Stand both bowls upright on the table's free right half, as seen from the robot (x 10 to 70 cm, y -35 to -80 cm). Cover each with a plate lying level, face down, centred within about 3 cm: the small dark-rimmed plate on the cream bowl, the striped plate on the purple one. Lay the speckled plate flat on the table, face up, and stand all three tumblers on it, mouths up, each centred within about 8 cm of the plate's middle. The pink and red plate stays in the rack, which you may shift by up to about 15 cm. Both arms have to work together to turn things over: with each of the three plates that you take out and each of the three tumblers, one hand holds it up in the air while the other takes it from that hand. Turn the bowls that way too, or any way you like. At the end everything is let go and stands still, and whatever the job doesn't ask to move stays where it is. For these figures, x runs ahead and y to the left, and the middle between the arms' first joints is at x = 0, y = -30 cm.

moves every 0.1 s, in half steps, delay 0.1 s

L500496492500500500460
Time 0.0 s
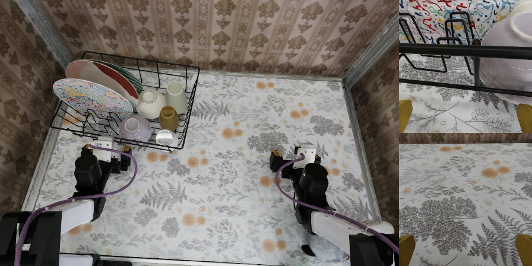C565 R581699327503543590600500496093 L428702332500546589599509495093

L497492484500500500460
L495482468500500500475
L494466456504500500494
L492456458506498496500
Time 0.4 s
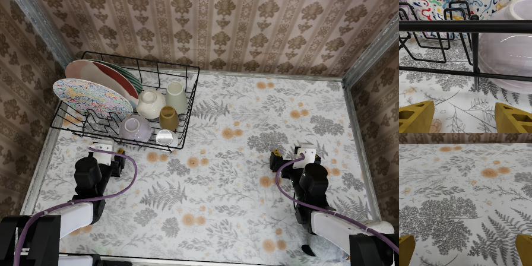C565 R581699327503543590600500496093 L428702327500548588599509495049

L490462462502496494500
L491478470495494488500
L493488474491490482500
L491492476487482473500
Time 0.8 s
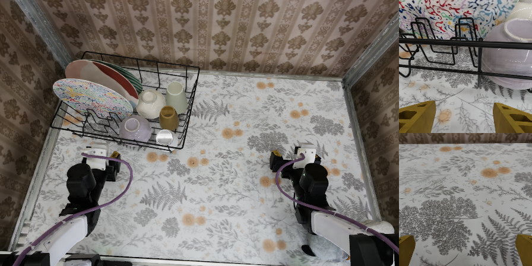C565 R581699327503543590600500496093 L426696323499546589600508498049

L489488478486476465500
L485478483486470459500
L484466491488468456500
L480460495488464456500
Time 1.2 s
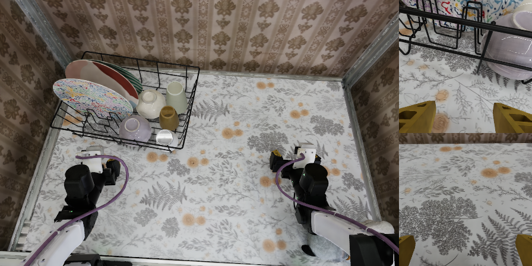C565 R581699327503543590600500496093 L426696319498555584599491508049

L480464493486462457500
L480466491484462457500
L480468491482460457500
L480466493484460457500
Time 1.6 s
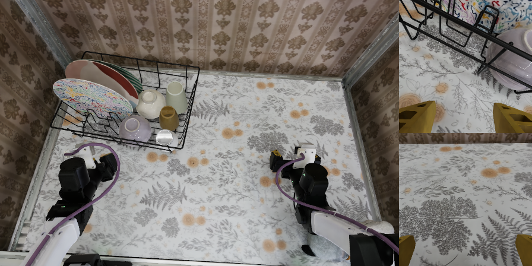C565 R581699327503543590600500496093 L424693318497561579594475523049

L482464495484460457500
L484464497484460457500
L486466499482462457500
L490470502480462457500
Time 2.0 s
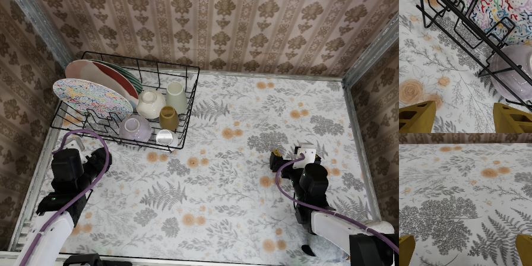C565 R581699327503543590600500496093 L422688319496569572580459544049

L490478502478462457500
L494480504478464455500
L496478506478464455500
L498476510478464455500
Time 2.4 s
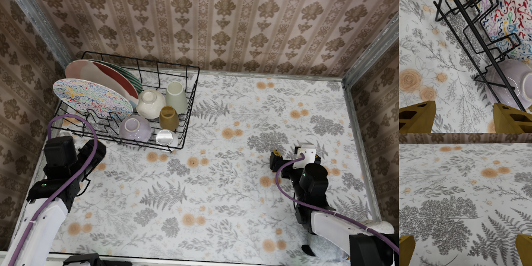C565 R581699327503543590600500496093 L420685320497577564563451561049

L501476512478464455500
L501476514478464457500
L501478514478464459500
L503480514478466461500
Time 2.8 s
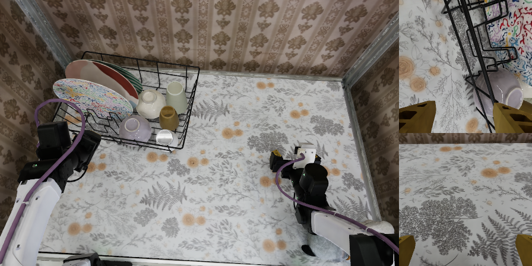C565 R581699327503543590600500496093 L420681325502582557542448574049

L503482512480468465500
L502484510483472469500
L502486508485476473500
L502496510487480477500
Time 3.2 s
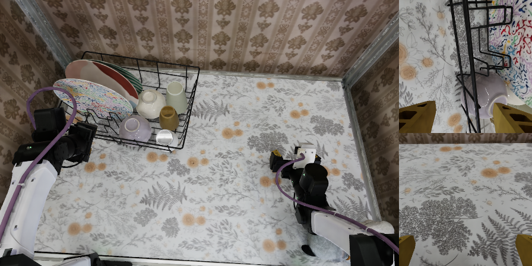C565 R581699327503543590600500496093 L420679328506586551525449582049

L503504512489484480500
L505518516491488486500
L505524518494492490500
L503522522496494492500
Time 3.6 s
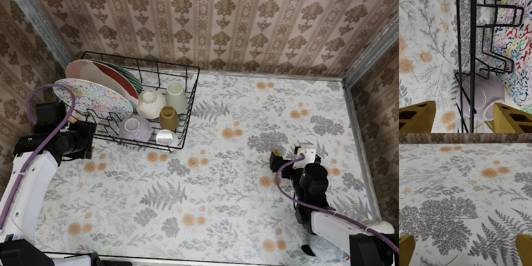C565 R581699327503543590600500496093 L420682329508588547517453586049

L503516524500496494500
L503512526504496496500
L505508524506498496500
L503510522
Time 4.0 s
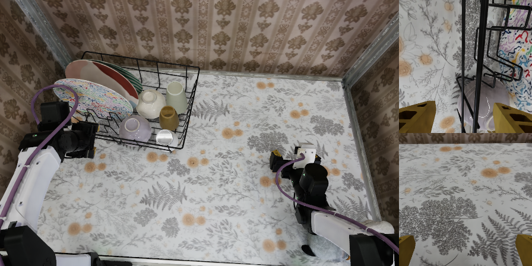C565 R581699327503543590600500496093 L420685332508588546515453587049

L505516516
L507520514
L507522512
L508516510
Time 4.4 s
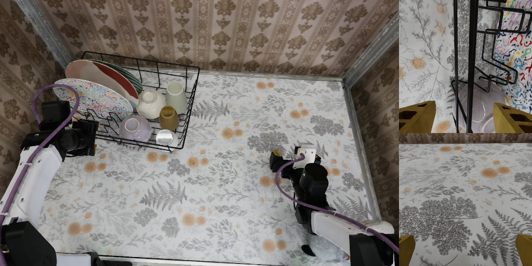C565 R581699327503543590600500496093 L420686334508587548515452586049

L508512506
L508510504
L508508502
L508508502
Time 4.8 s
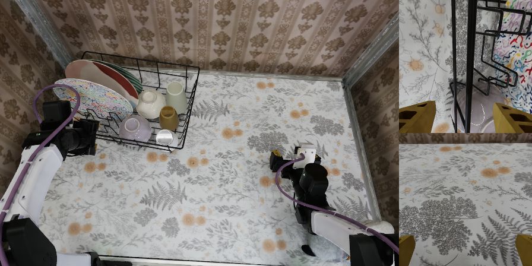C565 R581699327503543590600500496093 L419687334508587548514451586049

L508510502
L508510502
L508510502
L510510500
L508510500
L508508500
L508506502
L508506502
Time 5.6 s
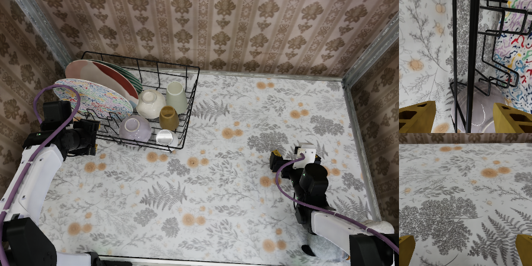C565 R581699327503543590600500496093 L420688334509587548514451586049

L508506502
L508504502
L508504502
L506504502
L504502502
L504502502
L504502502
L504502502
L504502502
L504500502
hold
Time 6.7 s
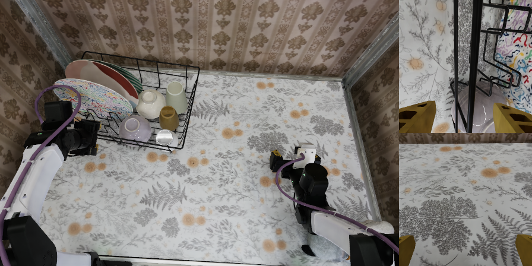C565 R581699327503543590600500496093 L420688334509588547513452587049

hold
hold
hold
L500498500500500500460
L500498500500500500460
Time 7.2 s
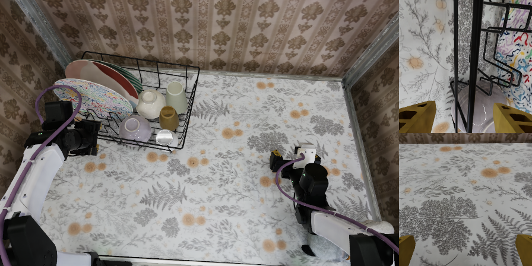C565 R581699327503543590600500496093 L420688334510588547513452587028

L500498500500500500472
L500502494496500502493
L500504492
L500504492
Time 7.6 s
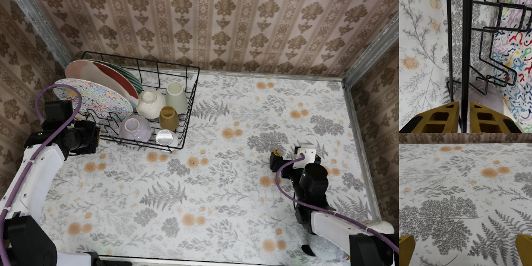C565 R581699327503543590600500496093 L421688336510587549513450586005

L500504492
L497504488
L495504486
L493504476
L489504468
L482504453496502500496
L477504437496504500496
L472504421494506502496
L466502407492508502496
L463502402490508504496
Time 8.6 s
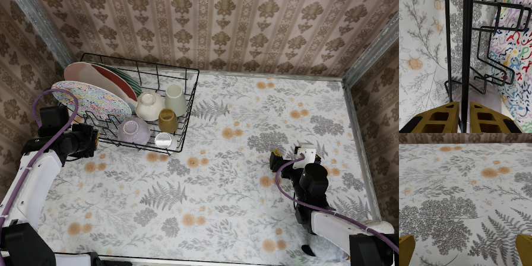C565 R581699327503543590600500496093 L419688331512585552514447584005

L461502398490508504496
L463502400488506505496
L465502399488506505496
L468502407488506505496
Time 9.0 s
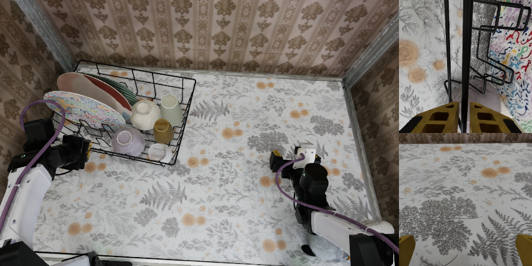C565 R581699327503543590600500496093 L414688322514585551516447583005

L472500411490506504496
L476500419490506506496
L480500423490506504496
L483500433490504504496
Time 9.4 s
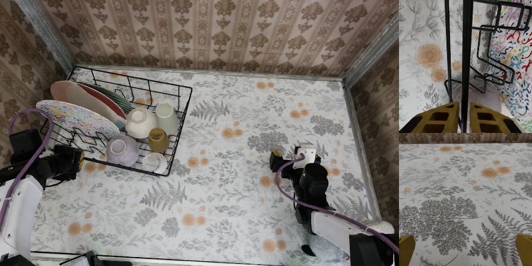C565 R581699327503543590600500496093 L411688315515585551517447583005

L485500439492504506496
L489500444492504506496
L492500448492504506496
L494500454492504506496
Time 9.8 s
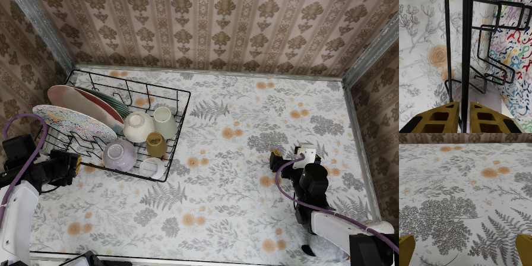C565 R581699327503543590600500496093 L409688312515585550518448583005

L494500458492504504496
L494500458492502504536
L494500458492502506536
L494498462494502506524
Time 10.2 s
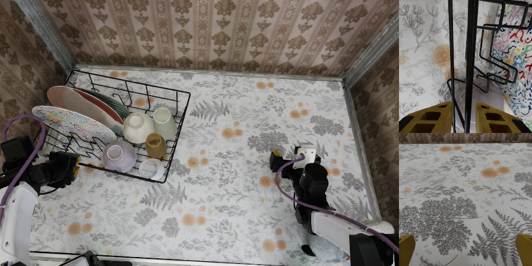C565 R581699327503543590600500496093 L409689309516587547518450585039

L495492476498502506500
L493492480500500506500
L491492482500500506500
L491482480500500506500
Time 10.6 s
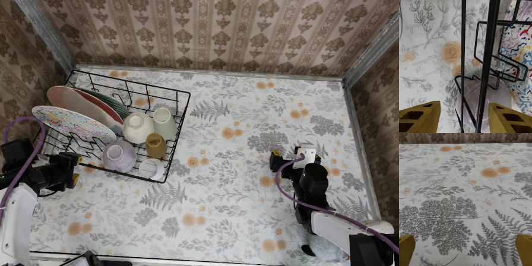C565 R581699327503543590600500496093 L410689308516587546519451585040

L491474478500500506500
L489450474502500506500
L485426475504500508500
L489408474507500512500
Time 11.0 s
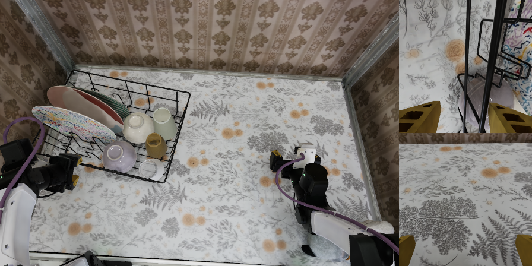C565 R581699327503543590600500496093 L409686307517588545518453586040

L499406476507500514500
L515414479505502520500
L523418485503502526500
L540408498506500536500
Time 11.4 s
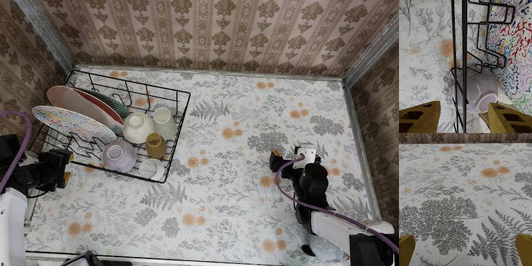C565 R581699327503543590600500496093 L411674306512587547524451584040

L544396508508494544500
L543386520510486552500
L533384529513476555500
L520398537508468554500
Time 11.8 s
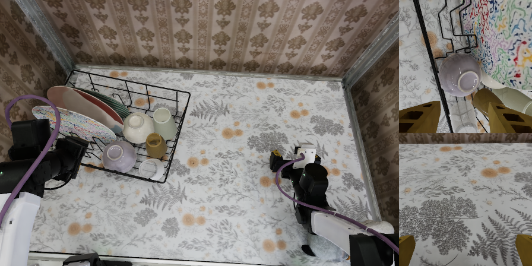C565 R581699327503543590600500496093 L424661311500586551538453579040

L506418544504462552500
L494438542500462548500
L488444535500464546500
L477452527502468538500
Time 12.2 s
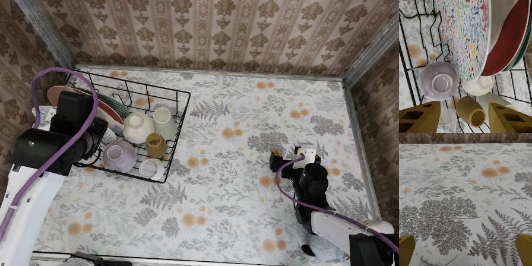C565 R581699327503543590600500496093 L433649322476582552542461582040

L471464519501472532500
L466476508501478526500
L466484504501484522500
L468488501501488518500
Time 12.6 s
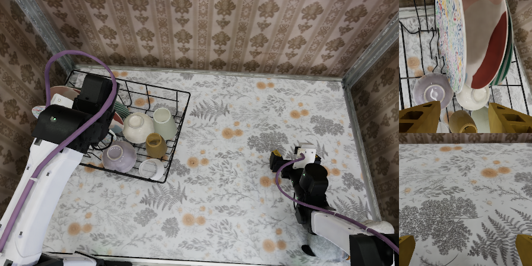C565 R581699327503543590600500496093 L433647327463579549539465585040

L470490503503490514500
L470492507503490512500
L472490507503492512500
L472492507504492510500
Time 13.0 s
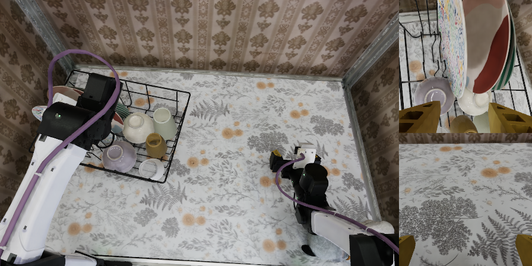C565 R581699327503543590600500496093 L432648328461579548539467586040

L472492509504494510500
L472490507506494510500
L472490505504492510500
L472492503504492510500
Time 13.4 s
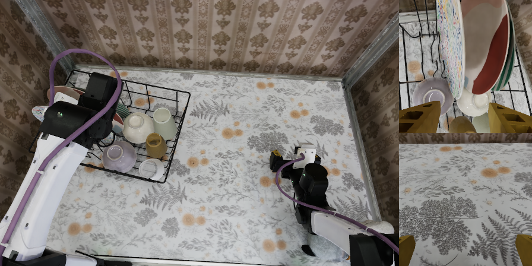C565 R581699327503543590600500496093 L433648329461578548539466586040

L472492501502494510500
L472492501502494510500
L472492501502494510500
L472492501502494510500
L472492501502494510500
L476494501502494510500
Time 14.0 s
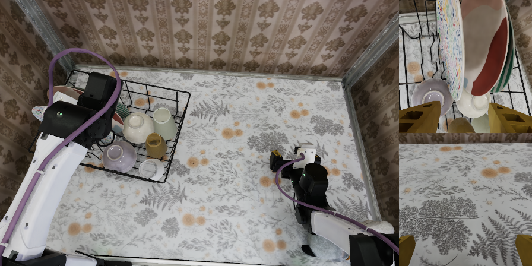C565 R581699327503543590600500496093 L431648329459577548538466586040

L484496501502496506500
L492498498
L494498498
L496498498
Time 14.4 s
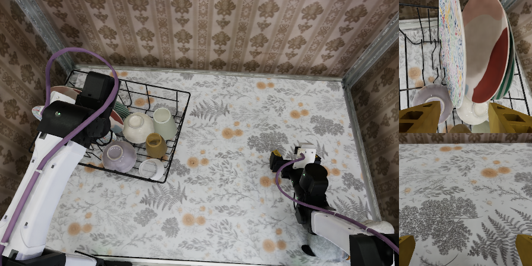C565 R581699327503543590600500496093 L429647329457576548537466586040

L496498498
L496498498
L498498498
L496498498
L498498496
L498498496
L498498498
L498498496
L498498496
L498498496
L498498496
L498498498
L498496498
L498496498
L498496498
L494500502
L492506506498500502500
L483520515
L479530525
L483528523
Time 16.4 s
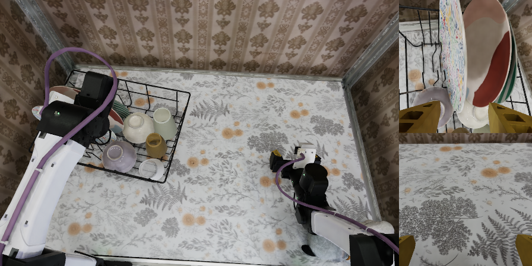C565 R581699327503543590600500496093 L427650330455576547537468587040

L487526527
L493526526
L493530524
L499524522
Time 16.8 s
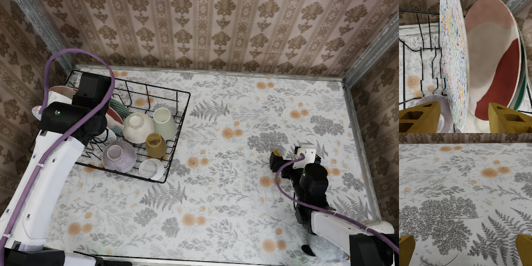C565 R581699327503543590600500496093 L424653332454575547537468587040

L501520520498506496500
L503520520498506494500
L501524518498504494500
L503526516498504494500
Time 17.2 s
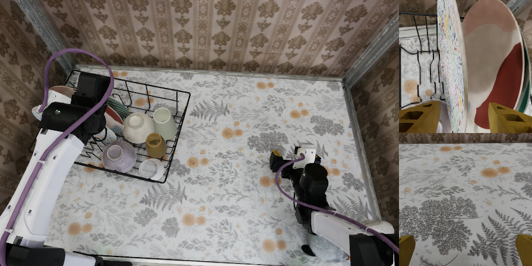C565 R581699327503543590600500496093 L422655335453575547537468587040

L507524514498504494500
L507520514498504494500
L507518514498504494500
L507518512498504494500
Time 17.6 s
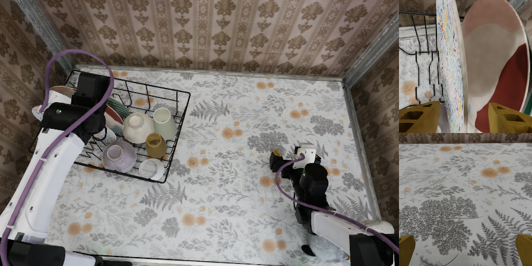C565 R581699327503543590600500496093 L421656336453575547537468587040

L508516510498504494500
L508514508498504494500
L508514508498504494500
L510514508498504494500
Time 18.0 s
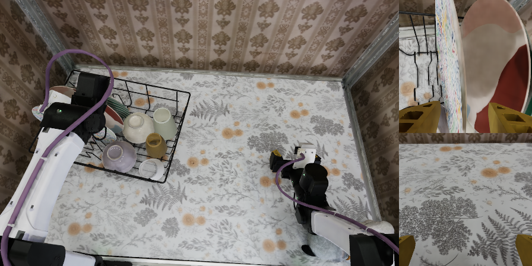C565 R581699327503543590600500496093 L421657336453575547537468587040

L510514506498504494500
L510512506498504494500
L510512506498504494500
L510512506498504494500
L510512506498504494500
L510512506498504494500
L510512506498504494500
L510512506498504494500
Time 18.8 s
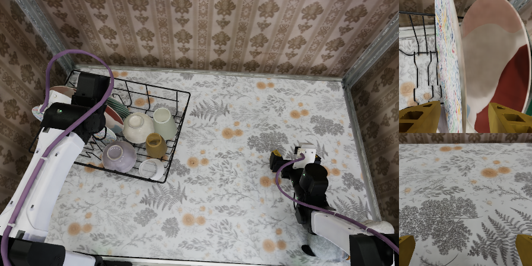C565 R581699327503543590600500496093 L421657336453575547537468587040

L508510506498504494500
L506508504
L502504502
hold
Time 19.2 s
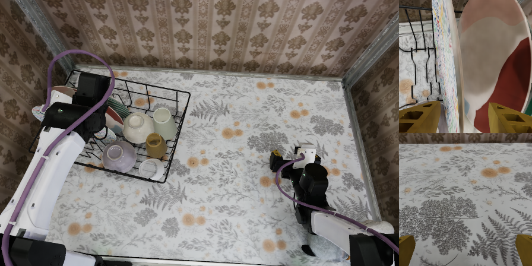C565 R581699327503543590600500496093 L422658337456576547538468587040

hold
hold
hold
L500500500500500500460
L500500500500500500460
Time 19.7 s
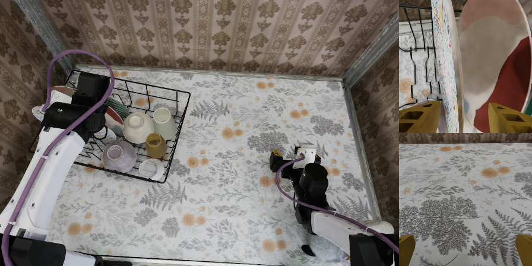C565 R581699327503543590600500496093 L422658337456577547538468587017

L500500500500500500484
hold
hold
hold
R496496498502498500473 L500490500
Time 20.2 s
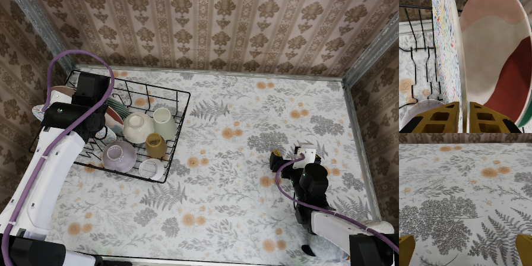C565 R581699327503543590600500496093 L422658337456577547538468587005

R490492498504498500473 L500480500504500502497
R478482495508494498485 L498454500508498502497
R468472491512492497500 L494428498514498503497
R447452486520486495500 L494398496522498503497
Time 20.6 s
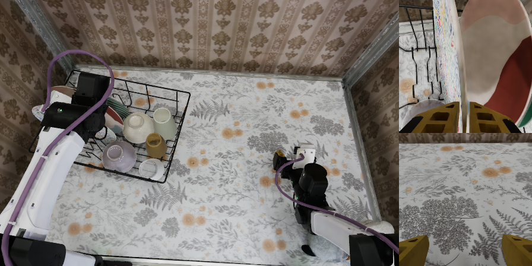C565 R578699326501544590600500498066 L422658336456577546538470587004

R437432485530484493500 L494370496530498505497
R429412485538480492500 L497350484540502502497
R423402485542480490500 L503338472548504502497
R450420490534488492500 L501358472544502502497
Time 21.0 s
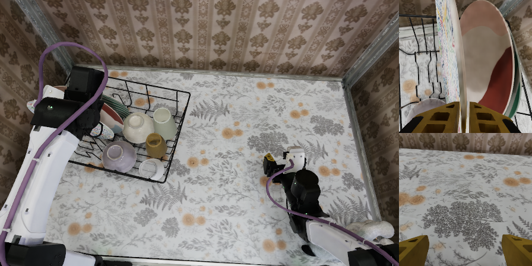C565 R566692323491535593599497511066 L421649335457575549539466586004

R448418490536488492500 L506344460550506500497
R443418485538486492500 L516338449554512498497
R453430486532488495500 L516364457546510500497
R445420484536486494500 L516366453548512498497
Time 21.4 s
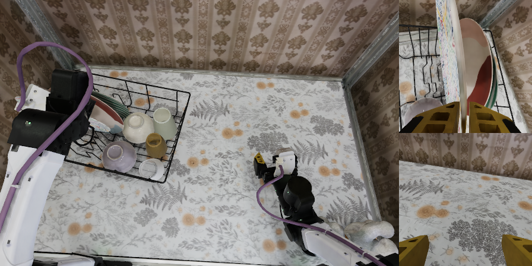C565 R555684321482523595598492521066 L423635329461568562542454578004

R441410485540486494500 L516374455546512498497
R429406479542484494500 L530386451544512498497
R427402477542482496500 L540392444544512496497
R449408484538488498500 L538404448540510496497
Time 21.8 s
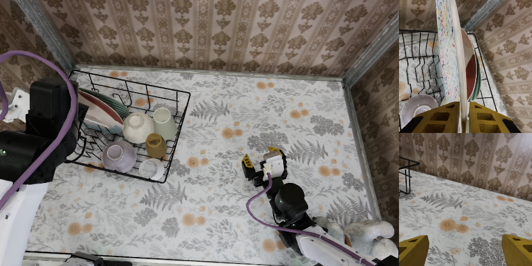C565 R544677318472512595594485530066 L428626322467562572547445569004

R453408488538490498500 L538418444538504494497
R452404490538490500500 L539428438536500494497
R443398489540488500500 L549436430536500492497
R460410494532492503500 L523440443532494493497
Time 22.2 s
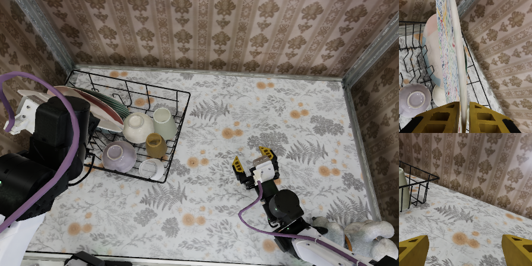C565 R536670316464503593591478536066 L439622315476556579554440559004

R462414496532492503500 L518444445528492491497
R458418494530492503500 L522450447526490491497
R445410488534488502500 L539454438526494491497
R456422492530490503500 L526454449526494489497
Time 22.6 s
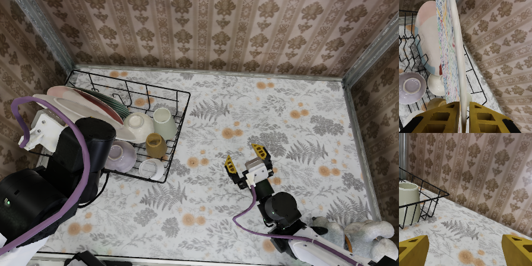C565 R529662314458494591588474539066 L450621308481554582556437554004

R456426492530490501500 L520452461523490487497
R448428490530488499500 L525450467523490487497
R441424487530486499500 L533450470522494489497
R437418485532484501500 L549448488519500487497
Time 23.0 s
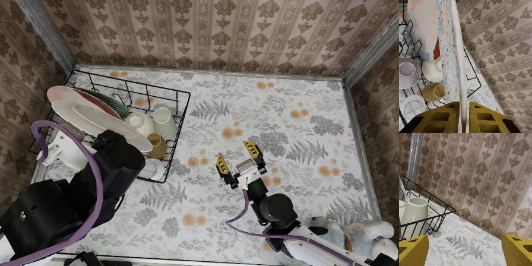C565 R522656313453486587585468541066 L460621303487552584557434549004

R435418483532482501500 L550448504517500487497
R447434484528484501500 L528446507518496489497
R449438486526484499500 L527444523516502489497
R453440486524486499500 L526440537513504487497
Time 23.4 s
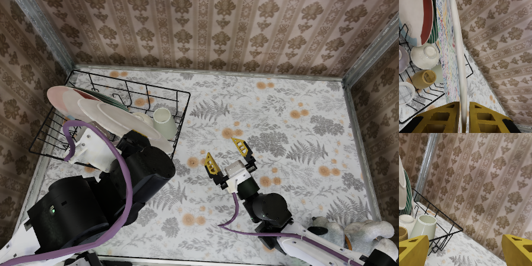C565 R515649312447479582582462543066 L469621304491553584558434548004

R455444488522486501500 L526438539513506485497
R458448492520488501500 L526438547513508485497
R464458500516490501500 L522442543511508485497
R466458502514492503500 L518438543513508485497
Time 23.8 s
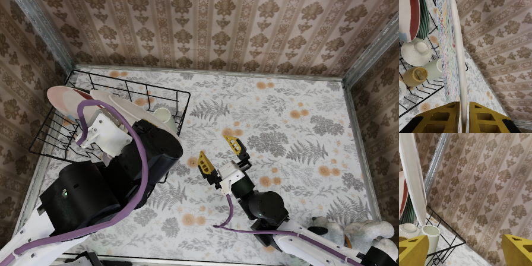C565 R509645311443475578579458544066 L474619311496556583559434547004

R470460499512492503500 L514438533513508485497
R474464499512492503500 L511440528515506487497
R476470501510494502500 L509438524515506487497
R476474503508494502500 L507438524515504485497
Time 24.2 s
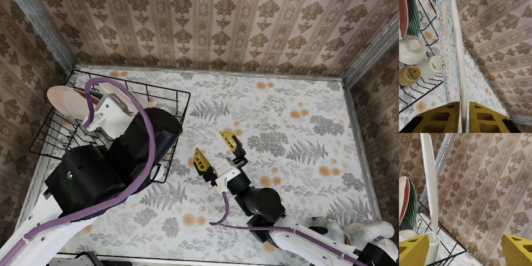C565 R507642312442473577579458545066 L476619316499558582560435547004

R478474503508496502500 L505440522515502485497
R480476503508496502500 L503440520517502485497
R480480505506496502500 L503442518517502487497
R480482505506496502500 L501440520517502487497
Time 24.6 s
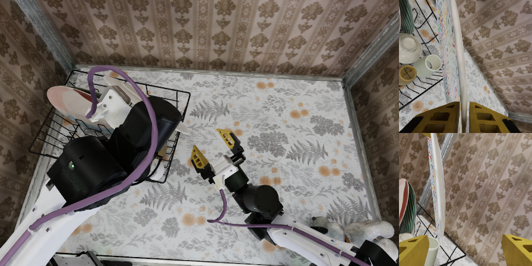C565 R506641313442472577579457544066 L477618319502559581560435546004

R482480503506496502500 L501438516517500487497
R484482501506496502500 L500438510519498487497
R486482499506496502500 L498442504519498487497
R486484499506496502500 L496444502517498487497
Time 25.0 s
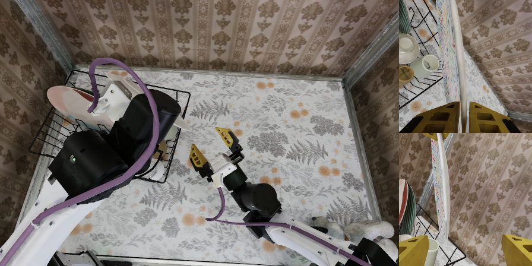C565 R505641314442472576579457544066 L477618320503559581560435546004

R486484499506496502500 L496444502517498487497
R488482497506496502500 L496444502517498487497
R488480497506496502500 L496444502518498489497
R488480497506496502500 L494444502520496489497
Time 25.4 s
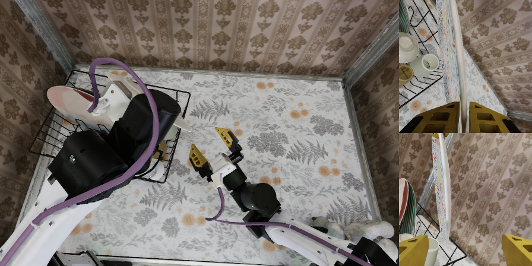C565 R505641314442472577579457544066 L478618320503559580560434546004

R488480497506496502500 L494444502520496489497
R488480497506496502500 L494444502518496489497
R488480497506496502500 L494446502518496489497
R490484496504496502500 L494444502518496489497
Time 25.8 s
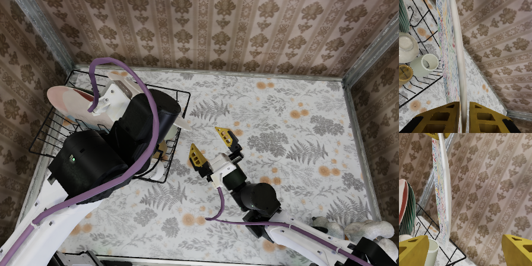C565 R504640314442471576579457544066 L478617321504559581560434546004

R492492496 L492446500518496489497
R496498498 L492446500518496489497
L492448500518496489497
L492448500518496489497
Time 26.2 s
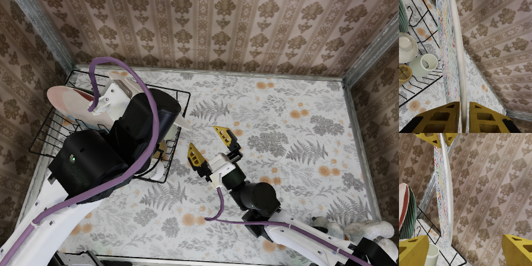C565 R504639314441470575578457545066 L478617321504559581560434546004

L492448500518496489497
L492448500518496489497
L492448500518496489497
L492448500518496489497
L492452500516496491497
L492462500514496493497
L492476498510498496497
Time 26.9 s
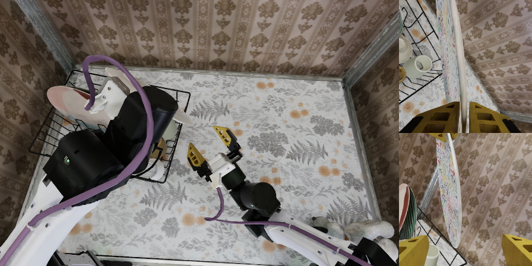C565 R503639314441470575578457545066 L478613321505555584557430543004

L494484496506500498497
L494488494
L492490492
L492490492
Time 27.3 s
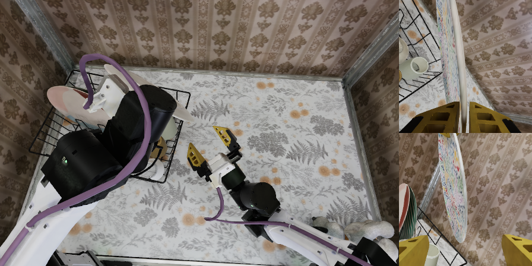C565 R503639314441470575578457545066 L478612322505554584557429542004

R496498506500500500484 L494494496
R492496510500502500484 L496496498502500500497
R481490525500504500491 L498498500
R476486535 L498500500498500500497
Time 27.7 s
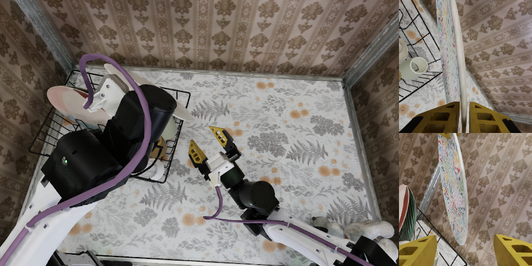C565 R502637315441469574579457544051 L478612322505553584557429542004

R481492531498506498500
R485500531496506498500
R487508531494506496500 L498506500
R485508533494506496500 L498512500
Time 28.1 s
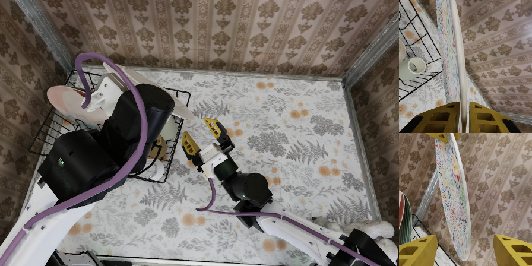C565 R498634319441466574579458544051 L478610322506552585556428541004

R493510526494506496500 L500512500
R497510524494506496500 L500512500
R497510522494506496500 L500512500
R495510526494506496500 L500512500
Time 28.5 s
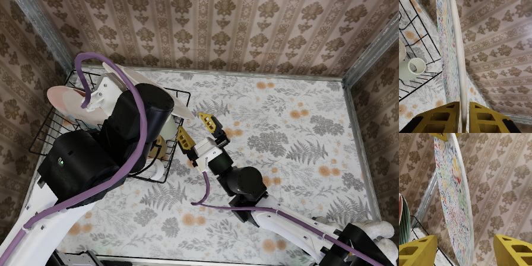C565 R495633322441467574579458544051 L478610322506552585556428541004

R497512526494506496500 L502512500
R501514522494506496500 L502512500
R501514522494506494500 L502512500
R501512522494506496500 L502512500
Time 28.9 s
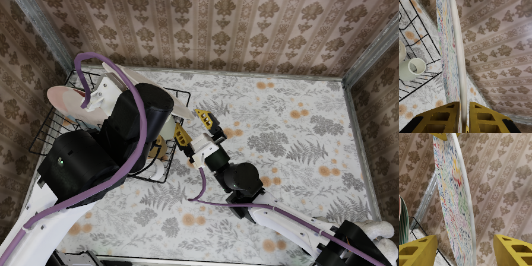C565 R494632323441467574579458544051 L478610322505552585556428541004

R503512520494506496500 L502512500
R507514516494506496500 L502512500
R509516514494506496500 L502512498
R509516514494506496500 L502512500
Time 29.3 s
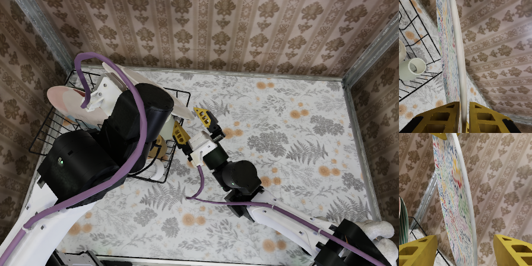C565 R493632324441467574579457544051 L478610322505553585556428541004

R509514514494504496500 L502510500
R509514514494504496500 L502510500
R509514514496506496500 L502510500
R509512512496506498500 L502508500
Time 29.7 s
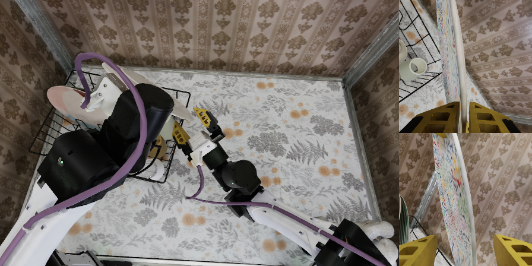C565 R493632324441468574579457544051 L478611322505553585556428541004

R509512512496506498500 L502508500
R509512512496506498500 L502508500
R511512514496506498500 L504508500
R511510514496506498500 L504508500
R511510514496506498500 L504508500
R509510512496506498500 L504508502
R509512512496506498500 L504508502
R509512512496506498500 L504508502
R511512514496506498500 L504508500
R511510514496506498500 L504508502
R511510514496506498500 L504508502
R509510512496506498500 L502508500
R509512512496506498500 L502508500
R509510512496506498500 L502506500
R511510514496506498500 L502506500
R511512514496506498500 L502506500
R509512512496506498500 L502506500
R509514516496504498500 L504506500
R511516520496504498500 L504506500
R511516522496506498500 L504506500
R511514522496506498500 L502504500
R513508519498506500460
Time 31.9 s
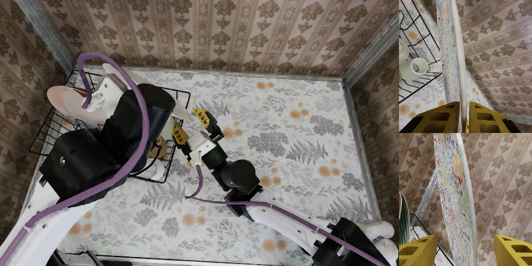C565 R492634325441469574579457545051 L478611322505554584557429542004

R513506517498504500460
R513506513498504500468
R511506512498504500488
R508506510 L506500500
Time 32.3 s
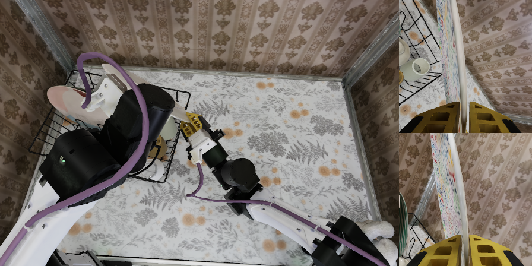C565 R493634326441469575579458545004 L477612322504554584557430542004

R510504510 L506500500
R510504510 L504500500
R510504510 L504500500
R510504510 L506500500
R510504510 L506500500
R508504510 L506500500
R508504510 L504500500
R508504508 L506500500
R508504508 L504500500
R506504508 L504500500
R506504508 L504500500
R506504508 L504500500
R506504508 L504500500
R506504508 L504500500
R506504508 L504500500
R506504508 L504500500
R506504508 L504500500
R506504506 L504500500
R506504506
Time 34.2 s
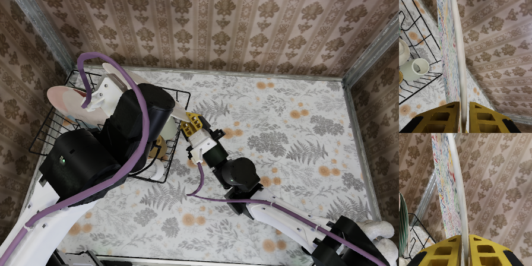C565 R493634326441469575579457545004 L477612322504554584557430542004

R504504506
R504504504
R504506504
R504506504
R504504504
R504506504
R504506504
R504506504
R506498504 L502506500498500500540
R506494502502504502496 L502512498496500502540
R510472496506502508497 L500524494490502506527
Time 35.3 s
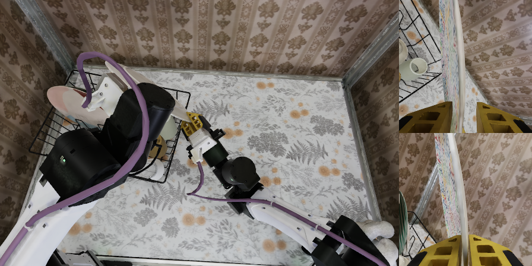C565 R494638328442474577578455544004 L478611323505552585555427541043

R509434478517498519497 L498538490484504511500
R508406466523494527497 L498542490485504513500
R510392461527492531497 L495544488483504515500
R512388461527492531497 L495542488485504515500
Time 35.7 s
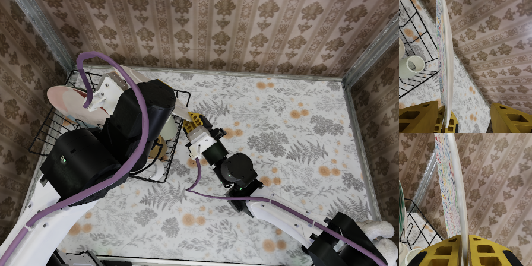C565 R494641330443477579578454543004 L479612322507553584555427542044

R512386459530492533497 L494538490485502515500
R512386459530492533497 L491532482487502515500
R512386459529492531497 L491524474487502515500
R510390459527492531497 L488514458487502517500
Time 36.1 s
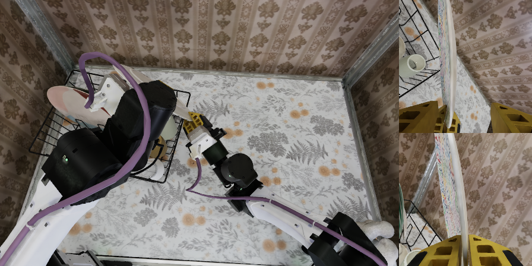C565 R494640330443476578578455543004 L479612322507554584554427542044

R510392461527492531497 L487502443487502517500
R516392461523492531497 L483500441487502517528
R520392459521492531497 L478512449485502521528
R534392458512492534497 L472542463479506529514
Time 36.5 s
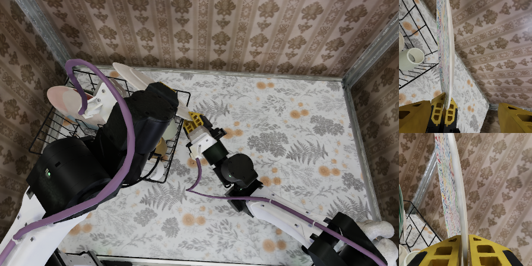C565 R495640330443476578578455543004 L480607316511553584553426540065

R548390456502492538497 L473560471477510533500
R568392451488492541497 L471578475474520537500
R580400446478492543497 L467592473470530539500
R582418448470490543497 L463590472470540537500
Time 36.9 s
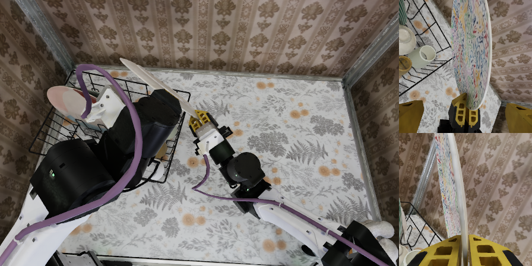C565 R502635328445479581581464546004 L479616313509563577564437544072

R578438452462488542497 L463582474471544533500
R570464455458486538497 L471582473471550531500
R564478453454484536497 L477586475471552531500
R554488450454480536497 L481592475469554531500
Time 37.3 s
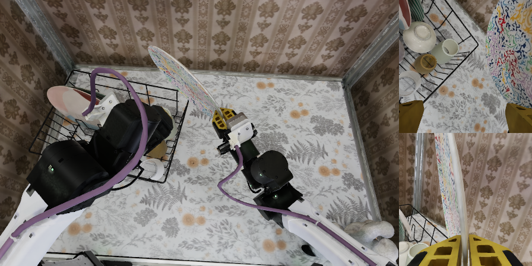C565 R516632327451492587587485548004 L473629312513574566578451540072

R546490448454476536497 L481590473469556531500
R542492446454474538497 L481588471469556531500
R538492444454474538497 L477586469469556529500
R529490443456474540497 L476588467469556529500
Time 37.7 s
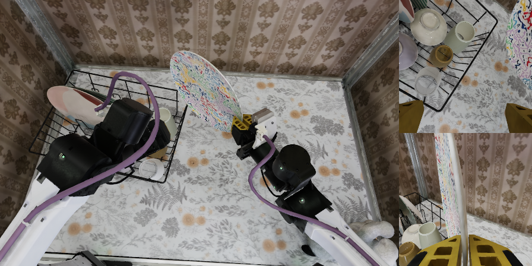C565 R527639325449512585586508550004 L470642311516584551590467527072

R525486441458472540497 L474588465469556529500
R519482441462472540497 L474590465469556529500
R517476441464470540497 L474592467467556530500
R511474441466470540497 L475592469465554530500
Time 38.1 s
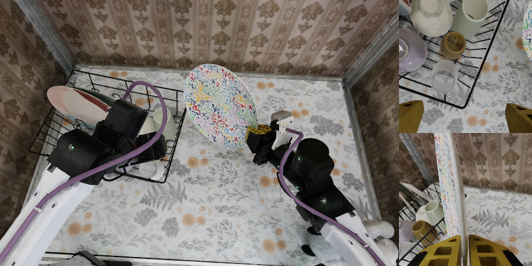C565 R537648322445531578583532546004 L467654309515591538597479510072

R505472442466468540497 L477596471463552530500
R501470442468468540497 L477594469463546528500
R497468444470466537497 L476588467465542526500
R494476448470466535497 L477580469469536521500
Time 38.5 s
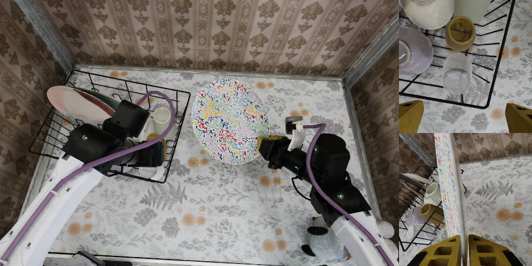C565 R545655318438542567576553537004 L464664309511596526599491492072

R492488450466464536497 L479576471471532519500
R490506452461464534497 L483578475475524515500
R492516450459464534497 L485576479477520513500
R490518448461462532497 L487564481478514511500
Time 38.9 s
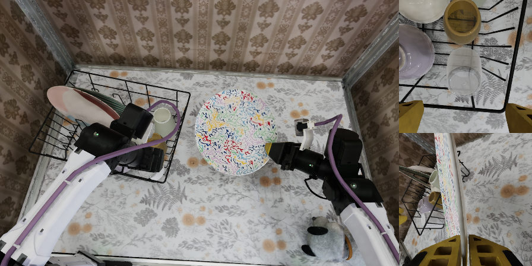C565 R550663315430549552568569526004 L463673309508598520598496483072

R488516449463462532497 L487550483482510509500
R486518449463462532497 L487538479482508507500
R486520447461462534497 L485532475482508507500
R483520445462464536497 L485526473482506507500
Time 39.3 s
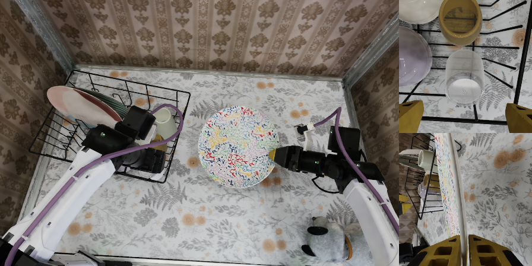C565 R555674313424556533562577513004 L463676310508598520598496481072

R481518445462468536497 L485526469480506507500
R478512447466472538497 L484526467480506507500
R476506451470476537497 L484526467478506507500
R472500459476482535497 L484526467478506509500
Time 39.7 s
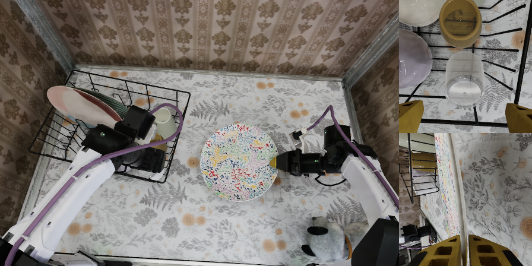C565 R558686309419557513558581504004 L464676310508598520598496481072

R470494465482488535497 L484526467480506509500
R469486471485494533497 L484526467480506509500
R469474477487498533497 L484526467478506509500
R467472479489500531497 L484526467478506509500
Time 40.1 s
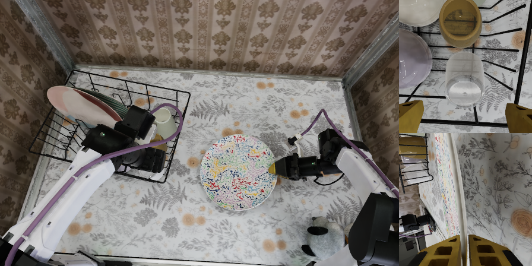C565 R558692307418557505557582503004 L463676311508598520598496481072

R467474479489502531497 L484526467478506509500
R465474480487502531497 L484526467480506509500
R465478480487502531497 L484526467480506509500
R467482479487504531497 L484524467480506507500
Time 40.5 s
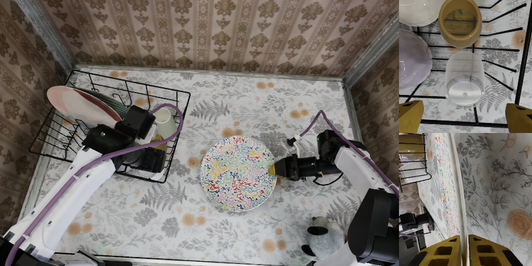C565 R558694307417556504556583503004 L463677310508598520598496480072

R465482480489504531497 L484522467480504507500
R465482480491504530497 L484522467480504507500
R465476482491504528497 L484522467480504507500
R467472481491504528497 L484522467480504507500
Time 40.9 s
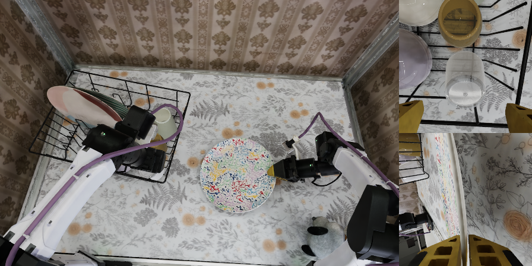C565 R558697307417556503556583503004 L463677310508598520598496480072

R465466482491504530497 L484522467480504507500
R465466480489504531497 L484522467480504507500
R465466480489504531497 L486522467480504507500
R465466480489504531497 L487520469482502507500
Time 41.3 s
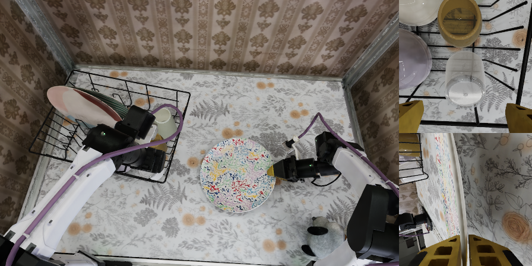C565 R558697307417556503556583503004 L463678310508598518598496479072

R465466480489504531497 L489512472486502507500
R465466480489504531497 L491508476490502504500
R465466480489504531497 L491506478490502504500
R469466483491504528497 L491506480490502504500
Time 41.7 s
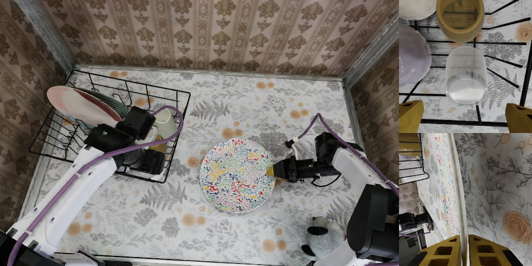C565 R558697306416554503554584502004 L463679309507598516598496479072

R473466489493504524497 L491504480490502504500
R480468493495504520497 L493504480490502504500
R482470495495504518497 L493504482492500504500
R482472493495504518497 L493504482492500502500
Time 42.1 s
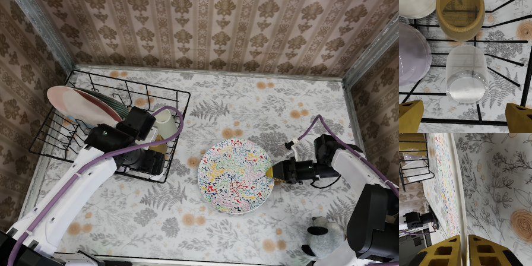C565 R557696306414552503552586501004 L463679309507599516598497478072

R482472493495504516497 L493504482492500502500
R484472493495504516497 L493504482492500502500
R484472495495502516497 L493504482492500502500
R484472495495502516497 L493504484492500504500
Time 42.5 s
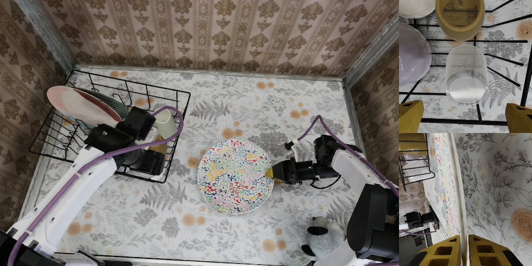C565 R557696305414551503551586501004 L463679309507599515598496478072

R484472497497504516497 L493504484492500504500
R484472497497504516497 L493502488494500502500
R484472499497504516497 L496502492
R484472499497504516497 L496502492
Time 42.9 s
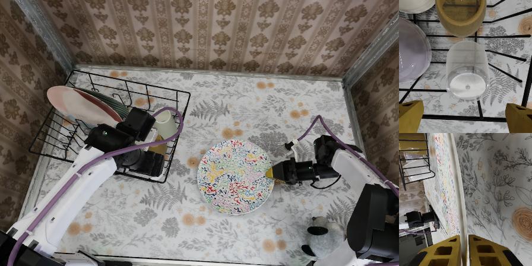C565 R557696305414551503551586500004 L462679308506599513598497479072

R484472499497504516497 L498502492
R484472499497504516497 L498502492
R484472499497504516497 L498502492
R486474497497504514497 L498502494
R488478497496502510497 L498502494
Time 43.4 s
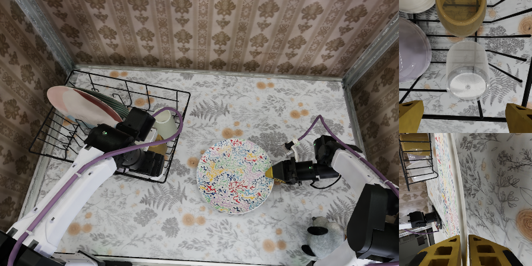C565 R556695305412548504548588500004 L462679308506599513598497479072

R492484496496502506497 L498502494
R494488498 L498502494
R494490498 L498502494
R494490498 L498502494
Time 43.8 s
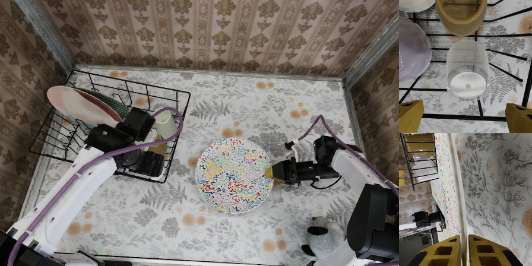C565 R555694305412546503546589499004 L462679307506599513598497479072

R494498498 L498508496
R494506498 L500514496
R494526498 L500532498496500498500
R494542500 L504544502
R496540506 L504536506
R496542510 L509532516
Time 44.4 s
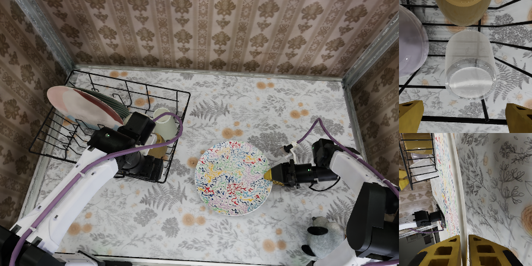C565 R555697303411546502546589496004 L461684305505600508598497479072

R499536514506500502497 L511526524506502496500
R499534512506500502497 L509528524506502496500
R496528510506500502497 L509522520506500496500
R496522508508500502497 L507518518506500496500
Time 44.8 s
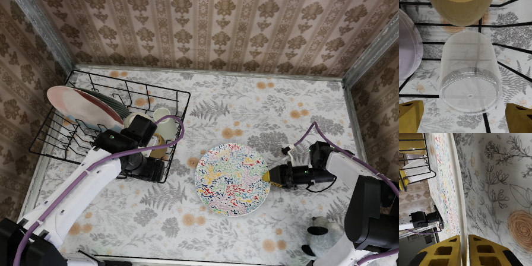C565 R555703303411546502545589495004 L461690306506600507598496479072

R496518510508500502497 L509514518506500496500
R498520510506500502497 L507516518506500498500
R498522510 L507518518
R498522508 L507518516
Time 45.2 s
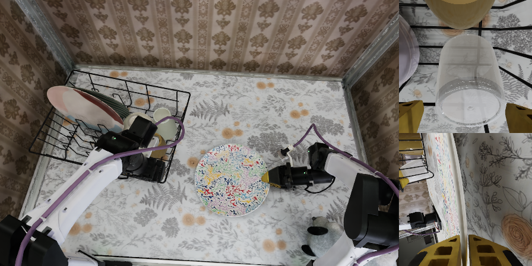C565 R555705304411545502545589496004 L462692306506599508598496479072

R496522508506500500497 L507516516
R498520508506500500497 L505510514
R498518506506500498497 L505506512
R500516506 L505502512
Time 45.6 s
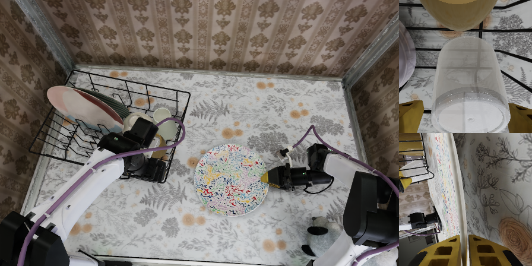C565 R555705304410544503544590496004 L462694307506599508598496479072

R500516506 L504502510
R500514506 L502502510
R500514506 L504502510
R500514506 L502502510
R500514506 L502502510
R500514506 L502502510
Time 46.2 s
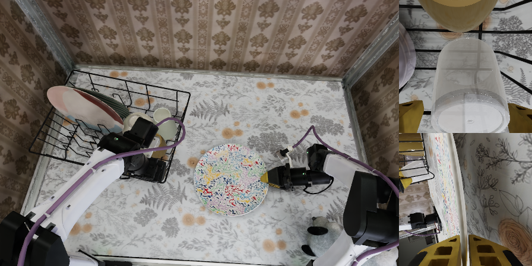C565 R554706304410543504543590497004 L462694307507599509598495479072

R502514504 L502502510
R502514504 L502502510
R502512502 L502502508
R504512502 L502502506
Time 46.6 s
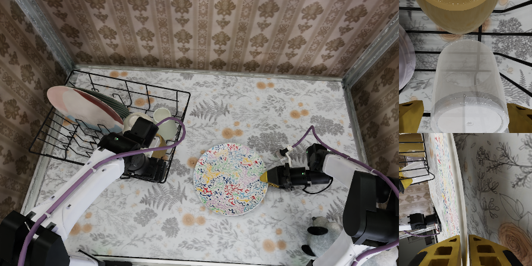C565 R554706305410543504543590498004 L462694308507599510598495479072

R504510500
R504510500
R504510500
R504510500
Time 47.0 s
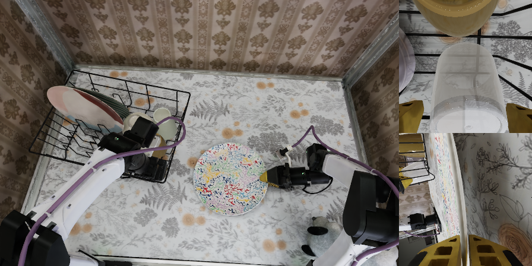C565 R554706305410543504543590498004 L463694308507599510598495479072

R504510500
R504510500
R504510500
R504510500
R504510500
R504510500
R504510500
R504508500
R504508500
R504508500
R504508500500498496514 L500500500500502500460
R504508500500498496509 L500500500500502500460
R502504498500498496506 L500500500500500500460
R500492500 L500500500500500500460
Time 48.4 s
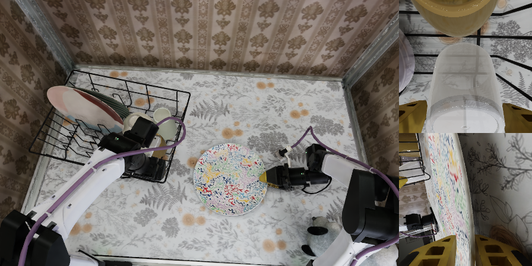C565 R555709305411546503546589498013 L463694308507599510598495478064

R498488500 L500500500500500500460
R498486500
R498486500
R500486500500500502511 L500490500
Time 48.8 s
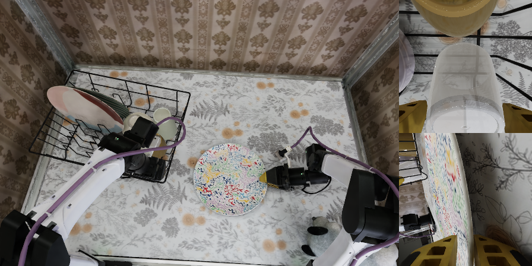C565 R555709305412546503546589498012 L463694308507599510598495478064

R502486500500500498511 L500482502
R508488500500500492507 L502454506
R516494499501500480500 L502428508498500498490
R520496499501500474500 L502402510
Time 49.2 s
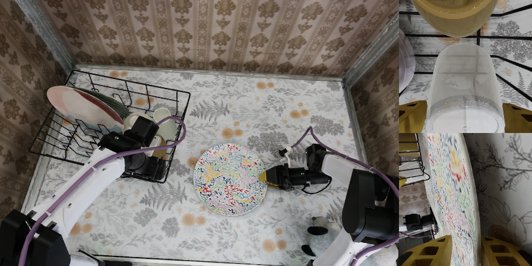C565 R555708305411545504545589498022 L463692309507599510597495478064

R526498499501500470500 L496392502
R524496499501500474500 L492418492
R524496497501500474500 L489424484492500500490
R524496499501500472500 L489426480492500500490
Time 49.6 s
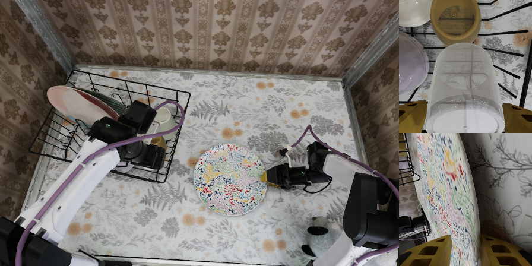C565 R557709305416554503554584497023 L464678312508599513597495478064

R528494499503500474500 L495424484492500494490
R528494499503500476500 L499428486493500488490
R540488498501500482500 L507444484489500480490
R550482498501500486500 L515456483489500472490
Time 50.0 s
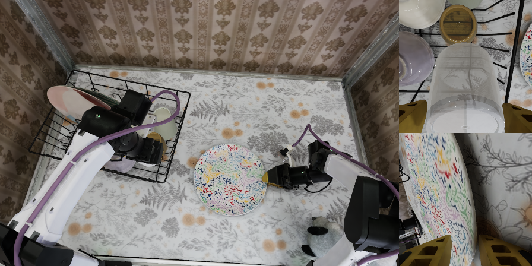C565 R559710305420561503561580498023 L463668313512599512597491479064

R554464498501500488500 L525460487486500461490
R554446498502498490500 L536458490488500453490
R536418492500496496500 L544452494489500444490
R524394491 L550448496489502440490
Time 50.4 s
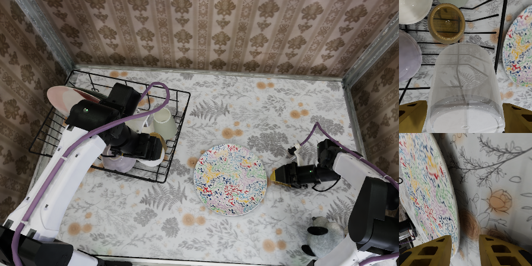C565 R567708306424565504565576497023 L465666312529596506595473482064

R511386487500496502540 L554444498491502438490
R503382486500496506540 L554442498491502436490
R485392487499498514524 L556438499493502434490
R471400489499500520500 L558438503495502432490
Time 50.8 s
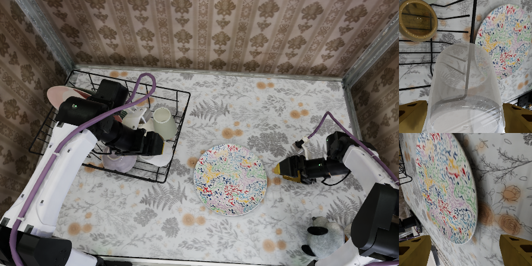C565 R568697307424565503565576498064 L470662312552585501585448487064

R448398496499504532500 L556440503495502434490
R430392505502506540500 L554446502493502436490
R434398507504506536500 L546452502494502446490
R430394511504508540500 L542450502494500448490
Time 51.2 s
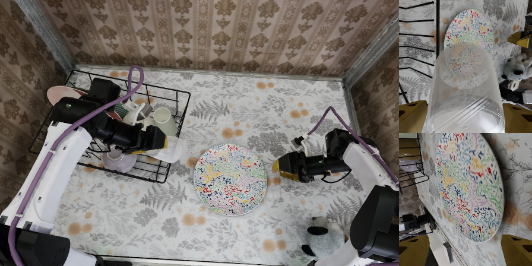C565 R561690308417555503555583497066 L476658313572570498569429489064

R431390517504510542500 L540448504494500448490
R435394517506510542500 L536452502494498450490
R433392523508510542500 L538446504494498446490
R433392525510512544500 L540438504493498440490
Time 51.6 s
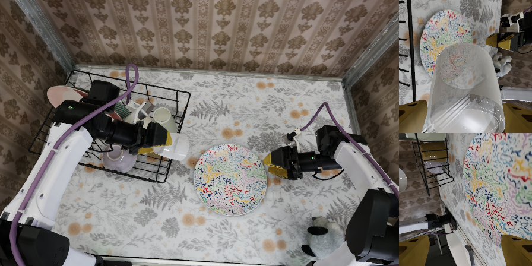C565 R552682310409542505542591493066 L480657314583556497555417494064

R435398521508510544500 L540428502495498438490
R441406517508508542500 L538418502499500438490
R453414518508508536500 L532410499503500444490
R463420516509506532500 L530400497510502448490
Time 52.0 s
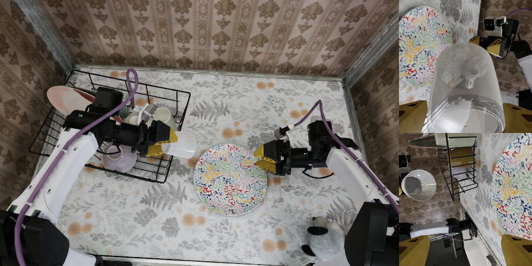C565 R542675312404528509527596490066 L485657316593536497536407505064

R469422515511504528500 L526400493512504453490
R473424513513502525500 L524404489512506457490
R474426511513500523500 L520412489512506461490
R476428509515498521500 L517416485512508465490
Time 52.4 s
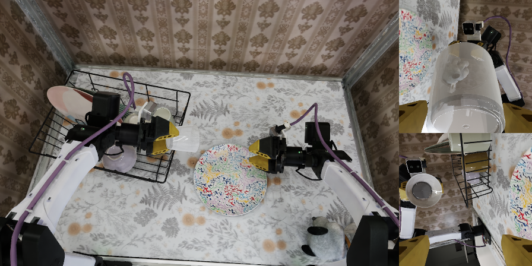C565 R538672314403519513518598487066 L487654318598521501521403509064

R476426507517498519500 L517416483515510469490
R478426505519498519500 L517414481517510471490
R478426501519498517500 L517414477517510473490
R478424501521496517500 L517416475519510475490
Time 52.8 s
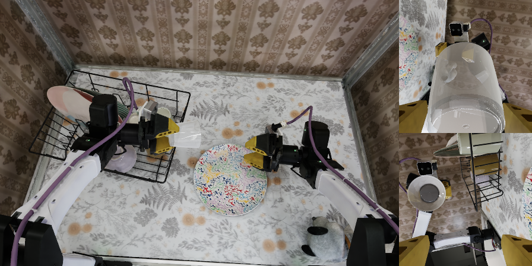C565 R535670316402513515510598485066 L488653319599510502510401512064

R478422501521496517500 L515418475519510479490
R476426501521498517500 L513424473519510483490
R474434503519498517500 L511436473517510487490
R472442505515500517500 L509448476516510491490
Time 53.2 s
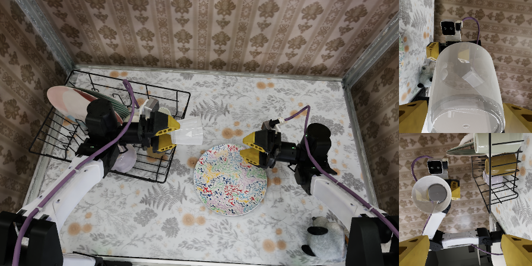C565 R532664317401506515504599489066 L489648319600504502504401510064

R466444512513504521500 L507454476514508493490
R461438514511508526500 L507460478514508495490
R457434514513510525500 L507464478512508495490
R461434514513510525500 L507466478512508495490
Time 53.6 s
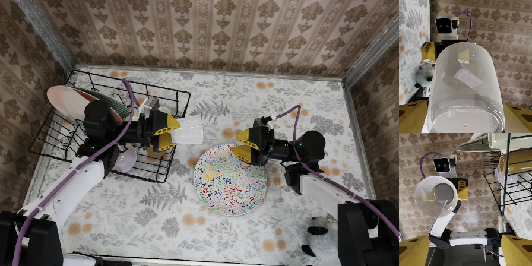C565 R524660318401496513495599489066 L489647319600502502502400509064

R469436513515512523500 L507466478512508495490
R483444517515512517500 L507468478512508497490
R487448517515510513500 L507470480512508497490
R487450515517510511500 L507470480512506497490
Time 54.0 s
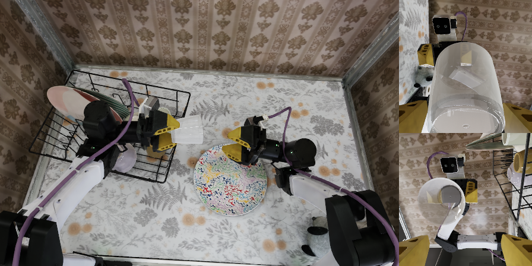C565 R519657318402490514488599488066 L489646319600501501501400508064

R483454515516508509500 L507470480512506497490
R481456513514508509500 L507470480512506497490
R483456515514508509500 L507470480512506497490
R485460517514510507500 L507470480512506497490
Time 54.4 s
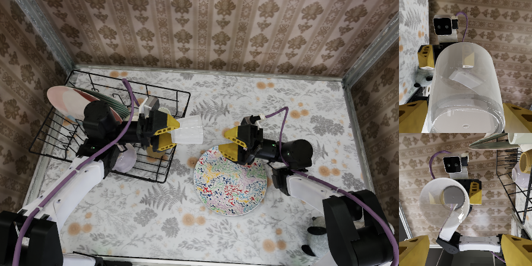C565 R516656317402489514487599489066 L490646319600501501501400508064

R485460517514510507500 L505470482512506497490
R491462516514508505500 L501470484510504498490
R495464516514508505500 L500474490510502498490
R499466518514508505500 L500478494508502498490
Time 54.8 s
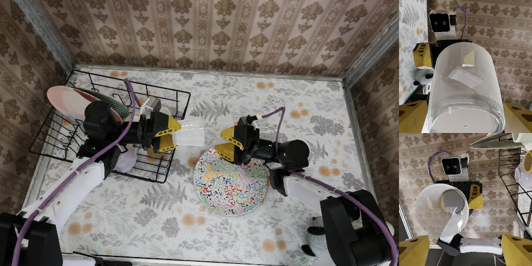C565 R514655317402487515486598489066 L490645317600501499501400507064

R499468516512508505500 L500482494508502498490
R499468516512508505500 L500482496506500498490
R499468516514508503500 L500484496
R499468516514508503500 L500484496
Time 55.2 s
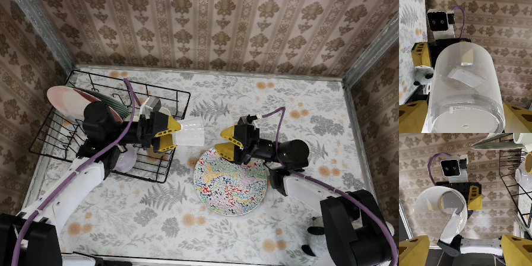C565 R514655317402487515486598489066 L490644317600501498501400505064

R499468514514508503500 L500486496
R499468514512508503500 L500486496
R501468514512508503500 L500486496
R501468514512506503500 L500486496
R501468514512506503500 L500486496
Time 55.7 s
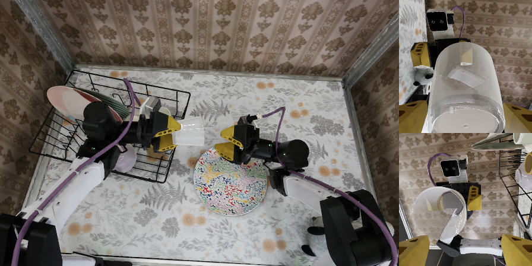C565 R514655317402487515486598490066 L490644317600501498501400505064

R501468514512506503500 L500488496
R501468514512506503500 L500490498
R501468514512506503500 L500494500
R501468514512506503500
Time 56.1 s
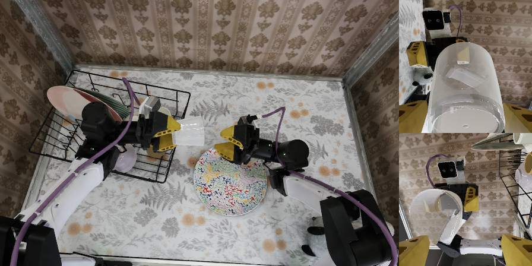C565 R514655318402487515486598490066 L490642316600500498500400504064

R501472512512506503500
R500480508508506504500
R500488504504504502500
R500490502
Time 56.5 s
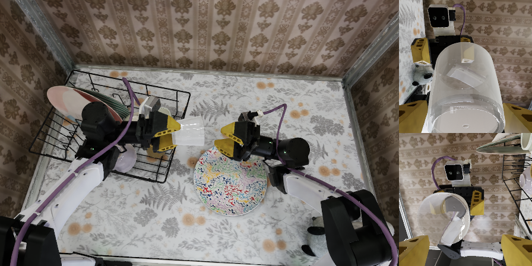C565 R514653319402486517484599494066 L490642316600500498500400504064

R500490500
R500490500
R500490500
R500490500
R500490500
R494490498504502502478
R486492497504500502478
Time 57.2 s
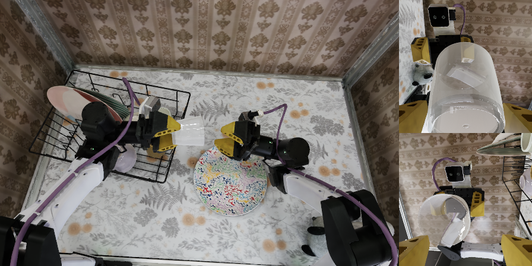C565 R514653320403485518484599494056 L490642316600500498500400504064

R466492494504500502488
R452494492
R460498496
R464500500
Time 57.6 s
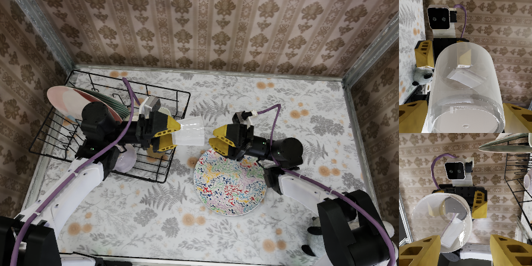C565 R507651318402484515483599496044 L490642316600500498500400504064

R470500505
R470500503
R476502503
R482506503
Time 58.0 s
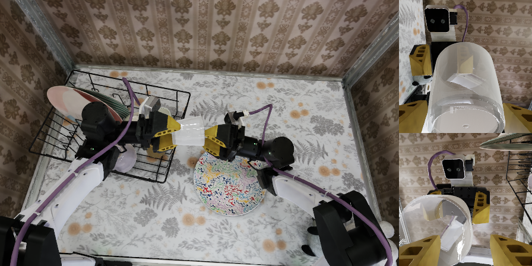C565 R503651317403484516483599496044 L490642316600500498500400504064

R484506505
R482506503
R480506501
R484506503
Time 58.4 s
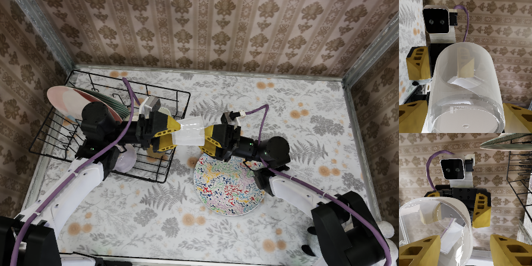C565 R500650317403484517483599497044 L490642316600500498500400504064

R486508503
R486508503
R488510503
R492510502
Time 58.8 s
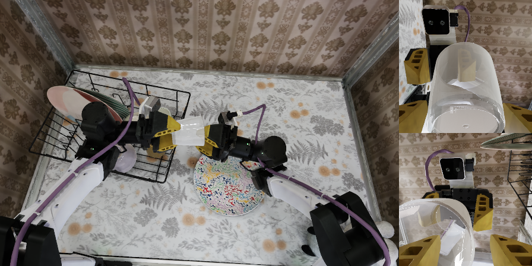C565 R498650317403484517483599497044 L490642316600500498500400504064

R496512504
R498512504
R498512504
R498512502
R498512504
R498512504
R498510504
R498512502
R498512502
R498512502
R498512502
R498512502
R498510502
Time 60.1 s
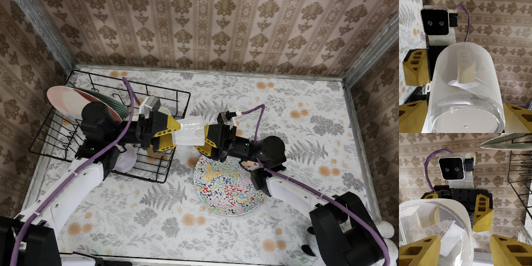C565 R498650317403484517483599497044 L490642316600500498500400504064

R498508502
hold
hold
hold
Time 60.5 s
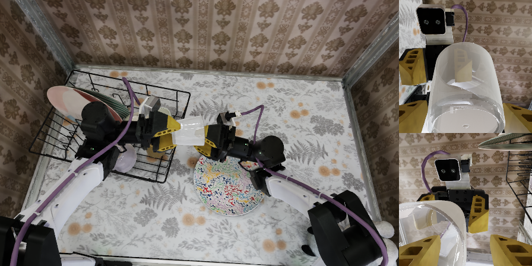C565 R498651318403485518484599496044 L490642316600500498500400504064

R500500500500498500460
R500500500500498502460
R500498498500498502477
R498506496502498500491
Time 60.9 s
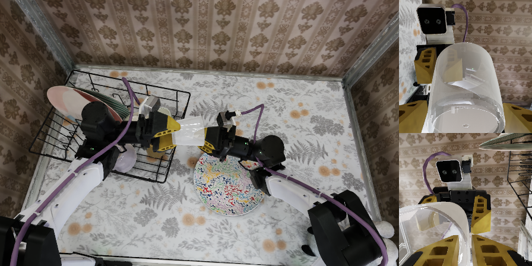C565 R498651318403484518483598494009 L490642316600500498500400502064

R500504496504500500492
R500504496504500500492
R500504496
R500504496
R500504496
R500504496
R500504496
R500504496
R500504496
R500504496
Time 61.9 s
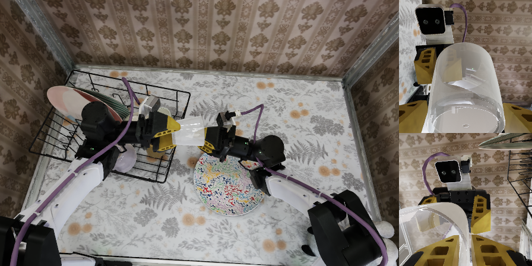C565 R498651318403484518483598493008 L490642316600500498500400502064

R500500496508500500492 L500502500496502500522
R500498496508500500492 L500504500496500500522
R500496496510500502493 L500506500496500502519
R502488496506500502500 L500512500
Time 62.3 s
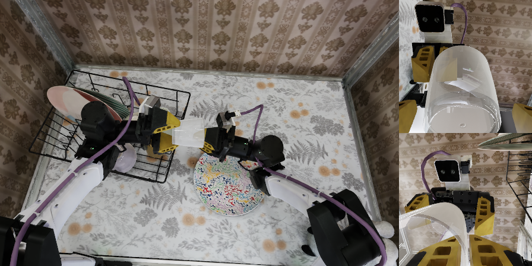C565 R498652318403485518484599496005 L490642316600500498500400509085

R512486495 L490512500510500502500
R522486497 L482512499510500502500
R536490498502500500496 L466512498512500501500
R548494496502498498495 L452510492514502503500
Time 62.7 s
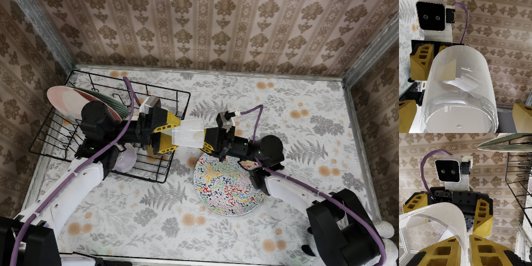C565 R498652318403485518484599497005 L490641316600500498500401511085

R554502492502498490496 L446514494514500503496
R549506484501498484496 L452520494514502505500
R539506476499498476495 L466526496514504507500
R535506470499498470495 L474530497514506507500
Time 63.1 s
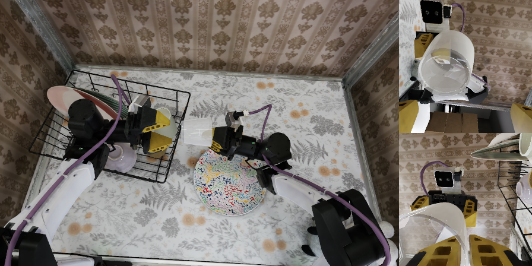C565 R505656320402492520491600497005 L483640316600501499502400510082

R535510472496498466495 L478530497516504507500
R537522476494498464495 L480536495514504507500
R537532478490500462495 L482540495512504507500
R535526480492500464495 L482542497512504507500
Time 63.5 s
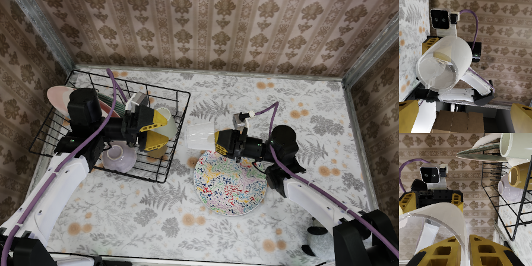C565 R509660318403509522508600496005 L482639316600505498505400504082

R535514480494500462495 L480550501508504510500
R535506482498502462495 L478560505504504510500
R539506482498504458495 L476568505505504512500
R543514480498506454495 L474570501505502514500
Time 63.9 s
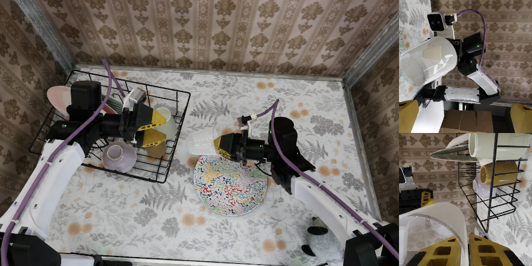C565 R512665318407528522528596495005 L481639317599510496510400499082

R545516480496508450495 L472570499509504520500
R547516478496508446495 L468570501511506524500
R545512478496510446495 L462574504515508531500
R543510476496510446495 L458582502518510537500
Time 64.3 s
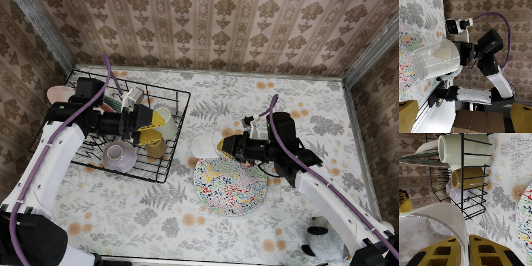C565 R518671318419552526552585493005 L478644320598521497521403492081

R539508474494510446495 L456582500520512543500
R535506474494510446495 L456580502520514545500
R535506478494512446495 L458580504520514547500
R535512480492514446495 L458582504520514547500
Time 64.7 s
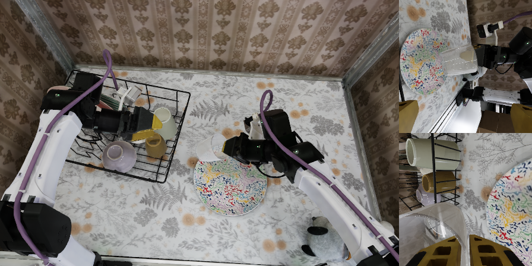C565 R521673317437572529573568492005 L474650322591542499541411479081

R535518482489516444495 L460582504518516549500
R537524484489518444495 L464578504518518549500
R537522484489518444496 L468572503520518551500
R537518486489520444495 L472574501518520551500
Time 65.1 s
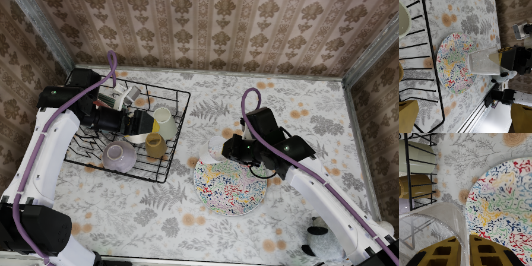C565 R522675316456585530587549489005 L469655325580560505559424472081

R536510488490520450495 L476572499520522551500
R536508488490522454495 L476564501522524553500
R537512484490522460495 L476556503526524553500
R535514484492522464495 L476552503526524553500
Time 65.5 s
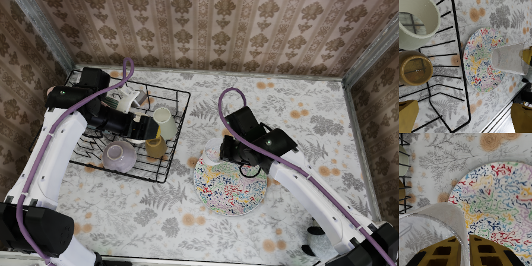C565 R524677317480593531596525486005 L467663326561579508576445464081

R531528485493522472496 L476546501529524555500
R527536487493520478495 L474544499529524555500
R525544487493518486496 L474544495525524555500
R523552487494518490496 L474544497520524553500
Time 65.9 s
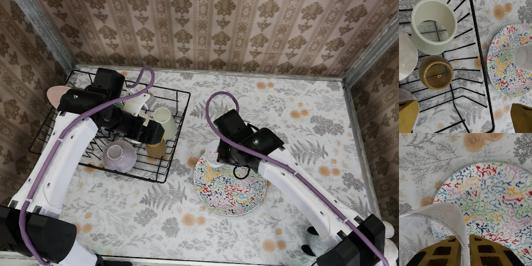C565 R525682316492595530598513483005 L467666328542589517584469456081

R519548487494516494496 L474544497518524549500
R512538491498514498496 L474544495514524547500
R508520496500514500496 L476546493512522542500
R508512496500512500496 L478548495510522538500
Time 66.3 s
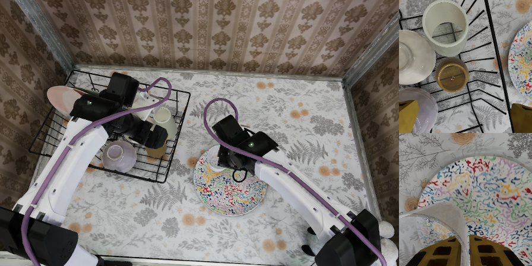C565 R527688315496596529598510482005 L466669329526593525587488452081

R508504496498512500496 L480550495505522530500
R510506494498512500496 L480548495501522524500
R510506492498512500496 L482544493501522520500
R510506492498512500496 L486544491499522518500
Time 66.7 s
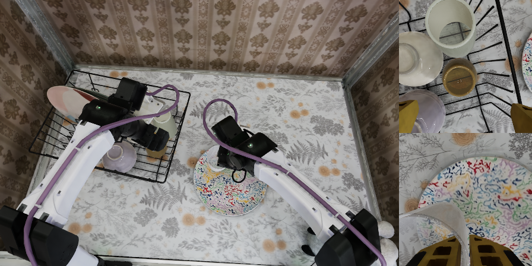C565 R527688316496595529598510482005 L466672330520594528588496452081

R510506492496512500496 L487542489497522516500
R510506492496512500496 L489540488497522514500
R512506491496512500496 L487542487497522514500
R510506492496512500496 L487542485495522514500
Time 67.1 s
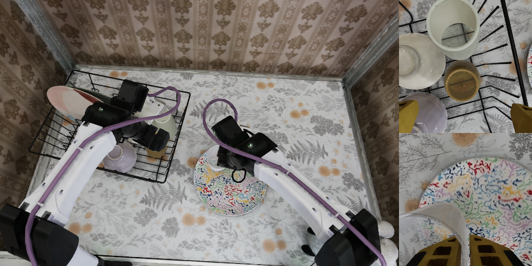C565 R526688316496595530598510482005 L466675331519594529588497452081

R510506492496512500496 L487536483495522514500
R512506491496512500496 L487528483495522514500
R512506491496512500496 L487528483495522514500
R510506492496512500496 L487530481493522514500
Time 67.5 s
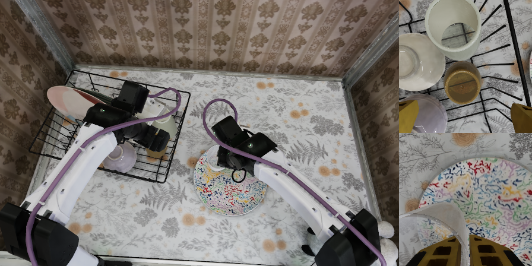C565 R526688316496595530598510482005 L466675331519594529588498452081

R510506492496512500496 L487530481493522514500
R510506492496512500496 L487530481493522514500
R512506491496512500496 L487530481493522514500
R510506492496512500496 L487530481493522514500
R510506492496512500496 L489528480493522514500
R510506492496510500496 L491522484495520512500
R510506492496510500496 L493514488496516508500
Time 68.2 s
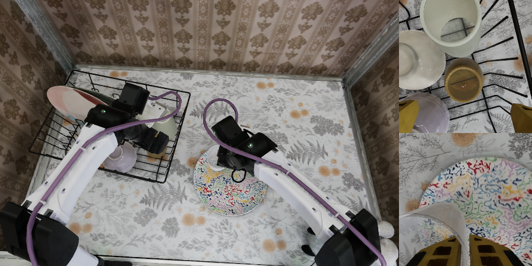C565 R526688316496595530597511480005 L465677330517595528586500449081

R510506492496508500495 L495514488496514506500
R510506492496508500495 L495512488496512506500
R510506492496508498495 L496510490496512506500
R510506492496508500496 L496508492496512506500
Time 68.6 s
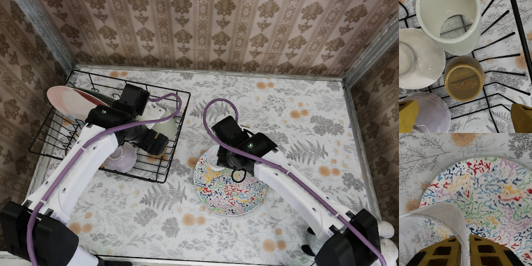C565 R526688316496595530597511480005 L465678329516595527585500448081

R510506492496508500496 L496506492496512506500
R510506492496508500496 L496506492496512506500
R510506492496508500495 L496506492496510504500
R510506492496508498496 L498506492496510504500
R510506492496508498496 L498506492496510504500
R510504492498506498496 L496506492496510504500
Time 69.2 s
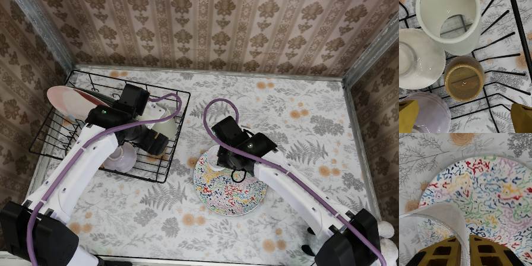C565 R527688316496596529597511478005 L465678329516595527585500448081

R510504492 L498506492496510504500
R510504494 L496506492496510504500
R508500496 L496506492496510504500
R506498496 L498506492496510504500
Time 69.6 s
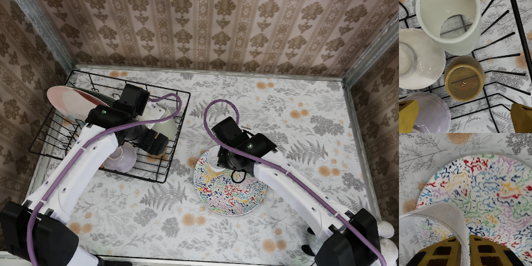C565 R527689315496596529597510477005 L465678329516595527585500448081

R506498496 L496506492496510504500
R508502498498504500496 L498512494496510506500
R508508498496506500496 L498520496496510506500
R510520502492510498495 L498538502496510506500
R510532504488512499496 L500554508496510508500
R510530502488510499495 L500550510496510508500
R508522504490510500495 L503552514498512506500
R508512504492510504496 L505556514496512506500
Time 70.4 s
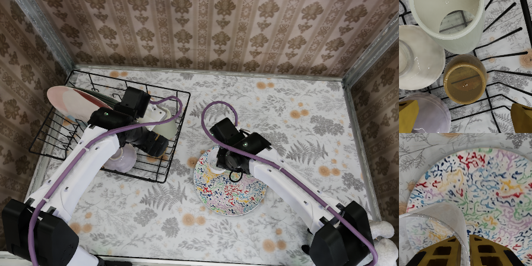C565 R528694315500597524596507474005 L464681330515595527585501448081

R506512504492510504496 L503562512494512506500
R502508504494508504495 L502554510494510506500
R500508502494506504495 L502550508496510506500
R498506502496504504495 L502546506496510506500
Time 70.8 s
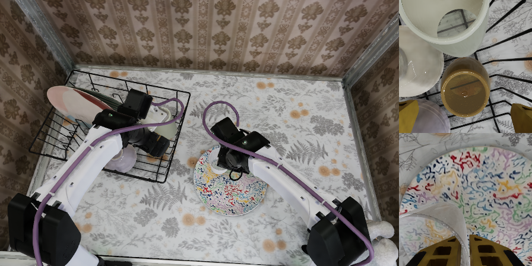C565 R529696316501598522596506472005 L465686331515595527585501448081

R498508502496504506495 L502548506496512506500
R500510502496504506495 L502548506496512506500
R500508502496504504496 L502546504494510506500
R502512500496504504495 L502544504494510506500
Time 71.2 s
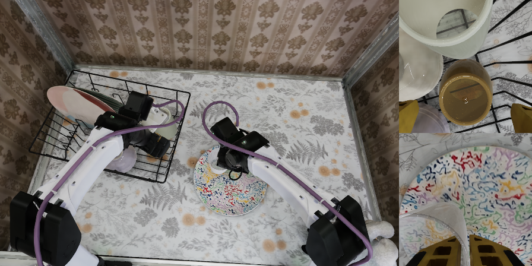C565 R528697316500597522596507471005 L465688331515595528585502448081

R502516498496504504495 L502542504494510506500
R502512498496504504495 L500540502494510504500
R502510496496504504495 L500538500494510506500
R502506498496504504495 L500536500494510506500
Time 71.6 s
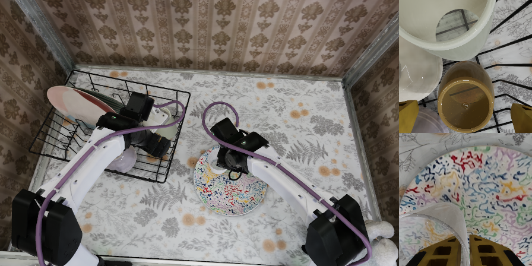C565 R528698316500597523596507471005 L465689332515595528585502448081

R502506496496504502495 L500534500494510506500
R504506496496504502495 L500534498492510506500
R504506496496504502495 L500534498492510506500
R504506496496504502496 L500534498492510506500
R504506496496504502495 L500534498492510506500
R504506496496504502495 L500534498492510506500
R504506496496504502495 L500534498492510506500
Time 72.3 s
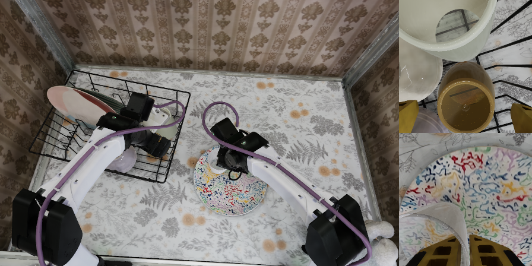C565 R528698316500597523595507471005 L465690332515595528585502447081

R504506496496504502495 L500528498494510504500
R504506496 L500514498498508502500
R502504498
hold
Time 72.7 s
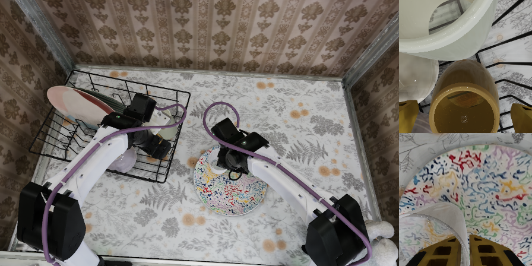C565 R529699316500598522595507469005 L465693332514596525583502444081

hold
hold
hold
hold
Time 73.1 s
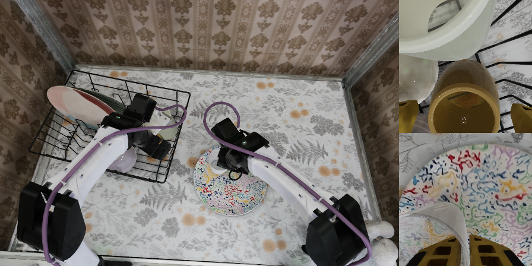C565 R529699316500598522595507469005 L465694332514596524583503444081

hold
hold
R500502498498500500522 L498496500500500500460
R500500498498500500522 L498496500500500500460
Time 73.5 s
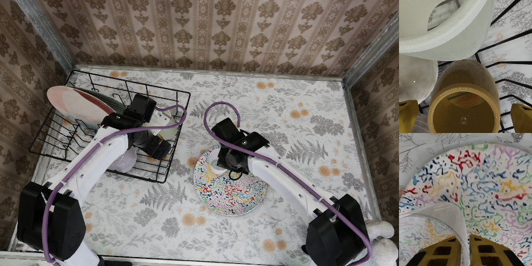C565 R528699316499598521595508469010 L465694332514596525582503443062

R500500500498500500516 L498498500500500500460
L498496500500498500460
L498496500500498500460
R502496500
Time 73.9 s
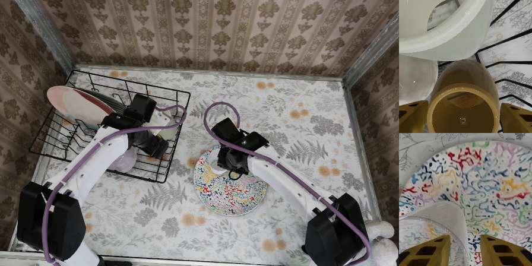C565 R528699316499598520595508469026 L465694332514596525582503443062

R500488500 L500488500
R502480500 L500480500
R502460500 L502454496502498498490
R500438502 L504428494
R500426502502498502540 L504398492
R504426496500498502540 L502376490
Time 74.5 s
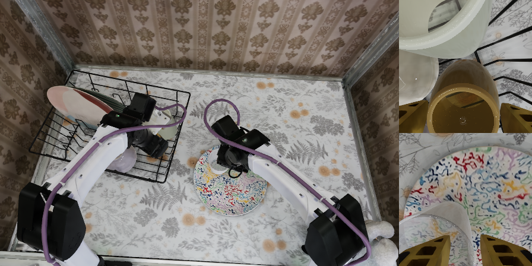C565 R527694318497597522595510469044 L465689332514596524582503443062

R509438488498498504522 L499376482
R509440486500496508500 L497380474
R505442486503494518500 L497396468498498494490
R501434488507492526500 L498408466496496490490
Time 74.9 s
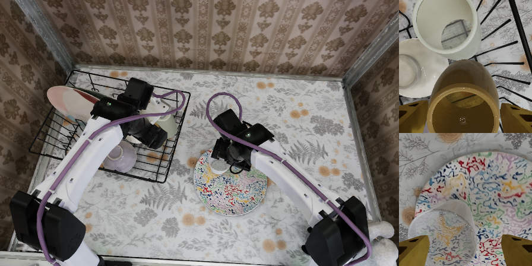C565 R527691318494598520594512468066 L465675333514595526582503443062

R497428488510490536500 L504428464493494482490
R493430488512488542500 L510436465491492474490
R486432493514486549500 L519442467488488462490
R480432497518484553500 L525438471488486455490
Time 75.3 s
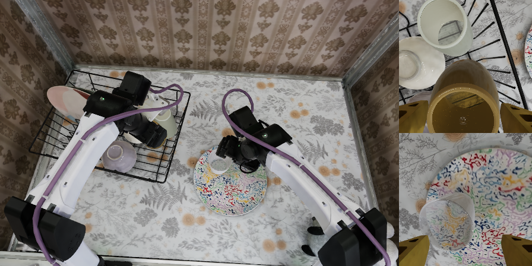C565 R529685316479596521591527467066 L467670330520596521583495444062

R476428499521484555500 L525436473488482447490
R472424503523482555500 L529430473487482443490
R470420503525482557500 L535428470487482441490
R468420503525482557500 L539430468485482439490
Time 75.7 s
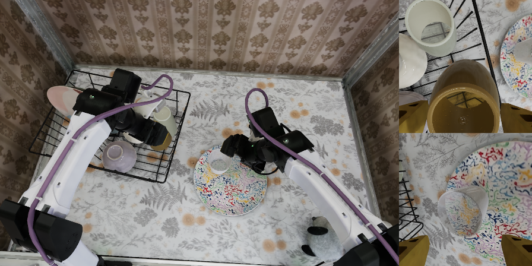C565 R529680316457587523582549470066 L470666328538591517584474452062

R470418499525482557500 L539438470485482439490
R470414501527482557500 L539440474485482437490
R470412499529482559500 L539436480487482437490
R472410499529482559500 L541430482487484437490
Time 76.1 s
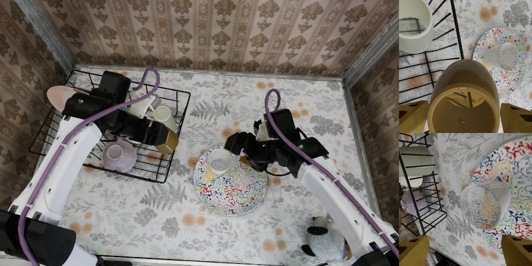C565 R527676316436573525568568474066 L474663324558581513579450464062

R472408499529484559500 L541426484489484434490
R472404499529484561500 L541424484489484434490
R474402497529486561500 L537424484489484434490
R476400495529486561500 L537420486491484434490
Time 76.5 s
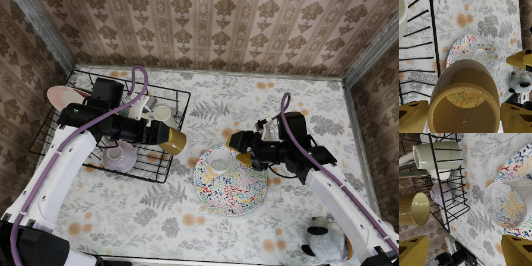C565 R526671317420554526550584479066 L479660321574566513567429477062

R478398495529486559500 L536418488493486434490
R480396495531486557500 L536416488493486434490
R484398495530486551500 L534414492495488436490
R486398493530486547500 L530414493495488440490
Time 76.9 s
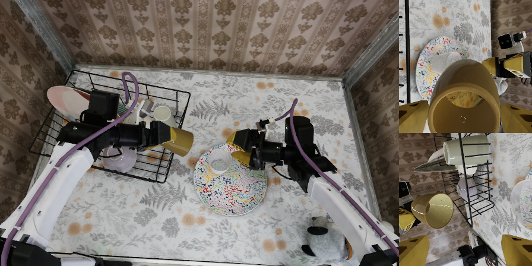C565 R524666317409532526528594481066 L483658319587547516548413491062

R488402491532488543500 L528412495499492444490
R489410488530488541500 L528412493500494446490
R491420486528490537500 L526412491502494450490
R491426488526490533500 L525414487504496452490
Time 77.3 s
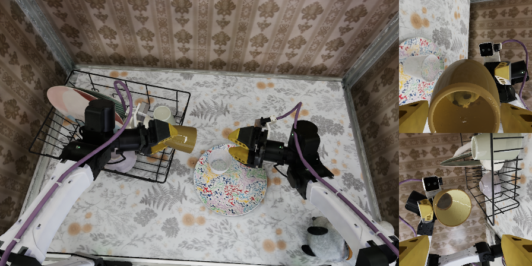C565 R522659317404513526510599487066 L485655319593529523529404502062

R486438493523492527500 L525414485506498454490
R482450493519492523500 L523414483506498456490
R477458489519494517500 L517418485508500464490
R475464487517494511500 L513422485513500471490
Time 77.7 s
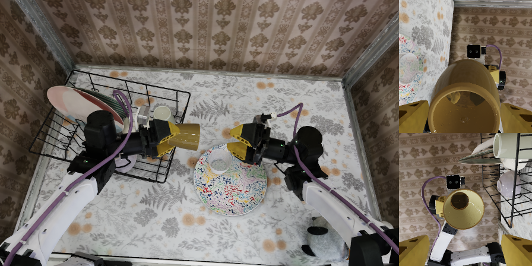C565 R522654319403502525499600491066 L488652319595514526512401509062

R473468485516496507500 L509428488515500477490
R473474489514498507500 L507438486513500481490
R480478493514500505500 L503446488513500485490
R482480497512500503500 L502450490511498487490
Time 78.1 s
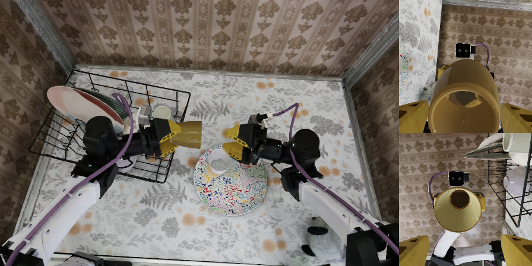C565 R518653317402499522497600492066 L490649318596507526505401509062

R482480499512502503500 L502452490514498489490
R486480499512502503500 L501456488512498491490
R488480501512502503500 L501456488514500491490
R492476500512502503500 L502458490514500493490
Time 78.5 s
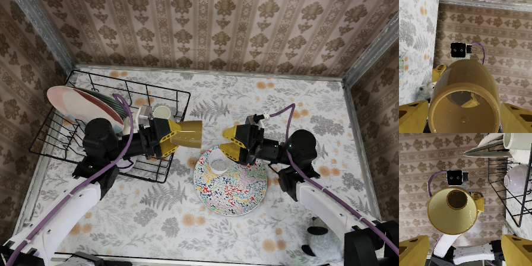C565 R517653316402499521497600492066 L490648318596506527503400509062

R492476500514504503500 L502460492514500493490
R492476500514504503500 L500462490512500493490
R492476500514502503500 L500462490512500493490
R492476498514502503500 L500462490512500495490
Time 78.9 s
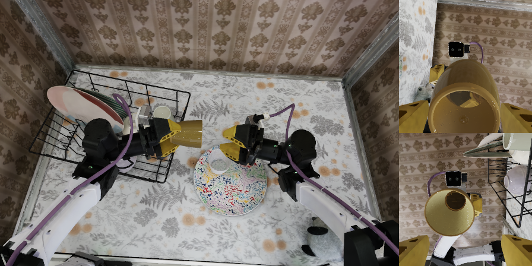C565 R517653317402499522497600492066 L490647318596505527503400509062

R492476498514502503500 L500464492512500495490
R494476498514502503500 L500462490512500495490
R494476498514502503500 L502464490512500495490
R492476498514502503500 L502464490512500495490
R492476498514502503500 L500464490512500495490
R494476498514502503500 L500464492512500495490
R494476498514502503500 L500464492512500495490
R492476498514502503500 L500464492512500495490
R492476498514502503500 L500464492512500495490
R494476498514502503500 L500464492512500495490
R494476498514502503500 L500464492512500495490
R492476498514502503500 L500470494510500496490
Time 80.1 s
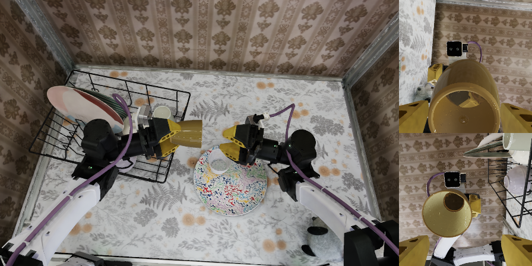C565 R517653317402499522497600492066 L490646317596504527502400507062

R492476498514502503500 L502480498506500498490
R492476498514502503500 L502490500
R494476498514502503500 L502492500
R494476498514502503500 L502492502
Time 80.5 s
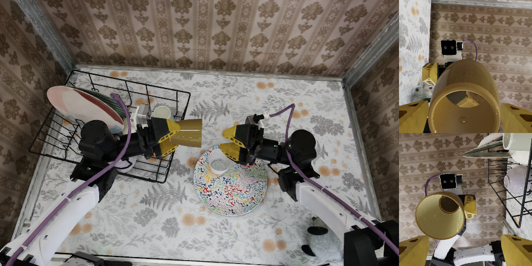C565 R517653317402499522497600492066 L490644317596502527501400505062

R494478498512502503500 L502492502
R496480498510502504500 L500492502
R496480498510502502500 L500492502
R496482498510502502500 L500492502
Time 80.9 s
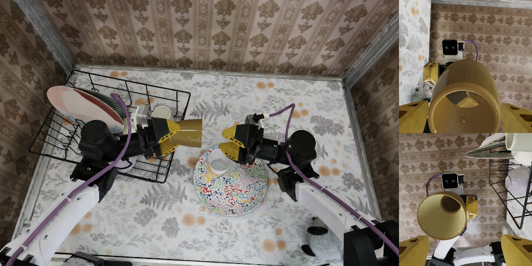C565 R516652317402498522497600494066 L490644317596502527501400505062

R496482498510502502500 L500492502
R488484499510502502478 L500494502
R480484497510500504478 L500496502
R458488496510500504488 L498498500
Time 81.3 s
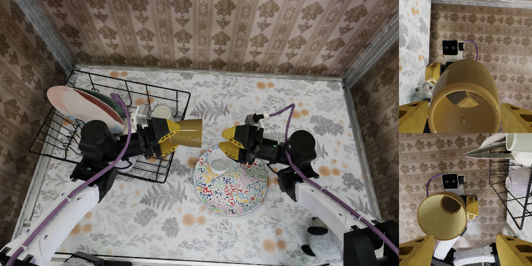C565 R516652316402498522497600494045 L490644317596502527501400505062

R444492499510502504500 L498498500500500500490
R454488500510504504500
R458480506512506505500
R464472512514506505500
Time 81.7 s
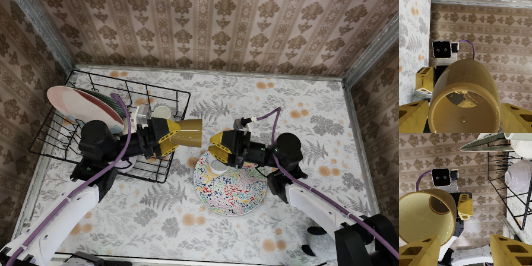C565 R508655315402499520497600491044 L490644317596502527501400504062

R460470512514506505500
R470468509514504505500
R474466509514504505500
R478468511514504505500
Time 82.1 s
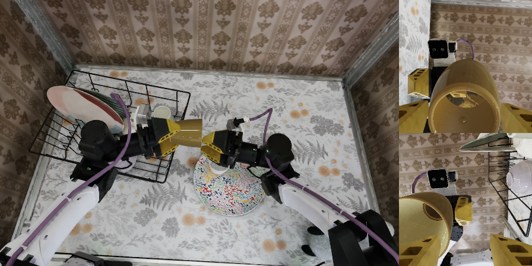C565 R504656315402499521497600491044 L490644317596502527501400504062

R476468509514504503500
R476470507514504503500
R478468507514504503500
R480474509514504503500
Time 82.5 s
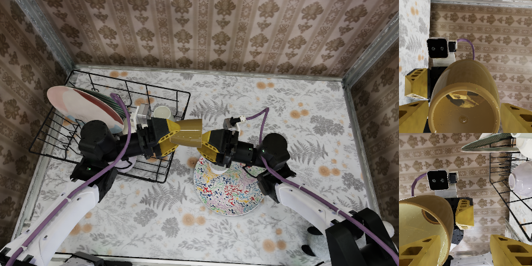C565 R500655315402498521496600492044 L490643316596502527501400504062

R480476509512502503500
R484476509512502503500
R488474507514502503500
R492470504514502503500
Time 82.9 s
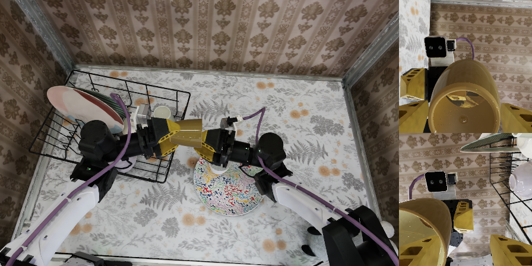C565 R499656316402498522496600492044 L490643316596502527501400504062

R492470504514502503500
R492470504514502503500
R492470504514502503500
R492470504514502503500
R492470504514502503500
R494476502512502501500
R498484500508502502500
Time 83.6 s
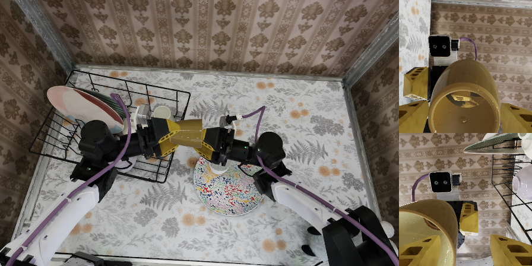C565 R498653316403496522495600495044 L490644316596502527501400505062

R500490500
R502492500
R502492498
R502492498
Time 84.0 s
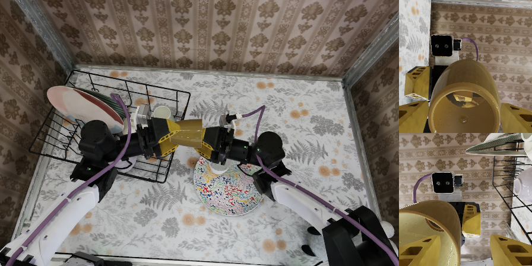C565 R498653317403496523495600496044 L490643316596502527501400505062

R502492498
R502492498
R502492498
R502492498
R502492498
R500492498
R502492498
R502492498
R502492498
R500492498
R500492498
R500492498504500502460
R500492498504500502460
R500494498502500500476
R502504498500498498492 L500496502
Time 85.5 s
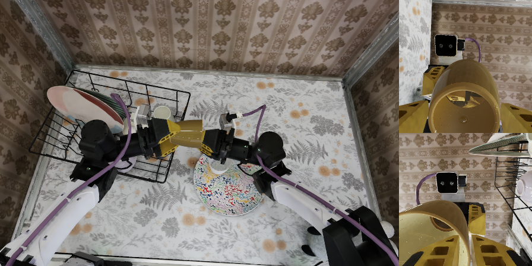C565 R498652317403495523494600497008 L490644316596503526502400503062

R502502498502498498493
R500502498502498498493 L500496502
L500496502
hold
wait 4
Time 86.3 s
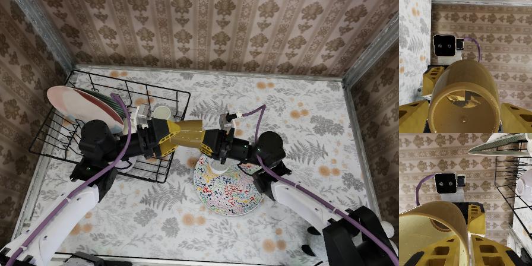C565 R498652317403495523494600496007 L490644316596503526502400502062

hold
R502504498
R502504498
R502500498504500500493 L500502500494500498522
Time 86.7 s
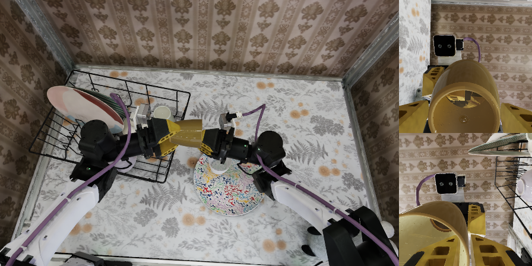C565 R498651317403495523494600496007 L490644317596502527502400502062

R502498496 L500506500494500498522
R502494496506500500495 L500508500494500500519
R502492496502500502500 L500520500502500506500
R512492497 L492524500508500510500
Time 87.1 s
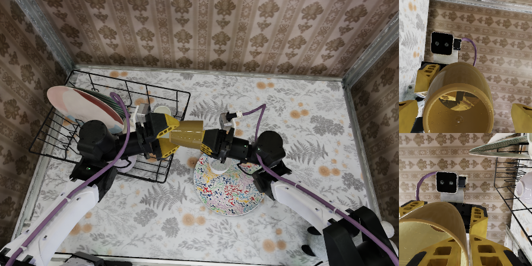C565 R498652317403495523495600500005 L490642317596500527497401512082

R520492497 L482524501512500509500
R534494492496500500496 L466524502515502511500
R545494488 L448524504517502513500
R547496480494500492496 L452526508521506517508
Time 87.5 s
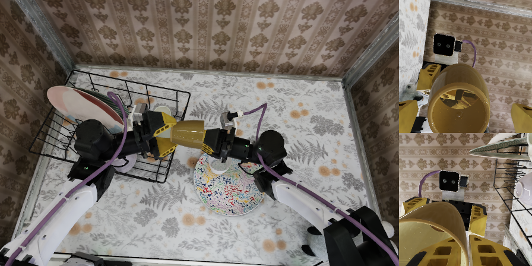C565 R500651318403495523495600502005 L486642318596500529496401513082

R539500472489498484496 L462528510523510519508
R529508467485498477496 L479534521529514527500
R526520465481498471496 L486550535530516533500
R527530471478500467496 L488566547528516537500
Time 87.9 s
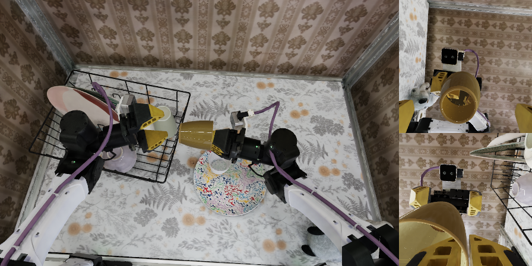C565 R505648314403503524504600503005 L481637323596502527502400502090

R527530473478500465496 L488578545526516539500
R527526473480502463496 L486582539524518541500
R529522471480502463496 L485584533524518541500
R535526470480506459496 L483584529524520541500
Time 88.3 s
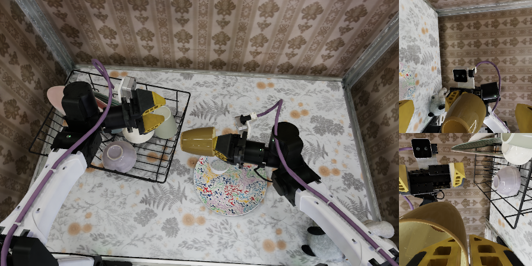C565 R508651311405520523520598499005 L479639333596513525516402490090

R537530470478508457496 L483588525524522543500
R541538466478510451496 L481590525524522547500
R542540462478510447496 L479592525526522551500
R546542458477510445496 L477596519526524553500
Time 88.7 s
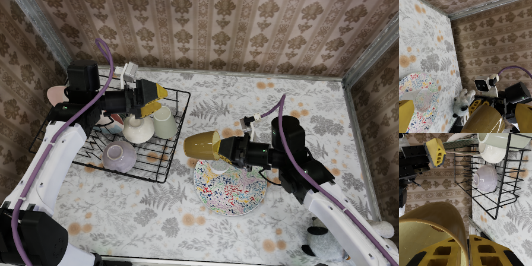C565 R512653309412541525541591495005 L478641342594527522532409475090

R546544454477510443496 L477596515525526555500
R546546452477510443496 L474598507523528557500
R546548452479510443496 L476598501523528557500
R548550456479512443496 L478596491521530559500
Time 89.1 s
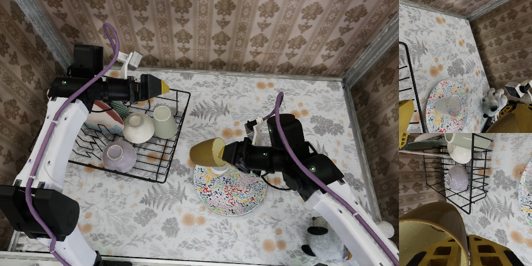C565 R517656305426563525562577490005 L475645350587544524550423460090

R550554458479514441496 L479594487519532559500
R550556462479514441496 L479592485519534561500
R550562466479516441496 L485594479515536561500
R553568468479518439496 L491596472513538561500
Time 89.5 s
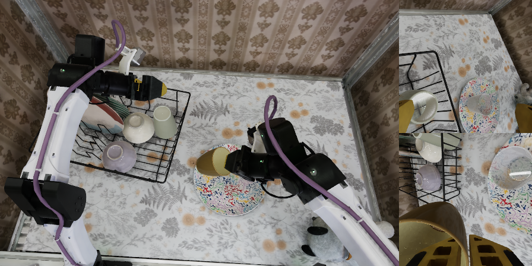C565 R521659301443578526578562487005 L472647353577558528563441450090

R555570469479520439496 L489596468511540562500
R555564471479522439496 L486594465511540564500
R555560473481524441496 L484592465511542564500
R553556476483524445496 L484588461509542562500
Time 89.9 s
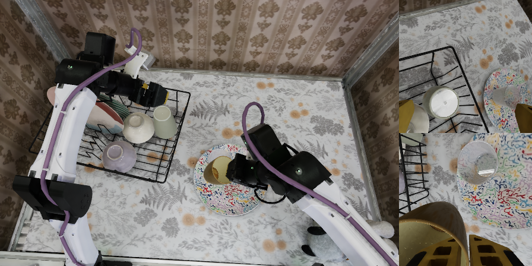C565 R525667297468592524592536483005 L471653353561573530572466439090

R553554476484526449496 L484582459507542562500
R551552478486524455496 L484576455505540556500
R547552480488524460496 L484574449502540554500
R541558480488522466496 L484572449498538546500
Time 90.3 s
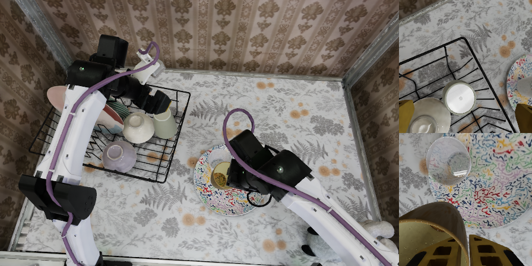C565 R529673296487597523596518479005 L471659353546583531573485433090

R537564480489522472496 L486554451502536538500
R537572478487520475496 L488534456503534530500
R531560481487518479496 L490524458503534524500
R521552487491516484496 L494526464503532522500
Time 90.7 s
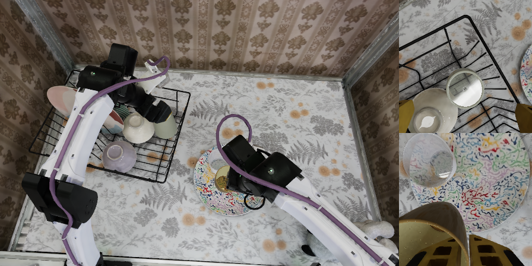C565 R532678294496598521597509476005 L470664351538587531572493431090

R518546489493516488496 L496536462499532520500
R518550489493516488496 L498540462497532518500
R520548489494516490496 L500540462497532518500
R518546489494516490496 L500536462499532518500
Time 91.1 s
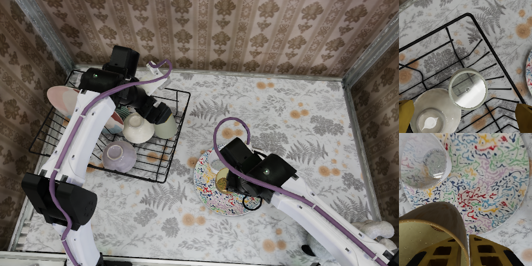C565 R532681295497598521597508476005 L470666352537588532571495430090

R517544487494514490496 L500536462497532516500
R518544489494514490496 L500534462497532516500
R517538487494514490496 L498526462499530514500
R517534487492514490496 L498526460497530514500
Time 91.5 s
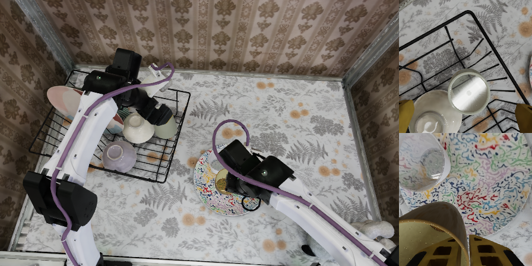C565 R531684295497598521597509476005 L470669352536588532571496430090

R519530487492514490496 L498522458497530514500
R519530487492514490496 L498518458497530514500
R519530485492514490496 L498518458497530514500
R519530485491514488496 L498520456495530516500
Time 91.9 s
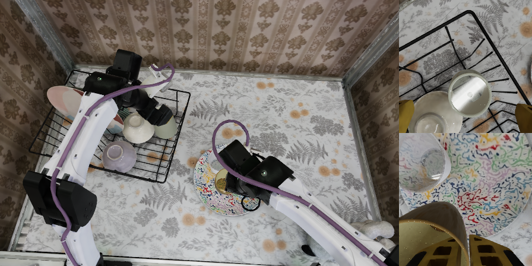C565 R531684295496598522597509476005 L470669352536587533571497430090

R519530485491514488496 L498520456495530516500
R519530485491514488496 L498520456495530516500
R519530485491514488496 L496520456495530514500
R519530485491514488496 L496520456495530514500
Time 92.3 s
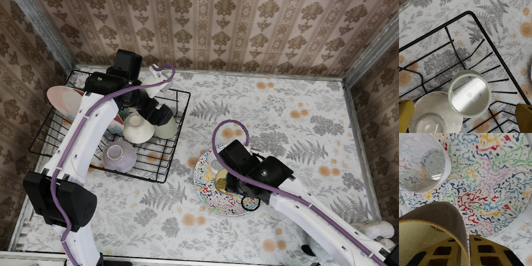C565 R531684295496598522597509476005 L470669352536587533571497429090

R519530485492514490496 L496520458495528514500
R519526485492514490496 L496518462495528514500
R515518487494510494496 L496518462495526512500
R512510491496508494496 L496518462495526512500
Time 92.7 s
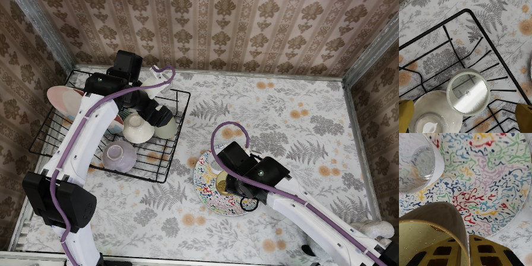C565 R532686294499598520596506473005 L470669352536588532570498429090

R512510491496508494496 L496518462495526512500
R512508491496508496496 L496518462495526512500
R512508489496506496496 L496518462495526512500
R510508490496506496496 L496518462495526512500
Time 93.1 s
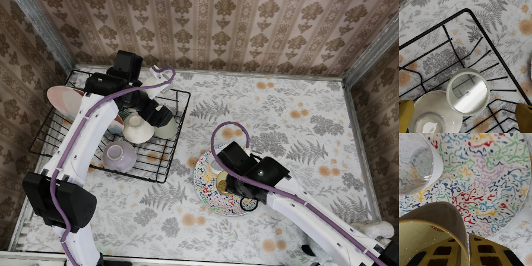C565 R532686294500598520596506472005 L470669351536588532570498429090

R510508490496506496496 L496518462495526512500
R512508489496506496496 L496516466495524512500
R512508489496506496496 L497512474496522510500
R510508490496506496496 L497508484498518508500
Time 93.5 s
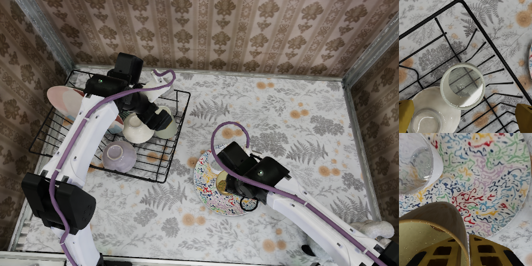C565 R532686294500598520596506472005 L470671349535589529567498426090

R510508490496506496496 L497506488500516506500
R510508490496506496496 L498504490500514506500
R510508490496506496496 L498504492500514506500
R510508492496506496496 L498504492500514506500
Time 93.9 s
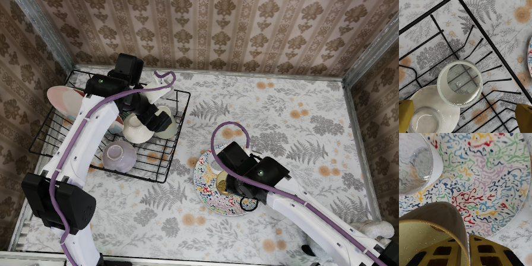C565 R533687294500598520596506472005 L470671348535590527566497425090

R510508492496504496496 L498504494502512504500
R510506494496504496496 L500504496502512504500
R510504494496502496496 L500502496502512504500
R508504494 L500502496502512504500
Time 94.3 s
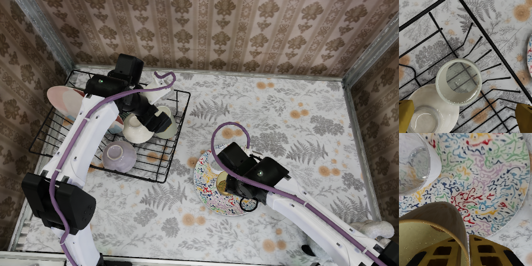C565 R533687294500598519595505471005 L470671347534590527566497425090

R508504494 L500502496502512504500
R508514494496502496496 L500508500502512504500
R508522496496500494496 L500514504502512504500
R508538496494500492496 L501532512500512506500
R508548498492498492496 L501550520500512506500
R504538500496498494496 L501550520500512506500
R502530502 L503562522498512506500
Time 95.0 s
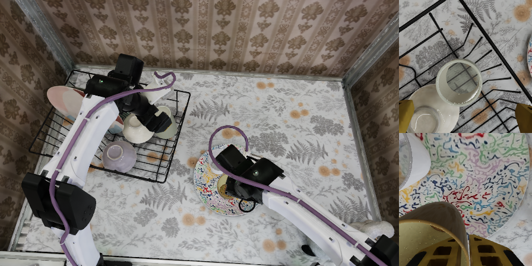C565 R534693292505599515596500471005 L470672348535590527566497425090

R498522506 L505568522498512506500
R498520506500498500496 L505576522498512506500
R500516504 L505574520496512506500
R500514504 L505570520498512506500
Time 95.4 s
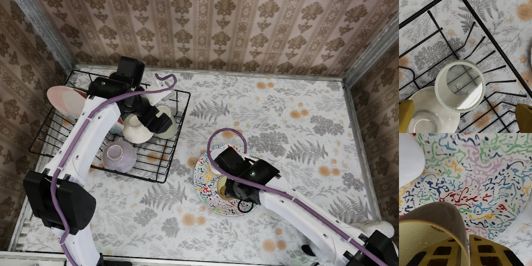C565 R534696293505599515596500471005 L470675348535590527566497425090

R502512502 L505564522498512506500
R502512502 L507566518498512506500
R502514500 L507566518498512506500
R502512500 L507566516496512506500
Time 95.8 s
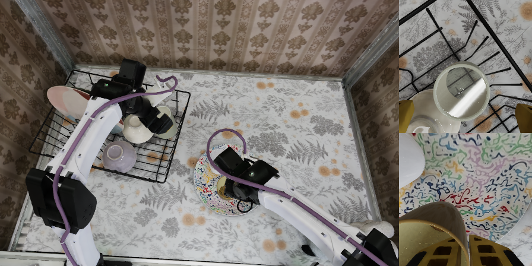C565 R534697293504599515596500471005 L471678349535590528565498424090

R502510500 L505564514496512508500
R502506502 L505562514498512508500
R502506502 L503560512496512506500
R502506500 L503556512496512506500
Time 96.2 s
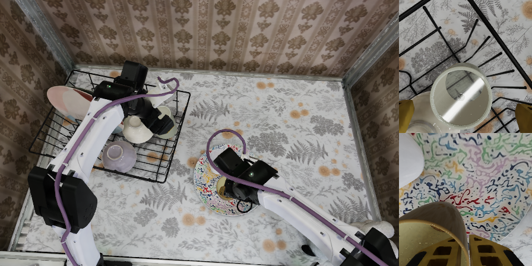C565 R534698293504599515596500471005 L471680349535590527565498424090

R502504500 L503550514498512506500
R502504500 L503550512496512506500
R504504500 L503550512496512506500
R502504500 L500552510496512506500
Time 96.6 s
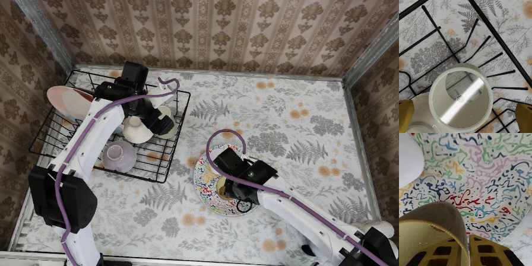C565 R534698293504599515596500471005 L471680350535590528565498424090

R504504500 L500550510496512506500
R504502500 L500550510496512506500
R504502500 L502552510496512506500
R504502500 L500552510496512506500
R504504500 L500552510496512506500
R504502500 L500550510496512506500
R502502500 L500550510496512506500
L500550510496512506500
L500550510496512506500
L500550510496512506500
L500546508496510506500
L500530504496508504500
L500512502
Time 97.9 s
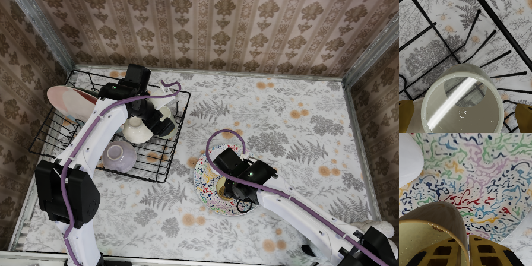C565 R534698293505599515596500471005 L472686351534591524562498422090

hold
hold
hold
R500500500500500500522 L500498502502502500460
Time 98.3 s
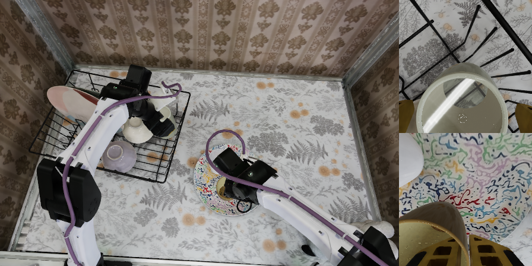C565 R534698293505599515596500472005 L472686351534591524562498421090

R500500498500500500522 L500498502502500500460
R500500498500500500516 L498498502500500500460
L500498500500500500460
L500498500500500500460
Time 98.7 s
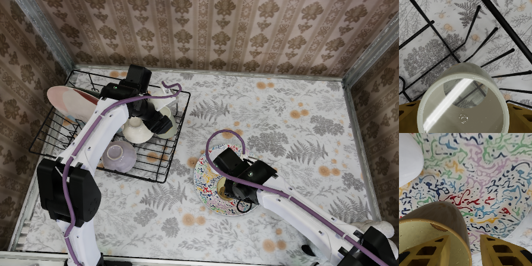C565 R534698293505599515596500472025 L471686351534591524561499421066

L500498500500500500460
R502492500 L500490502
R502486500 L500480502
R500464500 L500454500502500500490
R498444500 L500430500504500498490
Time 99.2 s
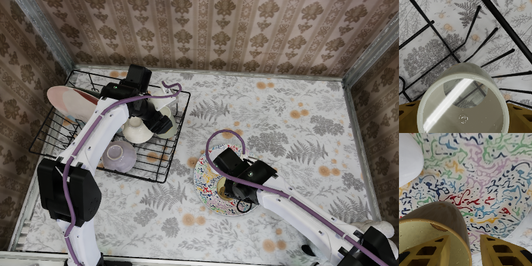C565 R534698293505599515596500472025 L472686351533591524561498421066

R498428502500500502540 L493408484
R502424500500500504540 L486400467
R506434496500500506522 L480400449
R508442494500498510500 L473390439
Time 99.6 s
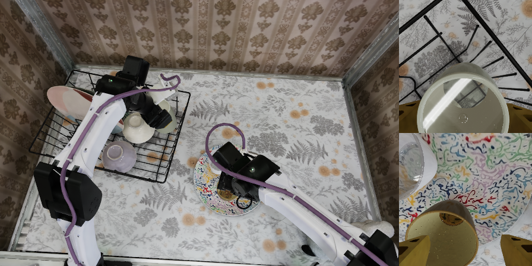C565 R532690295504599516596501472065 L471677350533591524561499421066

R508452494501498512500 L478398449
R502448500503498522500 L480392451508500494490
R496446504505496530500 L478392453508498492490
R492442510508494542500 L478400455503494486490
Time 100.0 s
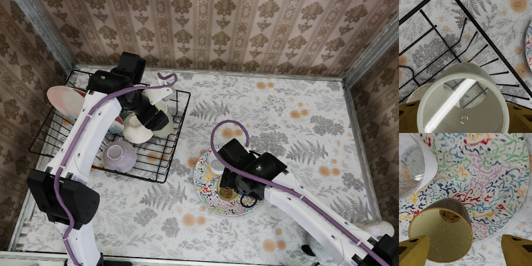C565 R534688295500599516596504472066 L470671346533592522561497421066

R489442515510494550500 L478404459501492480490
R485446517510492554500 L480414461495488470490
R479448519511490556500 L484420461492484462490
R471446521513488559500 L490422460488480455490
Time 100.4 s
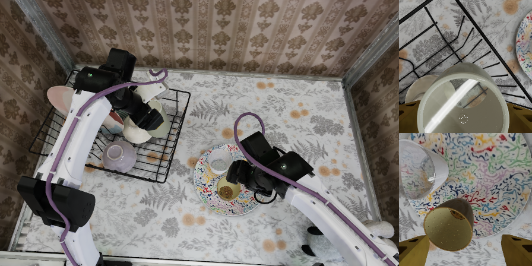C565 R536682298480596518593524471066 L466665343538590520564490423066

R469442521515486561500 L496420456486478449490
R467438522517486563500 L502424450481476445490
R467432524519486563500 L508430448479476445490
R467430524521484563500 L514430451479476443490
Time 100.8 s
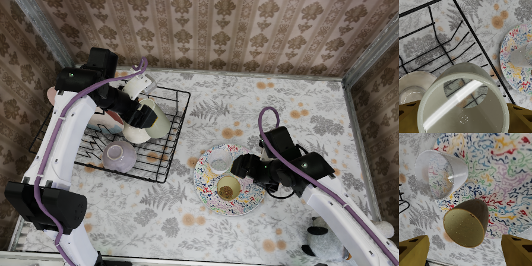C565 R536679301457588520584547473066 L464661340553583517568470434066

R467428524523484563500 L518426457481476443490
R467424524523484565500 L520424461485476441490
R467422524525484565500 L522422463485474441490
R469416523525486565500 L526420463487474441490
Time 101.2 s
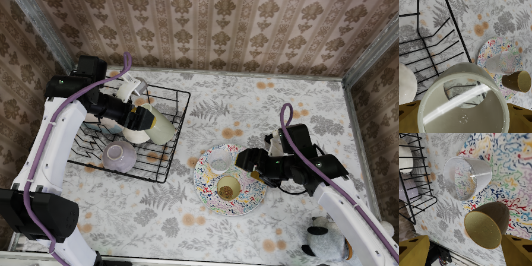C565 R535675305437574522570567475066 L466660335568572514567447449066

R469414521527486565500 L529416467489474440490
R471410521527486565500 L533416468489476440490
R473408521525486567500 L533416470489476440490
R477406521525486565500 L535416472489476442490
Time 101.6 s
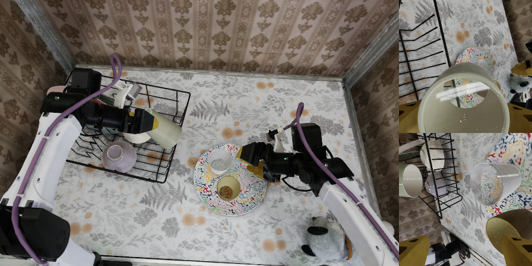C565 R533670309420555525551584481066 L469657330580558517560428465066

R479408519525486563500 L535416472489476442490
R481412515523486557500 L537416474493478444490
R483418513522486553500 L539414474496480446490
R486422511520486547500 L543414474498484448490
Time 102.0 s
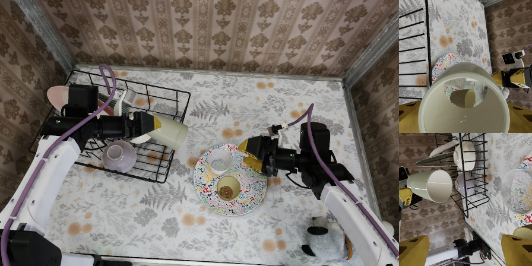C565 R531664312409532527529595486066 L473656327587543525548414483066

R490430510520486543500 L547414474500486450490
R492436508518488539500 L545414474500486452490
R492442504516488535500 L543414474500486452490
R494444502517488531500 L543412474502484452490
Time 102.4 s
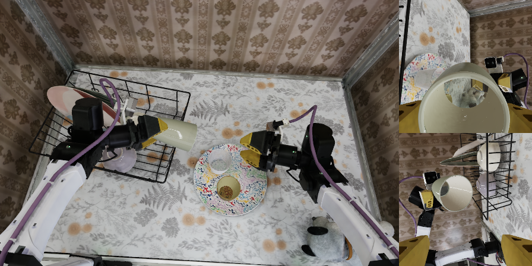C565 R530660315405515527513599489066 L480654323591529530531405496066

R496444500517488527500 L541414476502482454490
R498450496517488521500 L527416485508484466490
R492454494517490517500 L522416489511484467490
R488460493515490515500 L516418491511482469490
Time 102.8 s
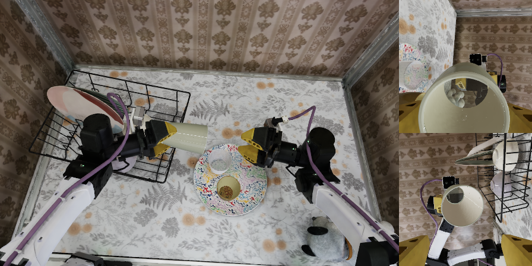C565 R530656317404504526502600492066 L486652320592517535517402505066

R488468491513492513500 L513430487511486473490
R483474489510492510500 L509432488511488477490
R479476487510492508500 L504432490515488481490
R475478487510494506500 L501434488515490481490
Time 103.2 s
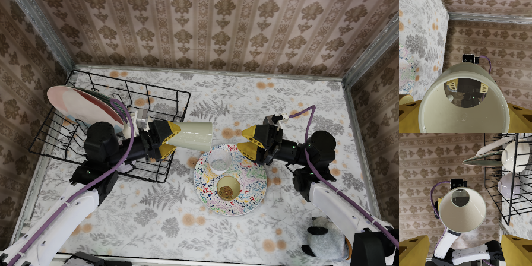C565 R528654317403500525498600494066 L489651319592512538509401509066

R476480491508494506500 L503436486515490483490
R482484493508496504500 L499438488515492485490
R484484497508498504500 L499440488517492485490
R484484499508498504500 L497440486517494485490
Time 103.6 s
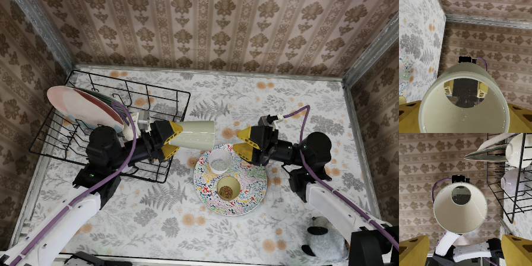C565 R526654317403499523497600494066 L490650319591510541506401511066

R486482499508498504500 L497442486517494487490
R490482498508498504500 L495440486518496489490
R494480498510500504500 L495440488520496489490
R496480498510500504500 L493440488520496489490
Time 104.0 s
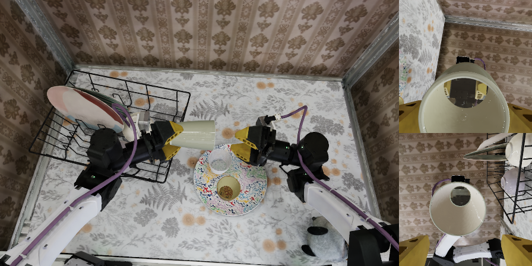C565 R525654317403499523497600494066 L491650318590509542505401511066

R496480498510498504500 L493442488520496489490
R494480496508498504500 L495444486518496491490
R494480496508498502500 L495444486518498491490
R494482496508498502500 L495444486518498491490
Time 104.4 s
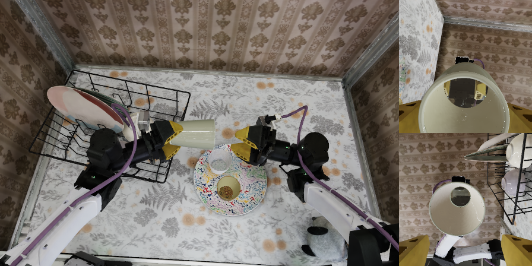C565 R525654317403498523497600494066 L491650319590509542504401511066

R494482496508498502500 L493444486518498491490
R494482496508498502500 L493444486518498491490
R494482496508498502500 L493444486518498491490
R494482496508498502500 L493444486518498491490
R496482496508498502500 L493444486518498491490
R498482498508500502500 L495450488516498491490
R500482500508500502500 L498466494512498493490
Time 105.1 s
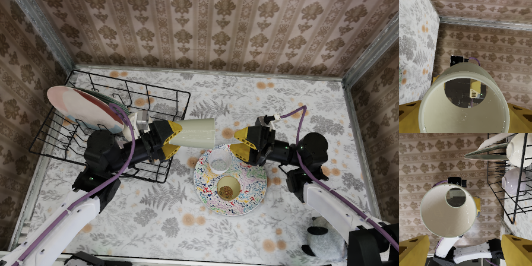C565 R524654316403498523497600494066 L490644317590504543502400505066

R500482500508500502500 L498488500
R500482498508500502500
R500482498508500502500 L500504502
R500482498508500502500 L500504502
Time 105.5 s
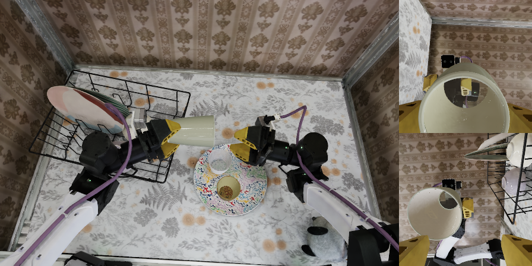C565 R524654316403498523497600494066 L490642317590501543500400503066

R500482498508500502500 L500504502
R500482498508500502500 L500504502
R500484500508500502500 L500504502
R500484498506500502500 L500504502
R500488500 L500504502
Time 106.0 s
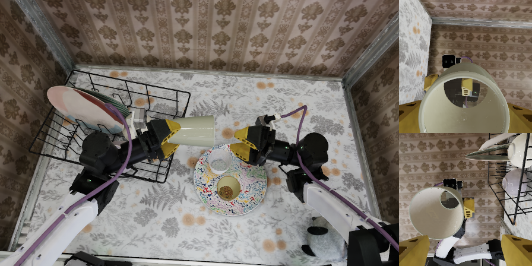C565 R524653316403498523497600496066 L490642317590501543500400503066

R500490500
R500490500
R500490500
R500492500
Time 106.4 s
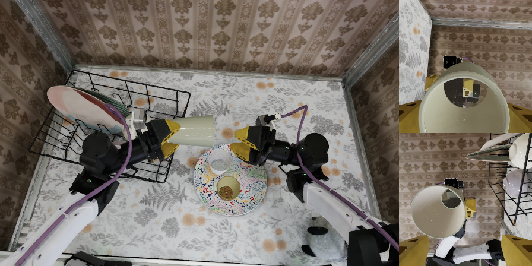C565 R524653316403497523497600497066 L490642317590501543500400503066

R490490500502500502478
R482490501502500502478
R460492504502500502488
R444492511
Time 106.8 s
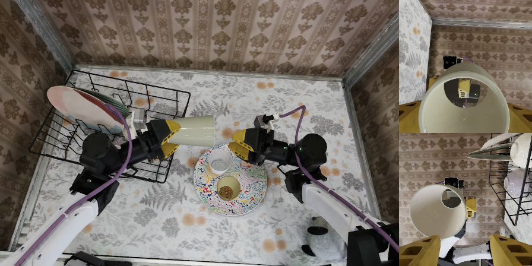C565 R521652316402497522496600497044 L490642317590501543500400503066

R455494514
R459504518
R467514520494506498500
R463514520494504498500
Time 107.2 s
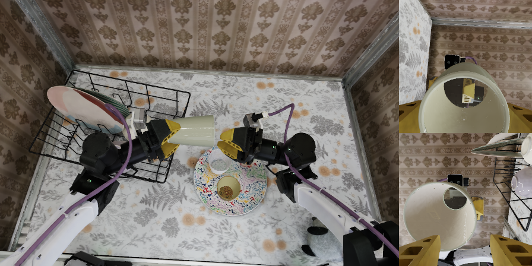C565 R513650315402495521495600500044 L490642317590501543500400503066

R473514517494502496500
R479518517494504496500
R481520517494504496500
R479522515494504496500
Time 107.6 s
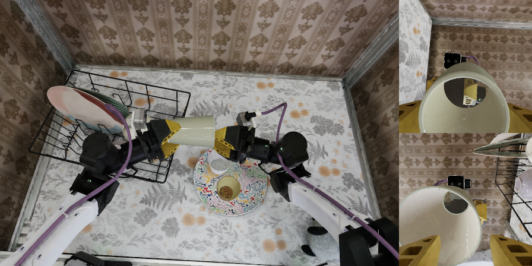C565 R509649316402494521494600501044 L490642317590501543500400503066

R479522513494502494500
R483520513494502494500
R483518515494502496500
R481520515494502496500
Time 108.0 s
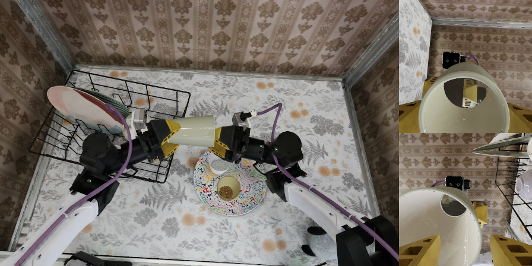C565 R507649316402494521494600501044 L490642317590501543500400503066

R487522513494502496500
R493520512494502496500
R497518512494502496500
R497518512494502496500
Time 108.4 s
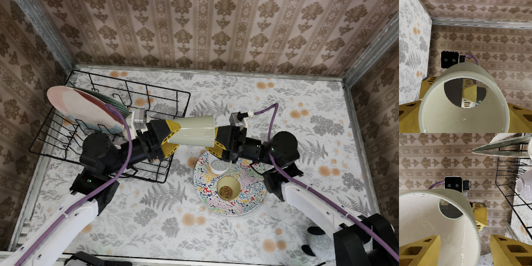C565 R505649316403494522494600500044 L490642317590501543500400503066

R497518512494502496500
R496518510494500494500
R496518510494500494500
R496518510494500496500
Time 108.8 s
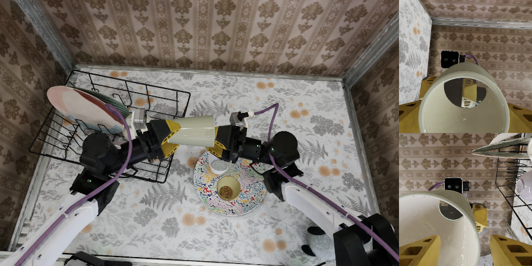C565 R505649316403495522494600500044 L490642317590501543500400503066

R496518508496500496500
R496518508496500496500
R496518508496500496500
R498518508496500496500
R496518508496500496500
R496518508496500496500
R496518508496500496500
R496518508496500496500
R496518508496500496500
R498516508
R498510504
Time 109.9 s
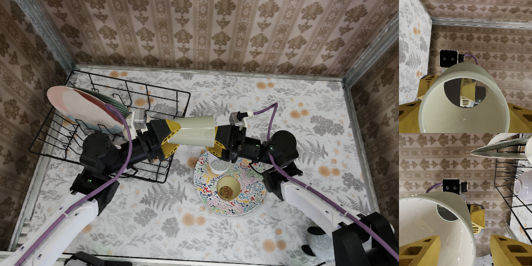C565 R505651317403495522495600499044 L490643317590501543500400503066

R500504502
hold
hold
hold
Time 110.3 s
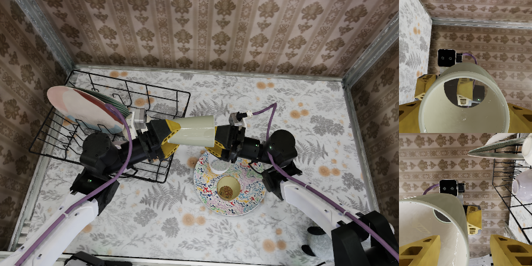C565 R505652317403496522496600498044 L490643317590501543500400503066

R500500502500500500460
R500500502500500500460
R500500500500500500477
R500500500506500500492
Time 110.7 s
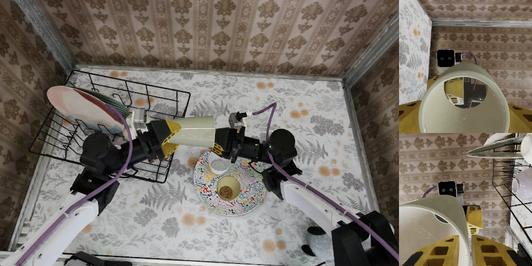C565 R505652318403497523496600494008 L490643317590501543501400500066

R500498498510500500493 L500498500492500498490
R500498498512500499494 L500498500492500496490
R500496498514500499494 L500498500492500496490
R500496498514500497494 L500498500492500496490
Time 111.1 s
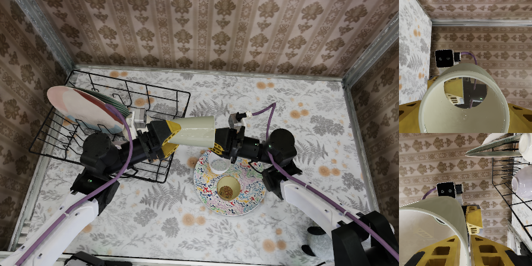C565 R505652318403497523495600491007 L490643317590501543502400499066

R500496498514500497494 L500498500492500496490
R500496498514500499494 L500498500492500496490
R502496498516500499494 L500498500492500496490
R502496498516500499494 L500498500492500498490
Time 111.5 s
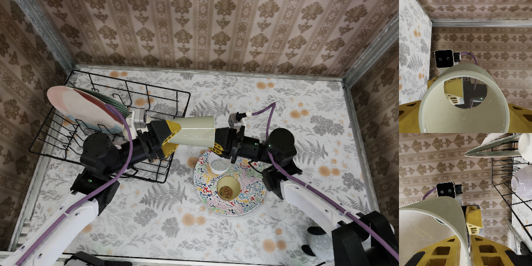C565 R504652318403498523496599490006 L490643317590501544502400500066

R502496496516500499494 L500498500494500498490
R502496496516500499494 L500498500494500498490
R502496498516500499494 L500498500494500498490
R502496498516500499494 L500498500494500498490
R502496496516500499494 L500498500494500498490
R502496496516500499494 L500498498494500498490
R502496496518500499494 L500498498494500498490
R502494498518500499494
R502494498520500499494 L500496498
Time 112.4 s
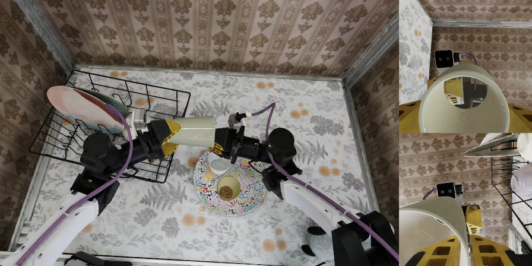C565 R504652318403498523496599489006 L490643317590502544502400501066

R502494498520500499494 L500496498
R502494498520500499494 L500496498
R502494498520500499494 L500496498
R502492498522500499494 L500494498
R502492498522500499494 L502494498
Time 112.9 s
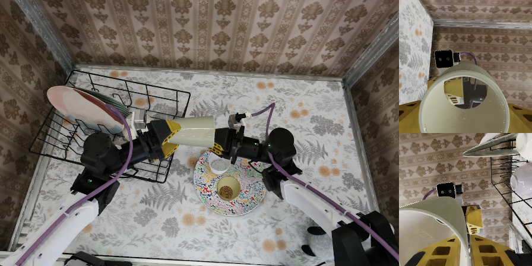C565 R504653318403499523496599487006 L490644317590502544501400502066

R502490498524500499494 L500492498
R502490498524500499494 L502492498
R502490498524500499494 L502492498
R502490498524500499494 L500492498
R502490498524500499494 L500492498
R502490498524500499494 L502492498
R502486498526500501494 L502496498500502500522
R502482498528500501494 L502500498498502500522
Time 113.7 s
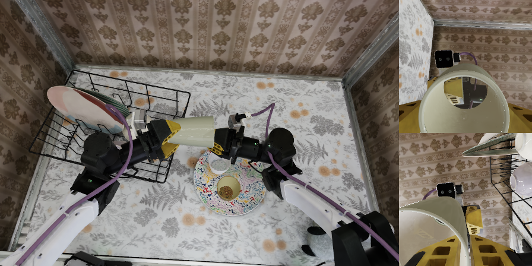C565 R504653318403499523496599487005 L490644317590503544501400504068

R502480496526500501495 L500504498498502500519
R502480496512498503500 L500506498510502508500
R512484495 L492504498516502509500
R520486495 L482504499521500511500
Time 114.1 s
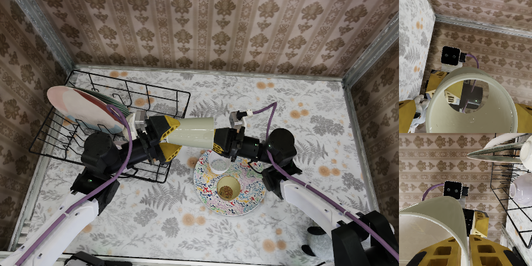C565 R505652318403497523497600502005 L490644317590503544496401515087

R538486496494498502496 L462502500523500513500
R554488496492498498496 L446502496525502515500
R562488495492500490496 L442504493525504519484
R557486487489500482496 L451508486527508525484
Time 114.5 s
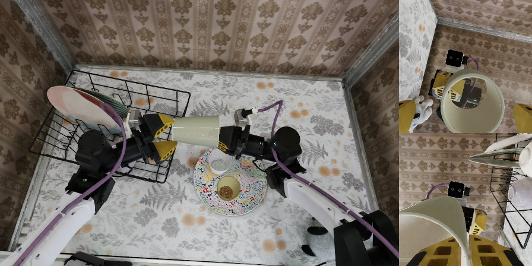C565 R511652321403498525499600505005 L483644319589504546496402517079

R549484480487498479496 L463518482528512535491
R543482480485498477496 L465522486530514543500
R543488484483498475496 L463520488532516547500
R543496484481500473496 L461524486530518551500
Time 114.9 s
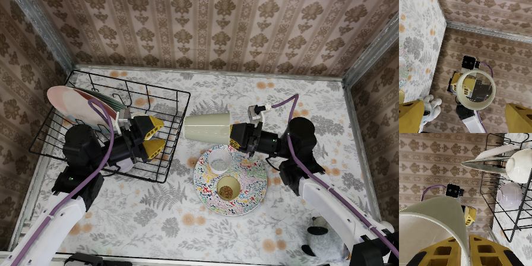C565 R517649321404509528512599507005 L478646319588514544507402517071

R545500480479500473496 L459534482529520555500
R547502476477500473496 L457542480527520557500
R549500474477502471496 L453554482523522559500
R553498472479504469496 L451564484519524561500
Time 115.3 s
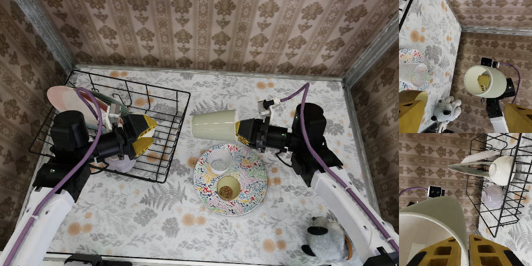C565 R524649323407524529527596506005 L472645318585530543527405511071

R557502469478506463496 L445572488517524565500
R561508469476508459496 L441574487517524567500
R565518467474510455496 L439574485517524567500
R566530465470512451496 L437570485515526569500
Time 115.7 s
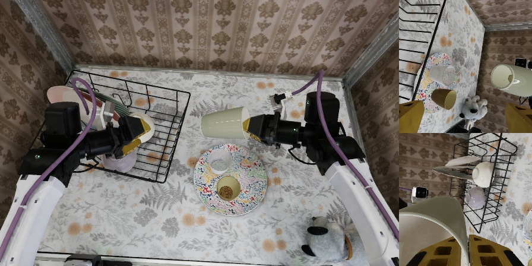C565 R531645323415541533546589508005 L465651318577550540551414509071

R564546465466514450496 L435568487513528569500
R564552465464516448496 L433566489513528569500
R562554461464518448496 L431564489511530570500
R560550459466520448496 L431564487511530568500
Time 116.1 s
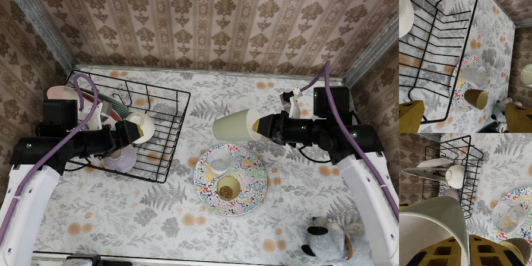C565 R540648323431563535568573503005 L457656318562568538572431505071

R554550457468520447496 L430560491509530568500
R550548456468520447496 L430560491507530568500
R542552454470520449496 L428556493507532570500
R540552452470522447496 L428556495505532570500
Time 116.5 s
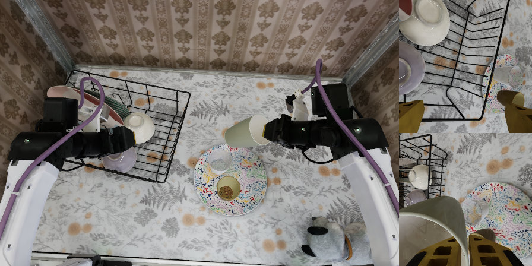C565 R547653320453581535586552496005 L448662317543582537588453501071

R538554450472522449496 L434552493503532566500
R536554450474524449496 L436550495501532562500
R534552452476524453496 L446546494501534556500
R532552453476526455496 L454546492496534552500
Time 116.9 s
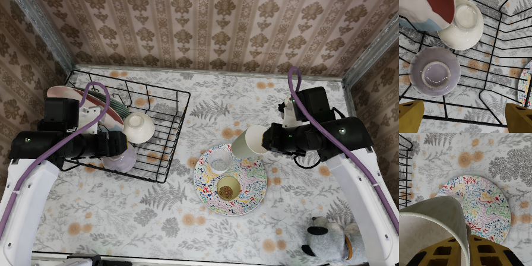C565 R549659317476592532596528494005 L439665318523589539597476499071

R530558455476528461496 L462554492494534546500
R528562453476528467496 L468560493494532540500
R528570455477528473496 L476570495492530534500
R526572459479528479496 L484566501493530526500
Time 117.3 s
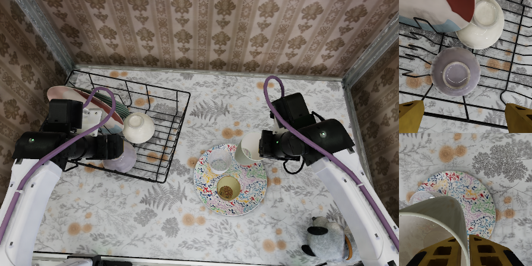C565 R549665314491595529599512492005 L435670317511592537599489497071

R524568465483526485496 L490558504497530522500
R519548473488524491496 L492548504497530518500
R515538481492524496496 L494542504497530516500
R511532485494522498496 L496536502497530516500
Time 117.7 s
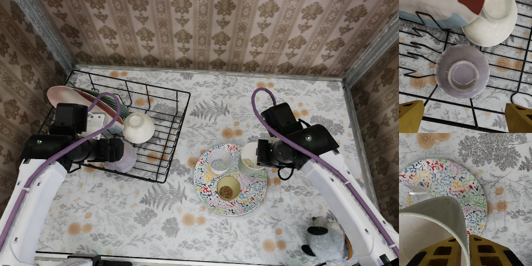C565 R551672311498597525599505489005 L434673318508593537600492497071

R511536481494522498496 L496538500495530514500
R511534481494522498496 L496540498493528514500
R511530481494522500496 L498540498493528514500
R509526482494522500496 L498540496493528514500
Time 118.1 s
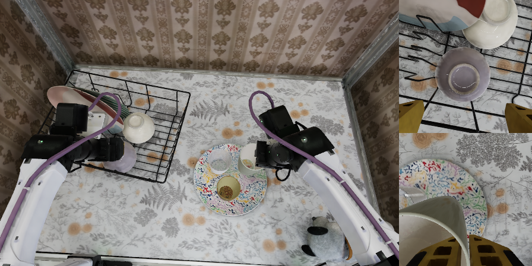C565 R551676312499597525599504489005 L434674319508592538600493496071

R509526480494522500496 L498538494493528514500
R511522479494522500496 L498536494493528514500
R511518477494520500496 L498534494495528514500
R511512477494520500496 L498534494495528514500
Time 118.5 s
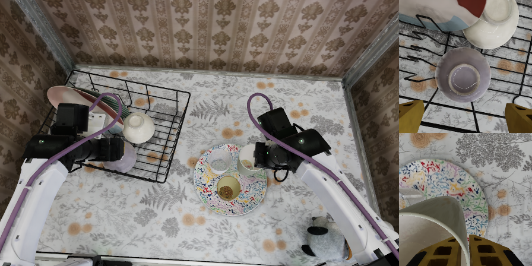C565 R551678312499597525599504489005 L434674319508592538600493496071

R511510477494520500496 L498534494493528514500
R513510475492520500496 L498532494493528514500
R513510475492520500496 L498530494495528512500
R513510475492520500496 L498530494495528512500
R513510475492520500496 L498530494495528512500
R513510475492520500496 L498530494495528512500
R513510475492520500496 L498530494493528512500
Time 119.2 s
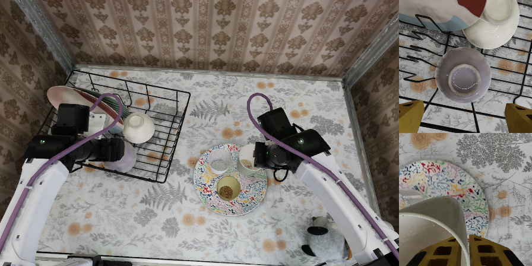C565 R551678312499597525599504488005 L434675319508592537600494496071

R511508477494520500496 L498526496495526512500
R509502482496516500496 L498518498496524510500
R507496486496512500496 L498514498498522510500
R505494488498510500496 L498512498498522510500
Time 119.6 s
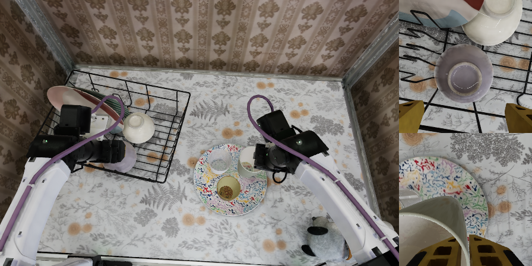C565 R551680311500597523599504484005 L434677318507593536600495493071

R505494488498510500496 L498512498498522510500
R505494488498508500496 L498510498498522510500
R505494488498508500496 L498510498498522510500
R505494488498508500496 L498510498498520510500
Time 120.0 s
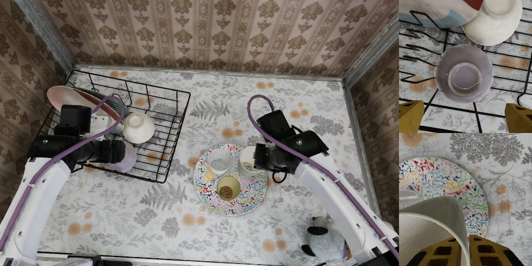C565 R552680311500597523598504483005 L434677318507593536600495493071

R505494488498508500496 L498510498498520508500
R505494488498508500496 L498510498498520508500
R505494488498508500496 L498510498498520508500
R505494488498508500496 L498510498498520508500
R505494488498506500496 L498510496498520508500
R505494488 L498510498498518508500
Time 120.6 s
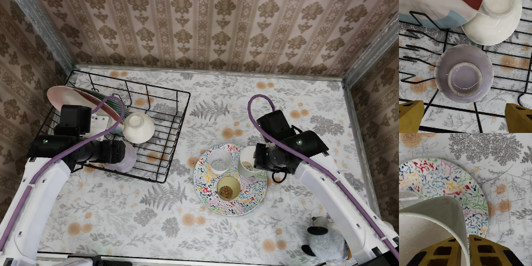C565 R552680311500597524598504480005 L434677318507593535599496491071

R504496490 L498508498498516508500
R504498492 L498506500498514506500
R502500492 L498506500498514506500
R502500492 L498506500498512506500
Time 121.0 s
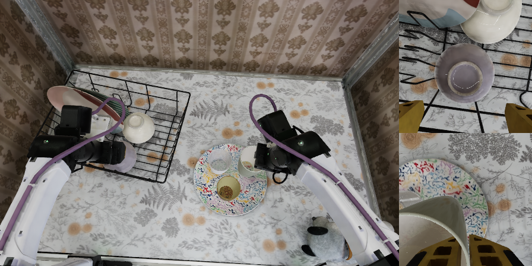C565 R552679310500597524598505480005 L434678318507593535599496489071

R502500494 L498504498498512506500
R502500494 L498502498500512506500
R502500494 L498502498500512506500
R504508492496502498496 L498510502500512506500
R504516492496506498496 L500516504500512506500
R506532492494510496496 L500532510500512508500
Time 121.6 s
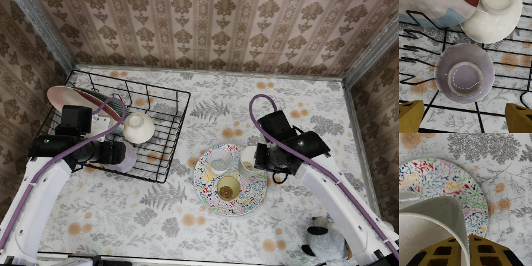C565 R552679310501597523598504479005 L434678318507594535599496489071

R506544494494514496496 L503544516500512508500
R504536498496510496496 L503538514500512508500
R498532506500508498496 L503534516502512508500
R495526514502506500496 L503528516504512508500
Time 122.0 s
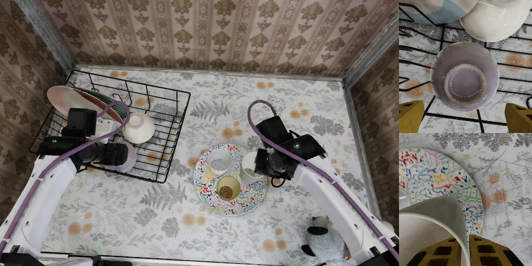C565 R554684307505598518596500474005 L434685319507594533599497489071

R493528514 L503528514504512508500
R495524514 L502524510502512506500
R495524514 L500520510502512506500
R495522516 L500518510502512506500
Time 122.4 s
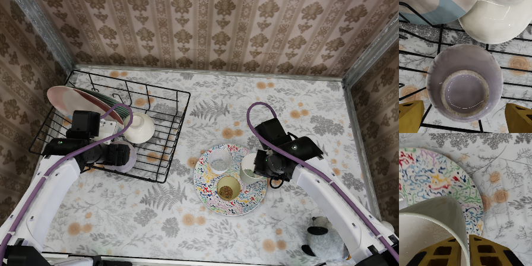C565 R554686307505598518596501472005 L435688321506594534599497489071

R495522516 L500520508502512506500
R495522514 L500522506500512506500
R495520514 L500516504500512506500
R495518514 L500514504500512506500
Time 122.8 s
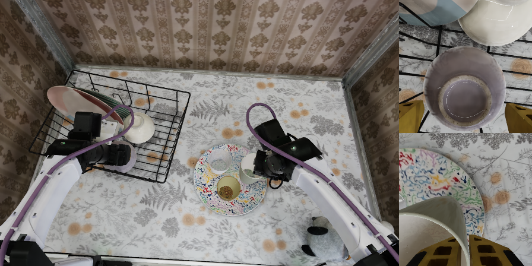C565 R554687307505598519596501472005 L435691321506594535599497489071

R495514514 L500514504500512506500
R495516514 L500514502500512506500
R495516512 L500512502500512506500
R495516514 L500508500500512506500
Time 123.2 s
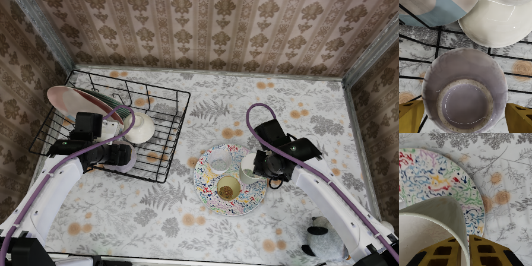C565 R554687307505598519596501472005 L435692322507593535599497489071

R495516512 L500506500500512506500
R495516512 L500506500500512506500
R495516512 L500506498498512506500
R495516512 L500504498498512506500
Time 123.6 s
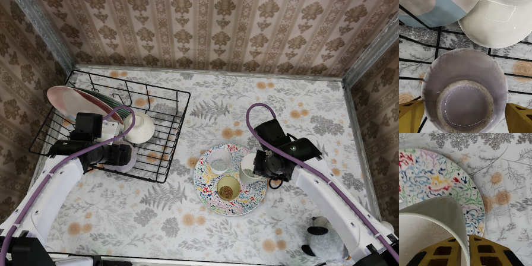C565 R554687307505598519596501472005 L435692322507593536599497489071

R495516512 L500504498498512506500
R496514510 L500504498498512506500
R496514506 L500504498498512506500
R498508504 L500504498498512506500
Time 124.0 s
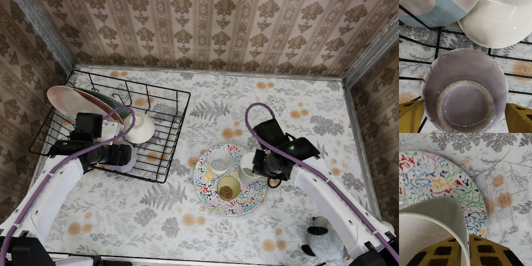C565 R553689308505598520596501472005 L435692322507593536599498488071

R500504502 L500504498498510506500
R500504502 L500502498500508504500
R500504502
R500504502
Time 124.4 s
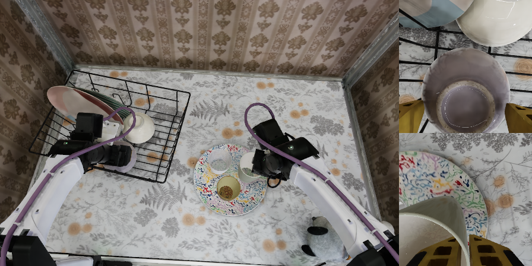C565 R553689308504598520596501472005 L435693322506593535599499485071

R500504502
R500504502
hold
hold
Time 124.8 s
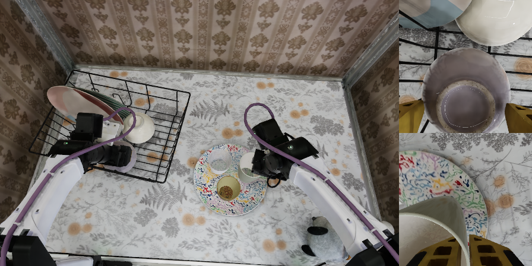C565 R553689308505598519596501472005 L435693322506594535599500484071

hold
hold
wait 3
R500498500502500500522 L500498502500498500460
R500498500502500500522 L500498502500498500460
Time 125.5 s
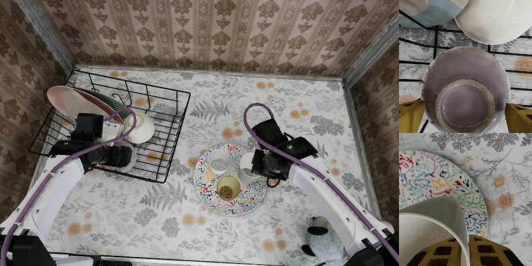C565 R553689308505598519596501472009 L435692322506593536599500483055

R500500500500500500516 L500504498498498500460
L500506498496498500460
L500506498496498500460
L500506498496498500460
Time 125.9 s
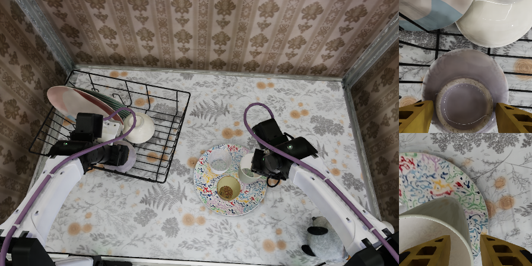C565 R553689309505598520596501472025 L435692322506593536599500483053

R502492498 L502496498
R502486498 L504488500498500500490
R502466498 L506468504502500500490
R500446498 L510446508
R502434498 L519422511506498500490
R506436490496500500500 L527406511508498500490
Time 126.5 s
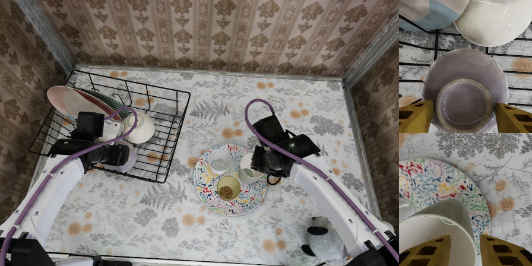C565 R552683311503597523596504472025 L436689322505593535598501482053

R509452482494500502540 L536402504508496498490
R511462479492500506540 L544400494506494498490
R509472480492498506522 L532418493504492498490
R507470484497498516500 L532420489504490496490
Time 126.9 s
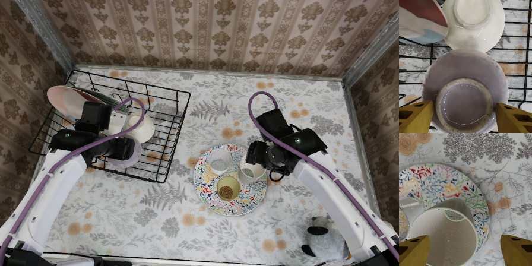C565 R552679311503597523596504471065 L444678323506593537598502479053

R505466488499496522500 L527422487502490494490
R504460490504496534500 L532422489503490488490
R500452490508494542500 L532428493503490484490
R493448488510492550500 L530444493501490474490
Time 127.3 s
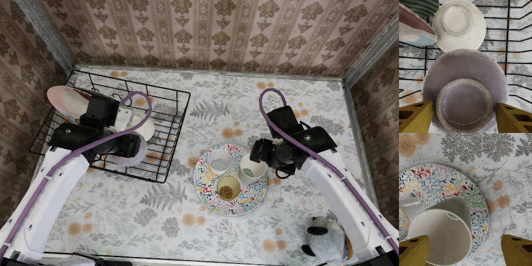C565 R555677311494597522594513468065 L448670322507593537598500481053

R486452493512490551500 L532452491496492466490
R476456497512488553500 L542454492496494452490
R468456499515486555500 L550450494497494444490
R464452500519486557500 L552446498497494438490
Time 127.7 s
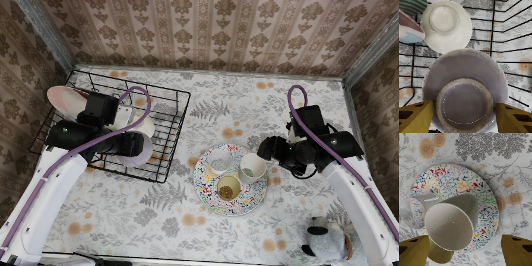C565 R555673311473593525588534468065 L453667320519592533597486483053

R462448500521488559500 L552440500499494434490
R458444500523488559500 L556436499499496432490
R454442502523488559500 L560432501501496430490
R450440502525488559500 L562430501503496430490
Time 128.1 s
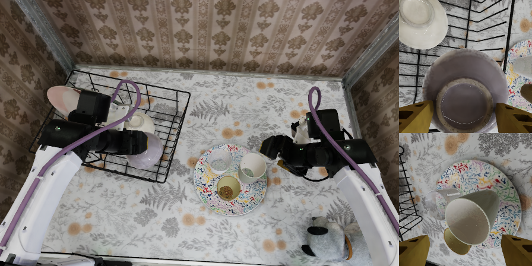C565 R552670312452583529578555470065 L459665319541587529591461488053

R450438502525488559500 L562430499503496428490
R448436502525490559500 L560428497503498428490
R448432502525492561500 L558418497507498426490
R446430502525492561500 L558412499509498426490
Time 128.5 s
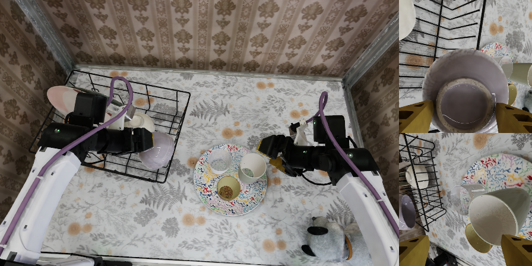C565 R547668312434568532563573475065 L466664318561575526578438495053

R446428502525492561500 L558408497509498426490
R446426502527492559500 L558406499509500426490
R446426502527490557500 L556404499509500426490
R448424500528490553500 L552402500511502429490
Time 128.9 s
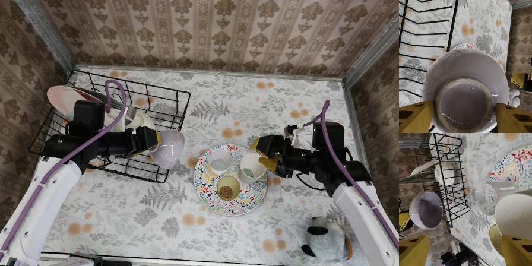C565 R541666313421549537544587477065 L473661318578557528558419502053

R448422498528488549500 L550398498513504431490
R450422494528488545500 L546396496515506435490
R452422492528488543500 L544396494515506439490
R456424490528488541500 L544396490518508445490
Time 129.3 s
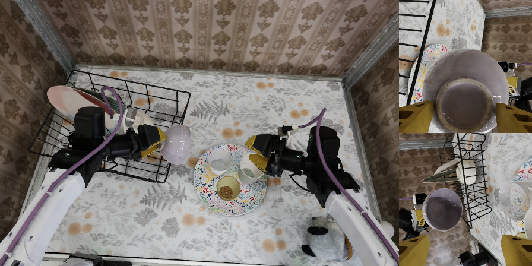C565 R535664315414532539527594481065 L478659319587537532536407509053

R457426488528488539500 L540396488520510449490
R457428488528488537500 L535396486520510451490
R459434488528488535500 L531398485520510453490
R459442488524488533500 L529400483522508455490
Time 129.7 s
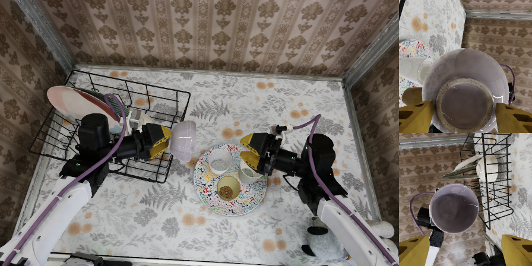C565 R529658315410516540511599487065 L483656319592521533518402512053

R461452488521490531500 L529402483522508455490
R461456490519492527500 L525408483522508457490
R464458492519494521500 L521414487520506461490
R470460495519496517500 L516426493519504467490
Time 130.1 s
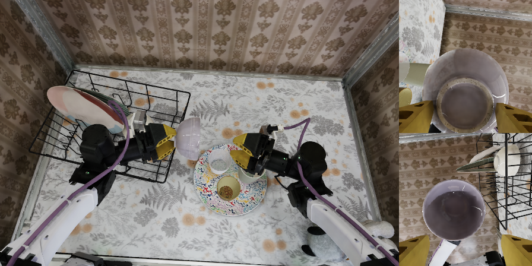C565 R523656314407503536500600490065 L487651317595504532501401510053

R476468497517498513500 L512438495517504473490
R480474499514500509500 L508444496515502479490
R482478497512500507500 L504448498515500481490
R482478497512500505500 L504454498515498483490
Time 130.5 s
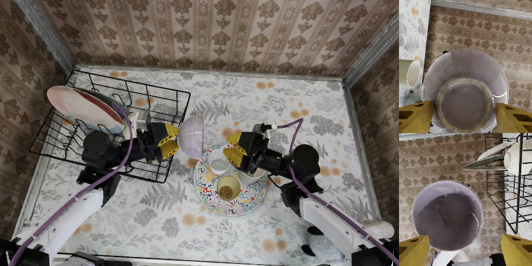C565 R519655314407499536496600493065 L490647317595496530493401510053

R488480499512500505500 L502460500515498485490
R488480499512498503500 L500464500513498487490
R488480501512498503500 L500462500513498487490
R490478498512498503500 L498462500513498487490
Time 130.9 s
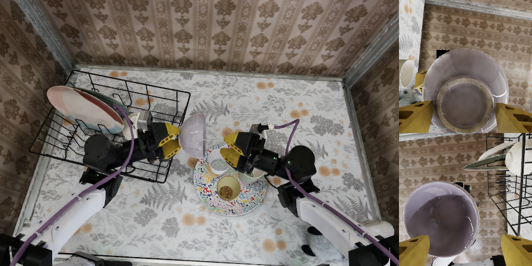C565 R517656314407499536496600492065 L490647317595493531489401510053

R492474498512498503500 L498464500514498489490
R496472498514500503500 L498468500514498491490
R496470498514498503500 L496468500514498493490
R496470498514498503500 L496470500514498493490
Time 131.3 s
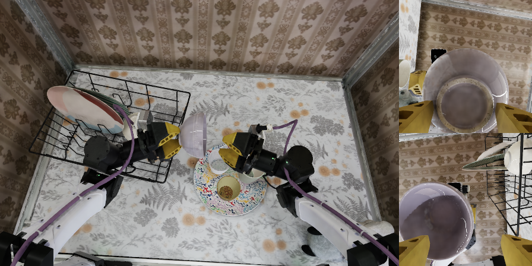C565 R517656315407499537496600492065 L490646316595491531488401509053

R496470496514498503500 L496470500512498493490
R496470496514498503500 L496470500512498493490
R496470496514498503500 L496470500512498493490
R496470496514498503500 L496470500512498493490
R496470496514498503500 L496470500512498493490
R498472498514498503500 L498472500512498493490
R498472498514498503500 L498478502510498496490
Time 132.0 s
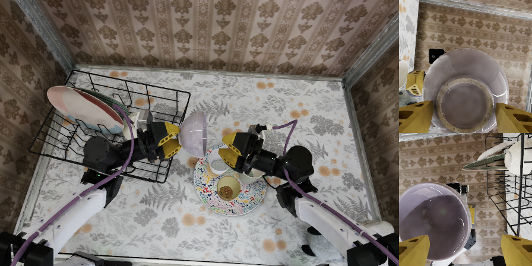C565 R517656314407499537496600492065 L490644316595489531486401507053

R498472498512498503500 L498482502508498498490
R498474498512498503500 L498488502506498498490
R498474498512498503500 L498490502
R498474498512498503500 L498490502
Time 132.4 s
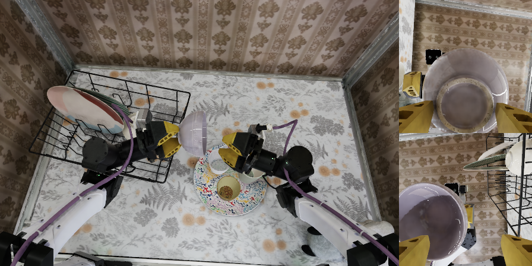C565 R517656314407498537495600493065 L490643316594488531485401506053

R498476498512498503500 L500492502
R498476498510498504500 L500492502
R498476498510498502500 L500494502
R498478498510498502500 L500494502
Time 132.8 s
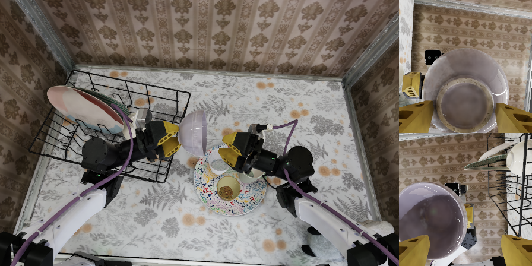C565 R517655314407498537495600494065 L490643316594487531485401505053

R498478498510498502500 L500494502
R498478498510498502500 L500494502
R498478498510498502500 L500494502
R498478498510498502500 L500494502
R498478498510498502500 L500494502
R498480498510498502500 L500496500
R500484496508498502500 L500496500
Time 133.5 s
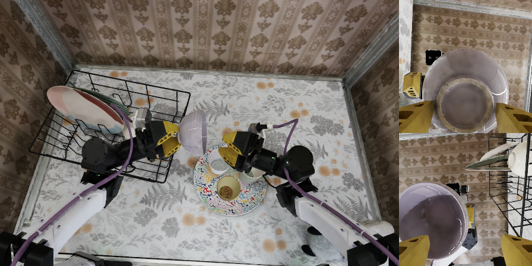C565 R516654315407497537495600495065 L490643317594487531485401504053

R500490496506498502500 L500496500
R500492496
R500494496
R500496496
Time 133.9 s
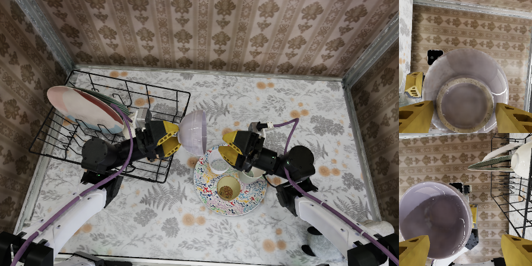C565 R516653315407496537494600496065 L490643317594487531485401504053

R500496498
R500496498
R500496498
R492498496502500500485
R486498495502500500485
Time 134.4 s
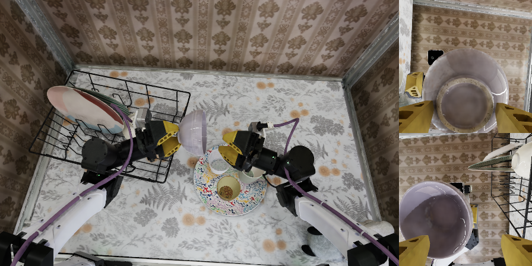C565 R516653315407496536494600497059 L490643317594487531485401504053

R466500494502498502491
R456502498
R466502504
R470508511502506500500
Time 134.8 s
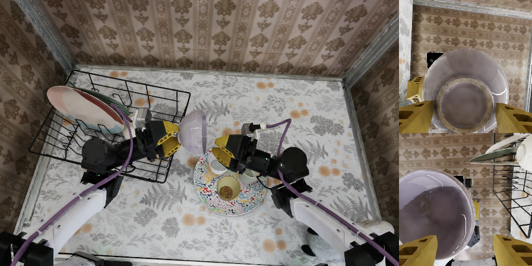C565 R509652312406495533493600498051 L490643317594487531485401504053

R475508517502508500500
R471508517502506500500
R479508515
R485508515500506500500
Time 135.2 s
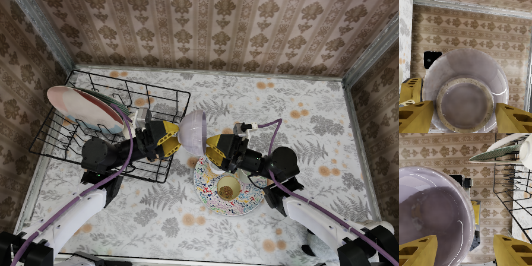C565 R506653313406494533493600498051 L490643317594487531485401504053

R487506515500506500500
R483506513
R483508513
R487510513
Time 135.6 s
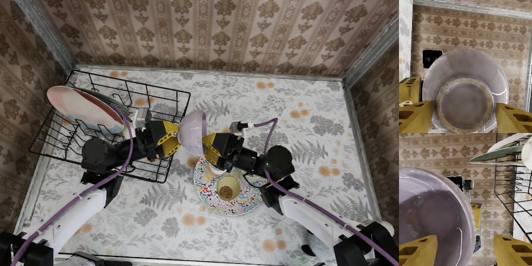C565 R502652314406494534493600498051 L490643317594487531485401504053

R489512513
R491510512
R492510510
R496510508
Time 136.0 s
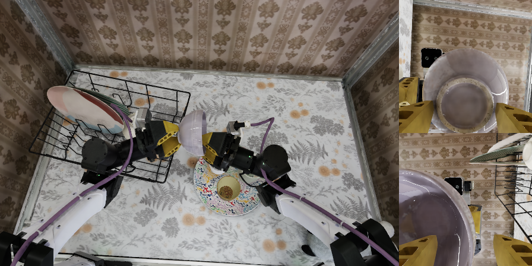C565 R501652314406494534492600498051 L490643317594487531485401504053

R498512508
R498512508
R498512506
R498512506
R498510506
R498510506
R498510506
R498510506
R498510506
R498510506
R500508504
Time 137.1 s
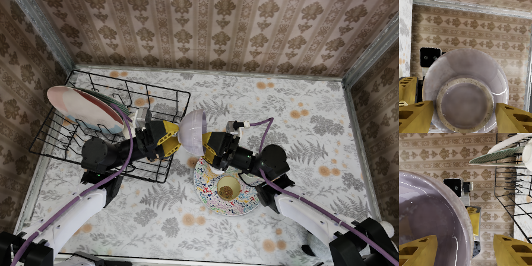C565 R501653315407494535493600498051 L490642317594487531485401504053

R500504502
hold
hold
R500500502502500500460
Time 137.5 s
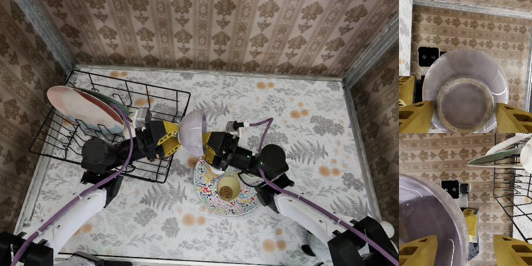C565 R501654315407494536493600498051 L490642317594487531485401504053

R500500502502500500460
R500500500500500500468
R500504500498500498487
R500506500500500498489
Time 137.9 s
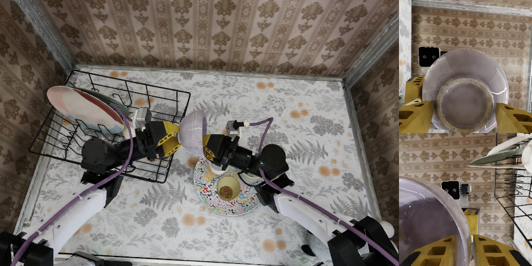C565 R501653316407494536492600497011 L490642316594486530486401499053

R500506498504500498490 L498502504490500498490
R500504498504500498490 L500502504488500499490
R500504498504500498490 L500502504488500499490
R502504498 L498502504488500499490
R500504498506500498490 L498502504488500497490
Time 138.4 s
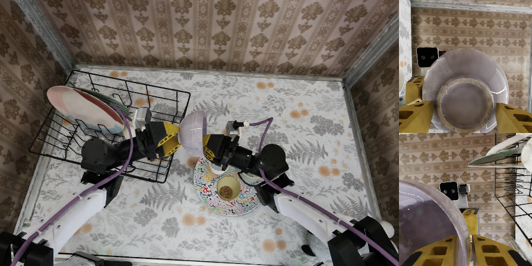C565 R501653316407494536492600496010 L490642316594486530486401499053

R500504498506500498491 L498502504488500497490
R500504498506500498491 L498502504488500499490
R502504498506500498491 L500502504488500499490
R500504498506500498491 L498502504488500499490
R500504498506500498491 L498502504488500497490
R502504498506500498491 L498502504488500497490
R500504498506500498491 L500502504488500499490
R500504498506500498491 L498502504488500499490
R500504498506500498491 L498502504488500499490
R500504498506500496491 L500502504488500497490
R500504498506500498491 L500502504488500497490
R500504498506500498491 L500502504488500499490
R500504498506500498491 L498502504488500499490
R500504498506500498491 L498502504488500499490
R500504498506500498491 L498502504488500497490
R500504498506500498491 L500502504488500497490
R500504498506500498491 L500502504488500499490
R500504498506500498491 L498502504488500499490
R502504498506500498491 L498502504488500499490
R502504498506500498491 L500502504488500497490
R502504498 L498502504488500497490
R502504498 L498502504488500497490
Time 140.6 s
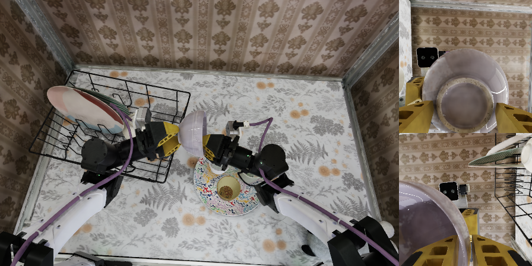C565 R501653316407494536492600496010 L490642316594486530486401498053

R502498498506500498491 L500506504486502499522
R502494498508500500491 L500510504484502499522
R502482496508500502493 L500520506480502501519
R502470492502498508494 L502536500484502505500
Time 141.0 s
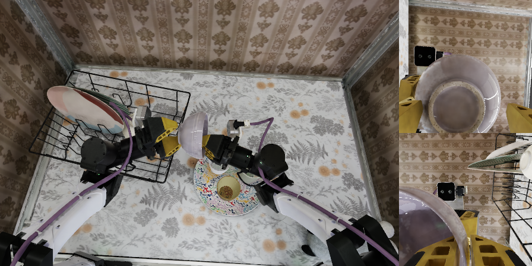C565 R501654316407494537495600505007 L490640317594485531483401503074

R502468492496496510494 L502538500488502507500
R502466492493496512494 L502542500490504508500
R510466492491496512494 L494542500490504508500
R518466491491496512494 L486544501492502510500
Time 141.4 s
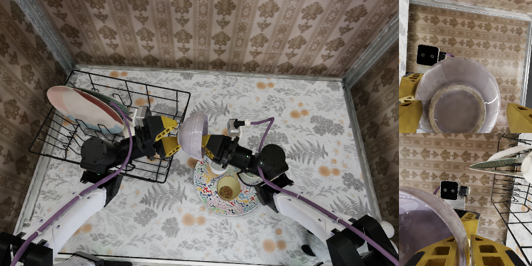C565 R501653316407493537496600508007 L490640317594485532482402506074

R534466492488498511494 L468546501492502510500
R548468492486498509494 L454550500495502512500
R552470500484502503494 L452552502493500514460
R548466502482506501494 L460554496493500518460
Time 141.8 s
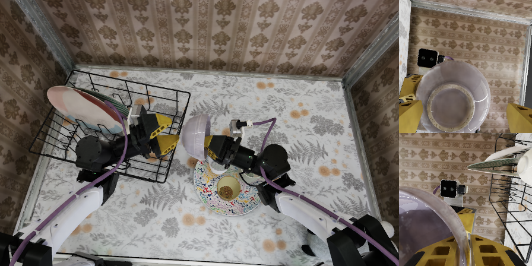C565 R505655318408495539498600507007 L484641320593486535483402506054

R540472508476510493494 L476558493491498524472
R539486514469512485494 L482562497489492533492
R545498530463520478494 L484568505488486539500
R550498542463526476494 L483570515486480545500
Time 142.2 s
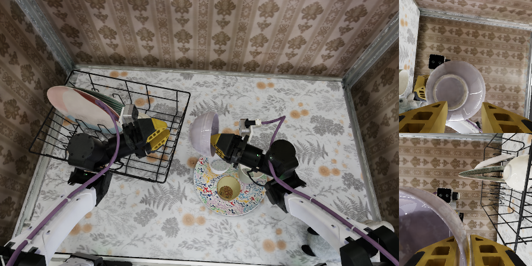C565 R510658320410508543509600500007 L482642320592494538490401507027

R554494546463530474494 L479574523484472549500
R556496543463532472494 L477582525482470553500
R558498541463532472494 L475588523480468555500
R560500539463534472494 L479592519481468557500
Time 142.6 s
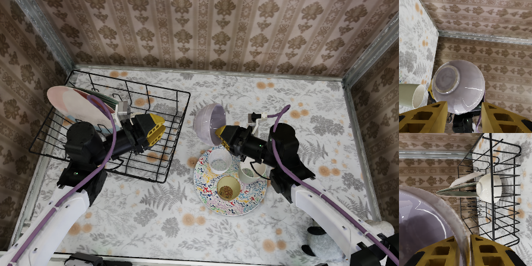C565 R516662328420529552527596487007 L479645326584511553506401510027

R560506539461536472494 L477590515481470557500
R560516539459538472494 L475586513481470559500
R562528541457538470494 L471580513483470559500
R564536539455540470494 L471578513483470559500
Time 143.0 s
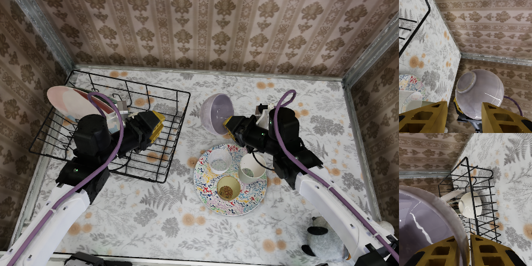C565 R522664336434549558542587475007 L477649330569530566524405519027

R566536537457542470494 L467584514481470559500
R568528535459544472494 L465588516477470561500
R568524533461544472494 L465596520475470561500
R570520533463546472494 L465602518473470563500
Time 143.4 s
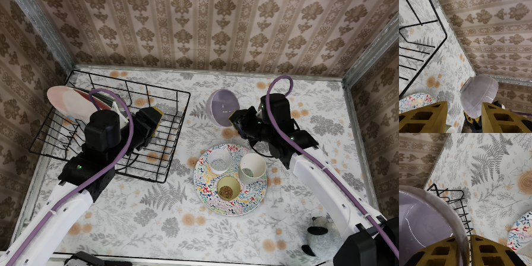C565 R528672344454568557554572457007 L475651334549543576537411527027

R571520531463546470494 L463604514473470563500
R573522527463548470494 L460598512473470563500
R575522525463548470494 L458592512473470565500
R577524521462550468494 L456590512471470565500
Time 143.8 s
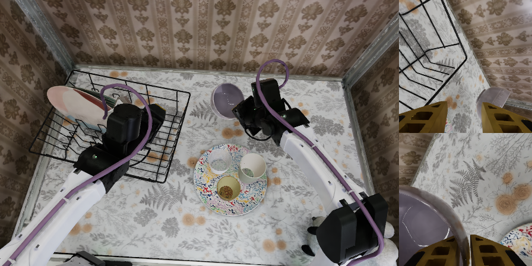C565 R534677352475581553561556443007 L473656339525555580548422539027

R577522515465550470494 L454590510471470565500
R576520507467552471494 L452590506469470563500
R574520495469550475494 L452590502467468564500
R570520489471548477494 L450588500467468564500
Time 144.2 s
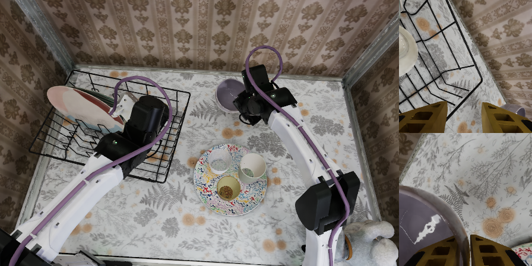C565 R539682360495589546563538432007 L471660344499561579556434551027

R563532481471546481494 L450586498467468564500
R557542477473542485494 L448588494465468566500
R551546470475540489494 L446586492463466566500
R547540468478536493494 L446584490463466566500
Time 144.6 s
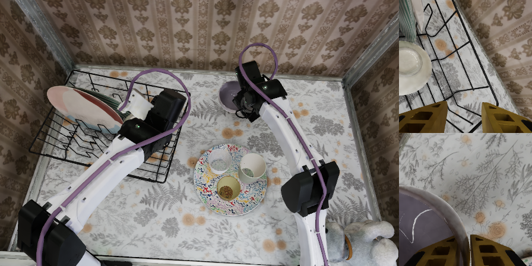C565 R543691362507593537562525426007 L469664350474562574556447564027

R539520470486534497494 L445580486461468566500
R535504476490534500494 L443578483461468566500
R533490478494534500494 L445572478461472564500
R533490478494532500494 L445570474459474562500
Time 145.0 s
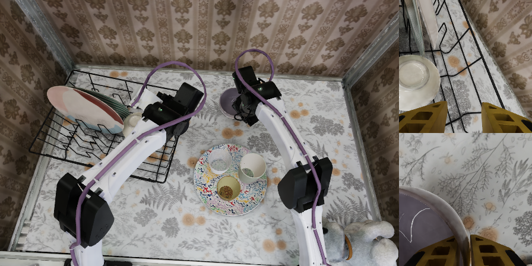C565 R544695361509594533562521424007 L467668354453559566552457574027

R533490476494532500494 L441566471458476556500
R533490476494532502494 L439562469458478552500
R531490477494532502494 L440556463458486546500
R531490477494532502494 L438552463458490540500
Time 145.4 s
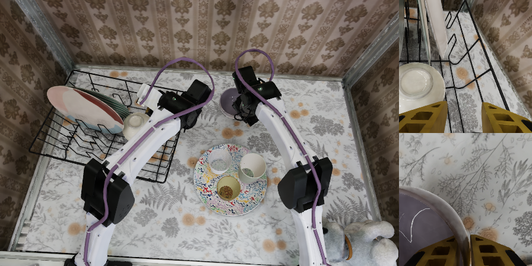C565 R544695361510594533562521424007 L464672357438554557545465582027

R531490477494532502494 L442548465460492536500
R531490477494532502494 L443546471461492534500
R531490477494532502494 L441552475461492532500
R531490477494530500494 L443554473459494532500
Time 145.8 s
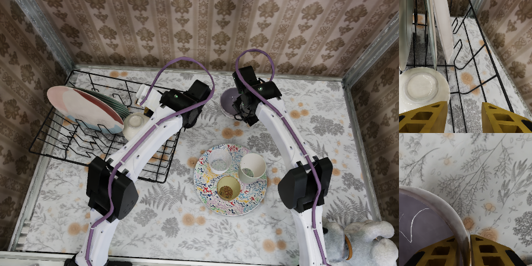C565 R545695361510594533560521423007 L462672357434552554542466584027

R525490477494526500494 L445554472459494532500
R515488481496520502494 L447550474459496530500
R505488484498518504494 L453548472459498530500
R503488486498516504494 L455548472459498530500
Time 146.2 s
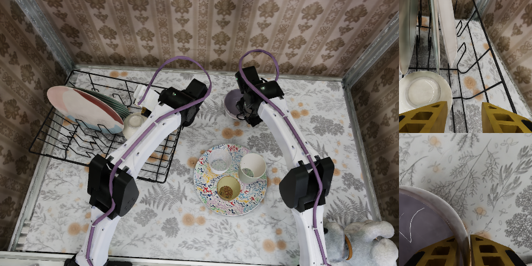C565 R547696360513594531556519419007 L460673357432552552540467586027

R503488486498516504494 L459548470459500530500
R503488486498514504494 L461548470459500528500
R503486488498514504494 L461548470459500530500
R503486488498514504494 L461548470459500530500
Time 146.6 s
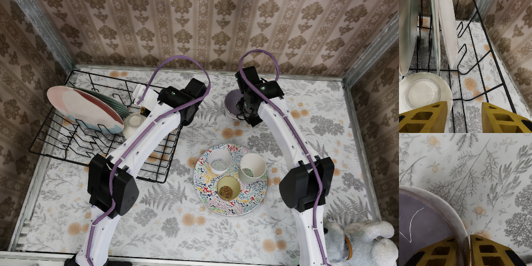C565 R547696360513594531556518419007 L459673357432552551539467586027

R503486488498514504494 L461548470459500530500
R502486490500514504494 L461548470459502528500
R502486490500514504494 L461548470459502528500
R502486492502514504494 L461548470459502528500
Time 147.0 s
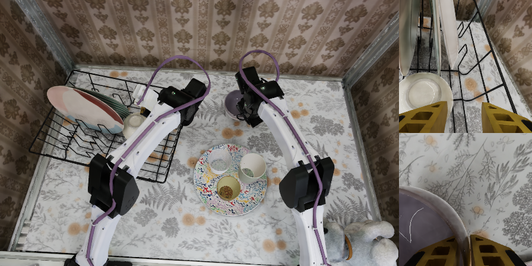C565 R548696359513595529555518418007 L459673357432552551539467586027

R502486494502512504494 L463548470459502528500
R502486494502512504494 L463548470459502528500
R502486494500510502494 L463548470459502528500
R502486494500510502494 L463548470459502528500
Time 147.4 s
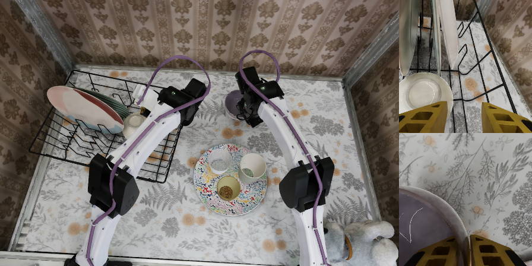C565 R548696359513595529554518418007 L459673357432552551539467586027

R502484494502510502494 L463548470459502528500
R500484496502510504494 L463546470459502528500
R500486496502510504494 L469538471465502524500
R500486496502510504494 L479522475473502517500
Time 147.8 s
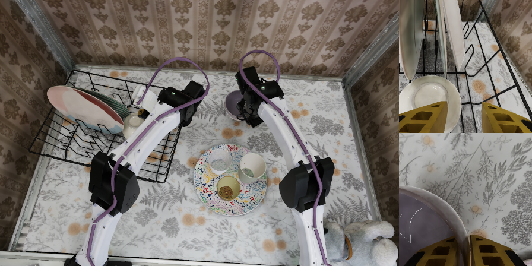C565 R548696359514595529554517418007 L456678356428552546540477589027

R500486496502510504494 L487506479481502513500
R500486496502510504494 L489502480483502513500
R500486496502510504494 L489502482484502511500
R500486496502508502494 L489502482484502511500
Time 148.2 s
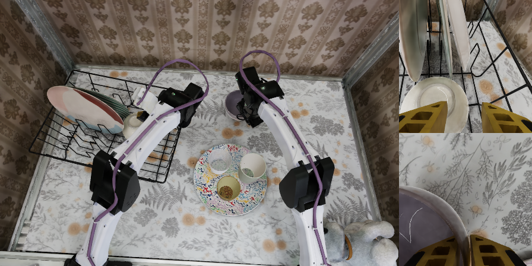C565 R548696359514595529553518417007 L455679356427552545541480589027

R500486498502506502494 L491502482486502511500
R500486498 L491502482486502511500
R500486500 L491502482486502511500
R500486500 L491502482486502509500
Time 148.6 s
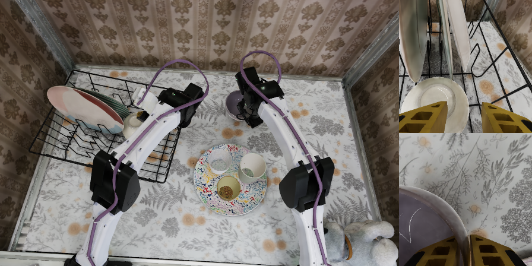C565 R548696358514595528551517416007 L455678356427552545541480589027

R498486500 L491502482486502509500
R500486500 L491502484486502509500
R500486500 L493502484486502509500
R498486500 L493502484488502509500
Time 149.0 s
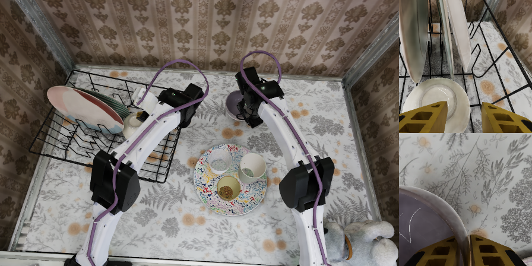C565 R548696358514595528551518416007 L455679355427552544541482589027

R498486500 L493502486488502507500
R500486500 L493502486488502507500
R500486500 L493502486490500506500
R500486500 L493502486490500506500
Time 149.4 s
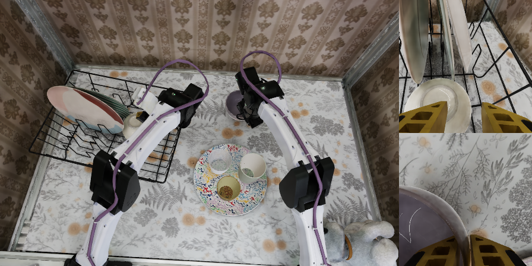C565 R548696358514595528551518416007 L455679355427552544542482589027

R498486500 L493502486490500506500
R498486500 L495502488490500506500
R500486500 L495502488490500506500
R500486500 L495502488492500504500
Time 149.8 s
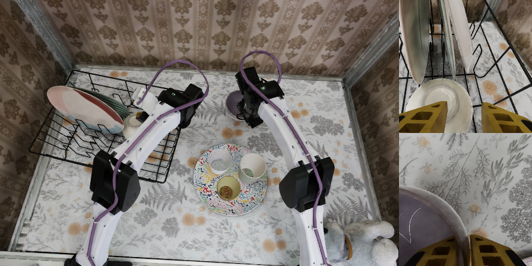C565 R548696358514595528551518416007 L455679355426552544542484589027

R500486500 L496498490494500504500
R500486500 L496496490494500504500
R498486500 L496496490494500504500
R498494500502502502494 L490498492494500504500
R500504500500504502494 L484498497494498504500
R500520500498506502494 L468504503494494502500
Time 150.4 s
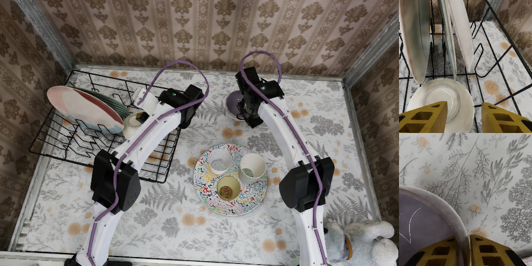C565 R548696358514595528550518415007 L455679355426552543542484590027

R500536500494506502494 L454508510496492502500
R500536498494504502494 L460508510496494502500
R500544498494504502494 L466512510
R498550498494502502494 L474514505
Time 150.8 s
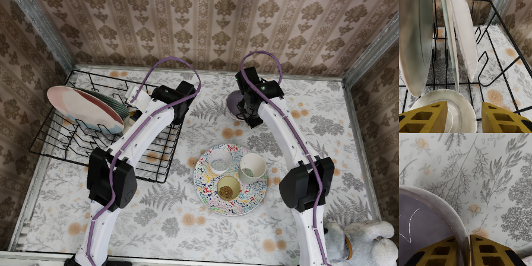C565 R548697358514595527548518414007 L448680357424551540537485591027

R498552502494502502494 L476510505
R496540508 L480496505
R494534510 L482482507
R494536510 L484474505
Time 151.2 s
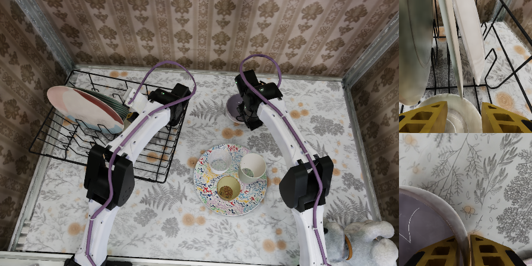C565 R549699357515596525547516413007 L445686357423551538538489592027

R494540508 L484472505
R494540506 L482466503506500498500
R494540506 L482462503506500498500
R496536506 L484460501506500496500
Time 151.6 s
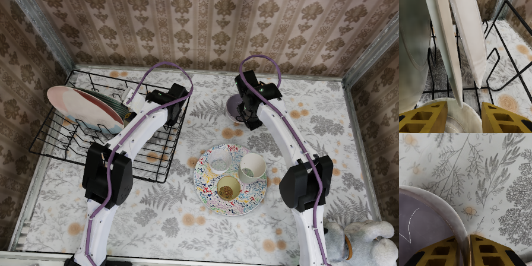C565 R549701357515596525547515413007 L442688359423551537538490592027

R494530508 L488460499506502498500
R494530506 L492458496508502496500
R494530506 L496454496508502496500
R496532506 L498448498510500496500
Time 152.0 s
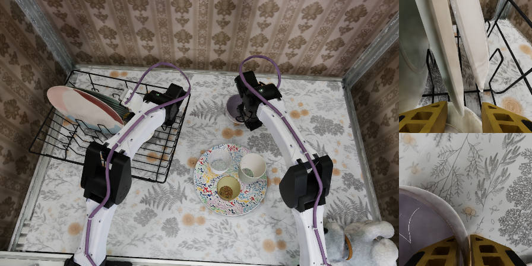C565 R549701357515596525547516413007 L441690359423551537538491592027

R494532506 L498448498510500496500
R494532506 L498448498510500496500
R494530506 L498450496508500496500
R496530506 L498448496508500496500
R496530506 L498450498508500496500
R496530506 L498448498508500496500
R496530506 L498448498510500496500
R494530506 L498448498510500496500
R494530506 L498448496508500496500
R494530504 L498450498508500496500
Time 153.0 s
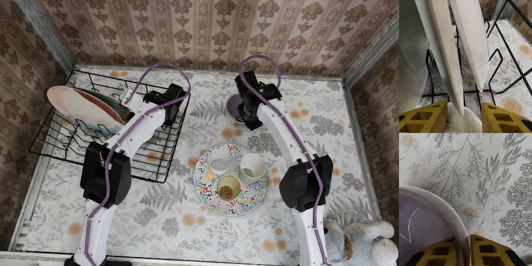C565 R549701358515595526547516413007 L441690359423551537538491592027

R494530502 L498448498508500496500
R496530502 L498448498510500496500
R496530502 L498448498510500496500
R496530502 L498448498510500496500
R496530502 L498450496508500496500
R496530502 L498450496508500496500
R496530502 L498452496508500496500
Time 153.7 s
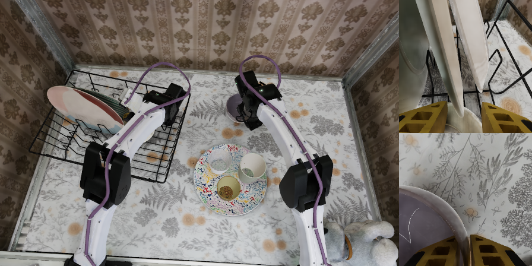C565 R549701358515595526547517413007 L441689359423551538538490592027

R496530500 L498458498508500496500
R496528500 L498460496506500496500
R496526500 L498462498506500496500
R494522502 L498462498506500496500
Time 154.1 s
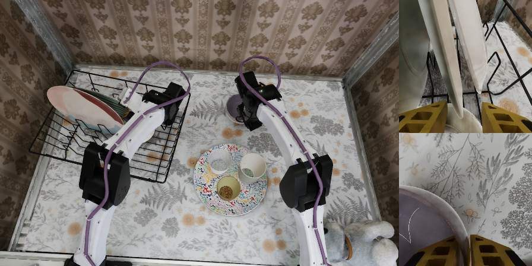C565 R549702358514595526547516413007 L441688359423551538538490592027

R496522502 L498462496506500496500
R496528502 L498458496506500496500
R494534502 L498452496506500496500
R494538502 L498446496506500496500
R496538502 L498440496506500496500
R494532502 L498438494506500498500
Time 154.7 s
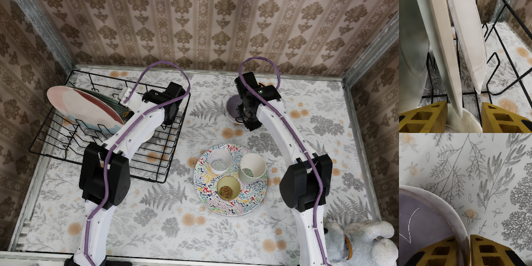C565 R549703358514595526547517413007 L441687359423551538538489592027

R494530502 L496442492
R496528500496500502530 L496448490504500498474
R496530500496500502530 L496452492504500498474
R496528498496500502521 L496454494504500498491
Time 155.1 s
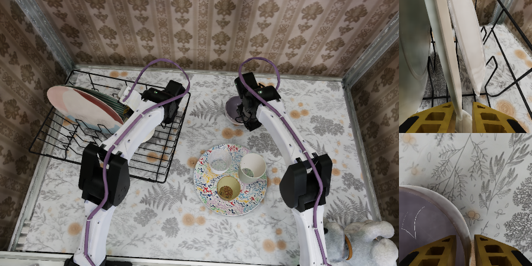C565 R548703359514595528547518414035 L441685358423551537538491592003

R498530494494500500500 L500452498508500496500
R500530490492500500500 L500452498506502496500
R499530488492498500500 L500454498506502496500
R499526488490498500500 L498444496508502498498
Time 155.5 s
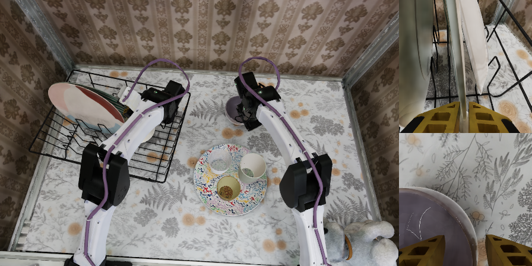C565 R548703360514595529546520414035 L441685358423551537538490592003

R499518488490498500500 L498434496508502498498
R500500490492498500500 L496410492510500500498
R498486490492498500500 L494386490510500504498
R498472490492498500500 L489358486512502507498
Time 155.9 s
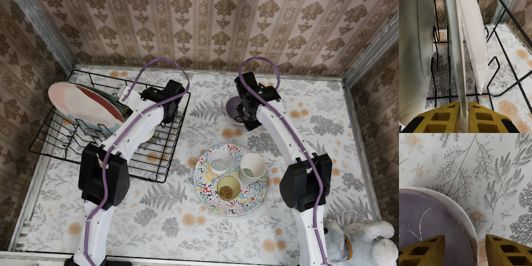C565 R548701361513594530546521414035 L441683358423552537538490592003

R499468482488498499500 L487342481515504511498
R501484476486498499530 L487334477517506515498
R503516472482498497530 L487356479517506515498
R504532466478498497517 L485354477515508519498
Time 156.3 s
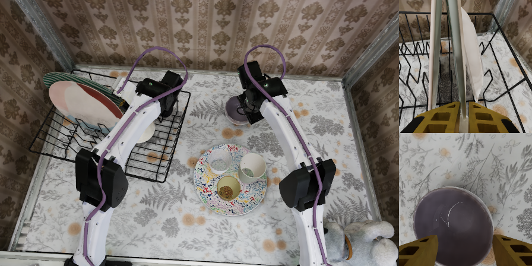C565 R547691362511593535546526415064 L440670357424551539539489591003

R501526468482498499500 L485356475513508521498
R499524474484498499500 L489376476511508520498
R497516476488498503500 L491366472511510520498
R495510474490498504500 L492358466511512520498
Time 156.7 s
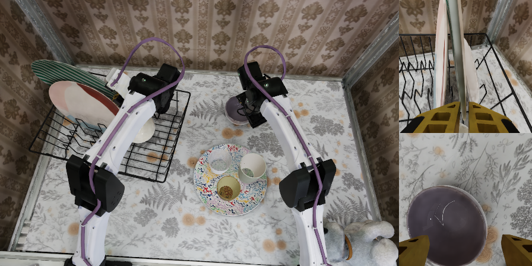C565 R547691361512594533546524415066 L439660357423547543543489590003

R493504472494498506500 L494346464513512521498
R489484474503498512500 L494334462515514523498
R485466487509498512500 L494362466515510519498
R480450495517496515500 L492364464513510519498
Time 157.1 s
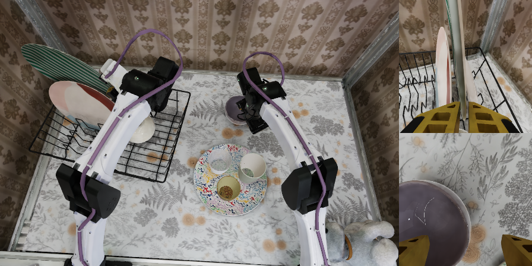C565 R548694356511595528546521413066 L439647354423542548549490587003

R480458501515496513500 L495388472513506515498
R475464489517496517500 L499386470513508513498
R471458487521496523500 L500382464515512511498
R467448481527496529500 L504390460516514507498
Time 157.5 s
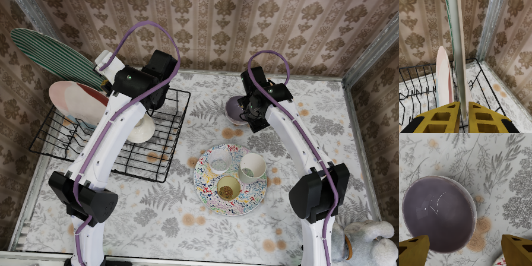C565 R547690355506594534545528415066 L439639354424539551552491585003

R459430490534496533500 L504394456520516501498
R456422496538494534500 L512412461526518489498
R456426498538494534500 L523434469527522479498
R454434494538494532500 L537452474529528467498
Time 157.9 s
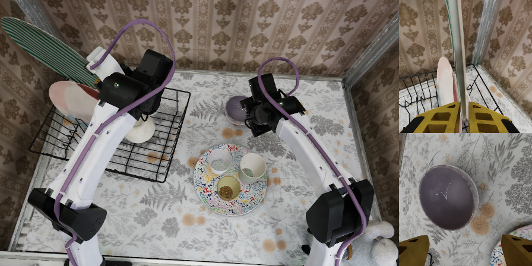C565 R545681351494587548539546420066 L439630347429538559559488580003

R452436492536492532500 L547460476530532459498
R450432492538492534500 L551460478532534453498
R448428494538492534500 L553454480536536450498
R448426492540492534500 L555452481536536448498
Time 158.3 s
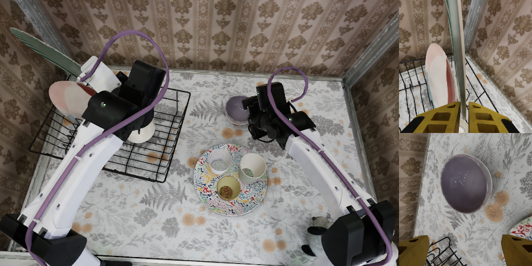C565 R542674348484578560532562428066 L443631343444545569565472571003

R446424492540490534500 L559452481538538446498
R448424490540490534500 L563448485538538446498
R448420490540490534500 L565448485538538444498
R449418488540490534500 L565444485539538442498
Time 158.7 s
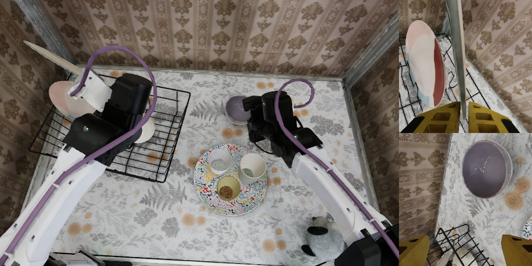C565 R538667345474565571523576439066 L448632338464550579567455559003

R449416486540490534500 L567442485541540440498
R449416486540490534500 L567436483541540438498
R451416484542490534500 L567428485543540436498
R453414484542490534500 L567422485545538436498
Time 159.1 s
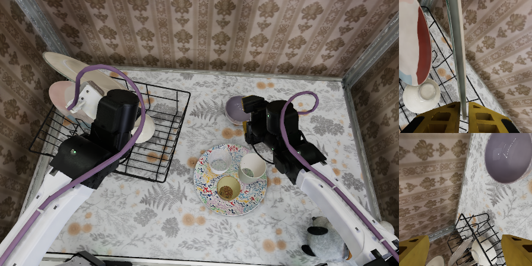C565 R534659343466550580513586451066 L454634334487550586563437546003

R453412482542490534500 L567420485545540436498
R455410482542490534500 L565416485547538436498
R457412480542490532500 L563410485547540434498
R461416480539490530500 L563404483549540434498
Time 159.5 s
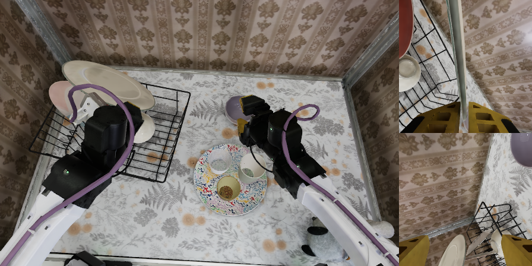C565 R530652340460533585501593464066 L461637330509545589552422534003

R463418482537492528500 L563396479551542432498
R467422481535492524500 L565390477553542432498
R471426481533492523500 L565384473555542431498
R473434483529494521500 L563378473555542435498
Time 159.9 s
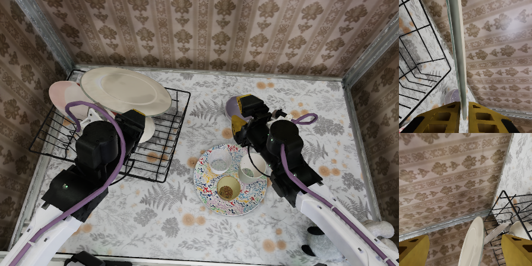C565 R526645339455519587492596475066 L466640328529535589535410524003

R473438487527494519500 L559374469555540437498
R470446491523496515500 L551370470553538444498
R470454495521496511500 L543368470554532450498
R472464499516498509500 L537368470552530456498
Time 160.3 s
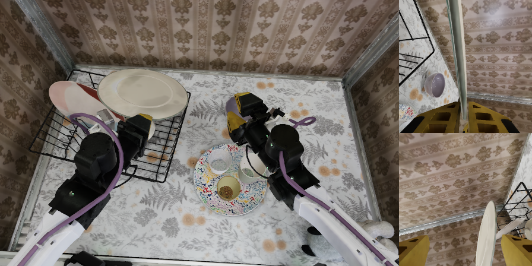C565 R523640338453510588487597482066 L472640326543523587519403516003

R472470505514498507500 L531370469550526460498
R472476509512498505500 L527374469548524464498
R471480513510498506500 L523376467547522468498
R471478513510498504500 L521378467545520470498
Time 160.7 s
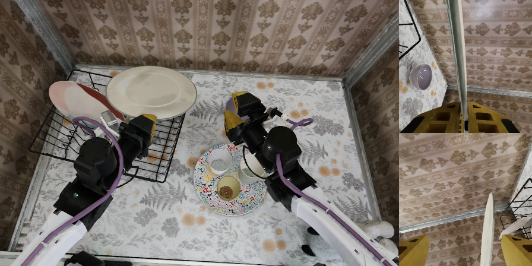C565 R521640338453508588485597483066 L474639326549515586510401512003

R472470511512498505500 L519382467543520474498
R476468509512496505500 L515384467543518476498
R478470507512496505500 L513388469541516478498
R480472507510496504500 L511390469541514480498
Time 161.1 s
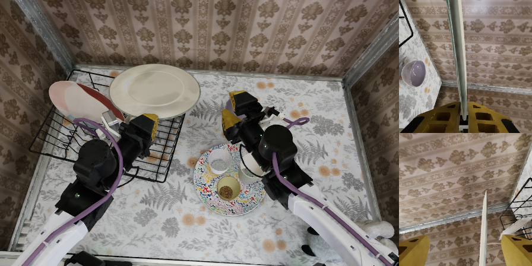C565 R520639339453508588485598484066 L475638326551511585506401510003

R480474505510496504500 L511390469539514482498
R480474505510496504500 L511392469539514482498
R480478505510496504500 L511392469539514482498
R480478505510496504500 L511392469539514482498
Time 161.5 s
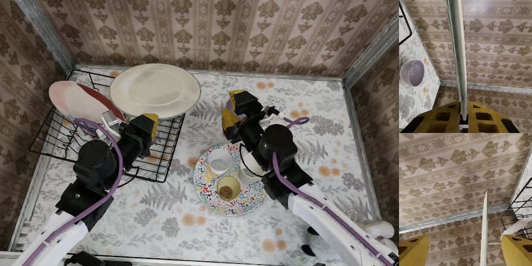C565 R520639339453507588485598484066 L475638326551511585505401509003

R482478505510496504500 L511392469539514482498
R480478505510496504500 L511392469539514482498
R480478505510496504500 L511392469539514482498
R480478505510496504500 L509398474537514484498
R480478505510496504500 L507414480531510487498
R480478505510496504500 L506436490526506491498
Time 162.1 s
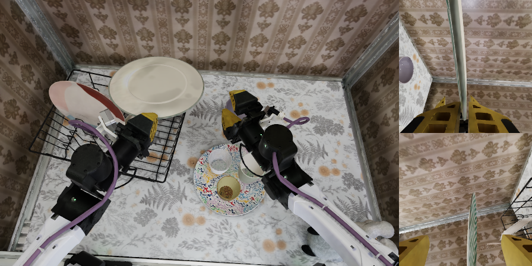C565 R520639339453507588485598484066 L476630322556501583501400501003

R484480505508498504500 L504452496520504493498
R490482502506498502500 L502456498518502493498
R496488500 L502456498518502493498
R498492500 L502456498518502493498
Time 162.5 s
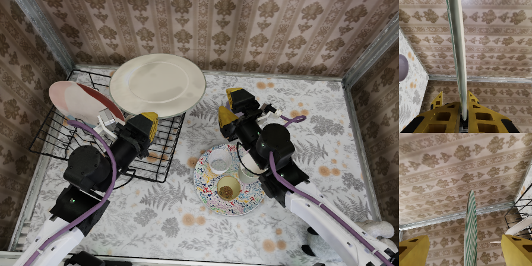C565 R518637339452504588483598487066 L476630322556501583501400500003

L502456498518502493498
L502456498518502493498
L500456500518502493498
L500456500518500493498
L500458500518500493498
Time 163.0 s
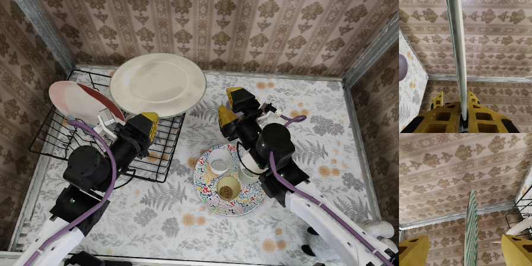C565 R518636339452503588483598487066 L476629322557499582500400499003

L500462500516500493498
L500464500514500495498
L500466500514500495498
L500466500514500495498
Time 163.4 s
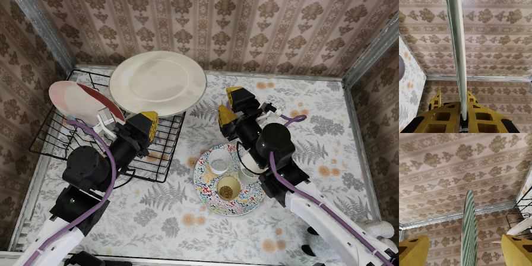C565 R518636339452503588483598487066 L476628322557498582500400498003

L500468500514500495498
R494498504 L500472500512500495498
R488496509498500502500 L498476498510500496498
R473488521494500504500 L498478498508500496498
R463486530490502506500 L498480498508500496498
R456492536486502507500 L498480498508500496498
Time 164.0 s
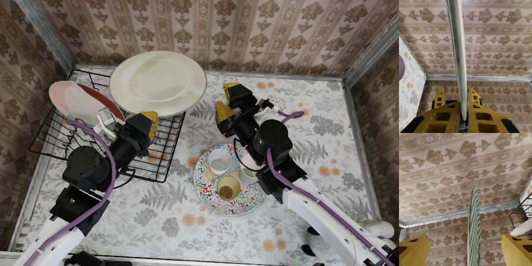C565 R514631342451499587481598490066 L476628322557498582500400498003

R456510534482504505500 L498480498508500498498
R471528525480504501500 L498480498508500498498
R477536523482504499500 L498480498508500498498
R481534521484504499500 L498480498508500498498
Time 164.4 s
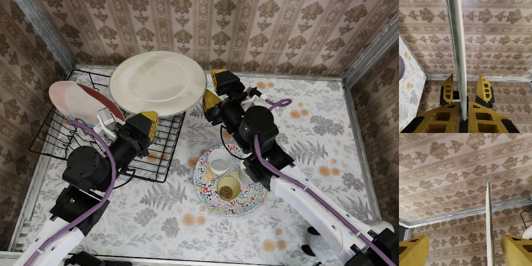C565 R507628346451500587479597489066 L476628322557498582500400498003

R477528523486502499500 L498480498508500498498
R477526519486502499500 L498480498508500498498
R483528515486502499500 L498482498508500498498
R487530513486502499500 L498482498508500498498
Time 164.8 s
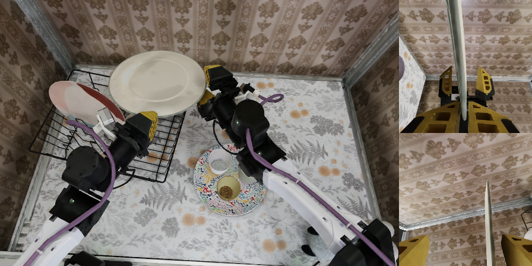C565 R503627349452500588478597488066 L476628322557498582499400498003

R487530513486502497500 L500484498506500498498
R489530513486502497500 L500488498
R488532511488502497500 L500490500
R490532510488502499500 L500492500
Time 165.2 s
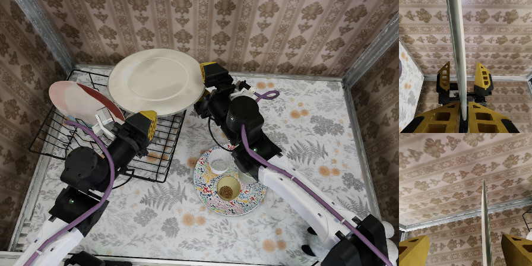C565 R501627351452500588478597488066 L476627322557496582499400497003

R494534508488502499500 L500492500
R496530506488502499500 L500492500
R500528504488502499500 L500492500
R500526504488502499500 L500492500
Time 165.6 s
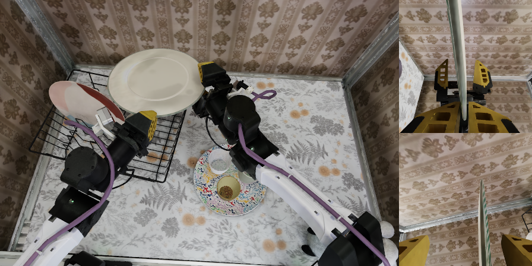C565 R500628352452500588478597488066 L476627322557496582499400496003

R500528504488500499500 L500492500
R500530504488500499500 L500494500
R500530504488500499500
R500532504488500497500
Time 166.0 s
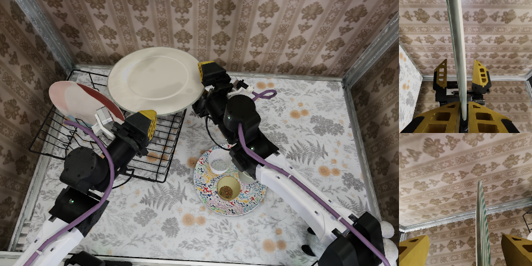C565 R500627352452500588478597488066 L476626322557495582498400495003

R500530502488500499500
R500530504488500499500
R500530504488500499500
R500530504488500499500
R500530504488500499500
R500530502488500499500
R500528502490500496500
R500522502492500498500
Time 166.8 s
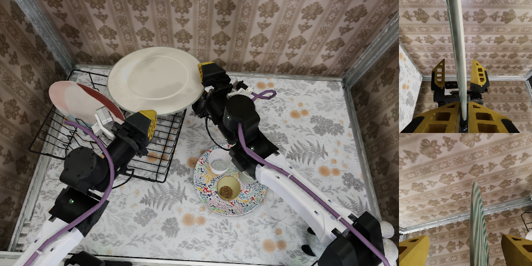C565 R500629352452503588478597485066 L476626322557495582498400495003

R500518502494500498500
R500514502
R500514502
R500514502
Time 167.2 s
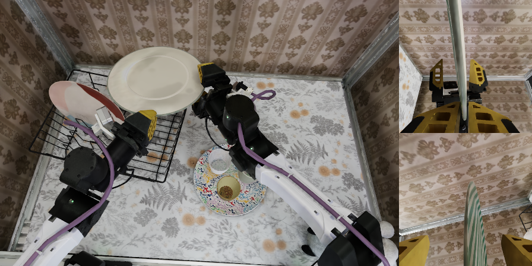C565 R500630352452503588479596485066 L476626322557495582498400495003

R500512502
R502512502
R502510502
R502510502
R502510500
R502510500496500498460
R502510502496500498460
R502510502496500498460
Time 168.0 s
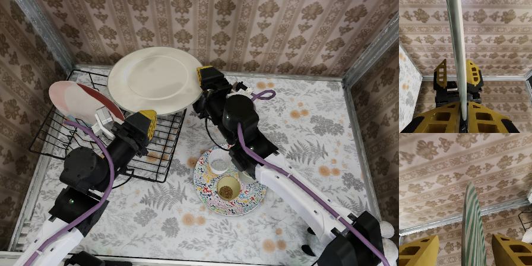C565 R500630352452504588479596484027 L476626322557495582498400495003

R502510500496500500473
R502508502496500500483
R502508500
R502508500
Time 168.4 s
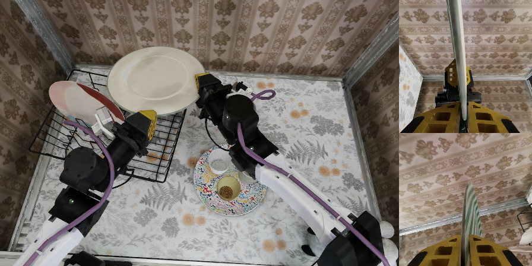C565 R500630352452504588480597485003 L476626322557495582499400495003

R502508500
R502508502
R502508502
R502508500
R502508500
R500508500
R500508500
R502508502
R502508502
R502506502
R502508500
R502506500
R500506500
R502506502
R502506502
R502506502
R502506502
R502506500
R502506500
R502504502
R502506502
R502504502
R502504502
R502504502
R502504502
R502504502
R502496500500500504497 L500506500498500500540
R502488498500500506497 L502512502496500500540
R502468496508500510497 L502538504488500505527
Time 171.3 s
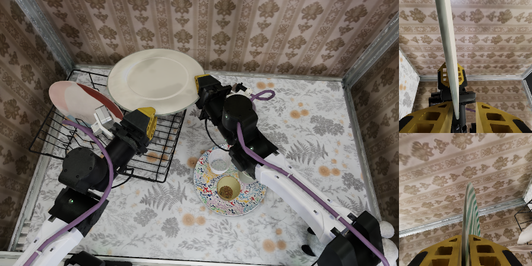C565 R499633352452508588479596480003 L476622322557490582495401491041

R504444494517500511497 L504572506476500511500
R504438494518500509497 L504580508475500513500
R506434494520500509497 L504584508473500515500
R506434494520500509497 L500586502473500515500
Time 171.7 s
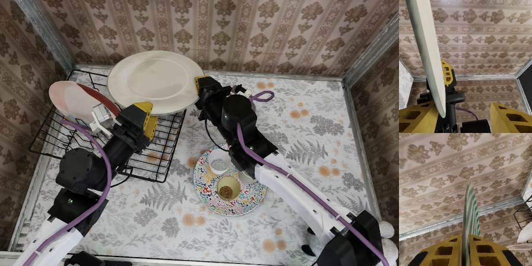C565 R499633352452508588478595479003 L476621322556489582494401491043

R506434494520500509497 L496584494473500515500
R504434494520500509497 L483586477473500515500
R504434494520500509497 L474588461473500515500
R512440495522502507497 L470594459473500517527
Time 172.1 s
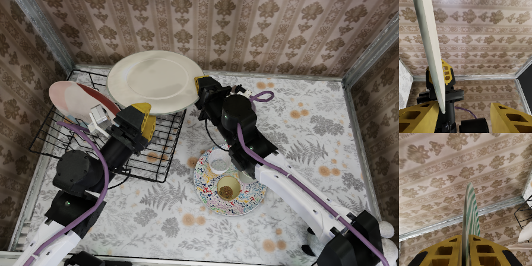C565 R499633352452508587476595478003 L473620319556488582493401490044

R520446497522502505497 L476606467469500519527
R538460502524504503498 L488638495461498528514
R534458498524502503498 L501656512455498530500
R532456497524502503498 L507658520453500530500
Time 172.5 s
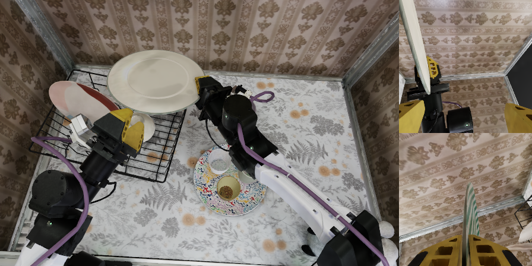C565 R502636353454510588477595477003 L469616313555484582492401486070

R520436491526500505498 L507646518457500528500
R530440491528500505498 L503650520457498532500
R526440489528500505498 L503646518459498530500
R550456494528502505498 L501660526458494536500
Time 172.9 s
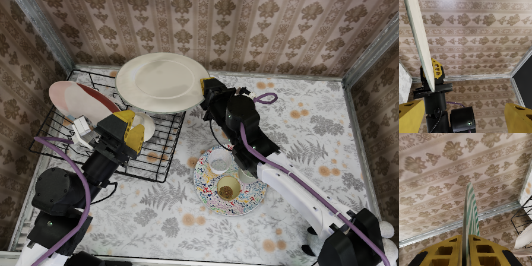C565 R504639354455512589478594476003 L469619313554488583495401489070

R542440490530500505498 L503656524457494534500
R531428487532498507498 L503652522457496532500
R515404481534496508498 L503648520459496530500
R531412483538496506498 L499660526456492534500
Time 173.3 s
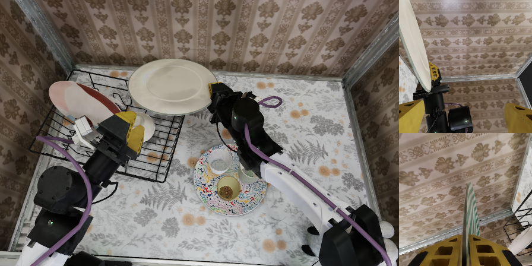C565 R509645356458514589478594475003 L469620314554490583498401489070

R529414483536496506498 L499658526457492534500
R527416483534498506498 L499656524457494532500
R519402481536498506498 L499646520459496530500
R527408481536498506498 L497654522457494532500
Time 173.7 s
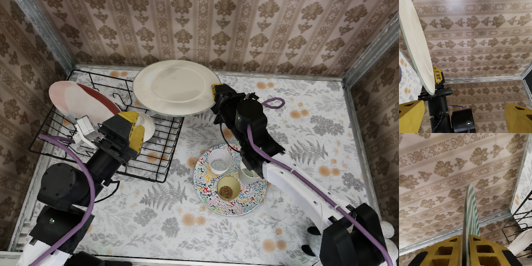C565 R512647357458514590479594475003 L469623315554493584502400491070

R527410481536498506498 L497652522457494532500
R525410479534498506498 L499650520457494530500
R543414484536500504498 L493660524456490536500
R535408482538498506498 L493654522456490536500
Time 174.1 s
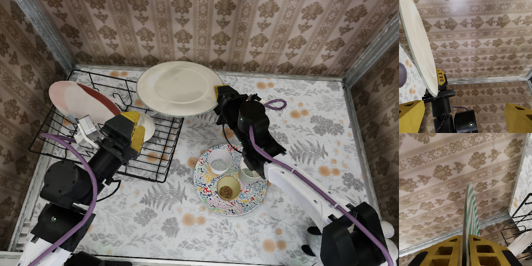C565 R514650357458515590479594475003 L469625316553496585505400493070

R529406481538498506498 L495650520457492534500
R541412484538498504498 L491656520456490538500
R531406481538496504498 L493646516459492534500
R551422486538498502498 L491658522456488540500
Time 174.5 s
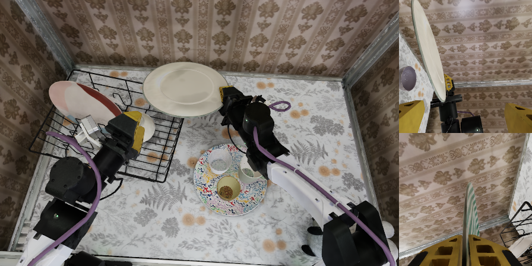C565 R519653358459515590479595475003 L468630318550503587511401497070

R541412484538500504498 L493648516458490538500
R527404481540498504498 L492640510459492534500
R535410482540498502498 L489640513458490538500
R553422488542498502498 L489646517456490544500
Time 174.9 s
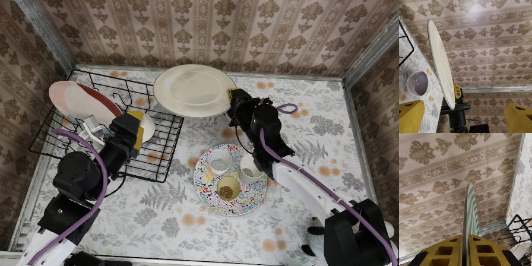C565 R524656359461515591479595476003 L467634321546509588516401501070

R572440491540500500498 L487658521452486550500
R560432491538502500498 L489646513456490544500
R529414487540498500498 L490630500462494538500
R527418487540496498498 L490626498462494540500
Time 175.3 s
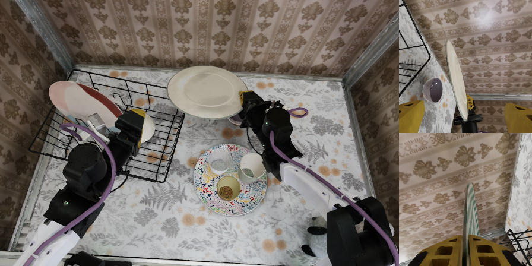C565 R535660361466514593479595477003 L466641324540519590525404509070

R540438488540496496498 L488632505458492546500
R560460493538498494498 L486644509452490550500
R554456494536500494498 L488638503456492546500
R554462498536500494498 L484640497454492548500
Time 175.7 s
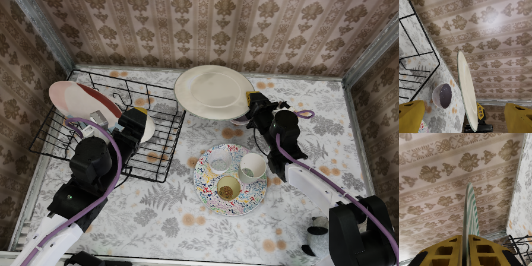C565 R543662361467511594479596481003 L465644328534526590533407515070

R548474500534498492498 L484638495454490550500
R556492501532498491498 L482640499452490554500
R542486498528498491498 L482634493454492548500
R548484498530498491498 L477634489452492550500
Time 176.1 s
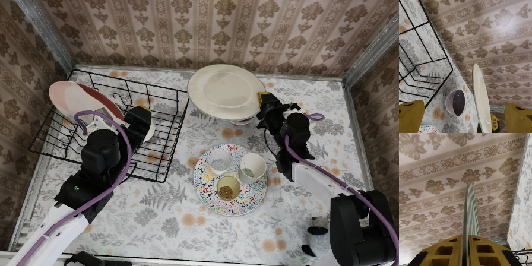C565 R552667363469510595479596483003 L465649331526535590542412522070

R548480498532498489498 L475634487452490552500
R552482500534498488498 L477634489450490554500
R558500499532500489498 L473640489447490560500
R556510499529500487498 L467642489445488567500
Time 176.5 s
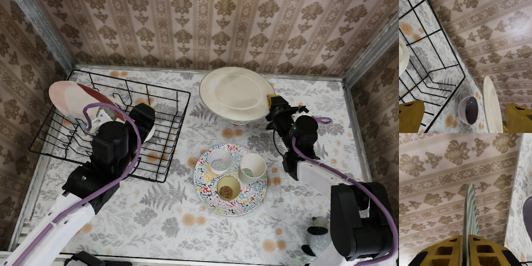C565 R561673365472509596480597485003 L464653335517543589550419530070

R534494492529496487498 L469632481449490560500
R518494489530494489498 L465632478447490564500
R507494488532494489498 L461630476443488569500
R499498488534494488498 L459628480439488573500
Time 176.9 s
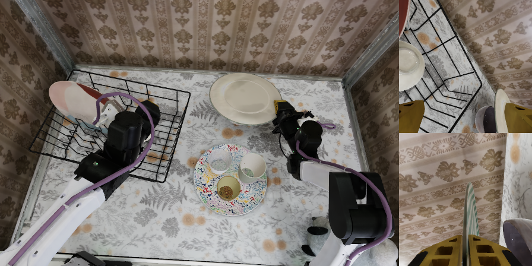C565 R567682366473509596481597486003 L463657339504552585559430540070

R499502486530496489498 L457630476437486577500
R499486486530496489498 L453626468436486579500
R499466486530496491498 L448622462436488583500
R499448488532496491498 L446612458436488581500
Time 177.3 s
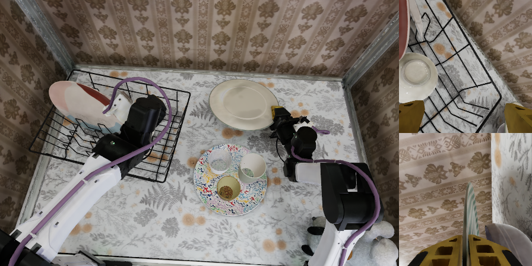C565 R567691366473509596481597485003 L463662345487560579568448552070

R499446488530496491498 L444606453436490581500
R499450488528496491498 L444600451437490575500
R501454488526496491498 L446596446439490573500
R501456488526498491498 L444598447441490565500
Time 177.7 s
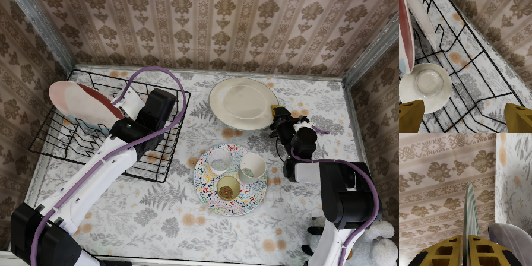C565 R567689366472507596481597487003 L461665348470564571572466561070

R501456488524498489498 L444598447445488559500
R501456488524498489498 L445594444448490550500
R499456488524498489498 L447590444452490544500
R499456488524498491498 L448586446456490540500
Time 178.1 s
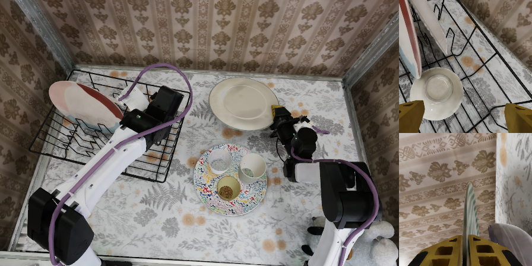C565 R567689366472507596481597488003 L459669349462565565571476566070

R501456488524498491498 L450584448456488538500
R501456488524498491498 L452586448456490538500
R501456488524498491498 L452586448456490538500
R501456488524498491498 L447584444456490538500
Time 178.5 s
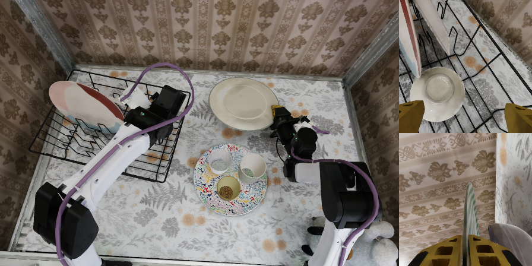C565 R567689366472507596481597488003 L459671350459566563569477568070

R499456488524498491498 L447578444458492538500
R499458488522498491498 L449572444458494536500
R500460492520498493498 L449570442458496536500
R500460494520498495498 L451570442458496536500
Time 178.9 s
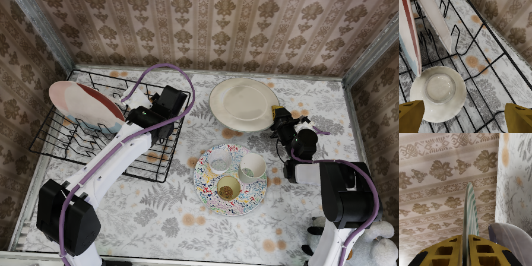C565 R567689366472505596484598490003 L459672350458566562568477570070

R500460494518498495498 L451570442458496538500
R500460494518498495498 L451570442458496538500
R500464494518498495498 L451570442458496538500
R500464494518498497498 L453570442456498536500
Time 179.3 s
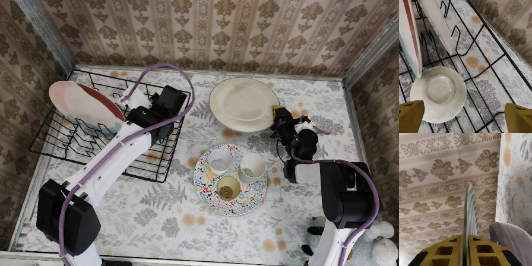C565 R567688366471505596484598491003 L458672350458566563567477570070

R500462494516498497498 L453570442456498536500
R500464494516500497498 L453570442456498536500
R500466494516500497498 L453572442456498536500
R500466494516500497498 L453572442456498536500
R500466494516500497498 L453572442456498536500
R500466494516500497498 L453572442456498536500
R500466494516500497498 L453572442456498536500
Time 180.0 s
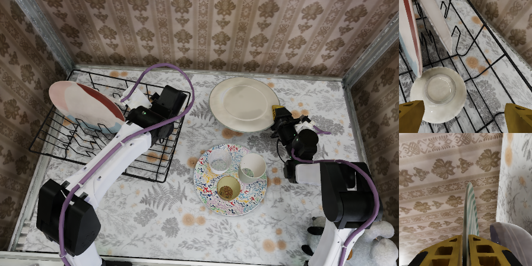C565 R567688365471503596484598492003 L458672350457566562568478570070

R500468496514500497498 L455566444457498534500
R500472498512500497498 L459552446463498530500
R500478498508500498498 L466536450469500523500
R500482498506500500498 L470528453473500521500
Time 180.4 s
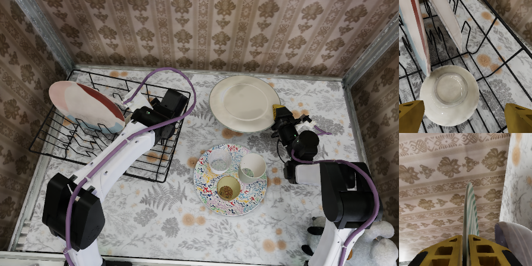C565 R567686365471500596485599496003 L456677349452567557568487572070

R500486498 L472528455473500519500
R500484498 L472528455473500519500
R500486500 L474528455473500517500
R500486500 L474528455473502517500
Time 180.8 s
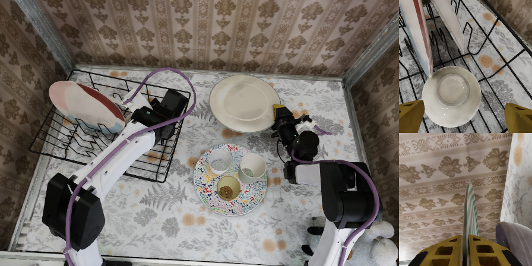C565 R567685365471500596485599496003 L456677348451566557568488573070

R500486500 L474528455473502517500
R500486500 L474528457473502517500
R500486500 L476526457475500517500
R500486500 L474526457475500517500
R500488500 L474526457475502517500
R500488500 L476526457475502517500
R500488500 L476526457475502517500
R500490500 L476524459475502515500
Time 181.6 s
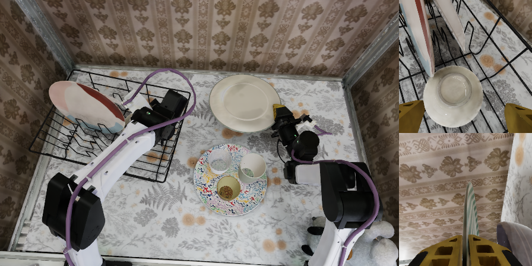C565 R567685365471499596485599497003 L456677348451566556568488573070

R500490500 L476522459475502515500
R500490500 L476522459475502515500
R500490500 L476522459475502515500
R500490500 L476522459475502515500
R500490500 L476522459475502515500
R500490500 L478522461477502515500
R500492500 L480518465479500513500
R500492500 L485510473484500511500
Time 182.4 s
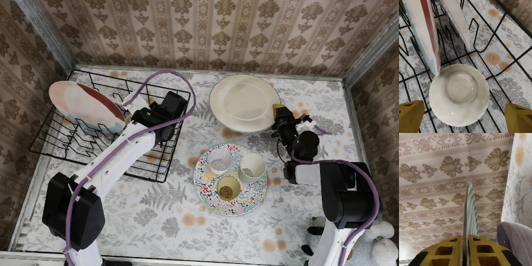C565 R567685365471499596485599497003 L454679346449568553568494573070

R500492500 L489506478488500509500
R500492500 L489506480490500506500
R500492500 L489504482490500506500
R500492500 L489504482490500506500
R500492500 L491504482490500506500
R500492500 L491504482490500506500
R500492500 L491504482490500506500
R500494500 L491504482490500506500
R500494500 L491504482490500506500
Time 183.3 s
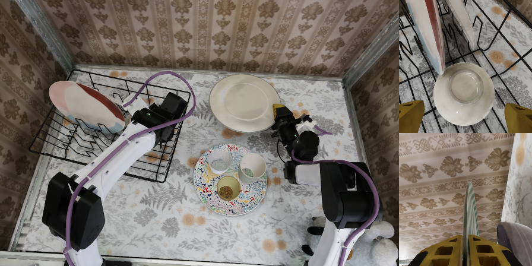C565 R567685365471499596485599497003 L454680345448568552568496573070

R500496500 L491502484492500506500
L494500490494500504500
L498500494
hold
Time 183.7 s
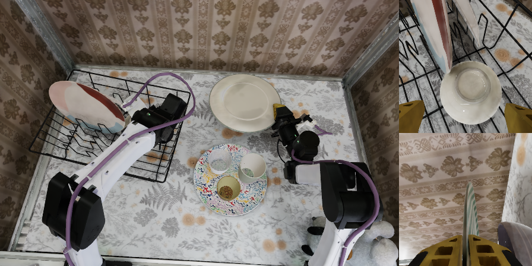C565 R567685365471498596485599497003 L453680343447569550568500573070

hold
hold
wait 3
R498506500 L500504506500498500500
R496512500 L498508510500494500500
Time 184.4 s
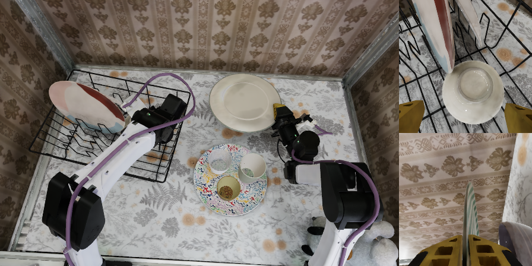C565 R567684365471498596485599498003 L452680343447569549568501573070

R492530500500498500498 L495524522498486502500
R488546503 L491532532500480502500
R488552503496496498498 L487526529502480500500
R490570502492496498498 L481524519502480498500
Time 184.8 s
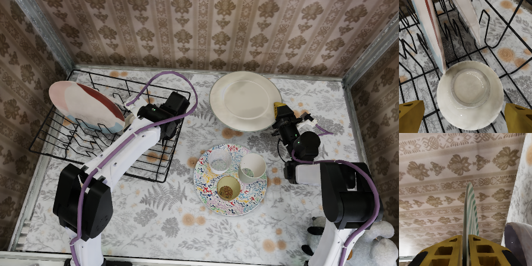C565 R567682365471493595485599502003 L452686347442569544564504577070

R490578504490496498498 L481516515504480498500
R488576505490496498498 L483514517506480498500
R488568505490498498498 L487516513504484498500
R490560504492498500498 L488516509502486498500
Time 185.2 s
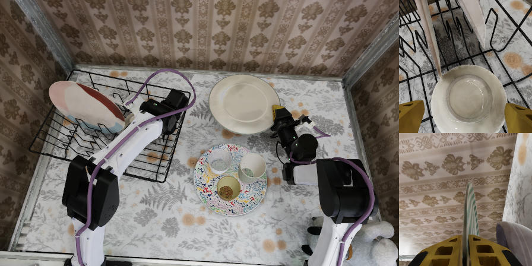C565 R567687365470495595485599500003 L450689349439568540558504581070

R492554506494498500498 L488512509502486498500
R492558506494498500498 L489510513504486498500
R492560506492498498498 L488512511502486498500
R492558506492498498498 L488514507502488500500
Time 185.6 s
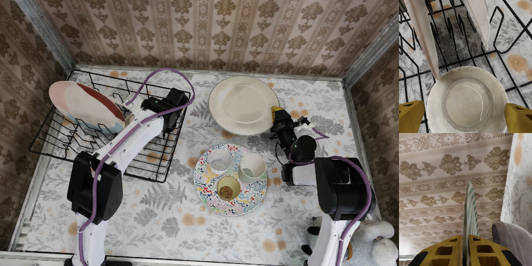C565 R567689364470495595485599501003 L449690350438569537554503584070

R492556506492498500498 L490512506502488500500
R492552506494498500498 L492508504502490500500
R492550508492498500498 L492502504502492500500
R492546508492498498498 L492500502502494500500
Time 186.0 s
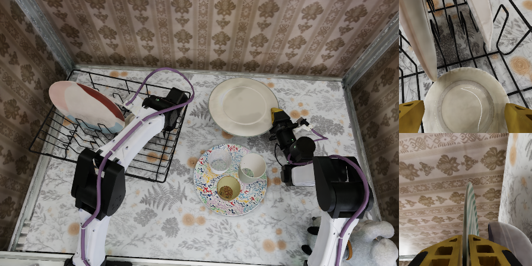C565 R567691364470495595485599500003 L448692351436568536552504586070

R490542508494498498498 L494500500
R492542508494498500498 L494500502
R492542508492498500498 L494500502
R492544508492498500498 L496500502
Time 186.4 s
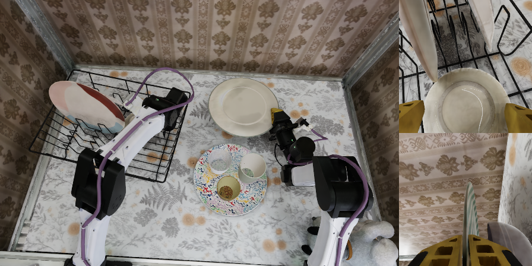C565 R567690364470495595485599501003 L448692351436568535551504586070

R492544508492498498498 L496500502
R492544508492498498498 L496500502
R492546508492498498498 L496500502
R492544508492498498498 L496500502
R492544508492498500498 L496502502
R492546508492498500498 L496502500
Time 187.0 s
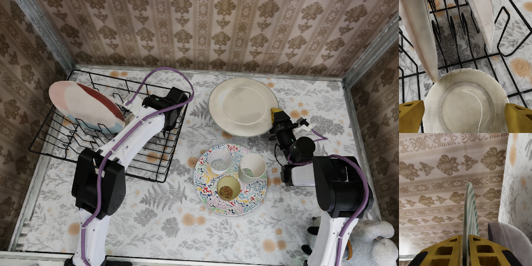C565 R567690364470495595485599501003 L448692351436568535550503586070

R492544508492498498498
R492544508492498498498
R492544508492498498498
R492544508492498500498
R492544508492498500498
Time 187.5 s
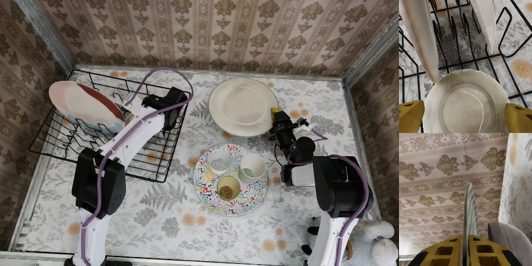C565 R567691365470495595485599501003 L448692351436568535550503587070

R492542504492498498498
R492536504494498500498
R492534504494498500498
R492534504494498500498
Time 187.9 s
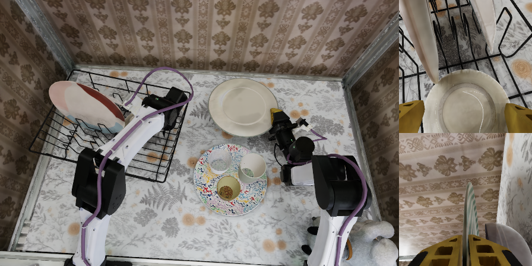C565 R567692365470495595485599500003 L448692351435568535550503587070

R492532502494498500498
R492532504494498500498
R492532502494498500498
R492536502494498500498
R494540502494498500498
R494542502494498500498
R494544502494498500498
R494540504494498498540 L500500500500500500460
R494534502494498496540 L500500500500500500460
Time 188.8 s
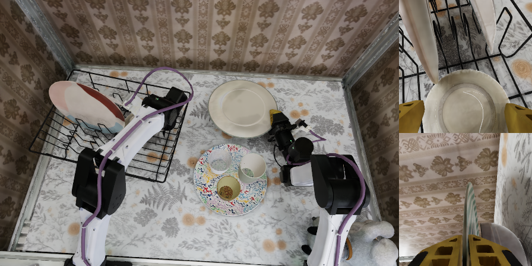C565 R567694365470496595485599499015 L448691351435568535549502587052

R494540502488498491540 L500504498498500498460
R494560500477498485525 L502506496496502498460
R496568498471498479518 L502504496498502498460
R496574498465500476506 L502504496
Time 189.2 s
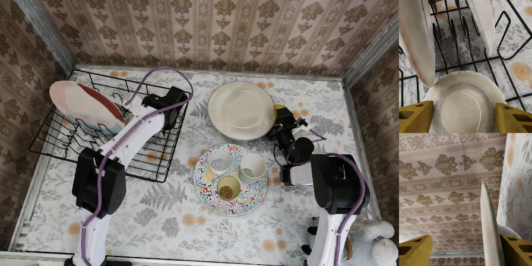C565 R566693365470495595488599501065 L447691352435567535549502587052

R496572496465500478500 L502506496
R496570494465500480500 L502504496
R496572492467500481500 L502504496
R496574492467500485500 L502504496
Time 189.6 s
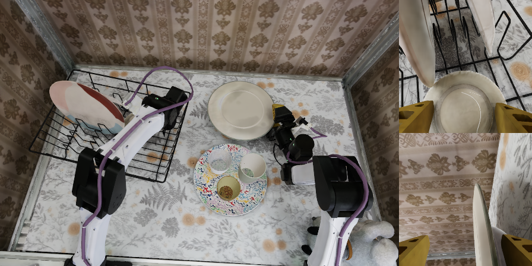C565 R566695365470502595495600496065 L447691352435567535549502587052

R499568488469500487500 L506498496498504498490
R503560484471500489500 L510492496498508498490
R515554475473500489500 L520474493502516500490
R523552467472500491500 L530458491504524500490
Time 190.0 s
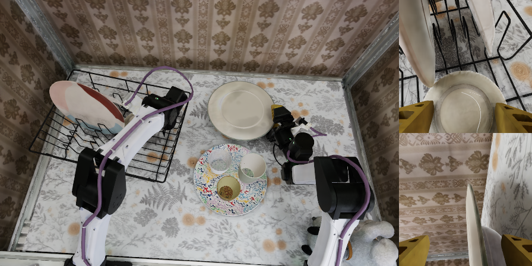C565 R566695365470506595498600494065 L447691352435567536550502587052

R528558457468498491500 L537436482506532500490
R538558454466498492500 L545416474506540500490
R536560454466498492500 L548396464508548498490
R528560455468498491500 L548378460514552493490
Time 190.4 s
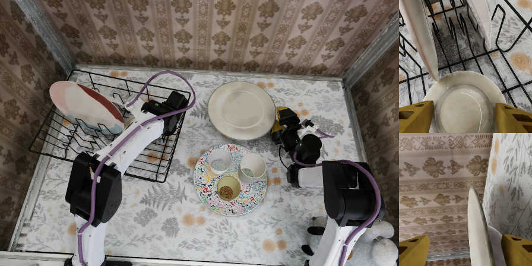C565 R572693361471509595499600491065 L450689346439568541562508578052

R514564461468496493500 L539388476518540491490
R508562466470496495500 L537392478520540491490
R507554468470496495500 L537400478518542491490
R507538470472496495500 L537410468516542491490
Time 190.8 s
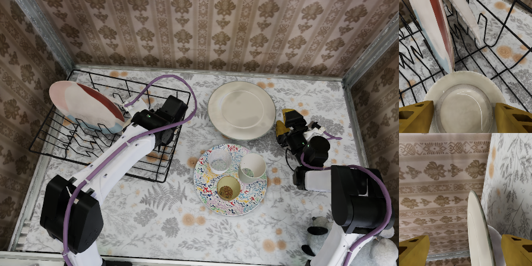C565 R575692358470511595501599488065 L453678340448568552575507566052

R505524474474498495500 L543404470519542487490
R505510476474498497500 L547408482527536481490
R503508476474498497500 L547418486529530477490
R503514476472498497500 L550426492535524468490
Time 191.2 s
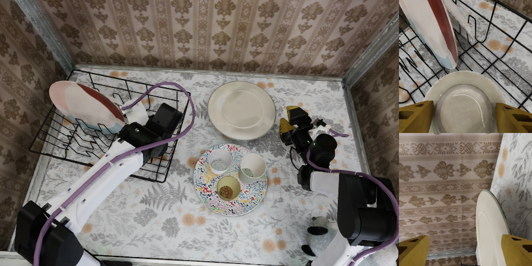C565 R576682357470510595501600490065 L456671334459568560585504553052

R503518476472496497500 L554428494540520460490
R495526474470494497500 L560420491546520452490
R489526472470490497500 L564410491552520446490
R476524467472486499500 L566400489557522441490
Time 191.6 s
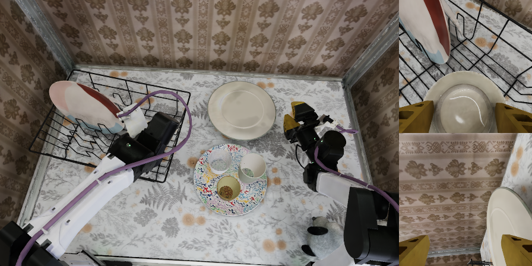C565 R576674355468510594502600490065 L459669330472567569588489547052

R468522461474480499500 L565396487559522437490
R454520452476474499500 L565392485559522435490
R441520443476468499500 L565386487559522433490
R454538452474476499500 L558396495549518444490
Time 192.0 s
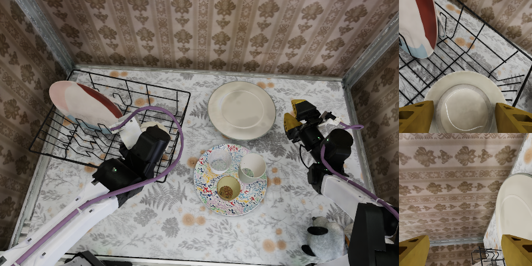C565 R571665351460507591502600493065 L464664325489559580587466537052

R450544448474474499500 L556396495547518444490
R439546445472470499500 L556396493547520442490
R440550447472470499500 L552402490544520446490
R433538443476468499500 L553394488545520440490
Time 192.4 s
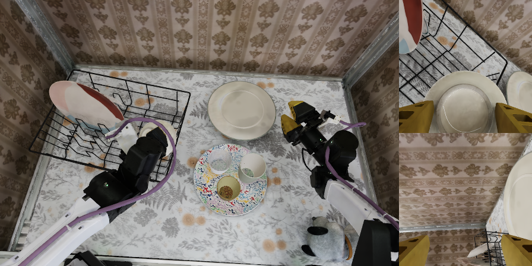C565 R565660345449506586503600495065 L467662323501553585582451529052

R431536439476466499500 L555386487547522434490
R440546447474470499500 L553392488543520440490
R437542443476468499500 L553390488543522436490
R433542441476468501500 L557386487543524432490
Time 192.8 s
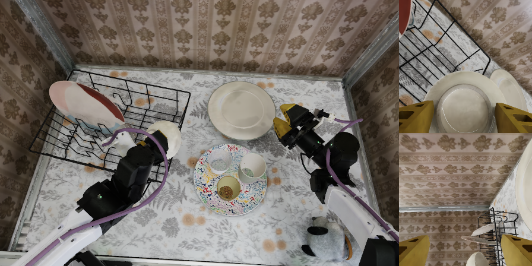C565 R557654339438503578503600498065 L470659321512545588575437522052

R442548447474472501500 L551390488541522438490
R437544445476470501500 L553386488541524434490
R435540443476468503500 L556382489541526428490
R444548451474472501500 L549384488539524434490
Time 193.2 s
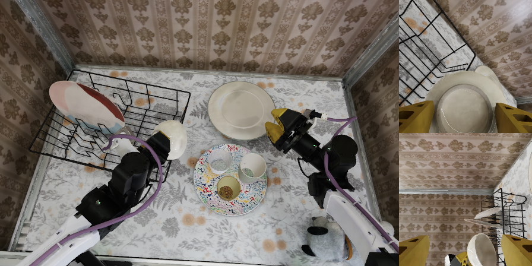C565 R549651333429501570503600501065 L473659320522540589565426517052

R440544447474470503500 L549382488537524432490
R435540445476468503500 L551376488537526426490
R446542452476474503500 L545378488537524434490
R444538453480474503500 L544378490535526430490
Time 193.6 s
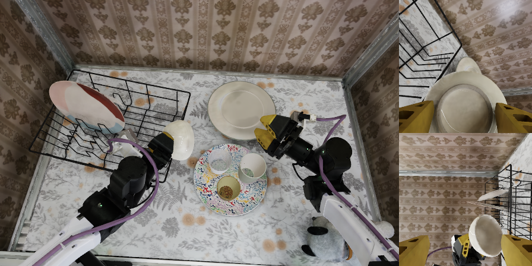C565 R539649325418500557501600502065 L479659319535533588549414513052

R444534451482474503500 L544378492533528426490
R440532449484472505500 L546382492529530423490
R442530449486472505500 L551386488526534421490
R446532458486476503500 L553392486525538425490
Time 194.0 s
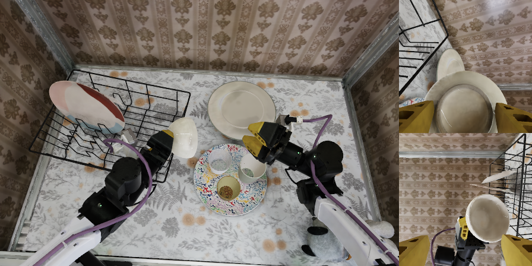C565 R530647318411496546497600503065 L482656320546524586528405511052

R452534466486480501500 L549394482525538429490
R465540478484486499500 L539392480527532443490
R469548487482492499500 L533388476530530449490
R470552495480494497500 L529388475530528453490
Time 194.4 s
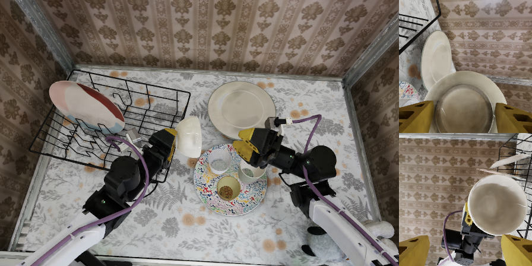C565 R525644314408492538495600508065 L486656320557517581510402514052

R470556499478496497500 L525396475530524457490
R474562505476496495500 L523402477530522463490
R478564511474500495500 L521404475530522465490
R479566517474502493500 L519404477530520465490
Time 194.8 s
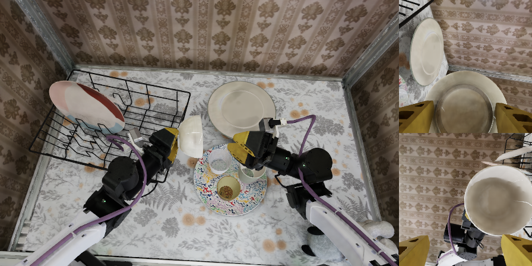C565 R521644312406491534493599509065 L488655320561513578502401515052

R477564517474502493500 L517402475530520465490
R481562519476504493500 L515404475531518469490
R483560523476504493500 L513404475531518471490
R485556523478506493500 L513404475533518472490
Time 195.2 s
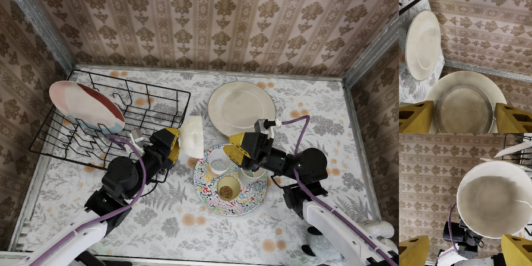C565 R519645311406491533493600507065 L489654320564511576496401517052

R487554523478506493500 L511406477533516474490
R491552522478506493500 L511410477533514476490
R493552522478506493500 L511410477533514476490
R493552522478504493500 L511410477533514478490
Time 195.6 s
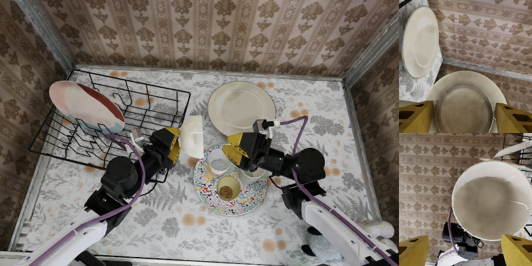C565 R518645311406491533493600507065 L489654320565509576495402517052

R493552520478504493500 L509410478533514478490
R493552520480504493500 L509410478533512478490
R493552520480504493500 L509410478533512478490
R493552520478504493500 L509410478533512478490
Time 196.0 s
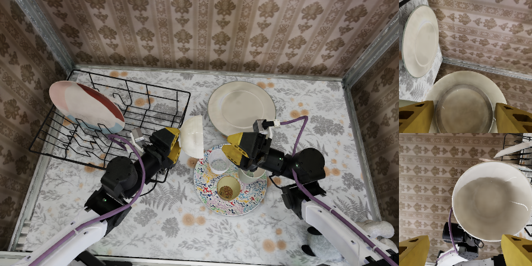C565 R518645311406491533493600507065 L489654320565509575495402517052

R493552520478504493500 L509410478533512478490
R493552520478504493500 L509410478533512478490
R493552520480504493500 L509410478533512478490
R493552520478504493500 L509410478533512478490
R493546518480504493500 L507412480531510479490
R495540514482504495500 L505416484529508481490
R495540514482504495500 L501424486527506483490
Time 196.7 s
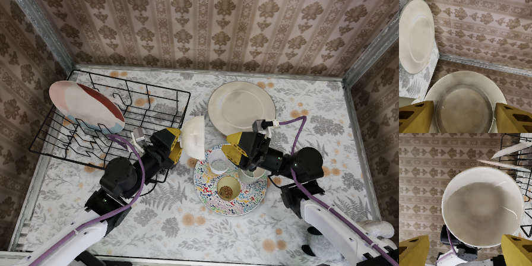C565 R518647312406492534494600505066 L490652318568505573492401514052

R495540512482502495500 L499430488525504485490
R495540512482502495500 L497432488523502485490
R495540512482502495500 L498434490523500487490
R495540512482502495500 L496434490523500487490
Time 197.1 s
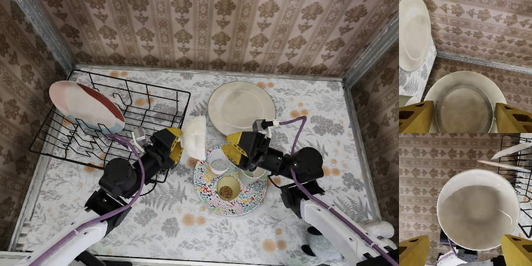C565 R518647312406492534494600505066 L490651318569504572492401513052

R495540512482502495500 L496436490523500487490
R493540512482502495500 L496434490521500487490
R494536510484502495500 L496436490521500487490
R496526506488502495500 L496436490523500487490
R498520506490502496500 L496436490523500487490
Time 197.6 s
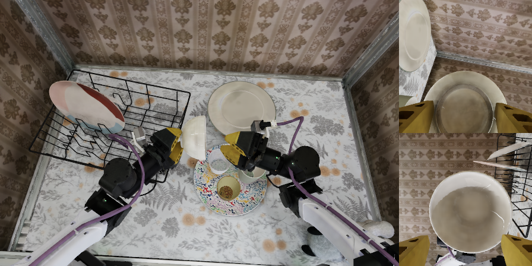C565 R517649313406494535495600502066 L490651318569504572492401513052

R498520504490502496500 L496436490523500487490
R498518504490500496500 L496434490521500487490
R498518504490500496500 L496434490523500487490
R498518504490500496500 L496438490521500487490
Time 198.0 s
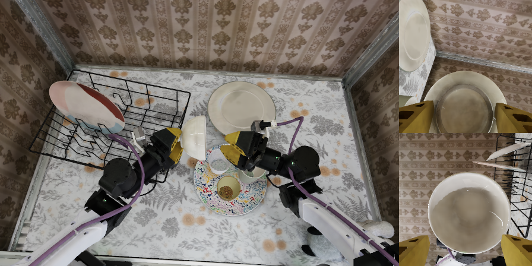C565 R517649313407494535495600502066 L490650318569503572491401513052

R498518504490500496500 L498440492521500487490
R498518504490500496500 L498444492519500487490
R498518504490500496500 L498444492520500489490
R498516504492500496500 L498446492518500489490
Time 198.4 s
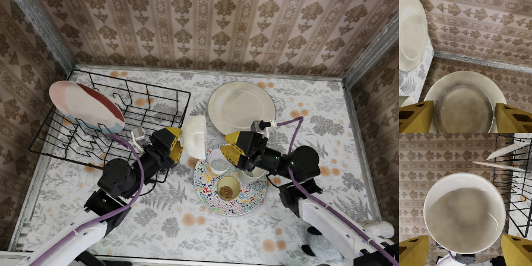C565 R517650313407495535495600500066 L490649318569502572491401511052

R498510502 L498448492518500489490
R500506502 L498448492518500489490
L498448492518500489490
L498448492518500489490
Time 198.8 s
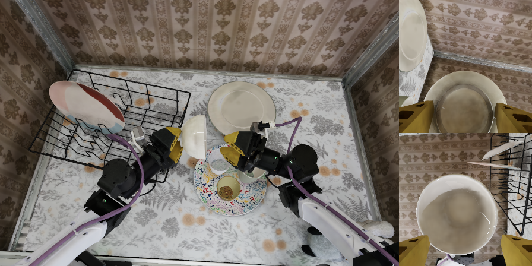C565 R517652314407497535496600497066 L490649318569502572491401511052

L498448492518500489490
L496450492518500489490
L496458494514500491490
L498474498510500494490
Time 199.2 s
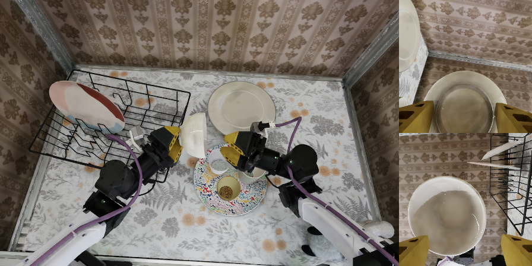C565 R517652314407498535496600497066 L490645317569495572487401506052

L500486500506500498490
L502492500
L502494500
L500494500
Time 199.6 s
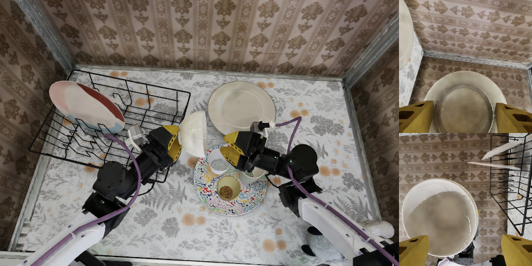C565 R517652314407497535496600497066 L490644317569494572486401505052

R492500500502500500484 L500502502500500500490
R486502499502500502484 L500510504498500502490
R466504500500500504491 L502514504496500502490
R452502500502502506500 L502518504494500504490
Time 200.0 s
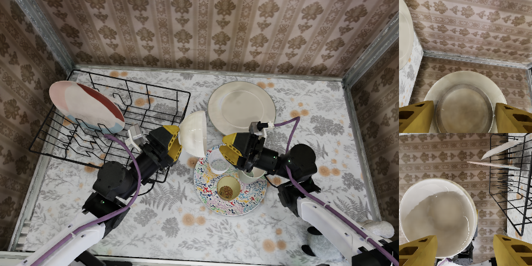C565 R515653314406498535497600496050 L490644317569494572486401505052

R462494502504502506500 L502518504494500504490
R468484507508504508500 L502518504494500504490
R474476511508506508500 L502518504494500504490
R470476511508504508500 L502518504494500504490
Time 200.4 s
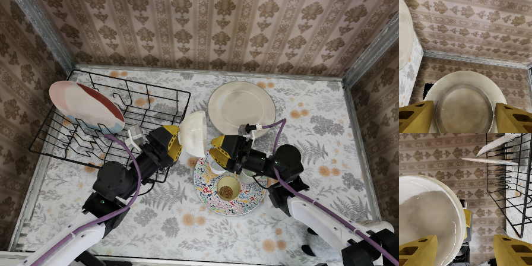C565 R509656314406499534497600495050 L490644317569494572486401505052

R478480505508504508500 L502518504494500502490
R482482507506504508500 L502516504
R486482507506504506500 L502512504
R482480505506502506500 L502512504
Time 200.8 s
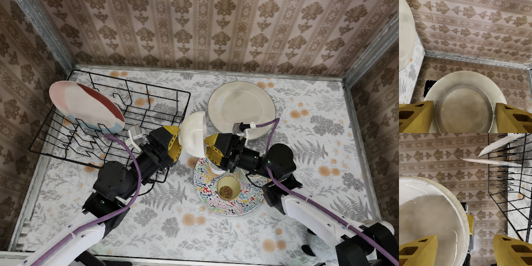C565 R505656315406499535497600495050 L490644317569495572487401505052

R482480505506502506500 L502512504
R486484503506502506500 L502512504
R488488505504502506500 L502512504
R490488504504502506500 L502512504
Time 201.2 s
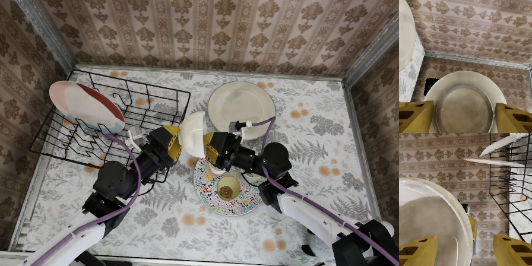C565 R502655315406498535496600495050 L490644317569495572487401505052

R492484502506502506500 L502512504
R496482500506502506500 L500510504
R498482500506502506500 L500508502
R500480500506502506500 L500504502
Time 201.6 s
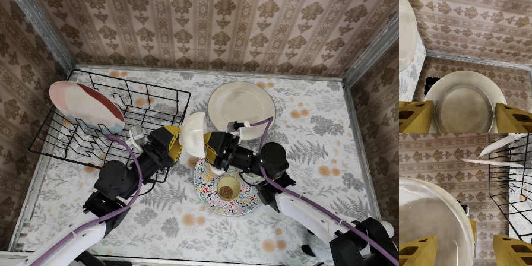C565 R501656316406498535496600495050 L490645318569496572487401507052

R498482498506500506500
R498482498506500506500
R498480498506500506500
R498482498506500506500
R500482498506500506500
R500482498506500506500
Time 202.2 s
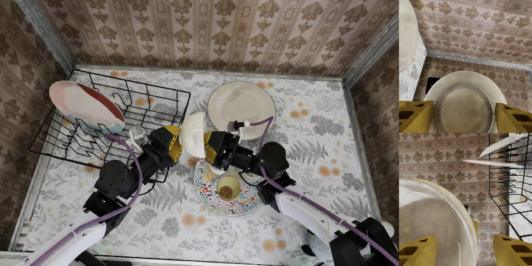C565 R501655316407498536496600495050 L490646318569496572488401507052

R498482498506500506500
R498482498506500506500
R498482498506500506500
R500482498506500506500
R500482498506500506500
R500484498506500506500
R500486498504500504500
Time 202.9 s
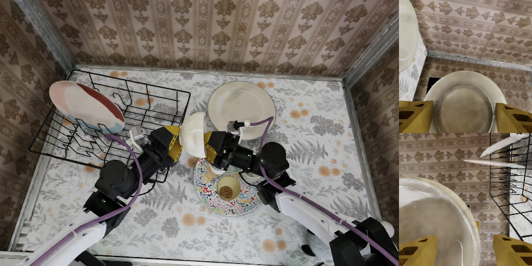C565 R501655316407498536496600496050 L490646318569497572488401507052

R500486498504500504500
R500488498
R498488498
R500488498
R500488498
R500488498
R500488498
R500488498
R500488498504500504460
R500490498502500504460
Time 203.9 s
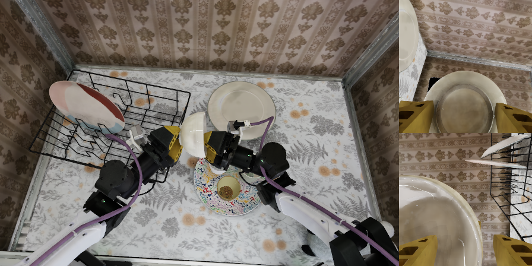C565 R501654316407496535495600497032 L490646318569497572488401507052

R500494500502500502468
R500486498504500504488 L502512500
R500484498506500504490 L500512500494500502490
R500482498510500504491 L500512500492500498490
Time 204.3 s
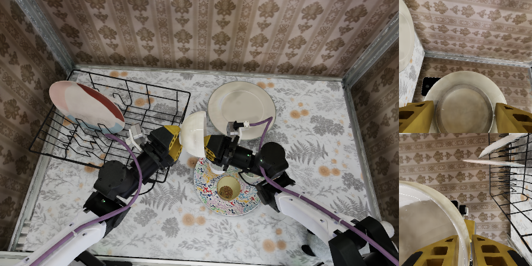C565 R501656316407498535495600492009 L490644318570494572489401503052

R502480498512502503492 L498512502490500498490
R502480498514502503492 L498512502490498496490
R502480498514502501492 L498512502490498496490
R502480498514500501492 L498512502490498496490
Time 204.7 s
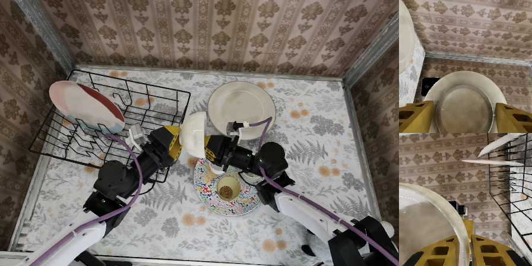C565 R501656316407498536495599491008 L490644317570494571490401502052

R502480498514500501492 L498512502490498496490
R502478498514500503492 L498512502488498497490
R502478498514502503492 L498512502488498497490
R502478498514502503493 L498512502488498495490
R502478498514500501493 L498512502488498495490
R502478498514500501493 L498512502488498495490
R502478498514500501493 L498512502488500495490
R502478498514500503493 L500512502488500495490
R502478498516500503493 L500512502488500495490
R502478498514502503493 L498510502488498495490
R502478498514500503493 L498510502488498495490
R502478498514502503493 L498512502488498495490
R502478498514502501493 L500512500488500495490
R502478498514500501493 L500512500488500495490
R502478498514500503493 L500510500488500495490
R502478498514500503493 L500510500488500495490
R502478498514502503493 L500512502488500495490
R502478498514502501493 L500510502488500495490
R502478498514500503493 L498510502488500495490
R502478498516500503493 L498510502488498495490
R502478498516500503493 L498510502488498495490
R502478498514500503493 L498510502488498495490
R502478498514500503493 L500510500488500495490
R502474498516502503493 L500518500486500497522
R502468496518502505493 L500524500484500499522
R504458496522502507493 L500536502482500503519
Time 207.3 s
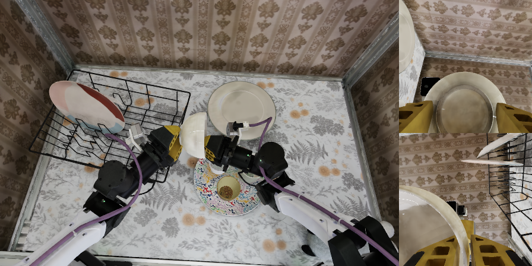C565 R501656316407498536495600492007 L490645318570495571487401506073

R504450496522500509493 L500546502486500511500
R504450496520500509493 L500544502489500513500
R504452496518500509493 L500544502491498514500
R512452495516500509493 L490544502493498514500
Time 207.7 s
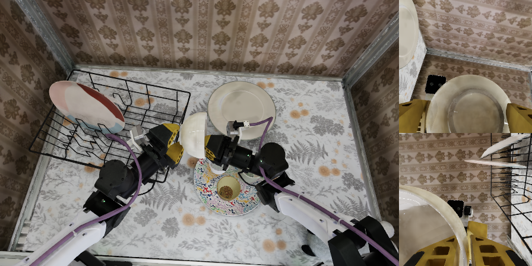C565 R501655316407497536495600495007 L490646318570497571485402509073

R520452495516500509493 L482544503493498514500
R540452496516502507493 L462546504493498516500
R554452496514504505493 L448548502493498516500
R566460501508508500493 L454534500497498518460
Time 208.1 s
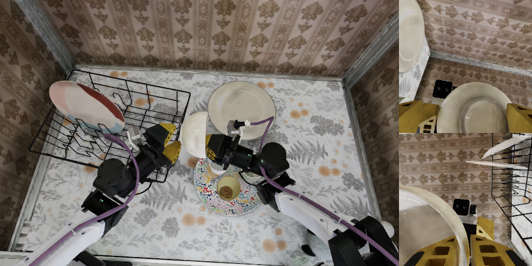C565 R504654318407496538494600497007 L485651320567502574487402514073

R566470499502510494493 L466518496501500520460
R566494503491512486493 L478518499499498528477
R570518509481516479493 L480524507498494538500
R579534518473522475493 L479526517496488546500
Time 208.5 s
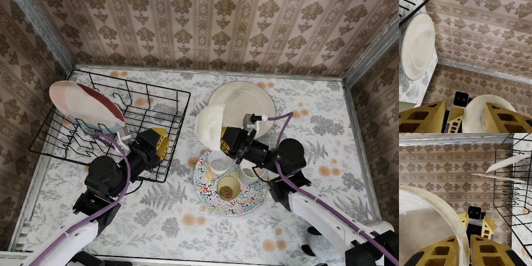C565 R514650321411499545498600498007 L480655321565510575493402519031

R585536524471526471493 L473518527498482552500
R563522515477518479493 L475510523502484544500
R565512519481520479493 L471520527500482548500
R569506523481522477493 L469530529496480552500
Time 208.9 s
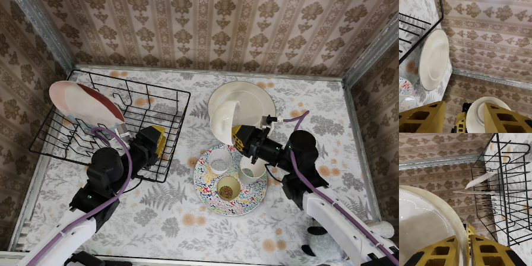C565 R523657325417515553508598484007 L478656323559520579505402521031

R559496515487518483493 L475524525496482546500
R567494517485522481493 L473528529494482548500
R571500517483524479493 L471536529492480554500
R561494513487518483493 L479530523494486548500
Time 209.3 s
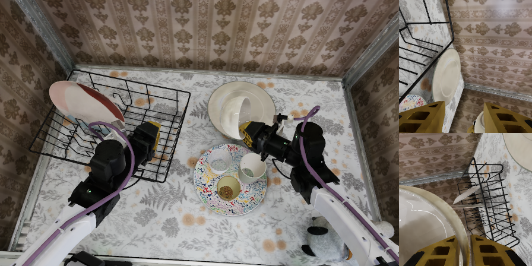C565 R533661330427531560517594471007 L473659329544532584519405526031

R569496517485522481493 L475532523492484550500
R573504519481522477493 L471532525490482554500
R559502513485518481493 L477526521494486548500
R565512519481522479493 L475528523492486550500
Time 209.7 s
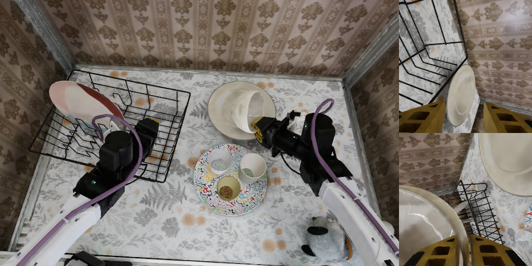C565 R543660335438542566523590464007 L470662333531542585531411532031

R571530521475524477493 L469532523490484554500
R561530517477520483493 L477524521492486548500
R569532519475522481493 L473524519490486552500
R575532521473524479493 L469528519488484555500
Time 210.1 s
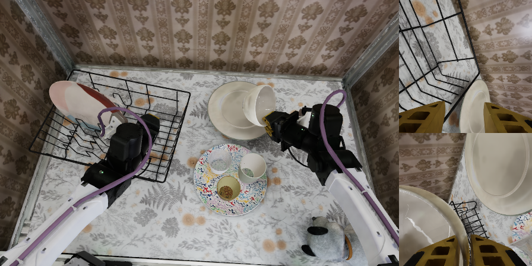C565 R552664339450554568527584453007 L467666336517549586541418539031

R559522517477518483493 L473522517490486548500
R569522519477522481493 L471526519486486553500
R575528517473524477493 L467528518485484557500
R561522511477520483493 L473522515486488551500
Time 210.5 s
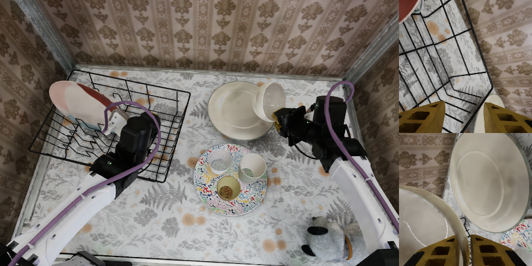C565 R561667344463565566529576442007 L464668341501553585550427546031

R571526513475524481493 L471526513486486553500
R577532513473526479493 L467530516483484557500
R563524511477522483493 L473522513484488551500
R573528513475524481493 L469524513482486555500
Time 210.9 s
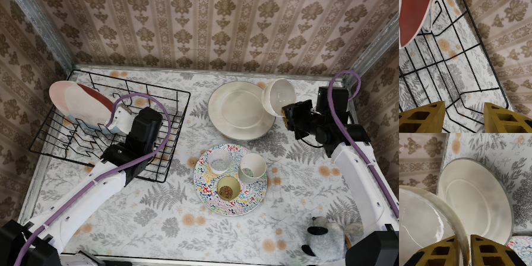C565 R570670349478574564530567432007 L461671346485556582556437554031

R579530510471528477493 L464526512481484559500
R564524507475522481493 L470520509484486551500
R574528507473526479493 L468526509480486555500
R580534502469528479493 L464526508479482559500
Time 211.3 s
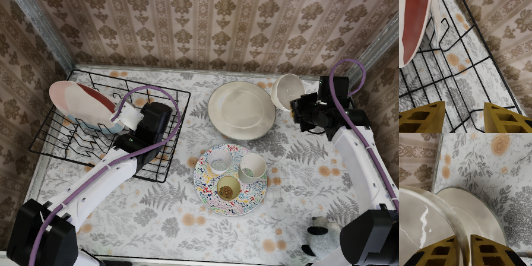C565 R578673354491581558529558424007 L458674349469555578559447561031

R568526501475524483493 L470518507480486553500
R576532501473528481493 L468524507478486555500
R582534498467532479493 L462524506475484559500
R568526499473528483493 L470518503476486553500
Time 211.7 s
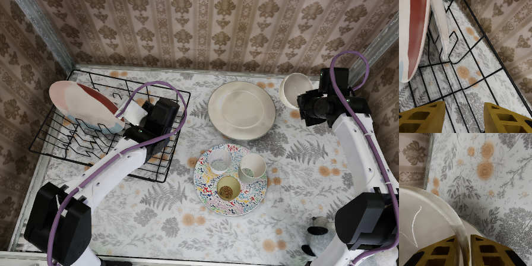C565 R588676359506586551527548416007 L455677354454552572560459568031

R572530495471530481493 L468522503474486555500
R575534483467532481493 L462522500473482557500
R576536491467532481493 L462518506475482557500
R575544485467532483493 L462522502475482557500
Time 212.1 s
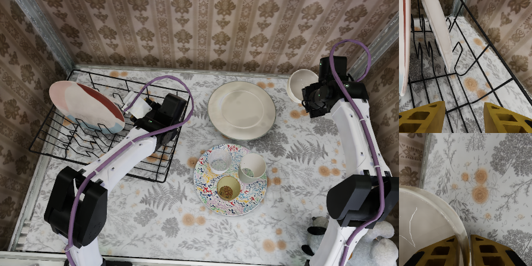C565 R596678365519588544522540411007 L453680358441547566560471574031

R561558469463526488493 L460522496474486551500
R546560462465522490493 L462516496476488545500
R534556458468518493493 L462512496478490539500
R526538459474516495493 L466506494480492535500
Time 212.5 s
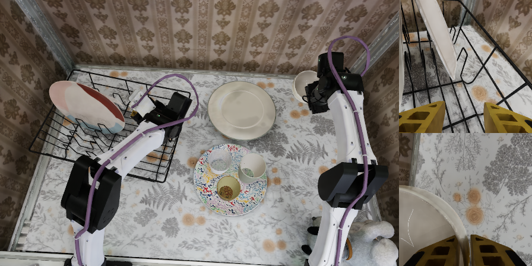C565 R602686367526591533518529406007 L450683360432542561559480579031

R522530461478514497493 L466512492479494531500
R520526463480512497493 L470514493479496529500
R520528465482512499493 L470518495479498529500
R518532465482512499493 L470520497479498527500
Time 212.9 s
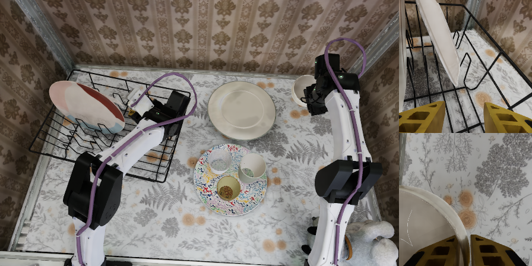C565 R602688366527591530517526405007 L448683361430540559557483580031

R518534465480512499493 L472520499481498527500
R518536465480512499493 L472524497481498527500
R518538465480512499493 L474526497479500525500
R518530463480512499493 L476524493479500525500
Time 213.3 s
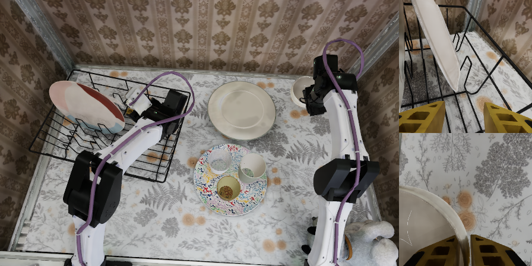C565 R602691366527592528517524404007 L446684362429539559557482580031

R518520463484512499493 L477524489479500525500
R518516465484512499493 L481526487477500525500
R518514463486512499493 L483524485477500525500
R518514463486512499493 L483524485477498525500
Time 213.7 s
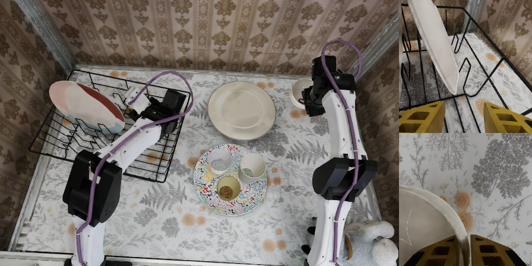C565 R602692366527592527517523404007 L446684363429539559557482580031

R518514463486512499493 L483524485477498525500
R518514463486512499493 L483524485477498523500
R518514465486512499493 L483520485479500523500
R518514465486512499493 L483516485479500523500
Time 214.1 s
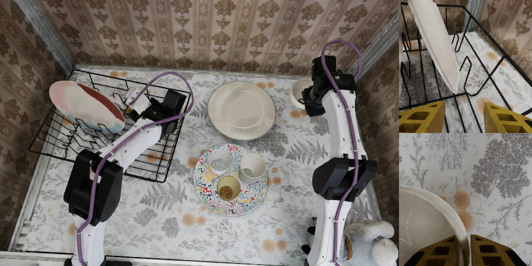C565 R602692366527592527517523404007 L446685363429539559557483580031

R518514465486512499493 L483516485479500523500
R518514465486512499493 L483516485479498523500
R518514465486510499493 L483516485479498523500
R517514467486510499493 L483516485479498523500
R513512471488506499493 L483516485479500523500
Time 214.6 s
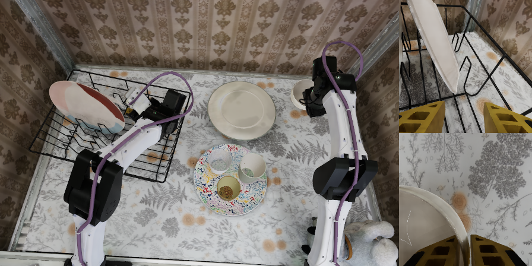C565 R604692365528593525514522403007 L446685363429539559557483580031

R507512476488504499493 L483516485479500523500
R503512478490504498493 L485516485481500521500
R503510478490504498493 L485514485481498519500
R503510480490504500493 L485516485483498519500
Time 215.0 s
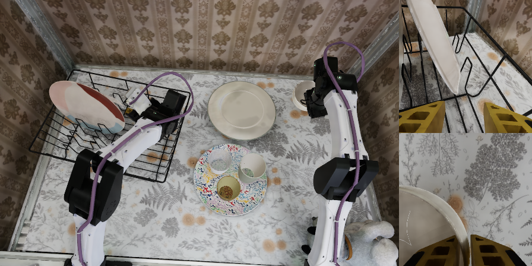C565 R604692364529593524513521403007 L445685363428538558558485580031

R501510480490502500493 L485516485483500519500
R501510482492502500493 L487514487483500517500
R501510484492502500493 L487514487483500517500
R501510484492502500493 L487512487483500517500
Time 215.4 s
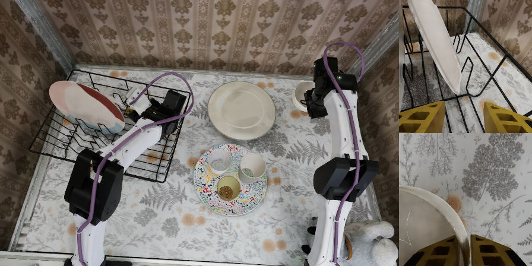C565 R604692364529593523513520403007 L445685363428538558558486581031

R501510486492502500493 L487512487483500517500
R501508486492502500493 L487512487483500517500
R501508486492502500493 L487512487483500517500
R503508486494502500493 L487514487483500517500
R501506486494502500493 L487514489485498515500
R501508486494502500493 L490512490488498511500
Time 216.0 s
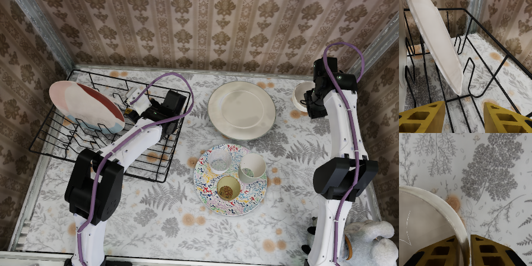C565 R604693363529593522513519403007 L445686362427537557558491581031

R503506486 L492510492490498508500
R503506486494502500493 L494504494494500506500
R501504488 L494502494494500506500
R502500490 L496502494494500506500
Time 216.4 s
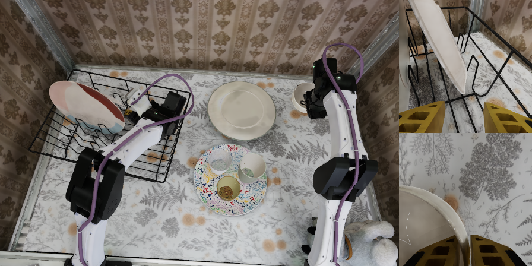C565 R604693363529593521513518403007 L444687362426537556558493581031

R504500490 L496502496496500506500
R504500490 L494502496496498504500
R501510488496504502493 L492506498496498504500
R501518488496506504493 L488510503
R503534486494508506493 L477522515498498504500
R503540488496510508493 L469530523498496504500
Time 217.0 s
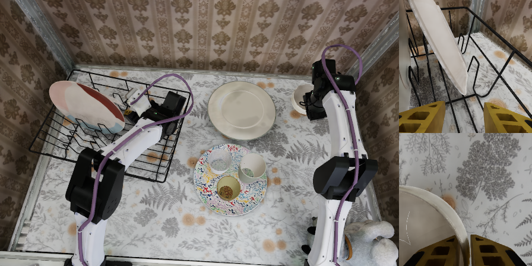C565 R604697362528594518512515402007 L443687362426537555558494581031

R502526494500508508493 L475528521
R500518498504506508493 L477530519
R496508502506504508493 L483524519
R496504502506504508493 L485522519
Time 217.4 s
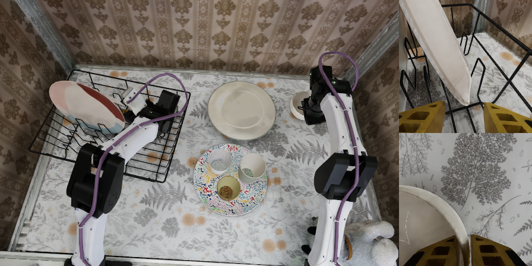C565 R605704360527595514509512401007 L438691365424536554556495583031

R496488504508504506493 L489522515
R496488500506502506493 L491526512
R496490496504502506493 L494526510
R494492492502502506493 L492526510
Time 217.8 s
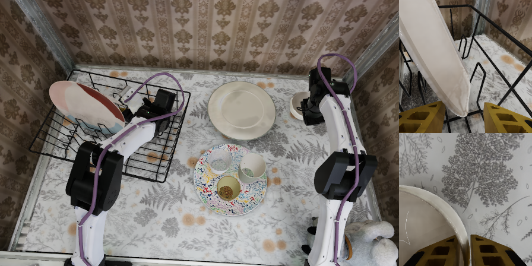C565 R605705362528595517508515401007 L436692367423535554555495583031

R494494492502502506493 L492528510
R494494490500500506493 L494524510
R494494490500500506493 L496524510
R494494490500500506493 L498524508
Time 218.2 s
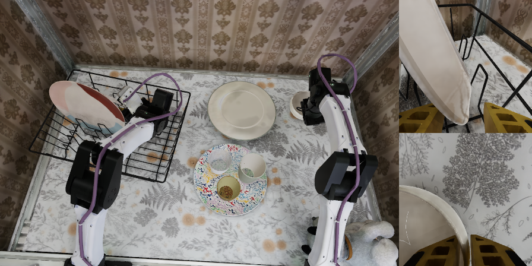C565 R605705362528595517508516402007 L434693368423534553555495583031

R494494490500500506493 L500524506496504498500
R494494490500500506493 L502522504496504498500
R494494490500500506493 L502520504496504498500
R494494490500500506493 L504518504
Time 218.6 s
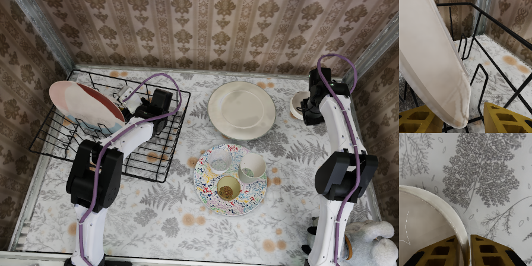C565 R605705362528595517508516402007 L434694369423534553555495583031

R494494490500500506493 L504518504
R494494490500500506493 L502518502
R494494490500500506493 L502518502
R494494490500500506493 L502516502
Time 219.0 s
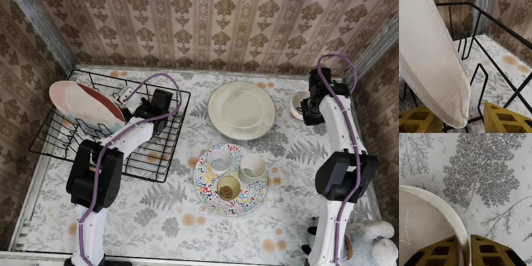C565 R605705362528594518508516402007 L434694369423534553555495583031

R494494490500500506493 L502518502
R494494490500500506493 L502516502
R494494490498500506493 L502516502
R494494490498500506493 L504516502
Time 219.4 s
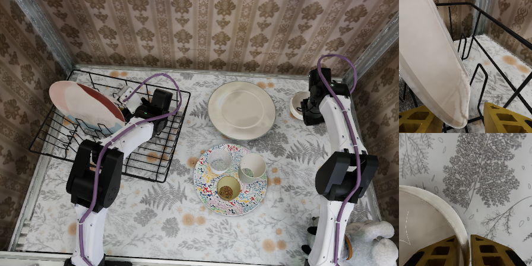C565 R606705362528594518508516402007 L434694369423534553555495583031

R494494490498500506493 L504518502
R494494490498500506493 L502518502
R494494490498500506493 L502516502
R494494490498500506493 L502516502
R494494490498500506493 L502518502
R494494490 L504518502
R494494492 L502516502
R494494492 L502518502
R494494494 L504516502
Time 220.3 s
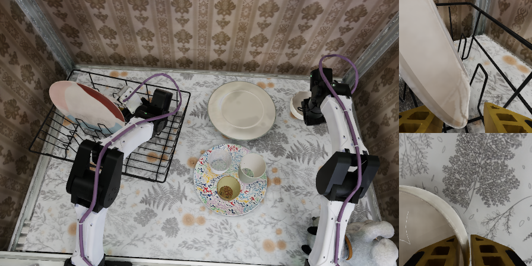C565 R606705362526595518507517402007 L434694369423534553555495583031

R496494494 L504516502
R496494494 L502518502
R496494494 L502518502
R496494494 L502518502
R496494494 L502516502
R498494494 L502518502
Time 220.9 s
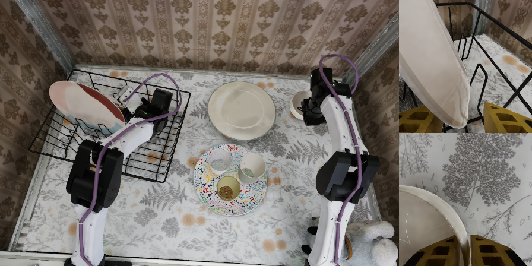C565 R605705362525595518507517402007 L434694369423534554556495583031

R498494494 L502516502
R500494496 L504514502
R502494498 L504514502
R502494498 L502512502
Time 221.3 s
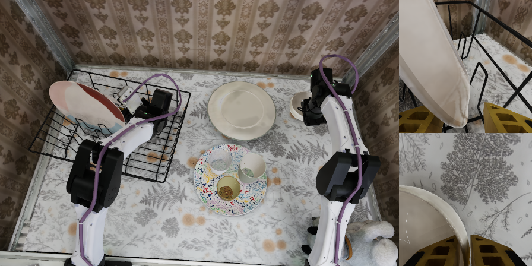C565 R605705361524595517507516402007 L434695369423535554556496583031

R502494498 L504512502
R502494500 L504516502
R502494500 L504520504
R502496500 L504522504
R502494500 L504522504
R502494500502500498529 L504516510500504498469
R502494500502500498529 L505512516500504498469
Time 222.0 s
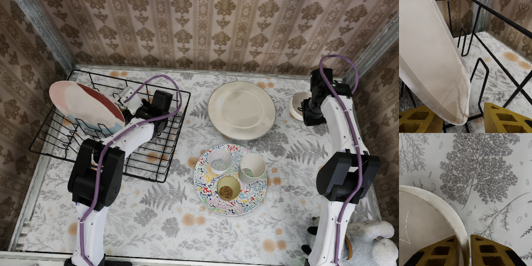C565 R605705361524595517507516402014 L434697369423535553556496583012

R502496500502500498522 L505510518500504496489
R504500504 L499506514
R504506504 L499506512
R504506506 L498506510
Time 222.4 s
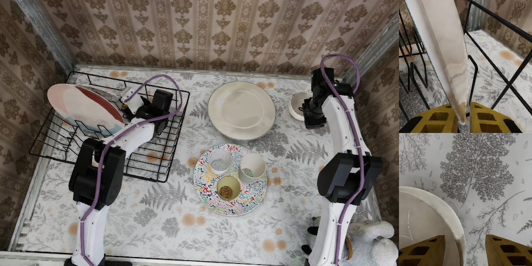C565 R605703360524595518507517402035 L435697371424535555557495582005

R502504506 L500496508
R502498506 L500486508498498500496
R504488506 L502464508500498502496
R504476506 L502440506502496502496
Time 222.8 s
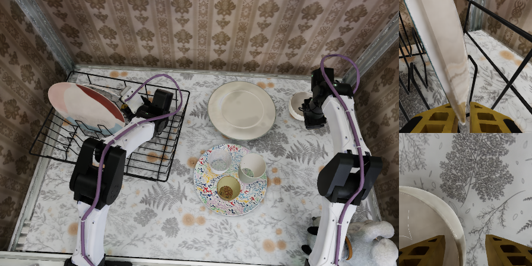C565 R605703360524596518507516402035 L435697371424536554557497582005

R504460508 L504416506506494504496
R504452508504500496500 L504392504512492505496
R500460502 L508368502516490507496
R498478492496500498500 L510354498520490509496
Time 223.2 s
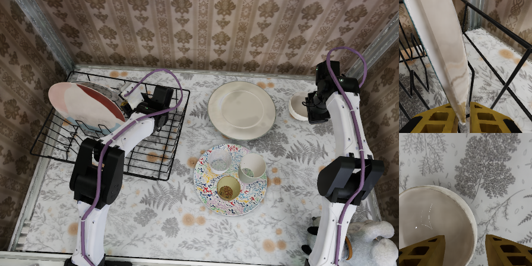C565 R605693362524594522507521403035 L435693372425539553557500582005

R494482490498500500530 L520342493521492511496
R490488492500498502530 L533336484521494511496
R492492494502500502516 L529352483521496511496
R494490498 L521370481522494509496
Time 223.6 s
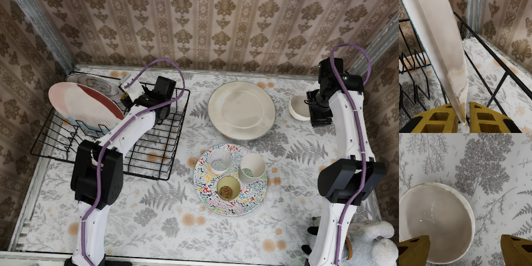C565 R604690360523595522507521402065 L439684373425538554558500582005

R490488500506498502500 L525370475520496509496
R482490501508498502500 L533348474522498507496
R484494505508498502500 L531346481526498507496
R489492519512498499500 L523360481526498507496
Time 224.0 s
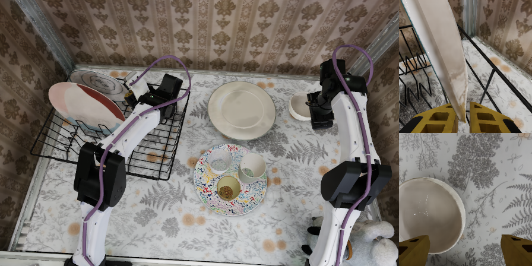C565 R602689356521596520506520402065 L444679372426539555560502580005

R485490523514496501500 L525358475524498507496
R477490517516496503500 L531342473524500505496
R479490517514496501500 L525342475526498505496
R483488523514496499500 L519358477528496505496
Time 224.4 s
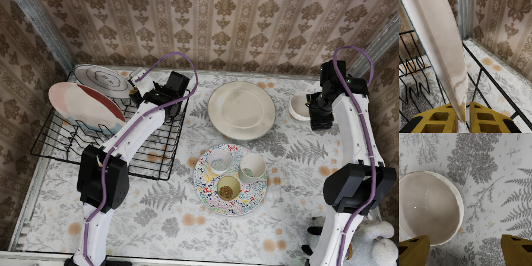C565 R600687355519596523507522403065 L449674372428538557563502578005

R479482527518496501500 L521358469524498505496
R473484517520496503500 L529344467524500505496
R477486517516496503500 L525346471526498503496
R483484525516496501500 L517366473526498503496
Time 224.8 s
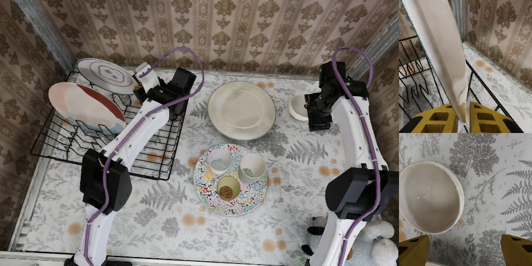C565 R597685354516595527508526404065 L454666371430538560565500576005

R477478529522496503500 L518376463524500505496
R465476520524494507500 L524372455522504503496
R457468514526494509500 L534356450526508501496
R465468524524494505500 L526356453526506501496
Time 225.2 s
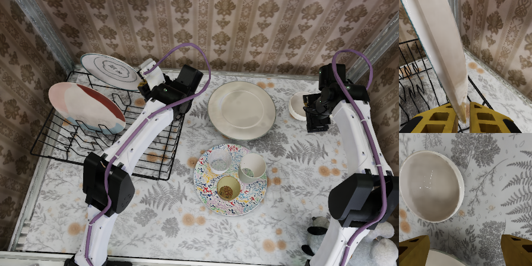C565 R593683352513594532509531405065 L460663369432537564568499573005

R479478533520498503500 L508364460526502501496
R475484527520496505500 L504362452528504497496
R463482518522494507500 L511358439530510495496
R467482518520494505500 L508364446530508495496
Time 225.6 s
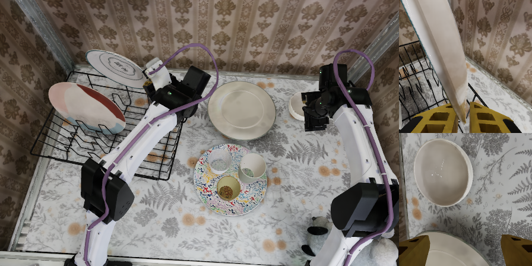C565 R590680351509592537509537407065 L463657365436537567572498570005

R465468524524494505500 L520354449534510490496
R463464528526496507500 L523352443539514486496
R457468518527494511500 L523358429537518486496
R465476522522496509500 L515372437533514486496
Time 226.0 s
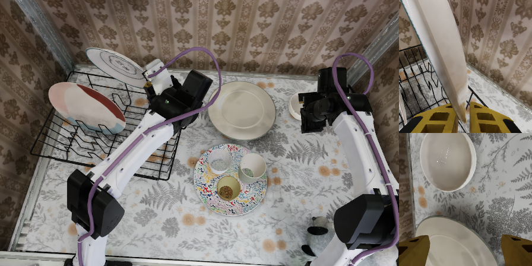C565 R585675350505590544510544411065 L467650358442535574577494563005

R465472524524494507500 L518362445537514482496
R459468524528494509500 L513364435541518480496
R451466518529492511500 L512372417541524480496
R449460518531492511500 L514370417541524476496
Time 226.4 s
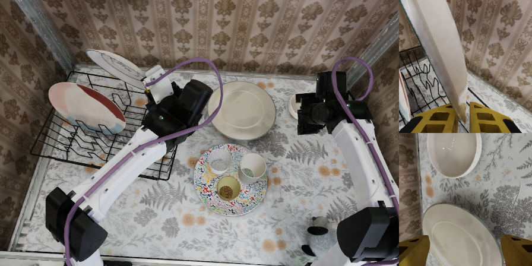C565 R580672348500587550510550414065 L470645350451532581583488554005

R463464530526496509500 L511370443541516476496
R459462526529494511500 L507372442543518470496
R451458522531494513500 L505388426543524468496
R455466518527494511500 L505402430537522472496
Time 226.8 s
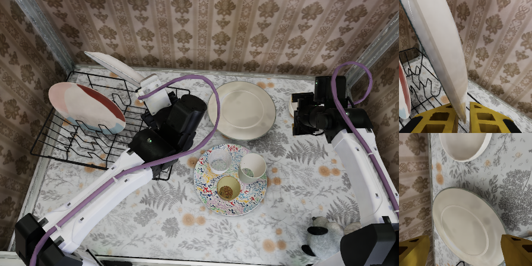C565 R574668346495582557509557418065 L471638342462527588587478544005

R445450519533492513500 L509390430544526464496
R441442521537492514500 L507386434550528456496
R431440515539490516500 L503400432550530452496
R425432515543490518500 L505398438552532446496
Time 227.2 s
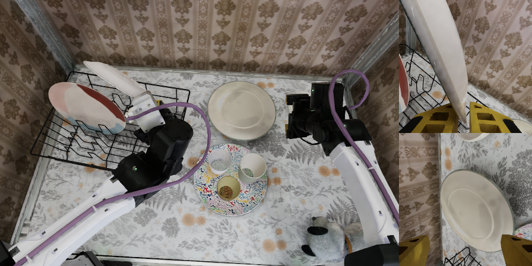C565 R566662343488575565508566425065 L472637332476522595589466531005

R425428515545490520500 L512394453553532440496
R425428515545490520500 L514398461551532436496
R425424517545490522500 L519398471551532432496
R425422517545490522500 L519398479549534428496
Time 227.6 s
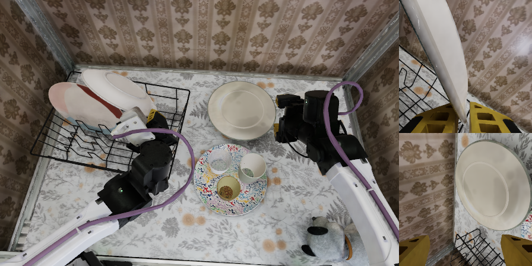C565 R555655340478564574506577436065 L473636328490514599584448516005

R425420515545490522500 L517394487549534424496
R425418513545492522500 L516388493546534422496
R424416511545492524500 L512382495546532420496
R426414509545492524500 L512378493546534420496
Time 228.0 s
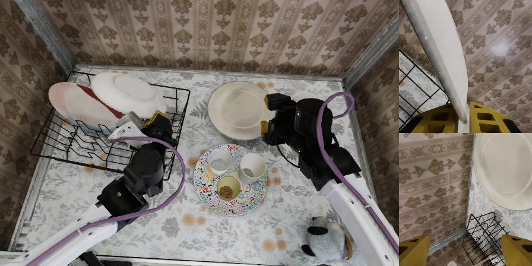C565 R544648337468550580502585447065 L476637330502508600569428504005

R428412509547494524500 L514378489546536422496
R430410507547494524500 L515382487547538424496
R436410509545496522500 L515382483547540426496
R442410509545498522500 L515380481547542428496
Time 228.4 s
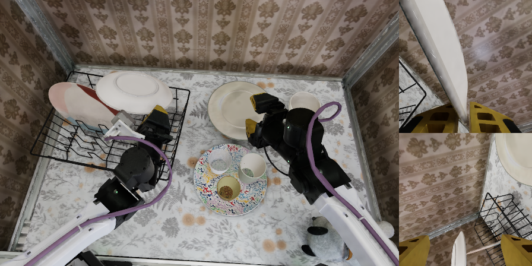C565 R533641334458536583497591459065 L476636332512499599548412494005

R448414508543500522500 L515378477547544430496
R452420506541500520500 L517378475547546430496
R458422508539502520500 L517380469549550432496
R462424510537502518500 L516380461549550434496
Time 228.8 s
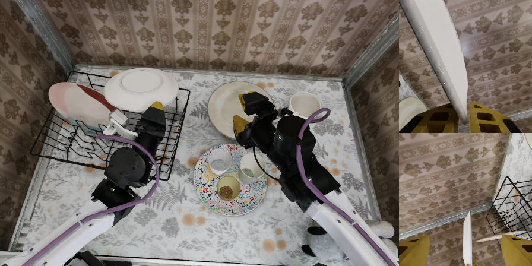C565 R524634333453523585492595470065 L477634334523490597522404485005

R462430512533502519500 L512378453549550440496
R465438516529502517500 L512372447549548444496
R473452519525504513500 L510368448550540454496
R475460525521504511500 L508370446548536458496
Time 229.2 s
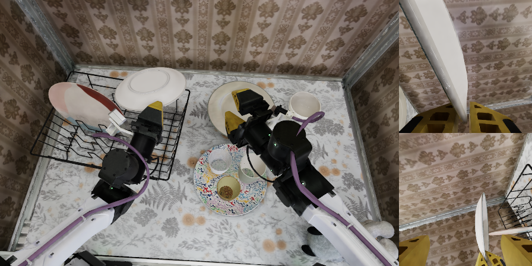C565 R520629331451514586488597477065 L477635334532483593502402481005

R475466529518506509500 L506374446546532464496
R471470531516504507500 L502380446546530466496
R471470531516504507500 L500384448545526472496
R473464533516504509500 L500386446545524472496
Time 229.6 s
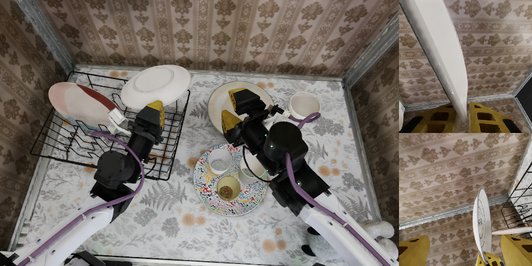C565 R518629332450513586488597478065 L478633333539476589489403479005

R473456533518506509500 L499388444545524472496
R475454531518504509500 L500388446545522474496
R477458529518504509500 L498388446543520476496
R479462529516504509500 L498388448543518478496
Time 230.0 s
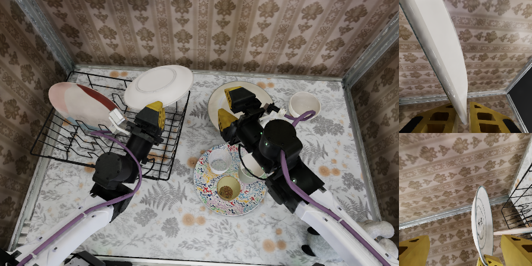C565 R516628333451512586487597479065 L478632332542474587483404479005

R481462529516504509500 L496388448543516480496
R481462527516504509500 L496388448543514482496
R483462525516504509500 L496390450543512482496
R485462525516504509500 L496392450543512484496
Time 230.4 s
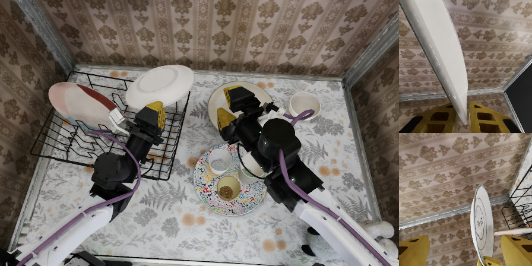C565 R516629333451512586487597479065 L478632332543473586481404479005

R485462525516504509500 L496392450543512484496
R485462525516504509500 L496392450543512484496
R485462525516504509500 L494394450541510484496
R485462525516504509500 L494394450541510484496
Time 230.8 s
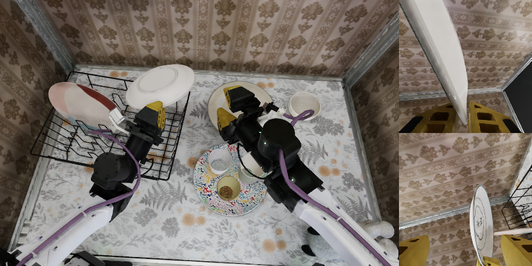C565 R515628334451512586487597480065 L478632332543472586480404479005

R487466521514504507500 L494394450541510484496
R493470512512502507500 L494394452541510484496
R498474506510502506500 L494394452541510484496
R500476504510502504500 L494394450541510484496
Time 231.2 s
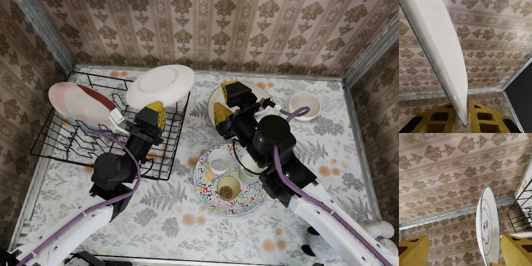C565 R514626336452508587485597483065 L478632332543472586480404479005

R498480504508502504500 L494394450541510484496
R498482504508500504500 L494392450541510484496
R498482502508500504500 L494392452541510484496
R498482502508500504500 L494392452541510484496
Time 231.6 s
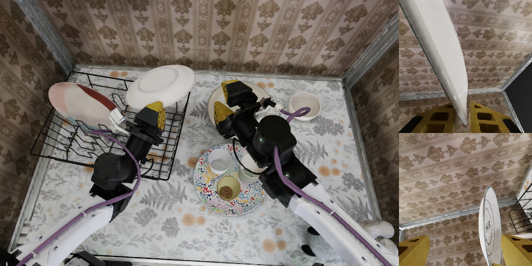C565 R514626336452507588485597483065 L478632332543472586480404479005

R498484502506500502500 L494392452541510484496
R498486502506500502500 L494392452541510484496
R498486502506500502500 L494392450541510484496
R498486502506500502500 L494394452541508484496
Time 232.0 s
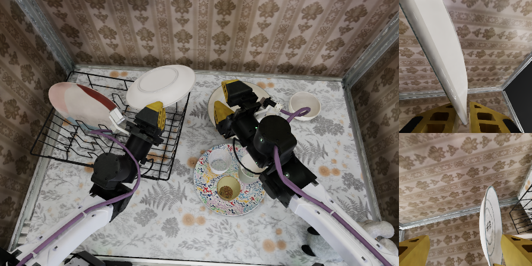C565 R514626336452507588484597484065 L479631331545471585480404478005

R498486502506500502500 L490400456539506484496
R498486502506500502500 L488404458535504484496
R498486502506500502500 L488408460533504484496
R498490502 L488412462533504486497
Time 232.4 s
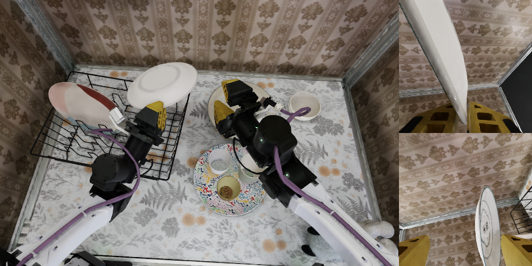C565 R514625336452506588484597484065 L479630330546469583479405476005

R498494502 L488412462533504486496
L488412462533504486496
L486412463531502485496
L486412463531502485497
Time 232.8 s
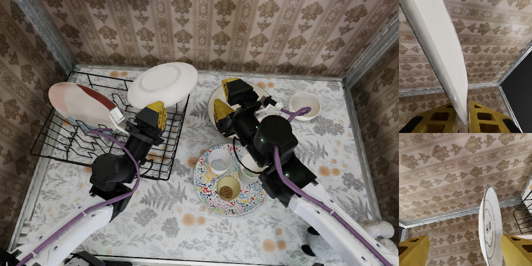C565 R514624336452505588483597486065 L479629330546469583479405476005

L486412465531502485496
L486412465531502485496
L486414465531502485496
L486412465531502485496
L486412465531502485496
L486420467529502487496
L487426469527502487496
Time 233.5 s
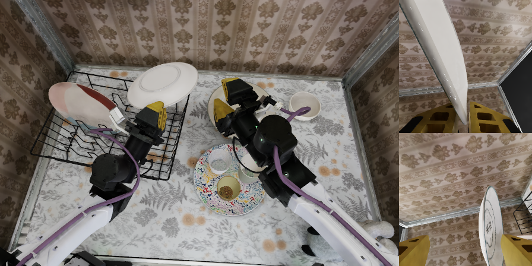C565 R514624337452504588483598486065 L479629330546469583479405476005

L489432472526500489497
L489438474524500489496
L489444476522500489497
L489448478520500489496
L489448478520500489496
L489452480520500491497
L489456482518500491496
L489456482518500491497
L491456482518500491497
L491456480518500491497
L491456480518500491497
L491456480518500491496
L491454480518500491496
L491454480518500491497
L491454482518500491497
L491454480518500491496
L491454482518500491497
L491454482518500491497
L491454480518500491496
L491454480518500491497
L491454482518500491496
L491454482518500491497
L491454480518500491497
L491454480518500491496
L491454480518500491497
L491454480518500491497
L491454482518500491497
L491456482518500491497
L493458482518500491497
L493462484516500493497
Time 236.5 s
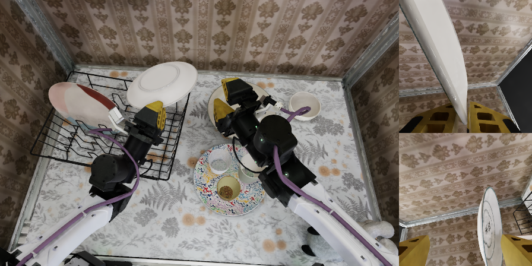C565 R514624337452504588484598486065 L479628330546467583478406475005

L493464484514500493496
L493468486514500493497
L495468486512500493497
L493468486512500493497
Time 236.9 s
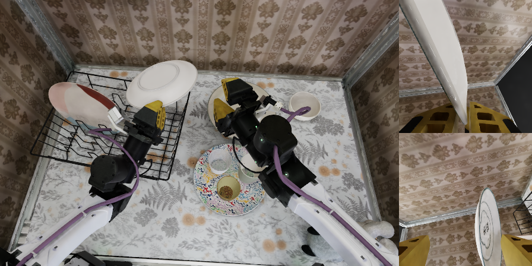C565 R514624337452504588484598486065 L479628330546466582477406474005

L495470486512500495497
L495470486512500495496
R494502504498500502500 L495474488510500496497
R490504510496500502500 L496478490508500496497
R475510525488500505500 L496482492506500496497
R466518536482502509500 L496486492506500498497
R460528542476502509500 L496484492506500498497
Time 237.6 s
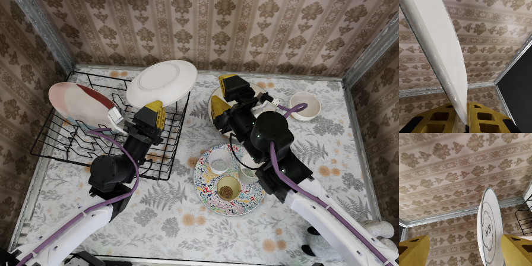C565 R510622340452503588481597486065 L479628330546466582477406474005

R460542542472502507500 L496484492506500498497
R462542538474502505500 L496482492506500498497
R463538534476504503500 L496482492506500498497
R477532519482502501500 L496484492506500498497
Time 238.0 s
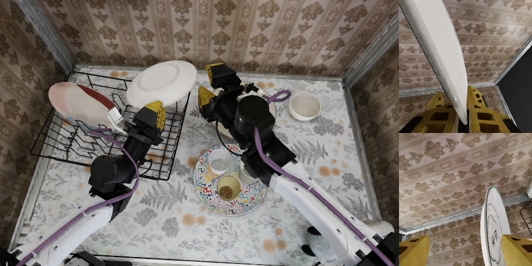C565 R503624347452507587477595480065 L479628330546466582477406474005

R479528515484502499500 L496482492506500498497
R481528515486502499500 L496482492506500498497
R477524519488504499500 L496482492506500498496
R485530513488502497500 L496482492506500498497
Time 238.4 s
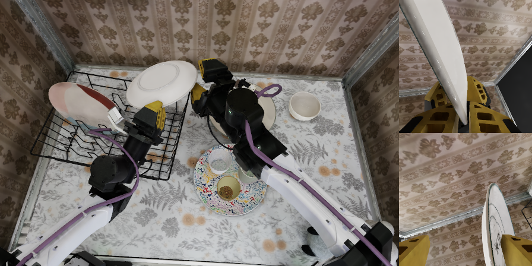C565 R498623350452507587476595479065 L479628330546466582477406474005

R488534511488502497500 L496482492506500498497
R492530510488502497500 L496484492506500498497
R489526513488502497500 L496484492506500498497
R487528513488502497500 L496484492506500498497
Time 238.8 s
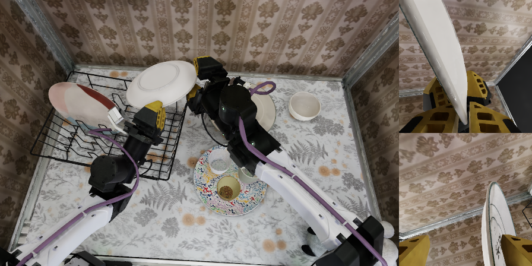C565 R496623351452508587476595478065 L479628330546466582477406474005

R488530509488502497500 L496484492506500498497
R490532506488502497500 L496484492506500498497
R490532508488502497500 L496484492506500498497
R494530506488502497500 L498486494
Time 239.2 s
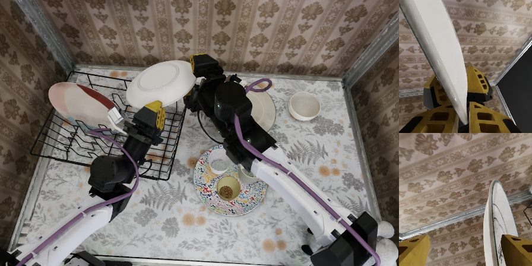C565 R494623352452508587476595478065 L478628330545466582477406473005

R498530504488502497500 L498488496
R500532502488502497500 L500494498
R500530502490502496500 L500496498
R500530502490502496500 L500496498
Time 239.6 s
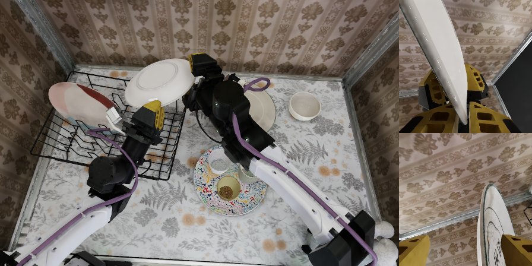C565 R494623353452509588476595478065 L478626329545464582476407472005

R500530502490502496500
R500530502490500496500
R500530502490500496500
R500530502490500496500
R500530502490500496500
R500530502490500496500
R500528502490500498500
R500524502492500498500
R500518502494500498500
R500514502
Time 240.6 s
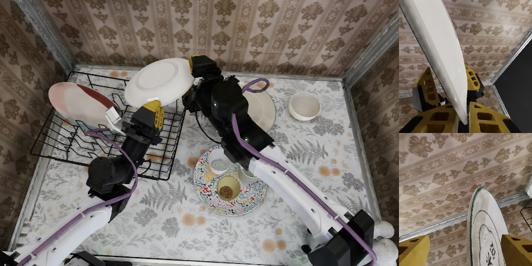C565 R494625353453511587477594475065 L478626329545464581476407472005

R500510502
R500508500
R502506500
R502504500
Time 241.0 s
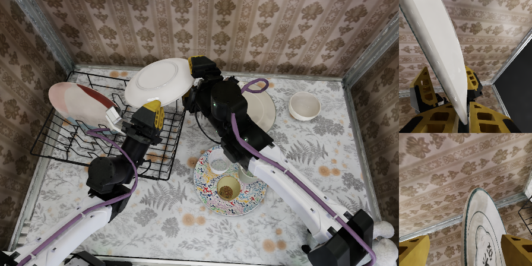C565 R494626353453512587477594474065 L478626329545464581476407472005

R502504500
R502504500
R502504500
R502504500
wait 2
R502502500500500500460
R502502502500502500460
R502502500500502500460
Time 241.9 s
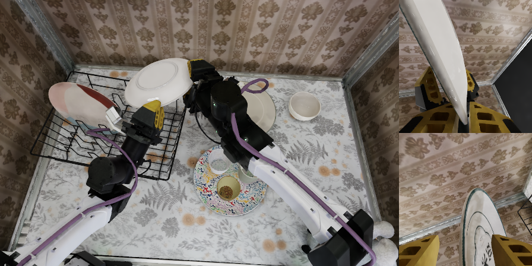C565 R494627353453513587477594474026 L478626329545464581476407472005

R502502500500500500474
R500502500500500500485
R502498500498500504494 L502504502500498502495
R500498500498500506495 L502504502500498502495
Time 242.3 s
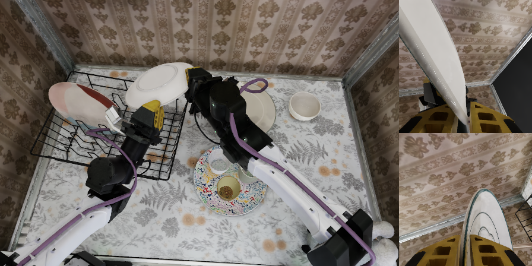C565 R494627353453513587480595475006 L478626329545463581475407472006

R502496500498500506495 L502504502500498502495
L502504502
L502504502
L502504502
L500504502
L500504504
L498504504
L500504504
L500504504
L500504504
L498504504
L498504504
L500504504
L500504504
L500504504
L500504504
L500504504
L500504504
L500504504
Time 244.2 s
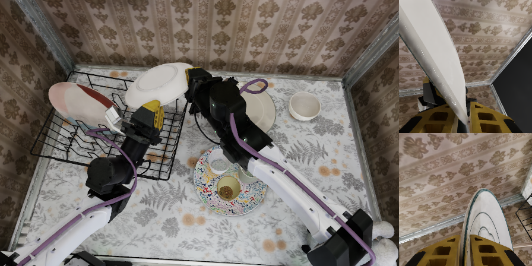C565 R494627353453514587479594474006 L478625329545463581475407471006

L500504504
R500496498 L500504504
R500496498 L500504504
R500496498 L500504504
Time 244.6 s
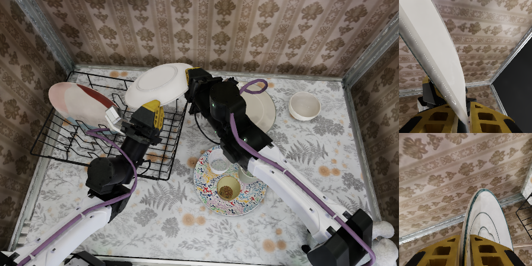C565 R494628353453514587478594474006 L478625329545463581475407471006

R500496500 L500504504
R500496500 L500504502
R500496500 L500504502
R502488498502500502495 L502510504498500502539
R502482498504500504495 L502516506496500502539
R504460498512502503495 L507538514484502505526
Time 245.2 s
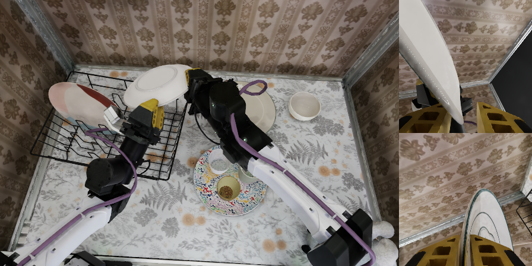C565 R493630352452517586474591468006 L477622327544457579476410464043

R506430498524502503495 L513572525468504507500
R508418498530502503495 L515586529462504508500
R510406498534502502495 L517596531458504508500
R510402496536502502495 L518598533456504508500
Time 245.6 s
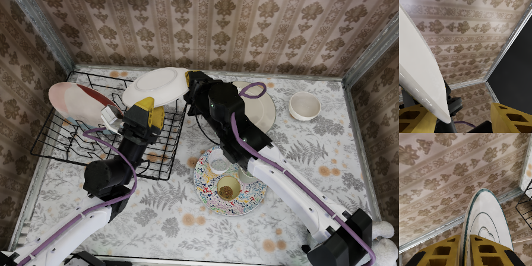C565 R493630352452517586471590466006 L477621327544456578477410462044

R510398496536502502495 L516602533456504508500
R510398496536502502495 L511604528456504508500
R510398496536502502495 L509604522456504508500
R510400496536502502495 L500610502456504508500
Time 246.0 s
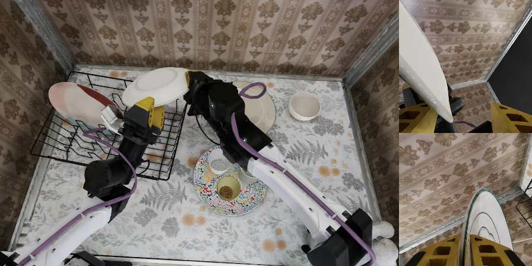C565 R493630352452517586471589466006 L477622327544457579477410463044

R510398496536502502495 L489610484458504506500
R518402497538504500495 L481604469460504506500
R526406497538504500495 L478596463464504504500
R548416500538508500495 L485594471464506504500
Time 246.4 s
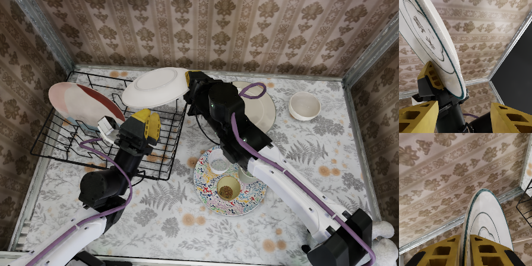C565 R493630352452517586470589466006 L474626321544459580478409465044

R572426501538512500495 L489598482462506506500
R596422502538516500495 L498596498460506506500
R606406501542518502495 L502596510458504506500
R578376496548512504495 L507594520458504506500
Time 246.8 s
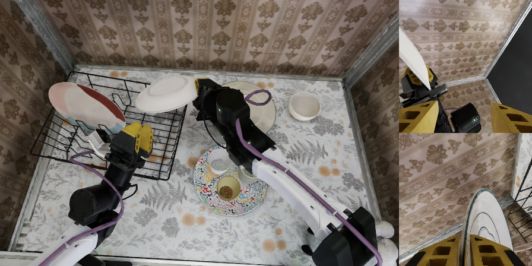C565 R504642354458523588471588463006 L470627314544457579477410463044

R546358490550506506495 L509596524458504506500
R519354487550502504495 L511596524458506506500
R533372486546504502495 L509594522458506506500
R562394489544508500495 L509592522460506506500
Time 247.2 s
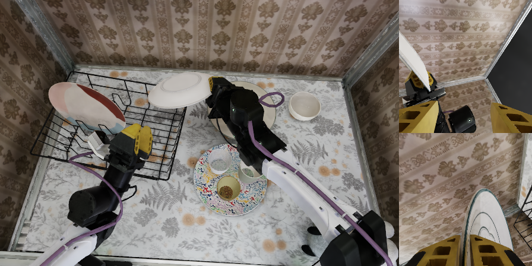C565 R509639355460519590468589468006 L470627314544457579478410464044

R586410492542512498495 L509592522460504506500
R600414499542514498495 L509590524460504506500
R580400502544512498495 L509588524460504506500
R574396499546512498495 L509588522460506506500
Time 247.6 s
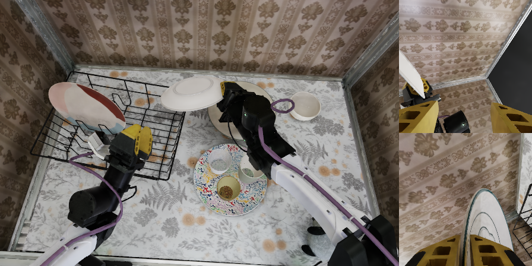C565 R521645356466521592467589468006 L470628314544458579478409464044

R572394495546510496495 L509588522460504506500
R582400494546510496495 L509588522460504506500
R564396495546508494495 L509588524460504506500
R572400499546512494495 L511590524460506506500
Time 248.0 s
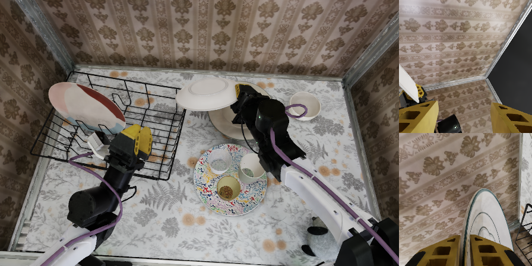C565 R532648357471520594464589470006 L470628313544458579478409464044

R574404499546512492495 L511590524460506506500
R584410498546512492495 L511588524460506506500
R568402497544510490495 L509590524460504506500
R570400499546510490495 L509590524460504506500
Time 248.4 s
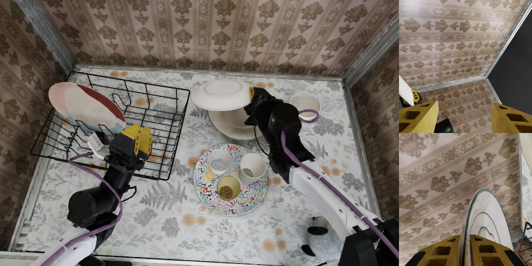C565 R543653358477520595462588473006 L470628313544458579478409464044

R570402499545510488495 L509590524460504506500
R580408498545510488495 L509590524460504506500
R564404497543508486495 L509590524460504506500
R568406499543510486495 L509582524462504506500
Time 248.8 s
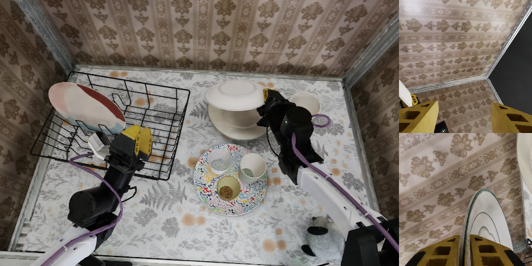C565 R554657359482519597460588475006 L470629314544460580479409466044

R566406499543510484495 L509574522464506504500
R576414501543510484495 L509572520466506504500
R562412501543510482495 L509570520466504504500
R566416503541510482495 L507570520466504504500
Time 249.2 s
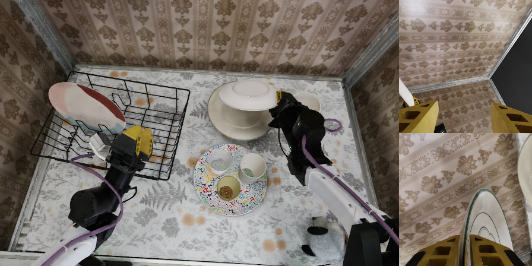C565 R565659359488517598458588479006 L470630314545461580479408467044

R566424505541510480495 L507570520466504504500
R576436507537510478495 L507570520466504504500
R562438507535510478495 L507568520468504501500
R565450511533512478495 L507568520468504501500
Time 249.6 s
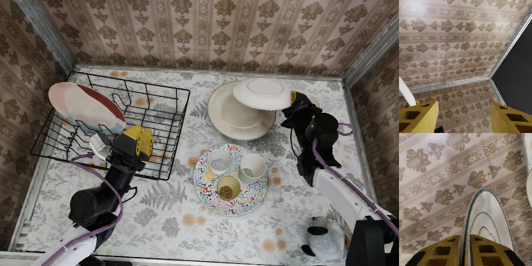C565 R576658359494513599456589486006 L470630314545461580479408467044

R567462513531510477495 L507568520468504501500
R577474515527512477495 L507568520468504501500
R563468511525510477495 L507568520468504501500
R567464511527512475495 L507564520468504503500
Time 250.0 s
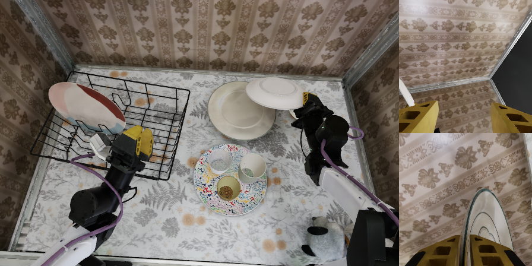C565 R586663361500512599455589489006 L470631314545462581478408468044

R567462511529510475495 L509562518470504505500
R577466515529510473495 L507560518472504505500
R565464511527510473495 L507556518474502503500
R567466511525512473495 L505554516474502503500
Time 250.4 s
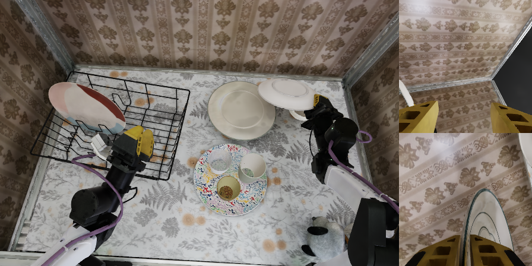C565 R597667362505512599454589492006 L470632314545463581478407470044

R567462513527510473495 L507554516474502503500
R575464515527512471495 L507554516474504503500
R587468516527514471495 L507554516474504503500
R589464518527514471495 L507554516474504503500
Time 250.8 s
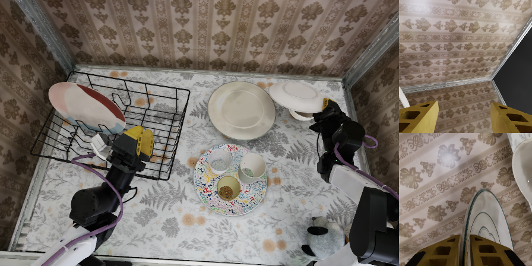C565 R607674362511513599453588493006 L470632314545463581478407470044

R571448519529510469495 L507554516474502503500
R551440522531506469495 L507554516474502503500
R535434524533504466495 L507554516474502503500
R529434525533502466495 L507554516474504505500
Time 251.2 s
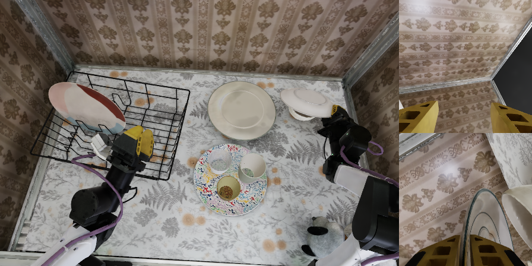C565 R616681362516515598452588494006 L470632314545463581478407470044

R527434521531504467495 L507554516474504505500
R525434519531504467495 L507552514476502505500
R523432517531504467495 L505546514478502503500
R519432517529504467495 L505544512480502503500
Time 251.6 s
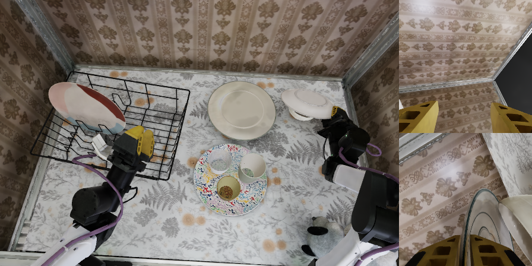C565 R618684363516514598453588496006 L471633315545465582478406472044

R519434517529504467495 L505544512480502505500
R519436517527504467495 L505544512480502505500
R519438515527504467495 L505544512480502505500
R519440515527504467495 L505544512480502505500
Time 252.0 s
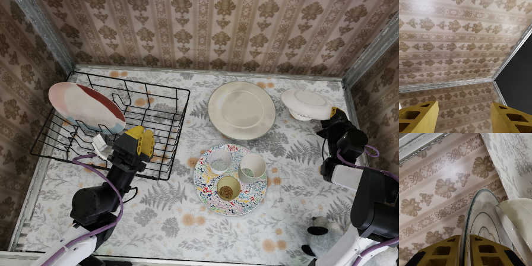C565 R618687363516513598453588496006 L471633315545465582478406473044

R519434515527504467495 L505544512480502505500
R517430513527504469495 L505544512480502505500
R517428513525504469495 L505540512482500505500
R517428513525504469495 L504532508486500505500
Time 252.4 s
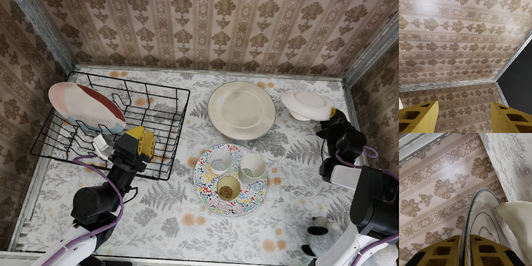C565 R618687363516512598453588497006 L471636316546469583479405477044

R517428513525504469495 L502520506490500502500
R517428513525504469495 L502514504494500502500
R517428513525504469495 L502512504
R517430513525504469495 L502510502
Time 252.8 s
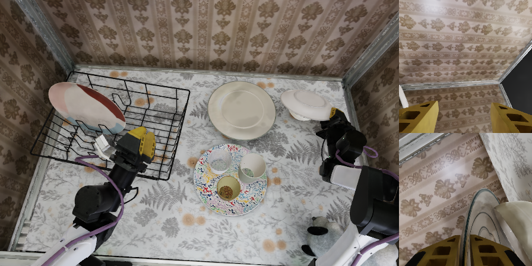C565 R618687363516512598453588497006 L471637316546471584479405479044

R517428513525504469495 L502510502
R515432511523502469495 L500510502
R513438511521502469495 L502508502
R512440509519502471495 L502508502
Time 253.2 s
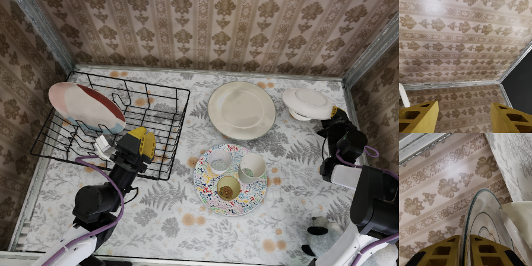C565 R619686363517510598454589499006 L471638316546472584479404479044

R511440512519502471495 L502506502
R509442512519502471495 L502508502
R511442512519502471495 L502506502
R508442510519502471495 L502508502
R508442510519502471495 L502508502
R508442510519502471495 L502506502
R508442510519502471495 L502508502
R510442510519502471495 L502508502
R508446510517502471495 L502508502
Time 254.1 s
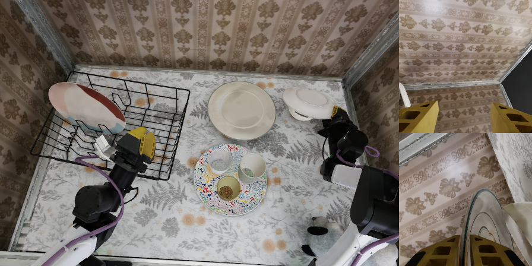C565 R619684364517507598456590501006 L471638316546472584479404479044

R506458506513502475495 L502508502
R506470504509502480495 L502508502
R504476502507502482495 L502506502
R504476502507502484495 L502506502
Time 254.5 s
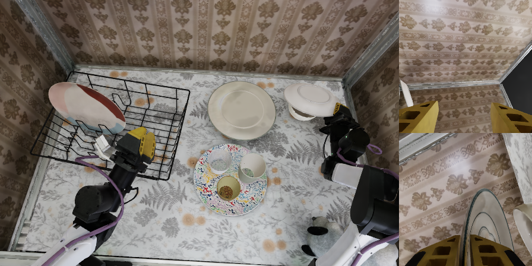C565 R620681365517504598458591504006 L471638316546472584479404479044

R506476502507502484495 L502504502
R506476502507502484495
R504476502507502484495
R504476502507502484495
R504484502509502482495
R504492504511502479495
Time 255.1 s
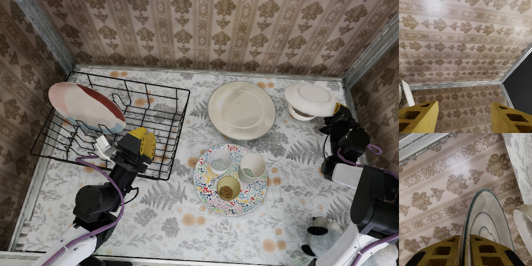C565 R620681365517504598458591504006 L471639316546473584480404480044

R502510506515502477495
R500522506517502475495
R500512506515502475495
R498500504517502475495
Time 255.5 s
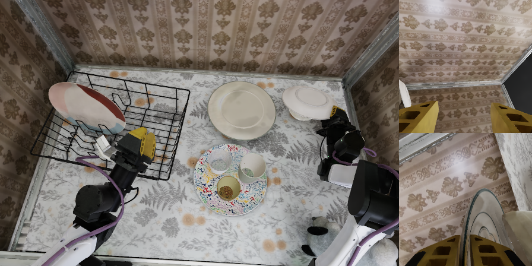C565 R620690365517503598460592504006 L471639316546473584480404481044

R498482504521502475495
R498482504519502475495
R498486502515502477495
R496486502513502479495
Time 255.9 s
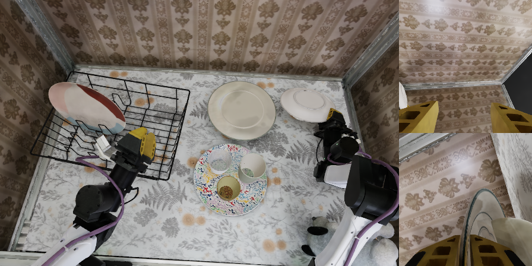C565 R620692366517497599463593509006 L471639316546473584480404481044

R496488502511502481495
R496492500509502482495
R498492500509502482495
R498496500507502484495
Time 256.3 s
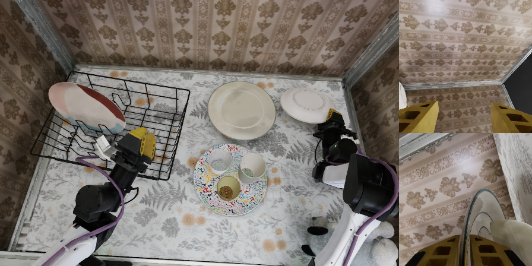C565 R620693366517494598464593512006 L471639316546473584480404481044

R498500500505502484495
R496498498505502484495
R496496498503502484495
R496496498503502484495
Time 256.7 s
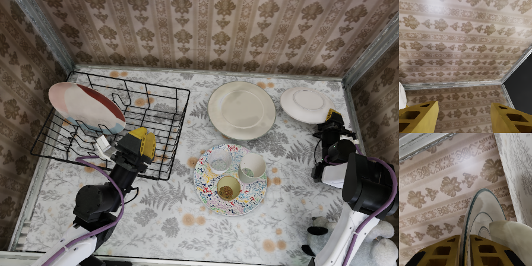C565 R620693366517493598465593513006 L471639316546473584480404481044

R496496498503502484495
R496496498503502484495
R496496498503502484495
R496496498503502484495
R496496498503502484495
R496496498501502486495
R498496498501502488495
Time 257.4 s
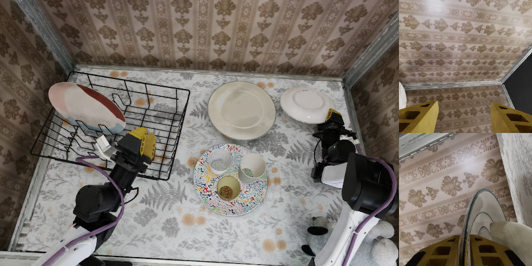C565 R620693366517491598467594514006 L471639316546473584480404481044

R500498498500502492495
R502500498500502492495
R500500498500502494495
R500502498498502492540
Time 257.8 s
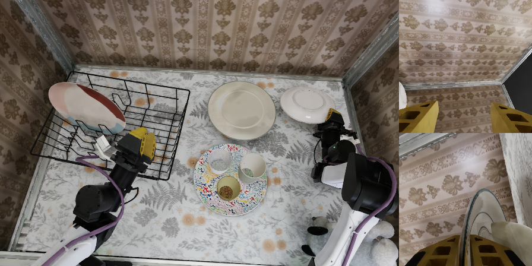C565 R620692366517491598469594514006 L471639316546473584480404481044

R500506498496502492540
R500514496489502488540
R500524496481502487540
R500536496471502481537
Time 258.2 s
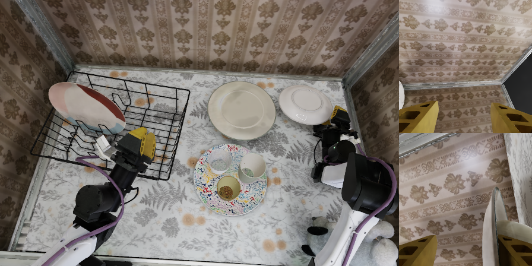C565 R620691366517489598473595515070 L471639316546473584480404481044

R498550496461500480518
R498560494453500478500
R496568494447500480500
R496570490447500482500
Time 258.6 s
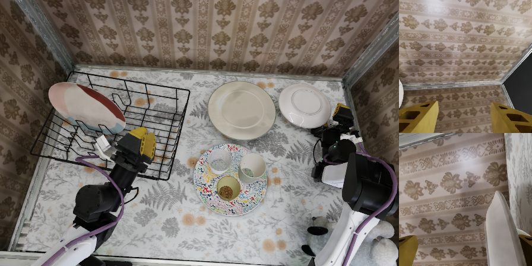C565 R620692367516493598484598509087 L471639316546473584480404480044

R495576488447500484500
R493578484449500488500
R493576482450500490500
R493568482456500494500
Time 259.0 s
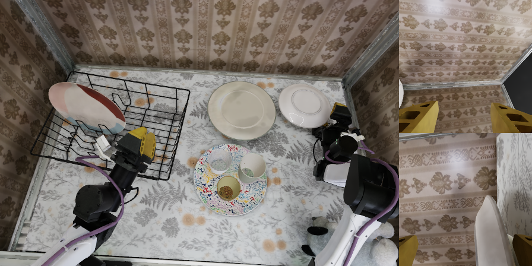C565 R620695367517502599492600499087 L471639316546473584480404480044

R495562480460500498500
R497556474462502500500
R498552466464502502500
R502542450464500504500
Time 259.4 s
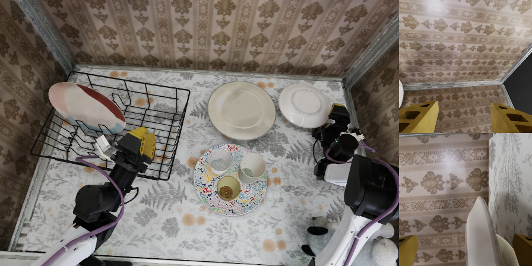C565 R620696367517507598494600494087 L471639316546473584480404480044

R507538436462500504500
R513534429462500506500
R513534429462500506500
R503530442464498506500
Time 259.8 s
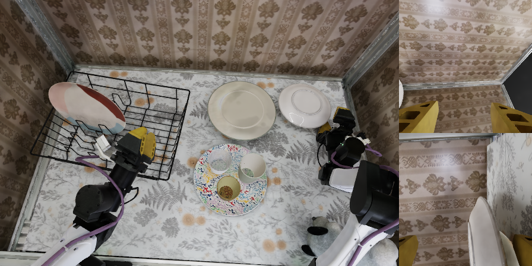C565 R623693360518510598494599491087 L471639316546473584480404480044

R494530452466498506500
R490512462468498505500
R490498464470498505500
R494490466470498507500
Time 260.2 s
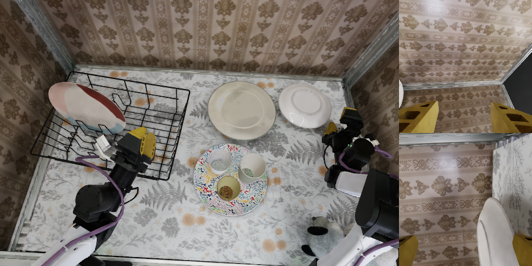C565 R623685357518510598495599491087 L471639316546473584480404480044

R494492466470498507500
R497510468468498507500
R495520472468498507500
R495532476468500507500
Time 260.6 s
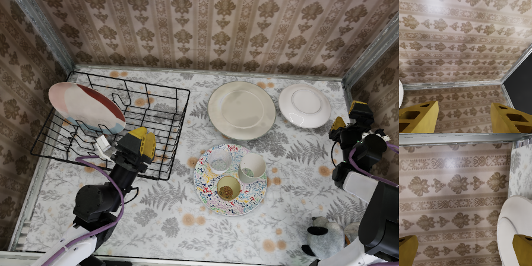C565 R624675356517509598495600492087 L471639316546473584480404480044

R495536478470500507500
R497538482472500505500
R497538482474500505500
R497536482474500505500
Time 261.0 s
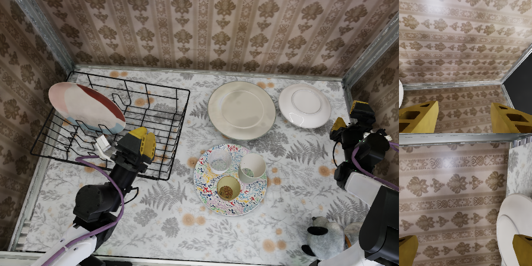C565 R623675355517511598494599489087 L471639316546473584480404480044

R497534484476500505500
R497532484476500505500
R497530484478500503500
R497530484478500503500
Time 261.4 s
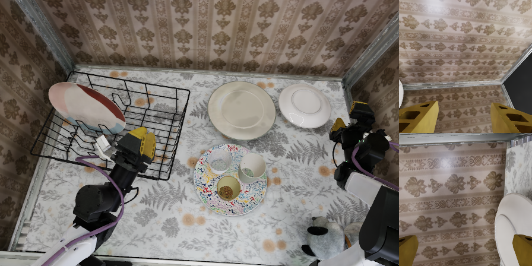C565 R623676355517512598494599488087 L471639316546473584480404480044

R497530484478500503500
R497530484478500503500
R497530484478500503500
R497530484478500503500
R497530484478500503500
R497532484478500505500
R497540486478500505500
R499548488480500507500
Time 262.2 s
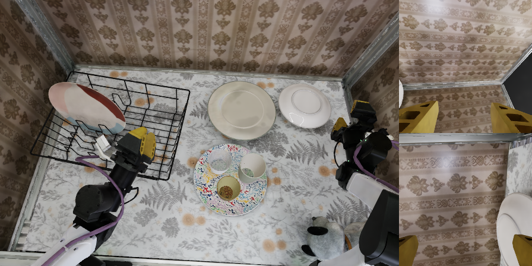C565 R623673354517513598496599488087 L471639316546473584480404480044

R500550490480500507500
R500548490480500509500
R498550492480500509500
R498548492480500509500
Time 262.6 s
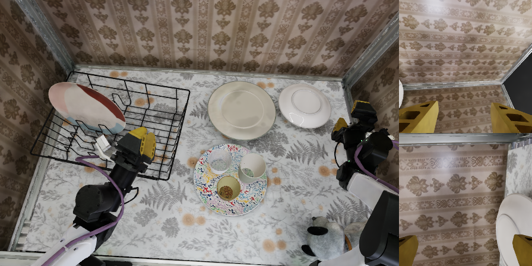C565 R623673354517513598496599487087 L471639316546473584480404480044

R498546492482500507500
R498546492482500507500
R498544492482500507500
R498544492482500507500
R498544492482500507500
R498544492482500509500
R498544492482500509500
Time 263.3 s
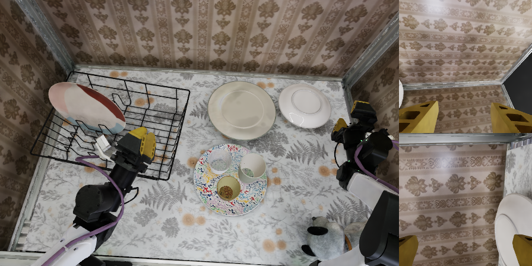C565 R623674354517515597495599486087 L471639316546473584480404480044

R498540492484500507500
R498536492486500507500
R498536492486500507500
R498536494486500507500
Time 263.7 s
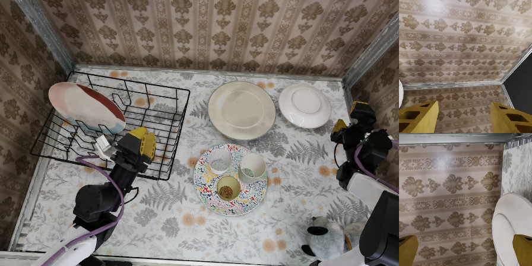C565 R623675354517516597495599485087 L471639316546473584480404480044

R498536492486500507500
R498536492486500507500
R498536494486500507500
R498536494486500507500
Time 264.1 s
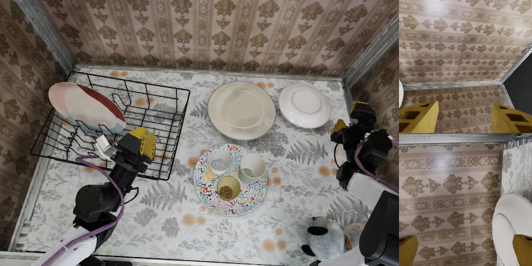C565 R623675354517516597495599485087 L471639316546473584480404480044

R498536492486500507500
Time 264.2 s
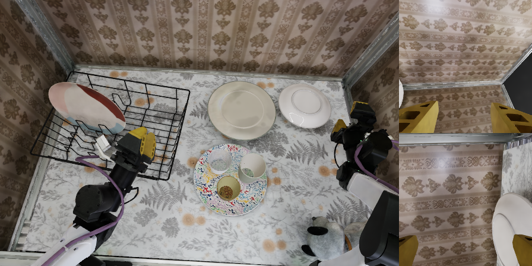C565 R623675354517516597495599485087 L471639316546473584480404480044

done
